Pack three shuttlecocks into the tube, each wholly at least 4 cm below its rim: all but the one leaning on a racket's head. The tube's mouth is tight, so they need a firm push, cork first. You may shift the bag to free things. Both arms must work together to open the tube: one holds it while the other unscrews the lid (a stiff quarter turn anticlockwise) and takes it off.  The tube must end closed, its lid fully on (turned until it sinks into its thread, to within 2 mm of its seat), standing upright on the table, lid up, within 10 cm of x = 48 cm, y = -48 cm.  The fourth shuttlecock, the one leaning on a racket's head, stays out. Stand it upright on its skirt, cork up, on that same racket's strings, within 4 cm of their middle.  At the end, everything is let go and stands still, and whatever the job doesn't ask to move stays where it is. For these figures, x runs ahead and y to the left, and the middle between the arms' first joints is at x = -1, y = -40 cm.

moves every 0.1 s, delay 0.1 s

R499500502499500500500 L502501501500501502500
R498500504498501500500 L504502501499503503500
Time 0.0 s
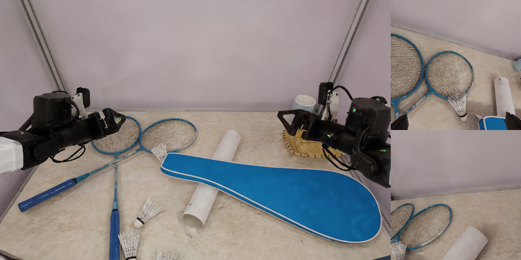C540 R561600384453520586583542536096 L433610389539541582586451483096

R496500509496502500500 L508504502499507508500
R494498513494503501500 L512504504499511512500
R490494520491504501500 L517501506499516516500
R487490524490506502500 L522496507501520518500
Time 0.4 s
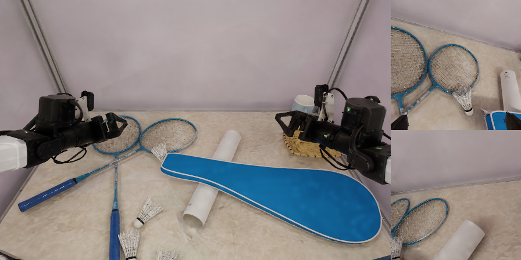C540 R560603386454526585584543532096 L433615389539547579588456482096

R485491527488508502500 L524496505501522518500
R484497527486509501500 L525499502501524519500
R484501526484511500500 L525502500500525519500
R485503526484512499500 L524503499500526518500
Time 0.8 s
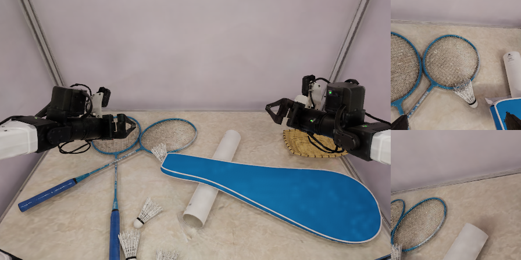C540 R555603394458536583585547523096 L439616391544556570590470467096

R485505524484512499500 L523502498500526517500
R485507522484513498500 L523503496500527516500
R484510520485513497500 L523503495501528516500
R482511518485513495500 L524503494501529515500
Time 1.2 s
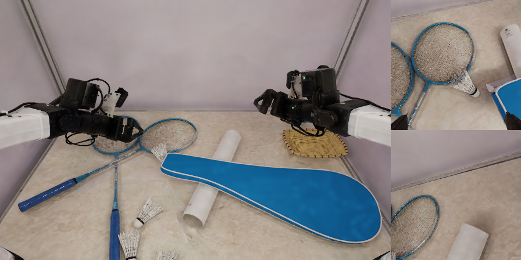C540 R549605403466550580588547508096 L445619392549565558584483448096

R482513516486513494500 L523503493501529514500
R483513514486514493500 L523503492500529512500
R483515511487515492500 L522502490500530511500
R483515509487515491500 L522503489500531510500
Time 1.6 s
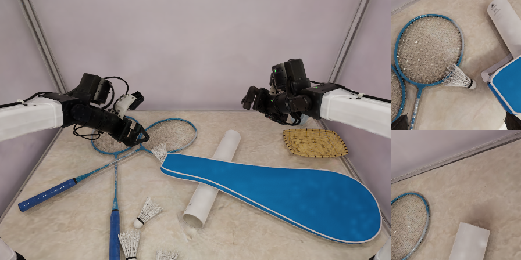C540 R542610409477562575590542493096 L450622391552573545571493430096

R483517506489515489500 L522503487500531509500
R484518503489515488500 L522503486500531508500
R486520499491515486500 L521502484500532507500
R486519497492514485500 L521502484499532505500
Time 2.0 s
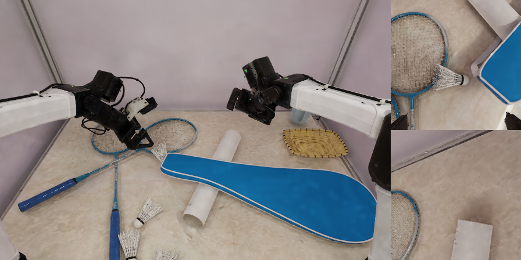C540 R534616413490572569592532480096 L456624390554578531551499414096

R488519494493514484500 L520501483499532504500
R489518492494514483500 L519501481499533503500
R491519489496513483500 L519501479498533501500
R494519487497512482500 L519500477498533500500
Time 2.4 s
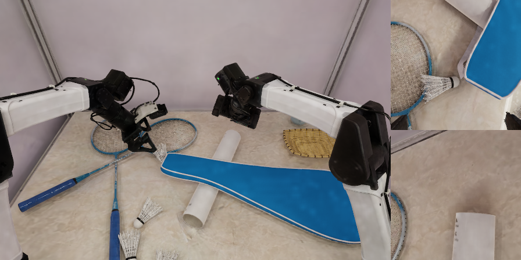C540 R526624413506577564593519469096 L461627388555582515526501403096

R500512488498510486500 L514498481498525499500
R503509491500509487500 L514499480498524498500
R505506492501508489500 L514498480498522497500
R505503494502507491500 L514497483498520496500
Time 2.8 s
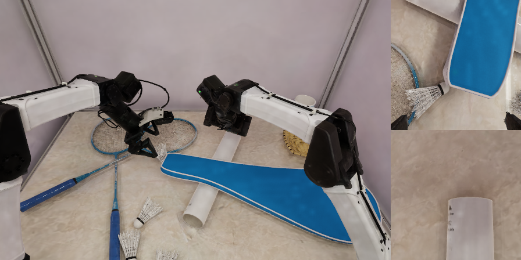C540 R523631411518578560593506463096 L464629385556583502503500400096

R502503494502505492500 L514499484498517496500
R502502495502504494500 L512499486497513496500
R502499497503503495500 L512499488498511496500
R502498498503503496500 L512498490498509496500
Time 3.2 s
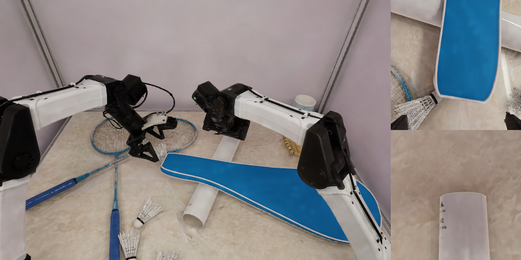C540 R523634409524577559592501461096 L467631382555583494490499400096

R502498498503503496500 L510496491498508496500
R501500498503503496500 L510496492498506496500
R501501498502502496500 L510497493498505496500
R501502497502502496500 L510497494498504496500
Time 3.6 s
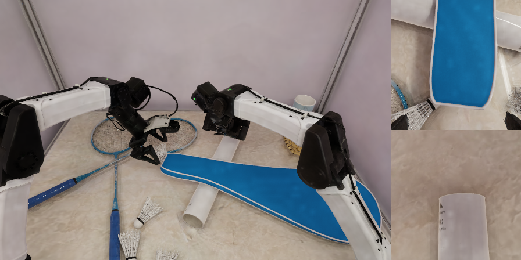C540 R523634409525577559591501460096 L468632381555583491486499401096

R501501498502502496500 L509497494498504496500
R501500498502502496500 L508497495498503496500
R501501498502502496500 L507496496498503496500
R501500498502502497500 L507495496498503496500
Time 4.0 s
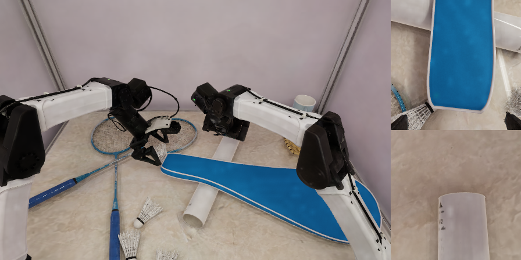C540 R523635409525577559591501459096 L469633381555583490485499401096

R501499498502502497500 L507495496498503496500
R502498498502502497500 L507495496498503496500
R502498498502501497500 L507494496498503496500
R501498498502501497500 L507494496498503496500
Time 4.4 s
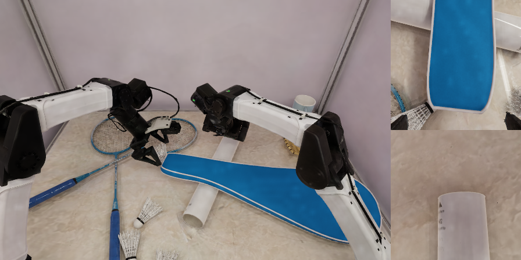C540 R523635409526577559591501459096 L469633381555583490484499401096

R501498498502501497500 L506494497499503497500
R501497498502501497500 L504494497499502497500
R501497498502501497500 L504494497499502497500
R501497498502501497500 L504494497499502498500
R501497498502501497500 L503494497499502498500
R502497498502501497500 L503494497499502498500
R501498498502501497500 L503494497
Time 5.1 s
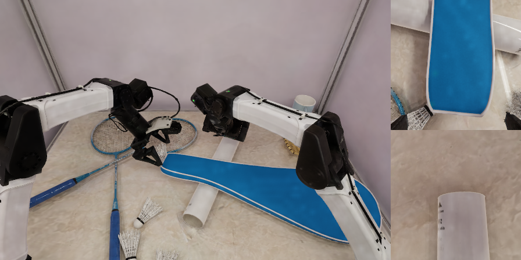C540 R523635409526576559591501459096 L470633380556582489484498401096

R501498498502501497500 L503494497
R502499499 L503495497
R502499499 L503495497
R502500499 L502498497
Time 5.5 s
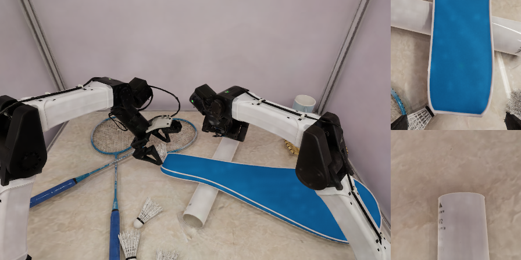C540 R523634409527575560591500459096 L471632380557582489483499401096

R502500499 L501499497
R502500499 L501499497
R502500499 L500499498
R502500499 L501499498
R502500498 L501499498
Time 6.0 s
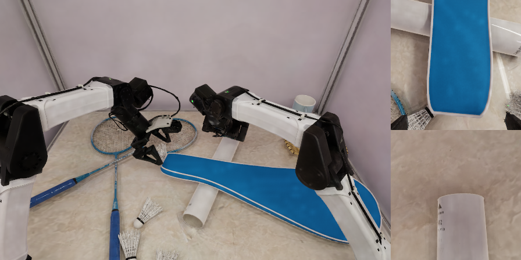C540 R523634409527575560591500459096 L471632380557581489482498402096

R501501498 L501499498
R501501498 L501499498
L500499498
L501499498
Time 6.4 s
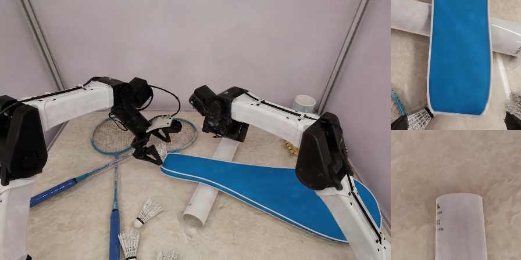C540 R523635409528575560591499459096 L471632380557581489482498402096

L501499498
L501505497500500503500
L502510497500501506500
L504521496501501512500
L504529497502500517500
L501526499503499516500
L502521500502498513500
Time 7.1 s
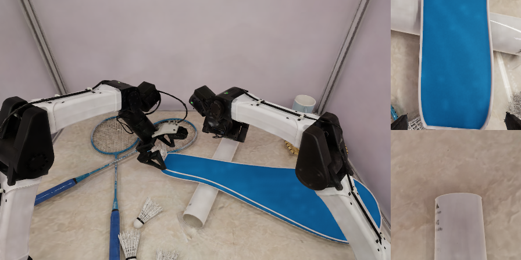C540 R523635409529574560591499458096 L474637378550585487479498402096

L502514502502497509500
L504511504502496507500
L503510503502496505500
L502507504502496504500
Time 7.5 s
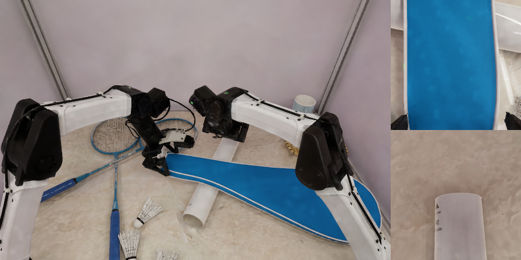C540 R523635409529574560591499458096 L476641377544589487478497402096

L504506504502497503500
L504507504502497503500
L505507505502497503500
L507507505502497502500
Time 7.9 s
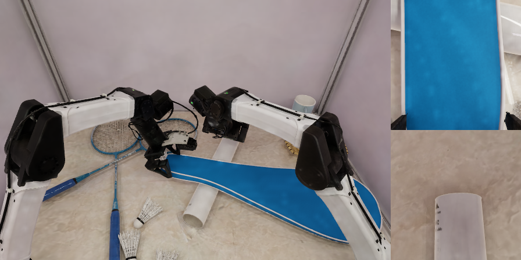C540 R523635409529574560591499458096 L478643376543590487478496402096

L505505506502497502500
L503503506502497501500
L501501507503497501500
L500500507503497501466
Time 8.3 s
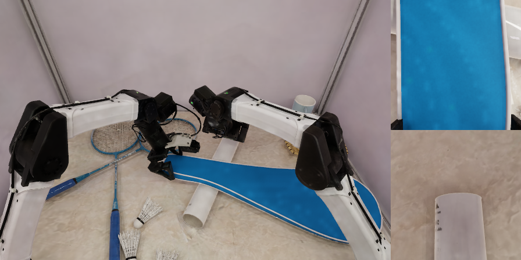C540 R523635409529575560591499458096 L480644376542590487478496402096

L499500507503497501466
L499501506502497502478
L498501505502497502482
L499501505502497502482
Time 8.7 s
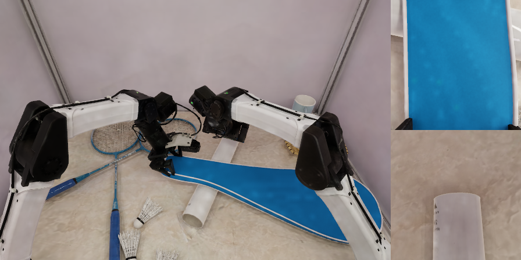C540 R523635409529575560591498458096 L480644376543590487479496402080

L499501505502497502482
L498501506502497502490
L498501506502497502490
L498501506502497502490
L498501506502497502490
L498501506502497502490
L498501506502497502490
L498501506502498502490
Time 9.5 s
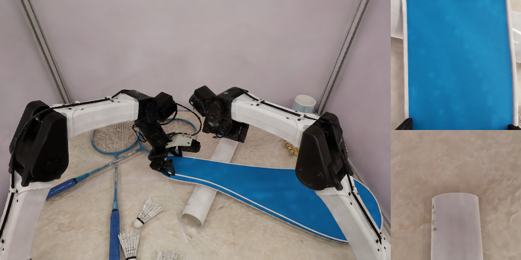C540 R523635409529575560591498458096 L480644376542590488479496402080

L498501505502498502490
L498501504
L498502502
L498502502
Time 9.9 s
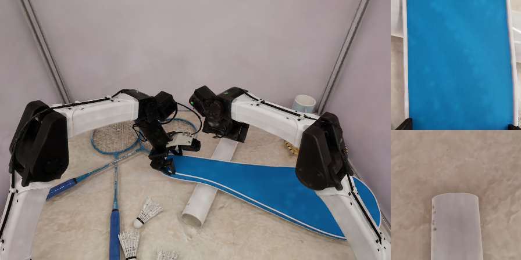C540 R523635409529575560591498458096 L480644377542590489480497402080

L498502502
L498502502
L498502502
L498502502
L498502501
L498501501
L498501500
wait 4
L499495497500499501490
L499489495500499503490
L499483481500496504490
L497477469501494505490
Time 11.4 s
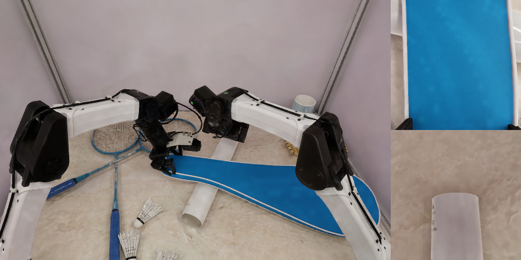C540 R523635409529575560591498458096 L481643377541591490481498402080

L495478467500493505490
R500500500499500501500 L492476461501492504490
R499500499 L492478460501491503490
L490484458500491502490
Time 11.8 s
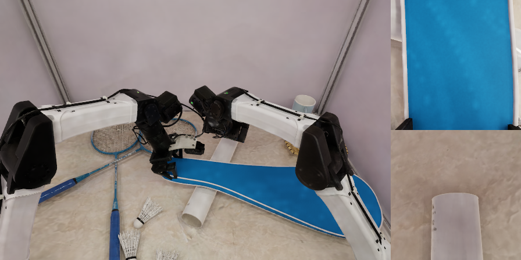C540 R523635409529575560591498458096 L481639368537593493488498401080

R497504494494500503500 L492485464501492502490
R495508489490500506500 L493487470501493501490
R492513482483500509500 L494491481501494501490
R489520477479499511500 L494494489500496500490
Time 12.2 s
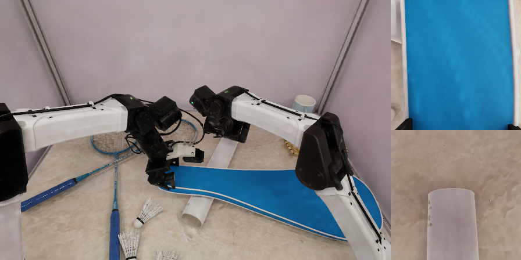C540 R523635407528577557591498458096 L480636357535594496495498400080

R488527474475499512500 L495495495
R489539471471499511500 L495495497
R490545470470500510500 L495495496
R490548469470500509500 L495495496
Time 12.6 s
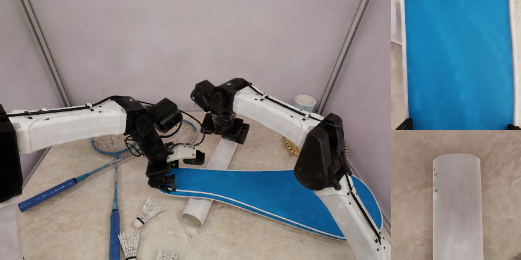C540 R520635400518588544592502460096 L480635356535594497497498400080

R492552470474500507500 L495495496
R493551474480501506500 L495495496
R494545481485501504500 L495495496
R493537487491501504500 L496495496
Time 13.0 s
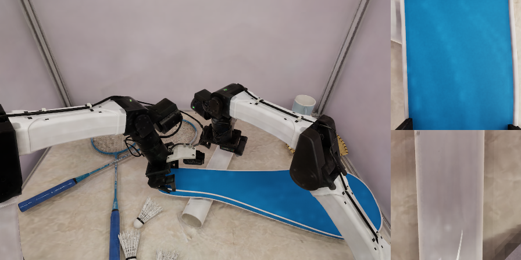C540 R519646392514596525592496461096 L480635356535594497497498400080

R490524495497502506500 L497495498
R490524495498501505500 L499497499
R489518495498501506500 L500498499
R488512496499501506500 L500498499
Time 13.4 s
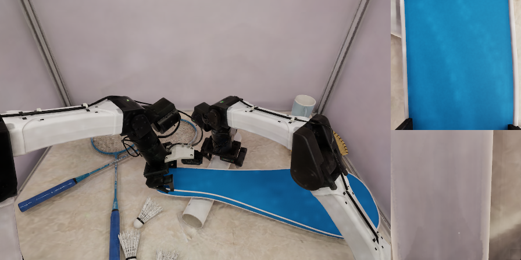C540 R519655389515597520591494460096 L479635355535594498497499400080

R488507497500500506500 L500498499
R489506497500500506500 L500498499
R490507496499500505500 L500498499
R490510495498500504500 L500498499
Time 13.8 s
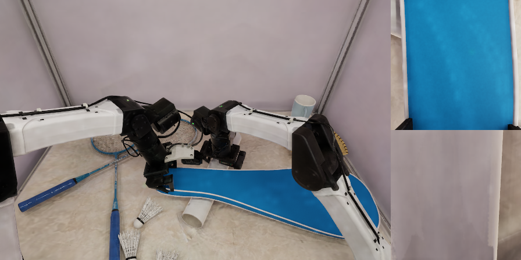C540 R518657388514597521591496460096 L479635355535594498497499400080

R490510495498500504500 L500498499
R492509495498501504460 L500498499
R493509495497501503460
R494506496497500503463
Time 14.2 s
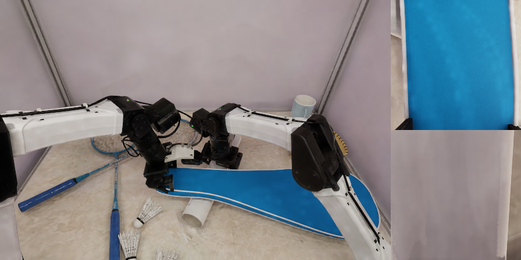C540 R517658388513597522591497460074 L479635355535594498497499400080

R494504497497500503481
R494504497497500503481
R494504497497500503482
R494504497497500503490
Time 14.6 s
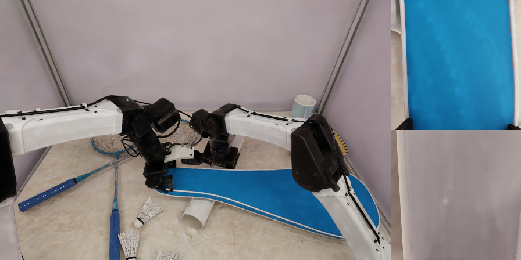C540 R517659388513597522591497459065 L478634355534594498498499400080

R494504497497500503490
R494504497497500503490
R494504497497500503490
R495504498498500503490
R495504498498500503490
R496504498
R496504498
R497504498
R497504498
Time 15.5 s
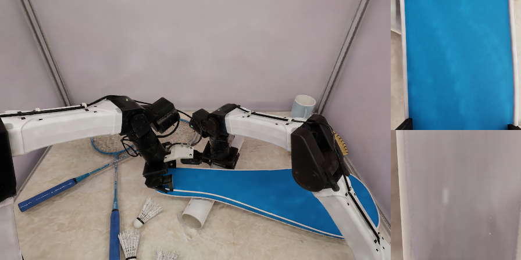C540 R517659388512597522591498459065 L478634355535594497498498400080

R497504498
R497504498
R497504498
R497504498
R497504498
R497504498
R498498499500499501490 L501499499
R499493501502499500490 L501497497500499501490
R502480508507499497490 L502494492500498501490
R505467516513499495490 L502491487500497502490
R505466517513499495490 L502491487500497502490
R511458524517500493490 L501491486500496503490
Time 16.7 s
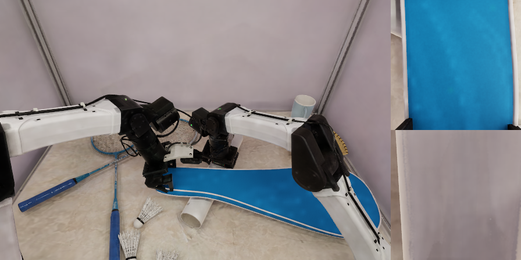C540 R515657388511597523591499459065 L479633354536593497498498400080

R517451530520500490490 L500493487500496504490
R520446534523500489490 L499495488500495505490
R523441539525500488490 L499496491501496505490
R526440541526500487490 L499496494502496504490
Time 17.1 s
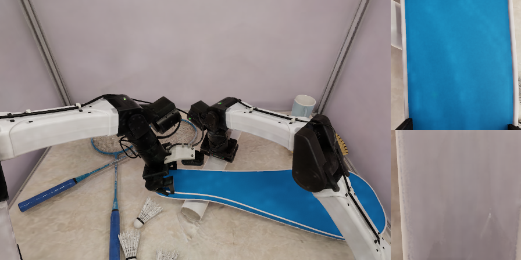C540 R516650394514593534591501459065 L480631350535594497499497400080

R527441543526501487490 L499496497502496504490
R528441544526501486490 L499496499502496503490
R528439546527502487490 L499497499502497503490
R528438546527502488490 L499497500502498502490
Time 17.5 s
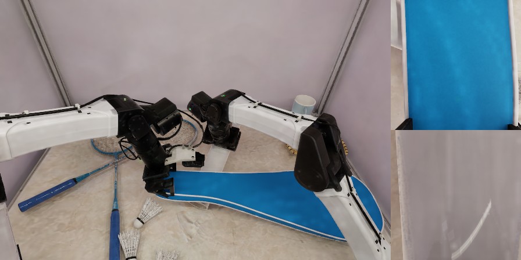C540 R519640401521585548592500461065 L479631349533594497501497400080

R527436545527502488490 L500496500502498502490
R526432542527502488490 L500497500502498502490
R521439534524503490490 L500497500502498502490
R519447526520503492490 L500497500502498502490
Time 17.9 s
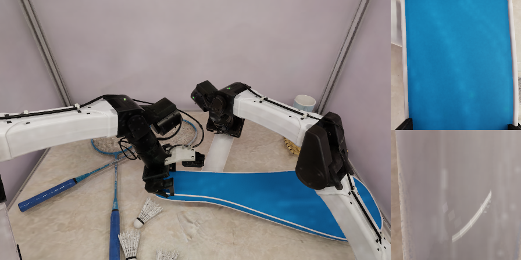C540 R523631410525575561593499463065 L479630349533594497501497400080

R518447520518504492490 L500500502502499501490
R518442518518504493490 L501503504502499500490
R516434515518504493490 L503516511502500495490
R517436511517504492490 L505529516502502491490
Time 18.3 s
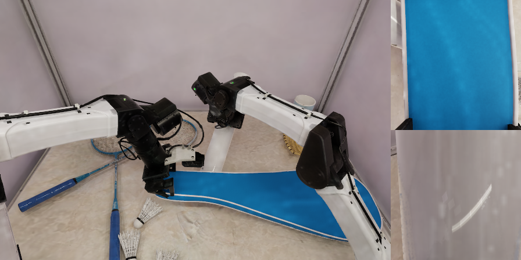C540 R523623414526569568593501463065 L479631349533594497501497400080

R518444505513503492490 L507538522502504487490
R519458501509502490490 L510540528503505485490
R518466497507501490490 L514537528504505484490
R516466489505497490490 L519539525503506484490
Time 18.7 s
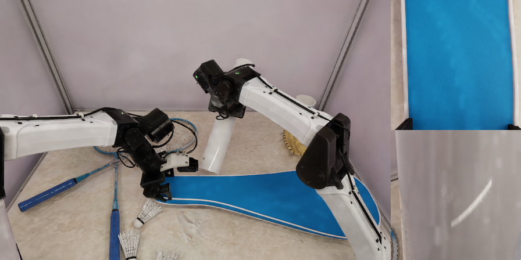C540 R524614416527564572593501464065 L477641353542591496500496400080

R515465481503493490490 L519545521502506486490
R513469473500487489490 L516543517502504490490
R508474470498483491490 L512538514502503492490
R503481471498480492490 L511527509502502495490
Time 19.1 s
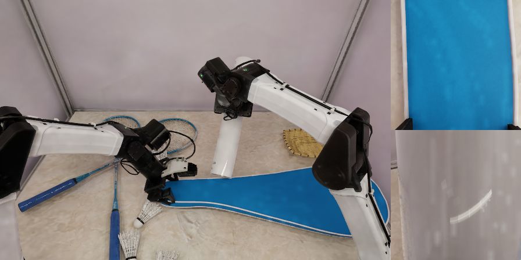C540 R527610409525565571596493473065 L479653357551586495496496400080

R501485473497479493490 L510521505502502496490
R500488474498479493490 L508516504501501497514
R499489474498478493490 L505515502
R499490474498478493490 L504514501499501500512
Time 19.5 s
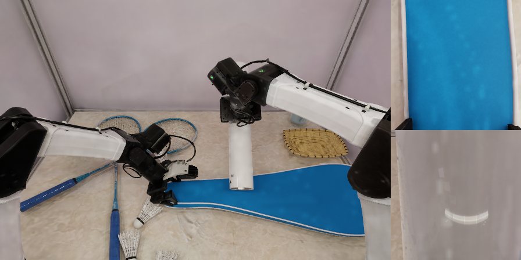C540 R528609397514571569599486494065 L481656359555584497494500400086

R499489474498477493490 L500515500
R499489474499477493490 L494510499497500503500
R500492473499476493490 L491503499497500503500
R500493474500477494490 L484490498498500503500
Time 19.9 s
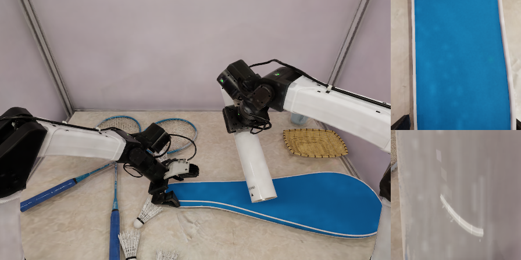C540 R528609387502576565597483518065 L482655360557582497493501400092

R500493476501477495490 L479477496499500503500
R499493484502482496490 L481473495
R498493484502482496490 L483467489504503501500
R498494482502481496490 L484469484507505500500
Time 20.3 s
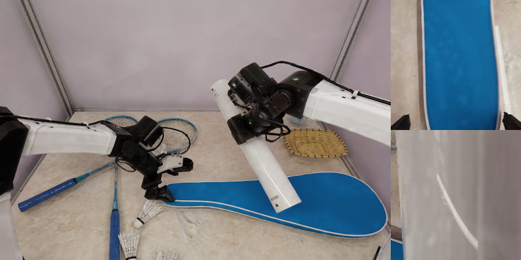C540 R528609378491580560590481538065 L478648360558582498493502400092

R500497485503485495490 L486481483505505501500
R500496482503483496490 L487482477509506500500
R500495481503481496490 L490482474512508499500
R501496486503485496490 L493491477510507500500
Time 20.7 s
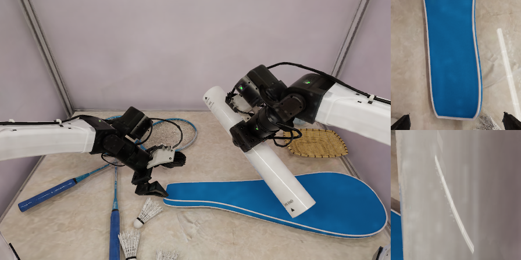C540 R527609370483582555582481553065 L474637356561579503489512401092

R500496484504483497490 L497483479515508498500
R500497481503481496490 L499480481518508496500
R501500485503485496490 L498489484514506499500
R500498483504483497490 L498483483517506498500
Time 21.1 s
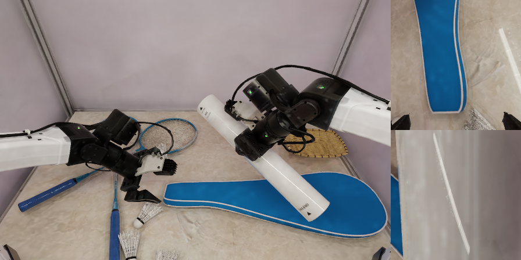C540 R527609363475583550572481567065 L472630347566575506481525405092

R501499481503481497490 L499479485519507497500
R502502485503484496490 L498489487515505499500
R501499483504482497490 L498484485517505497500
R501501480504481497490 L499481485519505496500
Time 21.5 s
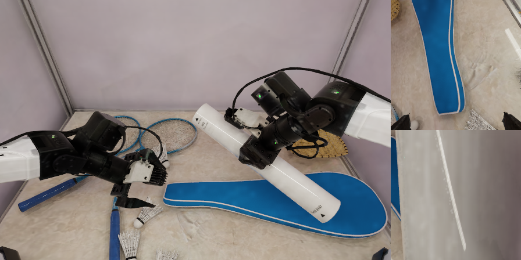C540 R527609357468584544560482578065 L471622340572568511476541412092

R502503483503484497490 L499490489515504498500
R501501481504482498490 L502482487517504497500
R500501480504481498490 L506479488519504495500
R501504484504484497490 L505487491515502497500
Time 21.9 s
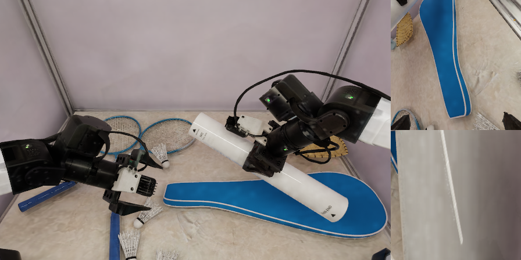C540 R528609350461584539547482586065 L470614333578561516473555421092

R500503482504482498490 L507482487516503495500
R501503480504481498490 L509478489518502494500
R501505484504484498490 L509485493515500495500
R501503480504482498490 L510480489517501494500
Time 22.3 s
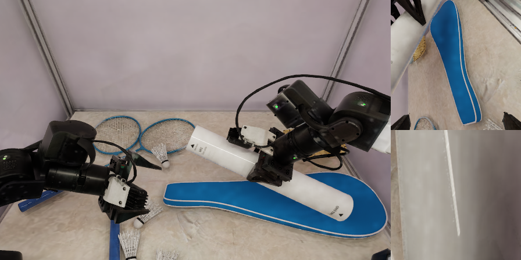C540 R528609343455584532532481593065 L471607326584552518472569433092

R500504478504481499490 L511476490518501492500
R501505483504484499490 L510482494515499494500
R501506480504482499490 L511477490516500492500
R501505480505482500490 L512476492517500492500
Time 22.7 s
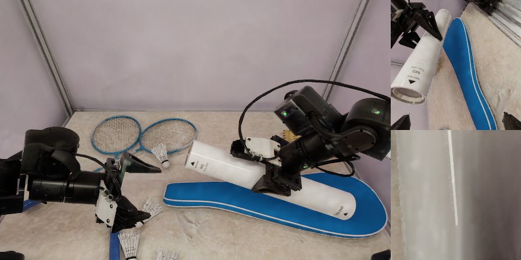C540 R528609336450583525517481597065 L473600319589541518474580446092

R500505483504484499490 L511481494515499494500
R500505482504483500490 L515482495514499494500
R499504485505484500490 L516485499513498495500
R500506486504486500490 L517488500511497496500
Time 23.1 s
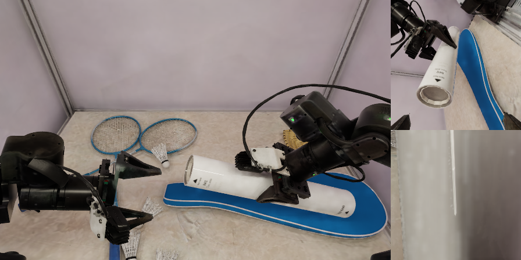C540 R529609329445582518502480598065 L475593314593532517478588458092

R500505489504489500490 L519493504508497499500
R500504494504492500490 L520497508505496501500
R500505497503494499490 L520499510504495501500
R499505499503495499490 L519494509503495500500
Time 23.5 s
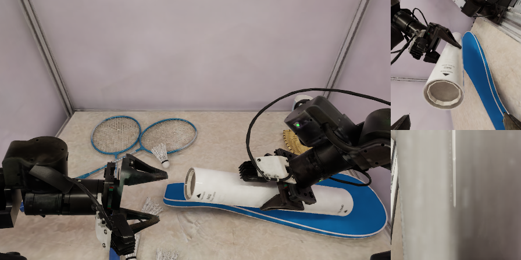C540 R529610325442581513493479597065 L479594312593532517476590465092

R499506500503496499490 L517487509503495498500
R500506501503497499490 L517486509503496498500
R500505501503498499490 L517488510502496498500
R500504503503498499490 L516491509502496499500
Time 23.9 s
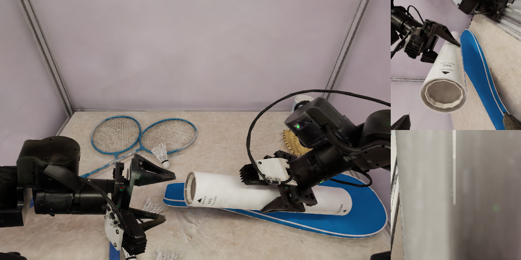C540 R529610324442581512490479597065 L482594313593533518474590466092

R499504503503499499490 L514491508502496498500
R499504504503499499490 L512490507502496498500
R500504504503499499490 L510489508502495497500
R500504504503499499490 L510489508502495497500
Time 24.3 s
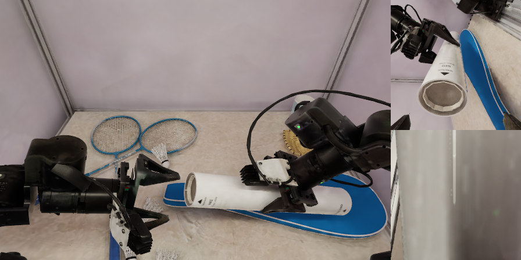C540 R529610324442580511489478597065 L483595313592534518473590466092

R500504504503499499490 L510489507502495497500
R500504504503500499490 L510490507501496498500
R500504504503500498490 L509490507501496498500
R499504504503500499490 L509490507501496498500
R499503505503500499490 L509491507501496498500
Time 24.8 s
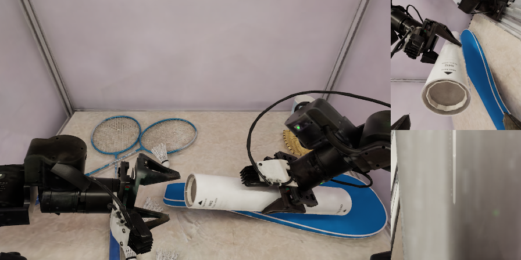C540 R529610324442581511489479597065 L483594313592534518474590466092

R499503505503500499490 L509491507501496498500
R499502505503500499490 L509491507501496498500
R499503505503500499490 L509491506501496498500
R499502505503500499490 L509491506501496498500
R499502505503500499490 L509491506501496498500
R499502505503500499490 L509491507501495498500
R499503505503500499490 L509491507501495498500
R499503505503500499490 L508492507501496498500
R499503505 L506493505501497498500
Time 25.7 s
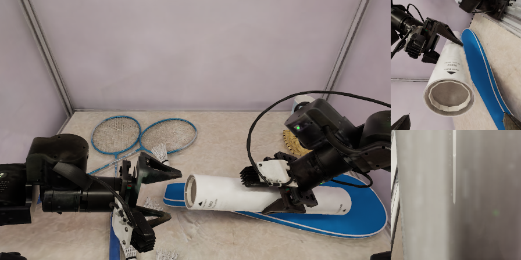C540 R529610324442581511488478597065 L484594314592534519474590466092

R500503505 L506493505501497498500
R499503505 L506493505501497498500
R499502505 L506493505501497498500
R499501505 L506493505501497498500
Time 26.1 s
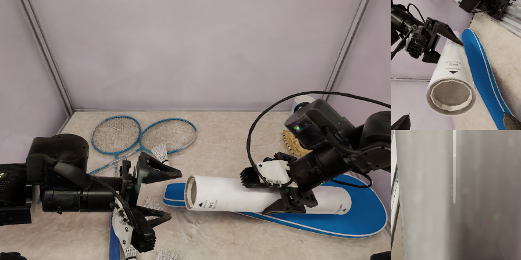C540 R529611324442581511488478597065 L484594314592534519474590466092

R499501505 L506493505501497498500
R499501505 L505493504501497498500
R499501505 L503495503
R499501505 L501497501
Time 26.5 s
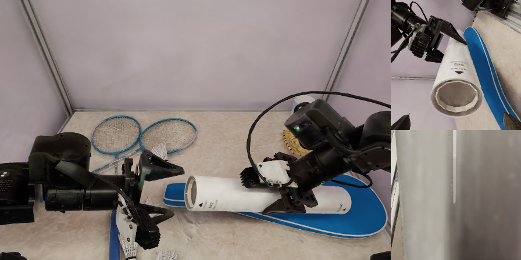C540 R529611324442581511487478597065 L485593315592532521475591467092

R499501505
R499501504
R498501503
R499501503
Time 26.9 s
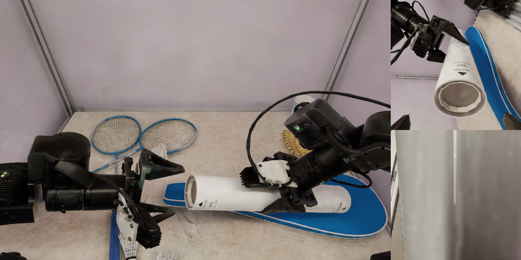C540 R529611324443581512488477596065 L485592315592532522476591467092

R499501502
R499501501
R499501501
L502501501
R499501501 L505502502499500501500
L509504503500500502500
L511505504500500503500
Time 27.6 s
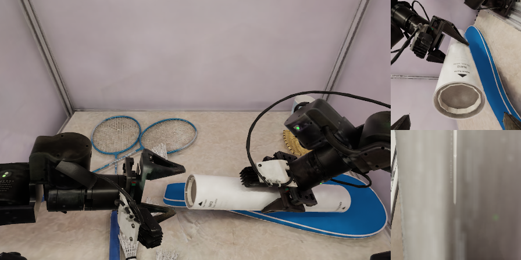C540 R529611325443581513488476596065 L486593315592532522476591467092

L508504503
L506504503
L505503502501500502500
L507503503
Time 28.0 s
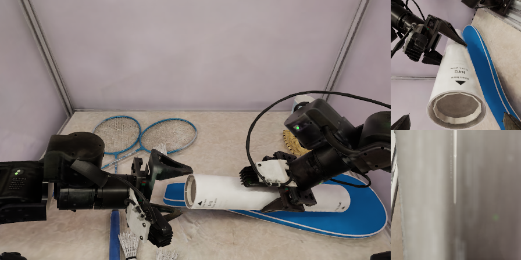C540 R529611325442581513488476596065 L489594316591534522474590466092

L506503503
L505504502501501502500
L505503502501501503500
L504502502
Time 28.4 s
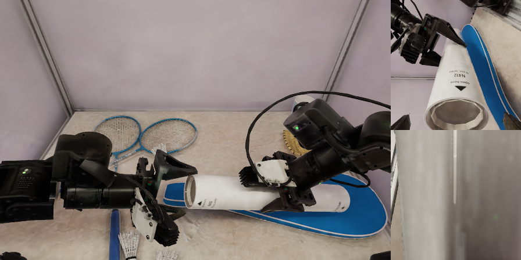C540 R529611325443581513488476596065 L491595316591536522473590466092

L503502501
L499504500
L499505500
L499505500
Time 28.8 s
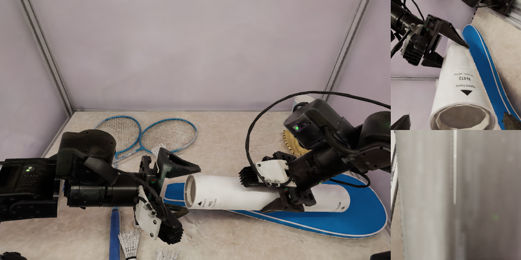C540 R529611325443581513488476596065 L492594317591536522473590466092

L499505500
L499505500
L498505500
L499505500
L499505500
L499505500
L498504500
L498504500
L498504500
L498504500
L498504500
L498504499
L499504499
L499503499
L499503500
L499502500
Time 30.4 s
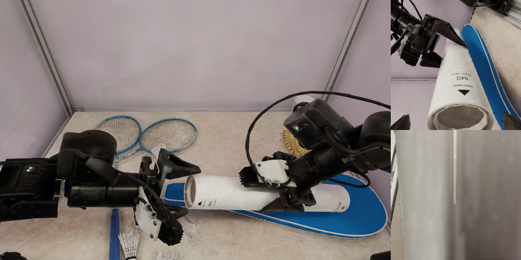C540 R529611325443581513488476596065 L492595317591536522472590467092

L499502500
L499503499
L499502500
L499502500
L498503500500500501493
L498504501500500501493
L497505502500500501485
L496505502500499501489
L496505502500499501465
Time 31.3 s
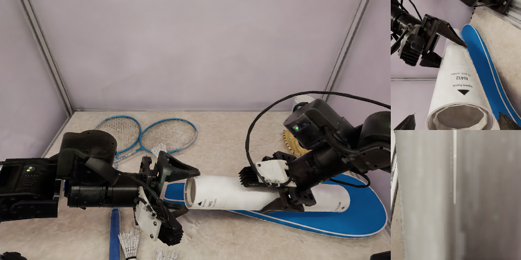C540 R529611325443581513488476596065 L492595317591536522472590467080

L496505502500499501471
L497505502500500501482
L497504502500500500485
L497504502500500500485
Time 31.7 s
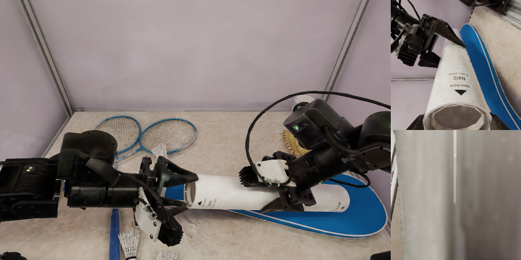C540 R529611325443581513488476596065 L492595317590537522471590467064

L497503502500499500485
L497503502498499500490
L497503502496498499490
L497504502492496498490
L497503502488495497490
L497503502484493496490
L497503502480492495490
L497503503478491495490
R499498503 L497502503477490494490
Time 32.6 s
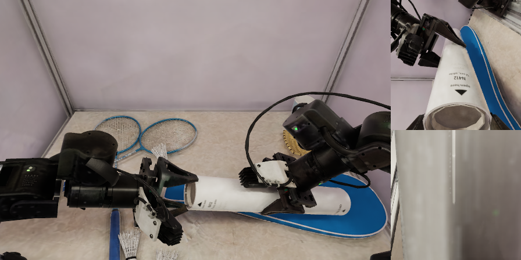C540 R529611324443581510488479597065 L492596316590538520471588463064

R499498504504500500490 L497502504476489494490
R499497505505500501490 L497502505474488493490
R499497506505500501490 L497501505473487493490
R499496507506500501490 L497501506472486492490
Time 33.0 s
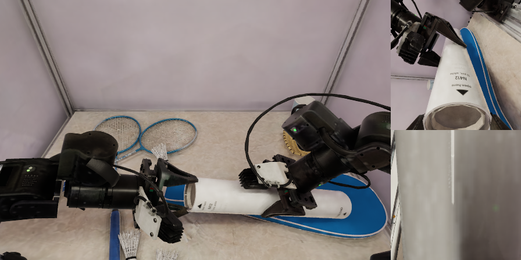C540 R529612322443582508488482598065 L492596315590538519473586456064

R499495509507500501490 L497500507472485492490
R499494510508500501490 L497500507471485492490
R499494510508500501490 L497500508471485492490
R499494511508500501490 L497500508470484491490
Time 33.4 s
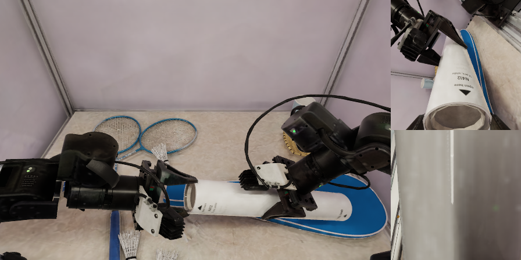C540 R529612322443582506488484598065 L492596315590539518476582448064

R499494511509500501490 L497499509470484491490
R499493512509500501490 L497499509469484491490
R499493512509501501490 L497499510469483491490
R499493513510501501490 L497499510468483491490
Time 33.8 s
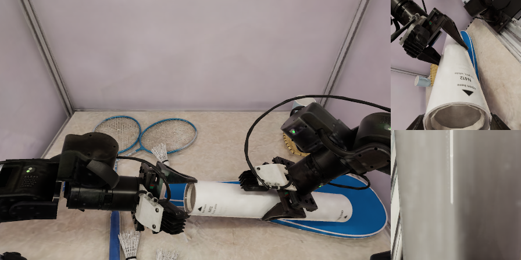C540 R529613321443582505487486598065 L492596314590539517479577439064

R499492514511501501490 L497499510468482491490
R499492514511501501490 L497499511468482491490
R499492515511501501490 L497499511468482491490
R499492515511501501490 L497499511468482491490
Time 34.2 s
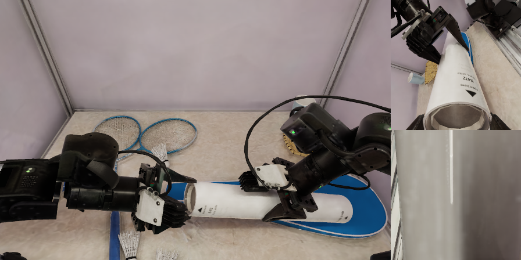C540 R529613321443582504487486598065 L492596314591539517483570431064

R499492515511501501490 L497498512467482491490
R499492516511501501490 L497498512467481490490
R499492516512501501490 L497498512467481490490
R499491517512501501490 L497498513467481490490
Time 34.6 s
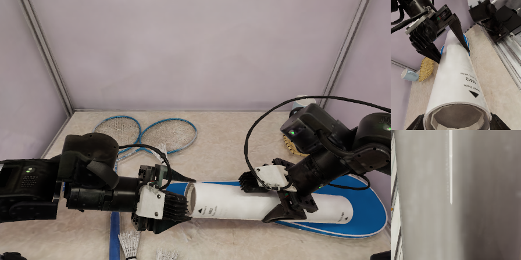C540 R529613320443582503487487598065 L492596314591539516486563424064

R499491517512501502490 L497498513468481491490
R499491517512501502490 L497498513470482491490
R499491517512502502490 L497498513473483492490
R499491517512502502490 L497498513477484493490
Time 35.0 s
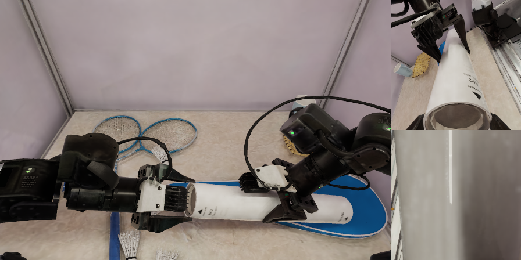C540 R529613320443582503486488598064 L492596313591539516492554416064

R499491517512502502490 L497498514480486493490
R499491517512502502490 L497498513484487494490
R499491516511502502490 L497498513486488495490
R499491516511502502490 L497498513488489495490
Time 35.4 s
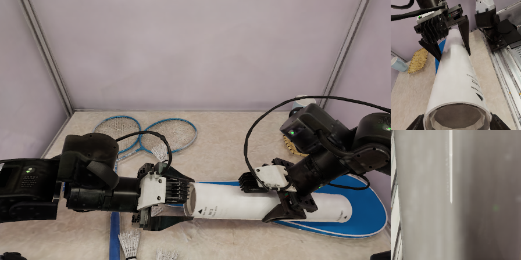C540 R529613321443582504486486598064 L492596314591539516496546411064

R499491515510502502490 L497498512489490495490
R499491514510502502490 L497498512490490496490
R499491514509502502490 L497498512490491496490
R500491513509502502490 L497498512490491496490
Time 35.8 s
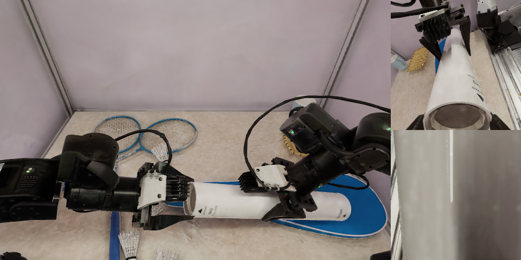C540 R529613321443582505486485598064 L492596314591539517497545411064

R500491513509502502490 L497498511490491496490
R500491513509502502490 L497498511491491496490
R500491513509502502490 L497498511491491496490
R500491513509502502490 L497498511491491496490
R500491512508502502490 L497498511491491496490
R500492511507502502490 L497498511490492496490
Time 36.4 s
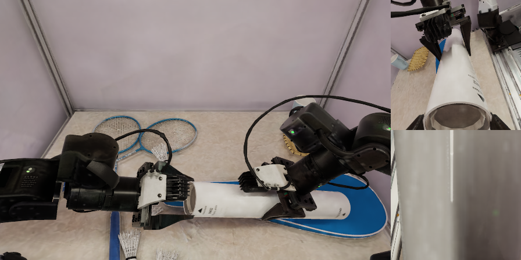C540 R529613322443582506486483598064 L492596314590539518498545411064

R500492510507502502490 L497499510490492496490
R499493509506502502490 L497499509490492496490
R499493507505502501490 L497500509490492496490
R500494507504502501490 L497500508490493496490
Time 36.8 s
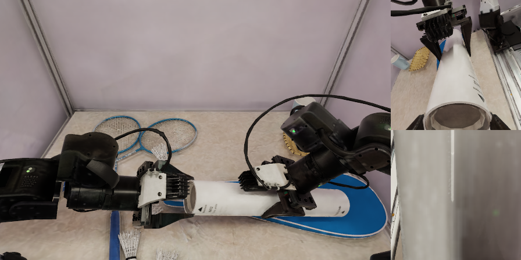C540 R529612323443582508486481597064 L492596315591538518499545411064

R500494507504502501490 L497500508490493496490
R500494507504502501490 L497500508490493496490
R500494506504502501490 L497500508490493497490
R500494506504502501490 L497500508490493497490
R500494506503502501490 L497500507490493497490
R500494506503502501490 L497500507490493497490
R500494505503502501490 L497500507495495498490
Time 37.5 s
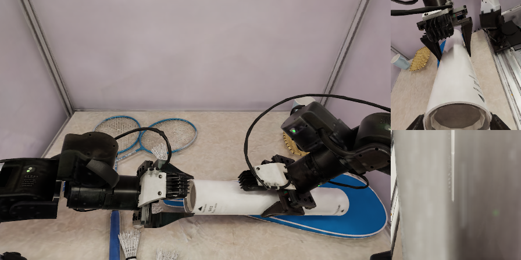C540 R528612323443582509486480597064 L492596315591538519499545411064

R500494505503502501490 L497501507499497499490
R500494505503502501490 L497500507502497499514
R500495504502502501490 L497501506503498500500
R500496502 L497501505502498500520
R499498495496500502490 L498501502502500500509
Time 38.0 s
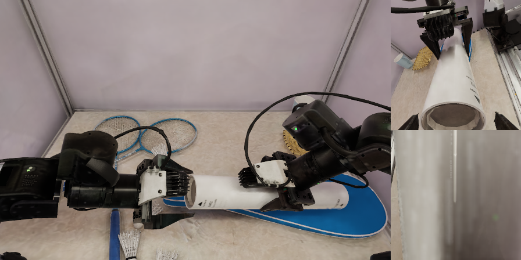C540 R529611327444581517488472595064 L492596316590538521501547411077

R498500491493499502490 L498502501508503502510
R498500489492499502490 L498502501513505503506
R498501488492499501490 L498502501520508505500
R498502488491499501490 L498502501525510506500
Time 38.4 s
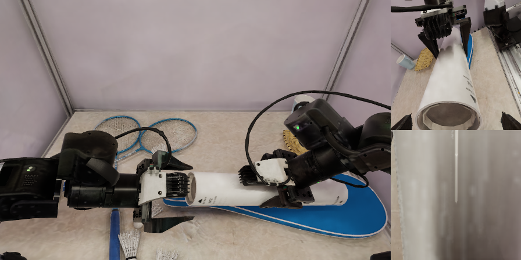C540 R529611328444580520489469594064 L492596317590538521499551414089

R499502488491499501490 L498502500527511507500
R498502487491499501490 L498502500529512507500
R498501487491499501490 L499502499529512507500
R498501487491499502490 L499502499530512507500
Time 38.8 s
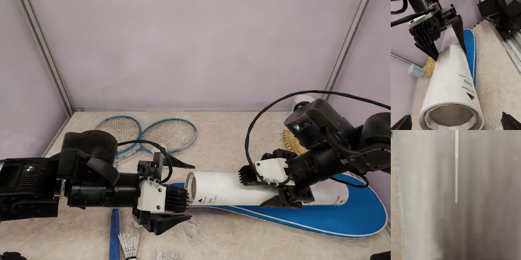C540 R529611328444580520489469594064 L492596317590538522489568428089

R498502487491498502490 L499502499530512507500
R498502487491498502490 L499502499530512507500
R498502487490498501490 L498503499528511507500
R498503486490498501490 L498503499525510507500
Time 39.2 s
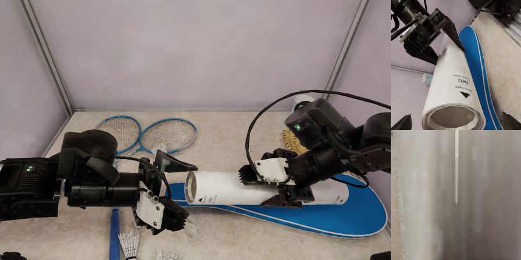C540 R529610328444580521489468594064 L492595317590537522478583449089

R498503486490498501490 L498503499518508505500
R498503486490498501490 L498503499512505503500
R498503486490498501490 L498503499507504502500
R498503486490498501490 L498503499505503501500
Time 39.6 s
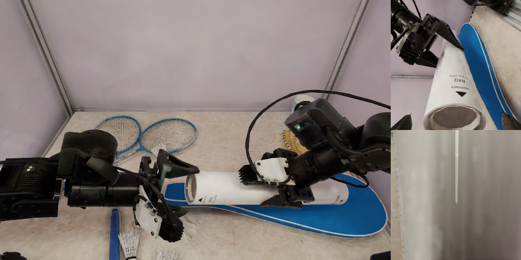C540 R529610328444580521489468594064 L492595317590537522472589463089

R498503487490498501490 L498503499503502501500
R498503487491498501490 L498503499503502501500
R498503487491498501490 L498503499
R498503487491498501490 L498503499
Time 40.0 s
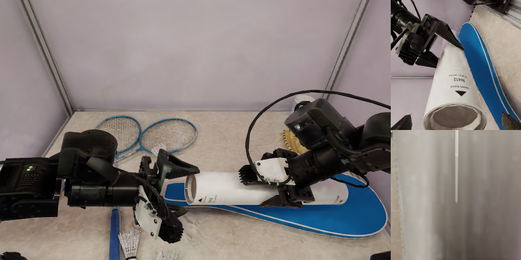C540 R529610328444580520489468594064 L492595317590537522472589465089

R498503487491498501490 L498503499
R498503487491498501490 L498503499
R498503487491498501490 L498503499
R498503487491498501490 L498503499
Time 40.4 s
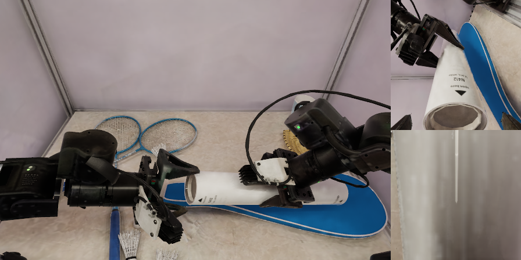C540 R529610328444580520489468594064 L491595317590537522471590466089

R498503487491498501490 L499503498
R499503488491499500490 L500502499
R500503490492500500490 L501502499
R500502493494500500490
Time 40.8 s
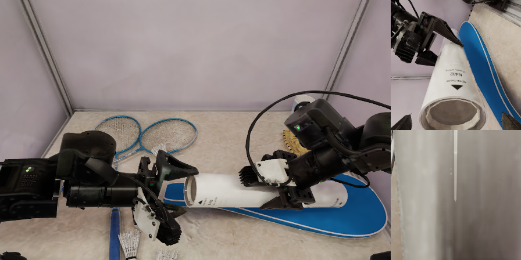C540 R529610326442580516488472595064 L491596317590538523471590468089

R499502496496500500490
R499501497497500500490
R500501498497500499490
R500501498
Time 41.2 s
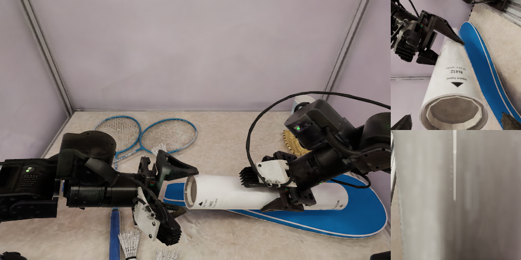C540 R529611325442580515488473596064 L491596317590537523471590468089

R500501498
R499501498
hold
hold
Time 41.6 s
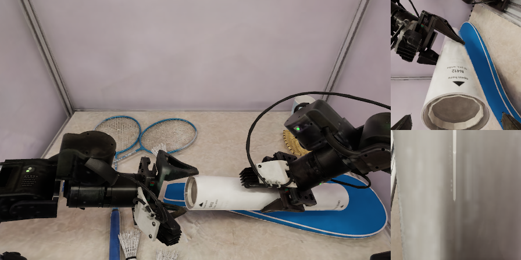C540 R529611325443581514487474596064 L491596317590537522471590468089

L501501499500500500493
L501500498501501501493
L502500498501501501488
L503500498502501501492
L503499498501501501467
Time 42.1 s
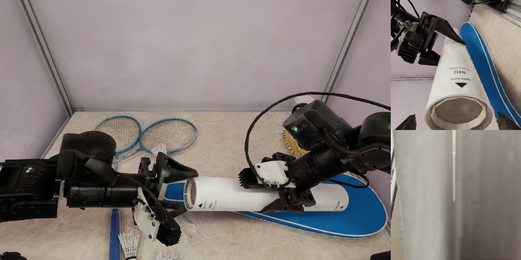C540 R529611325443581513487476596064 L491596317590537522471590468079

L503499498501501501471
L502499498501501501482
L502500498501501501485
L502499498501501501485
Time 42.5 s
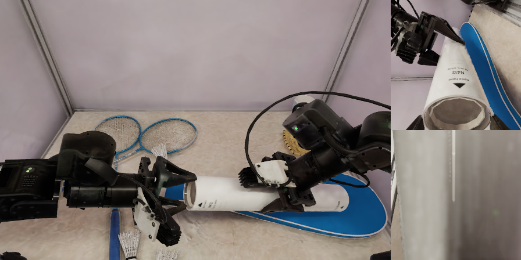C540 R529611325443581513487476596064 L491596317590537522471590468064

L502500498501501501485
L503500498499500500490
L502500498497499500490
L502500498492498498490
L502500498488496497490
L502500498484494497490
R500499502 L502500499481493496490
R499499504 L502499500479491495490
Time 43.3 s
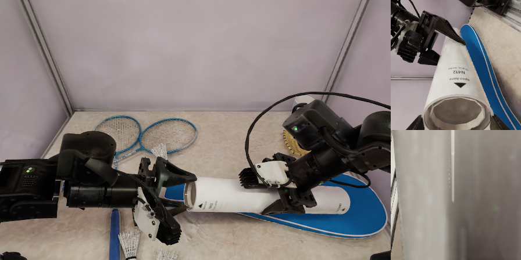C540 R529611324443582511487479597064 L491596317590537521472589463064

R499498505503500501490 L502499500478491495490
R499498504503500501490 L502499500479491495490
R499498504503500501490 L502499500480491495490
R499498503503500501490 L502498500480491495490
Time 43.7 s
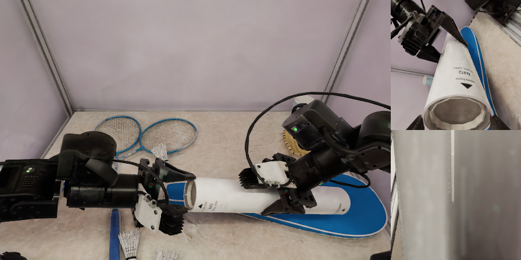C540 R529611324443582510487479597064 L491596317590537521478582447064

R499498504503500501490 L502499500480491495490
R499498504503500501490 L502498500481492495490
R499498504503500501490 L502498500481492495490
R499498503503500501490 L501498500480491495490
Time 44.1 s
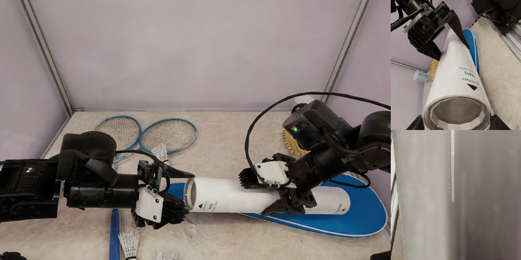C540 R529611324443582510487479597064 L491596317590537520485573434064

R499498504503500501490 L501498500479490495490
R499498504504500501490 L501498501476489494504
R499498505504500501490 L501498500475489494500
R498497505504500501490 L500497501474489494506
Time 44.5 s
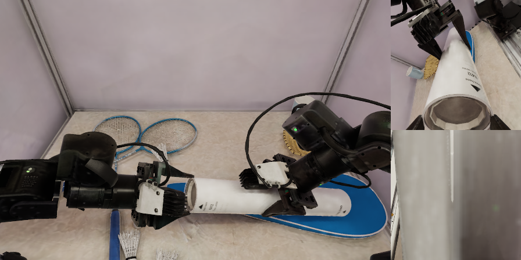C540 R529612323443582509487481597064 L491596316591537520489565425064

R498497508506500501490 L500497502472487493500
R498497509507500501490 L499497503470486493500
R498497510507500501490 L499497503469485493500
R498497511507500501490 L499497503469485492500
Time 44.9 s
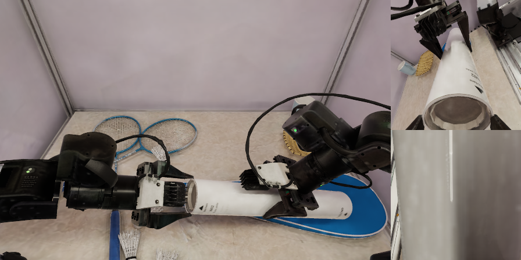C540 R529612322443582507487483598064 L491596315591537518495554416065

R498496511508500501490 L499497504468485492500
R497496511508500501490 L499497504468485492500
R497496512509500501490 L498497505467484492500
R497496514510500501490 L498497506466483492500
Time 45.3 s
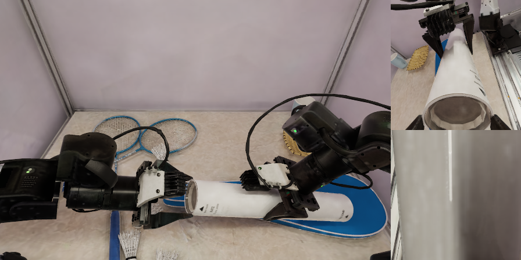C540 R529612321443582505487486598064 L492596315591537517501540408065

R497495515511500502490 L497496506464482492500
R497494516512500502490 L497496507464481492500
R497494518513500502490 L496496508464480492500
R497494519514500502490 L495496508465481492500
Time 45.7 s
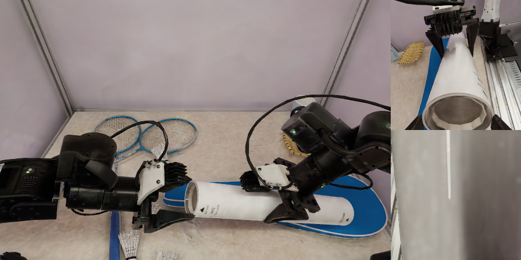C540 R529612320444583502487489599064 L492596314591537516507525403066

R497494519514500502490 L494496508467481493500
R496494518514500502490 L491494507472483493500
R497494517513500502490 L489492506478486494500
R497495517513500501490 L487492506482487495500
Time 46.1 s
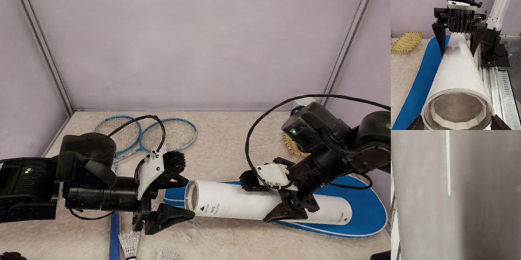C540 R529612320443582503488488598064 L491596314591537516515505401065

R499496517513500500490 L485493505484489496500
R502497516512500499490 L485496504486490498500
R504499515511501498490 L485498503488491499500
R506501513511501497490 L484499503489492500500
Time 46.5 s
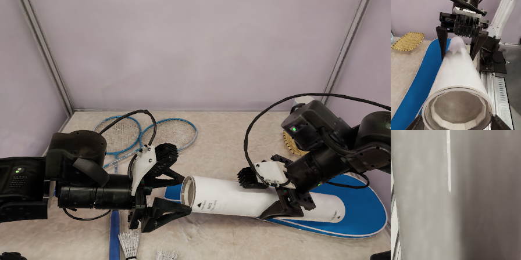C540 R527610321440580504487485598064 L490593314592534518519499402065

R507502512510501496490 L483500502490493501500
R506501508507500497490 L488500502494495501500
R505500504505500498490 L493503502496497502500
R503500502503499499490 L496506503497497503500
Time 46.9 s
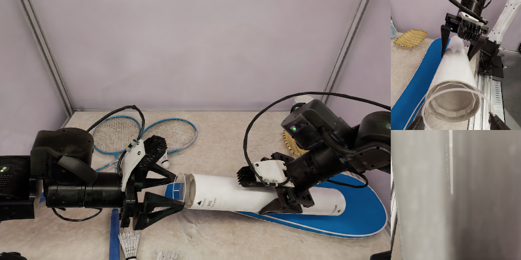C540 R528611324442581511489479597064 L486591314592534520524491403064

R503500501503499499490 L496507503498497503500
R503499501 L496506502499498503500
R503499501 L497506502499498503500
R503499501 L497506502499498503500
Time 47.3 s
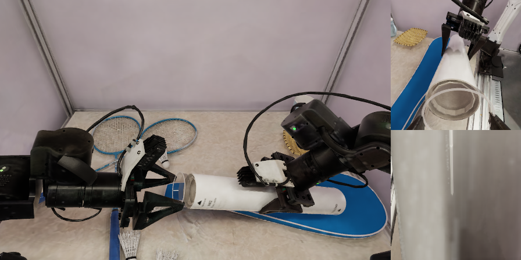C540 R528611324443581512489478597064 L486592314592534520524490404064

R503499501 L497505502499498503500
R503499501 L497505502499498503500
R503499501 L497505502499498503500
R502499500 L497505502499498503500
R502499500 L497505502499498503500
R502499500 L497504502499498502500
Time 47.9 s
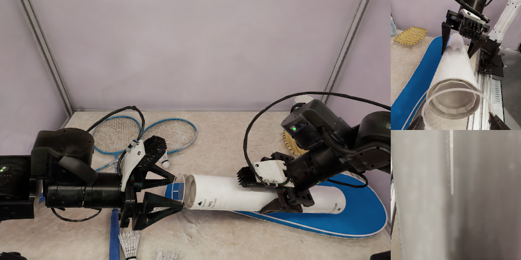C540 R528611324443581512488477597064 L486592314592535520524490404064

R502499500 L498503502
R502499500 L498502502
R502499500 L498502501
R502499500 L498502501
R502499500 L498502502
R502499500 L498502502
R502499500 L498502502
R502499500 L498502502
R502499500 L498502502
L498501501
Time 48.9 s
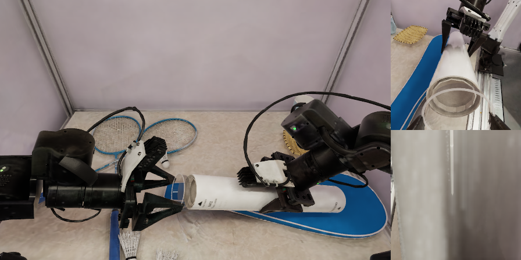C540 R528611325443581513488476596064 L486593314591536520525490404064

L499501501
hold
hold
hold
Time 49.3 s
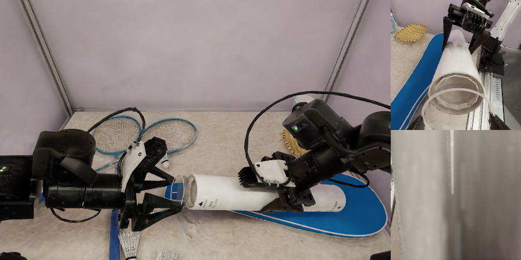C540 R528611325443581513487476596064 L485593315591537520526489404064

R502502504499502500490 L496498500
R503502509498504501490 L493497499500500501500
R507503521496509502490 L493501500500500506500
R509504530494513503490 L494505501500500510500
R511506537492516504490 L501512504499500515500
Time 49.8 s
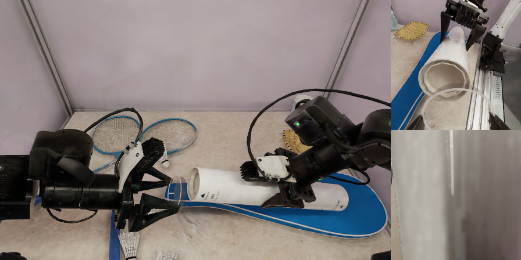C540 R531611329443581516494476597064 L484594314590540520526489404064

R511507539491516505490 L509514508500501518500
R506506533491513506490 L511515508500501517500
R507504533492513508490 L512521509500502519500
R508502533492514509490 L511522508500502520500
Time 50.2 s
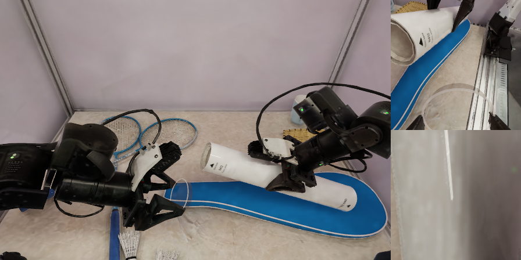C540 R537613341446581522512482598064 L486599316582554519528491404064

R507501532493513509490 L511518508500502518500
R511502534493514509490 L511520508500503518500
R513501534493514509490 L509522508500503519500
R513501531493513510490 L509520507500503518500
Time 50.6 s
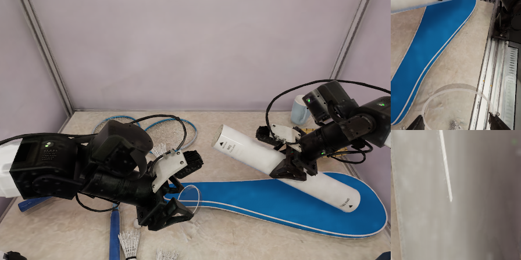C540 R544614351446580526528488595064 L490606318571569517528494404064

R516501533494514510490 L511525508499504520500
R517501532494514511490 L510530508499504523500
R510500524495510509490 L507523507499504518500
R506500519496508508490 L505527507498504520500
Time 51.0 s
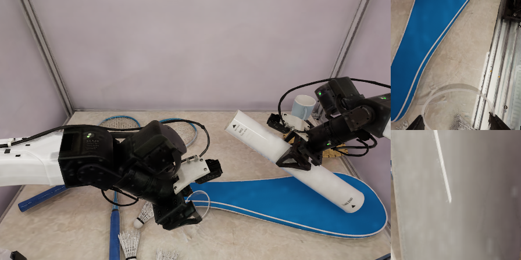C540 R552615361446579531543494590064 L495614321557581514527498404064

R501499514497505508490 L503529507497505522500
R497499509497503507490 L506533509496505525500
R496499507497502506490 L506540508495506528500
R494500505498501505490 L499545506494506530500
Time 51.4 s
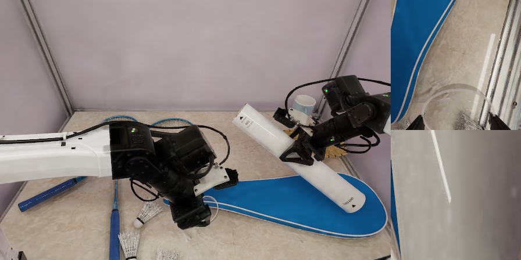C540 R555615364446577533549497587064 L499623324540591510525500403064

R493499504498500505490 L496543505494507531500
R493500503498500505490 L493542504494507528500
R493500503498500505490 L490542503493506527500
R493500503498500504490 L486541501494505522500
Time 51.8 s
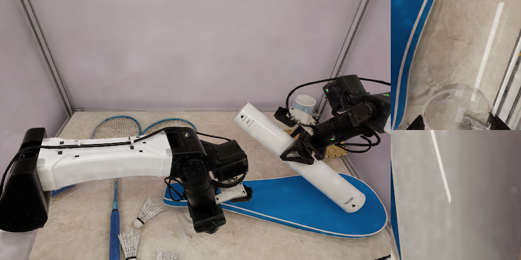C540 R555615365446577533549497587064 L503637326516599504521500402064

R493500503498500504490 L486536499496504516500
R493500503498500504490 L487529498497504511500
R493500503498500504490 L490523498498504507500
R493500503498500504490 L492524499498503506500
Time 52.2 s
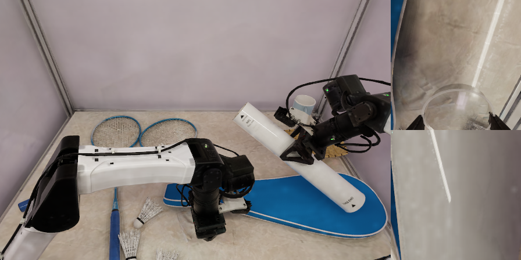C540 R555615365446577533549497587064 L502646327503600500520500402064

R493500503498500504490 L492526499498503506500
R494500503498500504490 L494524499499502505500
R494500503498500504490 L494521499499502504500
R494500503498500504490 L495518499499502503500
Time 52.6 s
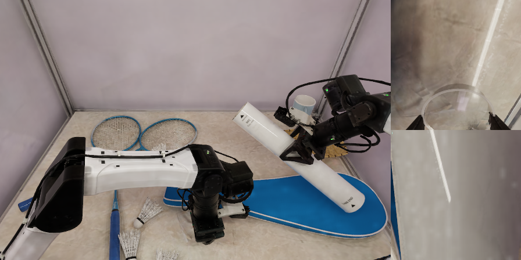C540 R555615365445577533549498587064 L501651327501600500519500402064

R495500502499500503490 L495517499499502503500
R495499502499500503490 L495517499499502503500
R495500502499500503490 L495517499499502503500
R496500502499501503490 L494514499499502504500
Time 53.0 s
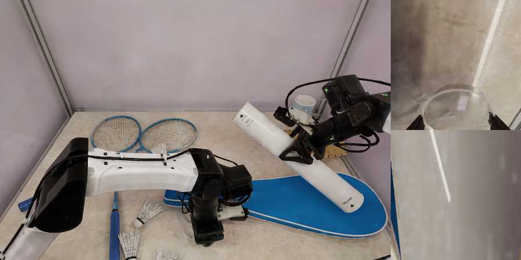C540 R554615365445577533549498587064 L501654327502600500519500402064

R496500502499501503490 L495512499499502504500
R496500502499500503490 L494510499499502504500
R496500502499500503490 L494509499498502504500
R496500501 L494509498498502504500
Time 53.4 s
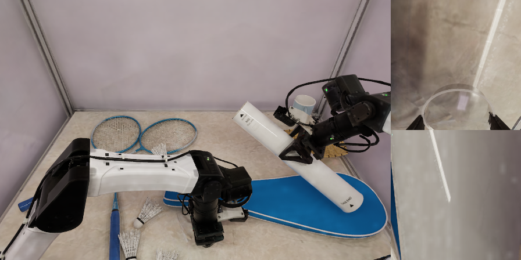C540 R554615365445576533549498587064 L501655327502600500519500402064

R495501501 L494509498498502504500
R495501501 L494509498498502504500
R496501501 L494508498498502504500
R496501501 L494508498498502504500
R496501501 L494509498498502504500
R496501501 L494508498498502504500
R496501501 L494508498498502504500
R496501501 L494508498498502504500
R495501500 L494508498498502504500
R495501501 L494508498498502504500
R496501501 L494507498499502504500
R497502501 L495504498499502503500
R497502501 L496500499
R497502500 L496499499
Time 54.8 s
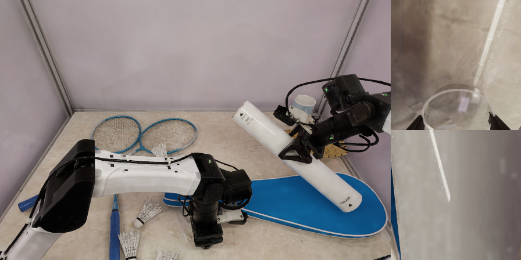C540 R554615365444576533549499587064 L501657327499600499518500402064

R497502500 L497499499
R498502500 L497499499
R498502501 L496499498
R498502500 L497499498
R497502500 L497499499
R497502500 L496499498
R497502500 L496501498
R498502500 L497503498
R498502500 L496505498
R498502500 L496507498
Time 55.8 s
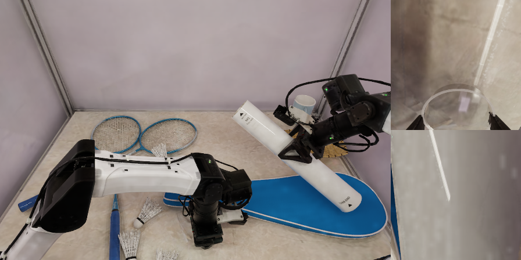C540 R554615365444576533549499587064 L501657327499600499517500401064

R498502500 L497508499
R498502500 L498508499
R498502500 L499509499
R498502500 L499509499
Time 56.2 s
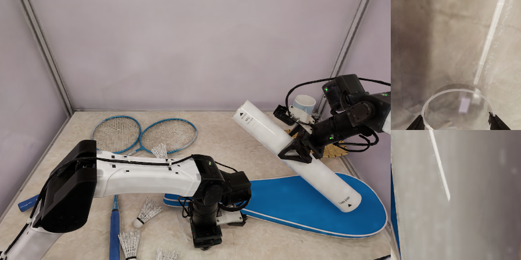C540 R554615365443576533549499587064 L500659327498600499517499401064

R499502500 L499509499
R499502500 L500509500
R499502500 L499509500
R499502500 L499509500
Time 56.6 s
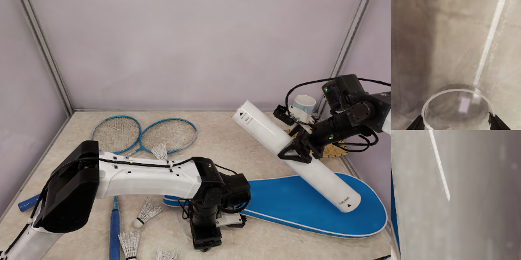C540 R554615365443575533550499587064 L500661326498600499517499401064

R499502500 L499510499
R499502500 L500500500
R499502500
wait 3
L500500500500500500514
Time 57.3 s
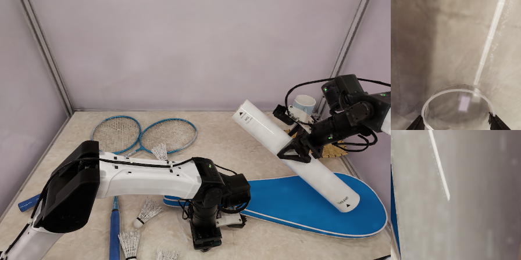C540 R553615366443575533550500587064 L500661326498600499517499401064

hold
L500500500500500500496
R501502499 L500499500500500500487
L500499500500500500491
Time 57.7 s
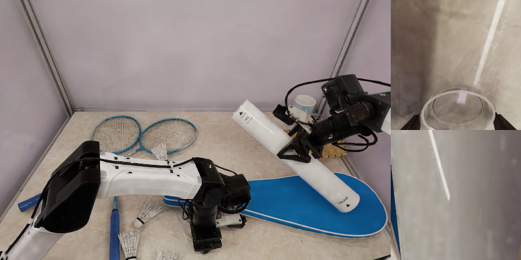C540 R553615366443575533550500587064 L500661326498600499517499401069

hold
R501502499
hold
L500499500500500500510
L500499500500500500510
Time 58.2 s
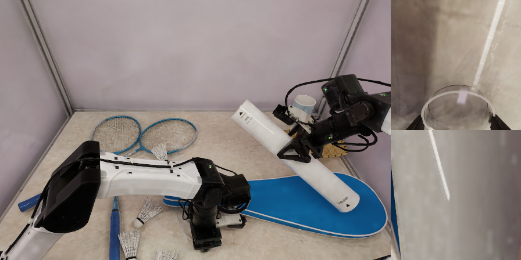C540 R553615366443575533550500587064 L500661326498600499517499401066

R500502499 L500499500500500500507
R500502499
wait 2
L501499500500500500507
L501499500500500499507
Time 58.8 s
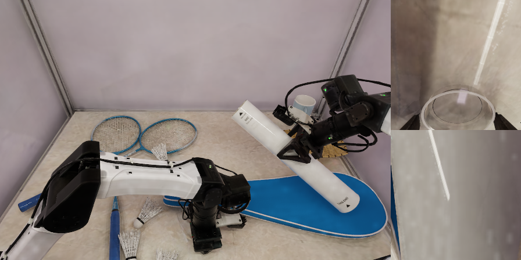C540 R553615366443575532550500587064 L500661326498600499517499401075

L501490500500500499506
L501482500
L500467500500499499500
L500454499501497499500
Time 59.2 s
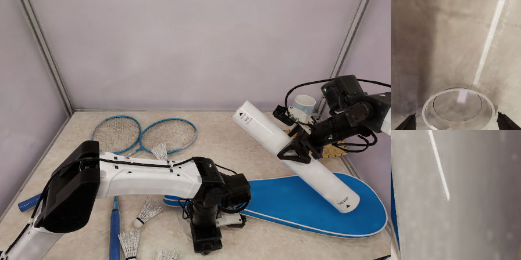C540 R553615365443575532550500587064 L500660327498600499517499401081

L499459499
L494461496501492499500
L489464492501487500500
L486464488503480499500
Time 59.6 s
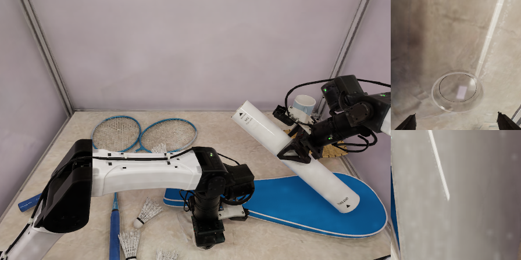C540 R553615365443575532550500587064 L500653327497600499519499402081

L487463486504475497500
L486466485505472495500
L482473482505470497500
L481480482505469497500
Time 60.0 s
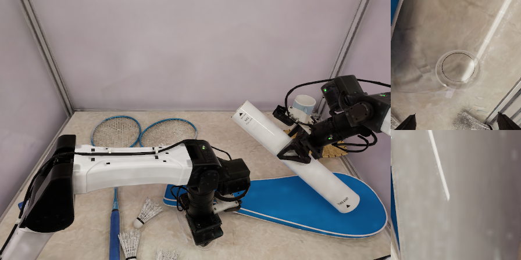C540 R553615365443575532550500587064 L496646325497600500539501408081

L482483483505469497500
L482484484505469496500
L484483486506468494500
L485484487506468493500
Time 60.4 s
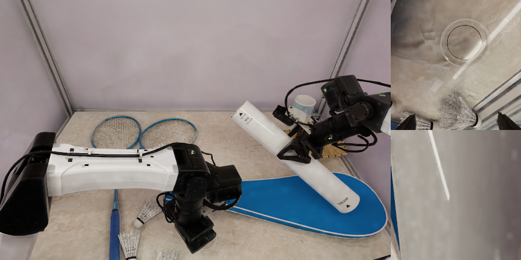C540 R553615365443575532550500587064 L489643320495600502562505422081

L485485487506468493500
L485486488506468493500
L484488489506468493500
L483489489506468493500
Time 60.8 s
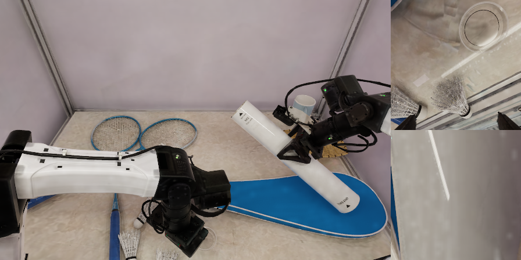C540 R553615365443575532550500587064 L484641316496600505582506443081

L482490489506468493500
L483493490506470493500
L484496491506472493500
L490497494505479494500
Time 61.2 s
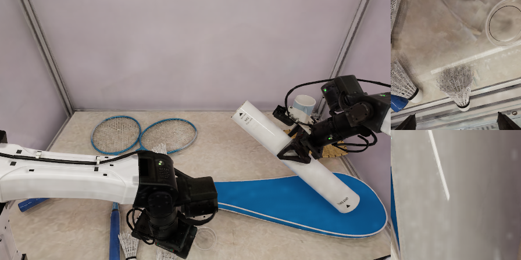C540 R553615365443575532550500587064 L477640313497600508594506467081

L494501497505484494500
L498503499504489495500
L497505500504491496500
L498504499504493496500
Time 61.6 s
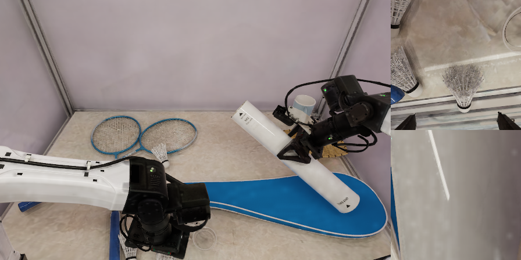C540 R553615365443575532550500587064 L475641312497600509598505481081

L499504500504495496500
L499504500503497496500
L500502500503498496500
L501500500503498496500
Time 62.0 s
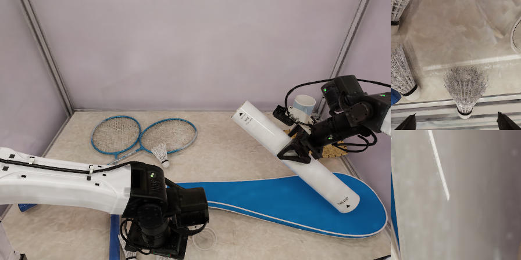C540 R553615365443575532550500587064 L474644312497599510599504485081

L501497499503499496500
L500496499503499496500
L499496499503499497500
L498496499503499497500
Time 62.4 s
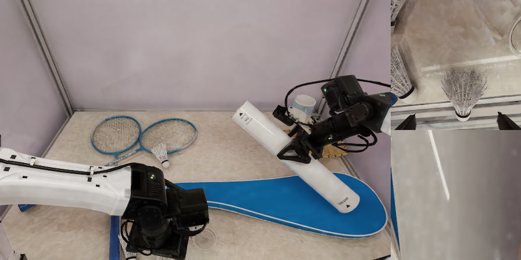C540 R553615365443575532550500587064 L475645312498599510599503485081

L499495499503499497500
L499495499503499497500
L499495499503499497500
L498495500503499497500
L498495500503499497500
L498495499503499497500
L499495499503499498500
L499495499503499497500
L499494500503499497500
L498495500503499497500
L498495499503499498500
L499495499503499498500
L499494499503499498500
L498495499503499498500
L498494500503499498500
L498494499503499498500
L498495499503499498500
L498495499503499498500
L498494499503499498500
L498495499503499498500
L500499499503499498500
L502504499503499498500
L505514498503499498500
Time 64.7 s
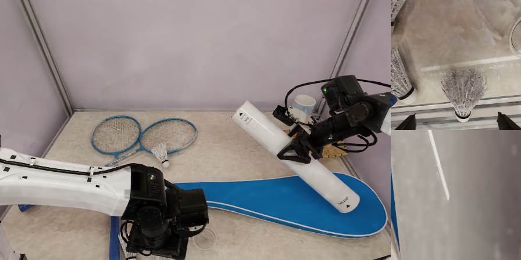C540 R553615365443575532550500587064 L475645312499599510599503485081

L507523498503499498500
L505524498
L504525499
L503521500
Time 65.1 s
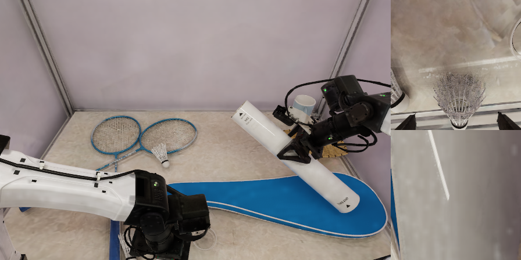C540 R553615365443575532550500587064 L476650312499599510599502486081

L503519500
L502518501
L501517501
L500513500
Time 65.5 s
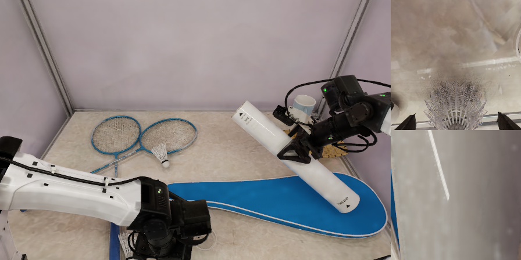C540 R553615365443575532550500587064 L477655312500599510599501486081

L499512500
L499512500
L498514500
L497514500
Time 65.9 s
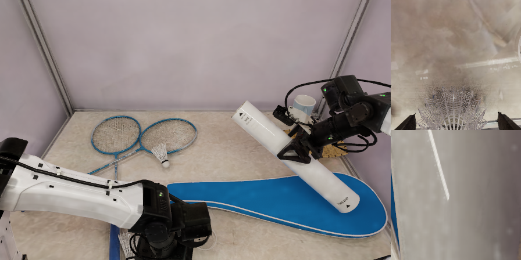C540 R553615365443575532550500587064 L478657312501599511599501486081

L497511500502500500495
L498507500502500500495
L498505500502500500494
L498504500502500500494
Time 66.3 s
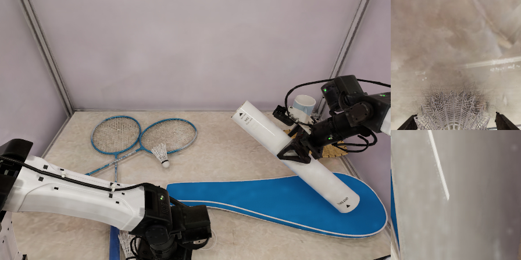C540 R553615365443575532550500587064 L478659312501599511599500486077

L497504499502500501494
L497504499502500501494
L497504499502500501494
L497504499502500501494
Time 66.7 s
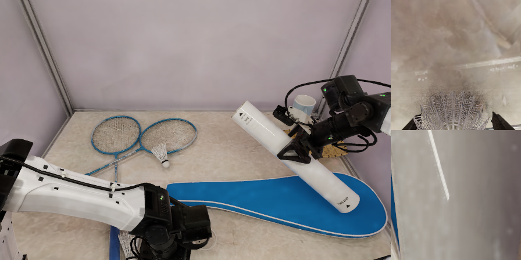C540 R553615365443575532550500587064 L478659312501599511599500486069

L497504499502500501494
L497504500502500501494
L497504500501499500494
L499503500501499500494
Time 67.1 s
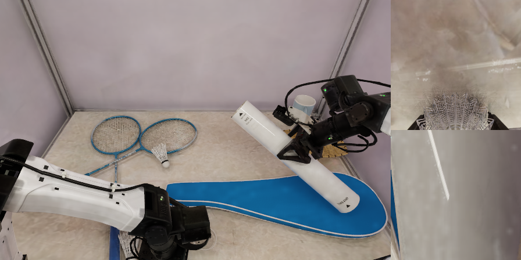C540 R553615365443575532550500587064 L477659313501599512599501486061

L500501500501500500494
L500500500501500500494
L500500499500500500494
L500500499500500500494
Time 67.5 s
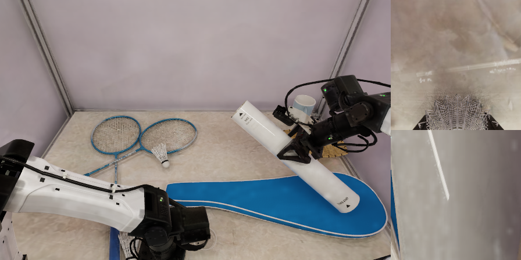C540 R553615365443575532550500587064 L477660313500599512599502486053

L500500499500500500494
L501500499500500499494
L501500499500500499494
L500500499500500500494
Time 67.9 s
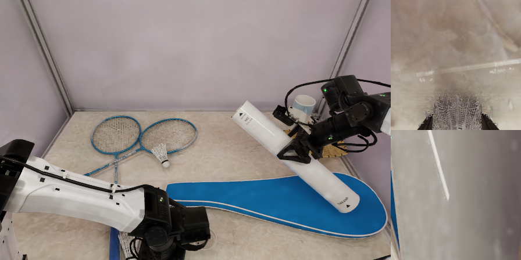C540 R553615365443575532550500587064 L477660313500599512599501486047

L500500499500500500495
L500500499500499500495
L500500499500499500507
hold
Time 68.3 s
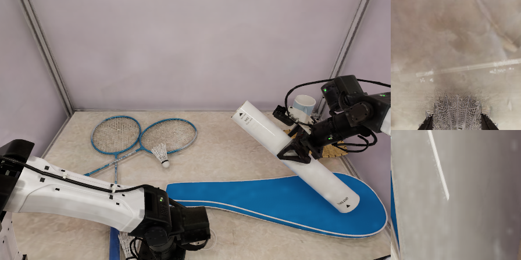C540 R553615365443575532550500587064 L477660313500599512599501486047

hold
hold
L500494499
L500487499
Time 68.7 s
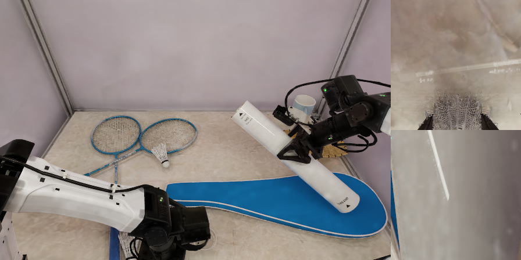C540 R553615365443575532550500587064 L477660313500599512599501486047

L501472500501501499500
L504458502
L506459502502501496500
L512455507505502491500
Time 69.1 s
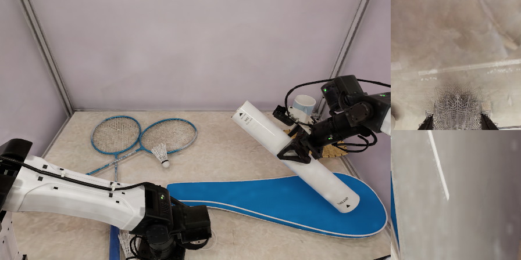C540 R553615365443575532550500587064 L477657313499599512599503486047

L513456511507502489500
L520459518512503484500
L528461525515504480500
L533462529518505477500
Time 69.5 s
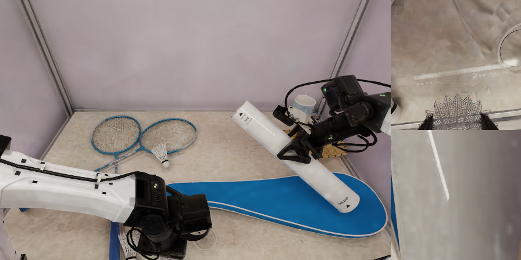C540 R553615365443575532550500587064 L480649315506598518599496486047

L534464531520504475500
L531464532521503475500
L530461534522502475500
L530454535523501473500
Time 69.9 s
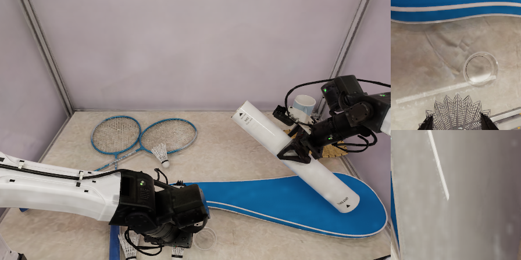C540 R553615365443575532550500587064 L486643321524592532596481481047

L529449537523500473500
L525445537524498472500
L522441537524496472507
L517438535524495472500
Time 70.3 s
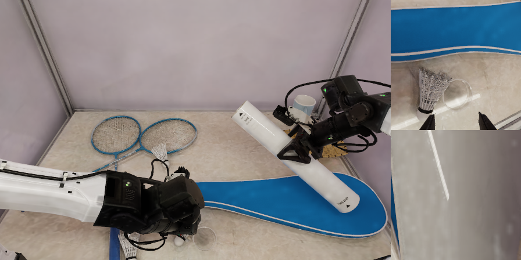C540 R553615365443575532550500587064 L492635329541578547591466476044

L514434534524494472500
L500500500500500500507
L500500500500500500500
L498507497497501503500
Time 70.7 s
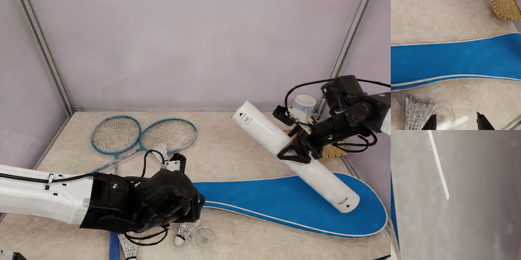C540 R553615365443575532550500587064 L494628334549565558587458473040

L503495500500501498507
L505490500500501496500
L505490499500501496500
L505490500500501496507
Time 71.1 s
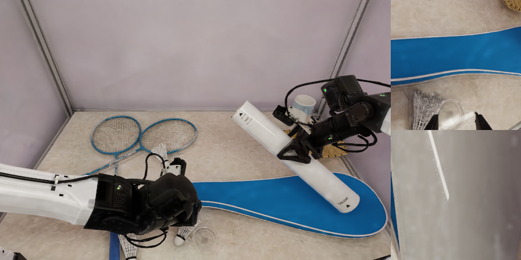C540 R553615365443575532550500587064 L493631333547568557588461474037

L505490500500501496500
L505490500500501496500
L505490500500501496507
L505490499500501496500
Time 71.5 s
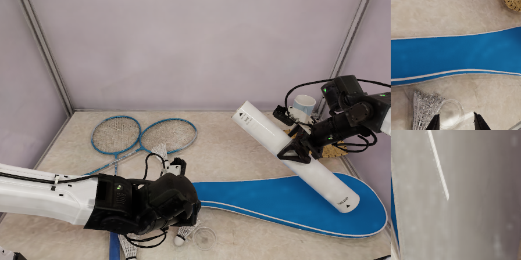C540 R553615365443575532550500587064 L493631333547568557588461474035

L505490499500501496500
L505491499500501496507
L505491500500501496500
L505490500500501496500
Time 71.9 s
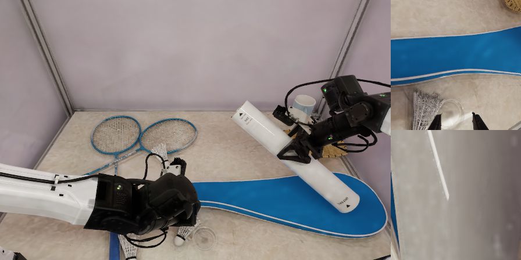C540 R553615365443575532550500587064 L493631333547568557588461474031

L505490500500501496507
L505490499500501496500
L505490500500501496500
L504490500500501496507
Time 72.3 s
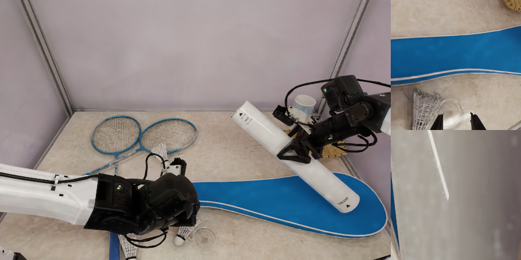C540 R553615365443575532550500587064 L493631333547568557588461474028

L504490500500501496500
L504490500500501496500
L504490500501500496507
L504490500501500496500
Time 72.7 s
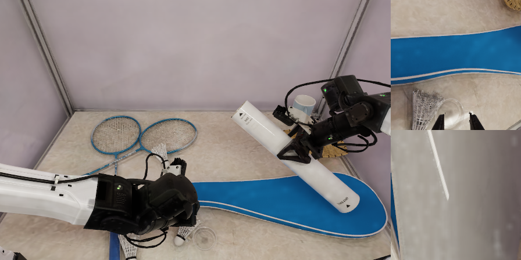C540 R553615365443575532550500587064 L493631333547568556588461474026

L504490500501500496500
L504490501501500496507
L504490501501500497500
L504490501501500497500
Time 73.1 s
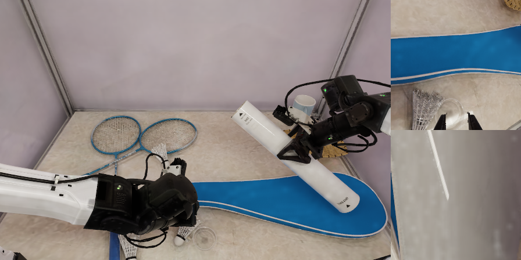C540 R553615365443575532550500587064 L493631333547568556588461474022

L504490501501500497507
L503490502501500497500
L503490502501500496500
L503490502501500496507
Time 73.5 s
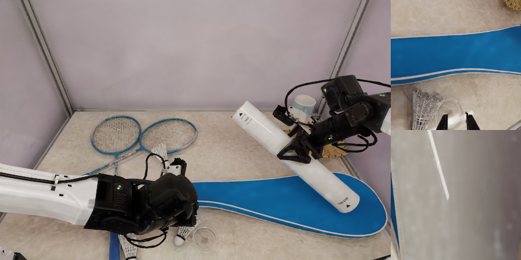C540 R553615365443575532550500587064 L493631333547568556588461474019

L504490501501500496500
L504490500501500496500
L504490500501500496507
L504490501501500496500
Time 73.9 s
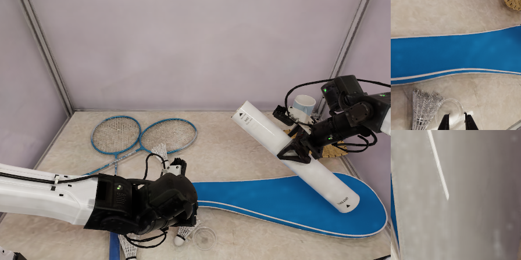C540 R553615365443575532550500587064 L493631333547568556588461474017

L504490502501500497500
L504490502501500497507
L504490501501500496500
L504490501501500496500
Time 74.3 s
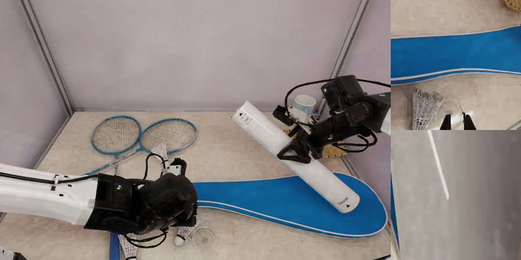C540 R553615365443575532550500587064 L493631333547568556588461474013

L504490501501500496507
L504490501501500496500
L504490501501500497500
L504491501501500497507
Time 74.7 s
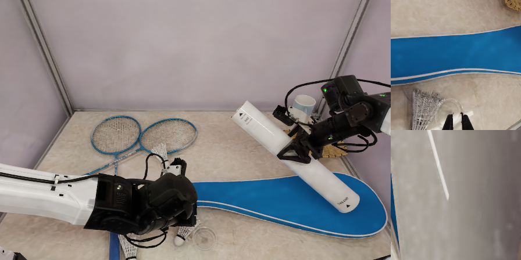C540 R553615365443575532550500587064 L493631333547568556588461474010

L503491501501500497500
L503491501501500497500
L503491501500500497507
L503491501500500497500
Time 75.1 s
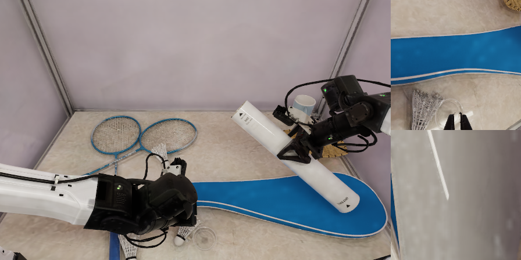C540 R553615365443575532550500587064 L493631333547568556588460474008

L503491501501500497500
L504491500501500497507
L503491500501500497500
L503491501501500497500
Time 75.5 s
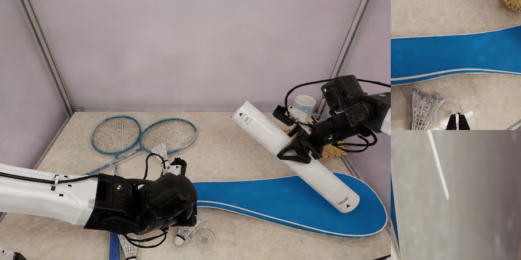C540 R553615365443575532550500587064 L493631333547568556588460474004

L503491502501500497507
L503491502501500497500
L503491501500500497500
L503491501500500497507
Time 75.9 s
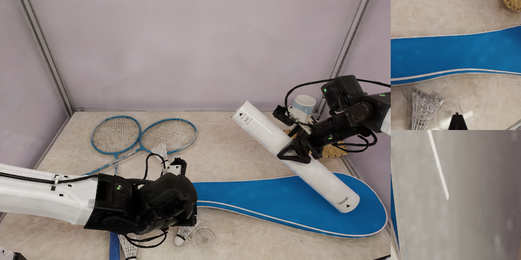C540 R553615365443575532550500587064 L493631333547568556588460474001

L503491500500500497500
L503491500
L503491500
L503492501500501499514
L503493501500502500506
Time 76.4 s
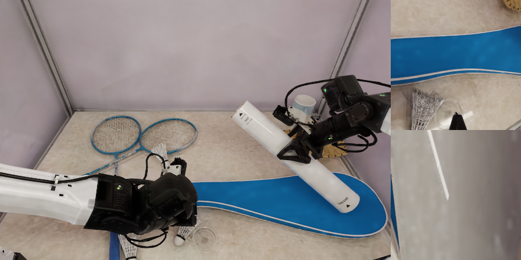C540 R553615365443575532550500587064 L493631333547568556588460474002

L503497502498505504508
L503501503496508509500
L501506505493512515519
L498514507491514520514
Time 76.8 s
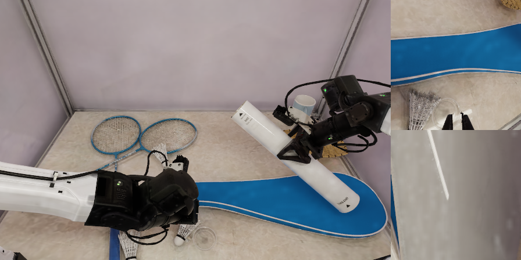C540 R553615365443575532550500587064 L495629333549569554587461472013

L493523504488517524522
L489527501486518525514
L486525497485520524521
L485522496483520523513
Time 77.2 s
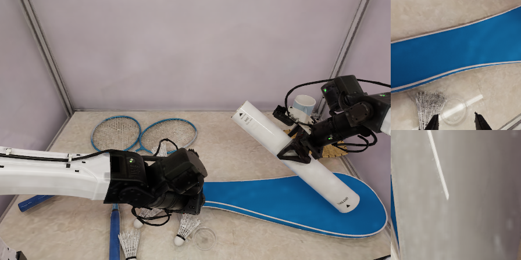C540 R553615365443575532550500587064 L495631337542580542589472464039

L483519494482520522522
L481518493480520521514
L480519491480519519519
L479520489479519517511
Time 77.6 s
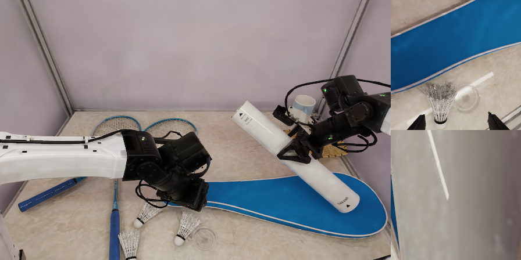C540 R553615365443575532550500587064 L493633338533591525587480454064

L483521488482515513511
L487520488486512510505
L490518489489509507500
L494515492492507505500
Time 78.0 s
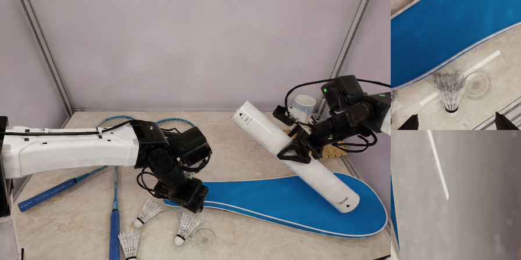C540 R553615365443575532550500587064 L490637337525596509583483447077

L496514496493505504500
L497515498495503504500
L497514498495502503500
L497511498496502503500
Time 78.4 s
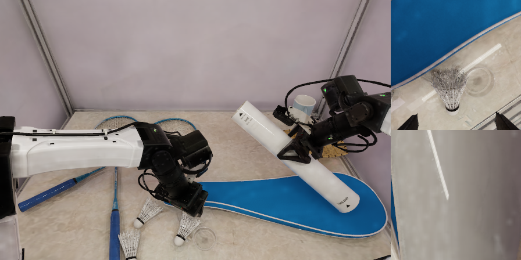C540 R553615365443575532550500587064 L490640336524597505582483445077

L497508498496502502500
L497508499497502502500
L497508499497501502500
L497508499497501502500
L497508499497501502500
L497508499497501502500
L497508499497501502500
L497508499497501502500
L497506499497501502500
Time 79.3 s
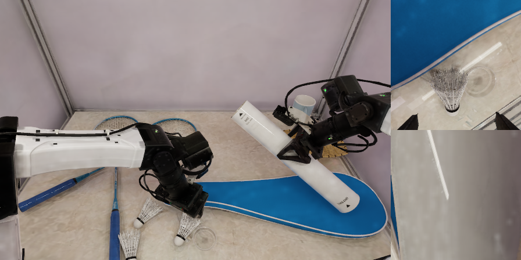C540 R553615365443575532550500587064 L490641336523597504581483444077

L497504499
L498501498
L498499498
L498499498
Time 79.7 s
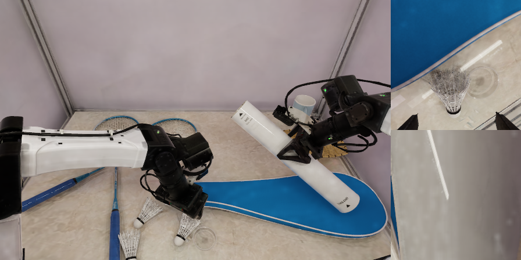C540 R553615365443575532550500587064 L490642336522597502581483444077

L498499499
L498499499
L498499499
L498499499
L498499499
L498499499
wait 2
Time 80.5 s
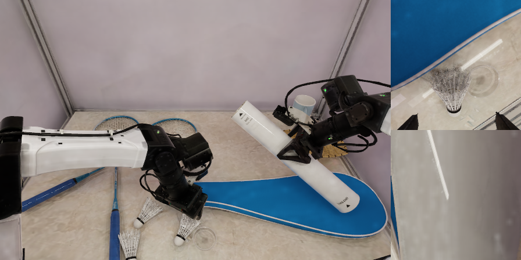C540 R553615365443575532550500587064 L489642336522598502581483444077

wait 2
L502503500
L503508501500498500500
L506518502500496499500
L509526502500495499500
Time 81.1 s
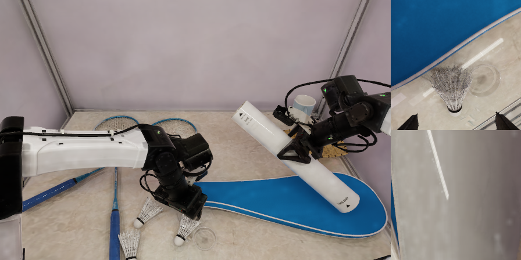C540 R553615365443575532550500587064 L489643336521598501581483444077

L508525502501495499500
L506526501501496499500
L505523500501497499500
L506520500501497499500
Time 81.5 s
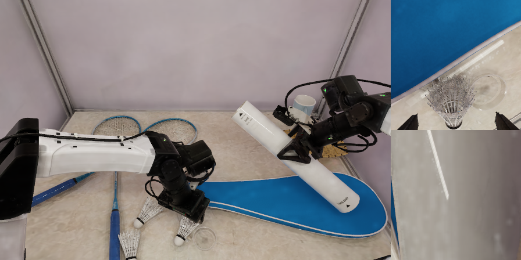C540 R553615365443575532550500587064 L491649337521598501583483446077

L505519499
L504518498
L502515497
L502514497
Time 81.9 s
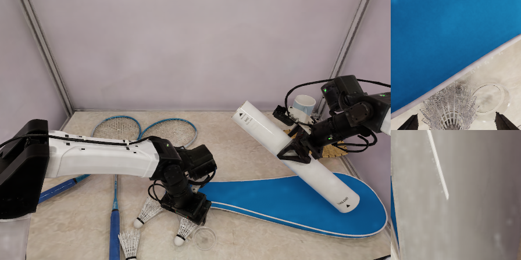C540 R553615365443575532550500587064 L492653337522598502583482447077

L502515497
L502516497
L501515496
L500512496
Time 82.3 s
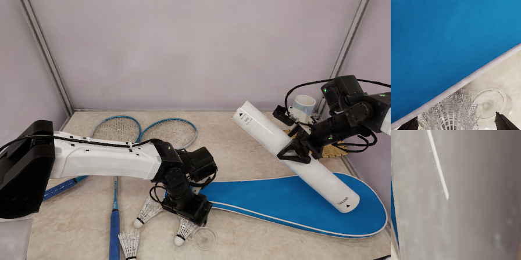C540 R553615365443575532550500587064 L493655338522597502583482447077

L500509496
L499508496
L499508496
L499508496
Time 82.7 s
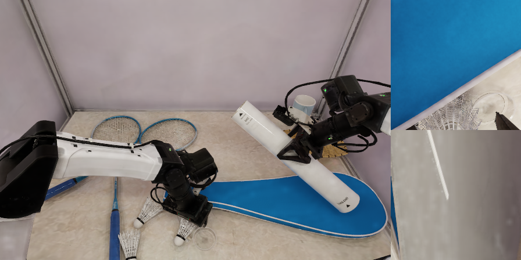C540 R553615365443575532550500587064 L493656338522597502583482448077

L499508496
L499508496
L499508496
L499507496
L498507496
L499504497
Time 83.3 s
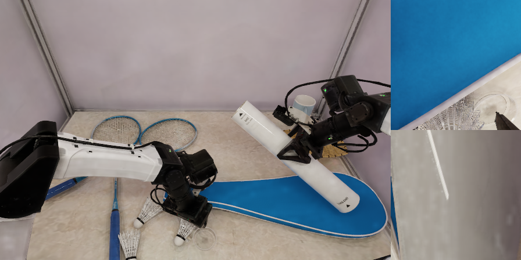C540 R553615365443575532550500587064 L493657338522597502584482448077

L500502498
L501501498
L500501498
L500501498
L500501498
L500501499
L500502498
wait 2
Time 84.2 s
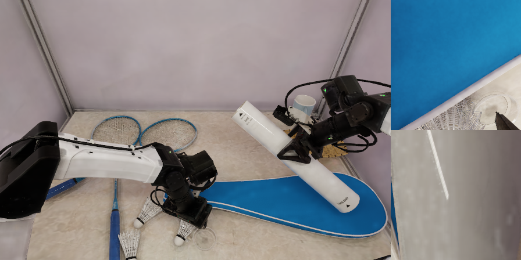C540 R553615365443575532550500587064 L493657337522597502584482449077

hold
hold
hold
hold
hold
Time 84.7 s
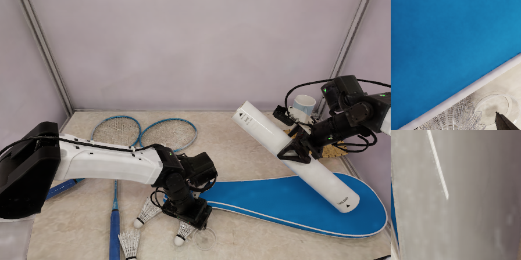C540 R553615365443575532550500587064 L493658337522598502584482449077

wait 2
L500499500499500499500
L500499500498500499500
L500499500498500499495
L501498500498500499495
L501498499498501499494
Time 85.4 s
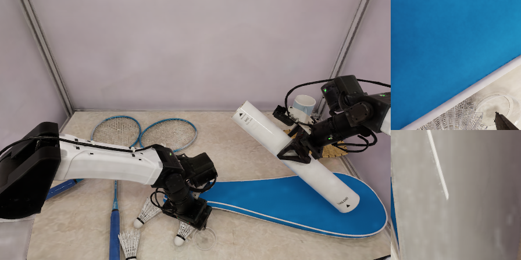C540 R553615365443575532550500587064 L493658337522598502584482449075

L501498499498501499494
L501498499498501499494
L501498499498500499494
L501498499498500499494
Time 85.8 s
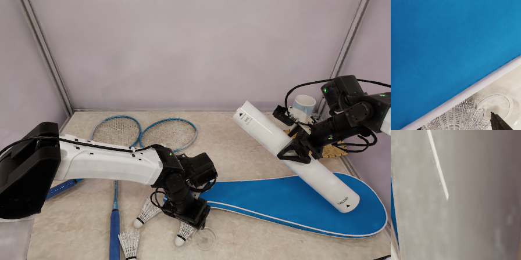C540 R553615365443575532550500587064 L493658337522598502584482449067

L501498499498500499494
L501498499498501499494
L501498499498501499494
L501499499498501499494
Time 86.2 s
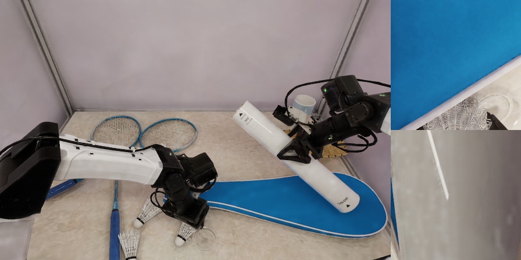C540 R553615365443575532550500587064 L493658337522598502584482449059

L501498500499500499494
L501498500499500499494
L501498500499500499494
L501499500499500499494
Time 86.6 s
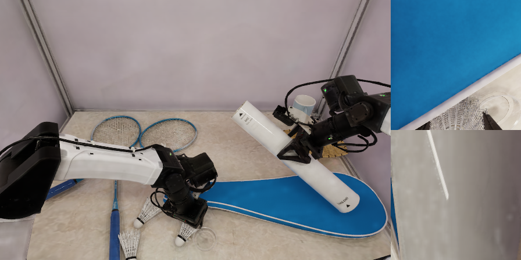C540 R553615365443575532550500587064 L493658337522598502584482449051

L501498500499500499494
L501498500499500499494
L501498500499501499494
L501499500499501499495
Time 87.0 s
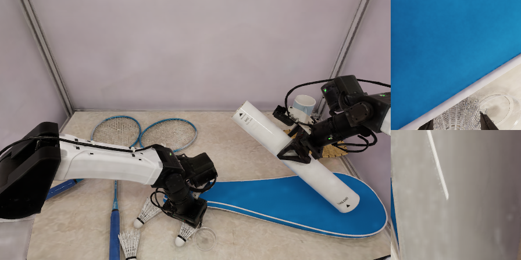C540 R553615365443575532550500587064 L493658337522598502584482449047

L501498500499500499495
L501499500499500499507
hold
hold
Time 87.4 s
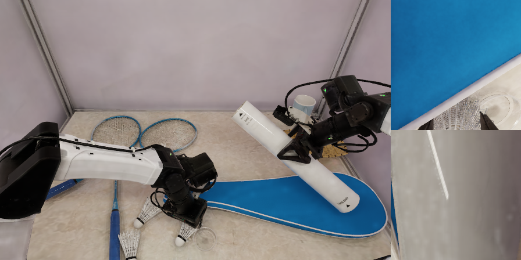C540 R553615365443575532550500587064 L493658337522598502584482449047

hold
hold
hold
hold
hold
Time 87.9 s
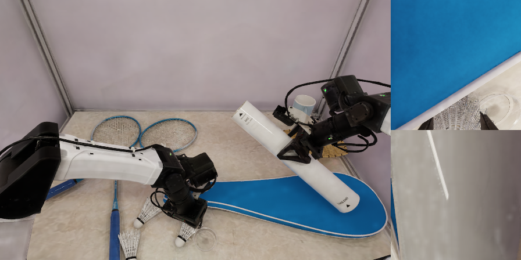C540 R553615365443575532550500587064 L493658336522597501584481449047

hold
L500499502
L499499502
hold
hold
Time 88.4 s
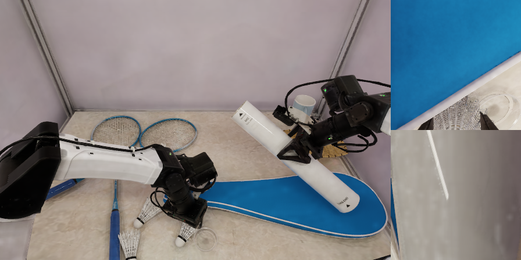C540 R553615365443575532550500587064 L493658337523597501584481449047

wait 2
L500493500
L500486500
L501472501
L502457502502500499500
L504457503
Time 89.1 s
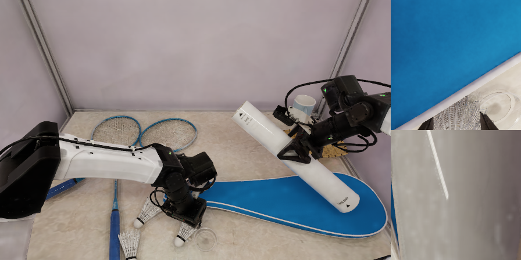C540 R553615365443575532550500587064 L493657337521598500584482449047

L505453506506500495500
L505453507510499494500
L509454513515498491500
L515454518520497487500
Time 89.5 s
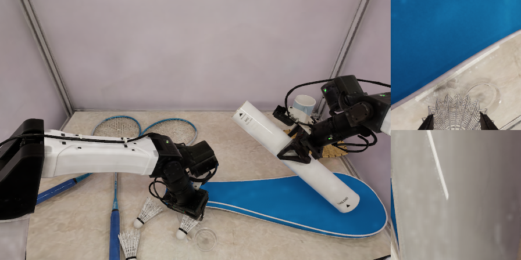C540 R553615365443575532550500587064 L494648338525597503584480449047

L519454521524496484500
L520457522526494482500
L518459520525493482500
L518458521525492481500
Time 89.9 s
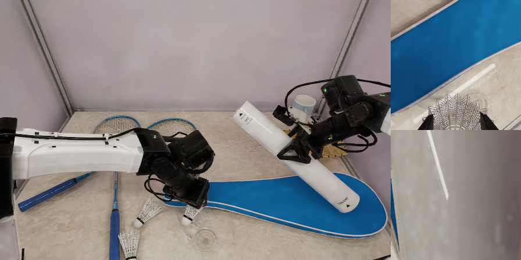C540 R553615365443575532550500587064 L497639343536591521583479447047

L517452522525491479500
L516448521525490478500
L513443519525489476500
L511440517524488475500
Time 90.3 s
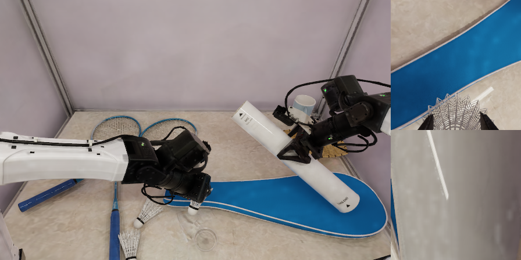C540 R553615365443575532550500587064 L499631347547579540582478448047

L507439516523487475500
L505437515522486474500
L501435513521486473500
L497435511520485473500
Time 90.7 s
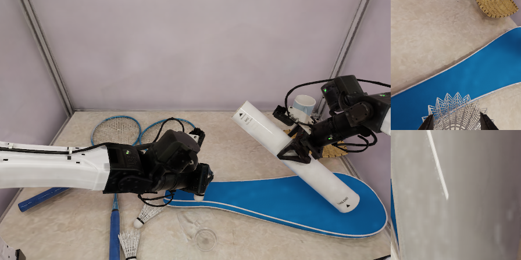C540 R553615365443575532550500587064 L500621350555561557582472450047

L492434508518485472500
L488433507517484471500
L483435504516484470500
L479436503515484470500
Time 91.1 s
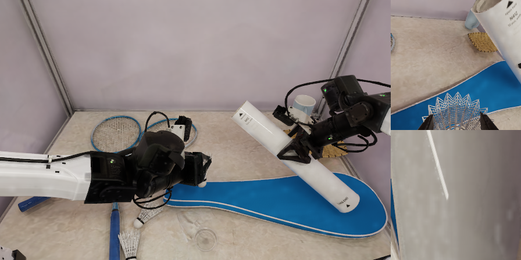C540 R553615365443575532550500587064 L498608352558540571581463454047

L475438501514484469500
L471439500513484469500
L467442498511484468500
L464444496510484468500
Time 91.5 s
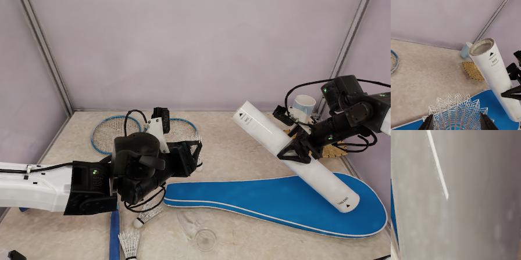C540 R553615365443575532550500587064 L491597352555518581576450459047

R495500496500498500490 L460448495508484468500
R490499493500496500490 L457452494507484468500
R478500485500491500490 L457458494505485469500
R467500477500487500490 L457463493504486470500
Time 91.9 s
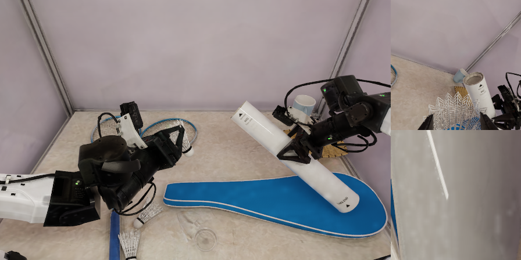C540 R552615365442575532548500587064 L482586351546499589567435464047

R468500477500487500490 L465471493503489475500
R469500475500487500490 L474479493502492480500
R470500473500487500490 L482485494501494483500
R467500470500485500490 L487490494501495485500
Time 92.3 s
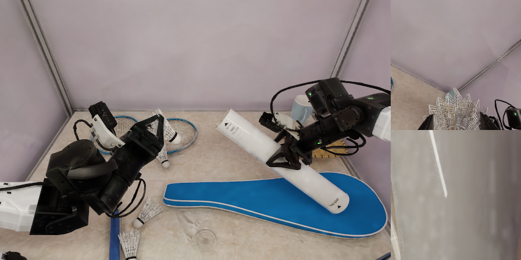C540 R543615358438575523536501593064 L473579350535487593557424468047

R474500475500488500490 L490493494500496488500
R479500478500490500490 L496497494500497491500
R484500481500492500490 L502501495500498494500
R483500480500492499490 L506504496500499496500
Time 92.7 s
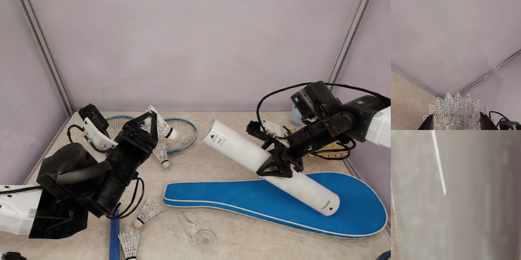C540 R534615351436575515524501597064 L470577349530483594550419470047

R485500481500492499490 L507506496
R488500485500494499490 L506505496
R491500488500495499490 L505503496
R493500490500496500490 L506504496
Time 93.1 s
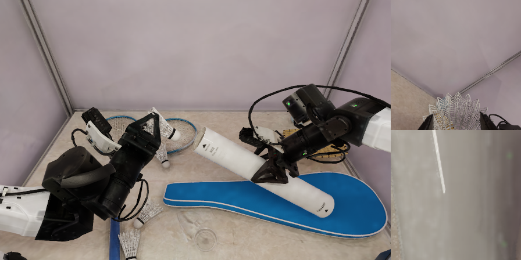C540 R530615346435575510516501599064 L471578349529482594548418470047

R493500490500496500490 L506505496
R493500490500496500490 L507504496
R492500489500496499490 L507504496
R493500491500496499490 L506503496
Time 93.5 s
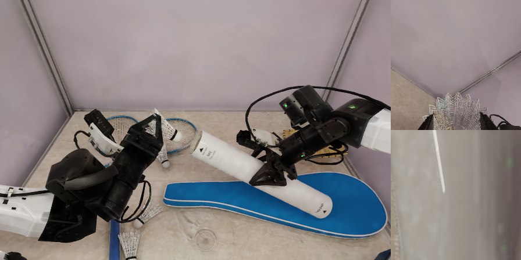C540 R528615344435575508513501599064 L472579349529482594548417470047

R495500494 L505502496
R498500497 L503500496
R499500498 L503499496
R499500498 L503500496
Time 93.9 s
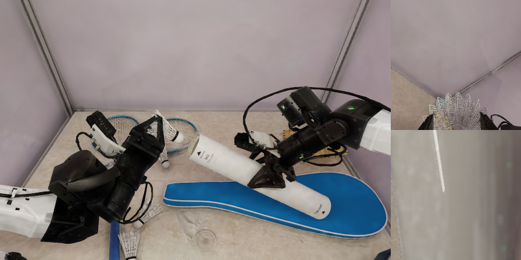C540 R527615343435575507511501599064 L473580348529482594547417470047

R499500498 L503500496
R499500498 L503500496
R498500498 L503500496
R498500498 L503500497
R498499499 L503500497
R499500499 L502500499
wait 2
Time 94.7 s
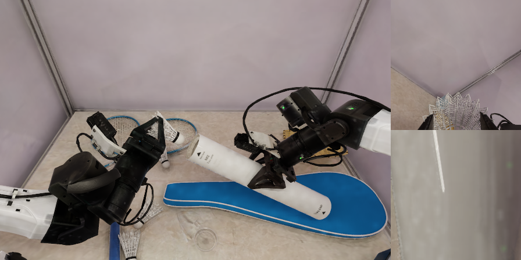C540 R527615342435575506511501599064 L473580348529483594548418470047

hold
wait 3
L500498500
L500498500
L500498500
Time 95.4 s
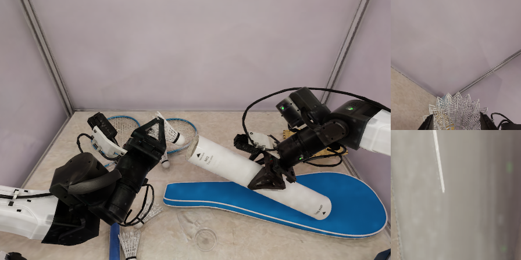C540 R527616342435576506510501599064 L474580348529483594548418470047

R499498501 L500498500
R499498501 L500498500
R499498501 L500498500
L500498500
L500498500
hold
L504501499
L508505499
L517511498
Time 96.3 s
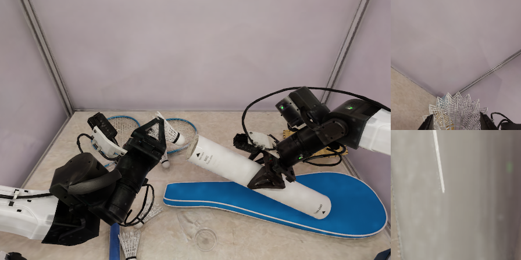C540 R527615342435576506510501599064 L474580348529483594548418470047

L522516498
L526516498
L524513498
L516505499501499496500
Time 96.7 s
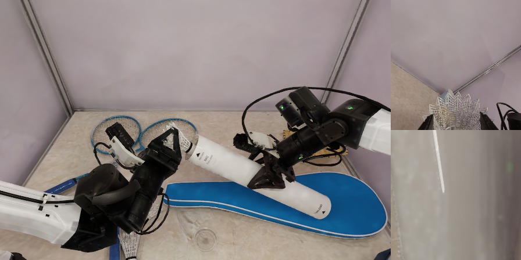C540 R527615342435576506510501599064 L482587347530484594550419470047

L512501499501499496500
L509500499500499496500
L510501499500499497500
L510503499
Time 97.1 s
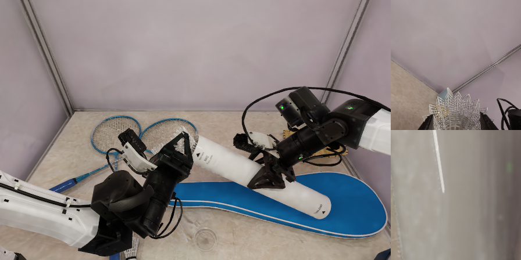C540 R527615342435576506510501599064 L487589346529483594549418470047

L509504500
L508503500
L507502500
L507502500
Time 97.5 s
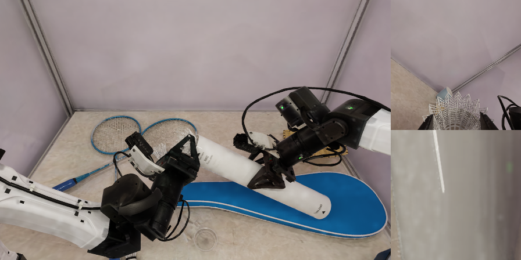C540 R527615342435576506510501599064 L490591346529483594549418470047

L507502499
L506500499501501499528
L505499498501501499528
L504499498501502500519
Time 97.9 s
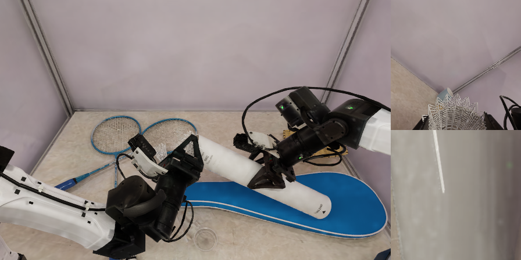C540 R527615342435576506510500599064 L491592346527483595548417471064

L503499499
L503499500
L503499500
L503499500
L503499500
L503499500
L503499500
L503499500
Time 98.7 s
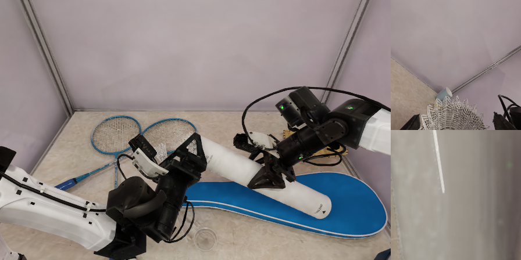C540 R527615342435576506510500599064 L491592346528483594548417471073

L502500499
hold
L502500499
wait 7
L497497500
L492495501
R499499499 L480488501
L469481500
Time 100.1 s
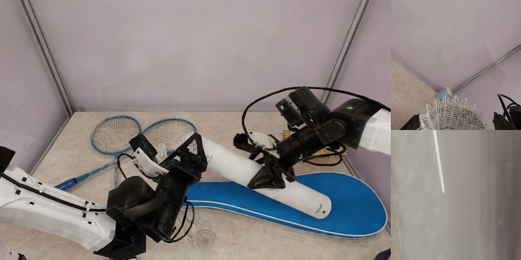C540 R527615342435576506510501599064 L491591346529483594549418470073

R500499496500501499490 L461480499502504501500
R500499493500502497490 L458484499503505502500
R499497488500502495490 L467497495506509507495
R500494486500504493490 L477507491508512511495
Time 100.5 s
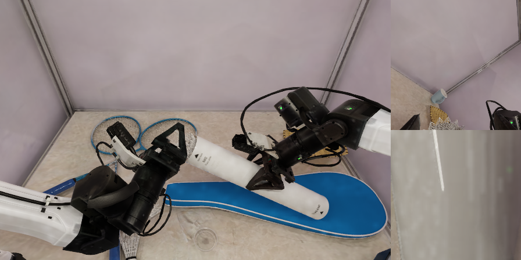C540 R525615340434575504508501600064 L481583344534479592546419464073

R502491485500506491490 L485512487510515514494
R504489484500508489490 L488512485511516515494
R506490484500509489490 L488510484512517514494
R508491483500509488490 L488509483513518513494
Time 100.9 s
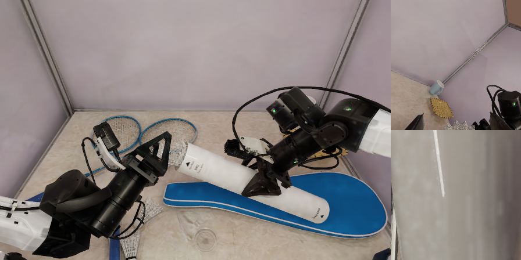C540 R521612335437578502505502600064 L477584340551476583548428449065

R510492484500510488490 L489510483513518514494
R510491485500510488490 L490512482513518514494
R510491485500510487490 L491512481513519515494
R510492486500510487490 L491514480513519515494
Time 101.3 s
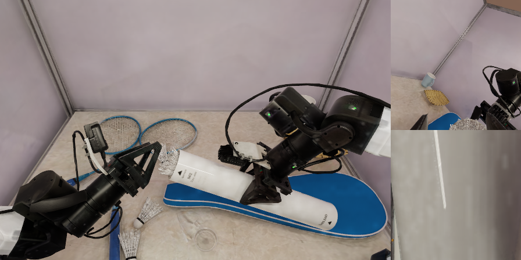C540 R519609328443582502507502600064 L473584336568472568543441432057

R510494486500510487490 L491516480513519516494
R509498487500511486490 L492518479512519516494
R509501487500511485490 L493521479512519516494
R509500488500510485490 L493522479512519516494
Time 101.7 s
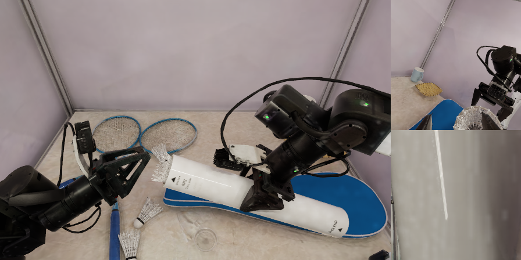C540 R518605321448585503509502600064 L469584330583473549535456417049

R509499489501510485490 L493524479512520517494
R510497489501510485490 L493523479512520517494
R510497488501510485490 L493523478512520516494
R510498488501510485490 L493521477511520516494
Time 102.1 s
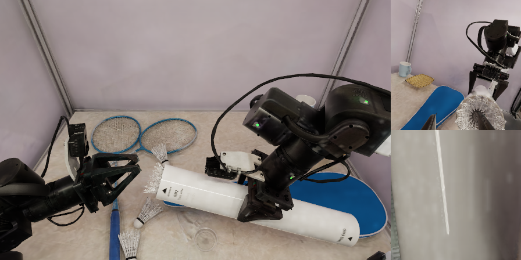C540 R516603314455589502511503599064 L466586325593479529523471407041

R511498489502511485490 L492518477512520515494
R511498490502510485490 L491513477512520514494
R511497490503510486490 L490507478513520512494
R511497490503510486490 L490504478514520511494
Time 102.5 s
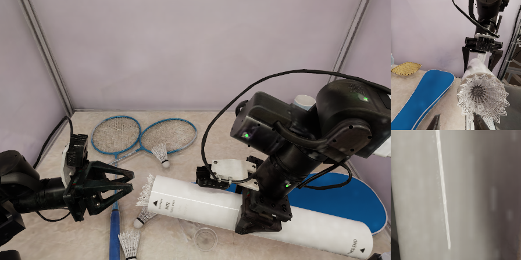C540 R514600307461592500513505599064 L463591319599492508507483402033

R512498491503510486490 L494505479513518510494
R512498493503509486490 L499506480512516510494
R514501500504509488490 L501505487509511506494
R515502504505508489490 L505506494506506505494
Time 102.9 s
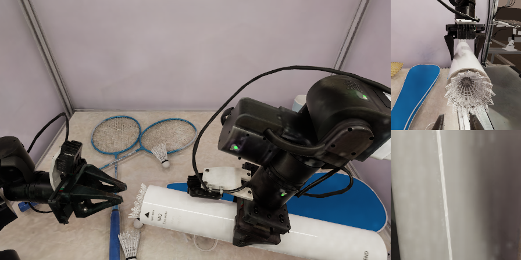C540 R512598301468595500516506599064 L461591313599501488488496401025

R516503507505507491490 L508507499503502503494
R514502508505506492490 L511504501502500502494
R512502508505506493490 L511500502503498501494
R512502508506505493490 L509498505503496500494
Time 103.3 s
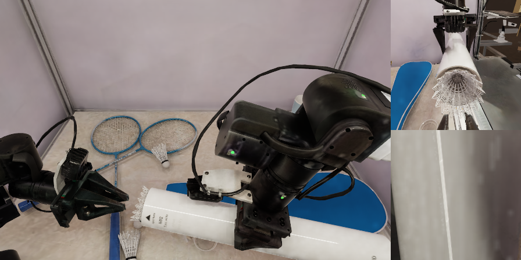C540 R513598300471596500518506598064 L463593310598506480480497402017

R511502508506505494490 L509497508503495499494
R511502509506505494490 L510498510502494499495
R511502510506505494490 L510498511502493499495
R511502510506505494490 L508495511502493498495
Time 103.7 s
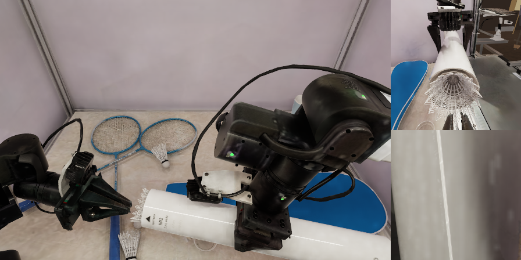C540 R513598300472596500519506598064 L465594308597508477478497403009

R511503510506504494490 L505492511503493497495
R511503510505504494490 L503491511504493496500
R511503510505504495490 L503490511504493496500
R511503510505504495490 L503491511504494496500
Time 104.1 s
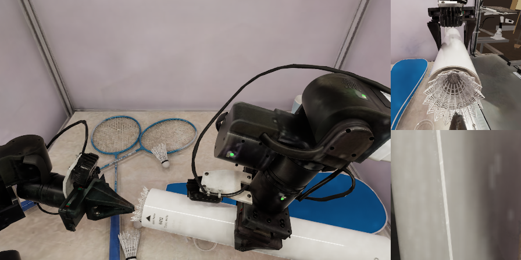C540 R513598300472596500519505598064 L466595308597508478478496402000

R511503510505504495490 L503491510503494497500
R511503510505504495490 L503491510503494497500
R511503510505504495490 L503491510503494497500
R510503509505504495490 L503492510503494497500
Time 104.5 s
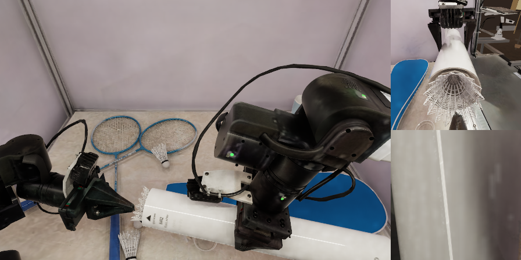C540 R513598300472596501519505598064 L466594308597508478479497402000

R509502508504503496490 L503493510503494497500
R506502505503502497490 L503493510503494497500
R504501504502502498490 L503493510503494497500
R503501503 L503493510503494497500
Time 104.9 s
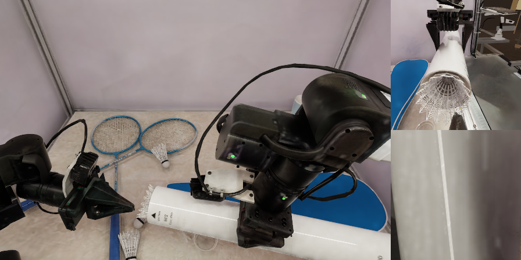C540 R515598301475597504521501598064 L466594308597508478479497402000

R503501502 L503493510503494497500
R502501502 L502493509503495497500
R502501502 L502495506502496498500
R502501502 L501496504501497499500
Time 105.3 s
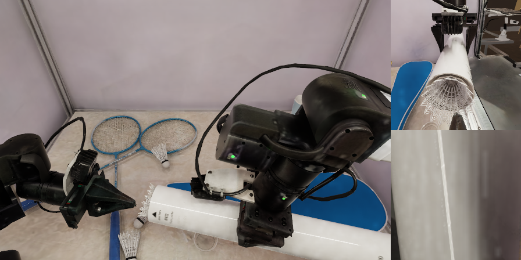C540 R515598302475597505522501598064 L466593310598507482482499402000

R502501502 L501498502
R502501502 L500498502
R502501501 L500498501
R502501501 L500498501
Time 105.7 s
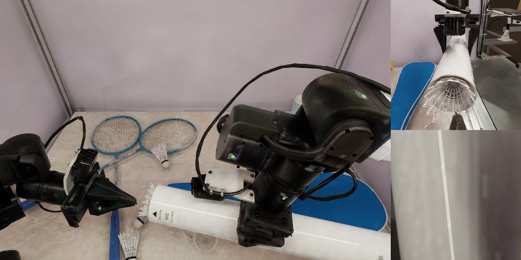C540 R515598302476597505522500597064 L466593311598507483483499401000

L500498501
L500498501
L500498501
L500498501
L506499500
L514501500
L521502499
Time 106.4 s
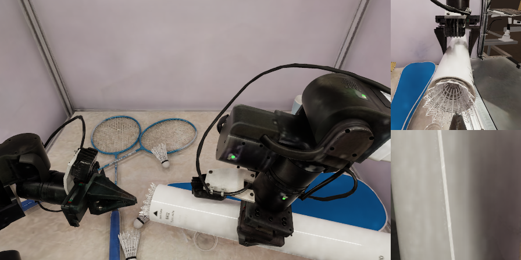C540 R516598302476597506523500597064 L467593311598506484484500401000

L526503500
L525502500500499500500
L523499499
R495499500 L521498499501499499500
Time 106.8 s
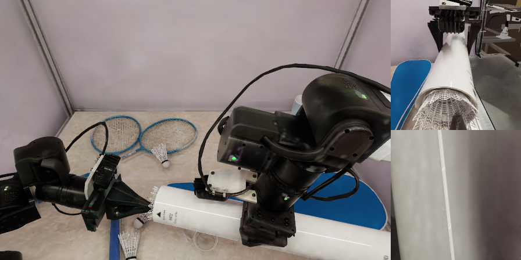C540 R517599302479598506523499597064 L475596309598510481481498402000

R491498500500499504490 L521497498
R488497500500499505490 L522495497
R484496501500499507490 L524493495501499497500
R481495501500499508490 L525492494501500496500
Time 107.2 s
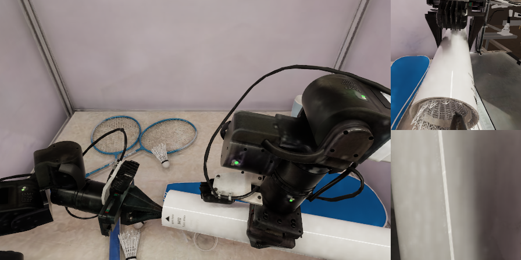C540 R521600302484599506524498597064 L480599308597513481482496402000

R479495501500499508490 L527490491501501496500
R476497502500499508490 L529494489501502496500
R473498502500498508490 L528497488501503497500
R470499503500498508490 L527499486500504498500
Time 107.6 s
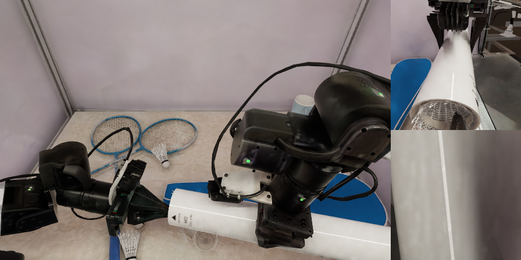C540 R524599301484598506524498597064 L484598308598512483483497401000

R467499503500498508490 L526500485500504499500
R465499503500498508490 L526501484500505499500
R464499503501498508490 L525502482499506499500
R464499503501498508490 L525504481499506500500
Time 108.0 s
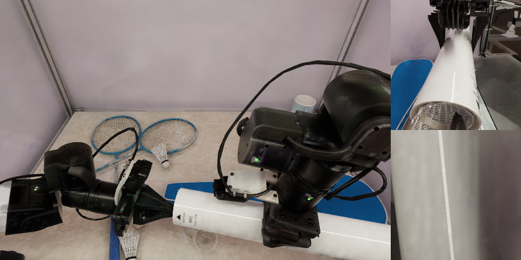C540 R526598301483598506524498597064 L486598308598512484484498401000

R463500503500498508490 L525505479499507501500
R462500503500497508490 L521504479499507500500
R462500502500497508490 L519503478499508500500
R463500502500497508490 L518499477499509499500
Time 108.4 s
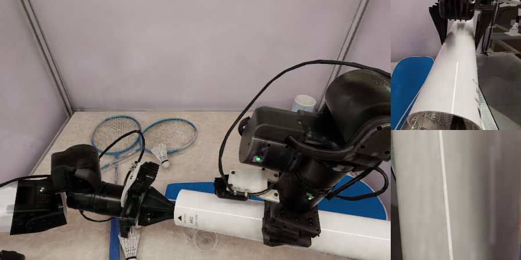C540 R525598302483598507526498597064 L488601309598515486486496401000

R461500501500496508490 L521497474499510498500
R463497501499496508490 L526496474500509497500
R462495502500497509490 L526490476501509495500
R462495503501498510490 L525488476501508494500
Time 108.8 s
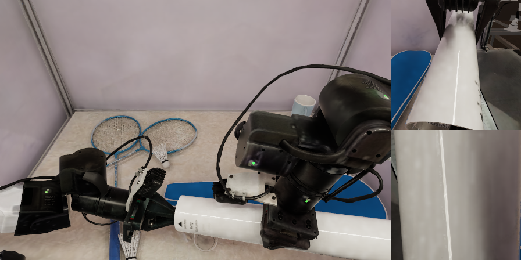C540 R526599301485599505524499597064 L489604308597518484485494401000

R463494504501498510490 L523487477501508494500
R470495509503501509490 L513485483500506494500
R469495511503501509490 L515485482500506494500
R469495510503501509490 L515484483500505494500
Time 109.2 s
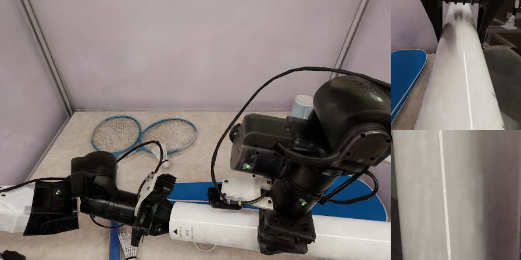C540 R524600299484599502521501598065 L492605306596519481482494402000

R469495510504501509490 L515482483500505493500
R469495510504501509490 L500500500500500500500
R468495510504501509490
R468495511504501509490 L500500499
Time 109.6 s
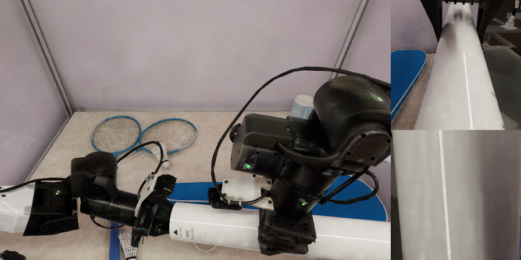C540 R524600299484599502521501598065 L492605306596520481482494402000

R469495510503501509490 L501504498
R469495510503501509490 L500504498
R470495509503501509490 L499504498
R470494509503501509490 L498504498
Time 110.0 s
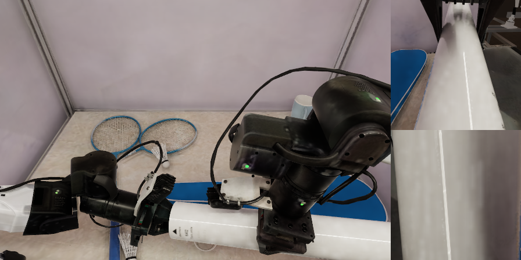C540 R523600299484599503521501598065 L492605306596520481482495402000

R470495509503501509490 L498504498
R470494509503501509490 L497504498
R471495509503501508490 L497504498
R471495509503501508490 L496504498
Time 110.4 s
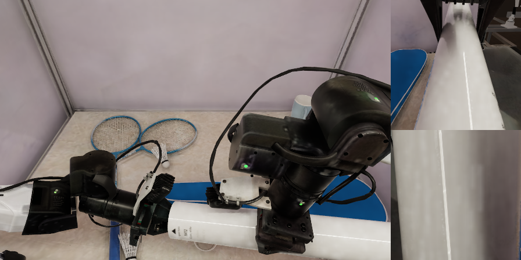C540 R523600299484599503521501598064 L492605306596520481482495402000

R472495509503501508490 L496505498
R473495509503501508490 L496505498
R474495509503501508490 L496505498
R474495508503501508490 L496505498
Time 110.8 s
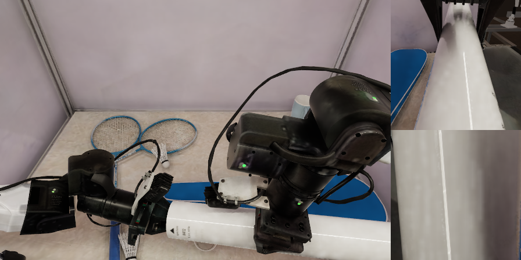C540 R522599299484599503521501598064 L491605306596520481482495402000

R474495508503501508490 L497506498
R474495508503501508490 L497506499
R475495509503501508490 L497506499
R475496509503501508490 L497506499
R475496509503501508490 L497506498
R475496508503501508490 L497506498
R475496508503501508490 L497506499
R475496508503501508490 L494504501
R475496509503501508490 L485498507498500498500
R475496509503501508490 L472490514498501496500
R476496508503501508490 L458482519498502493500
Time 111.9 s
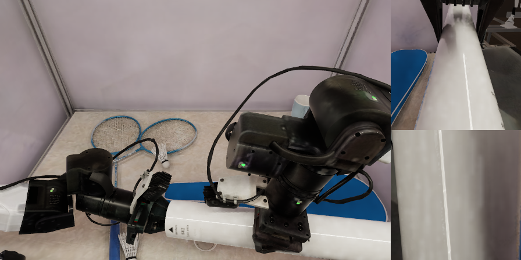C540 R521599300482598504521500598064 L490604307596519481482495402000

R481496504501500506490 L447478518499503492500
R491497501 L442480510500505492500
R495498499 L445487500500507494500
R497500498 L453495493500508497500
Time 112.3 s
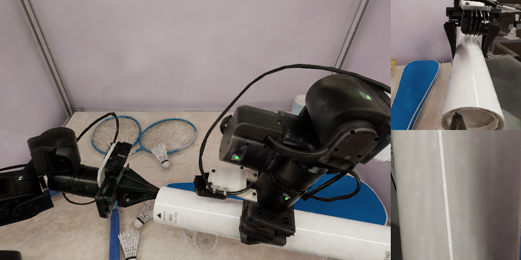C540 R516599303476597508524498597064 L475593317599508486486500401000

R497499498 L467508488497509501500
R498498498 L482517487495509504500
R498498498 L491522489494507505500
R498498498 L496523492494505506500
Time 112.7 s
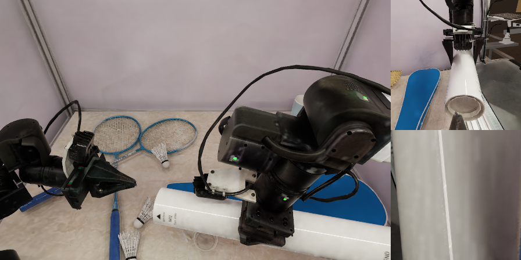C540 R516599303477597508524498597064 L466588316598502482482505402000

R498498498 L496522495494503505500
R498498498 L497521497494502505500
R498498498 L497520497495502505500
R498498499 L497519498495502504500
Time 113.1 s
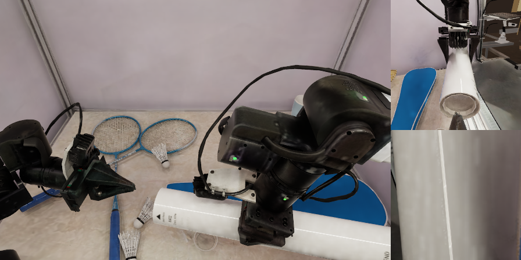C540 R516599303477597507524499597064 L466588315598503480480504402000

L497519498495502504500
L497519498495501504500
L497519499495501504500
R502500500 L497518499495501504500
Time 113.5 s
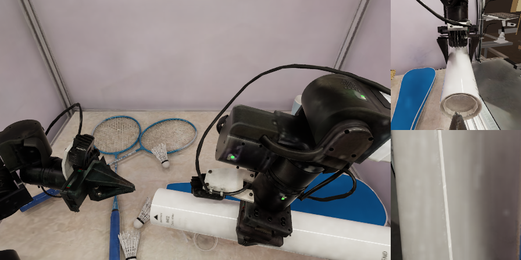C540 R515598302476597506523499597064 L466589315598503479479503402000

L497518499495501504500
L497518499495501504500
L497518499495501504500
L497518499495501504500
L497518499495501504500
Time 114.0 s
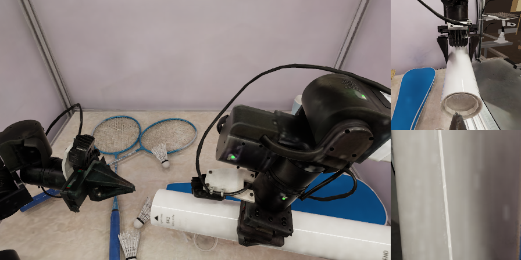C540 R515598302476597506523499597064 L466589315598503479479503402000

L498515499496501504500
L499509498497501503500
L499504499
L499503499
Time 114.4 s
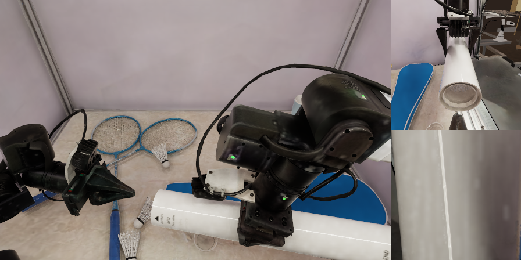C540 R516598302476597506522499597064 L465593315597505478478499402000

L500502499
hold
hold
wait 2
R500502504499500501490
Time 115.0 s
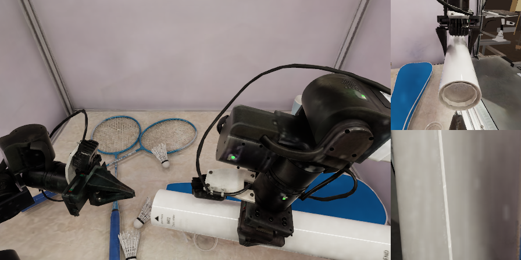C540 R516598302476597506522499597064 L465593315597506478478498402000

R499503508499500502490
R498509520497499506490
R496515530496498510490
R497517538496496515490
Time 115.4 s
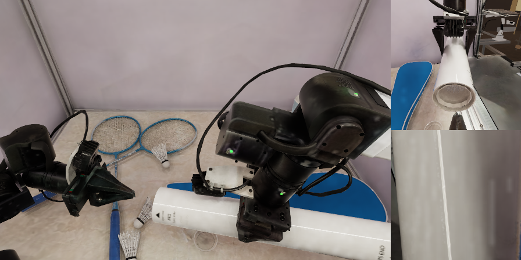C540 R516601306477597504523502597064 L465593315597506478478498402000

R495512540497494520490
R492507535498493523490
R492506534501491524490 L501500502499499500506
R493507534503491525490 L502501503498498501506
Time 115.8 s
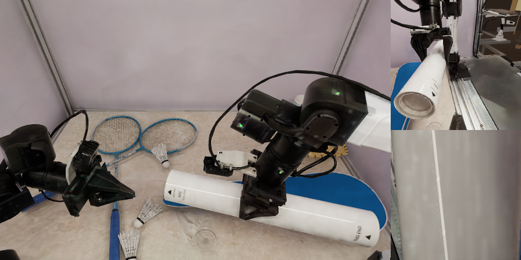C540 R519607320466594500525509597064 L465593315597506478478498402000

R494506531504491523490 L502501504498498502506
R498504531507491524490 L505504510495495504507
R501502533509491525490 L508506516492493507507
R501501527509491523490 L508504517492493507505
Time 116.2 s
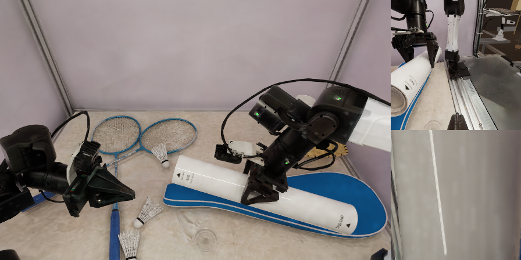C540 R522613330452588500520511597064 L465594315597508479479496402004

R503499526511492522490 L511505522490490509507
R502498525513491522490 L513505526488488511507
R501498519512492519490 L514509529486485514511
R501496515511493517490 L513510530485484516507
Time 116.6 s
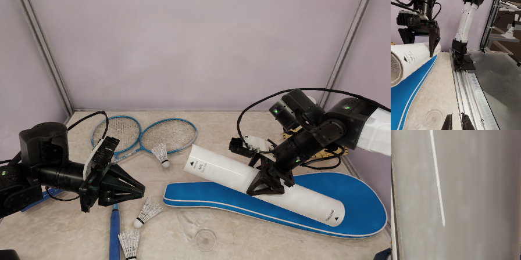C540 R527617339440580504516508598064 L468599321597517485488484402013

R495492508509494513490 L511515530485483517511
R492491501507494510490 L509519530484483518507
R492491499505495508490 L507521529485483519511
R493492498503496506490 L505521528486483519507
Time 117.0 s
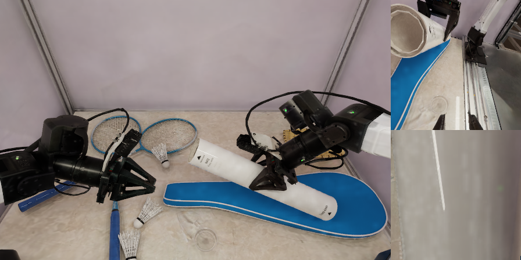C540 R528617343434574507513503599064 L472605328594533495505469405025

R495493497502497506490 L503521526487483520511
R495494497502498505490 L501522524488483520507
R495494498502498505490 L499523522489483521511
R496494498502498505490 L497524522489483521507
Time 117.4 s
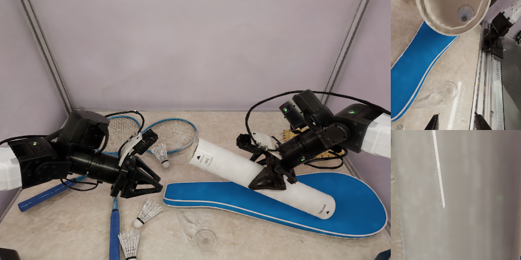C540 R528616343433574507512502599064 L473613335586551502525460412038

R496494498502498505490 L494524521490484521511
R496494498502498505490 L493524520491484522508
R495494498502498505490 L490524518492484523512
R495494498502498505490 L489523516493485523507
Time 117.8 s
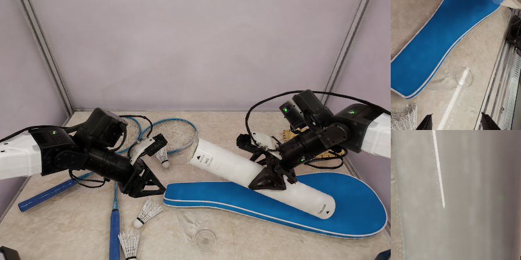C540 R528616343433574506512502599064 L472622340572569506545460420051

R496495498502498504490 L486522515494485524511
R497497498501499504490 L483521514495485524507
R498497498501499503490 L481520513496486525511
R498498498501499503490 L480519512496487525507
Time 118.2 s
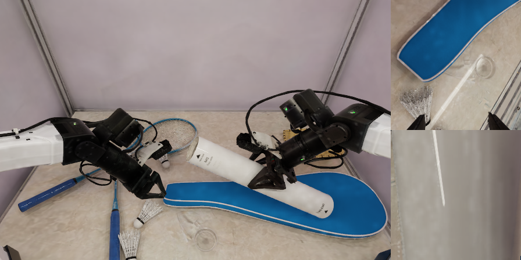C540 R527616343432573507511501599064 L470629343553585508562468429064

R498497498501499503490 L478517511497487526511
R498497498501499503490 L476516510498488527507
R498497498501499503490 L476515509499489526510
R498497498501499503490 L477514508500490524506
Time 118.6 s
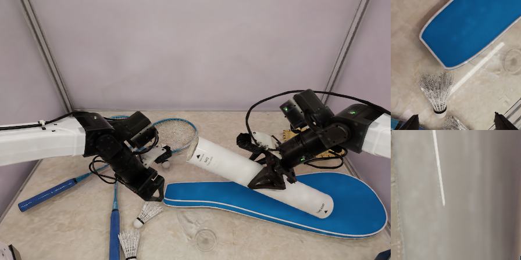C540 R527616343432573507511501599064 L465636346530595508575482436076

R498497498501499503490 L481509507501492518500
R498498498 L485508506501493513500
R498499499 L490505506502495509500
L494505506502496506500
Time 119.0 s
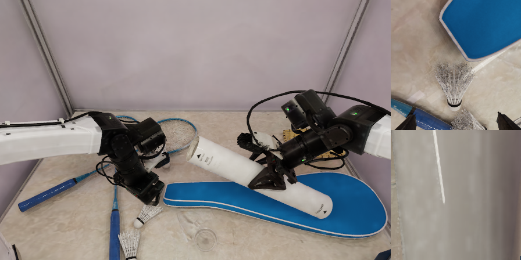C540 R527615342430571507510501599064 L460640346513599507580494440081

L496505507502496505500
L498504506502497504500
L499505505502497503500
L499506505502497503500
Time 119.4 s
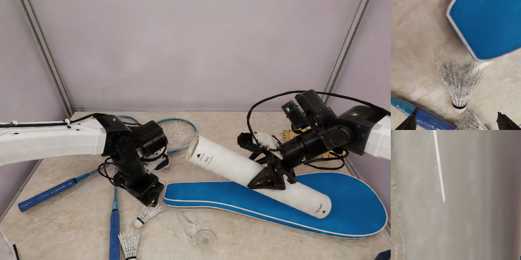C540 R527615342429571507510500599064 L459643347509599507580497441081

L500505505502497502500
L500504505502497501500
L500503505502497501500
L500502504502497501500
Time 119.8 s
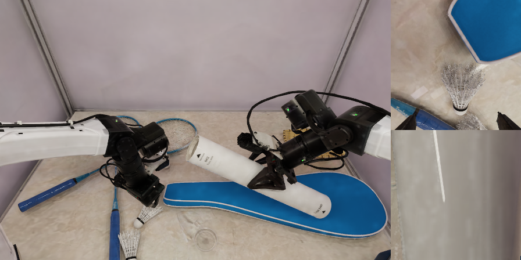C540 R527615342429571507510500599064 L459644347508599507581498441081

L499503503502497501500
L499503503502498501500
L499503503502498502500
L498503503501498502500
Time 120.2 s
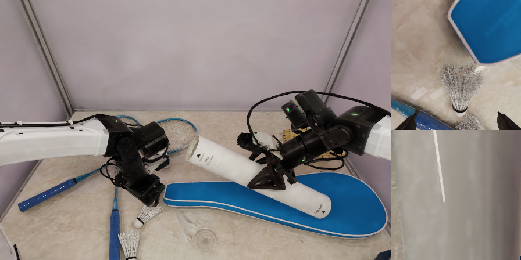C540 R527615342429571507510500599065 L460644348509599508581498441081

L498503502501498502500
L498503502501498502500
L498502502501498502500
L498502502501498502500
L498502502501498502500
L498502502501498502500
L498502502501498502500
L498502502
L499501502
hold
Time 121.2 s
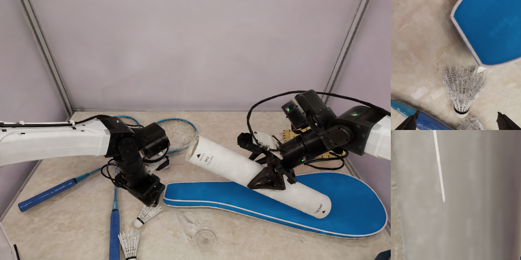C540 R527615342429571507510500599065 L459644348507599508581499442081

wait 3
L503503499501501500500
L505508498500503500500
L509518498500506500500
L510526498500507499500
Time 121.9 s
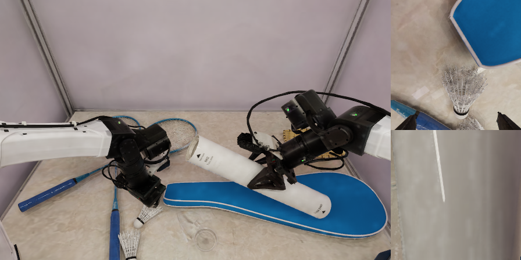C540 R527615342429571507510500599065 L460645348506599509581500442081

L508525499500507499500
L506523499500506499500
L506518502501505498500
L506517502501504498500
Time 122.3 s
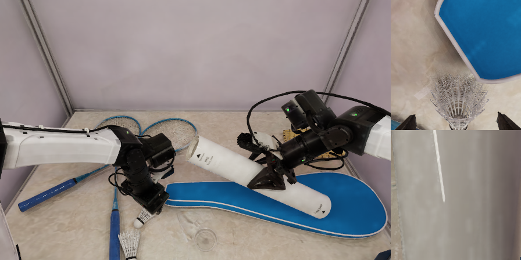C540 R527615342429571507510500599065 L462652347506600508579501439081

L504517501501503499500
L503515500500503499500
L502510500500503499500
L502509500
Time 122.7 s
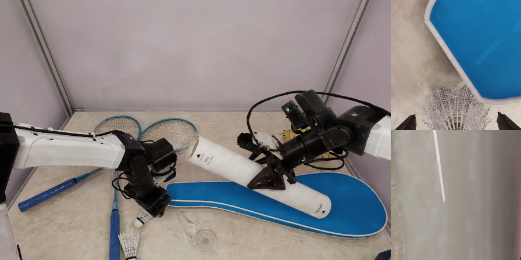C540 R527615342429571507510500599065 L463656348506599508578500438081

L501510500
L501512500
L500512499
L500509499500502499495
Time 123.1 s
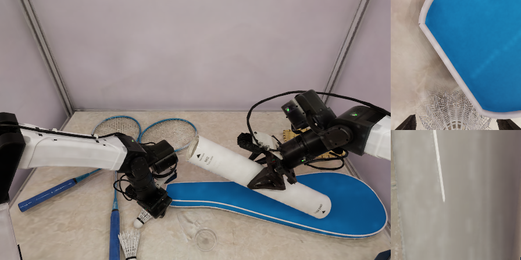C540 R527615342429571507510500599065 L463658348507599509578500438081

L500505499500502499495
L499504499500502499494
L500502499500502499494
L499502499500502499494
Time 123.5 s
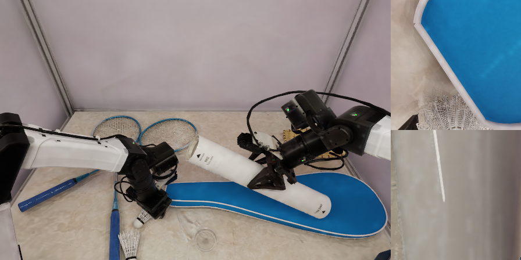C540 R527615342429571507510500599065 L463660348507599509578500438075

L499502499500502500494
L499502498500502500494
L499502499500502500494
L499502498500502500494
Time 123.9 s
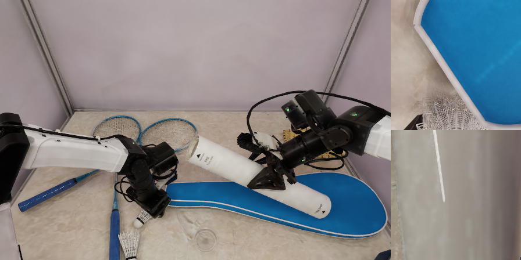C540 R527615342429571507510500599065 L463660348507599509578500438066

L499502498500502500494
L499502499500502500494
L499502499499502500494
L499502499500502500494
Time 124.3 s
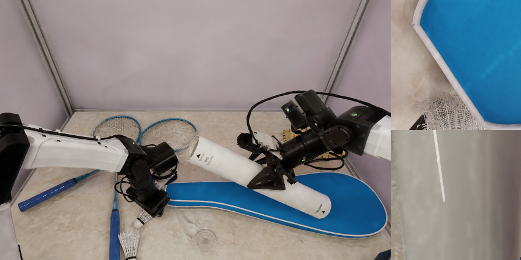C540 R527615342429571507510500599065 L463660348507599509578500438059

L499502499500502500494
L499502499500502500494
L498502499500502500494
L498502499500502500494
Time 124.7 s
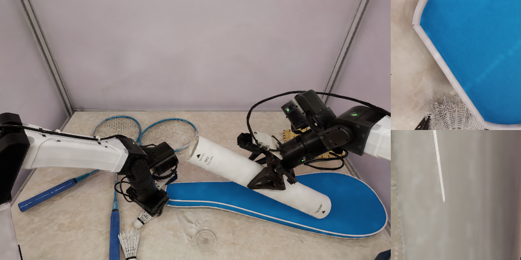C540 R527615342429571507510500599065 L463660348507599509578500438051

L498502499499502500494
L498502499499502500494
L499502498499502500494
L499502498499502500495
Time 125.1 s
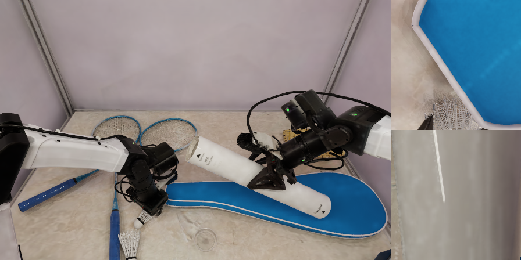C540 R527615342429571507510500599065 L464660348507599509578500437047

L499502498499501500495
L499502498499501500507
L499502498
L499502498
L499502499
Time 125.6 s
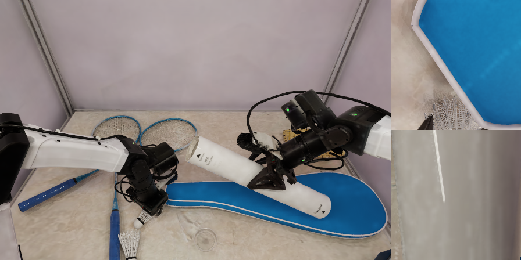C540 R527615342429571507510500599065 L464660348507599509578500437047

L499502499
L499502498
L499502498
L499502498
L499502498
L499502498
L499502498
L499502498
L499502498
L499502498
L499502498
L499502498
L499501498
L499501499
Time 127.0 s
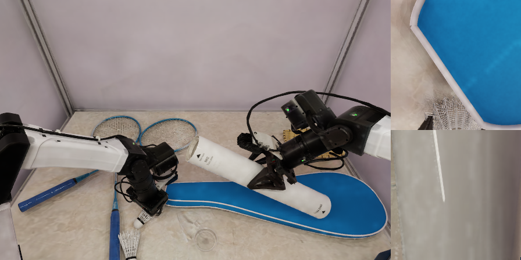C540 R527615342429571507510501599065 L464660348507599509577500436047

L498501499
L498501499
L499501499
L499501498
L499501498
L499501498
L499501499
L498495499
L498488499
L499473500501500500500
L500458500502500499500
L502448506506499496500
L507440514512498491500
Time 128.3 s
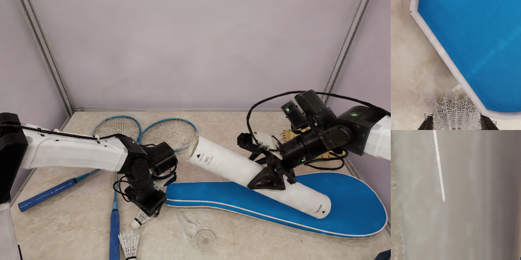C540 R527615342429571507510501599065 L462658347505600507577501436047

L510445521518497487500
L510454525522496486500
L510461528525494485500
L509467528526492484500
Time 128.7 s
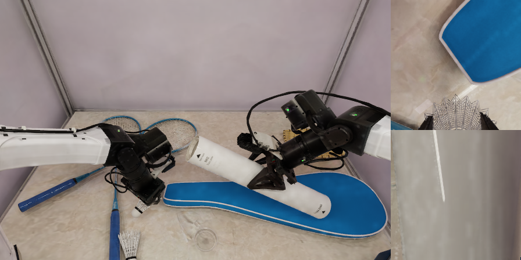C540 R527615342429571507510501599065 L463646350514597519577501437047

L512463529527491482500
L516457530528490479500
L518450530528489477500
L519447528528489475500
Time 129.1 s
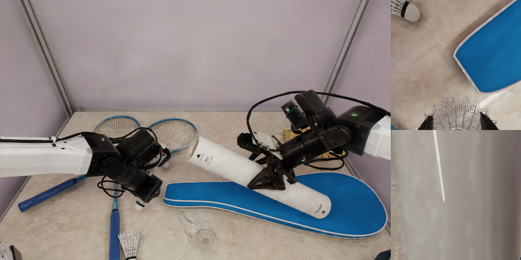C540 R527615342429571507510501599065 L464642354523589538580505440047

L517443526526488474500
L516441523526488473500
L515438521525487472500
L515436518524487470500
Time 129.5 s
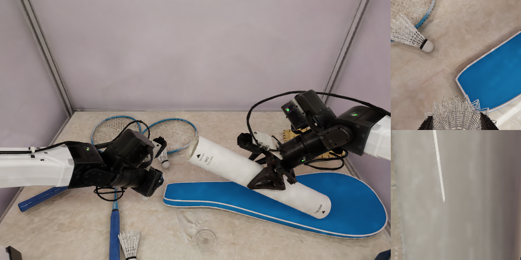C540 R527615342429571507510501599065 L466634358534575556584502446047

L514434515522486469500
L513432514521486468500
L510430511520486467500
L508430508519486466500
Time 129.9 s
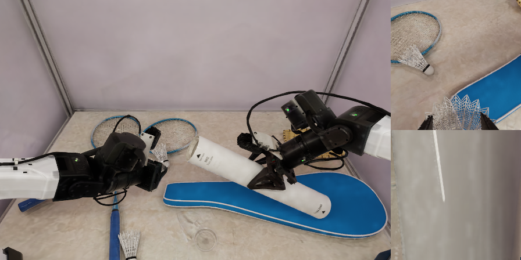C540 R527615342429571507510501599065 L470624359543557570588492453047

L505430505518486465500
L504430503517486465500
L502430501515486464500
L500430500514486463500
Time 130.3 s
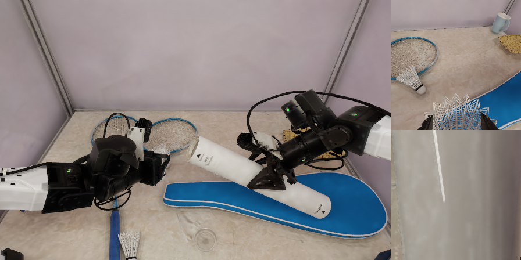C540 R527615342429571507510501599065 L472613358547537580588478458047

L496432498512486462500
L493434496511487462500
L491436493510487461500
L489438492509488461500
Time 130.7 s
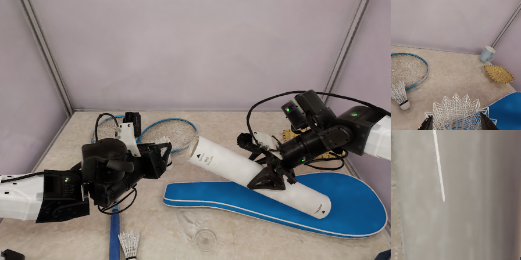C540 R527615342429571507510501599065 L474602356547517587584460462047

L487440491508488460500
L485443491506488460500
L483446490505489460500
L482451488504489461500
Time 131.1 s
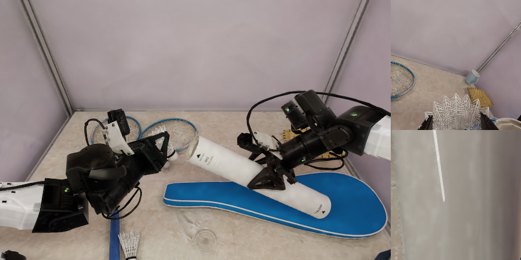C540 R527615342429571507510501599065 L474591353542499591573441466047

L486461489502491465500
L491470491501492469500
L497482495500494476500
L501488498500495482500
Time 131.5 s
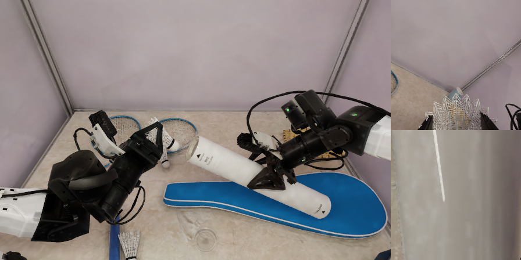C540 R527615342429571507510501599065 L472584349534488593558425469047

L501488499501497486500
L502487499501498488500
L501485499501498489500
L503487499501499490500
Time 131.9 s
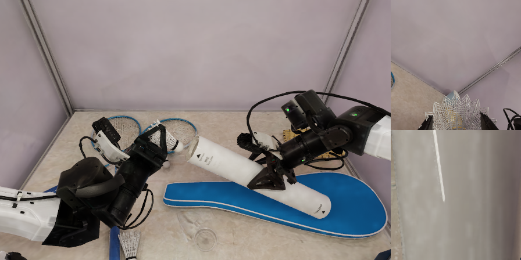C540 R527615342429571507510501599065 L474586349531486594554421471047

L504487499501499491500
L504486499501499491500
L502484499501499492500
L500481499501500492500
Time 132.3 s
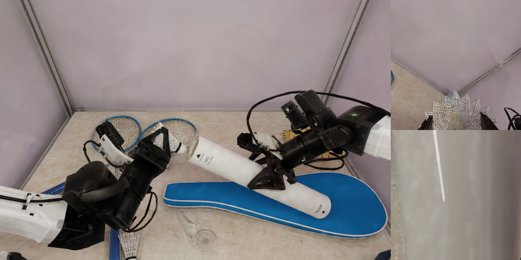C540 R527615342429571507510501599065 L475587348530486594553420471047

L499480500501500492500
L499480500501500492500
L499480500501500492500
L499480500501500492500
L499480500501500492500
L499481500501500492500
L498485499501500494500
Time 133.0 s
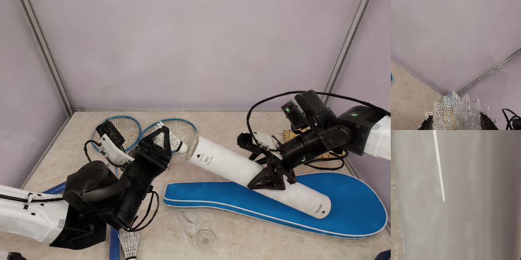C540 R527615342429571507510501599065 L476586348529485594551419471047

L498490499501500496500
L498493499
L498494499
L498494499
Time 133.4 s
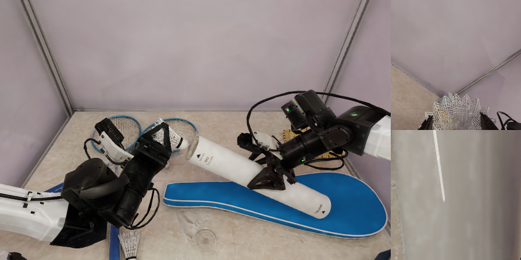C540 R527615342429571507510501599065 L476584348529484594549418471047

L498494499
L498495499
L498495499
L498495499
L498495499
L498495499
L498495499
L498496500
L499496500
L499497500
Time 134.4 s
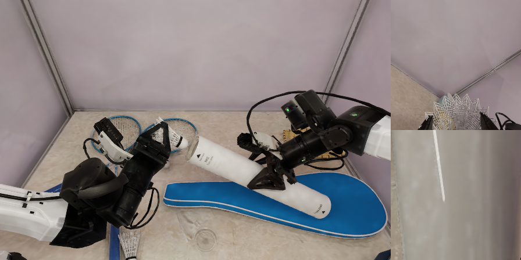C540 R527615342429571507510501599065 L476584348529483594548418470047

L499497500
L499497500
L502499499
L505501499
L513506499
L521513499
L527519499
L527521499
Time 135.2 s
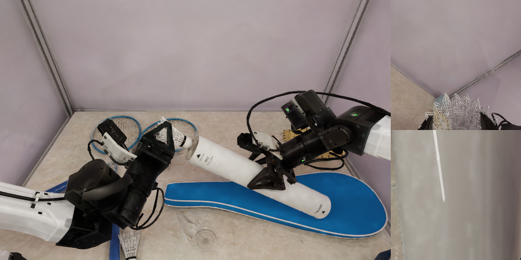C540 R527615342429571507510501599065 L479584348529482594546416470047

L519514499
L515510499
L513509499
L513509500
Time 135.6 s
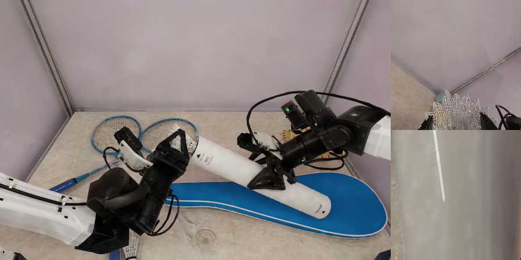C540 R527615342429571507510501599065 L485588347529482594546416470047

L513511500
L511511500
L511511499
L511511499
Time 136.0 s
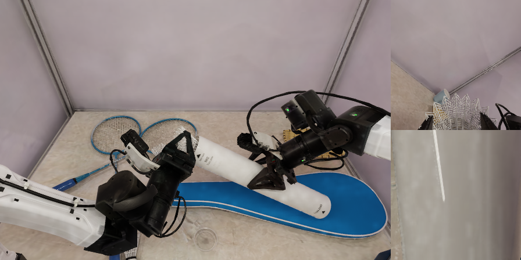C540 R527615342429571507510501599065 L488589347529482594545416470047

L511511499500499503500
L509509500500499503527
L507508500500500503527
L505507500500500503519
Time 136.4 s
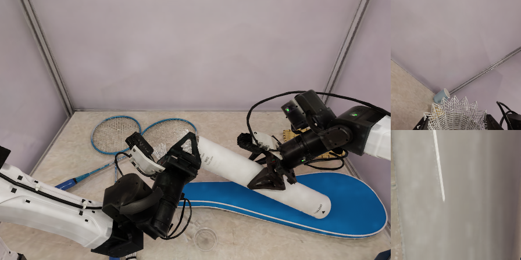C540 R527615342429571507510501599065 L490590347528482594545416470063

L504507500500500503500
L504507500500500503500
L504507500500500504500
L504508500500500504500
L504508500500500504500
L504508500500500504500
L504508500500500504500
L504508500500500504500
L504507500500500504500
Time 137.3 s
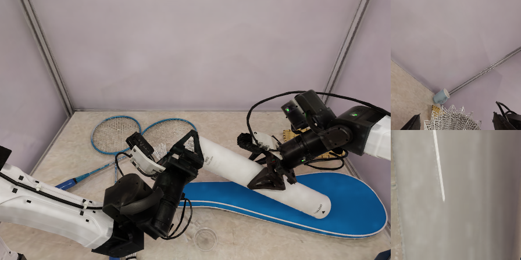C540 R527615342429571507510501599065 L490591347528482594545416470073

L503506500
L502503500
hold
hold
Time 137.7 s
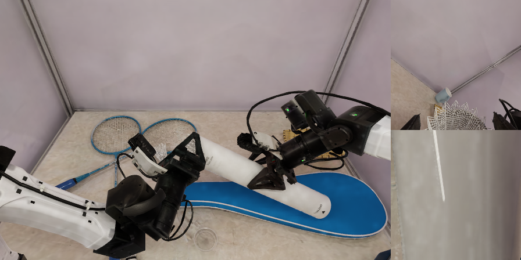C540 R527615342429571507510501599065 L491592347528482594547417470073

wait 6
L496498500
L491495501
L479488502
R500499500 L467481502
R499498497500500499490 L461476501502503502500
R498496493500501498490 L462477501504506505500
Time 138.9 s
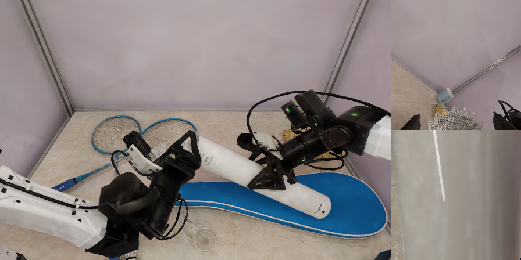C540 R527615342430571507510501599065 L487589346529483594548418470073

R496493488500501496490 L474487501506510511495
R496489486500503494490 L487497499508513517495
R497484485501504494490 L497503495510516521494
R497478486502505494490 L501506493512518524494
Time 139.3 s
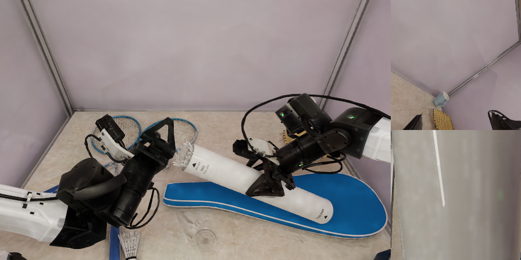C540 R525616337433574503508503600065 L478581347535479591550422463068

R498477486502506494490 L501506490512519524494
R498477486502506493490 L500505488513520523494
R499478485501506493490 L499506485512520522494
R500480485501507493490 L499509484512521522494
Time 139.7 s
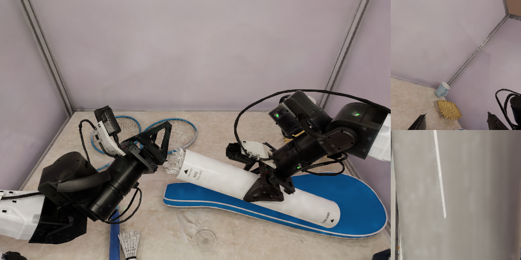C540 R522612331438578503509503600065 L476580345553478582556437446061

R500482486501507493490 L499513482512521522494
R500483486501507492490 L499515481512522522494
R499483487501507492490 L498517479511522522494
R498484488501507492490 L497519477511523521494
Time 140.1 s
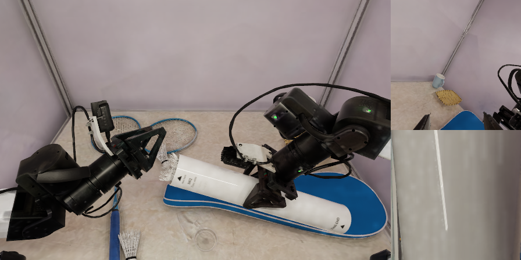C540 R520607324443582504511502599065 L475579341570480568555454430052

R498487488501507491490 L495520474510523520494
R499488488501507491490 L494522473510524520494
R499487487501507491490 L494524470510524519494
R499487487501508491490 L493525469510525518494
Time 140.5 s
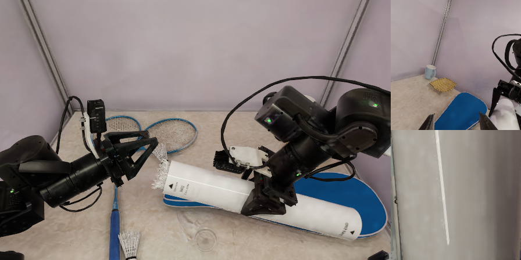C540 R518603318449586504512502599065 L472579336585486551546471416044

R499487487501508491490 L491525467509526517494
R500487488501508491490 L489525466508527516494
R500488488501507491490 L487525464508527514494
R501487488501507491490 L486523461508528512494
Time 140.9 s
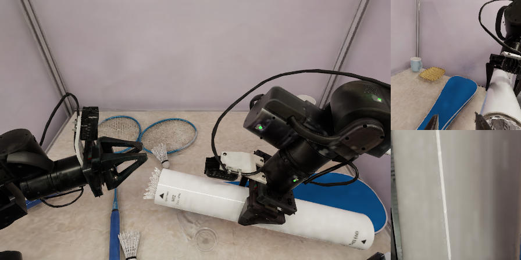C540 R516600311456590504515503599065 L468582329595495531530486406036

R501488487501507491490 L485520458507529510494
R501488488501507491490 L484519459507529509494
R503492494502506493490 L487516467504523506494
R504492496502506493490 L491513469504521504494
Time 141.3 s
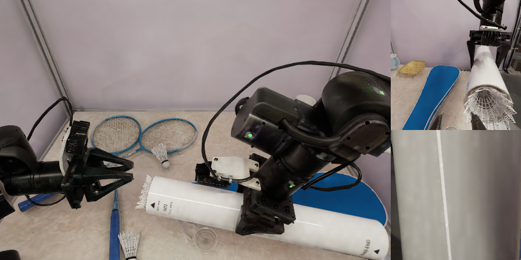C540 R513596305462592504517503599065 L464586320600503507507495400028

R505493497502506493490 L495510471503519503494
R503492497502505495490 L496508476503515502494
R503494498503504496490 L500507483502511501494
R505496501503504496490 L503504488502507500494
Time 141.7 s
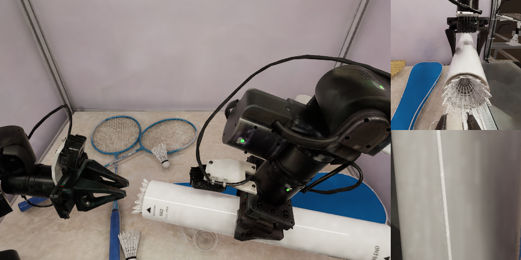C540 R513595302467594504519503598065 L463588313599506490490498400020

R504495503503503497490 L506503491501505500494
R502495504503503498490 L507501491501504499494
R502497505503503498490 L505501496501502499494
R502497505503502499490 L506499499501500499495
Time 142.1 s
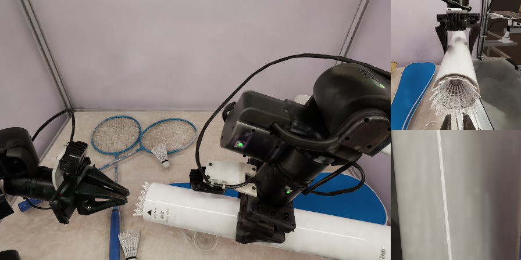C540 R513594301469595504521503598065 L464589310598507484484498401012

R502497505503502499490 L507497501502499498495
R502497505503502500490 L507497501502499498495
R502496505503502500490 L505495503502498497495
R501496505503502500490 L502493504502497496500
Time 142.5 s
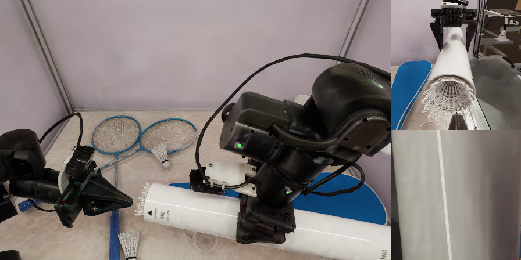C540 R514594301470595504521503598065 L466591309598509482482497402001

R501496505503502500490 L500492504503498496500
R501496505503502500490 L500492503502498496500
R501496505504502500490 L500493502502498497500
R502496505504501500490 L500493502502498497507
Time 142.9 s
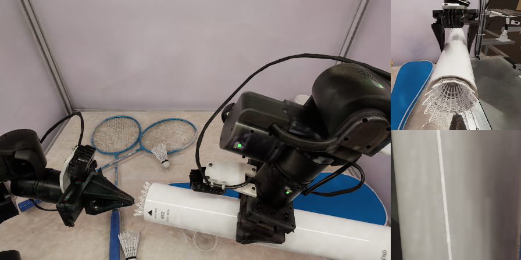C540 R514594301470595504521503598065 L466590309598508483483497402000

R501497505503501500490 L500494502502498497500
R501498505 L500494502502499497500
R501498504 L500494502502499497500
R501498504 L500494502502499497500
R501498505 L500494502502499497500
R501498505 L500494502502498497500
R501498504 L500494503502498497500
R501498504 L500494503502498497500
R501498504 L500494502502499497500
R501498504 L500494502502499497500
R501498505 L499494502502499497500
R501498504 L500494502502499497500
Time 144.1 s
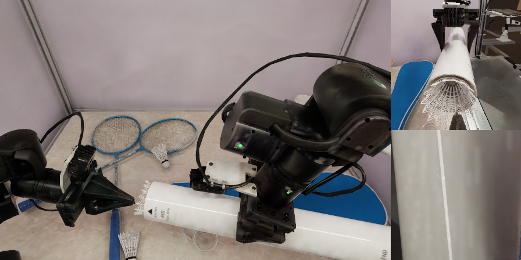C540 R514594302470595505522501598065 L466590309598508483483498401000

R501498503 L500494503502498497500
R501499503 L500494502502499497500
R501499503 L500494503502498497500
R500499502 L500494502502498497500
R500499502 L500494502502499497500
R500499502 L500494502502499497500
R500499502 L499494502502499497500
R500499502 L500494502502499497500
R500499502 L500494503502498497500
L500494502502499497500
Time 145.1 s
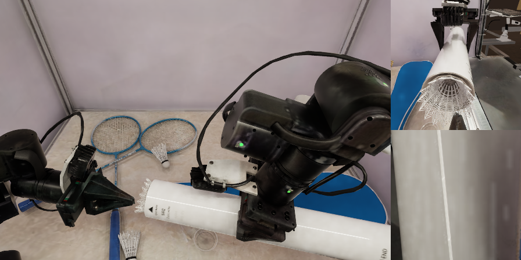C540 R514593302470595507522500598065 L466590309598508483483498401000

L500494502502498497500
L500494502502498497500
L500494502502498497500
L499494502502499497500
L499494502502499497500
L500494502501499497500
L500495501
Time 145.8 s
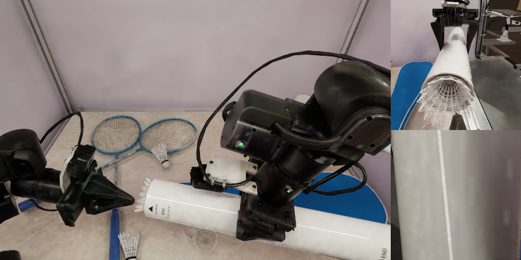C540 R514593302470595507522500598065 L466590309598508483483498401000

L500495501
L499496502
L499496502
L499497501
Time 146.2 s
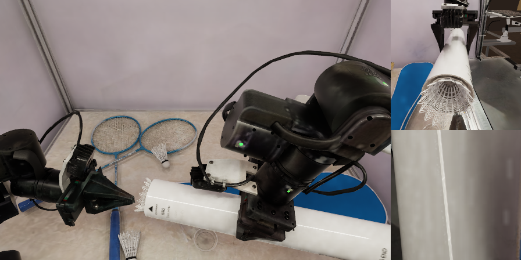C540 R514593302470595507522500598065 L466590309598507483483499401000

L505497501
L512498502
L518498503
L524498504
L524496503501497498500
L523493502501497497500
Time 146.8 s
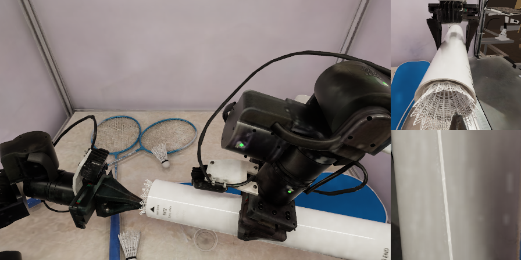C540 R515594302471596507522499597065 L472592308598509481481497402000

R495498500 L522492501502497497500
R491497500500500504490 L523492501501497497500
R487496500500500506490 L523491500502497496500
R483495501500499508490 L525489498502498495500
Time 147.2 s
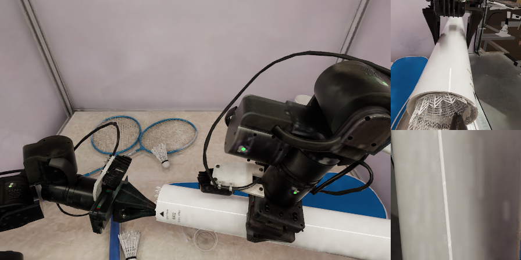C540 R518595302477597507523498597065 L478596308597513481481495402000

R482496501500500508490 L527488496502499495500
R481497501500500507490 L530493494501500496500
R477500501500499506490 L530499492500501498500
R474503501500499506490 L528504490
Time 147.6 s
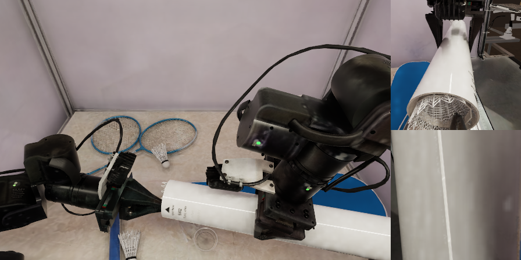C540 R521592302474596507523499597065 L482592308598510484484499401000

R474505501500499505490 L527508490498503501500
R475503502501500505490 L530511489497503502500
R477502502501500505490 L536511488497503502500
R480500506502502506490 L531505488498503500500
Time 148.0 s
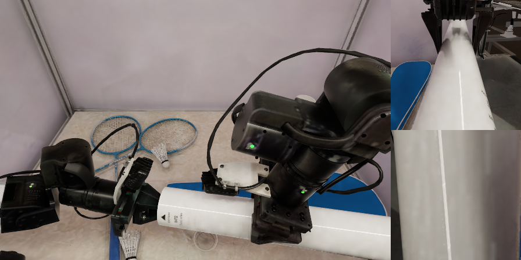C540 R519594300475597504520501598065 L488595306598513483483498402000

R477496509503502508490 L532505484497503500500
R479497509503502507490 L538506483497503500500
R475498509503502507490 L534504483497504499500
R471502509503502506490 L529508482497504500500
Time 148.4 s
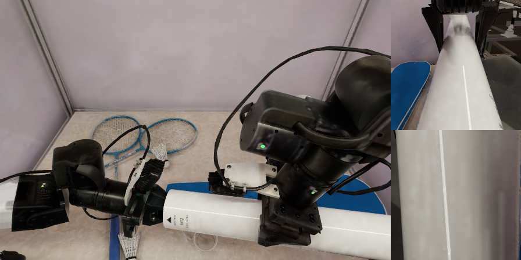C540 R522592300473596504521502598065 L491595306598512483483499401000

R468506509503502504490 L524513482497505502500
R467508510503501503490 L522515482497505503500
R466509510503501503490 L522516482497505504500
R466509510503501503490 L521516481496505504500
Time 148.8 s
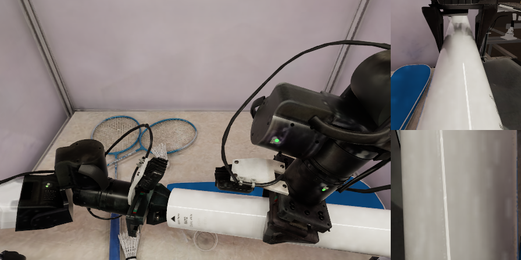C540 R523590299471596504521502598065 L493594306598511483483499401000

R466509510503501503490 L519516482496505504500
R466509510503501503490 L519516482496505504500
R466509510503501503490 L516516482497505504500
R466509510503501503490 L514515483496505504500
R466509510503501503490 L511515483496505504500
R466509510503501503490 L500500500500500500500
R466509510503501503490
R467509510503501503490 L500501499
R471509509503501502490 L503502498
R472509509503501502490 L504502498
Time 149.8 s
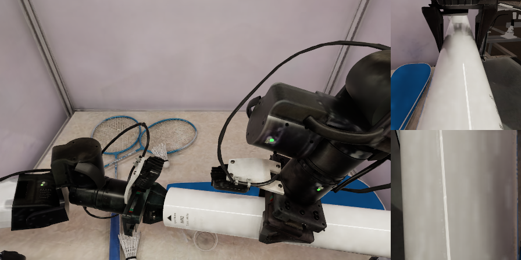C540 R521591300471596504521502598065 L491594306598512483483499401000

R472508509503501503490 L503501498
R473508509503501503490 L502501498
R473507509503501503490 L502501498
R473507508503501503490 L502503499
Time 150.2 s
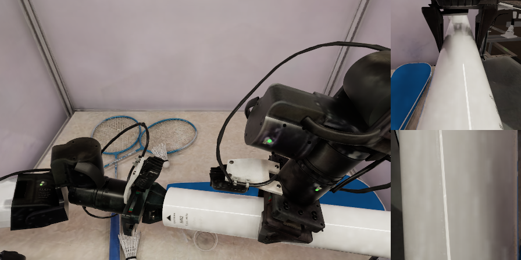C540 R521591300471596504521502598065 L491594306598512483483499401000

R473507508503501503490 L502505499
R473507508503501503490 L501505499
R474507508502501503490 L501505498
R474506507502501503490 L500505498
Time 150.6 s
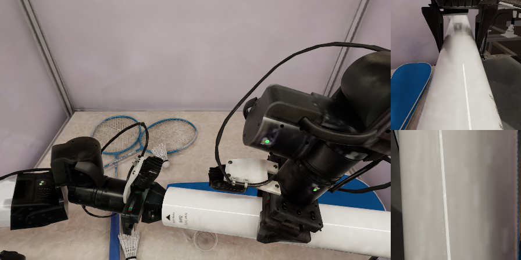C540 R521591300472596505521501598065 L490594307598512483483500401000

R475507507502501503490 L500504498
R475507507502501503490 L501503498
R476506507502501503490 L502503498
R476506507502501503490 L502502498
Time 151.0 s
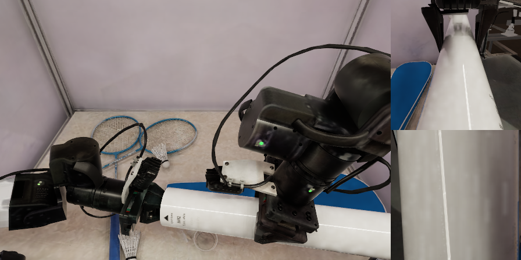C540 R520592300473596505521501598064 L490595307598513483483500401000

R476506507502501503490 L503502498
R476506507502501503490 L503502498
R476506507502501504490 L503502498
R476506507502501504490 L503502498
R476506507502501504490 L503502498
R476506507502501504490 L497501502
R476506507502501503490 L483496509498501498500
R476506507502501504490 L462491517497502497500
R478505506502501503490 L443487520497504495500
R486505503 L431486515498504495500
R497504499 L435492501498507496500
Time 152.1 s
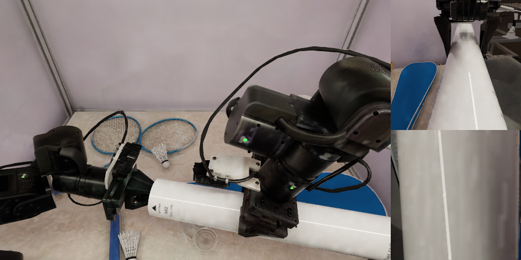C540 R514593303469595508524499597064 L479591314598509485485500401000

R502503497 L453501490497509499500
R502502496 L475511486495510502500
R502502496 L490517488494508504500
R502502496 L496518493494506504500
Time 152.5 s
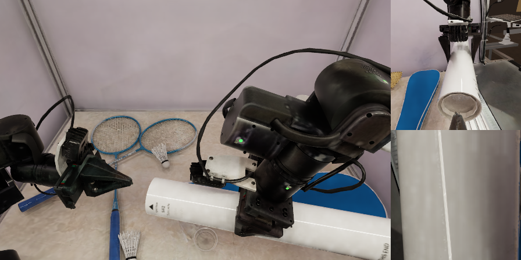C540 R513593304469595509524499597064 L465584314598503482482505402000

R502502496 L497517497495503504500
R502502496 L498516499495502504500
R502502497 L498515500495501504500
R502502497 L498515501496500503500
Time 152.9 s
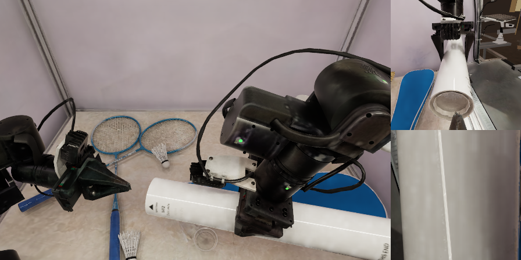C540 R513593304469595509524499597064 L465585313598504478478504402000

R502502497 L498514501496500503500
R503502497 L498513501496500503500
R503502498 L498514501496500503500
R503502498 L498513501496500503500
R503502498 L498513501496500503500
R503502498 L498513501496500503500
R503502498 L498513501496500503500
R503502498 L498513501496500502500
R503502498 L498512501497500502500
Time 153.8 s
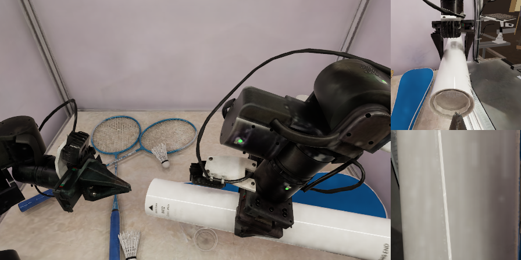C540 R513593303469595508524499597064 L465586313597504478478502402000

R503502498 L499508501
R503502498 L499503501
R502501499 L499502501
R502501500
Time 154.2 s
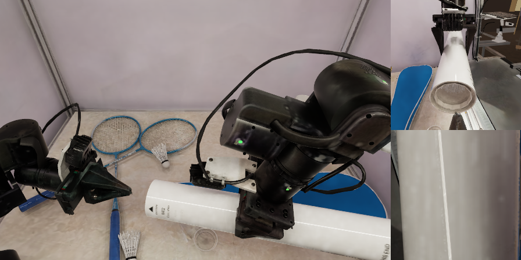C540 R513593303470595508523500597064 L465588313597505478478501402000

R502501500
hold
hold
hold
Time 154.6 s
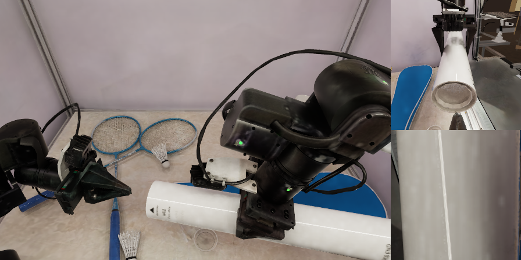C540 R514593303470595508523500597064 L464588313597505478478501402000

hold
hold
hold
hold
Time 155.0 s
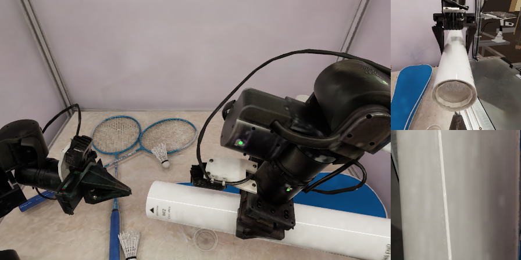C540 R514593303470595508523500597064 L464589313597506478478500402000

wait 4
R500501506500500501490 L501500501498499501514
R500503511499501502490 L502501502497499502505
R500506525498503505490 L505504505493497504500
R499506537497505509490 L508506507489496507500
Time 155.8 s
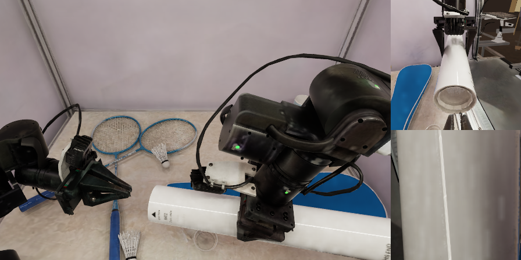C540 R515596303473596506523500597064 L464589313597506478478499402005

R497501536498504511490 L508506507489496507506
R496499537499503514490 L508505508488495508508
R495499537499502515490 L509501507488495508507
R497503541499502516490 L510499508487494509500
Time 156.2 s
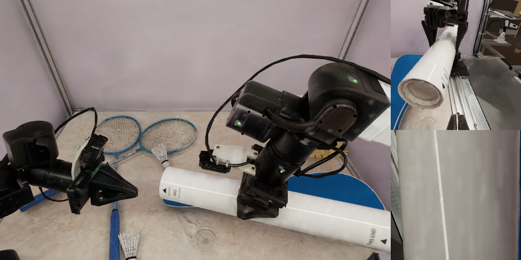C540 R517600315470595505530504595064 L466594316597511481482485403005

R495498534500502514490 L508495505491496506500
R496498533502501515490 L508497506490495507500
R498497533503500516490 L508500506489495508500
R504501540503501516490 L509501507488494509500
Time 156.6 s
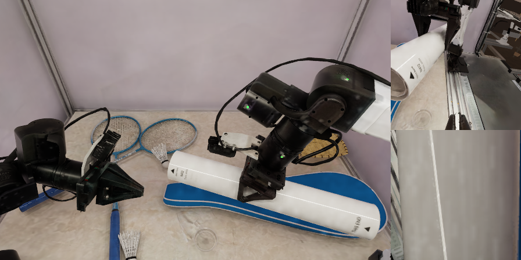C540 R519603325463593505534509593064 L468596318597516483488473405006

R502496536503502514490 L507499505491495507500
R502495534505501515490 L507500505491495507507
R503496532506500515490 L507501505490495508507
R510500537506501516490 L509501506489494509505
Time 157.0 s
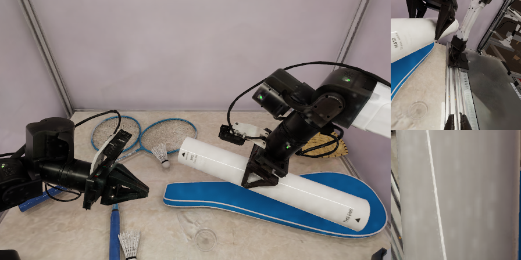C540 R524606335456590507538512592064 L470599320596522485494462408010

R508495533506501514490 L507499505491495507500
R508494533508501515490 L506500504491494507500
R510495531510500515490 L506501504491494508500
R516498535511501516490 L508502505490494509500
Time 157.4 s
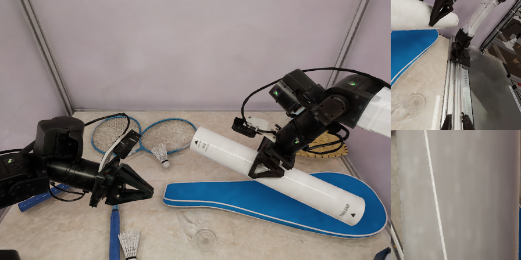C540 R530610345450586511542513590064 L472602321595528487502451413012

R513494531510501514490 L507499504492495507500
R512492530512500514490 L506500504492495508508
R514493529513500514490 L505501503492494509508
R522496531514501514490 L507502503491494510505
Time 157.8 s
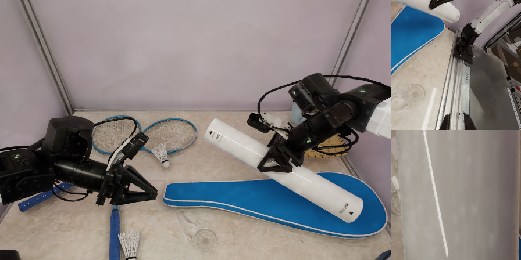C540 R537613352444581518545512588064 L473604323593535488511443418017

R518493527513501512490 L506501503493495508500
R518491527515500512490 L505504503491494509500
R519492525516500512490 L505506503490493511500
R520493523515500511490 L505504503491493510500
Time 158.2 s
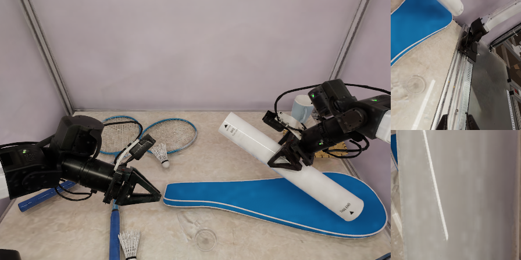C540 R546616359439575526549509587064 L474608324590543489521437425020

R519492522515501509490 L505507503489491513507
R512489519515499508490 L504510503488490515507
R504487513512497507490 L504513503486488517508
R500486510510497506490 L503516503486488519500
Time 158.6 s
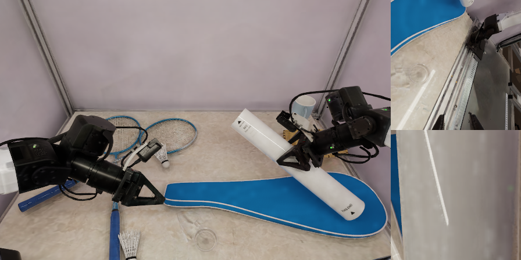C540 R553618363437570534552505585064 L476612325585552490535432436026

R497485509508497505490 L501518502486487520506
R496486507507497505490 L499518502487486521500
R497488506506498505490 L497518501488486521506
R497488506506498504490 L495518500488486522500
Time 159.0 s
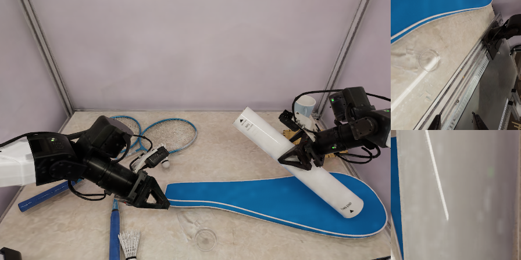C540 R554618364436568535551504586064 L477619325574566490555432451033

R497488506506498504490 L494517500489485522507
R497489506506499504490 L493517499490485523505
R497489506506499504490 L491517498491485523506
R497489506505499504490 L489516498492485524500
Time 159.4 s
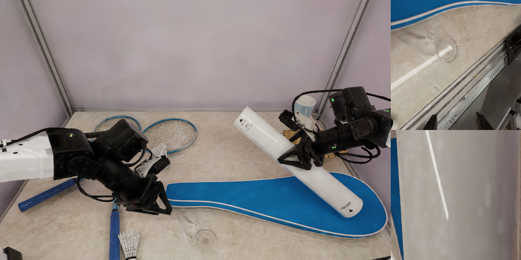C540 R554618364435568535550503586064 L476626325560579490573440468040

R498488506505499504490 L486516498494485525506
R498488506505499504490 L485515498495485525500
R498488506505499504490 L483514497496485526506
R497488506505499504490 L481513497497485526500
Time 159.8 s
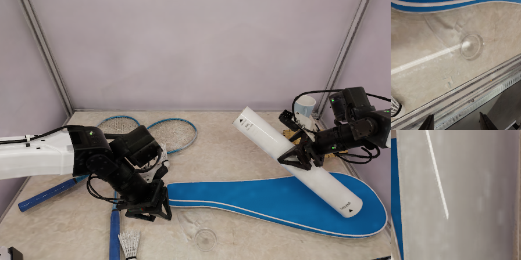C540 R554618364435568535550503586064 L474632325543590491588456483047

R497488506505499504490 L479511497498485527506
R497488506505499504490 L478510497499485528505
R498488506505499504490 L476508497501486528507
R498488506505499504490 L475507497502486529500
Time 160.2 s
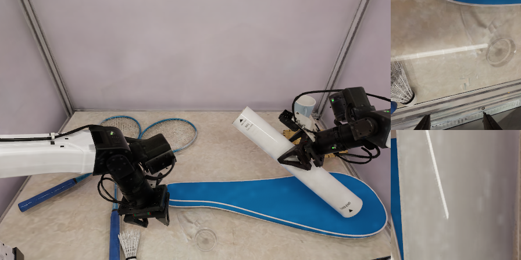C540 R554618364435568535550503586064 L471637324523597491597477497054

R497489505505499503490 L472504497504487529506
R498490505504499503490 L472502498505487530500
R498490505504499503490 L471499499507488530506
R499490505504500503490 L470497499508488531500
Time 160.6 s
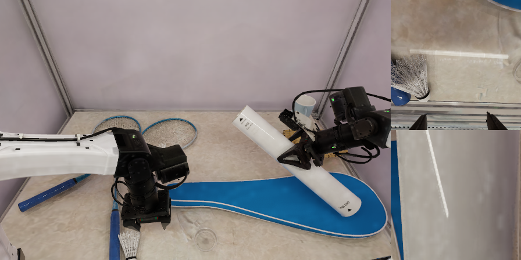C540 R553617364435567535550503587064 L468641324501600494600500510060

R498490505504499503490 L469497499510490530505
R499491505504499502490 L468496500510491529500
R499491505504499502490 L470497501509494524500
R499491505504500502490 L474497502507496518500
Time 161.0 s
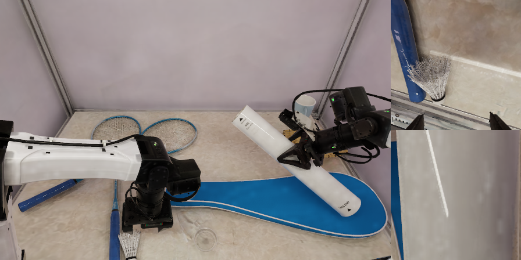C540 R553617364434567535550503587064 L463643324479598499596521521065

R499491505504500502490 L478497502506499514500
R499491505504500502490 L480497501505500512500
R499491505504500502490 L481497500504501511500
R499491505504500502490 L481500498503502511500
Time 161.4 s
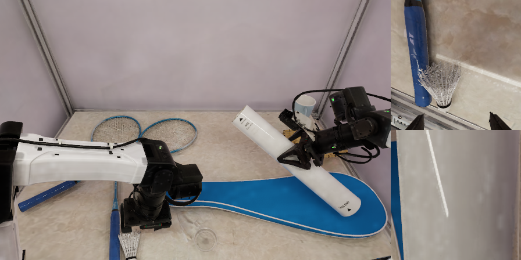C540 R553617364434567535550503587064 L461644325473596502593526526065

R499491505504500502490 L481502498502502510500
R499491504504500502490 L482503498502503510500
R499493503503500502490 L485501498502503509500
R499494502 L487498499502503508500
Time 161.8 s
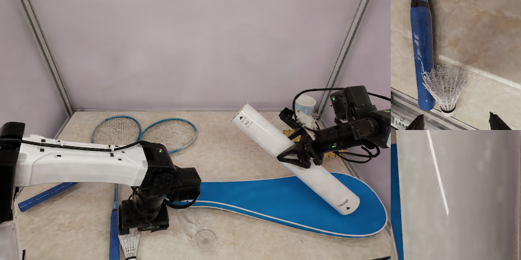C540 R553616365434565537550501587064 L459646325470595502592528527065

R500497502 L488497499502503507500
R500498501 L488497499502503507500
R500498501 L488497499501503508500
L488496499501503508500
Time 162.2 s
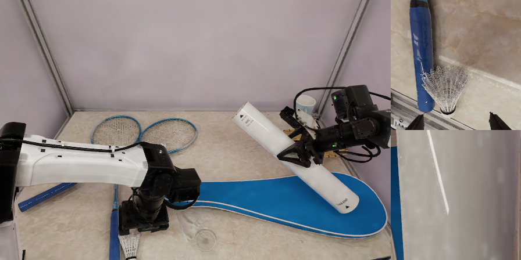C540 R553615365433564538550500587064 L459646325470595502592528527065

L488496499502503508500
L488495498502503507500
L488495499502503507500
L488495499502503507500
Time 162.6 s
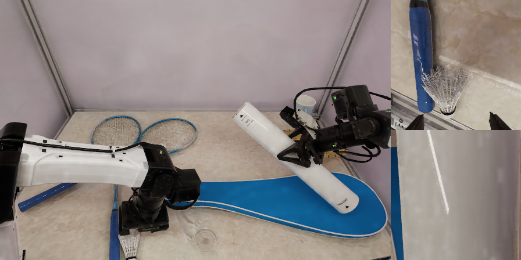C540 R553615365433564538549500587064 L459647325470595502592529527065

L488495499502503507500
L488495499501503507500
L488495498501503507500
L488495498501502507500
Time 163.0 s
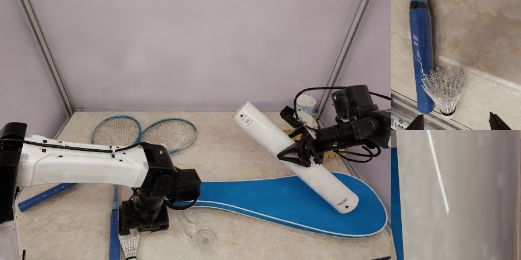C540 R553615365433564538549500587064 L459647325470595503592529527065

L488495498501502507500
L488495497501502507500
L489495497500502507500
L489495497500502507500
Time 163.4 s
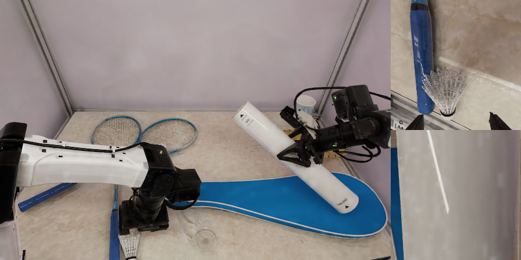C540 R553615365433564538549501587064 L459646325469595504592529527065

L488495497500502507500
L489495497500502507500
L489495497500502507500
L489495497500502507500
L489495497500502507500
L489495497500502507500
L490496498500502506500
L493496499500501504500
L497497500
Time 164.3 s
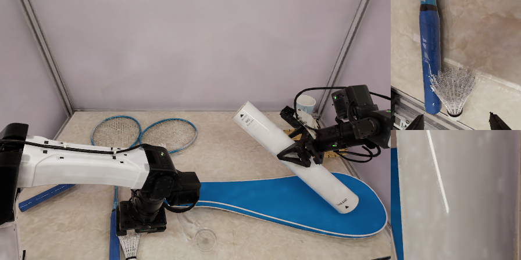C540 R553615365433564538550501587064 L457646324465594504591533526065

L499498500
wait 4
L498504501
L497509501
L494518502501499500500
L492524502
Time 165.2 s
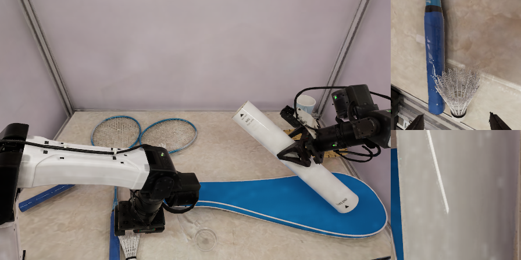C540 R553615365433564538550501587064 L456646324463593504590535525065

L493525503501498498500
L497522504501498497500
L499519505501498496500
L500516505501498496500
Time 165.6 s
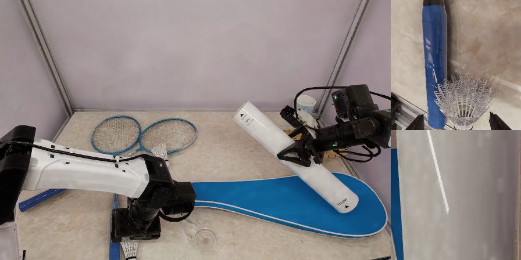C540 R553615365433564538550501587064 L453652323461592504590537525065

L498515505501499497500
L499511505
L499510505
L498511505
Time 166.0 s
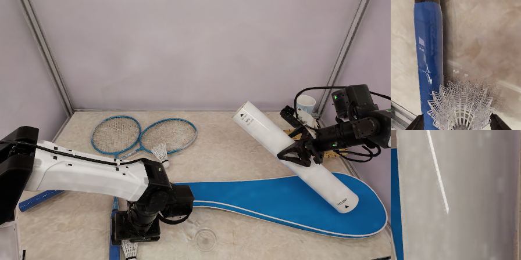C540 R553615365433564538550501587064 L452655323462593504590535526065

L497513505
L497511504
L499508505
L499506504500499498495
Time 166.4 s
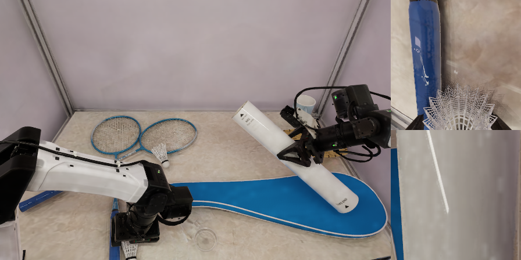C540 R553615365433564538550501587064 L452657323463593504590535526065

L498505504500499499495
L498505504500499499494
L498505504500499499494
L498505503500499499494
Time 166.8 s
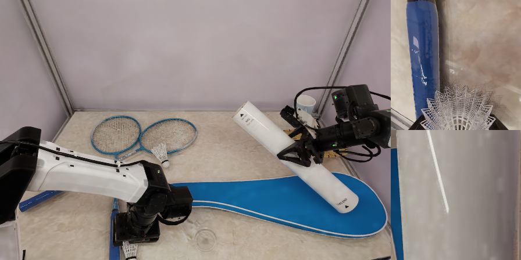C540 R553615365433564538550501587064 L452657324463593504590534526060

L498505503500499499494
L498505503500499499494
L498504503500500499494
L498504503500500499494
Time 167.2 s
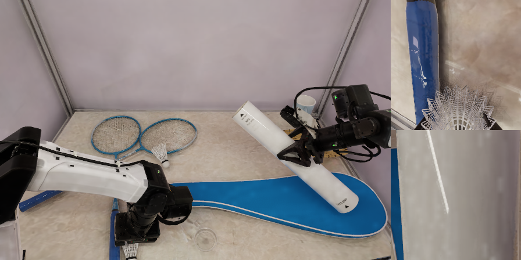C540 R553615365433564538550501587064 L452657324463593504590534526051

L498504503500500499494
L499503503500500499494
L499503503500500499494
L500503503500500499494
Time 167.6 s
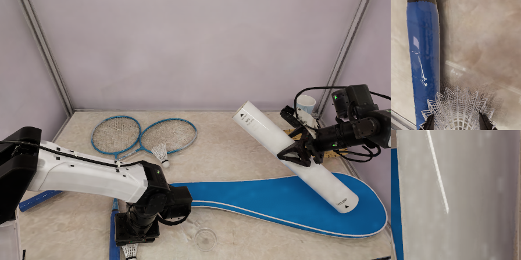C540 R553615365433564538550501587064 L452658324463593504590535527044

L500503503500500499494
L500503503500500499495
L500503503500500499495
L500503503500500499507
L500503502
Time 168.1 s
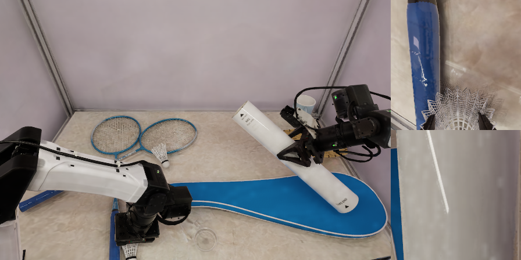C540 R553615365433564538550501587064 L451658324463593504590535527043

L500503501
L501502501
L501502501
L501502501
L501502501
L501502501
L500502501
L501496501
L501489501
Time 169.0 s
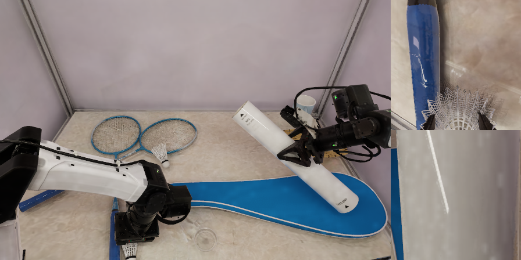C540 R553615365433564538550501587064 L451658324463593504590535526043

L502475501
L503461502501500498500
L510455506504503494500
L514453510507505491500
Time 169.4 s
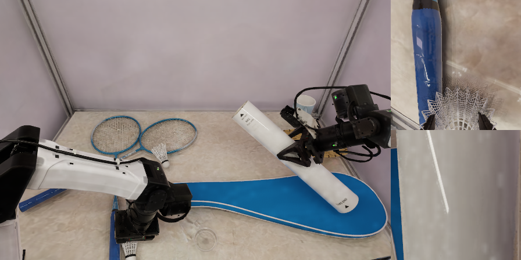C540 R553615365433564538550501587064 L452655325463593504590534526043

L520463514511508487500
L524475518513510485500
L531482521516511482500
L537485523518512480500
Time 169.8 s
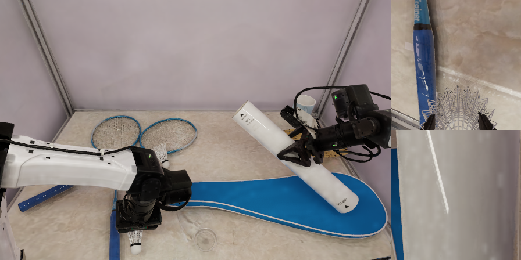C540 R553615365433564538550501587064 L456648329474595514595523524043

L538484522519512480500
L540481523520512479500
L542476522522512478500
L543472523523511477500
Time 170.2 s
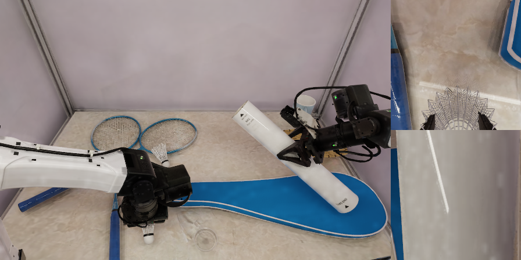C540 R553615365433564538550501587064 L464648335490595530598505517043

L543466523523510477500
L544462523524509477500
L542457521524508477500
L541453519525507476500
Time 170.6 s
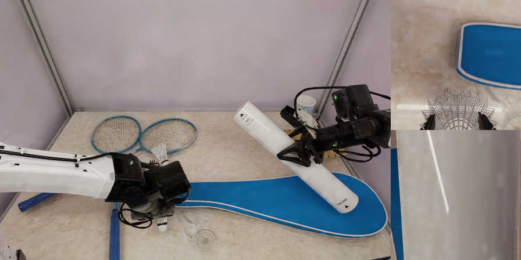C540 R553615365433564538550501587064 L472644341509588546599486507043

L538448518525506476500
L536443518525505475500
L533438516526504475500
L530435514526503474500
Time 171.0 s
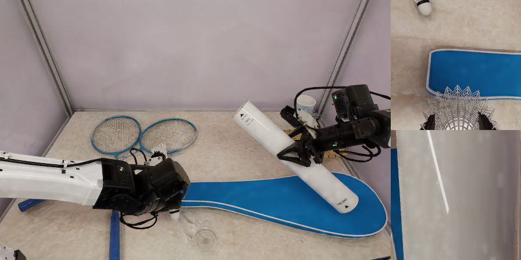C540 R553615365433564538550501587064 L479637346525575561595470497043

L526431512526502474500
L523428510525500473500
L518425509525499473500
L514423506524498472500
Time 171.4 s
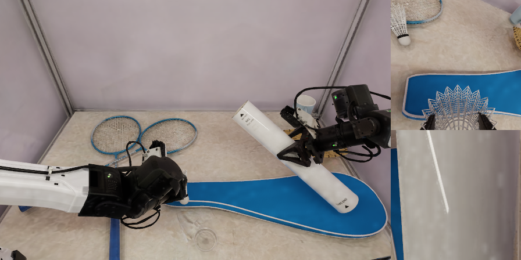C540 R553615365433564538550501587064 L484626349537555574589456488043

L507422503524497472500
L502420502523496471500
L495419499522494471500
L490419498521493470500
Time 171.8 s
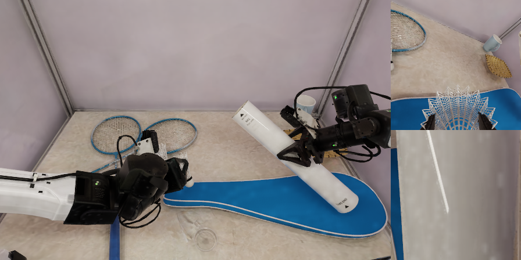C540 R553615365433564538550501587064 L484612351543533584580444481043

L492434496516495476500
R495500497500498500490 L488437494515495476500
R490500494500496500490 L483438493515495475500
R490500494500496500490 L485447492512496478500
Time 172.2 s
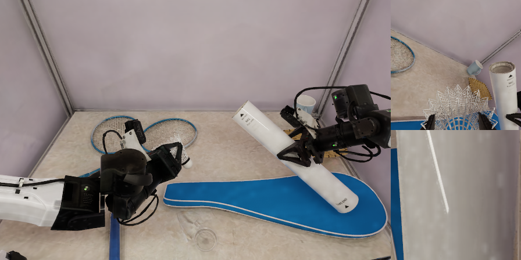C540 R553615365433564538550501587064 L481600352541512590571434477043

R479500486500491500490 L480445491512495477500
R470500479500487500490 L478444490511495476500
R469500478500487500490 L479451489510496478500
R467500474500486500490 L483457489509497480500
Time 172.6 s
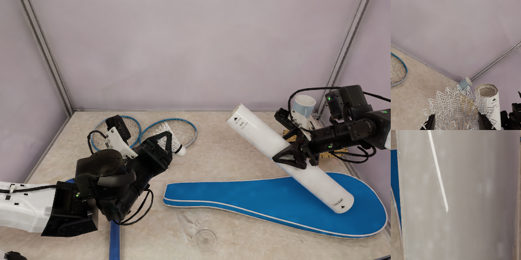C540 R547615362430564533543501590064 L475591351535498594563426475043

R468501472500485500490 L488463489508498482500
R466501469500484500490 L491469489507499484500
R474501475500488500490 L495474490506500487500
R478501477500489500490 L501480491504501489500
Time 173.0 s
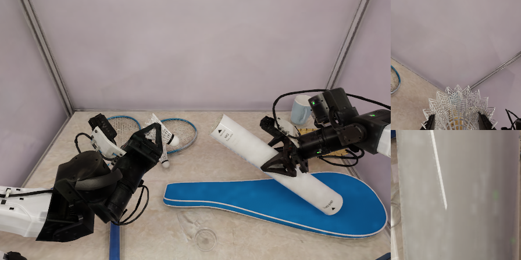C540 R537615354426564522529501596064 L471585350529489595555421474043

R482501480500491500490 L506485492503502492500
R482501479500490500490 L510490492503503494500
R484501481500491500490 L511491492503503495500
R487501484500493500490 L510488492503504494500
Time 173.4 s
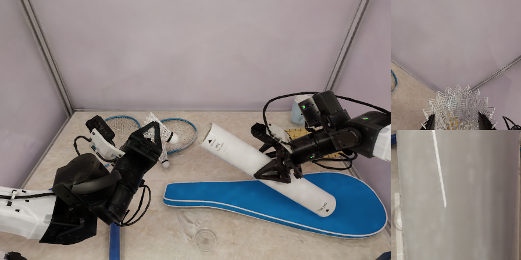C540 R532615349424564515520501598064 L471584350526486596553419474043

R489501486500494500490 L509487492503504494500
R490501487500494500490 L508486492503504494500
R491501488500495500490 L509487492502504494500
R492501489500495500490 L510488492502504495500
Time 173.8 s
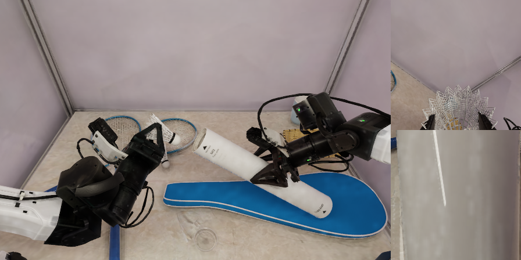C540 R529615346424564511515501599064 L472585350526485596552419474043

R491501488500495500490 L511488493502504495500
R493501490500496500490 L510486493502504495500
R494501492500496500490 L509484493503504495500
R497501495 L508482492503505494500
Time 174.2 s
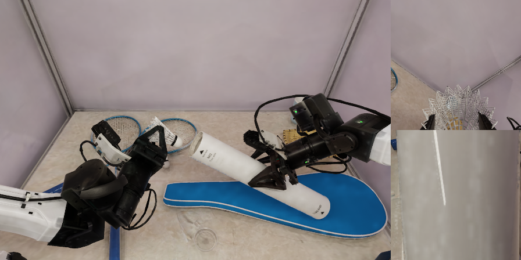C540 R527615343423564509512501599064 L473587350525486596553419474043

R498501496 L507482493503505494500
R498501496 L507482493502505494500
R498500496 L508483493502505494500
R498500496 L508483493502505495500
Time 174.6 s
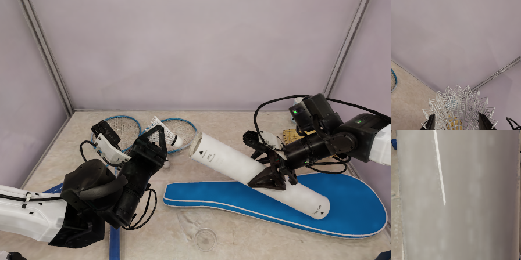C540 R527615343423564509512501599064 L473587350525486596553419474043

R498500496 L508483493502505495500
R498500496 L508483493502505494500
R498500496 L508483493502505494500
R498500496 L508483493502505495500
R498500497 L508483493502505495500
R499500498 L508483493502505494500
L508483493502505495500
L508483493502505495500
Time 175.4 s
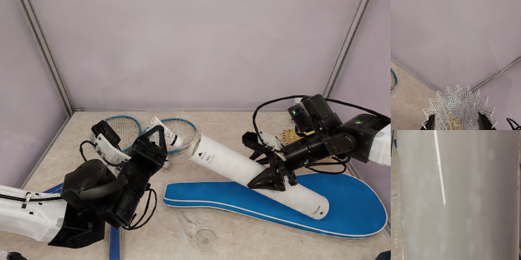C540 R526615342423564507510501599064 L473587349525486596553419474043

L508483493502505494500
L508483493502505494500
L508483493502505495500
L508483493502505494500
L508483493502505495500
L508483493502505495500
L508483493502505494500
L508483493502505494500
L508483493502505495500
L508483493502505495500
L508483493502505494500
L508483493502505494500
L508483493502505495500
L508483493502505494500
L508483493502505494500
L508483493502505494500
L508483493502505495500
L508483493502505494500
L507483493502504495500
L507483494502504495500
L506483495502504495500
L506483495502504495500
L506483495502504495500
L506483495502504495500
L506483495502504495500
L506483496502504495500
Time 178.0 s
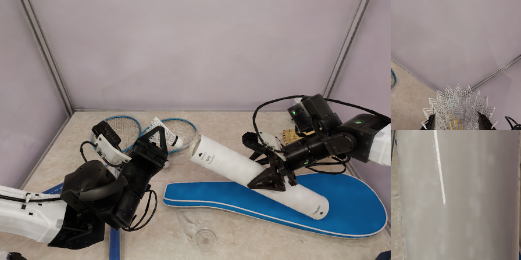C540 R526615342423564507510501600064 L473586349526486595552419474043

L505485496502504495500
L504489497502503496500
L503493497501503497500
L502493497501502497500
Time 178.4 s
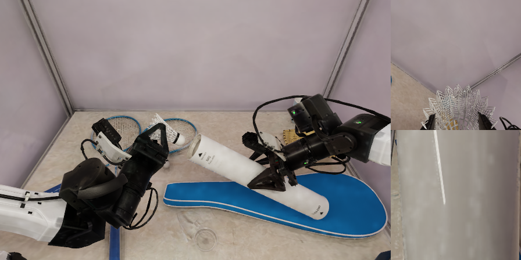C540 R526615342423564507510501600064 L474584348527484595550418472043

L502493497501502498500
L502493497501502498500
L502493498501502497500
L502493498501502497500
L502493498501502498500
L502493498501502497500
L502493498501502498500
L502493498501502498500
L502493498501502498500
L502493498501502498500
L502493498501502498500
L502494498501502498500
L501495498
L500497499
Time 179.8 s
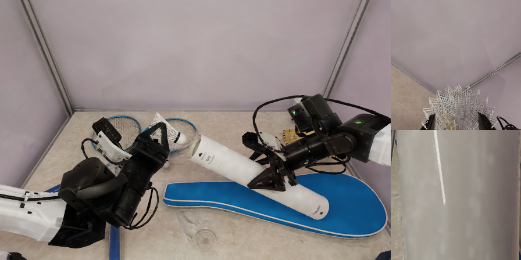C540 R526615342423564507510501600064 L475583348528484595549418472043

L499497499
L499497499
L502499498
L506501497
L514506496
L520512495
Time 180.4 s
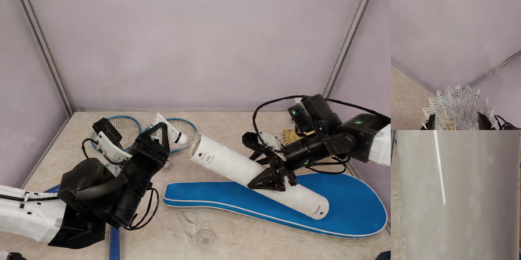C540 R526615342423564507510501600064 L476583347529483594548417470043

L525518496
L522518497
L514512500500497499500
L509508501500497498500
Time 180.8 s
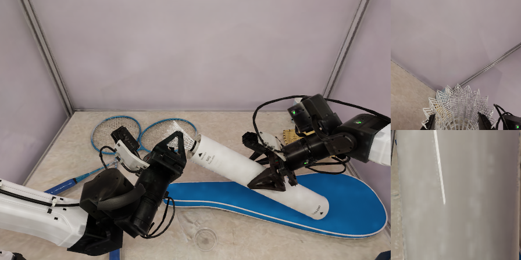C540 R526615342423564507510501600064 L484587345531483593548418469043

L507507501500497499500
L507508501500497499500
L507510501500497501500
L506510501500497501500
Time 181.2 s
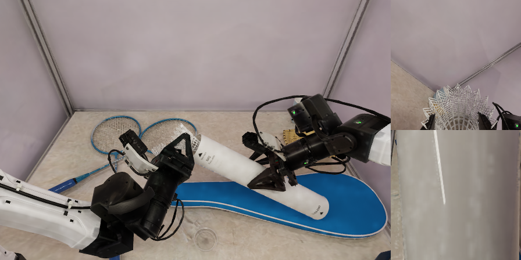C540 R526615342423564507510501600064 L488589345531482593546417469043

L506509501499497501500
L506508500499497501500
L505509501499497501500
L503509501500498501531
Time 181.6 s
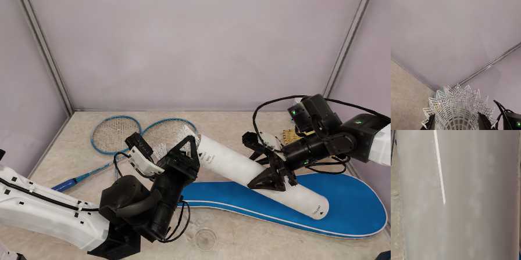C540 R526615342423564507510501600064 L490590345530482594546417469043

L502507501500498501531
L500506501500498501521
L500505501
L500506501
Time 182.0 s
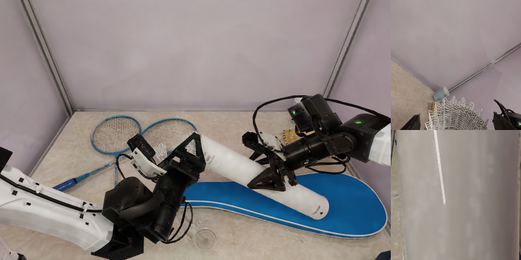C540 R526615342423564507510501600064 L491591345530482594546416469073

L500506501499498502500
L500507501499498503500
L500507501499498503500
L500507501499498503500
L500507501499498503500
L500507501499498503500
L499508501499498503500
L499508501499498503500
L500508501499498503500
L500507501499498503500
L500507501499498503500
L500507501499499503500
L500507501500499503500
L500507501500499503500
L500507501500499503500
L500507501499499503500
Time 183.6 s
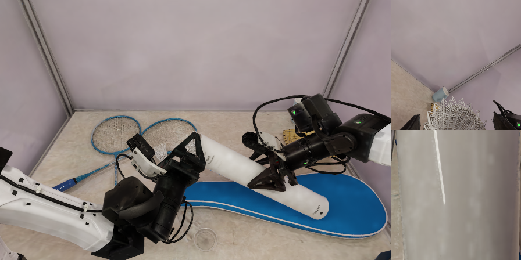C540 R526615342423564507510501600064 L491590345529481594545416469073

L500507501
L500507501
L500507501
L500507501
L500507501
L500506501
L500505501
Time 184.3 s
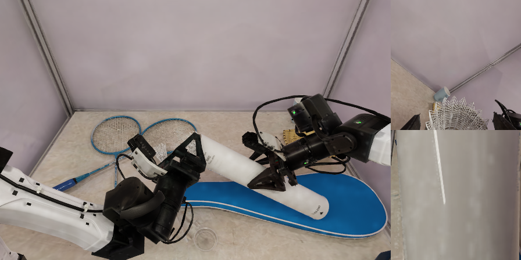C540 R526615342423564507510501600064 L491591345529482594547417470073

L499504500
L499503500
L499503500
L495500501
L490497501
L478490502
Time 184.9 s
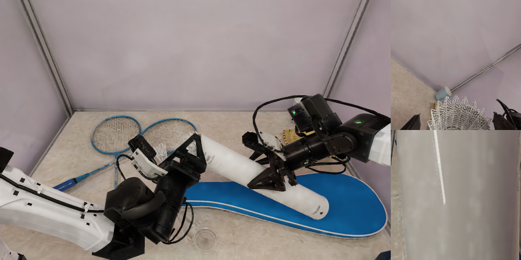C540 R526615342423564507510501600064 L491591345529483594548417470073

R500500499 L466482502501500500500
R499498496500501498490 L461475501503503502500
R498496493500501497490 L463473503505505503500
R496492488499502495490 L476480502507510510495
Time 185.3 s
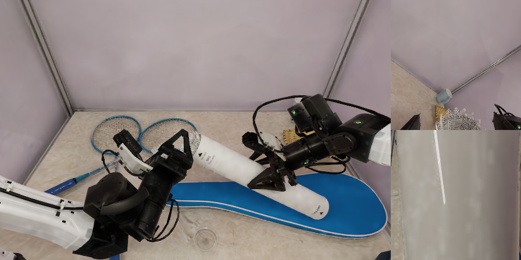C540 R526615342423564507510501600064 L483586345529482594548418470073

R495487484499503494490 L488489500510513516495
R496484482499504493490 L498496496512516521494
R498483480499505492490 L502499494513518523494
R500483480499506492490 L503499491513519524494
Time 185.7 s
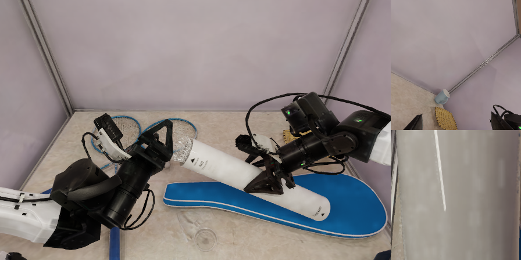C540 R523612337426567505508501600064 L477581346540479589552425459067

R500483480499507491490 L502498489513520523494
R501484481499507491490 L501499487513520522494
R501484481499508491490 L501503486513520523494
R502485482498508491490 L500507484513521523494
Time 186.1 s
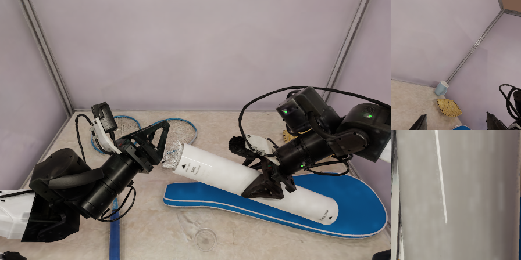C540 R520607330431572505508501600064 L476578344557478579557441442058

R502487482498508490490 L499509483513521523494
R501488483498508490490 L498510480513522521494
R501490484498508489490 L497511478512523521494
R501493484498508488490 L496513475512524520494
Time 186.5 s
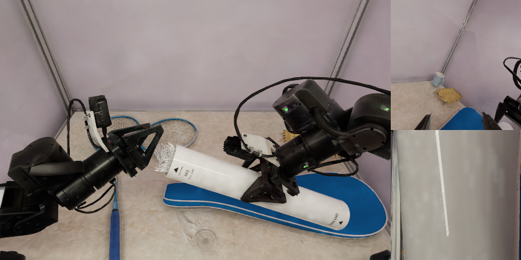C540 R518601324435576506510501599064 L474577341574482565555459427051

R501492485498509488490 L495514474511524520494
R501491484499509489490 L494514471511525518494
R502491485499509489490 L493514469511526518494
R503492485499508489490 L490512467511527516494
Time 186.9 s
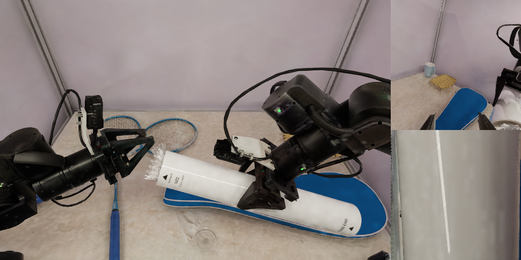C540 R515596317442581506512501599064 L471579336587490548544475414043

R503491485499508489490 L488509465511528514494
R503492485500508488490 L486504462510529511494
R503492484500508488490 L485500459510530509494
R503492485500508488490 L483496456510531506494
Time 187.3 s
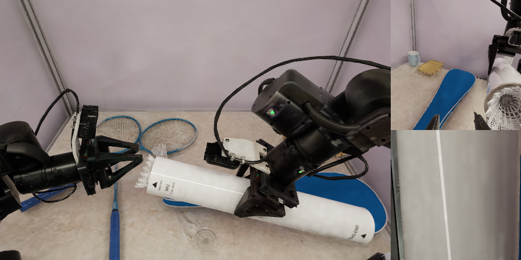C540 R513592311447585506514502599064 L466583329596502526526487404035

R505492487500509489490 L482495456510530504494
R507496492501508490490 L486495463508524502494
R508497493501508491490 L490495465507522501494
R508498495501507491490 L493494469506520500494
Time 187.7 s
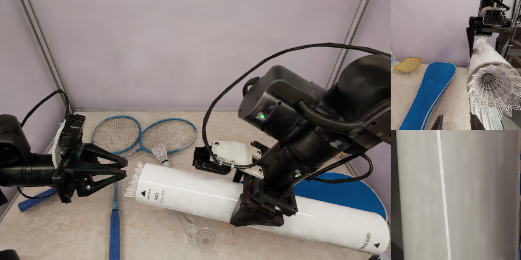C540 R511588305453588506516502599064 L462584320600506503504493400027

R507497496501506492490 L494493475506516499494
R507499498502505493490 L498492481506512498494
R508501500502505494490 L502492485505508498494
R508501501502505495490 L505492489504506498494
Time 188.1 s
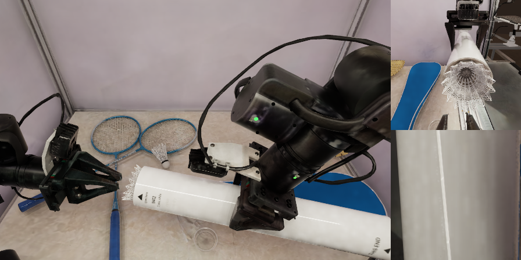C540 R510587303457590506519503598064 L460583314599507489490496401019

R507501501502504496490 L507493491504505498494
R506501502503504496490 L506493495503503498494
R505502502503503497490 L506493498503501498495
R505501503503503497490 L507491499504500497495
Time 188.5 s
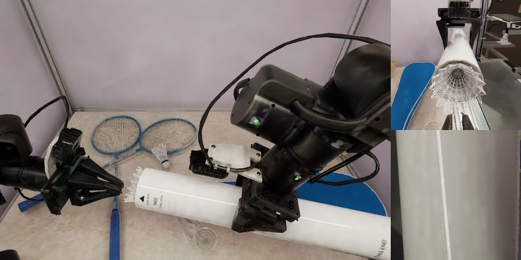C540 R511586302459591506520503598064 L462584311598508484484496401010

R505502504503503497490 L507490500504499497495
R505502504503503497490 L505489502504499496495
R504501504503503498490 L503488503505498496500
R504501504503503498490 L501487503505498495500
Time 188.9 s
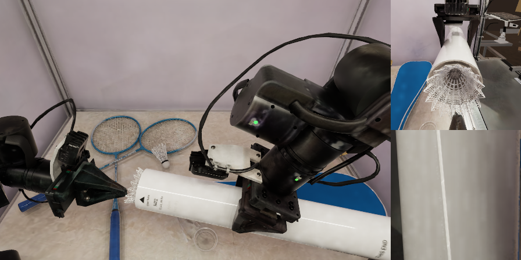C540 R511587302460591506520502598064 L464585310598509482483494402000

R504501504503503498490 L501487502505498495500
R504501504503503498490 L500486502505499495500
R504501504502503498490 L500487502505499495500
R504501504502503498490 L500487502505499495500
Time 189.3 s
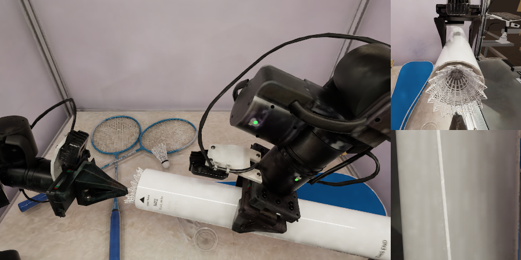C540 R511587302460591506520502598064 L464585310598509483483495402000

R504501503502503498490 L500487501505499495500
R503501503502502498490 L500487501505499495500
R503501503502502498490 L500487501504499496500
R503501503502502498490 L500488502504499496500
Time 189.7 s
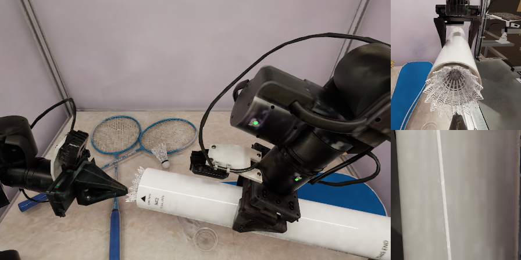C540 R511587302460592507521502598064 L464585310598509483483495402000

R503501502502502499490 L500488502504499496500
R503501502 L500488502504499496500
R503500502 L500488501504499496500
R503501502 L500488501504499496500
R503501503 L500489501504499496500
R503501502 L500490501504499496500
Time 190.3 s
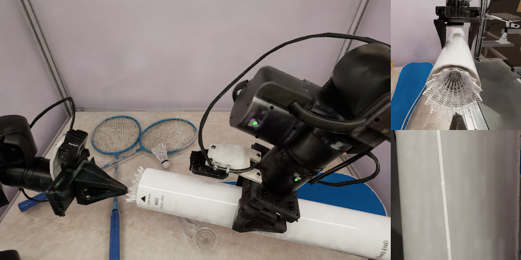C540 R511587302461592507521502598064 L464584310598508483483495401000

R503501502 L500490501504499496500
R503501502 L500490501504499496500
R503501502 L500491501504499496500
R503501502 L500491501503500497500
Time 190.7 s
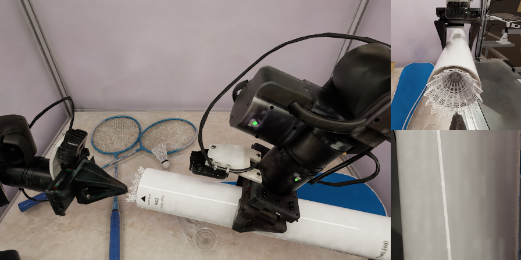C540 R511587302461592507521501598064 L464584311598508484484496401000

R503501502 L500491501503500497500
R503501502 L500492500503500497500
R503501501 L500492500503499497500
R502501501 L500492501503499497500
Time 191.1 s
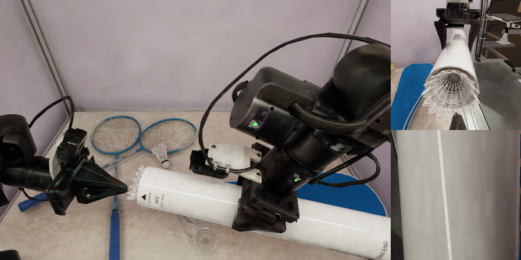C540 R511587303461592509522500598064 L464584311598508484484496401000

R502501500 L500492501503499497500
R502501500 L500492500503500497500
R503501500 L500492500503500497500
R502501500 L500492500503500497500
R503501500 L500492501503499497500
R502501500 L500492501503499497500
R502501500 L500493501503499497500
R502501500 L500493500503500497500
R502501500 L500494500502500498500
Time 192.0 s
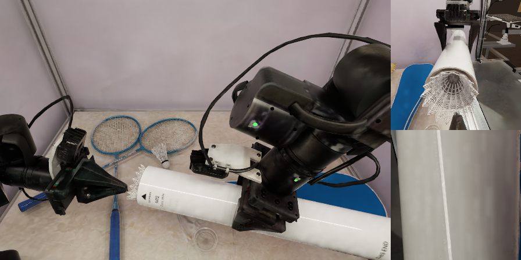C540 R511587303461592509522500597064 L464583311598507484484497401000

R503501500 L500494500502500498500
R503501500 L500495500
R502501500 L500494500
R502501500 L500495500
R502501500 L500495500
R502501500 L500495500
R502501500 L500495500
R502501500 L500495500
R502500500 L500495500
R502500500 L499495500
R502500500 L499496500
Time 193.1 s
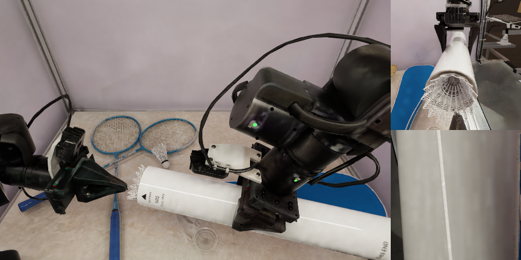C540 R511587303461592509523500597064 L464582311598506484484498401000

R502500500 L499498500
R502500500
R502500500
R502500500
R502500500 L506500500
L513500499
L520500499
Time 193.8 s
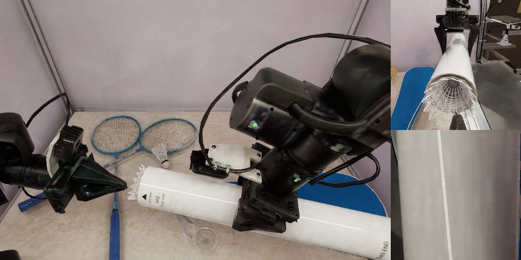C540 R512587303461592509523500597064 L465582310598506483483499401000

L525500501
L524502502500498501500
L522503502500497501500
R497499500 L522504500500497501500
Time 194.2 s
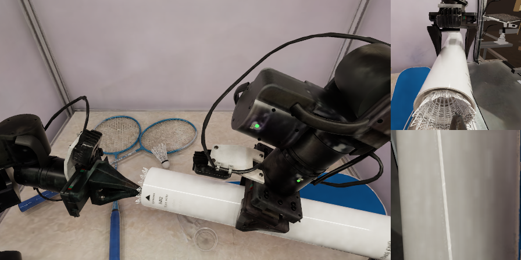C540 R513587303463592509523499597064 L472583309598507481481498402000

R494499500 L522505500500497501500
R490498500500499503490 L523506500500498501500
R486498501500499505490 L524504498500499501500
R480497502500499506490 L525504497
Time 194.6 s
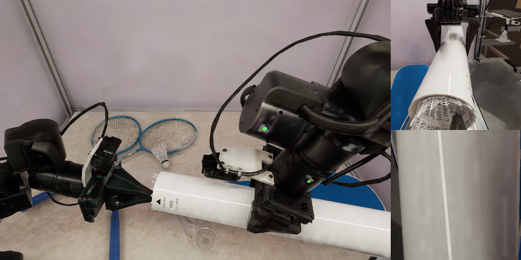C540 R517587302467594509523499597064 L477585308598510481481498402000

R478498502500499506490 L527507495499500501500
R474500502500499506490 L529512494
R472503502500499505490 L531519493497502505500
R469505503500499504490 L532526491496503507500
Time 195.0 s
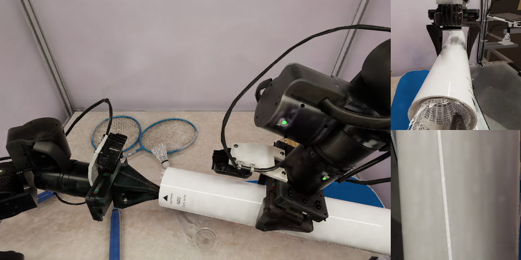C540 R520585302465593509523499597064 L481582307598507483483501401000

R466506503500499504490 L532530490495503508500
R464506503500499504490 L532536489494503510500
R462508504500499503490 L532541488494504511500
R461509504 L533545487493505513500
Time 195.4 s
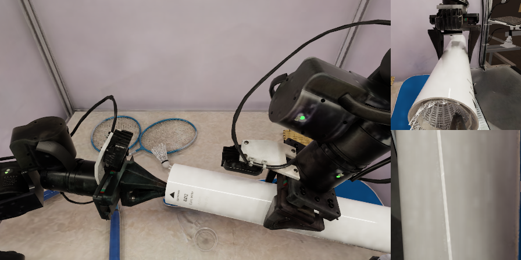C540 R523583302463592510523499597064 L484579307599504485484503401000

R460511503 L532550485492506515500
R459512502 L527551485492506516500
R458513502 L526554484492507517500
R457513502 L525558483491507518500
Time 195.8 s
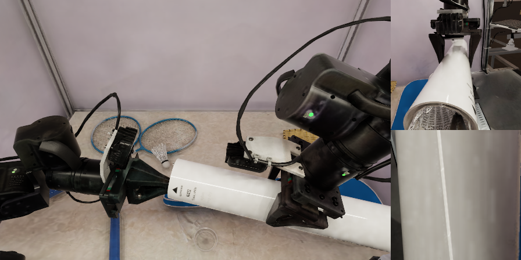C540 R524583302462592511524498597064 L487578307599501485485505401000

R457514502 L526559483491507519500
R457514502 L526561483490508520500
R457514502 L526563482490508520500
R458513502 L526564483490508521500
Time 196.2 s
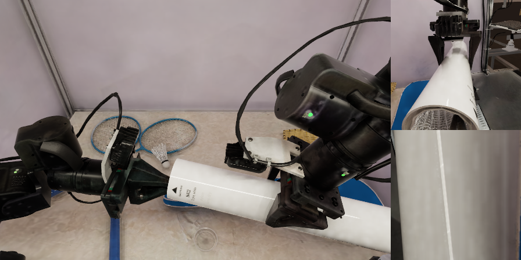C540 R522584301463592509521499598065 L489579307599503484484504401000

R467506510501503503490 L514550486492506516500
R465500513502502505490 L516551484491506516500
R465500512502502505490 L518550485492505516500
R466499511503502506490 L516545485492505514500
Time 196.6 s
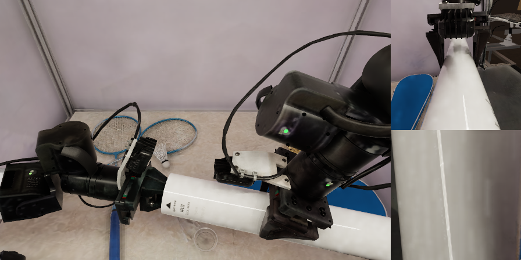C540 R521587299466594506521501598065 L491583306598506483483502402000

R467497511503502507490 L517545485492505514500
R466498511503502507490 L500500500500500500500
R465499511503502506490
R465500511503501506490 L500501499
R466500511503501506490 L503506499
R468500511503501505490 L503506499
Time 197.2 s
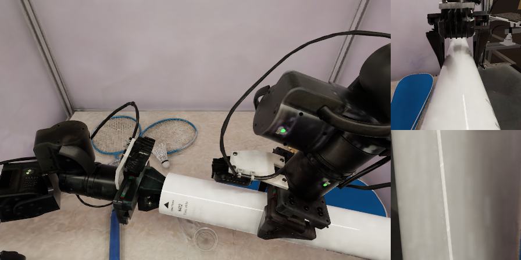C540 R520587300466594506521501598065 L490583306598507483483502402000

R468500511503501505490 L503506499
R468500511503501505490 L502507499
R469500510503501505490 L502507499
R470501510502501505490 L502508499
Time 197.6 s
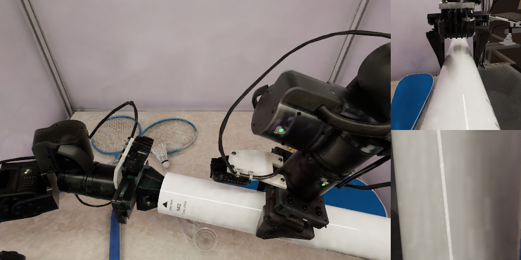C540 R520587300466594506521501598065 L490582306598507483483502402000

R471501510503501505490 L501508499
R471501510503501505490 L501508500
R471501510502501505490 L500508500
R471501510502501505490 L499508500
R471500510502501505490 L498508500
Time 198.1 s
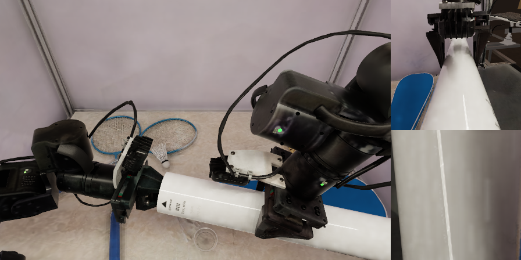C540 R519587300466594506521501598065 L490582306598507483483502402000

R472500510502501505490 L499508500
R472500510502501505490 L499508500
R473501510502501505490 L500508500
R473501509502501505490 L500508500
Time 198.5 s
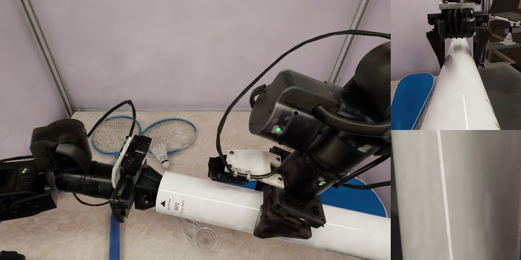C540 R519587300466594506521501598065 L489582307598507483483502402000

R473501509502501505490 L500508499
R473501509502501505490 L500508499
R473501509502501505490 L500508499
R473501510502501505490 L500508500
R473501509502501505490 L497508502
R473501509502501505490 L487507508
R473501509502501505490 L473506514498502501500
R474500509502501505490 L458505519497503501500
R480500506501500503490 L446506518497504502500
R491500502 L443509510496506503500
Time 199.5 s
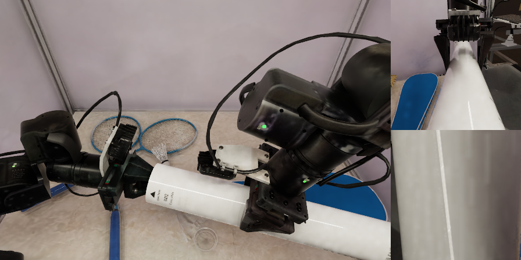C540 R513587303462592510524499597065 L482580313599505485484503401000

L446512501495507504500
R501499499 L455518493494509505500
R501499499 L469522489493509506500
R501499499 L483525489492508506500
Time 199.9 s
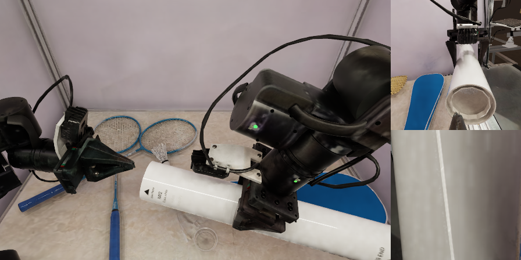C540 R512587303462592511524499597065 L466576317599502485485506401000

R501499499 L493524491492507506500
R502500499 L497523495492505506500
R503501499 L498521498493503506500
R503501499 L498520500493501505500
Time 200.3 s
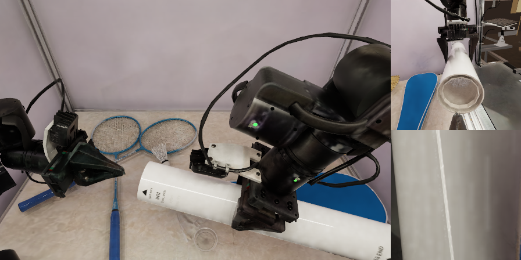C540 R511587303461591510523500597065 L463577315598503479479505402000

R503501500 L499520500494501505500
R503501500 L499519501494500505500
R503501500 L499519501494500505500
R503501499 L499519501494500505500
R503501499 L499519501494500505500
R503501500 L499519501494500505500
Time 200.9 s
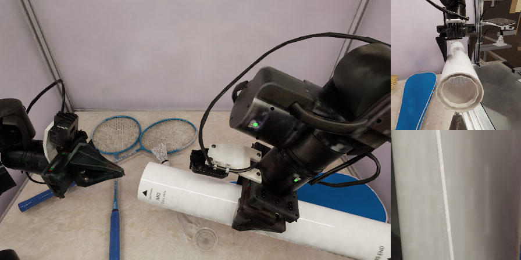C540 R511587303461592509522500597065 L463578314598503479479505402000

R502501500 L499517501494500504500
R502501500 L499511501496501503500
R502501500 L499505500
R502501500
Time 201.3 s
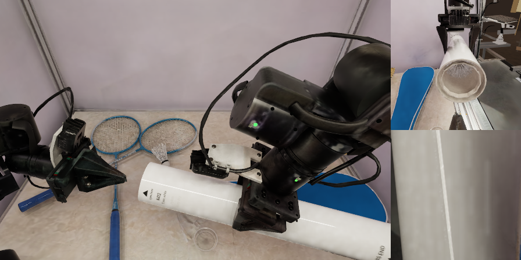C540 R512587303461592509522500597065 L463582315598506479479499402000

R502501500
hold
R502501500
R502501500
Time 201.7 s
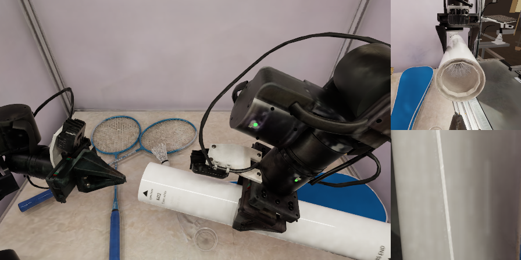C540 R512587303461592509522500597065 L463582315597506478478499402000

hold
hold
hold
hold
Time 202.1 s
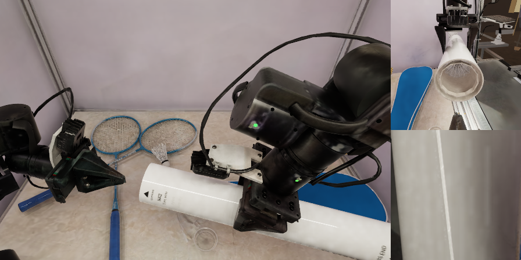C540 R512587303462592509522500597065 L463582314597506478478499403000

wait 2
R501501505500501501490
R502502510
R506505523501502502490
R511507535502503503490
R510506531502502504490
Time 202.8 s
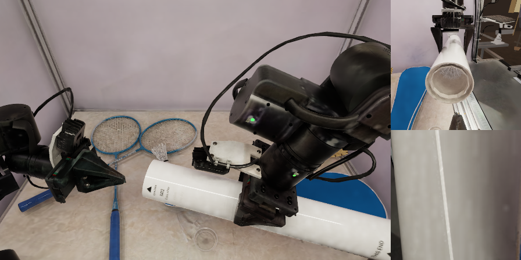C540 R513589307464593510525500597064 L463582314597506478478499403000

R512501531503501507490
R512500530504500508490
R514503535504500508490
R509501528504500507490
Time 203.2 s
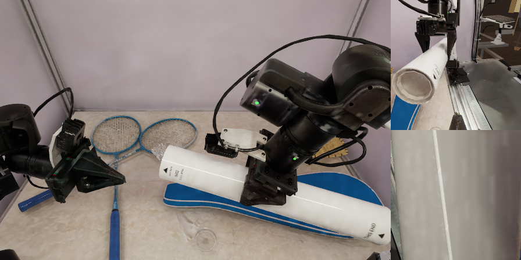C540 R518591318463592512529499596064 L463582314597506478478499403000

R510502527505500507490 L502499502500499501506
R512504526505499507490 L504500504499498502506
R518507531505500507490 L506499506499498503506
R514502526505501507490 L506497505499498502505
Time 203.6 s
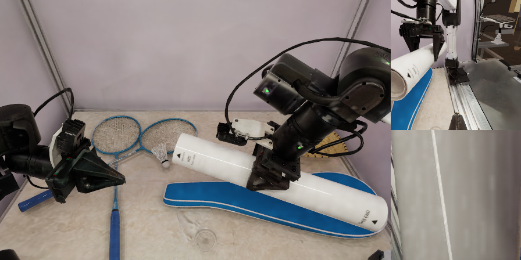C540 R524594327461591516532497595064 L463582314597506478478498403001

R514502524506500507490 L512497509498497504507
R514504523507499507490 L517499512498496507507
R521509529507500507490 L522499516497495509505
R517505524507500506490 L517499513498496508500
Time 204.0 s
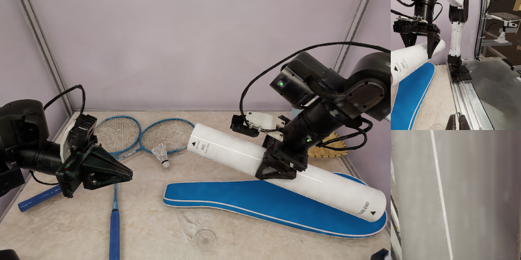C540 R530597336459589520536495593064 L466583318597510480480495402006

R517504522508499507490 L519505514497495510507
R517505521509499507490 L521509515497495513507
R525509524509500507490 L527507517498495514505
R519505520508500505490 L520506514499496511500
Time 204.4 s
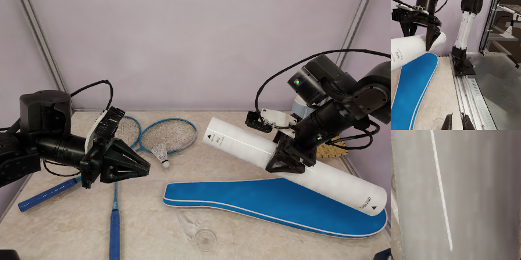C540 R539601343458587525539492592064 L473585323596520482485488402012

R518505518510499505490 L518512512499495513508
R519507518510499505490 L518514511499496514508
R528513520511500505490 L524514512500496516505
R522506518510501504490 L519512509500497512500
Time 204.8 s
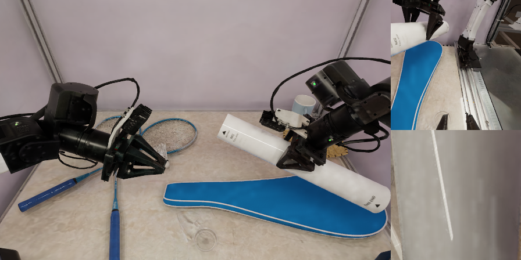C540 R547604349458585531543488590064 L480589328594532485490484402020

R520506516511499504490 L518519508501497515508
R519507515512499504490 L519522508501497517508
R521510514510499503490 L521517508502498516505
R520507512510500502490 L522525507503499519507
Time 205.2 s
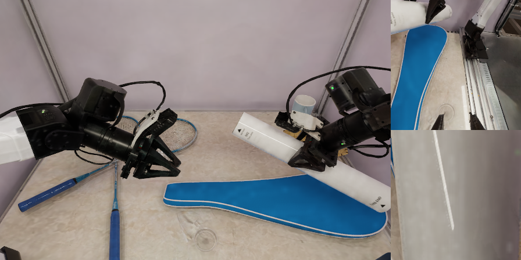C540 R557608354459583538547483587064 L486594331588545486494481402027

R511502510510498503490 L520532506503499522507
R503501506508497503490 L515524503503500518505
R500499504506497503490 L514528502504501520508
R497497504505498503490 L512532501505501522508
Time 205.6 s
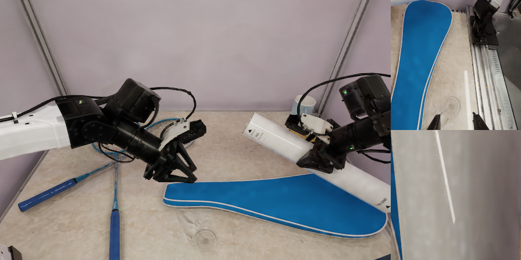C540 R562611356459581543548478585064 L494603333578561487498481402035

R496498502504498503490 L515535499506503524512
R496499502503498503490 L515541497507505527508
R496499501503498502490 L509544494507506528512
R497499501503499502490 L505542495508506528508
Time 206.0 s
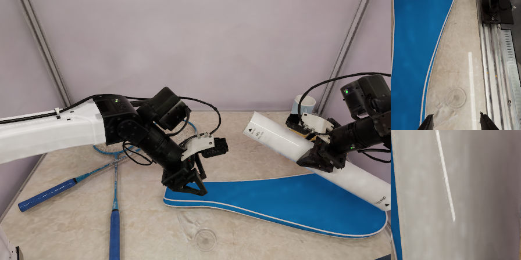C540 R562610356459580544547477585064 L500614334562577487498485401049

R497499501503499502490 L500540493509507528512
R497499501503499502490 L498539492509508528508
R497499502503499502490 L495538491509510527512
R497499502503499502490 L492537490509510527508
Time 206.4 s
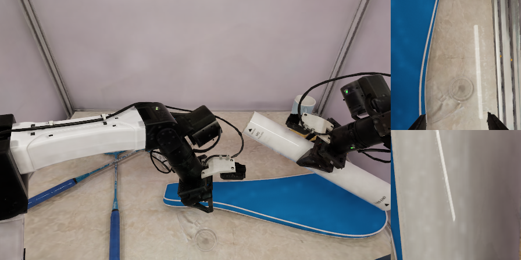C540 R562610356458580544547477585064 L504626333540591489494491401063

R498499502503500502490 L489536489509511527512
R498499502503500502490 L488534489509512527507
R498499502503500502490 L488532490509512524509
R498500502503500502490 L486529491507510521506
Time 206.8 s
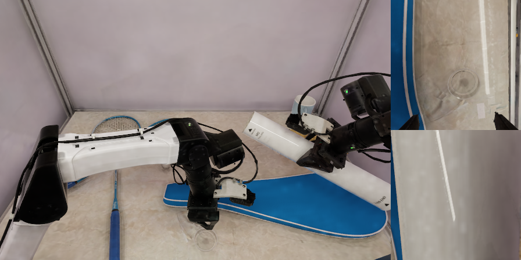C540 R562610356458580544547477585064 L504638330517598493485496401076

R498499502503500502490 L486522493506508517500
R498499501502499502490 L489515495505505512500
R498499501502499502490 L492511497504504507500
R498499501 L494510496503503505500
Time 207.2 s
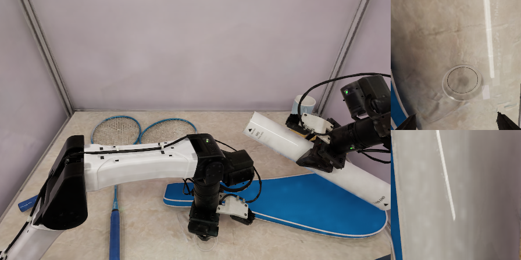C540 R562610357458579544547477585064 L502646329503600497479497402080

R497499500 L494511496502503505500
R497499500 L494513495502503505500
R497499500 L495512494501503505500
R498499500 L495514494501503505500
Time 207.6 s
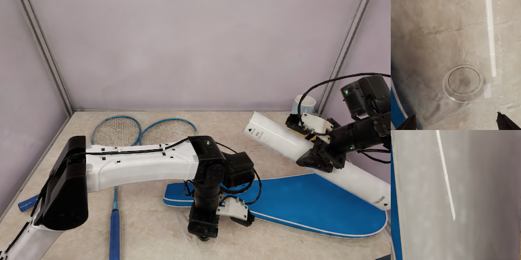C540 R562610357458579544547477585064 L502648329502600498478498402080

R498499501 L495514494501502504500
R498499501 L495514494501502504500
R498499500 L495512494501502504500
L497507495501502503500
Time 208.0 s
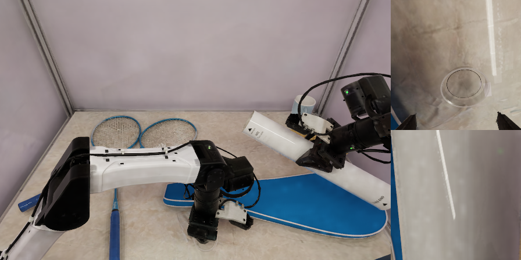C540 R562610357458579545547477585064 L502650329501600498478498403080

L497506495501502503500
L495506494501502503500
L495506494501502504500
L494506494501502504500
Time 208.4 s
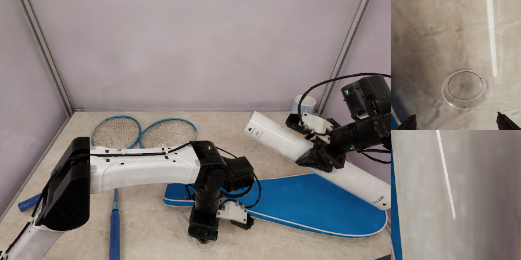C540 R562610357457579545547477585064 L502651329501600498478498403080

L495503494501502504500
L495503494501502504500
L495503494501502503500
L495504494500502503500
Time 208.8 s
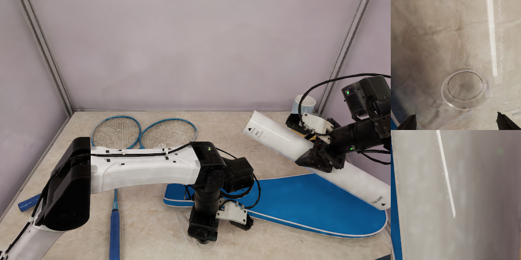C540 R561610357456578545546476585064 L502651329501600498478499403080

L495504494500502503500
L495503494501502504500
L495503494501502504500
L495503494501502504500
L495503494501502504500
L495503494501502504500
L495503494500502504500
L495503494500501504500
L495503494500501504500
L495503494501501504500
L495503494501501504500
L495503495501501504500
L495503494501501503500
L495503494500501503500
L495503494500501504500
L495502494501501504500
L495502495501501504500
L496507493501501504505
L498512490501501504505
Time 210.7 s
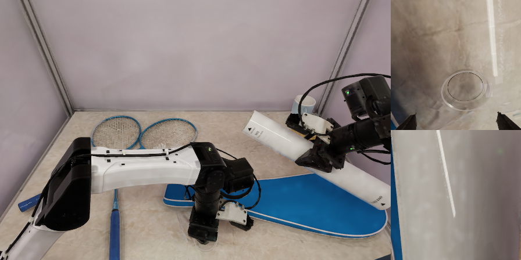C540 R561610357456578545546476585064 L502651329501600498477499403081

L499517489500501504506
L499520489500501504500
L497520491500501504500
L496518493501500504500
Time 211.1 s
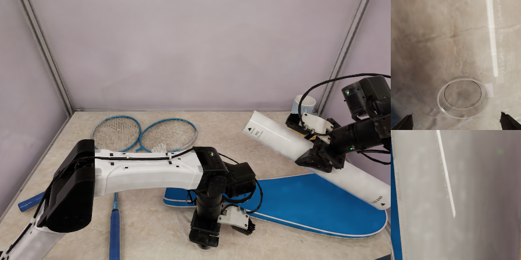C540 R561610357456578545546476585064 L503654328501600498476499403087

L496513493501500503500
L497513494501500503500
L496514493501500503500
L496515494501500503500
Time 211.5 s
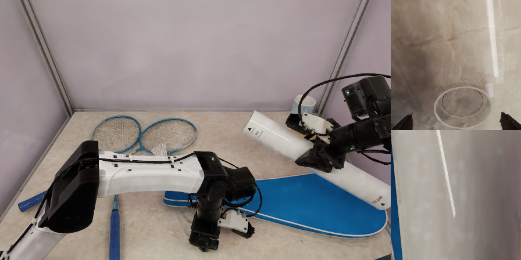C540 R561610357456578545546476585064 L503657327501600498476499403087

L495514494501500504500
L495510494501500504500
L496507494501500503500
L495506494501500503500
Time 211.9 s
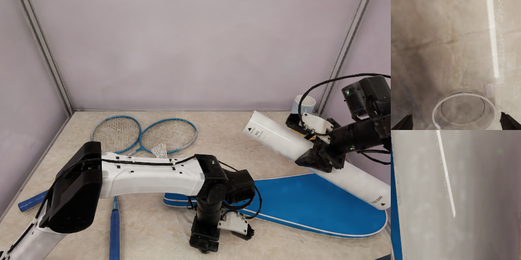C540 R561610357456578545546476585064 L504659327501600498476499403087

L495505494500500503500
L494505493500500504500
L495504494501500504500
L494504494501500504500
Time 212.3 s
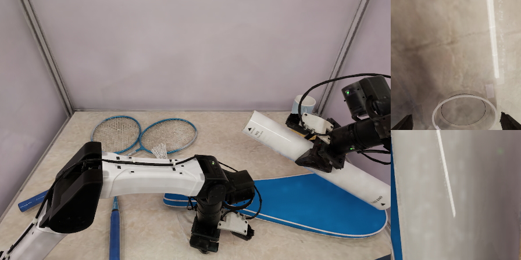C540 R561610357456578545546476585064 L504660327501600498476499403087

L494504494501500504500
L495504494501500504500
L495504494500500504500
L495504494500500504500
L495504494500500504500
L495503494501500504500
L495502494501500503500
L495502495501500503500
L495502495500499503500
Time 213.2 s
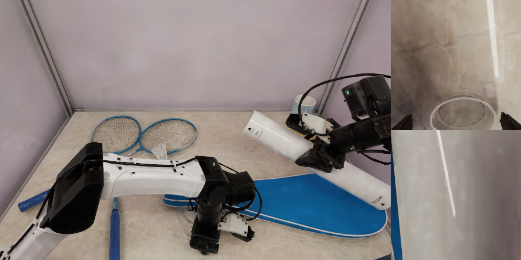C540 R561610357456578545546476585064 L504660327501600498475499403087

L494502496500499503500
L494502496500499503500
L494502496501499503500
L494502496501499503500
L494502496500499503500
L494502496500500503500
L494502496500500503500
L494502496500500503500
L494502496500500503500
L494502496500500503500
L494502496501500503500
L494502496501500503500
L494502496500500503500
L495502496
L495502497
L495502497
L495501497
L495502497
L495501497
L495501497
L495502497
L495502497
L495501497
L495502497
L495502497
L494502497
L494501497
L495501497
L495502497
L494502497
L495501497
L495501497
L495501497
L495501497
L495501497
L496501497
L497501497
L498501498
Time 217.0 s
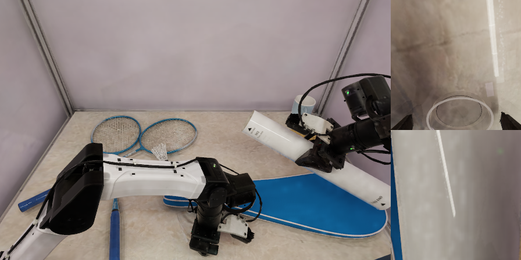C540 R561610357456578545546476585064 L503660326500600499475498403087

hold
hold
hold
hold
L500502501500500500488
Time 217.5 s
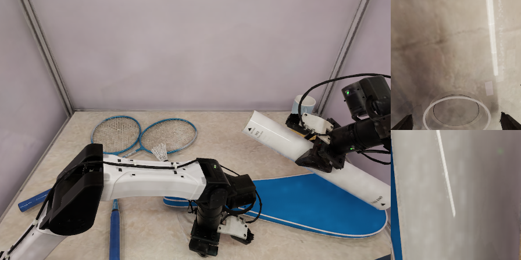C540 R561610357456578545546476585064 L503660325499600499476498403087

L500502501500500500488
L500501501500500500476
L500501501500500500483
L500500501500500500489
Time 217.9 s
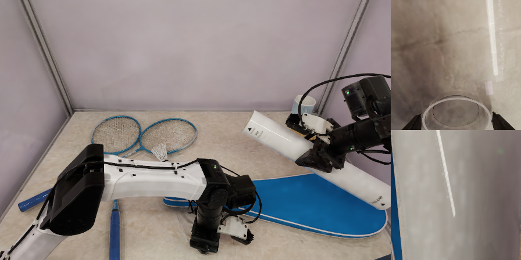C540 R561610357456578545546476585064 L503661325498600499476498403067

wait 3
L500493500500500499506
L501486500
L500471499
L500457499501500497500
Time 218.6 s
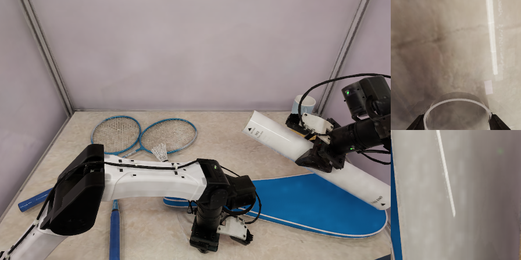C540 R561610357456578545546476585064 L502660325497600498476497403064

L502454500502500495500
L497448498503500490500
L492440495505501486500
L493443496505501485500
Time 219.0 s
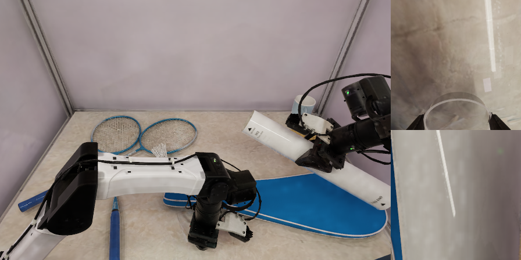C540 R561610357456578545546476585064 L500654325496600498476497403064

R499500500 L491443494507502479500
L492450493508502474500
R491500496500497500490 L486454490509503471500
R485500491500493500490 L492447492510503466500
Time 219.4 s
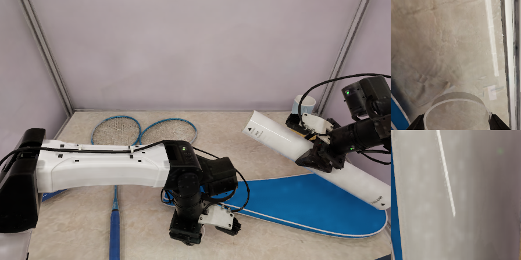C540 R561610357456578545546476585064 L492642322508600502475504403064

R473500483500488500490 L502444495511503464500
R464500477500484500490 L506446496511504465500
R466500477500484500490 L509456498509504471500
R467500474500484500490 L508460497508504473500
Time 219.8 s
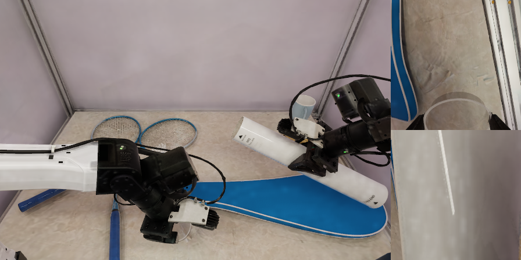C540 R554610352451578540535476590064 L485630318534594509477518404064

R469500473500484500490 L507459497508504474500
R468500471500484500490 L505459497508504474500
R469500468500483500490 L505453496509504473500
R470500466500483500490 L506450496509504472500
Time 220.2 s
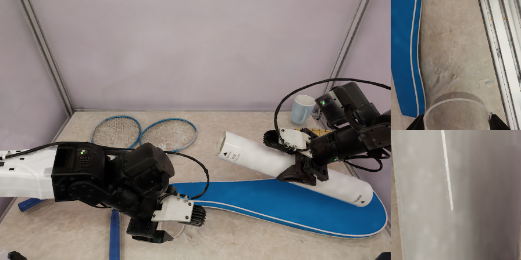C540 R543610344445578530519476595064 L482623317549586514480527406064

R472500467500483500490 L506452495509504473500
R473500464500483500490 L504448494509504472500
R474501463500483500490 L503444494509504470500
R481501470500486500490 L505450495508503474500
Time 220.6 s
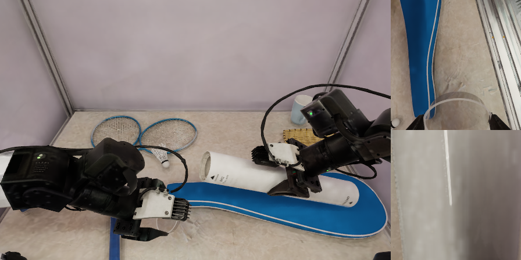C540 R534610333440578520501476597064 L480614315565574517484535408064

R486501477500490500490 L505446495509503473500
R492500485500494500490 L506447495509503474500
R493500488500495500490 L505452496508503475500
R495500491500496500490 L508452497507503477500
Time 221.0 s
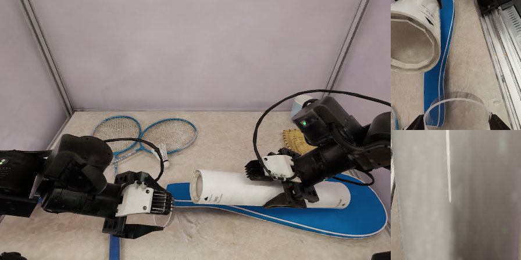C540 R530610326439578513490476597064 L478604313577560519489542410064

R497500495 L512455498507503479500
R498500497 L513462499506503482500
R498500497 L515469500505502486500
R498500497 L516475502505502489500
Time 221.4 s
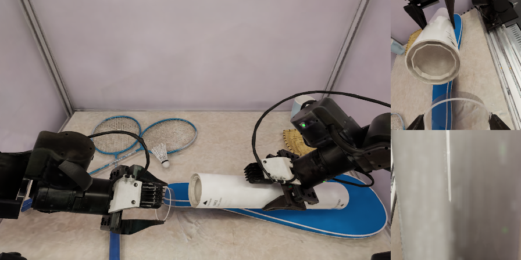C540 R530610325438578512489476596064 L479598313584551520494546411064

R498500497 L517479502504502491500
R498500497 L517480502504502492500
R498500497 L516476502504501491500
R499500498 L516472502504501490500
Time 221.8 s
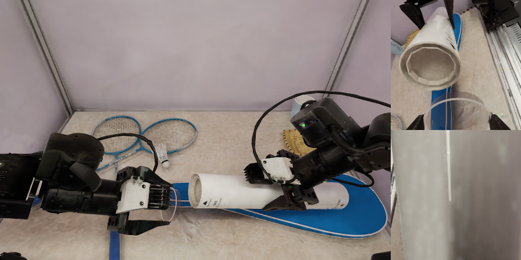C540 R529610325438578512489476596064 L482600313583552520492546411064

L517469502504501490500
L516467502504501489500
L513466502504501488500
L510467501504501488500
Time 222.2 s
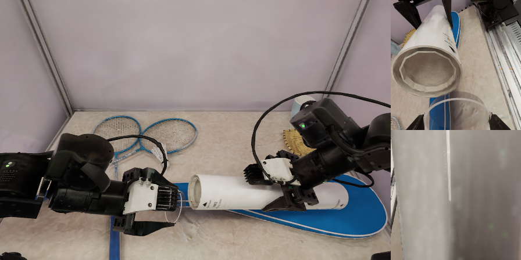C540 R529610325438578512488476596064 L484601313582554519491545411064

L509467502504501488500
L509467502504501488500
L509467502504501488500
L509468501504501488500
L509467501504501488500
L509469501504501489500
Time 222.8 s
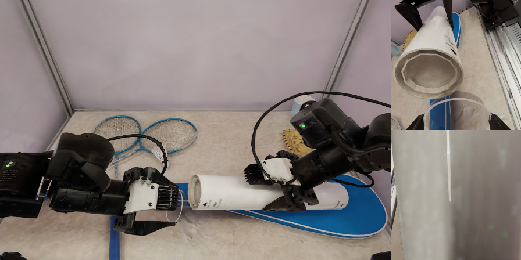C540 R529610325438578512488476596064 L484600313583553519492545411064

L507472501504501490500
L507474501503501491500
L506475501503501491500
L506475501503501491500
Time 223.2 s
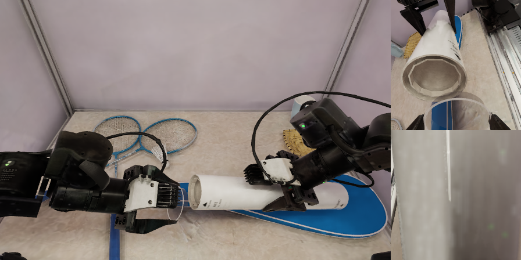C540 R529610325438578511488476596064 L485599313584551519492546412064

L506476501503501491500
L506476501503501491500
L506476501503501491500
L506476501503501492500
L506477501503501492500
L506477500503501492500
L506478500503501492500
L506478500503501492500
L505478501503501492500
L505478501503501492500
L505478501503501492500
L505478501503501492500
L505478501503501492500
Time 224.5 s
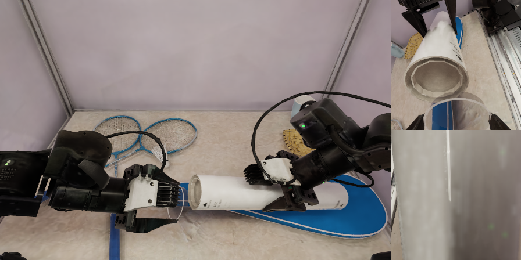C540 R529610325438578511488476596064 L485598313584551519493546412064

L505479501503501492500
L505480500503501493500
L504481500503501493500
L504482500502501494500
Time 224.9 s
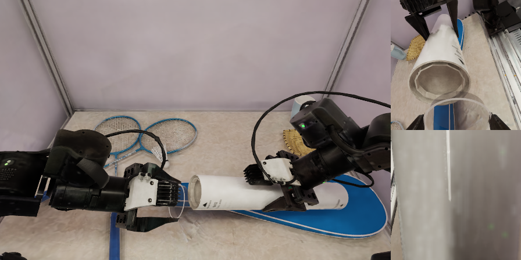C540 R529610325438578511488476596064 L485597313585549520493547412064

L503483500502500494500
L503483500502500494500
L503483500502500494500
L503483501502500494500
L503483500502501494500
L503483500502501494500
L503483500502501494500
L503483500502500494500
L503483500502500494500
L503484501502500495500
L502486500501500495500
L502487500501500495500
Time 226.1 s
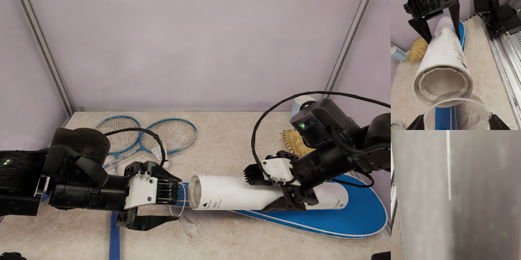C540 R529610325438578511488476596064 L486596314586548520494548412064

L502489500501500496500
L501489500501500496500
L501489500501500496500
L501489500501501496500
L501489500501500496500
L501489500501500496500
L501489499501500496500
L501489500501500496500
L501489500501500496500
L501489500501500496500
L501489500501500496500
L501489500501500496500
L501490500501500496500
L501491500501500497500
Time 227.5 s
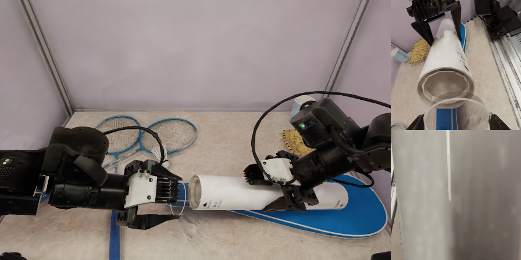C540 R529610325438578511488476596064 L486595314586546520494548413064

L501494500
L501497500
hold
hold
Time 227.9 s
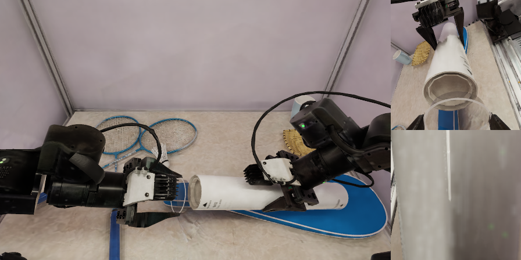C540 R529610325438578511488476596064 L486593314587544520495549413064

hold
L502499500501501500500
L504500501
L506501502503502502500
L508503503503502503500
L510505503504502504500
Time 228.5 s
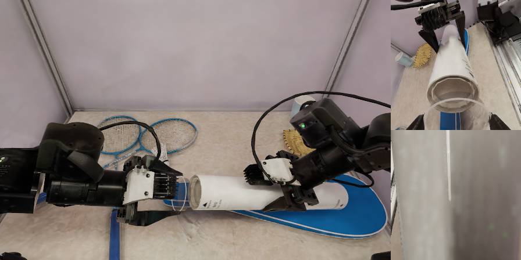C540 R529610325438578511488476596064 L487592314588543520495551414064

L510508503504502504500
L508509503503501504500
L508509503502501504500
L508506503501501503500
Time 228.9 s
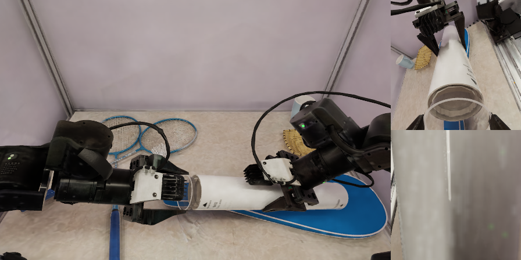C540 R529610325438578511488476596064 L489592314587544520492553416064

L508505503
L506505502
L506505502501501503500
L506504502502501503500
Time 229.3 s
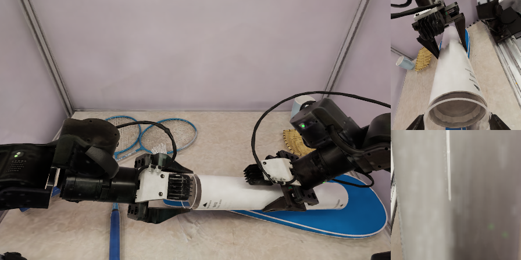C540 R529610325438578511488476596064 L491592315587545520492554416064

L507503503503501503500
L507503503504501501500
L507502503504501499500
L507502502505502495500
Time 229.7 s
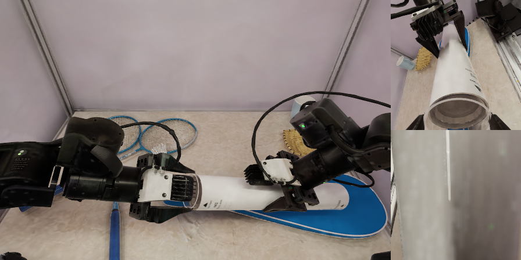C540 R530610325439578511488477597064 L492592315586546521490556418064

L507502502505502491500
L508503502506502488500
R498499500 L507502502506502486500
R497498500 L506500501506502487500
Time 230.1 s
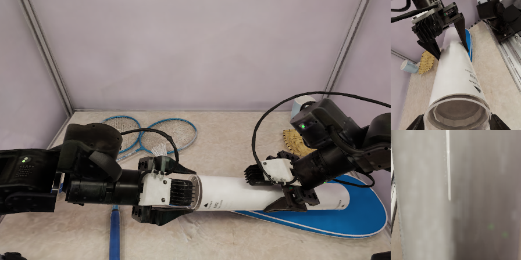C540 R530610325439579511488477597064 L493593315589541521491560420064

R497498500 L505498501505501487500
R498499500 L503497500503501491500
R498499500 L503497500502501493500
R498499500 L503497501502501495500
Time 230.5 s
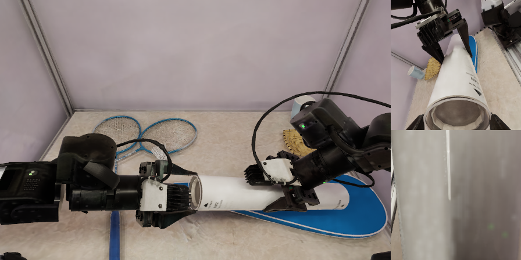C540 R530610325439578511488477597064 L493594315592533522496563422064

R498499500 L503497500502501495500
R498498500 L503497500502501495500
R498498500 L503497500501501495500
R498499500 L503497500501501495500
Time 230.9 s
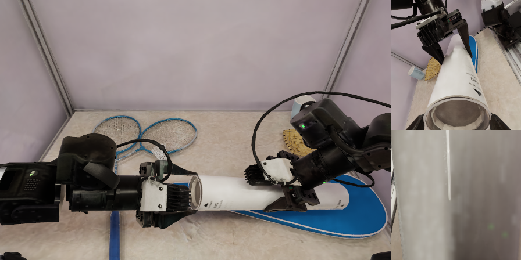C540 R530610325439579511488477596064 L493594315592533522496563423064

R497498500 L503497500501501495500
R497498500 L503497500501501495500
R498499500 L503497500501501495500
R498498500 L503497500501501495500
R498498500 L503497500501501495500
R497499500 L503497500501501495500
R497498500 L503497500501501496500
R496498500 L502496500501501497500
R496497500 L502495499501501497500
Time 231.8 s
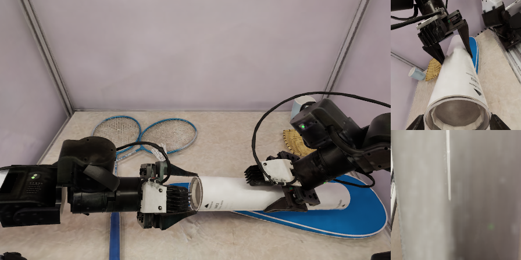C540 R530611325440579511488477596064 L494595315592531522497563423064

R496497500 L502495499
R496497500 L502495500
R496497500 L502495500
R496497500 L502494499
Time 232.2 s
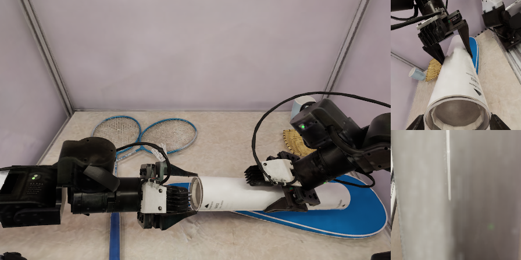C540 R530611325440579512488477596064 L494595315593531522497564423064

R496497500 L502495500502501498509
R496497500 L502495500503501498500
R496497500 L503496500504502499500
R496497500 L503497500505502500500
R496497500 L503497500506502500500
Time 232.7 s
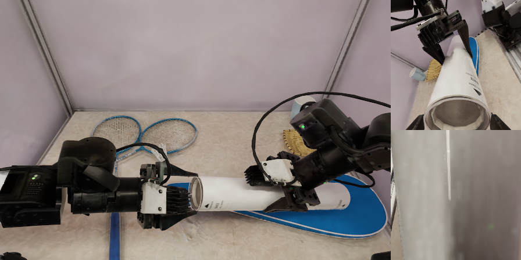C540 R530611325440579512488477596064 L494595315593531522496565424064

R496497500 L503497500507503501500
R496497500 L503498500509503501500
R496497499 L503498500510504502500
R497498499 L503498500511504503500
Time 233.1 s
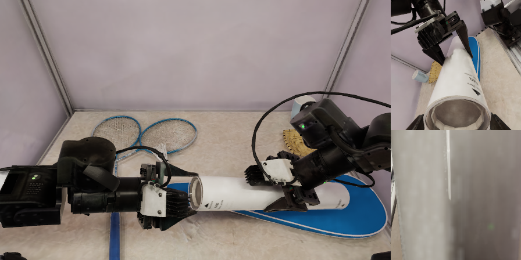C540 R530611325440579512488476596064 L494594315593531522494569427064

R497498499 L503499500511504503500
R497498499 L503499500511504504500
R497498499 L503499500511504504500
R497498499 L503499500508503503500
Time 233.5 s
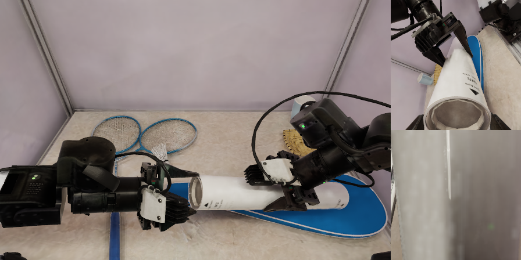C540 R530610325439579512488476596064 L494594315593530522491575434065

R497498499 L503499500505502503500
R497498499 L503499500502501502500
R498499499 L503500500
R498499499 L503499500
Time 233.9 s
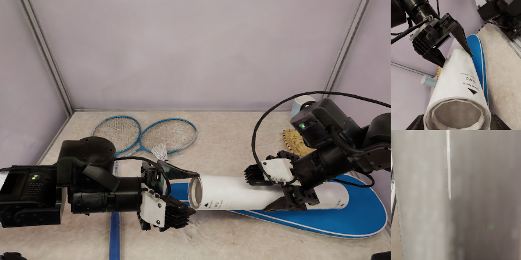C540 R530610325439579512488476596064 L494594315593530522489578438065

R498499499 L503499500
R498498499 L503499500
R497499499 L503499500
R498498499 L503499500
R498499499 L503499500
R498498499 L503499501
R498498499 L502499501
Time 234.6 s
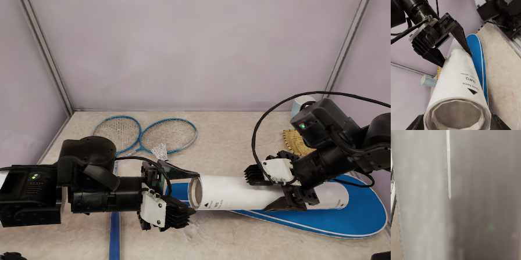C540 R530610325439579512488476596064 L494594315593531522488578438065

R497499499 L502499501
R498499499 L502499500502501501505
R498499499 L502499500504501502500
R498499499 L502499500507503503500
R498499499 L502499500510503504500
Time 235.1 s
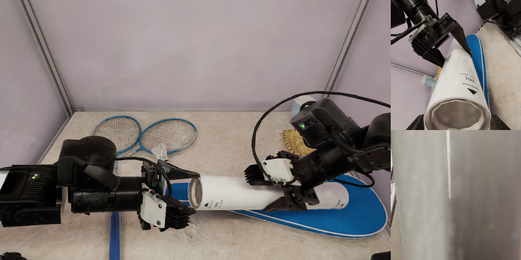C540 R530610325439579512488476596064 L494594315593531522488579440064

R498499499 L502499501513504504500
R498499499 L502499500514505505500
R498499499 L502499501515505505500
R498499499 L502499500515505505500
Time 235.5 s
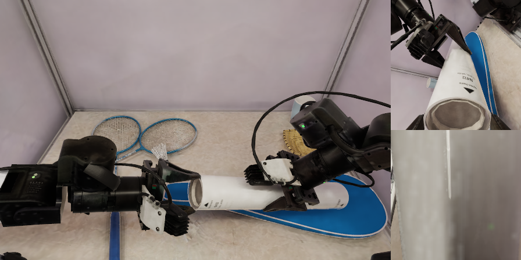C540 R530610325439579512488476596064 L494594315592532521483584449064

R498499499 L502499499516505505504
R498499499 L502499500516505505500
R498499499 L501499501517505506500
R498499498 L501499501518506506500
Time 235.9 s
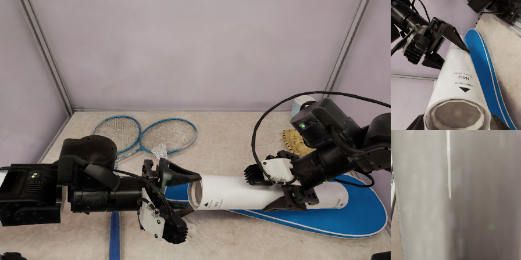C540 R530610325439578513488475596064 L494594315592532522479589460064

R498499497 L501499500521507507500
R499501495497500501490 L501500499523509508500
R499501493495500501490 L501501498522509508500
R500502491494500501490 L501501498521508507500
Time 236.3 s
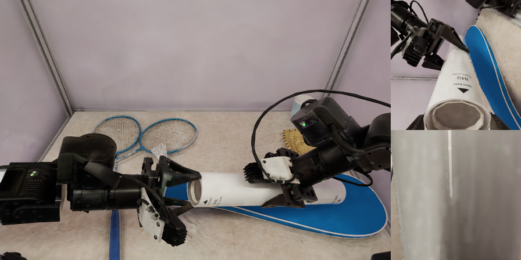C540 R529609327439577516488471595064 L494593316592532523476592468064

R500503490493500500490 L502503497518508507500
R500504489493500500490 L502503497516507506500
R501504488492500500490 L502503497514507506500
R501505488492500500490 L502503496513506506500
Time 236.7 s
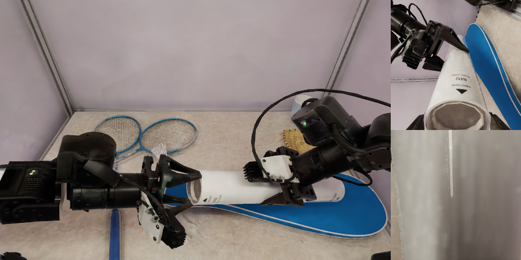C540 R529609328438577518488469594064 L494593317592532523474593474064

R501505487491499500490 L502503496513506505500
R501505487491499500490 L502504496512506505500
R501505487491499500490 L502504496512506505500
R501505487491499500490 L502504496512506505500
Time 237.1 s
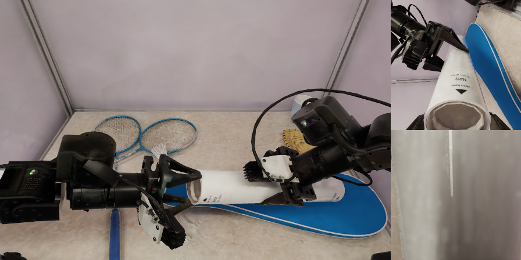C540 R529609328438577518488469594064 L494593317592532524474593475064

R501505487491500500490 L501504496508505504500
R501505487491500500490 L501504496504503503500
R501505488492499500490 L500504496500502502508
R501505488492499500490 L500503496497501501500
R501505488492499500490 L500504496497501502514
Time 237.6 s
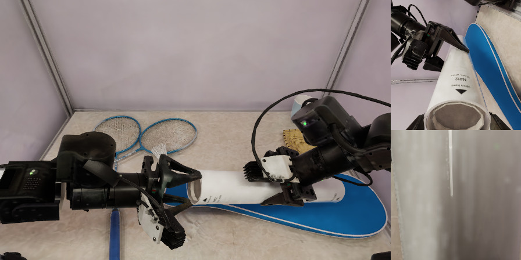C540 R529609328438577517489470595064 L494593316592532523474593475064

R500504490493499500490 L500503497498501502514
R501504493496499499490 L499504497497500502522
R506505502501502496490 L499506498495499502513
R508506506503503495490 L499507498488497501508
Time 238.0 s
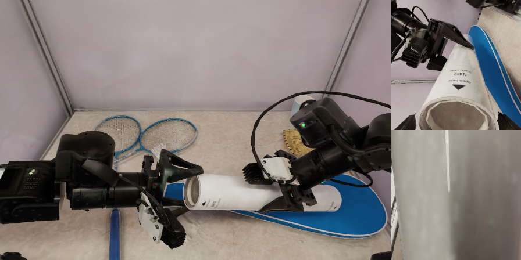C540 R527608323435575508487478597064 L494592316592531523475593474085

R509506507504503495490 L498508498481495500500
R509506508504503495490 L498509498476493499500
R509506508504503495490 L498509499473492499500
R510506508504503494490 L498509499471491499500
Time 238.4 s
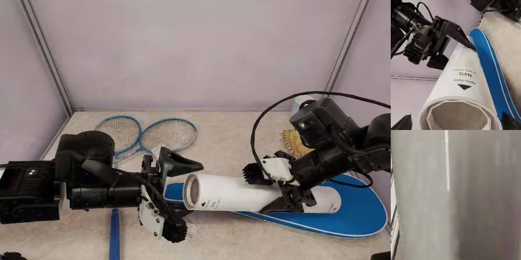C540 R527608323434575507486479597064 L494592316593530522480590462089

R510506509505503494490 L498509499470491498500
R510506509505503494490 L497511499470491499500
R510506509505503494490 L497512499469491499500
R510506509505503494490 L497513499469491499500
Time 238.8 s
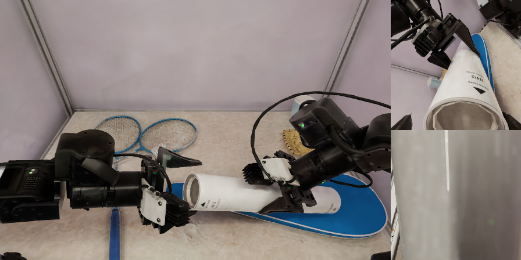C540 R527608323434575507486479597064 L494591316593530522489580441089

R510506509505503494490 L497513499469491499500
R510506509505503494490 L497513499471492500500
R510506509505503494490 L497513499474493501500
R509506508504503495490 L497513498480495502500
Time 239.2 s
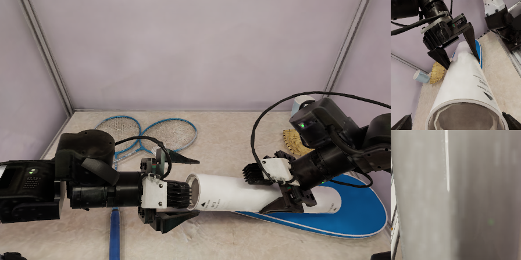C540 R527609323435575507487479597064 L495591316593530522498564423089

R507504507504502496490 L497512498486497504500
R505503505503502498490 L496513498491498505500
R504502504502501498490 L496512499493498505500
R503501503 L496514499494499506500
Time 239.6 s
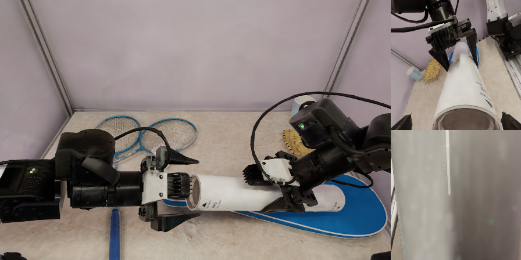C540 R528610324437577510488477597064 L495591316593529521501556417089

R503501503 L496514499495499506500
R502501503 L496514499496499506500
R502500503 L496514499496499506500
R502500503 L496514499496499506500
R502500503 L496514500496499506500
R502500503 L496514499496499506500
R502500503 L496513500496499506500
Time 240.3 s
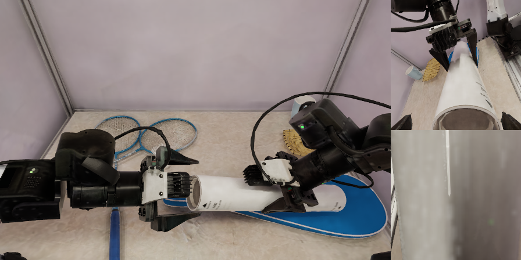C540 R529610324438578510488477597064 L495591316593530521501555417089

R502500503 L496513499496499506500
R501500502 L496513500497499506500
L496512499497499506500
L496511500497499505500
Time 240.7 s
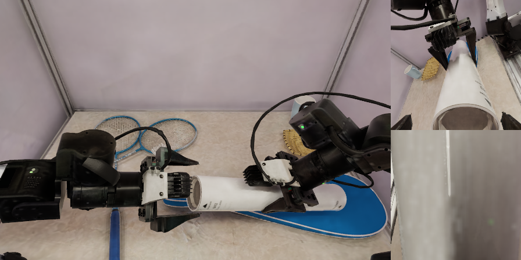C540 R529610324438578511487477596064 L495591316593530521501555416089

L496511500497499505500
L497511500497499505500
L497510500497499505500
L497510500497499505500
L497510500497499505500
L497511500497499505500
L496511500497499505500
L496511500497499505500
L496511500497499505500
L496511500497499505500
L496511500497499505500
L497510499498500505500
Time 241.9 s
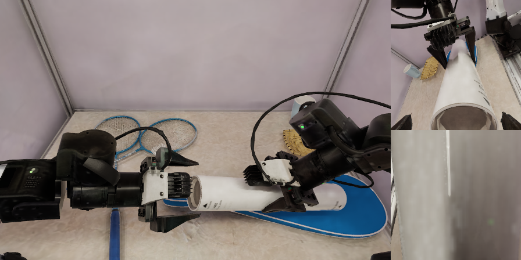C540 R529610324438578511487477596064 L494592316593532521501554416089

L498506500499500503500
L499503500
hold
hold
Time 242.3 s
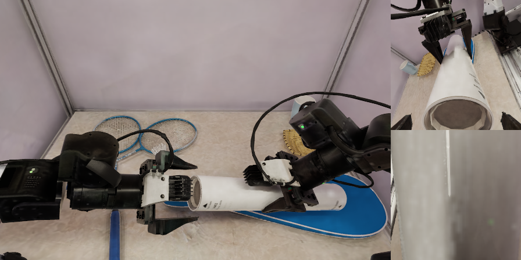C540 R529610324438578511487477596064 L494594315591535521499553415089

hold
L499500499500500500487
L499500499500500500487
L499500499500500501463
L499500499500500500471
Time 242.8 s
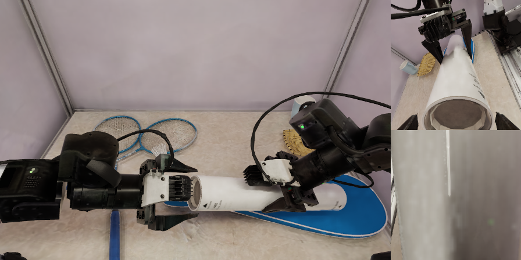C540 R529610324438578511487477596064 L494594315591535521499553415072

L499500500500500500481
L499500500500500500485
L499500500500500500485
L499500499500500500485
L499500499502501501490
L499500499504502501490
L499500500509503502490
L499500499513505503490
L499500499517506504490
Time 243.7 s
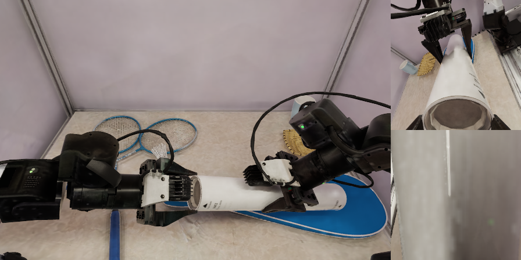C540 R529610325438578511487476596064 L494594316591535521499553415064

L499500499520508505490
R500500497 L499500498523509506490
R501501495497500501490 L500500497526511506490
R501501493496500500490 L500500496528512507490
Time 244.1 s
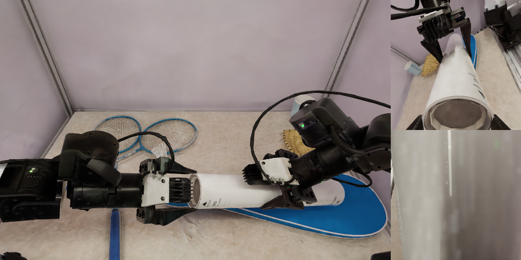C540 R529610326438577515487472595064 L493594317591535523498559419064

R501502492494500500490 L500501496530513508490
R501503491493500500490 L499502495531513508490
R501504490492500500490 L500502495532514509490
R501505488491500500490 L500503494533515510490
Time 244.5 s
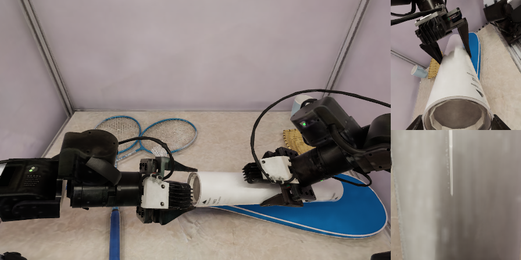C540 R529609328438576518487468594064 L493593317591534524494567426064

R502505487490500500490 L500503494535516510490
R502506485489500500490 L500504493536516511490
R502507485488500500490 L500505493536516511490
R502507484488500499490 L499505493535516511490
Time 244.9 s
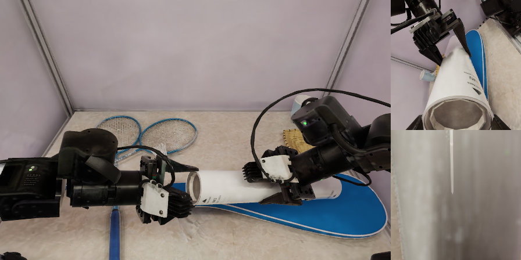C540 R528608328438576519487466593064 L493593317591534524488578438064

R502507485488501499490 L499505493531514510490
R502507485489501499490 L499505494529513509490
R502507486489501499490 L499505494528512508490
R502506487489501499490 L499504494527512508490
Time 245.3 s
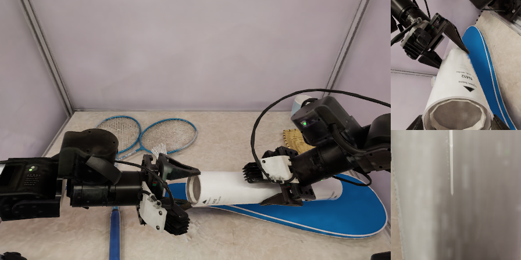C540 R528608328438576518487467594064 L493593317591534523478588458064

R503506489490501499490 L499504495526511507490
R502506489490501499490 L499503495523510507490
R502505489491501500490 L499503496520509506490
R502505489491501500490 L499503496517508505490
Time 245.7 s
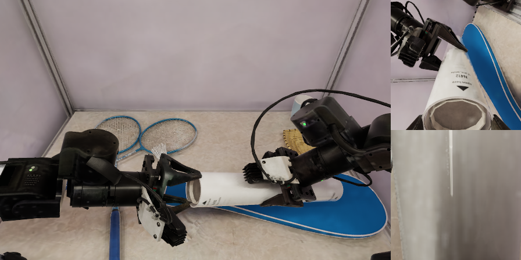C540 R528609327438576517487468594064 L493593317591535523472592472064

R502505489491501500490 L499502496514507504490
R502505489491501500490 L499503496512506504490
R502505489491501499490 L499502496511506503490
R502505489491501499490 L499502496511505503490
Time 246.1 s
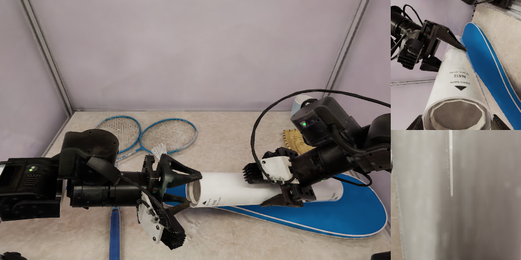C540 R528609327438576517487469594064 L493593317591535523470593476064

R502505490492501500490 L499502496511505503490
R502505490492501500490 L499502496511505503490
R502505491492501500490 L499502497511505503490
R502505491493501499490 L499502497511505503490
R501504491493501499490 L499502497511505503490
R501504491493501499490 L499502497511505503490
R502504492493501500490 L499502497511505503490
R502504492493501500490 L499502497511505503490
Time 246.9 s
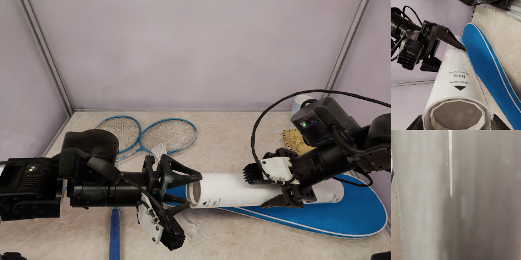C540 R529609327438577516487470594064 L494593316591535522470593477064

R502504492493501499490 L499502497510504503490
R502504492493501499490 L499502497510504503490
R501504492493501499490 L499502497509504503490
R501504492493501500490 L499502497509504502490
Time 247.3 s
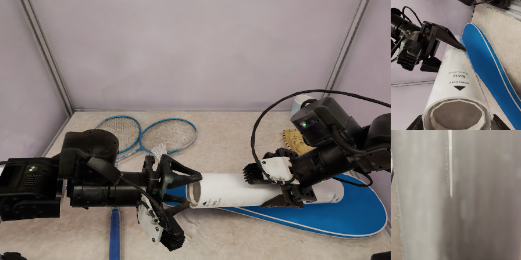C540 R529609327438577516487470594064 L493594316591535522470593478064

R501504492493501499490 L499502497509504502490
R501504492493501499490 L499502497509504502490
R501504492493501499490 L499502497509504502490
R501504492493501500490 L499502497509504502490
R502504492493501500490 L499502497509504502490
R501504492493501500490 L499502497508504502490
R501504492493501499490 L499502497508504502490
R502504492493501499490 L499502497508503502490
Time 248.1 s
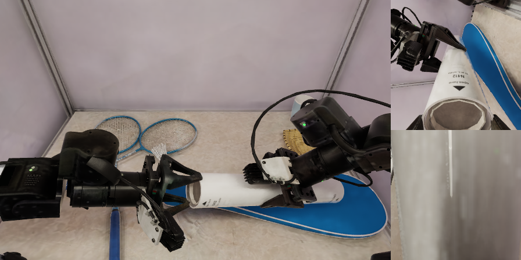C540 R529609327438577516487470594064 L493594316591535522469593479064

R501504492493501500490 L499502498504502501490
R501504492494501500490 L499502497501501500490
R501504492494501500490 L498502497494499499505
R501504492493501500490 L498501497488496497500
R502504492493501499490 L497501497487496497514
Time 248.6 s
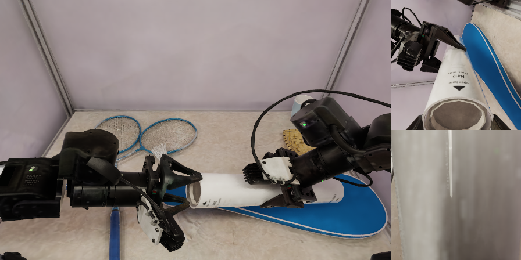C540 R529609326438577515487470595064 L494594316591535522469593479064

R501504494495501499490 L497501498487496497511
R500502498 L497501501488495497521
R498500504503500500490 L497503503488495498512
R498499507505499501490 L498505503488495499508
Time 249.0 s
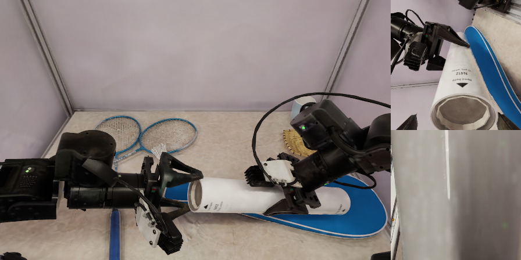C540 R530610323439579508488481597064 L493593315592534521470593478082

R497498509506499501490 L498505503488495499500
R497498509507499501490 L498505503488495499500
R497499509507499500490 L498505503488495499500
R498499509508499500490 L492503502488495499500
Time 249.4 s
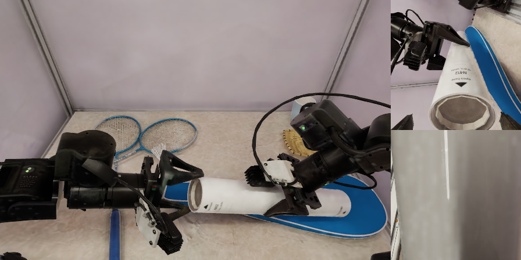C540 R530610322438578507489482598064 L493593315592534521470593478086

R498499509508499500490 L487501501488495499500
R498498510508499500490 L487500499489495498500
R498499510508499500490 L487498499490496498500
R498499510508499500490 L489501499490496499500
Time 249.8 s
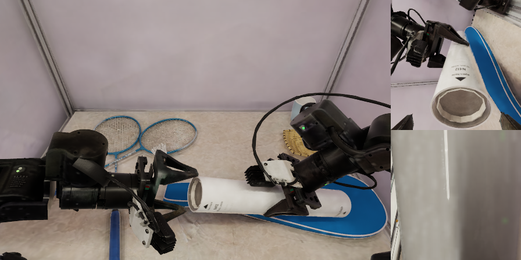C540 R530610322438578507489483598064 L491591314592534521471593476086

R497498510508498500490 L490503501491496500500
R498498510508498500490 L490504499491496500500
R497498510508498500490 L490503500491496500500
R497498509508498500490 L490503500491496500500
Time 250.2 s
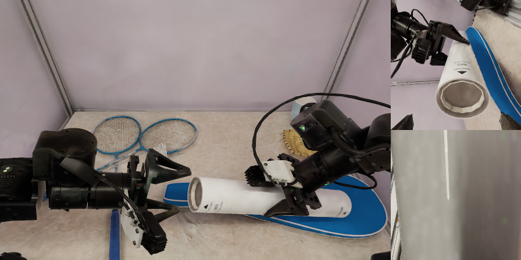C540 R530610322438579507489483598064 L488590313592534521472593475086

R497498510508498500490 L492503502491496500500
R497498510508498500490 L495504501491496500500
R497498510508498501490 L497506502491496500500
R497498510508498501490 L499506502491496500500
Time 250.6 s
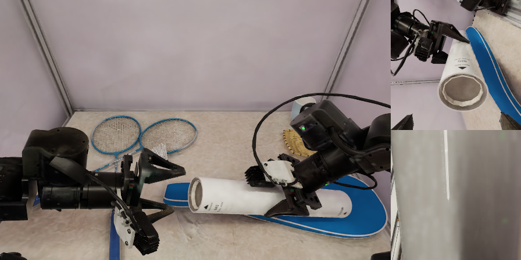C540 R530610322439579507489483598064 L486589313592534521472593475086

R497498510508498501490 L499506502491496500500
R497498510509498500490 L499505502491496499500
R496498510509498500490 L499504502491496499500
R496498510508498500490 L499504503491496499500
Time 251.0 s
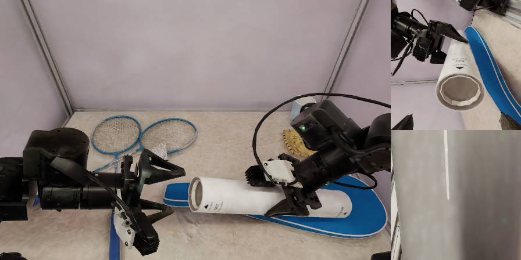C540 R530610322438579506489483598064 L486590313592534521471592475086

R497498510508499500490 L499503502491496499500
R497498511508499500490 L499503502491496499500
R497498510509499501490 L500503502491496499500
R497498511509499501490 L499503502491496499500
R497498510509499501490 L499503503491496499500
R497498511509499501490 L500503503491496499500
R497498510509499501490 L500503502491496499500
R497498511509499501490 L500502502491496499500
R497498511509499500490 L500503502491496499500
R497498511509499500490 L500502503491496499500
R497498511509499501490 L500502502491496499500
R497498511509499501490 L500502502491496499500
R497498510509499501490 L500502502491496498500
R497498510509499501490 L500502503491496498500
R497498511509499501490 L500502503491496498500
R497498511509499500490 L500502502492496498500
R497498511509499500490 L500501502492496498500
R497498510509499501490 L500502502492496498500
R497498510508499501490 L500501503492496498500
R497498510508499501490 L500501503492496498500
R497496515509500502490 L500501503492496498500
R497494518509501504490 L500501503492496498500
R496490529511503509490 L500502504490495499500
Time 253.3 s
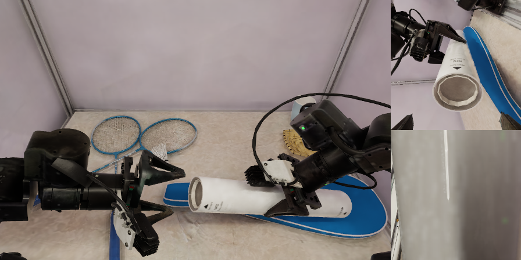C540 R530610322439579507489483598064 L485591313591535520470592475086

R495486538512505513490 L499503505489494499500
R494483546513507518490 L499506510486490500500
R493478550515507521490 L498509514483486501500
R491479538515504518490 L498509514484487501500
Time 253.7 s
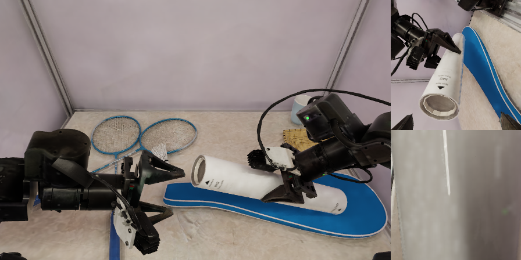C540 R531609332433573515501481598064 L485591313591536521471591470086

R489476539516504519490 L498511519482483501500
R487474541516505520490 L498511523480480501500
R489477535514505517490 L498508522483481501500
R489475542514508518490 L497508524482479500500
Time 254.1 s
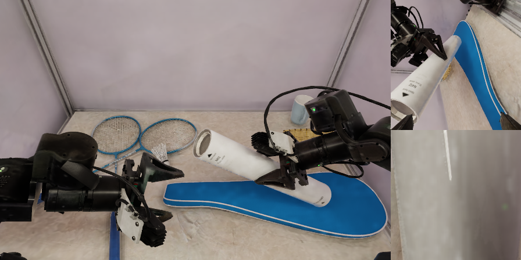C540 R530606342424561525512476596064 L485595315588542524471585457086

R486475545514508519490 L497504526481477499500
R487480538512507516490 L498499523484479498500
R488480544512509518490 L498501525483477498496
R488477546514510519490 L497503526482476498500
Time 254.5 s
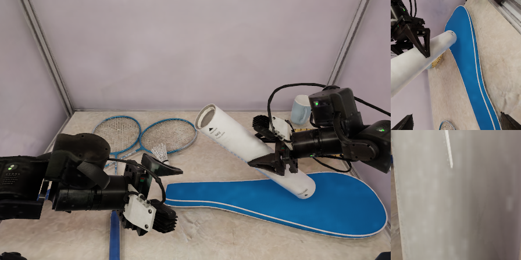C540 R528603352419548534523474594064 L484599319582548531476579443086

R489478539513508517490 L497502523485479497500
R489477543514510518490 L496503525484476497500
R489474546515511520490 L495504526484474497500
R491475539514510517490 L497502524486477497500
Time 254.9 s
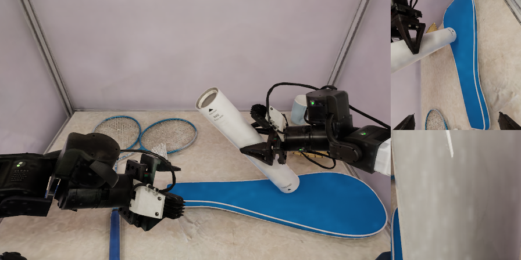C540 R525602362416536541534475591064 L483602323577553537484572432083

R492475543515511518490 L496503526486476496500
R492471546516513520490 L495504527485474496500
R495472540515512517490 L496501524488477495500
R495475544515515519490 L496502525487475495495
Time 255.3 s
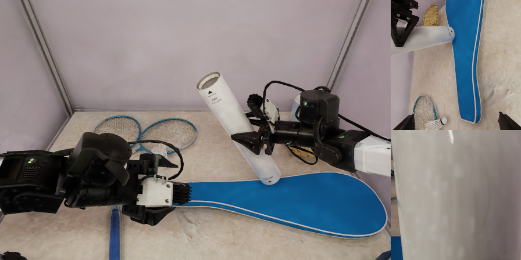C540 R521600372415522548543477587064 L483605327570557543495564423083

R497472546516516521490 L495504526487473495495
R498472539515514518490 L495501524489476495500
R499474542515516519490 L495503526489474495500
R499466543516517521490 L493504527489472494500
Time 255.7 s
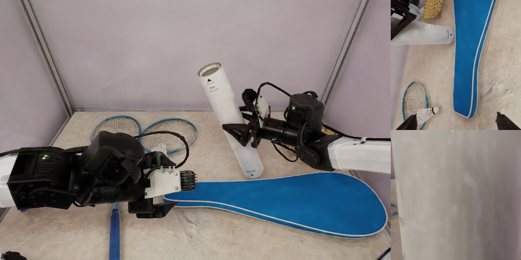C540 R517602383417510555553481583064 L482608331562561548507557418079

R500463537517515519490 L495501524491475494500
R500462542517517521490 L494503526491473494500
R499455543519517524490 L493505527491471494500
R500451536519515521490 L494501525493474494500
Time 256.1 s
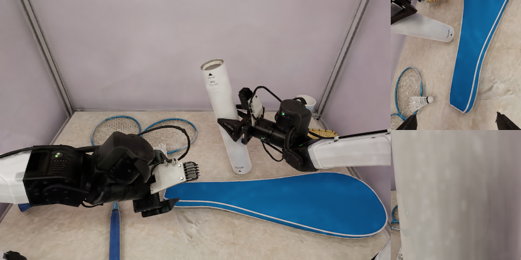C540 R516604393423500564563487576064 L482611335554565553522551417079

R499456537518516522490 L493504527493472494495
R499457536518517524490 L492505528493471493495
R499456530517515521490 L493502525495474493500
R500464530515515521490 L493504527495472493500
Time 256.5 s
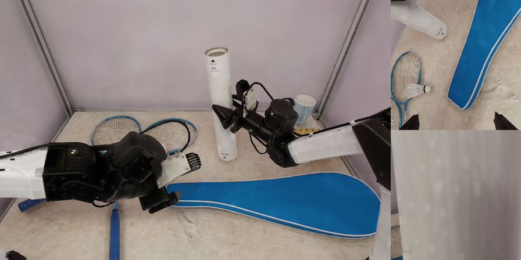C540 R513601406431484571572491569064 L481614340545567558538545419075

R502468528514516521490 L491505528495470493500
R502471527514515520490 L491506532495466492500
R503483521511514516490 L490508534496464491500
R507493509507511510490 L488510533498463491495
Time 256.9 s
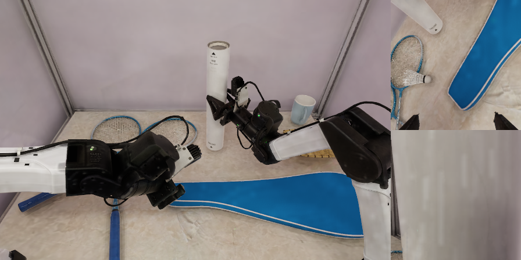C540 R510602416440473576579498562064 L481617345535569563555539426075

R508493503505510507490 L488509533499463491495
R508488499506508506490 L487509534501463490495
R507487498507507505490 L487508535502462490500
R506486497507506505490 L485508535504462490500
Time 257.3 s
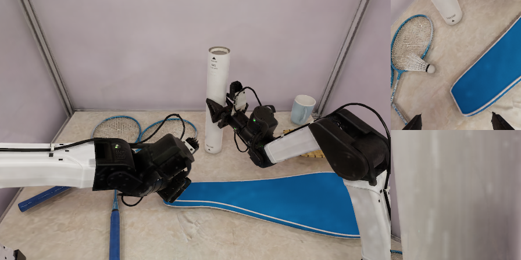C540 R511606418444474578581501559064 L480623352521570568574534442070

R505487497507506504490 L486508534505462490500
R505486497507506504490 L485509534507463490500
R505486497507506504490 L484509534508463490500
R506486497507506504490 L483509534510464490495
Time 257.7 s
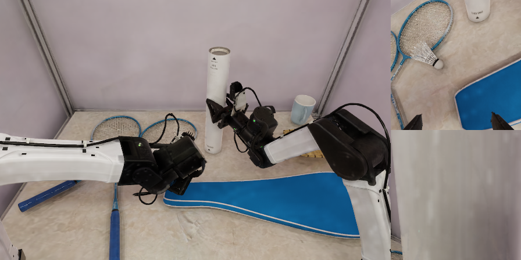C540 R511606418444474578581501558064 L480628359506569572589529465069

R506485497507506504490 L483508535512464490495
R505485497507506504490 L482508534514465490500
R505485497507506505490 L482508534515465491500
R506485497507506504490 L482508534516466491500
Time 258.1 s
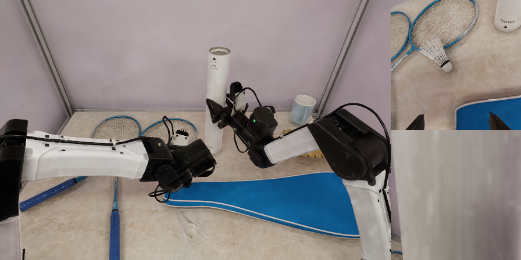C540 R511606418444474578581501558064 L479634367491565575597524492065

R505485497507506504490 L482507535518467491500
R505485497507506504490 L481509534518469492500
R505485496507506504490 L481511533519471493500
R505485496507506504490 L483514529517476495495
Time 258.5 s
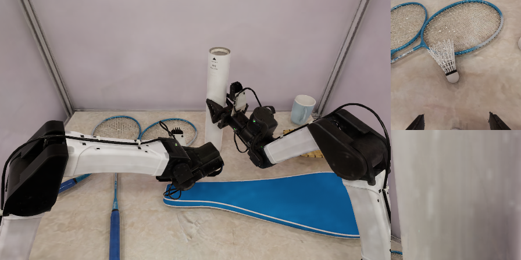C540 R511606418444474579581501558064 L478639375476559577597516518065

R505485496507506504490 L485515525515481496495
R505485496507506504490 L486512520512486498500
R505485496507506504490 L490508518511489498500
R505486497506505504490 L493505518510491498500
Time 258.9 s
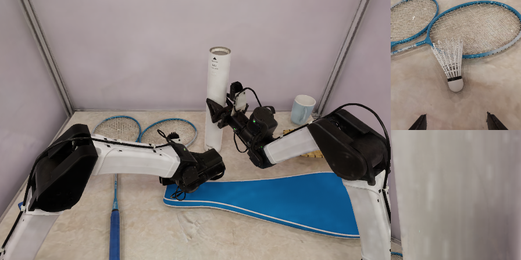C540 R511606418445472579582502558064 L476647380468555577594512531060

R505489498505504503490 L494504516510493498500
R505493499504503501490 L494503515509493499500
R505496500503503500490 L493502515509494499500
R504497500502502500490 L491503513508494501500
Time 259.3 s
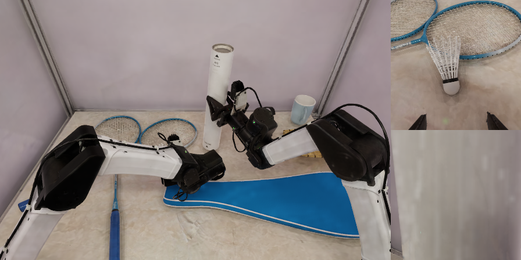C540 R511603417448468579583503556064 L477650382468554578594509533060

R503498500 L490504512507494501500
R503498500 L489505511506494502500
R503498500 L488506511506494503500
R502498500 L488505510505494503500
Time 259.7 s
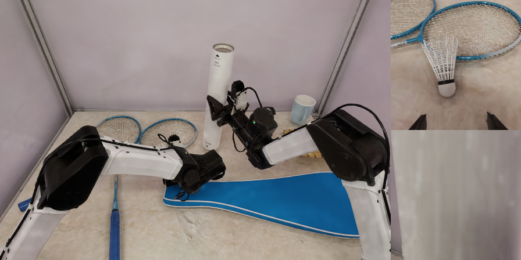C540 R511603417448468580583503555064 L477651383468553578594506534060

R502498499 L488502509505495503500
R502498500 L488500508506495503500
R502498499 L489498508506495503500
R502498499 L488499507505495503500
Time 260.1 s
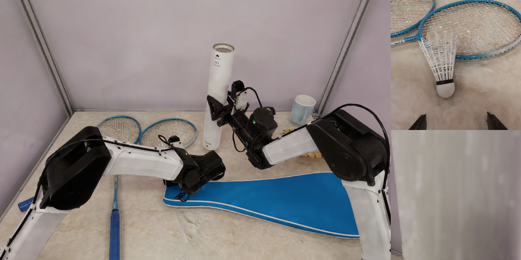C540 R511603417449468580583503555064 L477653384468553578594506534060

R502498499 L487499506505495504500
R502498499 L487499506505495504500
R502498499 L487499506505495504500
R502499499 L487499506505494504500
L487499506505494504500
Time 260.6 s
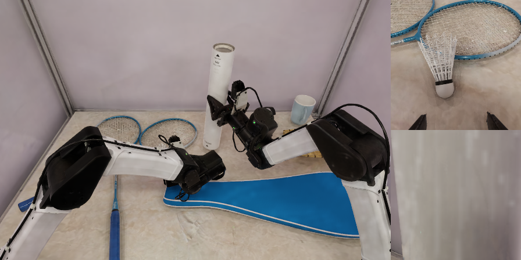C540 R512603417449468580584502555064 L477652384468553579594506534060

L488499506505495503500
L489498505504495503500
L490496505504495502500
L491496505504496502500
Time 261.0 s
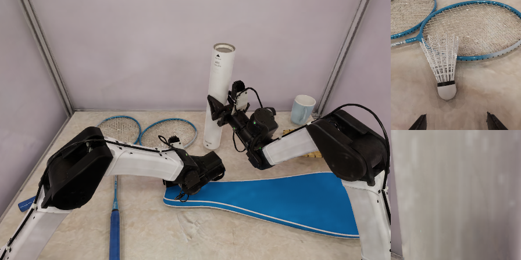C540 R512603417449467580584502554064 L477653384467552579594507535060

L491496505504496502500
L491496505504496502500
L491496505504495502500
L491496505504495502500
L492497504504496502500
L494497503503497501500
L495496503503497501500
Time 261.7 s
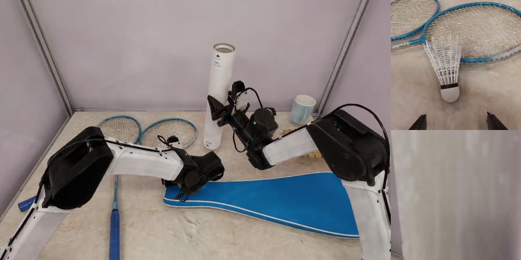C540 R512603417449467580584502554064 L475653385465551579593508536060

L495497503503497501500
L495497503503497501500
L496497503503497500500
L496497503503497500500
L496497503503497500500
L496497503503497500500
L496497503503497500500
L496497503503498501500
L497498502
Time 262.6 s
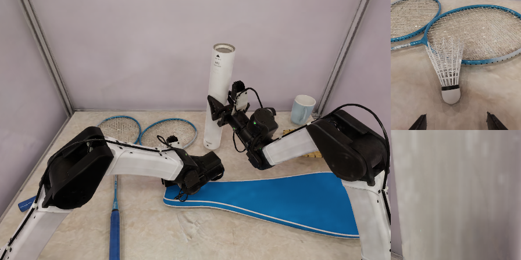C540 R512603417449467580584502554064 L475653385464550579593507537060

L498499501
hold
hold
hold
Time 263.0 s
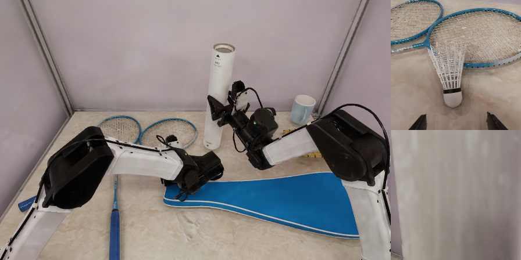C540 R512603417449467580584502554064 L474652385463548580592507538060

R500501501500500500507 L497504503499497500500
R500502501 L495507507499495501500
R500505500499500499500 L490512513499492501500
R500507500 L486515517498491502500
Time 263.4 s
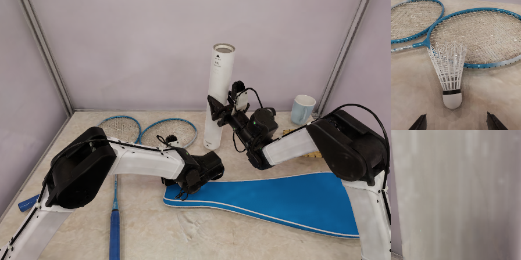C540 R512603417449467580584502554065 L474653387462548579591507540060

R500507500 L487512512498493502500
R500507501 L488510511499494502500
R500507501499500499500 L490507509499496501500
R500506500 L493506509499497501500
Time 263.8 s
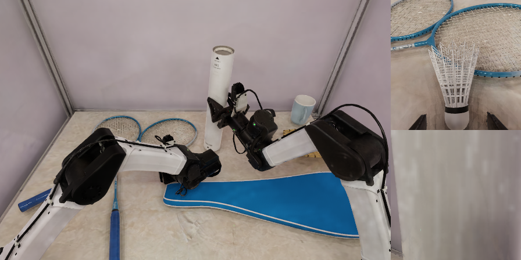C540 R512605417449469580584502554065 L470658391455549575588509547060

R500504500 L494505508
R500504500 L495504507499498501495
R500505501499500499500 L496504506500498501495
R500507501 L498503506
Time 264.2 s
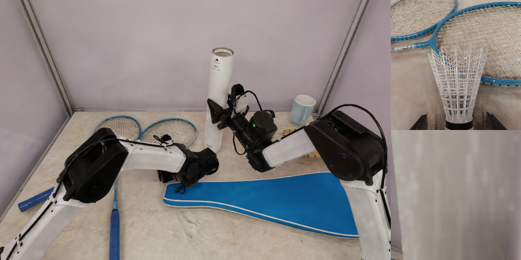C540 R512606417449469580584502554065 L468660394452549573586509550057

R500509500498500499500 L498502504
R500510501 L498501502
R500510501498500498500
R500512501497500498500
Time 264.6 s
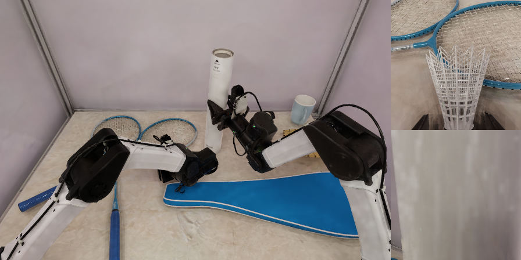C540 R512607417449469580584502554065 L467661395451548573585510551056

R500512501497500498500 L501498501500500500495
R500512501497500498500 L501498501500500500495
R499512502497500498500 L501498500500500500494
R499512502497500498500 L500499500499500500494
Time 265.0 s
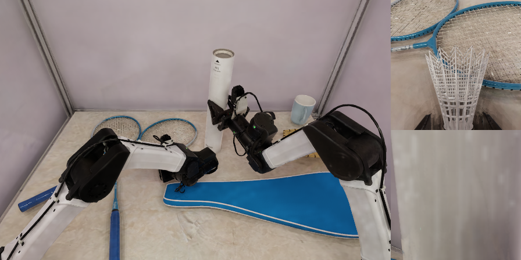C540 R512607417449469580584502554065 L468661395451548573585510551051

R499512502497500498500 L500499500499500500494
R499511502497500498500 L500499500499500500494
R499512502497500497500 L500499500499500500494
R499512502497500498500 L500499500499500500494
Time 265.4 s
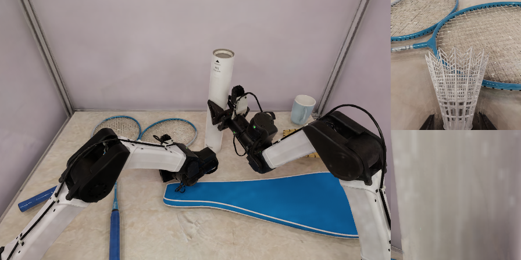C540 R512607417449469580584502554065 L468661395451548573585509551043

R499512502497500498500 L500499500500500500494
R499512502497500498500 L500500500500500500494
R499512502497500498500 L500500500500500500494
R499512502497500498500 L500500500499500500494
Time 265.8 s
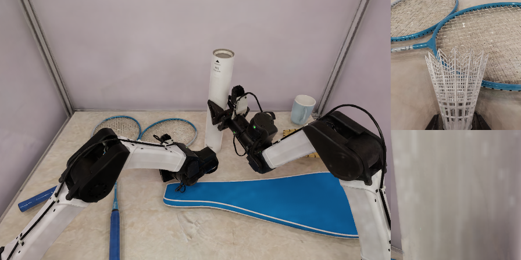C540 R512607417449469580584502554065 L468661395451548573585509551035

R499511502497500498500 L500500500499500500494
R499512502496500497500 L500500500499500500494
R499511502496500497500 L500501500500500500495
R499511503496500497500 L500501499499500500507
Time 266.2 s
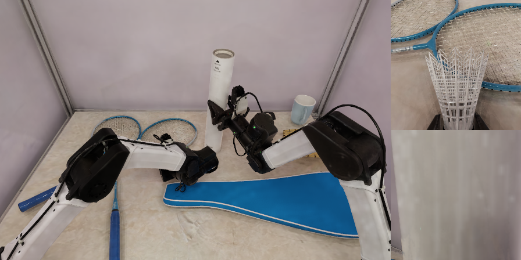C540 R512607417449468580584502554065 L468660396451548573585509551033

R499511502496500497500
R499511502496500497500
R499511502496500497500
R499511502496500497500
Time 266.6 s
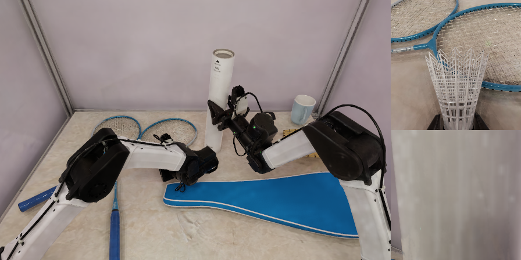C540 R512607417449468580584502554065 L468660395451548573585510551033

R499511502496500497500
R499511502496500497500
R499511502496500497500 L501502500
R499511502497500498500 L501502500
R499511502497500498500 L501502500
R499510502497500498500
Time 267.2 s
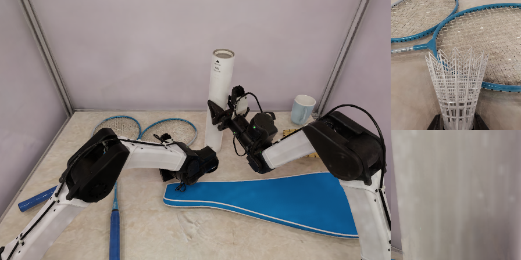C540 R512607417449468580584502554065 L468660396451548573585510551033

R499510502497500498500
R499511502497500498500
R499511502497500498500
R499510502497500498500
R499511502497500498500
R499511502497500498500
R499511502497500498500
R499511502497500498500
R499510502497500498500
R499510502497500498500
R499509502497500498500
R499509502497500498500
R499509502497500498500
R499509502497500498500
R499509502497500498500
R499509502497500498500 L500496500
R499509502497500498500 L500492500
R499509502497500498500 L498483500500500499500
R499509502497500498500 L497474500500499497500
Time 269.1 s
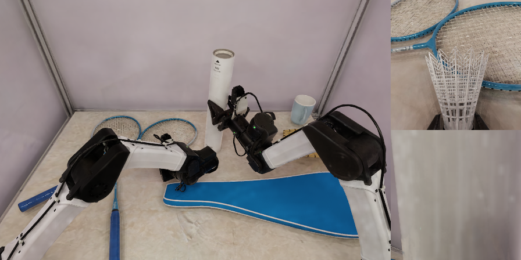C540 R512607417449469580584502554065 L468660395451549572585510551033

R499509502497500498500 L491470501498497493500
R499509502497500498500 L486463502498496487500
R499509502497500498500 L483461504497493480500
R499509502497500498500 L480464503496492476500
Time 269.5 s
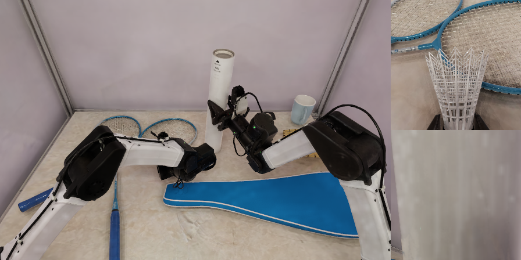C540 R512607417449469580584502554065 L465658396451554569584509553033

R499509502497500498500 L483474503495491475500
R499509502497500498500 L486485501493492475500
R499509501497500498500 L493489502492492474500
R499509501497500498500 L497489502492492474500
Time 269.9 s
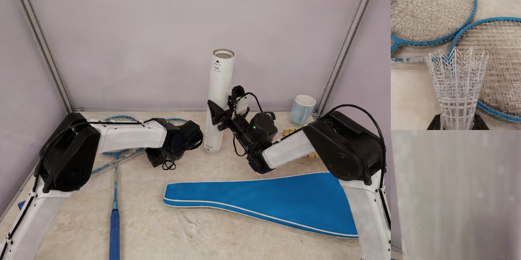C540 R512607417449469580584502554065 L459651399458567561579494561033

R499509502497500498500 L502484504492491472500
R499509502497500498500 L506479507493491471500
R499509502497500498500 L511474511495491470500
R499509502497500498500 L512474511495491470500
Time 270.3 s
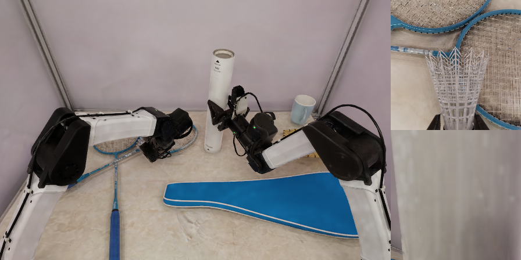C540 R512607417449469580584502554065 L457651401469581550569483570033

R499509502497500498500 L514476511494492471500
R499509502497500498500 L516479511494492471500
R499509501497500498500 L517482512494492471500
R499509502497500498500 L517489511492492472500
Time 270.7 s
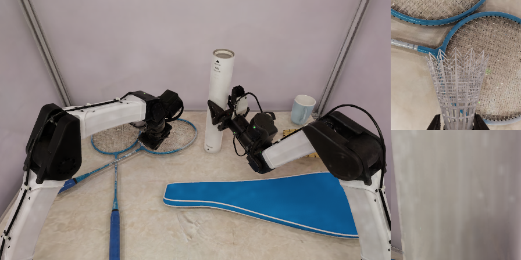C540 R512607417449469580584501554065 L459645407487589544555470578033

R499509502497500498500 L517495510491493473500
R499509502497500498500 L518499511490493473500
R499509501497500498500 L518501511490494473500
R499509502497500498500 L519500513490494472500
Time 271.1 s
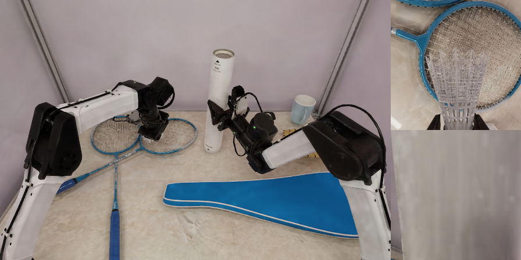C540 R512607417449469580584501554065 L462643412506592538539463585033

R499509502497500498500 L520498514491494471500
R499509502497500498500 L521496515492494471500
R499509501497500498500 L521495515492495470500
R499509502497500498500 L522493517493496470500
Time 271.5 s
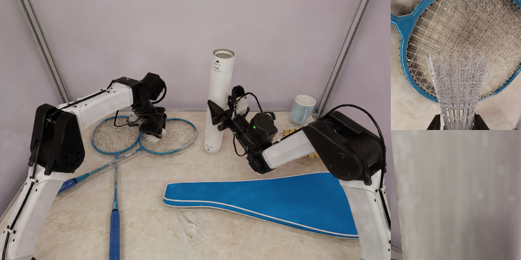C540 R512607417449469580584501554065 L464644417524592530522464591033

R499509502497500498500 L520492514496498476500
R499509502497500498500 L518490514497498477500
R499509501497500498500 L518489513498499478500
R499509501497500498500 L518488514499499478500
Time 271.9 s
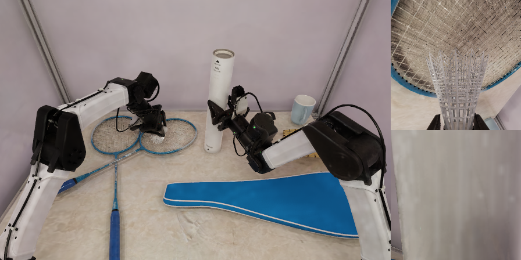C540 R512607417449469580584501554065 L465645420540588525510468594033

R499509502497500498500 L515489513500500483500
R499509502497500498500 L513489512500500484500
R499509502497500498500 L513488512500501484500
R499509502497500498500 L513488512500501482500
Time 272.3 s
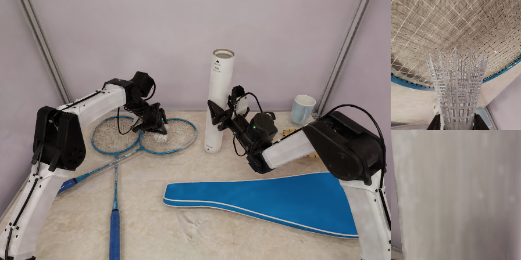C540 R512607417449469580584501554065 L467645423550583524503471596033

R499509502497500498500 L511489511501501485500
R499509502497500498500 L510489510501501486500
R499509502497500498500 L511489509501501487500
R499509502497500498500 L511490506502502489500
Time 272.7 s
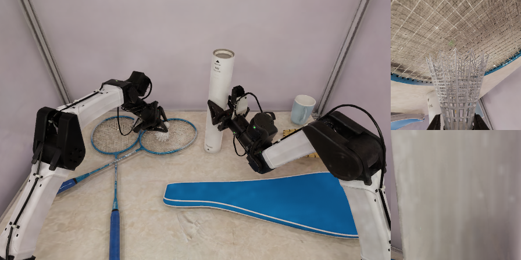C540 R512607417449469580584501554065 L467644425557579523498474596033

R499509502497500498500 L511491505502502491500
R499509501497500498500 L509490505503502493500
R499509501497500498500 L508491504503503494500
R499509502497500498500 L508491503503503495500
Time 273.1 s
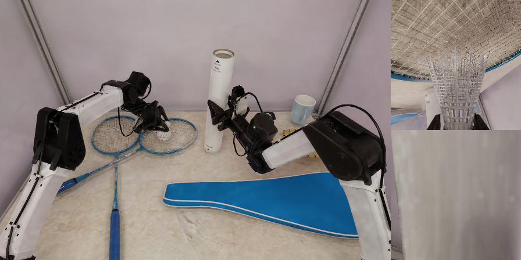C540 R512607417449469580584501554065 L468644426560577522496475597033

R499509502497500498500 L508492504503503495500
R499509502497500498500 L507492503503502495500
R499509502497500498500 L507492502503502495500
R499509502497500498500 L506493502503502495500
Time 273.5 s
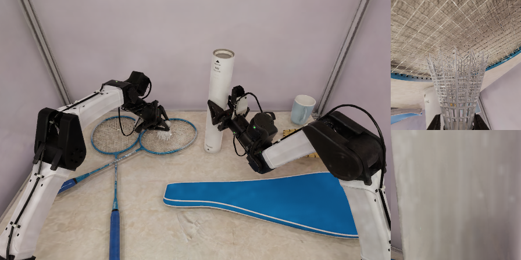C540 R512607417449469580584501554065 L468643426561576523496474597033

R499509502497500498500 L506493501502503495500
R499509502497500498500 L506493500502503496500
R499509502497500498500 L506493500502503496500
R499509501497500498500 L506493500502502496500
R499509501497500498500 L506493500502502496500
R499509502497500498500 L506494500502502496500
R499509502497500498500 L506493500502503496500
R499509502497500498500 L505493500502503496500
R499508501497500498500 L506493500502503496500
R499509501497500498500 L506493500502502496500
R499509502497500498500 L506493500502502496500
R499509502497500498500 L506493500502502496500
R499509502497500498500 L505493500502503496500
R499509502497500498500 L505493500502503496500
R499509502497500498500 L505494500502503496500
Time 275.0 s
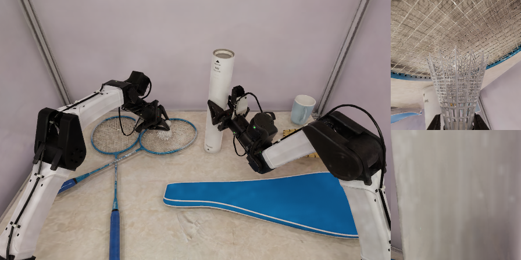C540 R512607417449469580584501554065 L469643427561575523496474596033

R499509502497500498500 L505494501502502496500
R499509502497500498500 L504494501502502497500
R499509502497500498500 L504495501502502497500
R499509502497500498500 L504495501502502497500
R499509501497500498500 L504495501502502497500
R499509501497500498500 L504495501502502497500
R499509502497500498500 L504495501502502497500
R499509502497500498500 L504495501502502497500
R499509502497500498500 L503495501502502497500
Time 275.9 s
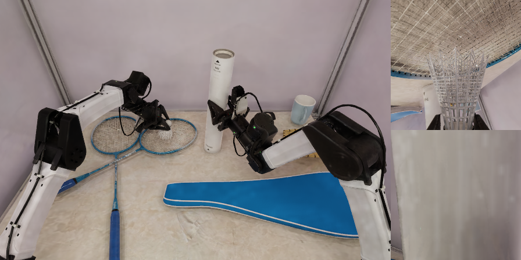C540 R512607417449469580584501554065 L469643427563575523496474596033

R499509501497500498500 L502496500
R499509502497500498500 L501498500
R499509502497500498500
R499509502497500498500 L500497500
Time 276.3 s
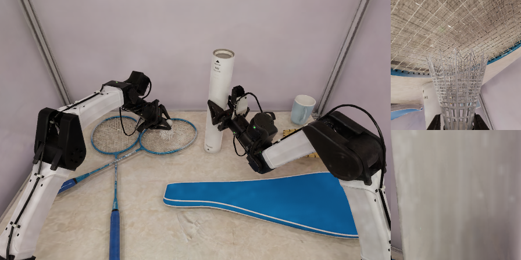C540 R512607417449469580584501554065 L470643427564573523497473596033

R499509501497500498500 L500497500
R499509502497500498500 L499501502
R499509502497500498500 L499504504
R499509502497500498514 L499508504500500501500
R499509502497500498505 L500512504
R499507501498500499516 L501513504499500501500
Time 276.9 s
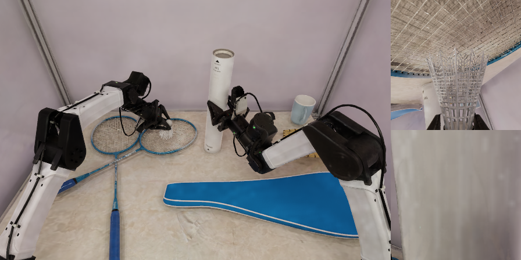C540 R512611417448474581584501554071 L470643427564573522496474596033

R501483499506500504509 L501511503
R502465497510500507521 L501506503
R503461496512500508513 L500502502
R503461496512500508508 L500503502
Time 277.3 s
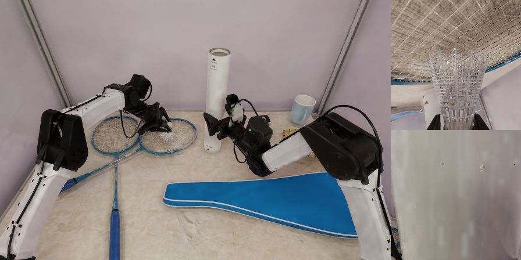C540 R511619418447484583584501554091 L470646427564574522497475597033

R503460496512500508500 L500503502
R503460496512500508500 L500503502
R503460496512500508500 L500503502
R504460494511500507500 L500503502
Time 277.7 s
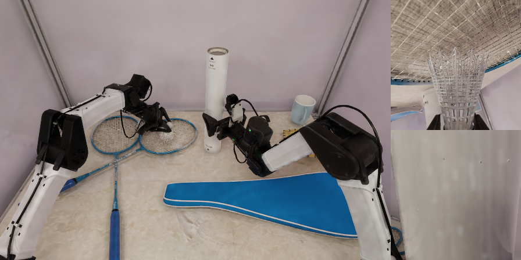C540 R511620418447485583584501554095 L470646427564574522497474597033

R505459492511500507500 L500503502
R513458480506500504500 L500503502500500501519
R521455468502500502500 L500503502500500501519
R521448469503500502500 L500502502501500501513
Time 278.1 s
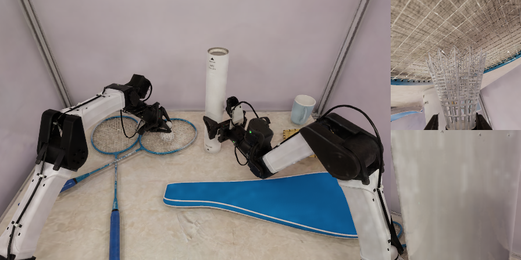C540 R513623416446490584584501554095 L470646428564574522497474597044

R521436468504500503500 L500502501500500501523
R522441468503500502500 L500501501500500501523
R520457470500500500500 L499501501500500501515
R519460471499500500500 L499501501500500501517
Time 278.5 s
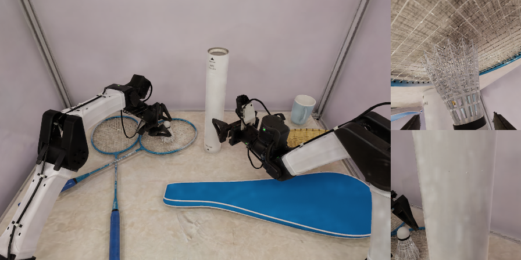C540 R520617405446499584584501554095 L470646428564573522497474597073

R516462475500500500500 L500501501500500501516
R516467475499500500500 L499501501500500501511
R514467478501500500500
R508467486503500502500
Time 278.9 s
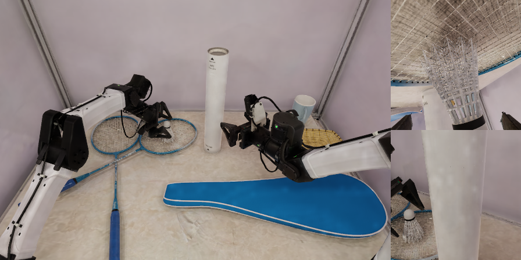C540 R525614397446509584584501554095 L470646428564573522497474597089

R507469489504500503500
R506470490504500503500
R506469489505500504500 L499502500
R506464490507500505500 L499502499
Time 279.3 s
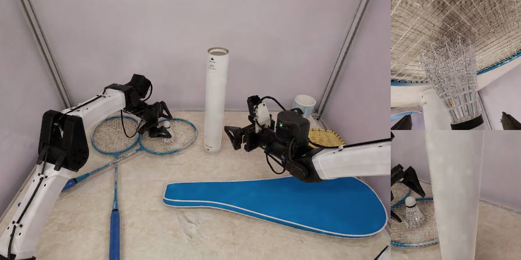C540 R527615394447517583584501554095 L470646428564573522497474596089

R505462491507500505500 L499502499
R505463491507500505500 L499502499
R505464491507500505500 L499502499
R504464494508500505500 L499502500
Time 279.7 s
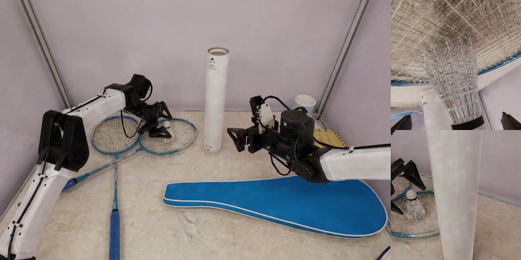C540 R529614391447521582584501554095 L470646428564573522497474597089

R501465496509500506500 L499502500
R500466499509500506500
R499465500510500507500
R499464500510500507500
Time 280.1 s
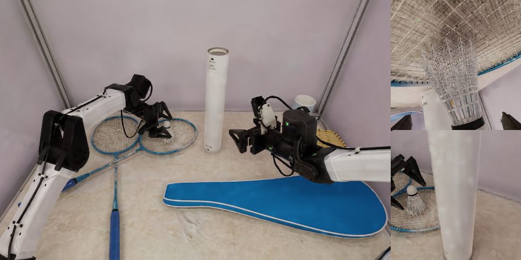C540 R530615390448523582584501554095 L470647428564573522497474597089

R499462500511500507500
R499462500511500508500
R499461501511500508500
R499461501512500508500
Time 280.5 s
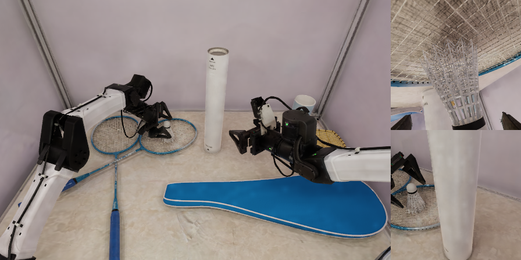C540 R530615390448524582584501554095 L470647428564574521497475597089

R499461501512500508500
R499461501512500508500
R499461501512500508500
R499461501512500508500
R499462501511500508500
R498466501510500507500
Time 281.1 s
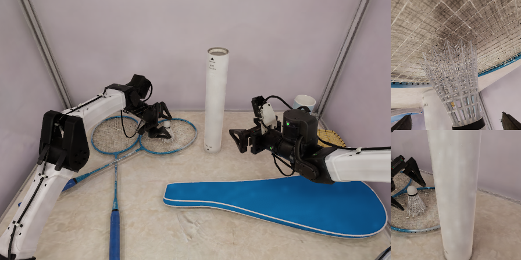C540 R530613390447521582584501554095 L470647428564574522497474597089

R498474501508500505500
R498482502506500504500
R498484502505500504500
R498484502505500504500
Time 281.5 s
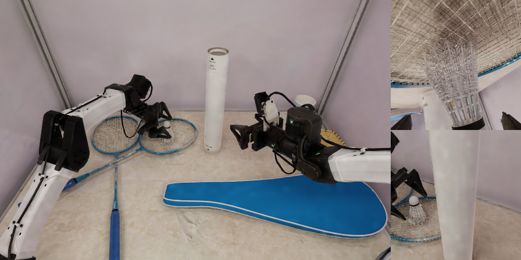C540 R530609389447518583584501554095 L470647428564574522497474597089

R498483502505500504500
R498484502505500504500
R498484502506500504500
R498484502505500504500
R498484502505500504500
R498485502505500504500
R498485502505500504500
R498485502505500504500 L497496498
R498485502505500504500 L494492497500499500500
R498485502505500504500 L484483493500498500500
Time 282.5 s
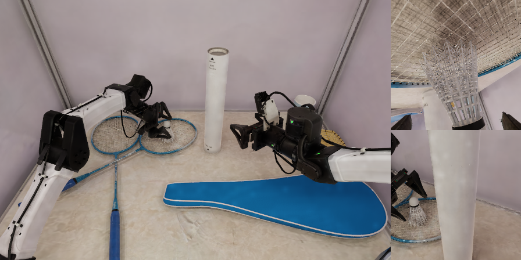C540 R530609389447517583584501554095 L470647428564574522497474597089

R498487502504500503500 L475473490500496500500
R498490501503500502500 L467457485501495499500
R499494501 L464437486505494498500
R499495501 L466433484507494498500
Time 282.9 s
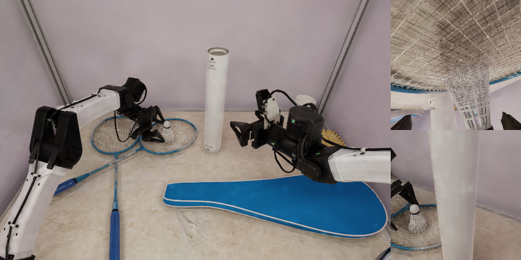C540 R530607390447513584584501554095 L462647424561577519494481598089

R499495501 L469440482506495498500
R499496501 L478458483504496499500
R499496500 L484473486502497499500
R499496500 L491485489
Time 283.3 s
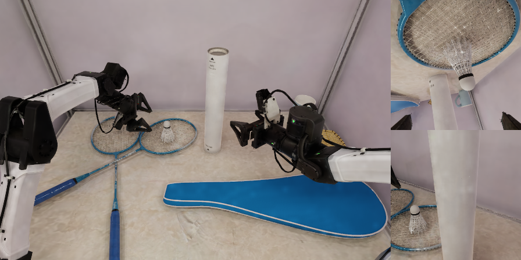C540 R530606390447513584584501554095 L453632420561575526488476596089

R499496500 L496490492
R499496501 L498488494
R499496501 L498486495
R499496500 L498486495
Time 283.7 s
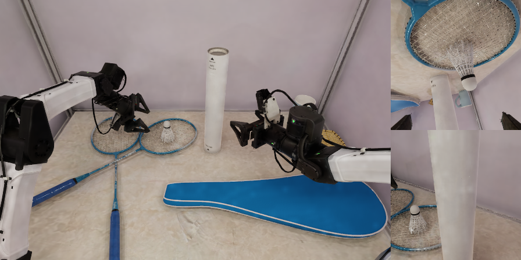C540 R530606390447513584584501554095 L452632419560576525488477597089

R499496500 L498486495
R499496501 L498486495
R499496501 L499486496
R499496501 L499489498
R499496500 L500494499
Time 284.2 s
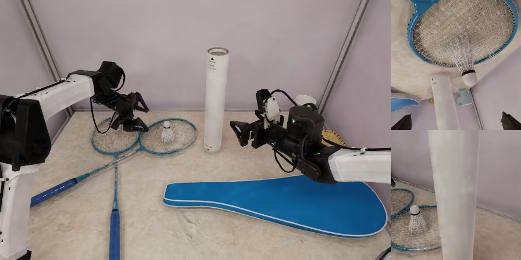C540 R530606390447513584584501554095 L451630418561575526487476596089

R499496500 L500497499
R499496500 L500498499
R499496501 L500497499
R499497501 L500497499
R499496500 L500497499
R499496500 L500497500
R499496501 L500497500
R499496500 L500496500
R499496500 L500496500
R499496501 L500496500
R499496500 L500496500
R499496500 L500496500
R499496501 L500496500
R499496501 L500497500
R499496501 L500497500
R499496501
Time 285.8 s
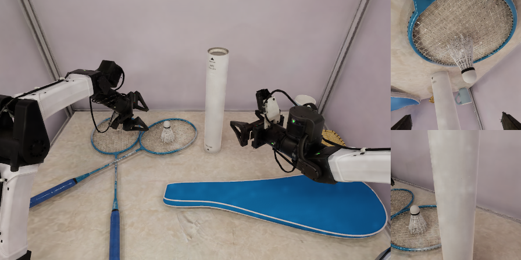C540 R530606390447513584584501554095 L451629418561575527487476596089

R499496500
R499496500
R499496500
R499496500
R499496500
R499497500
R499497501
R498498500
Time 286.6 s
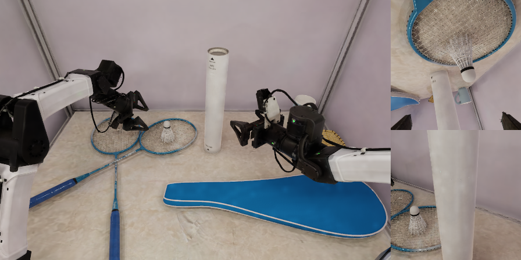C540 R530606390447513584584501554095 L451629418561575527487476596089

R498498500
hold
hold
hold
hold
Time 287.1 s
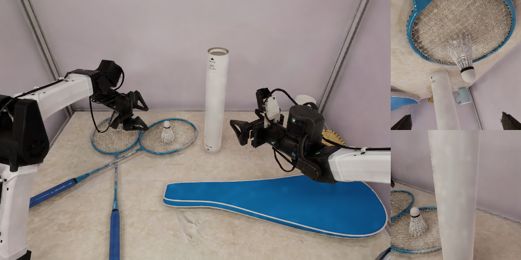C540 R530605390447512584584501554095 L451629418561575527487476596089

done
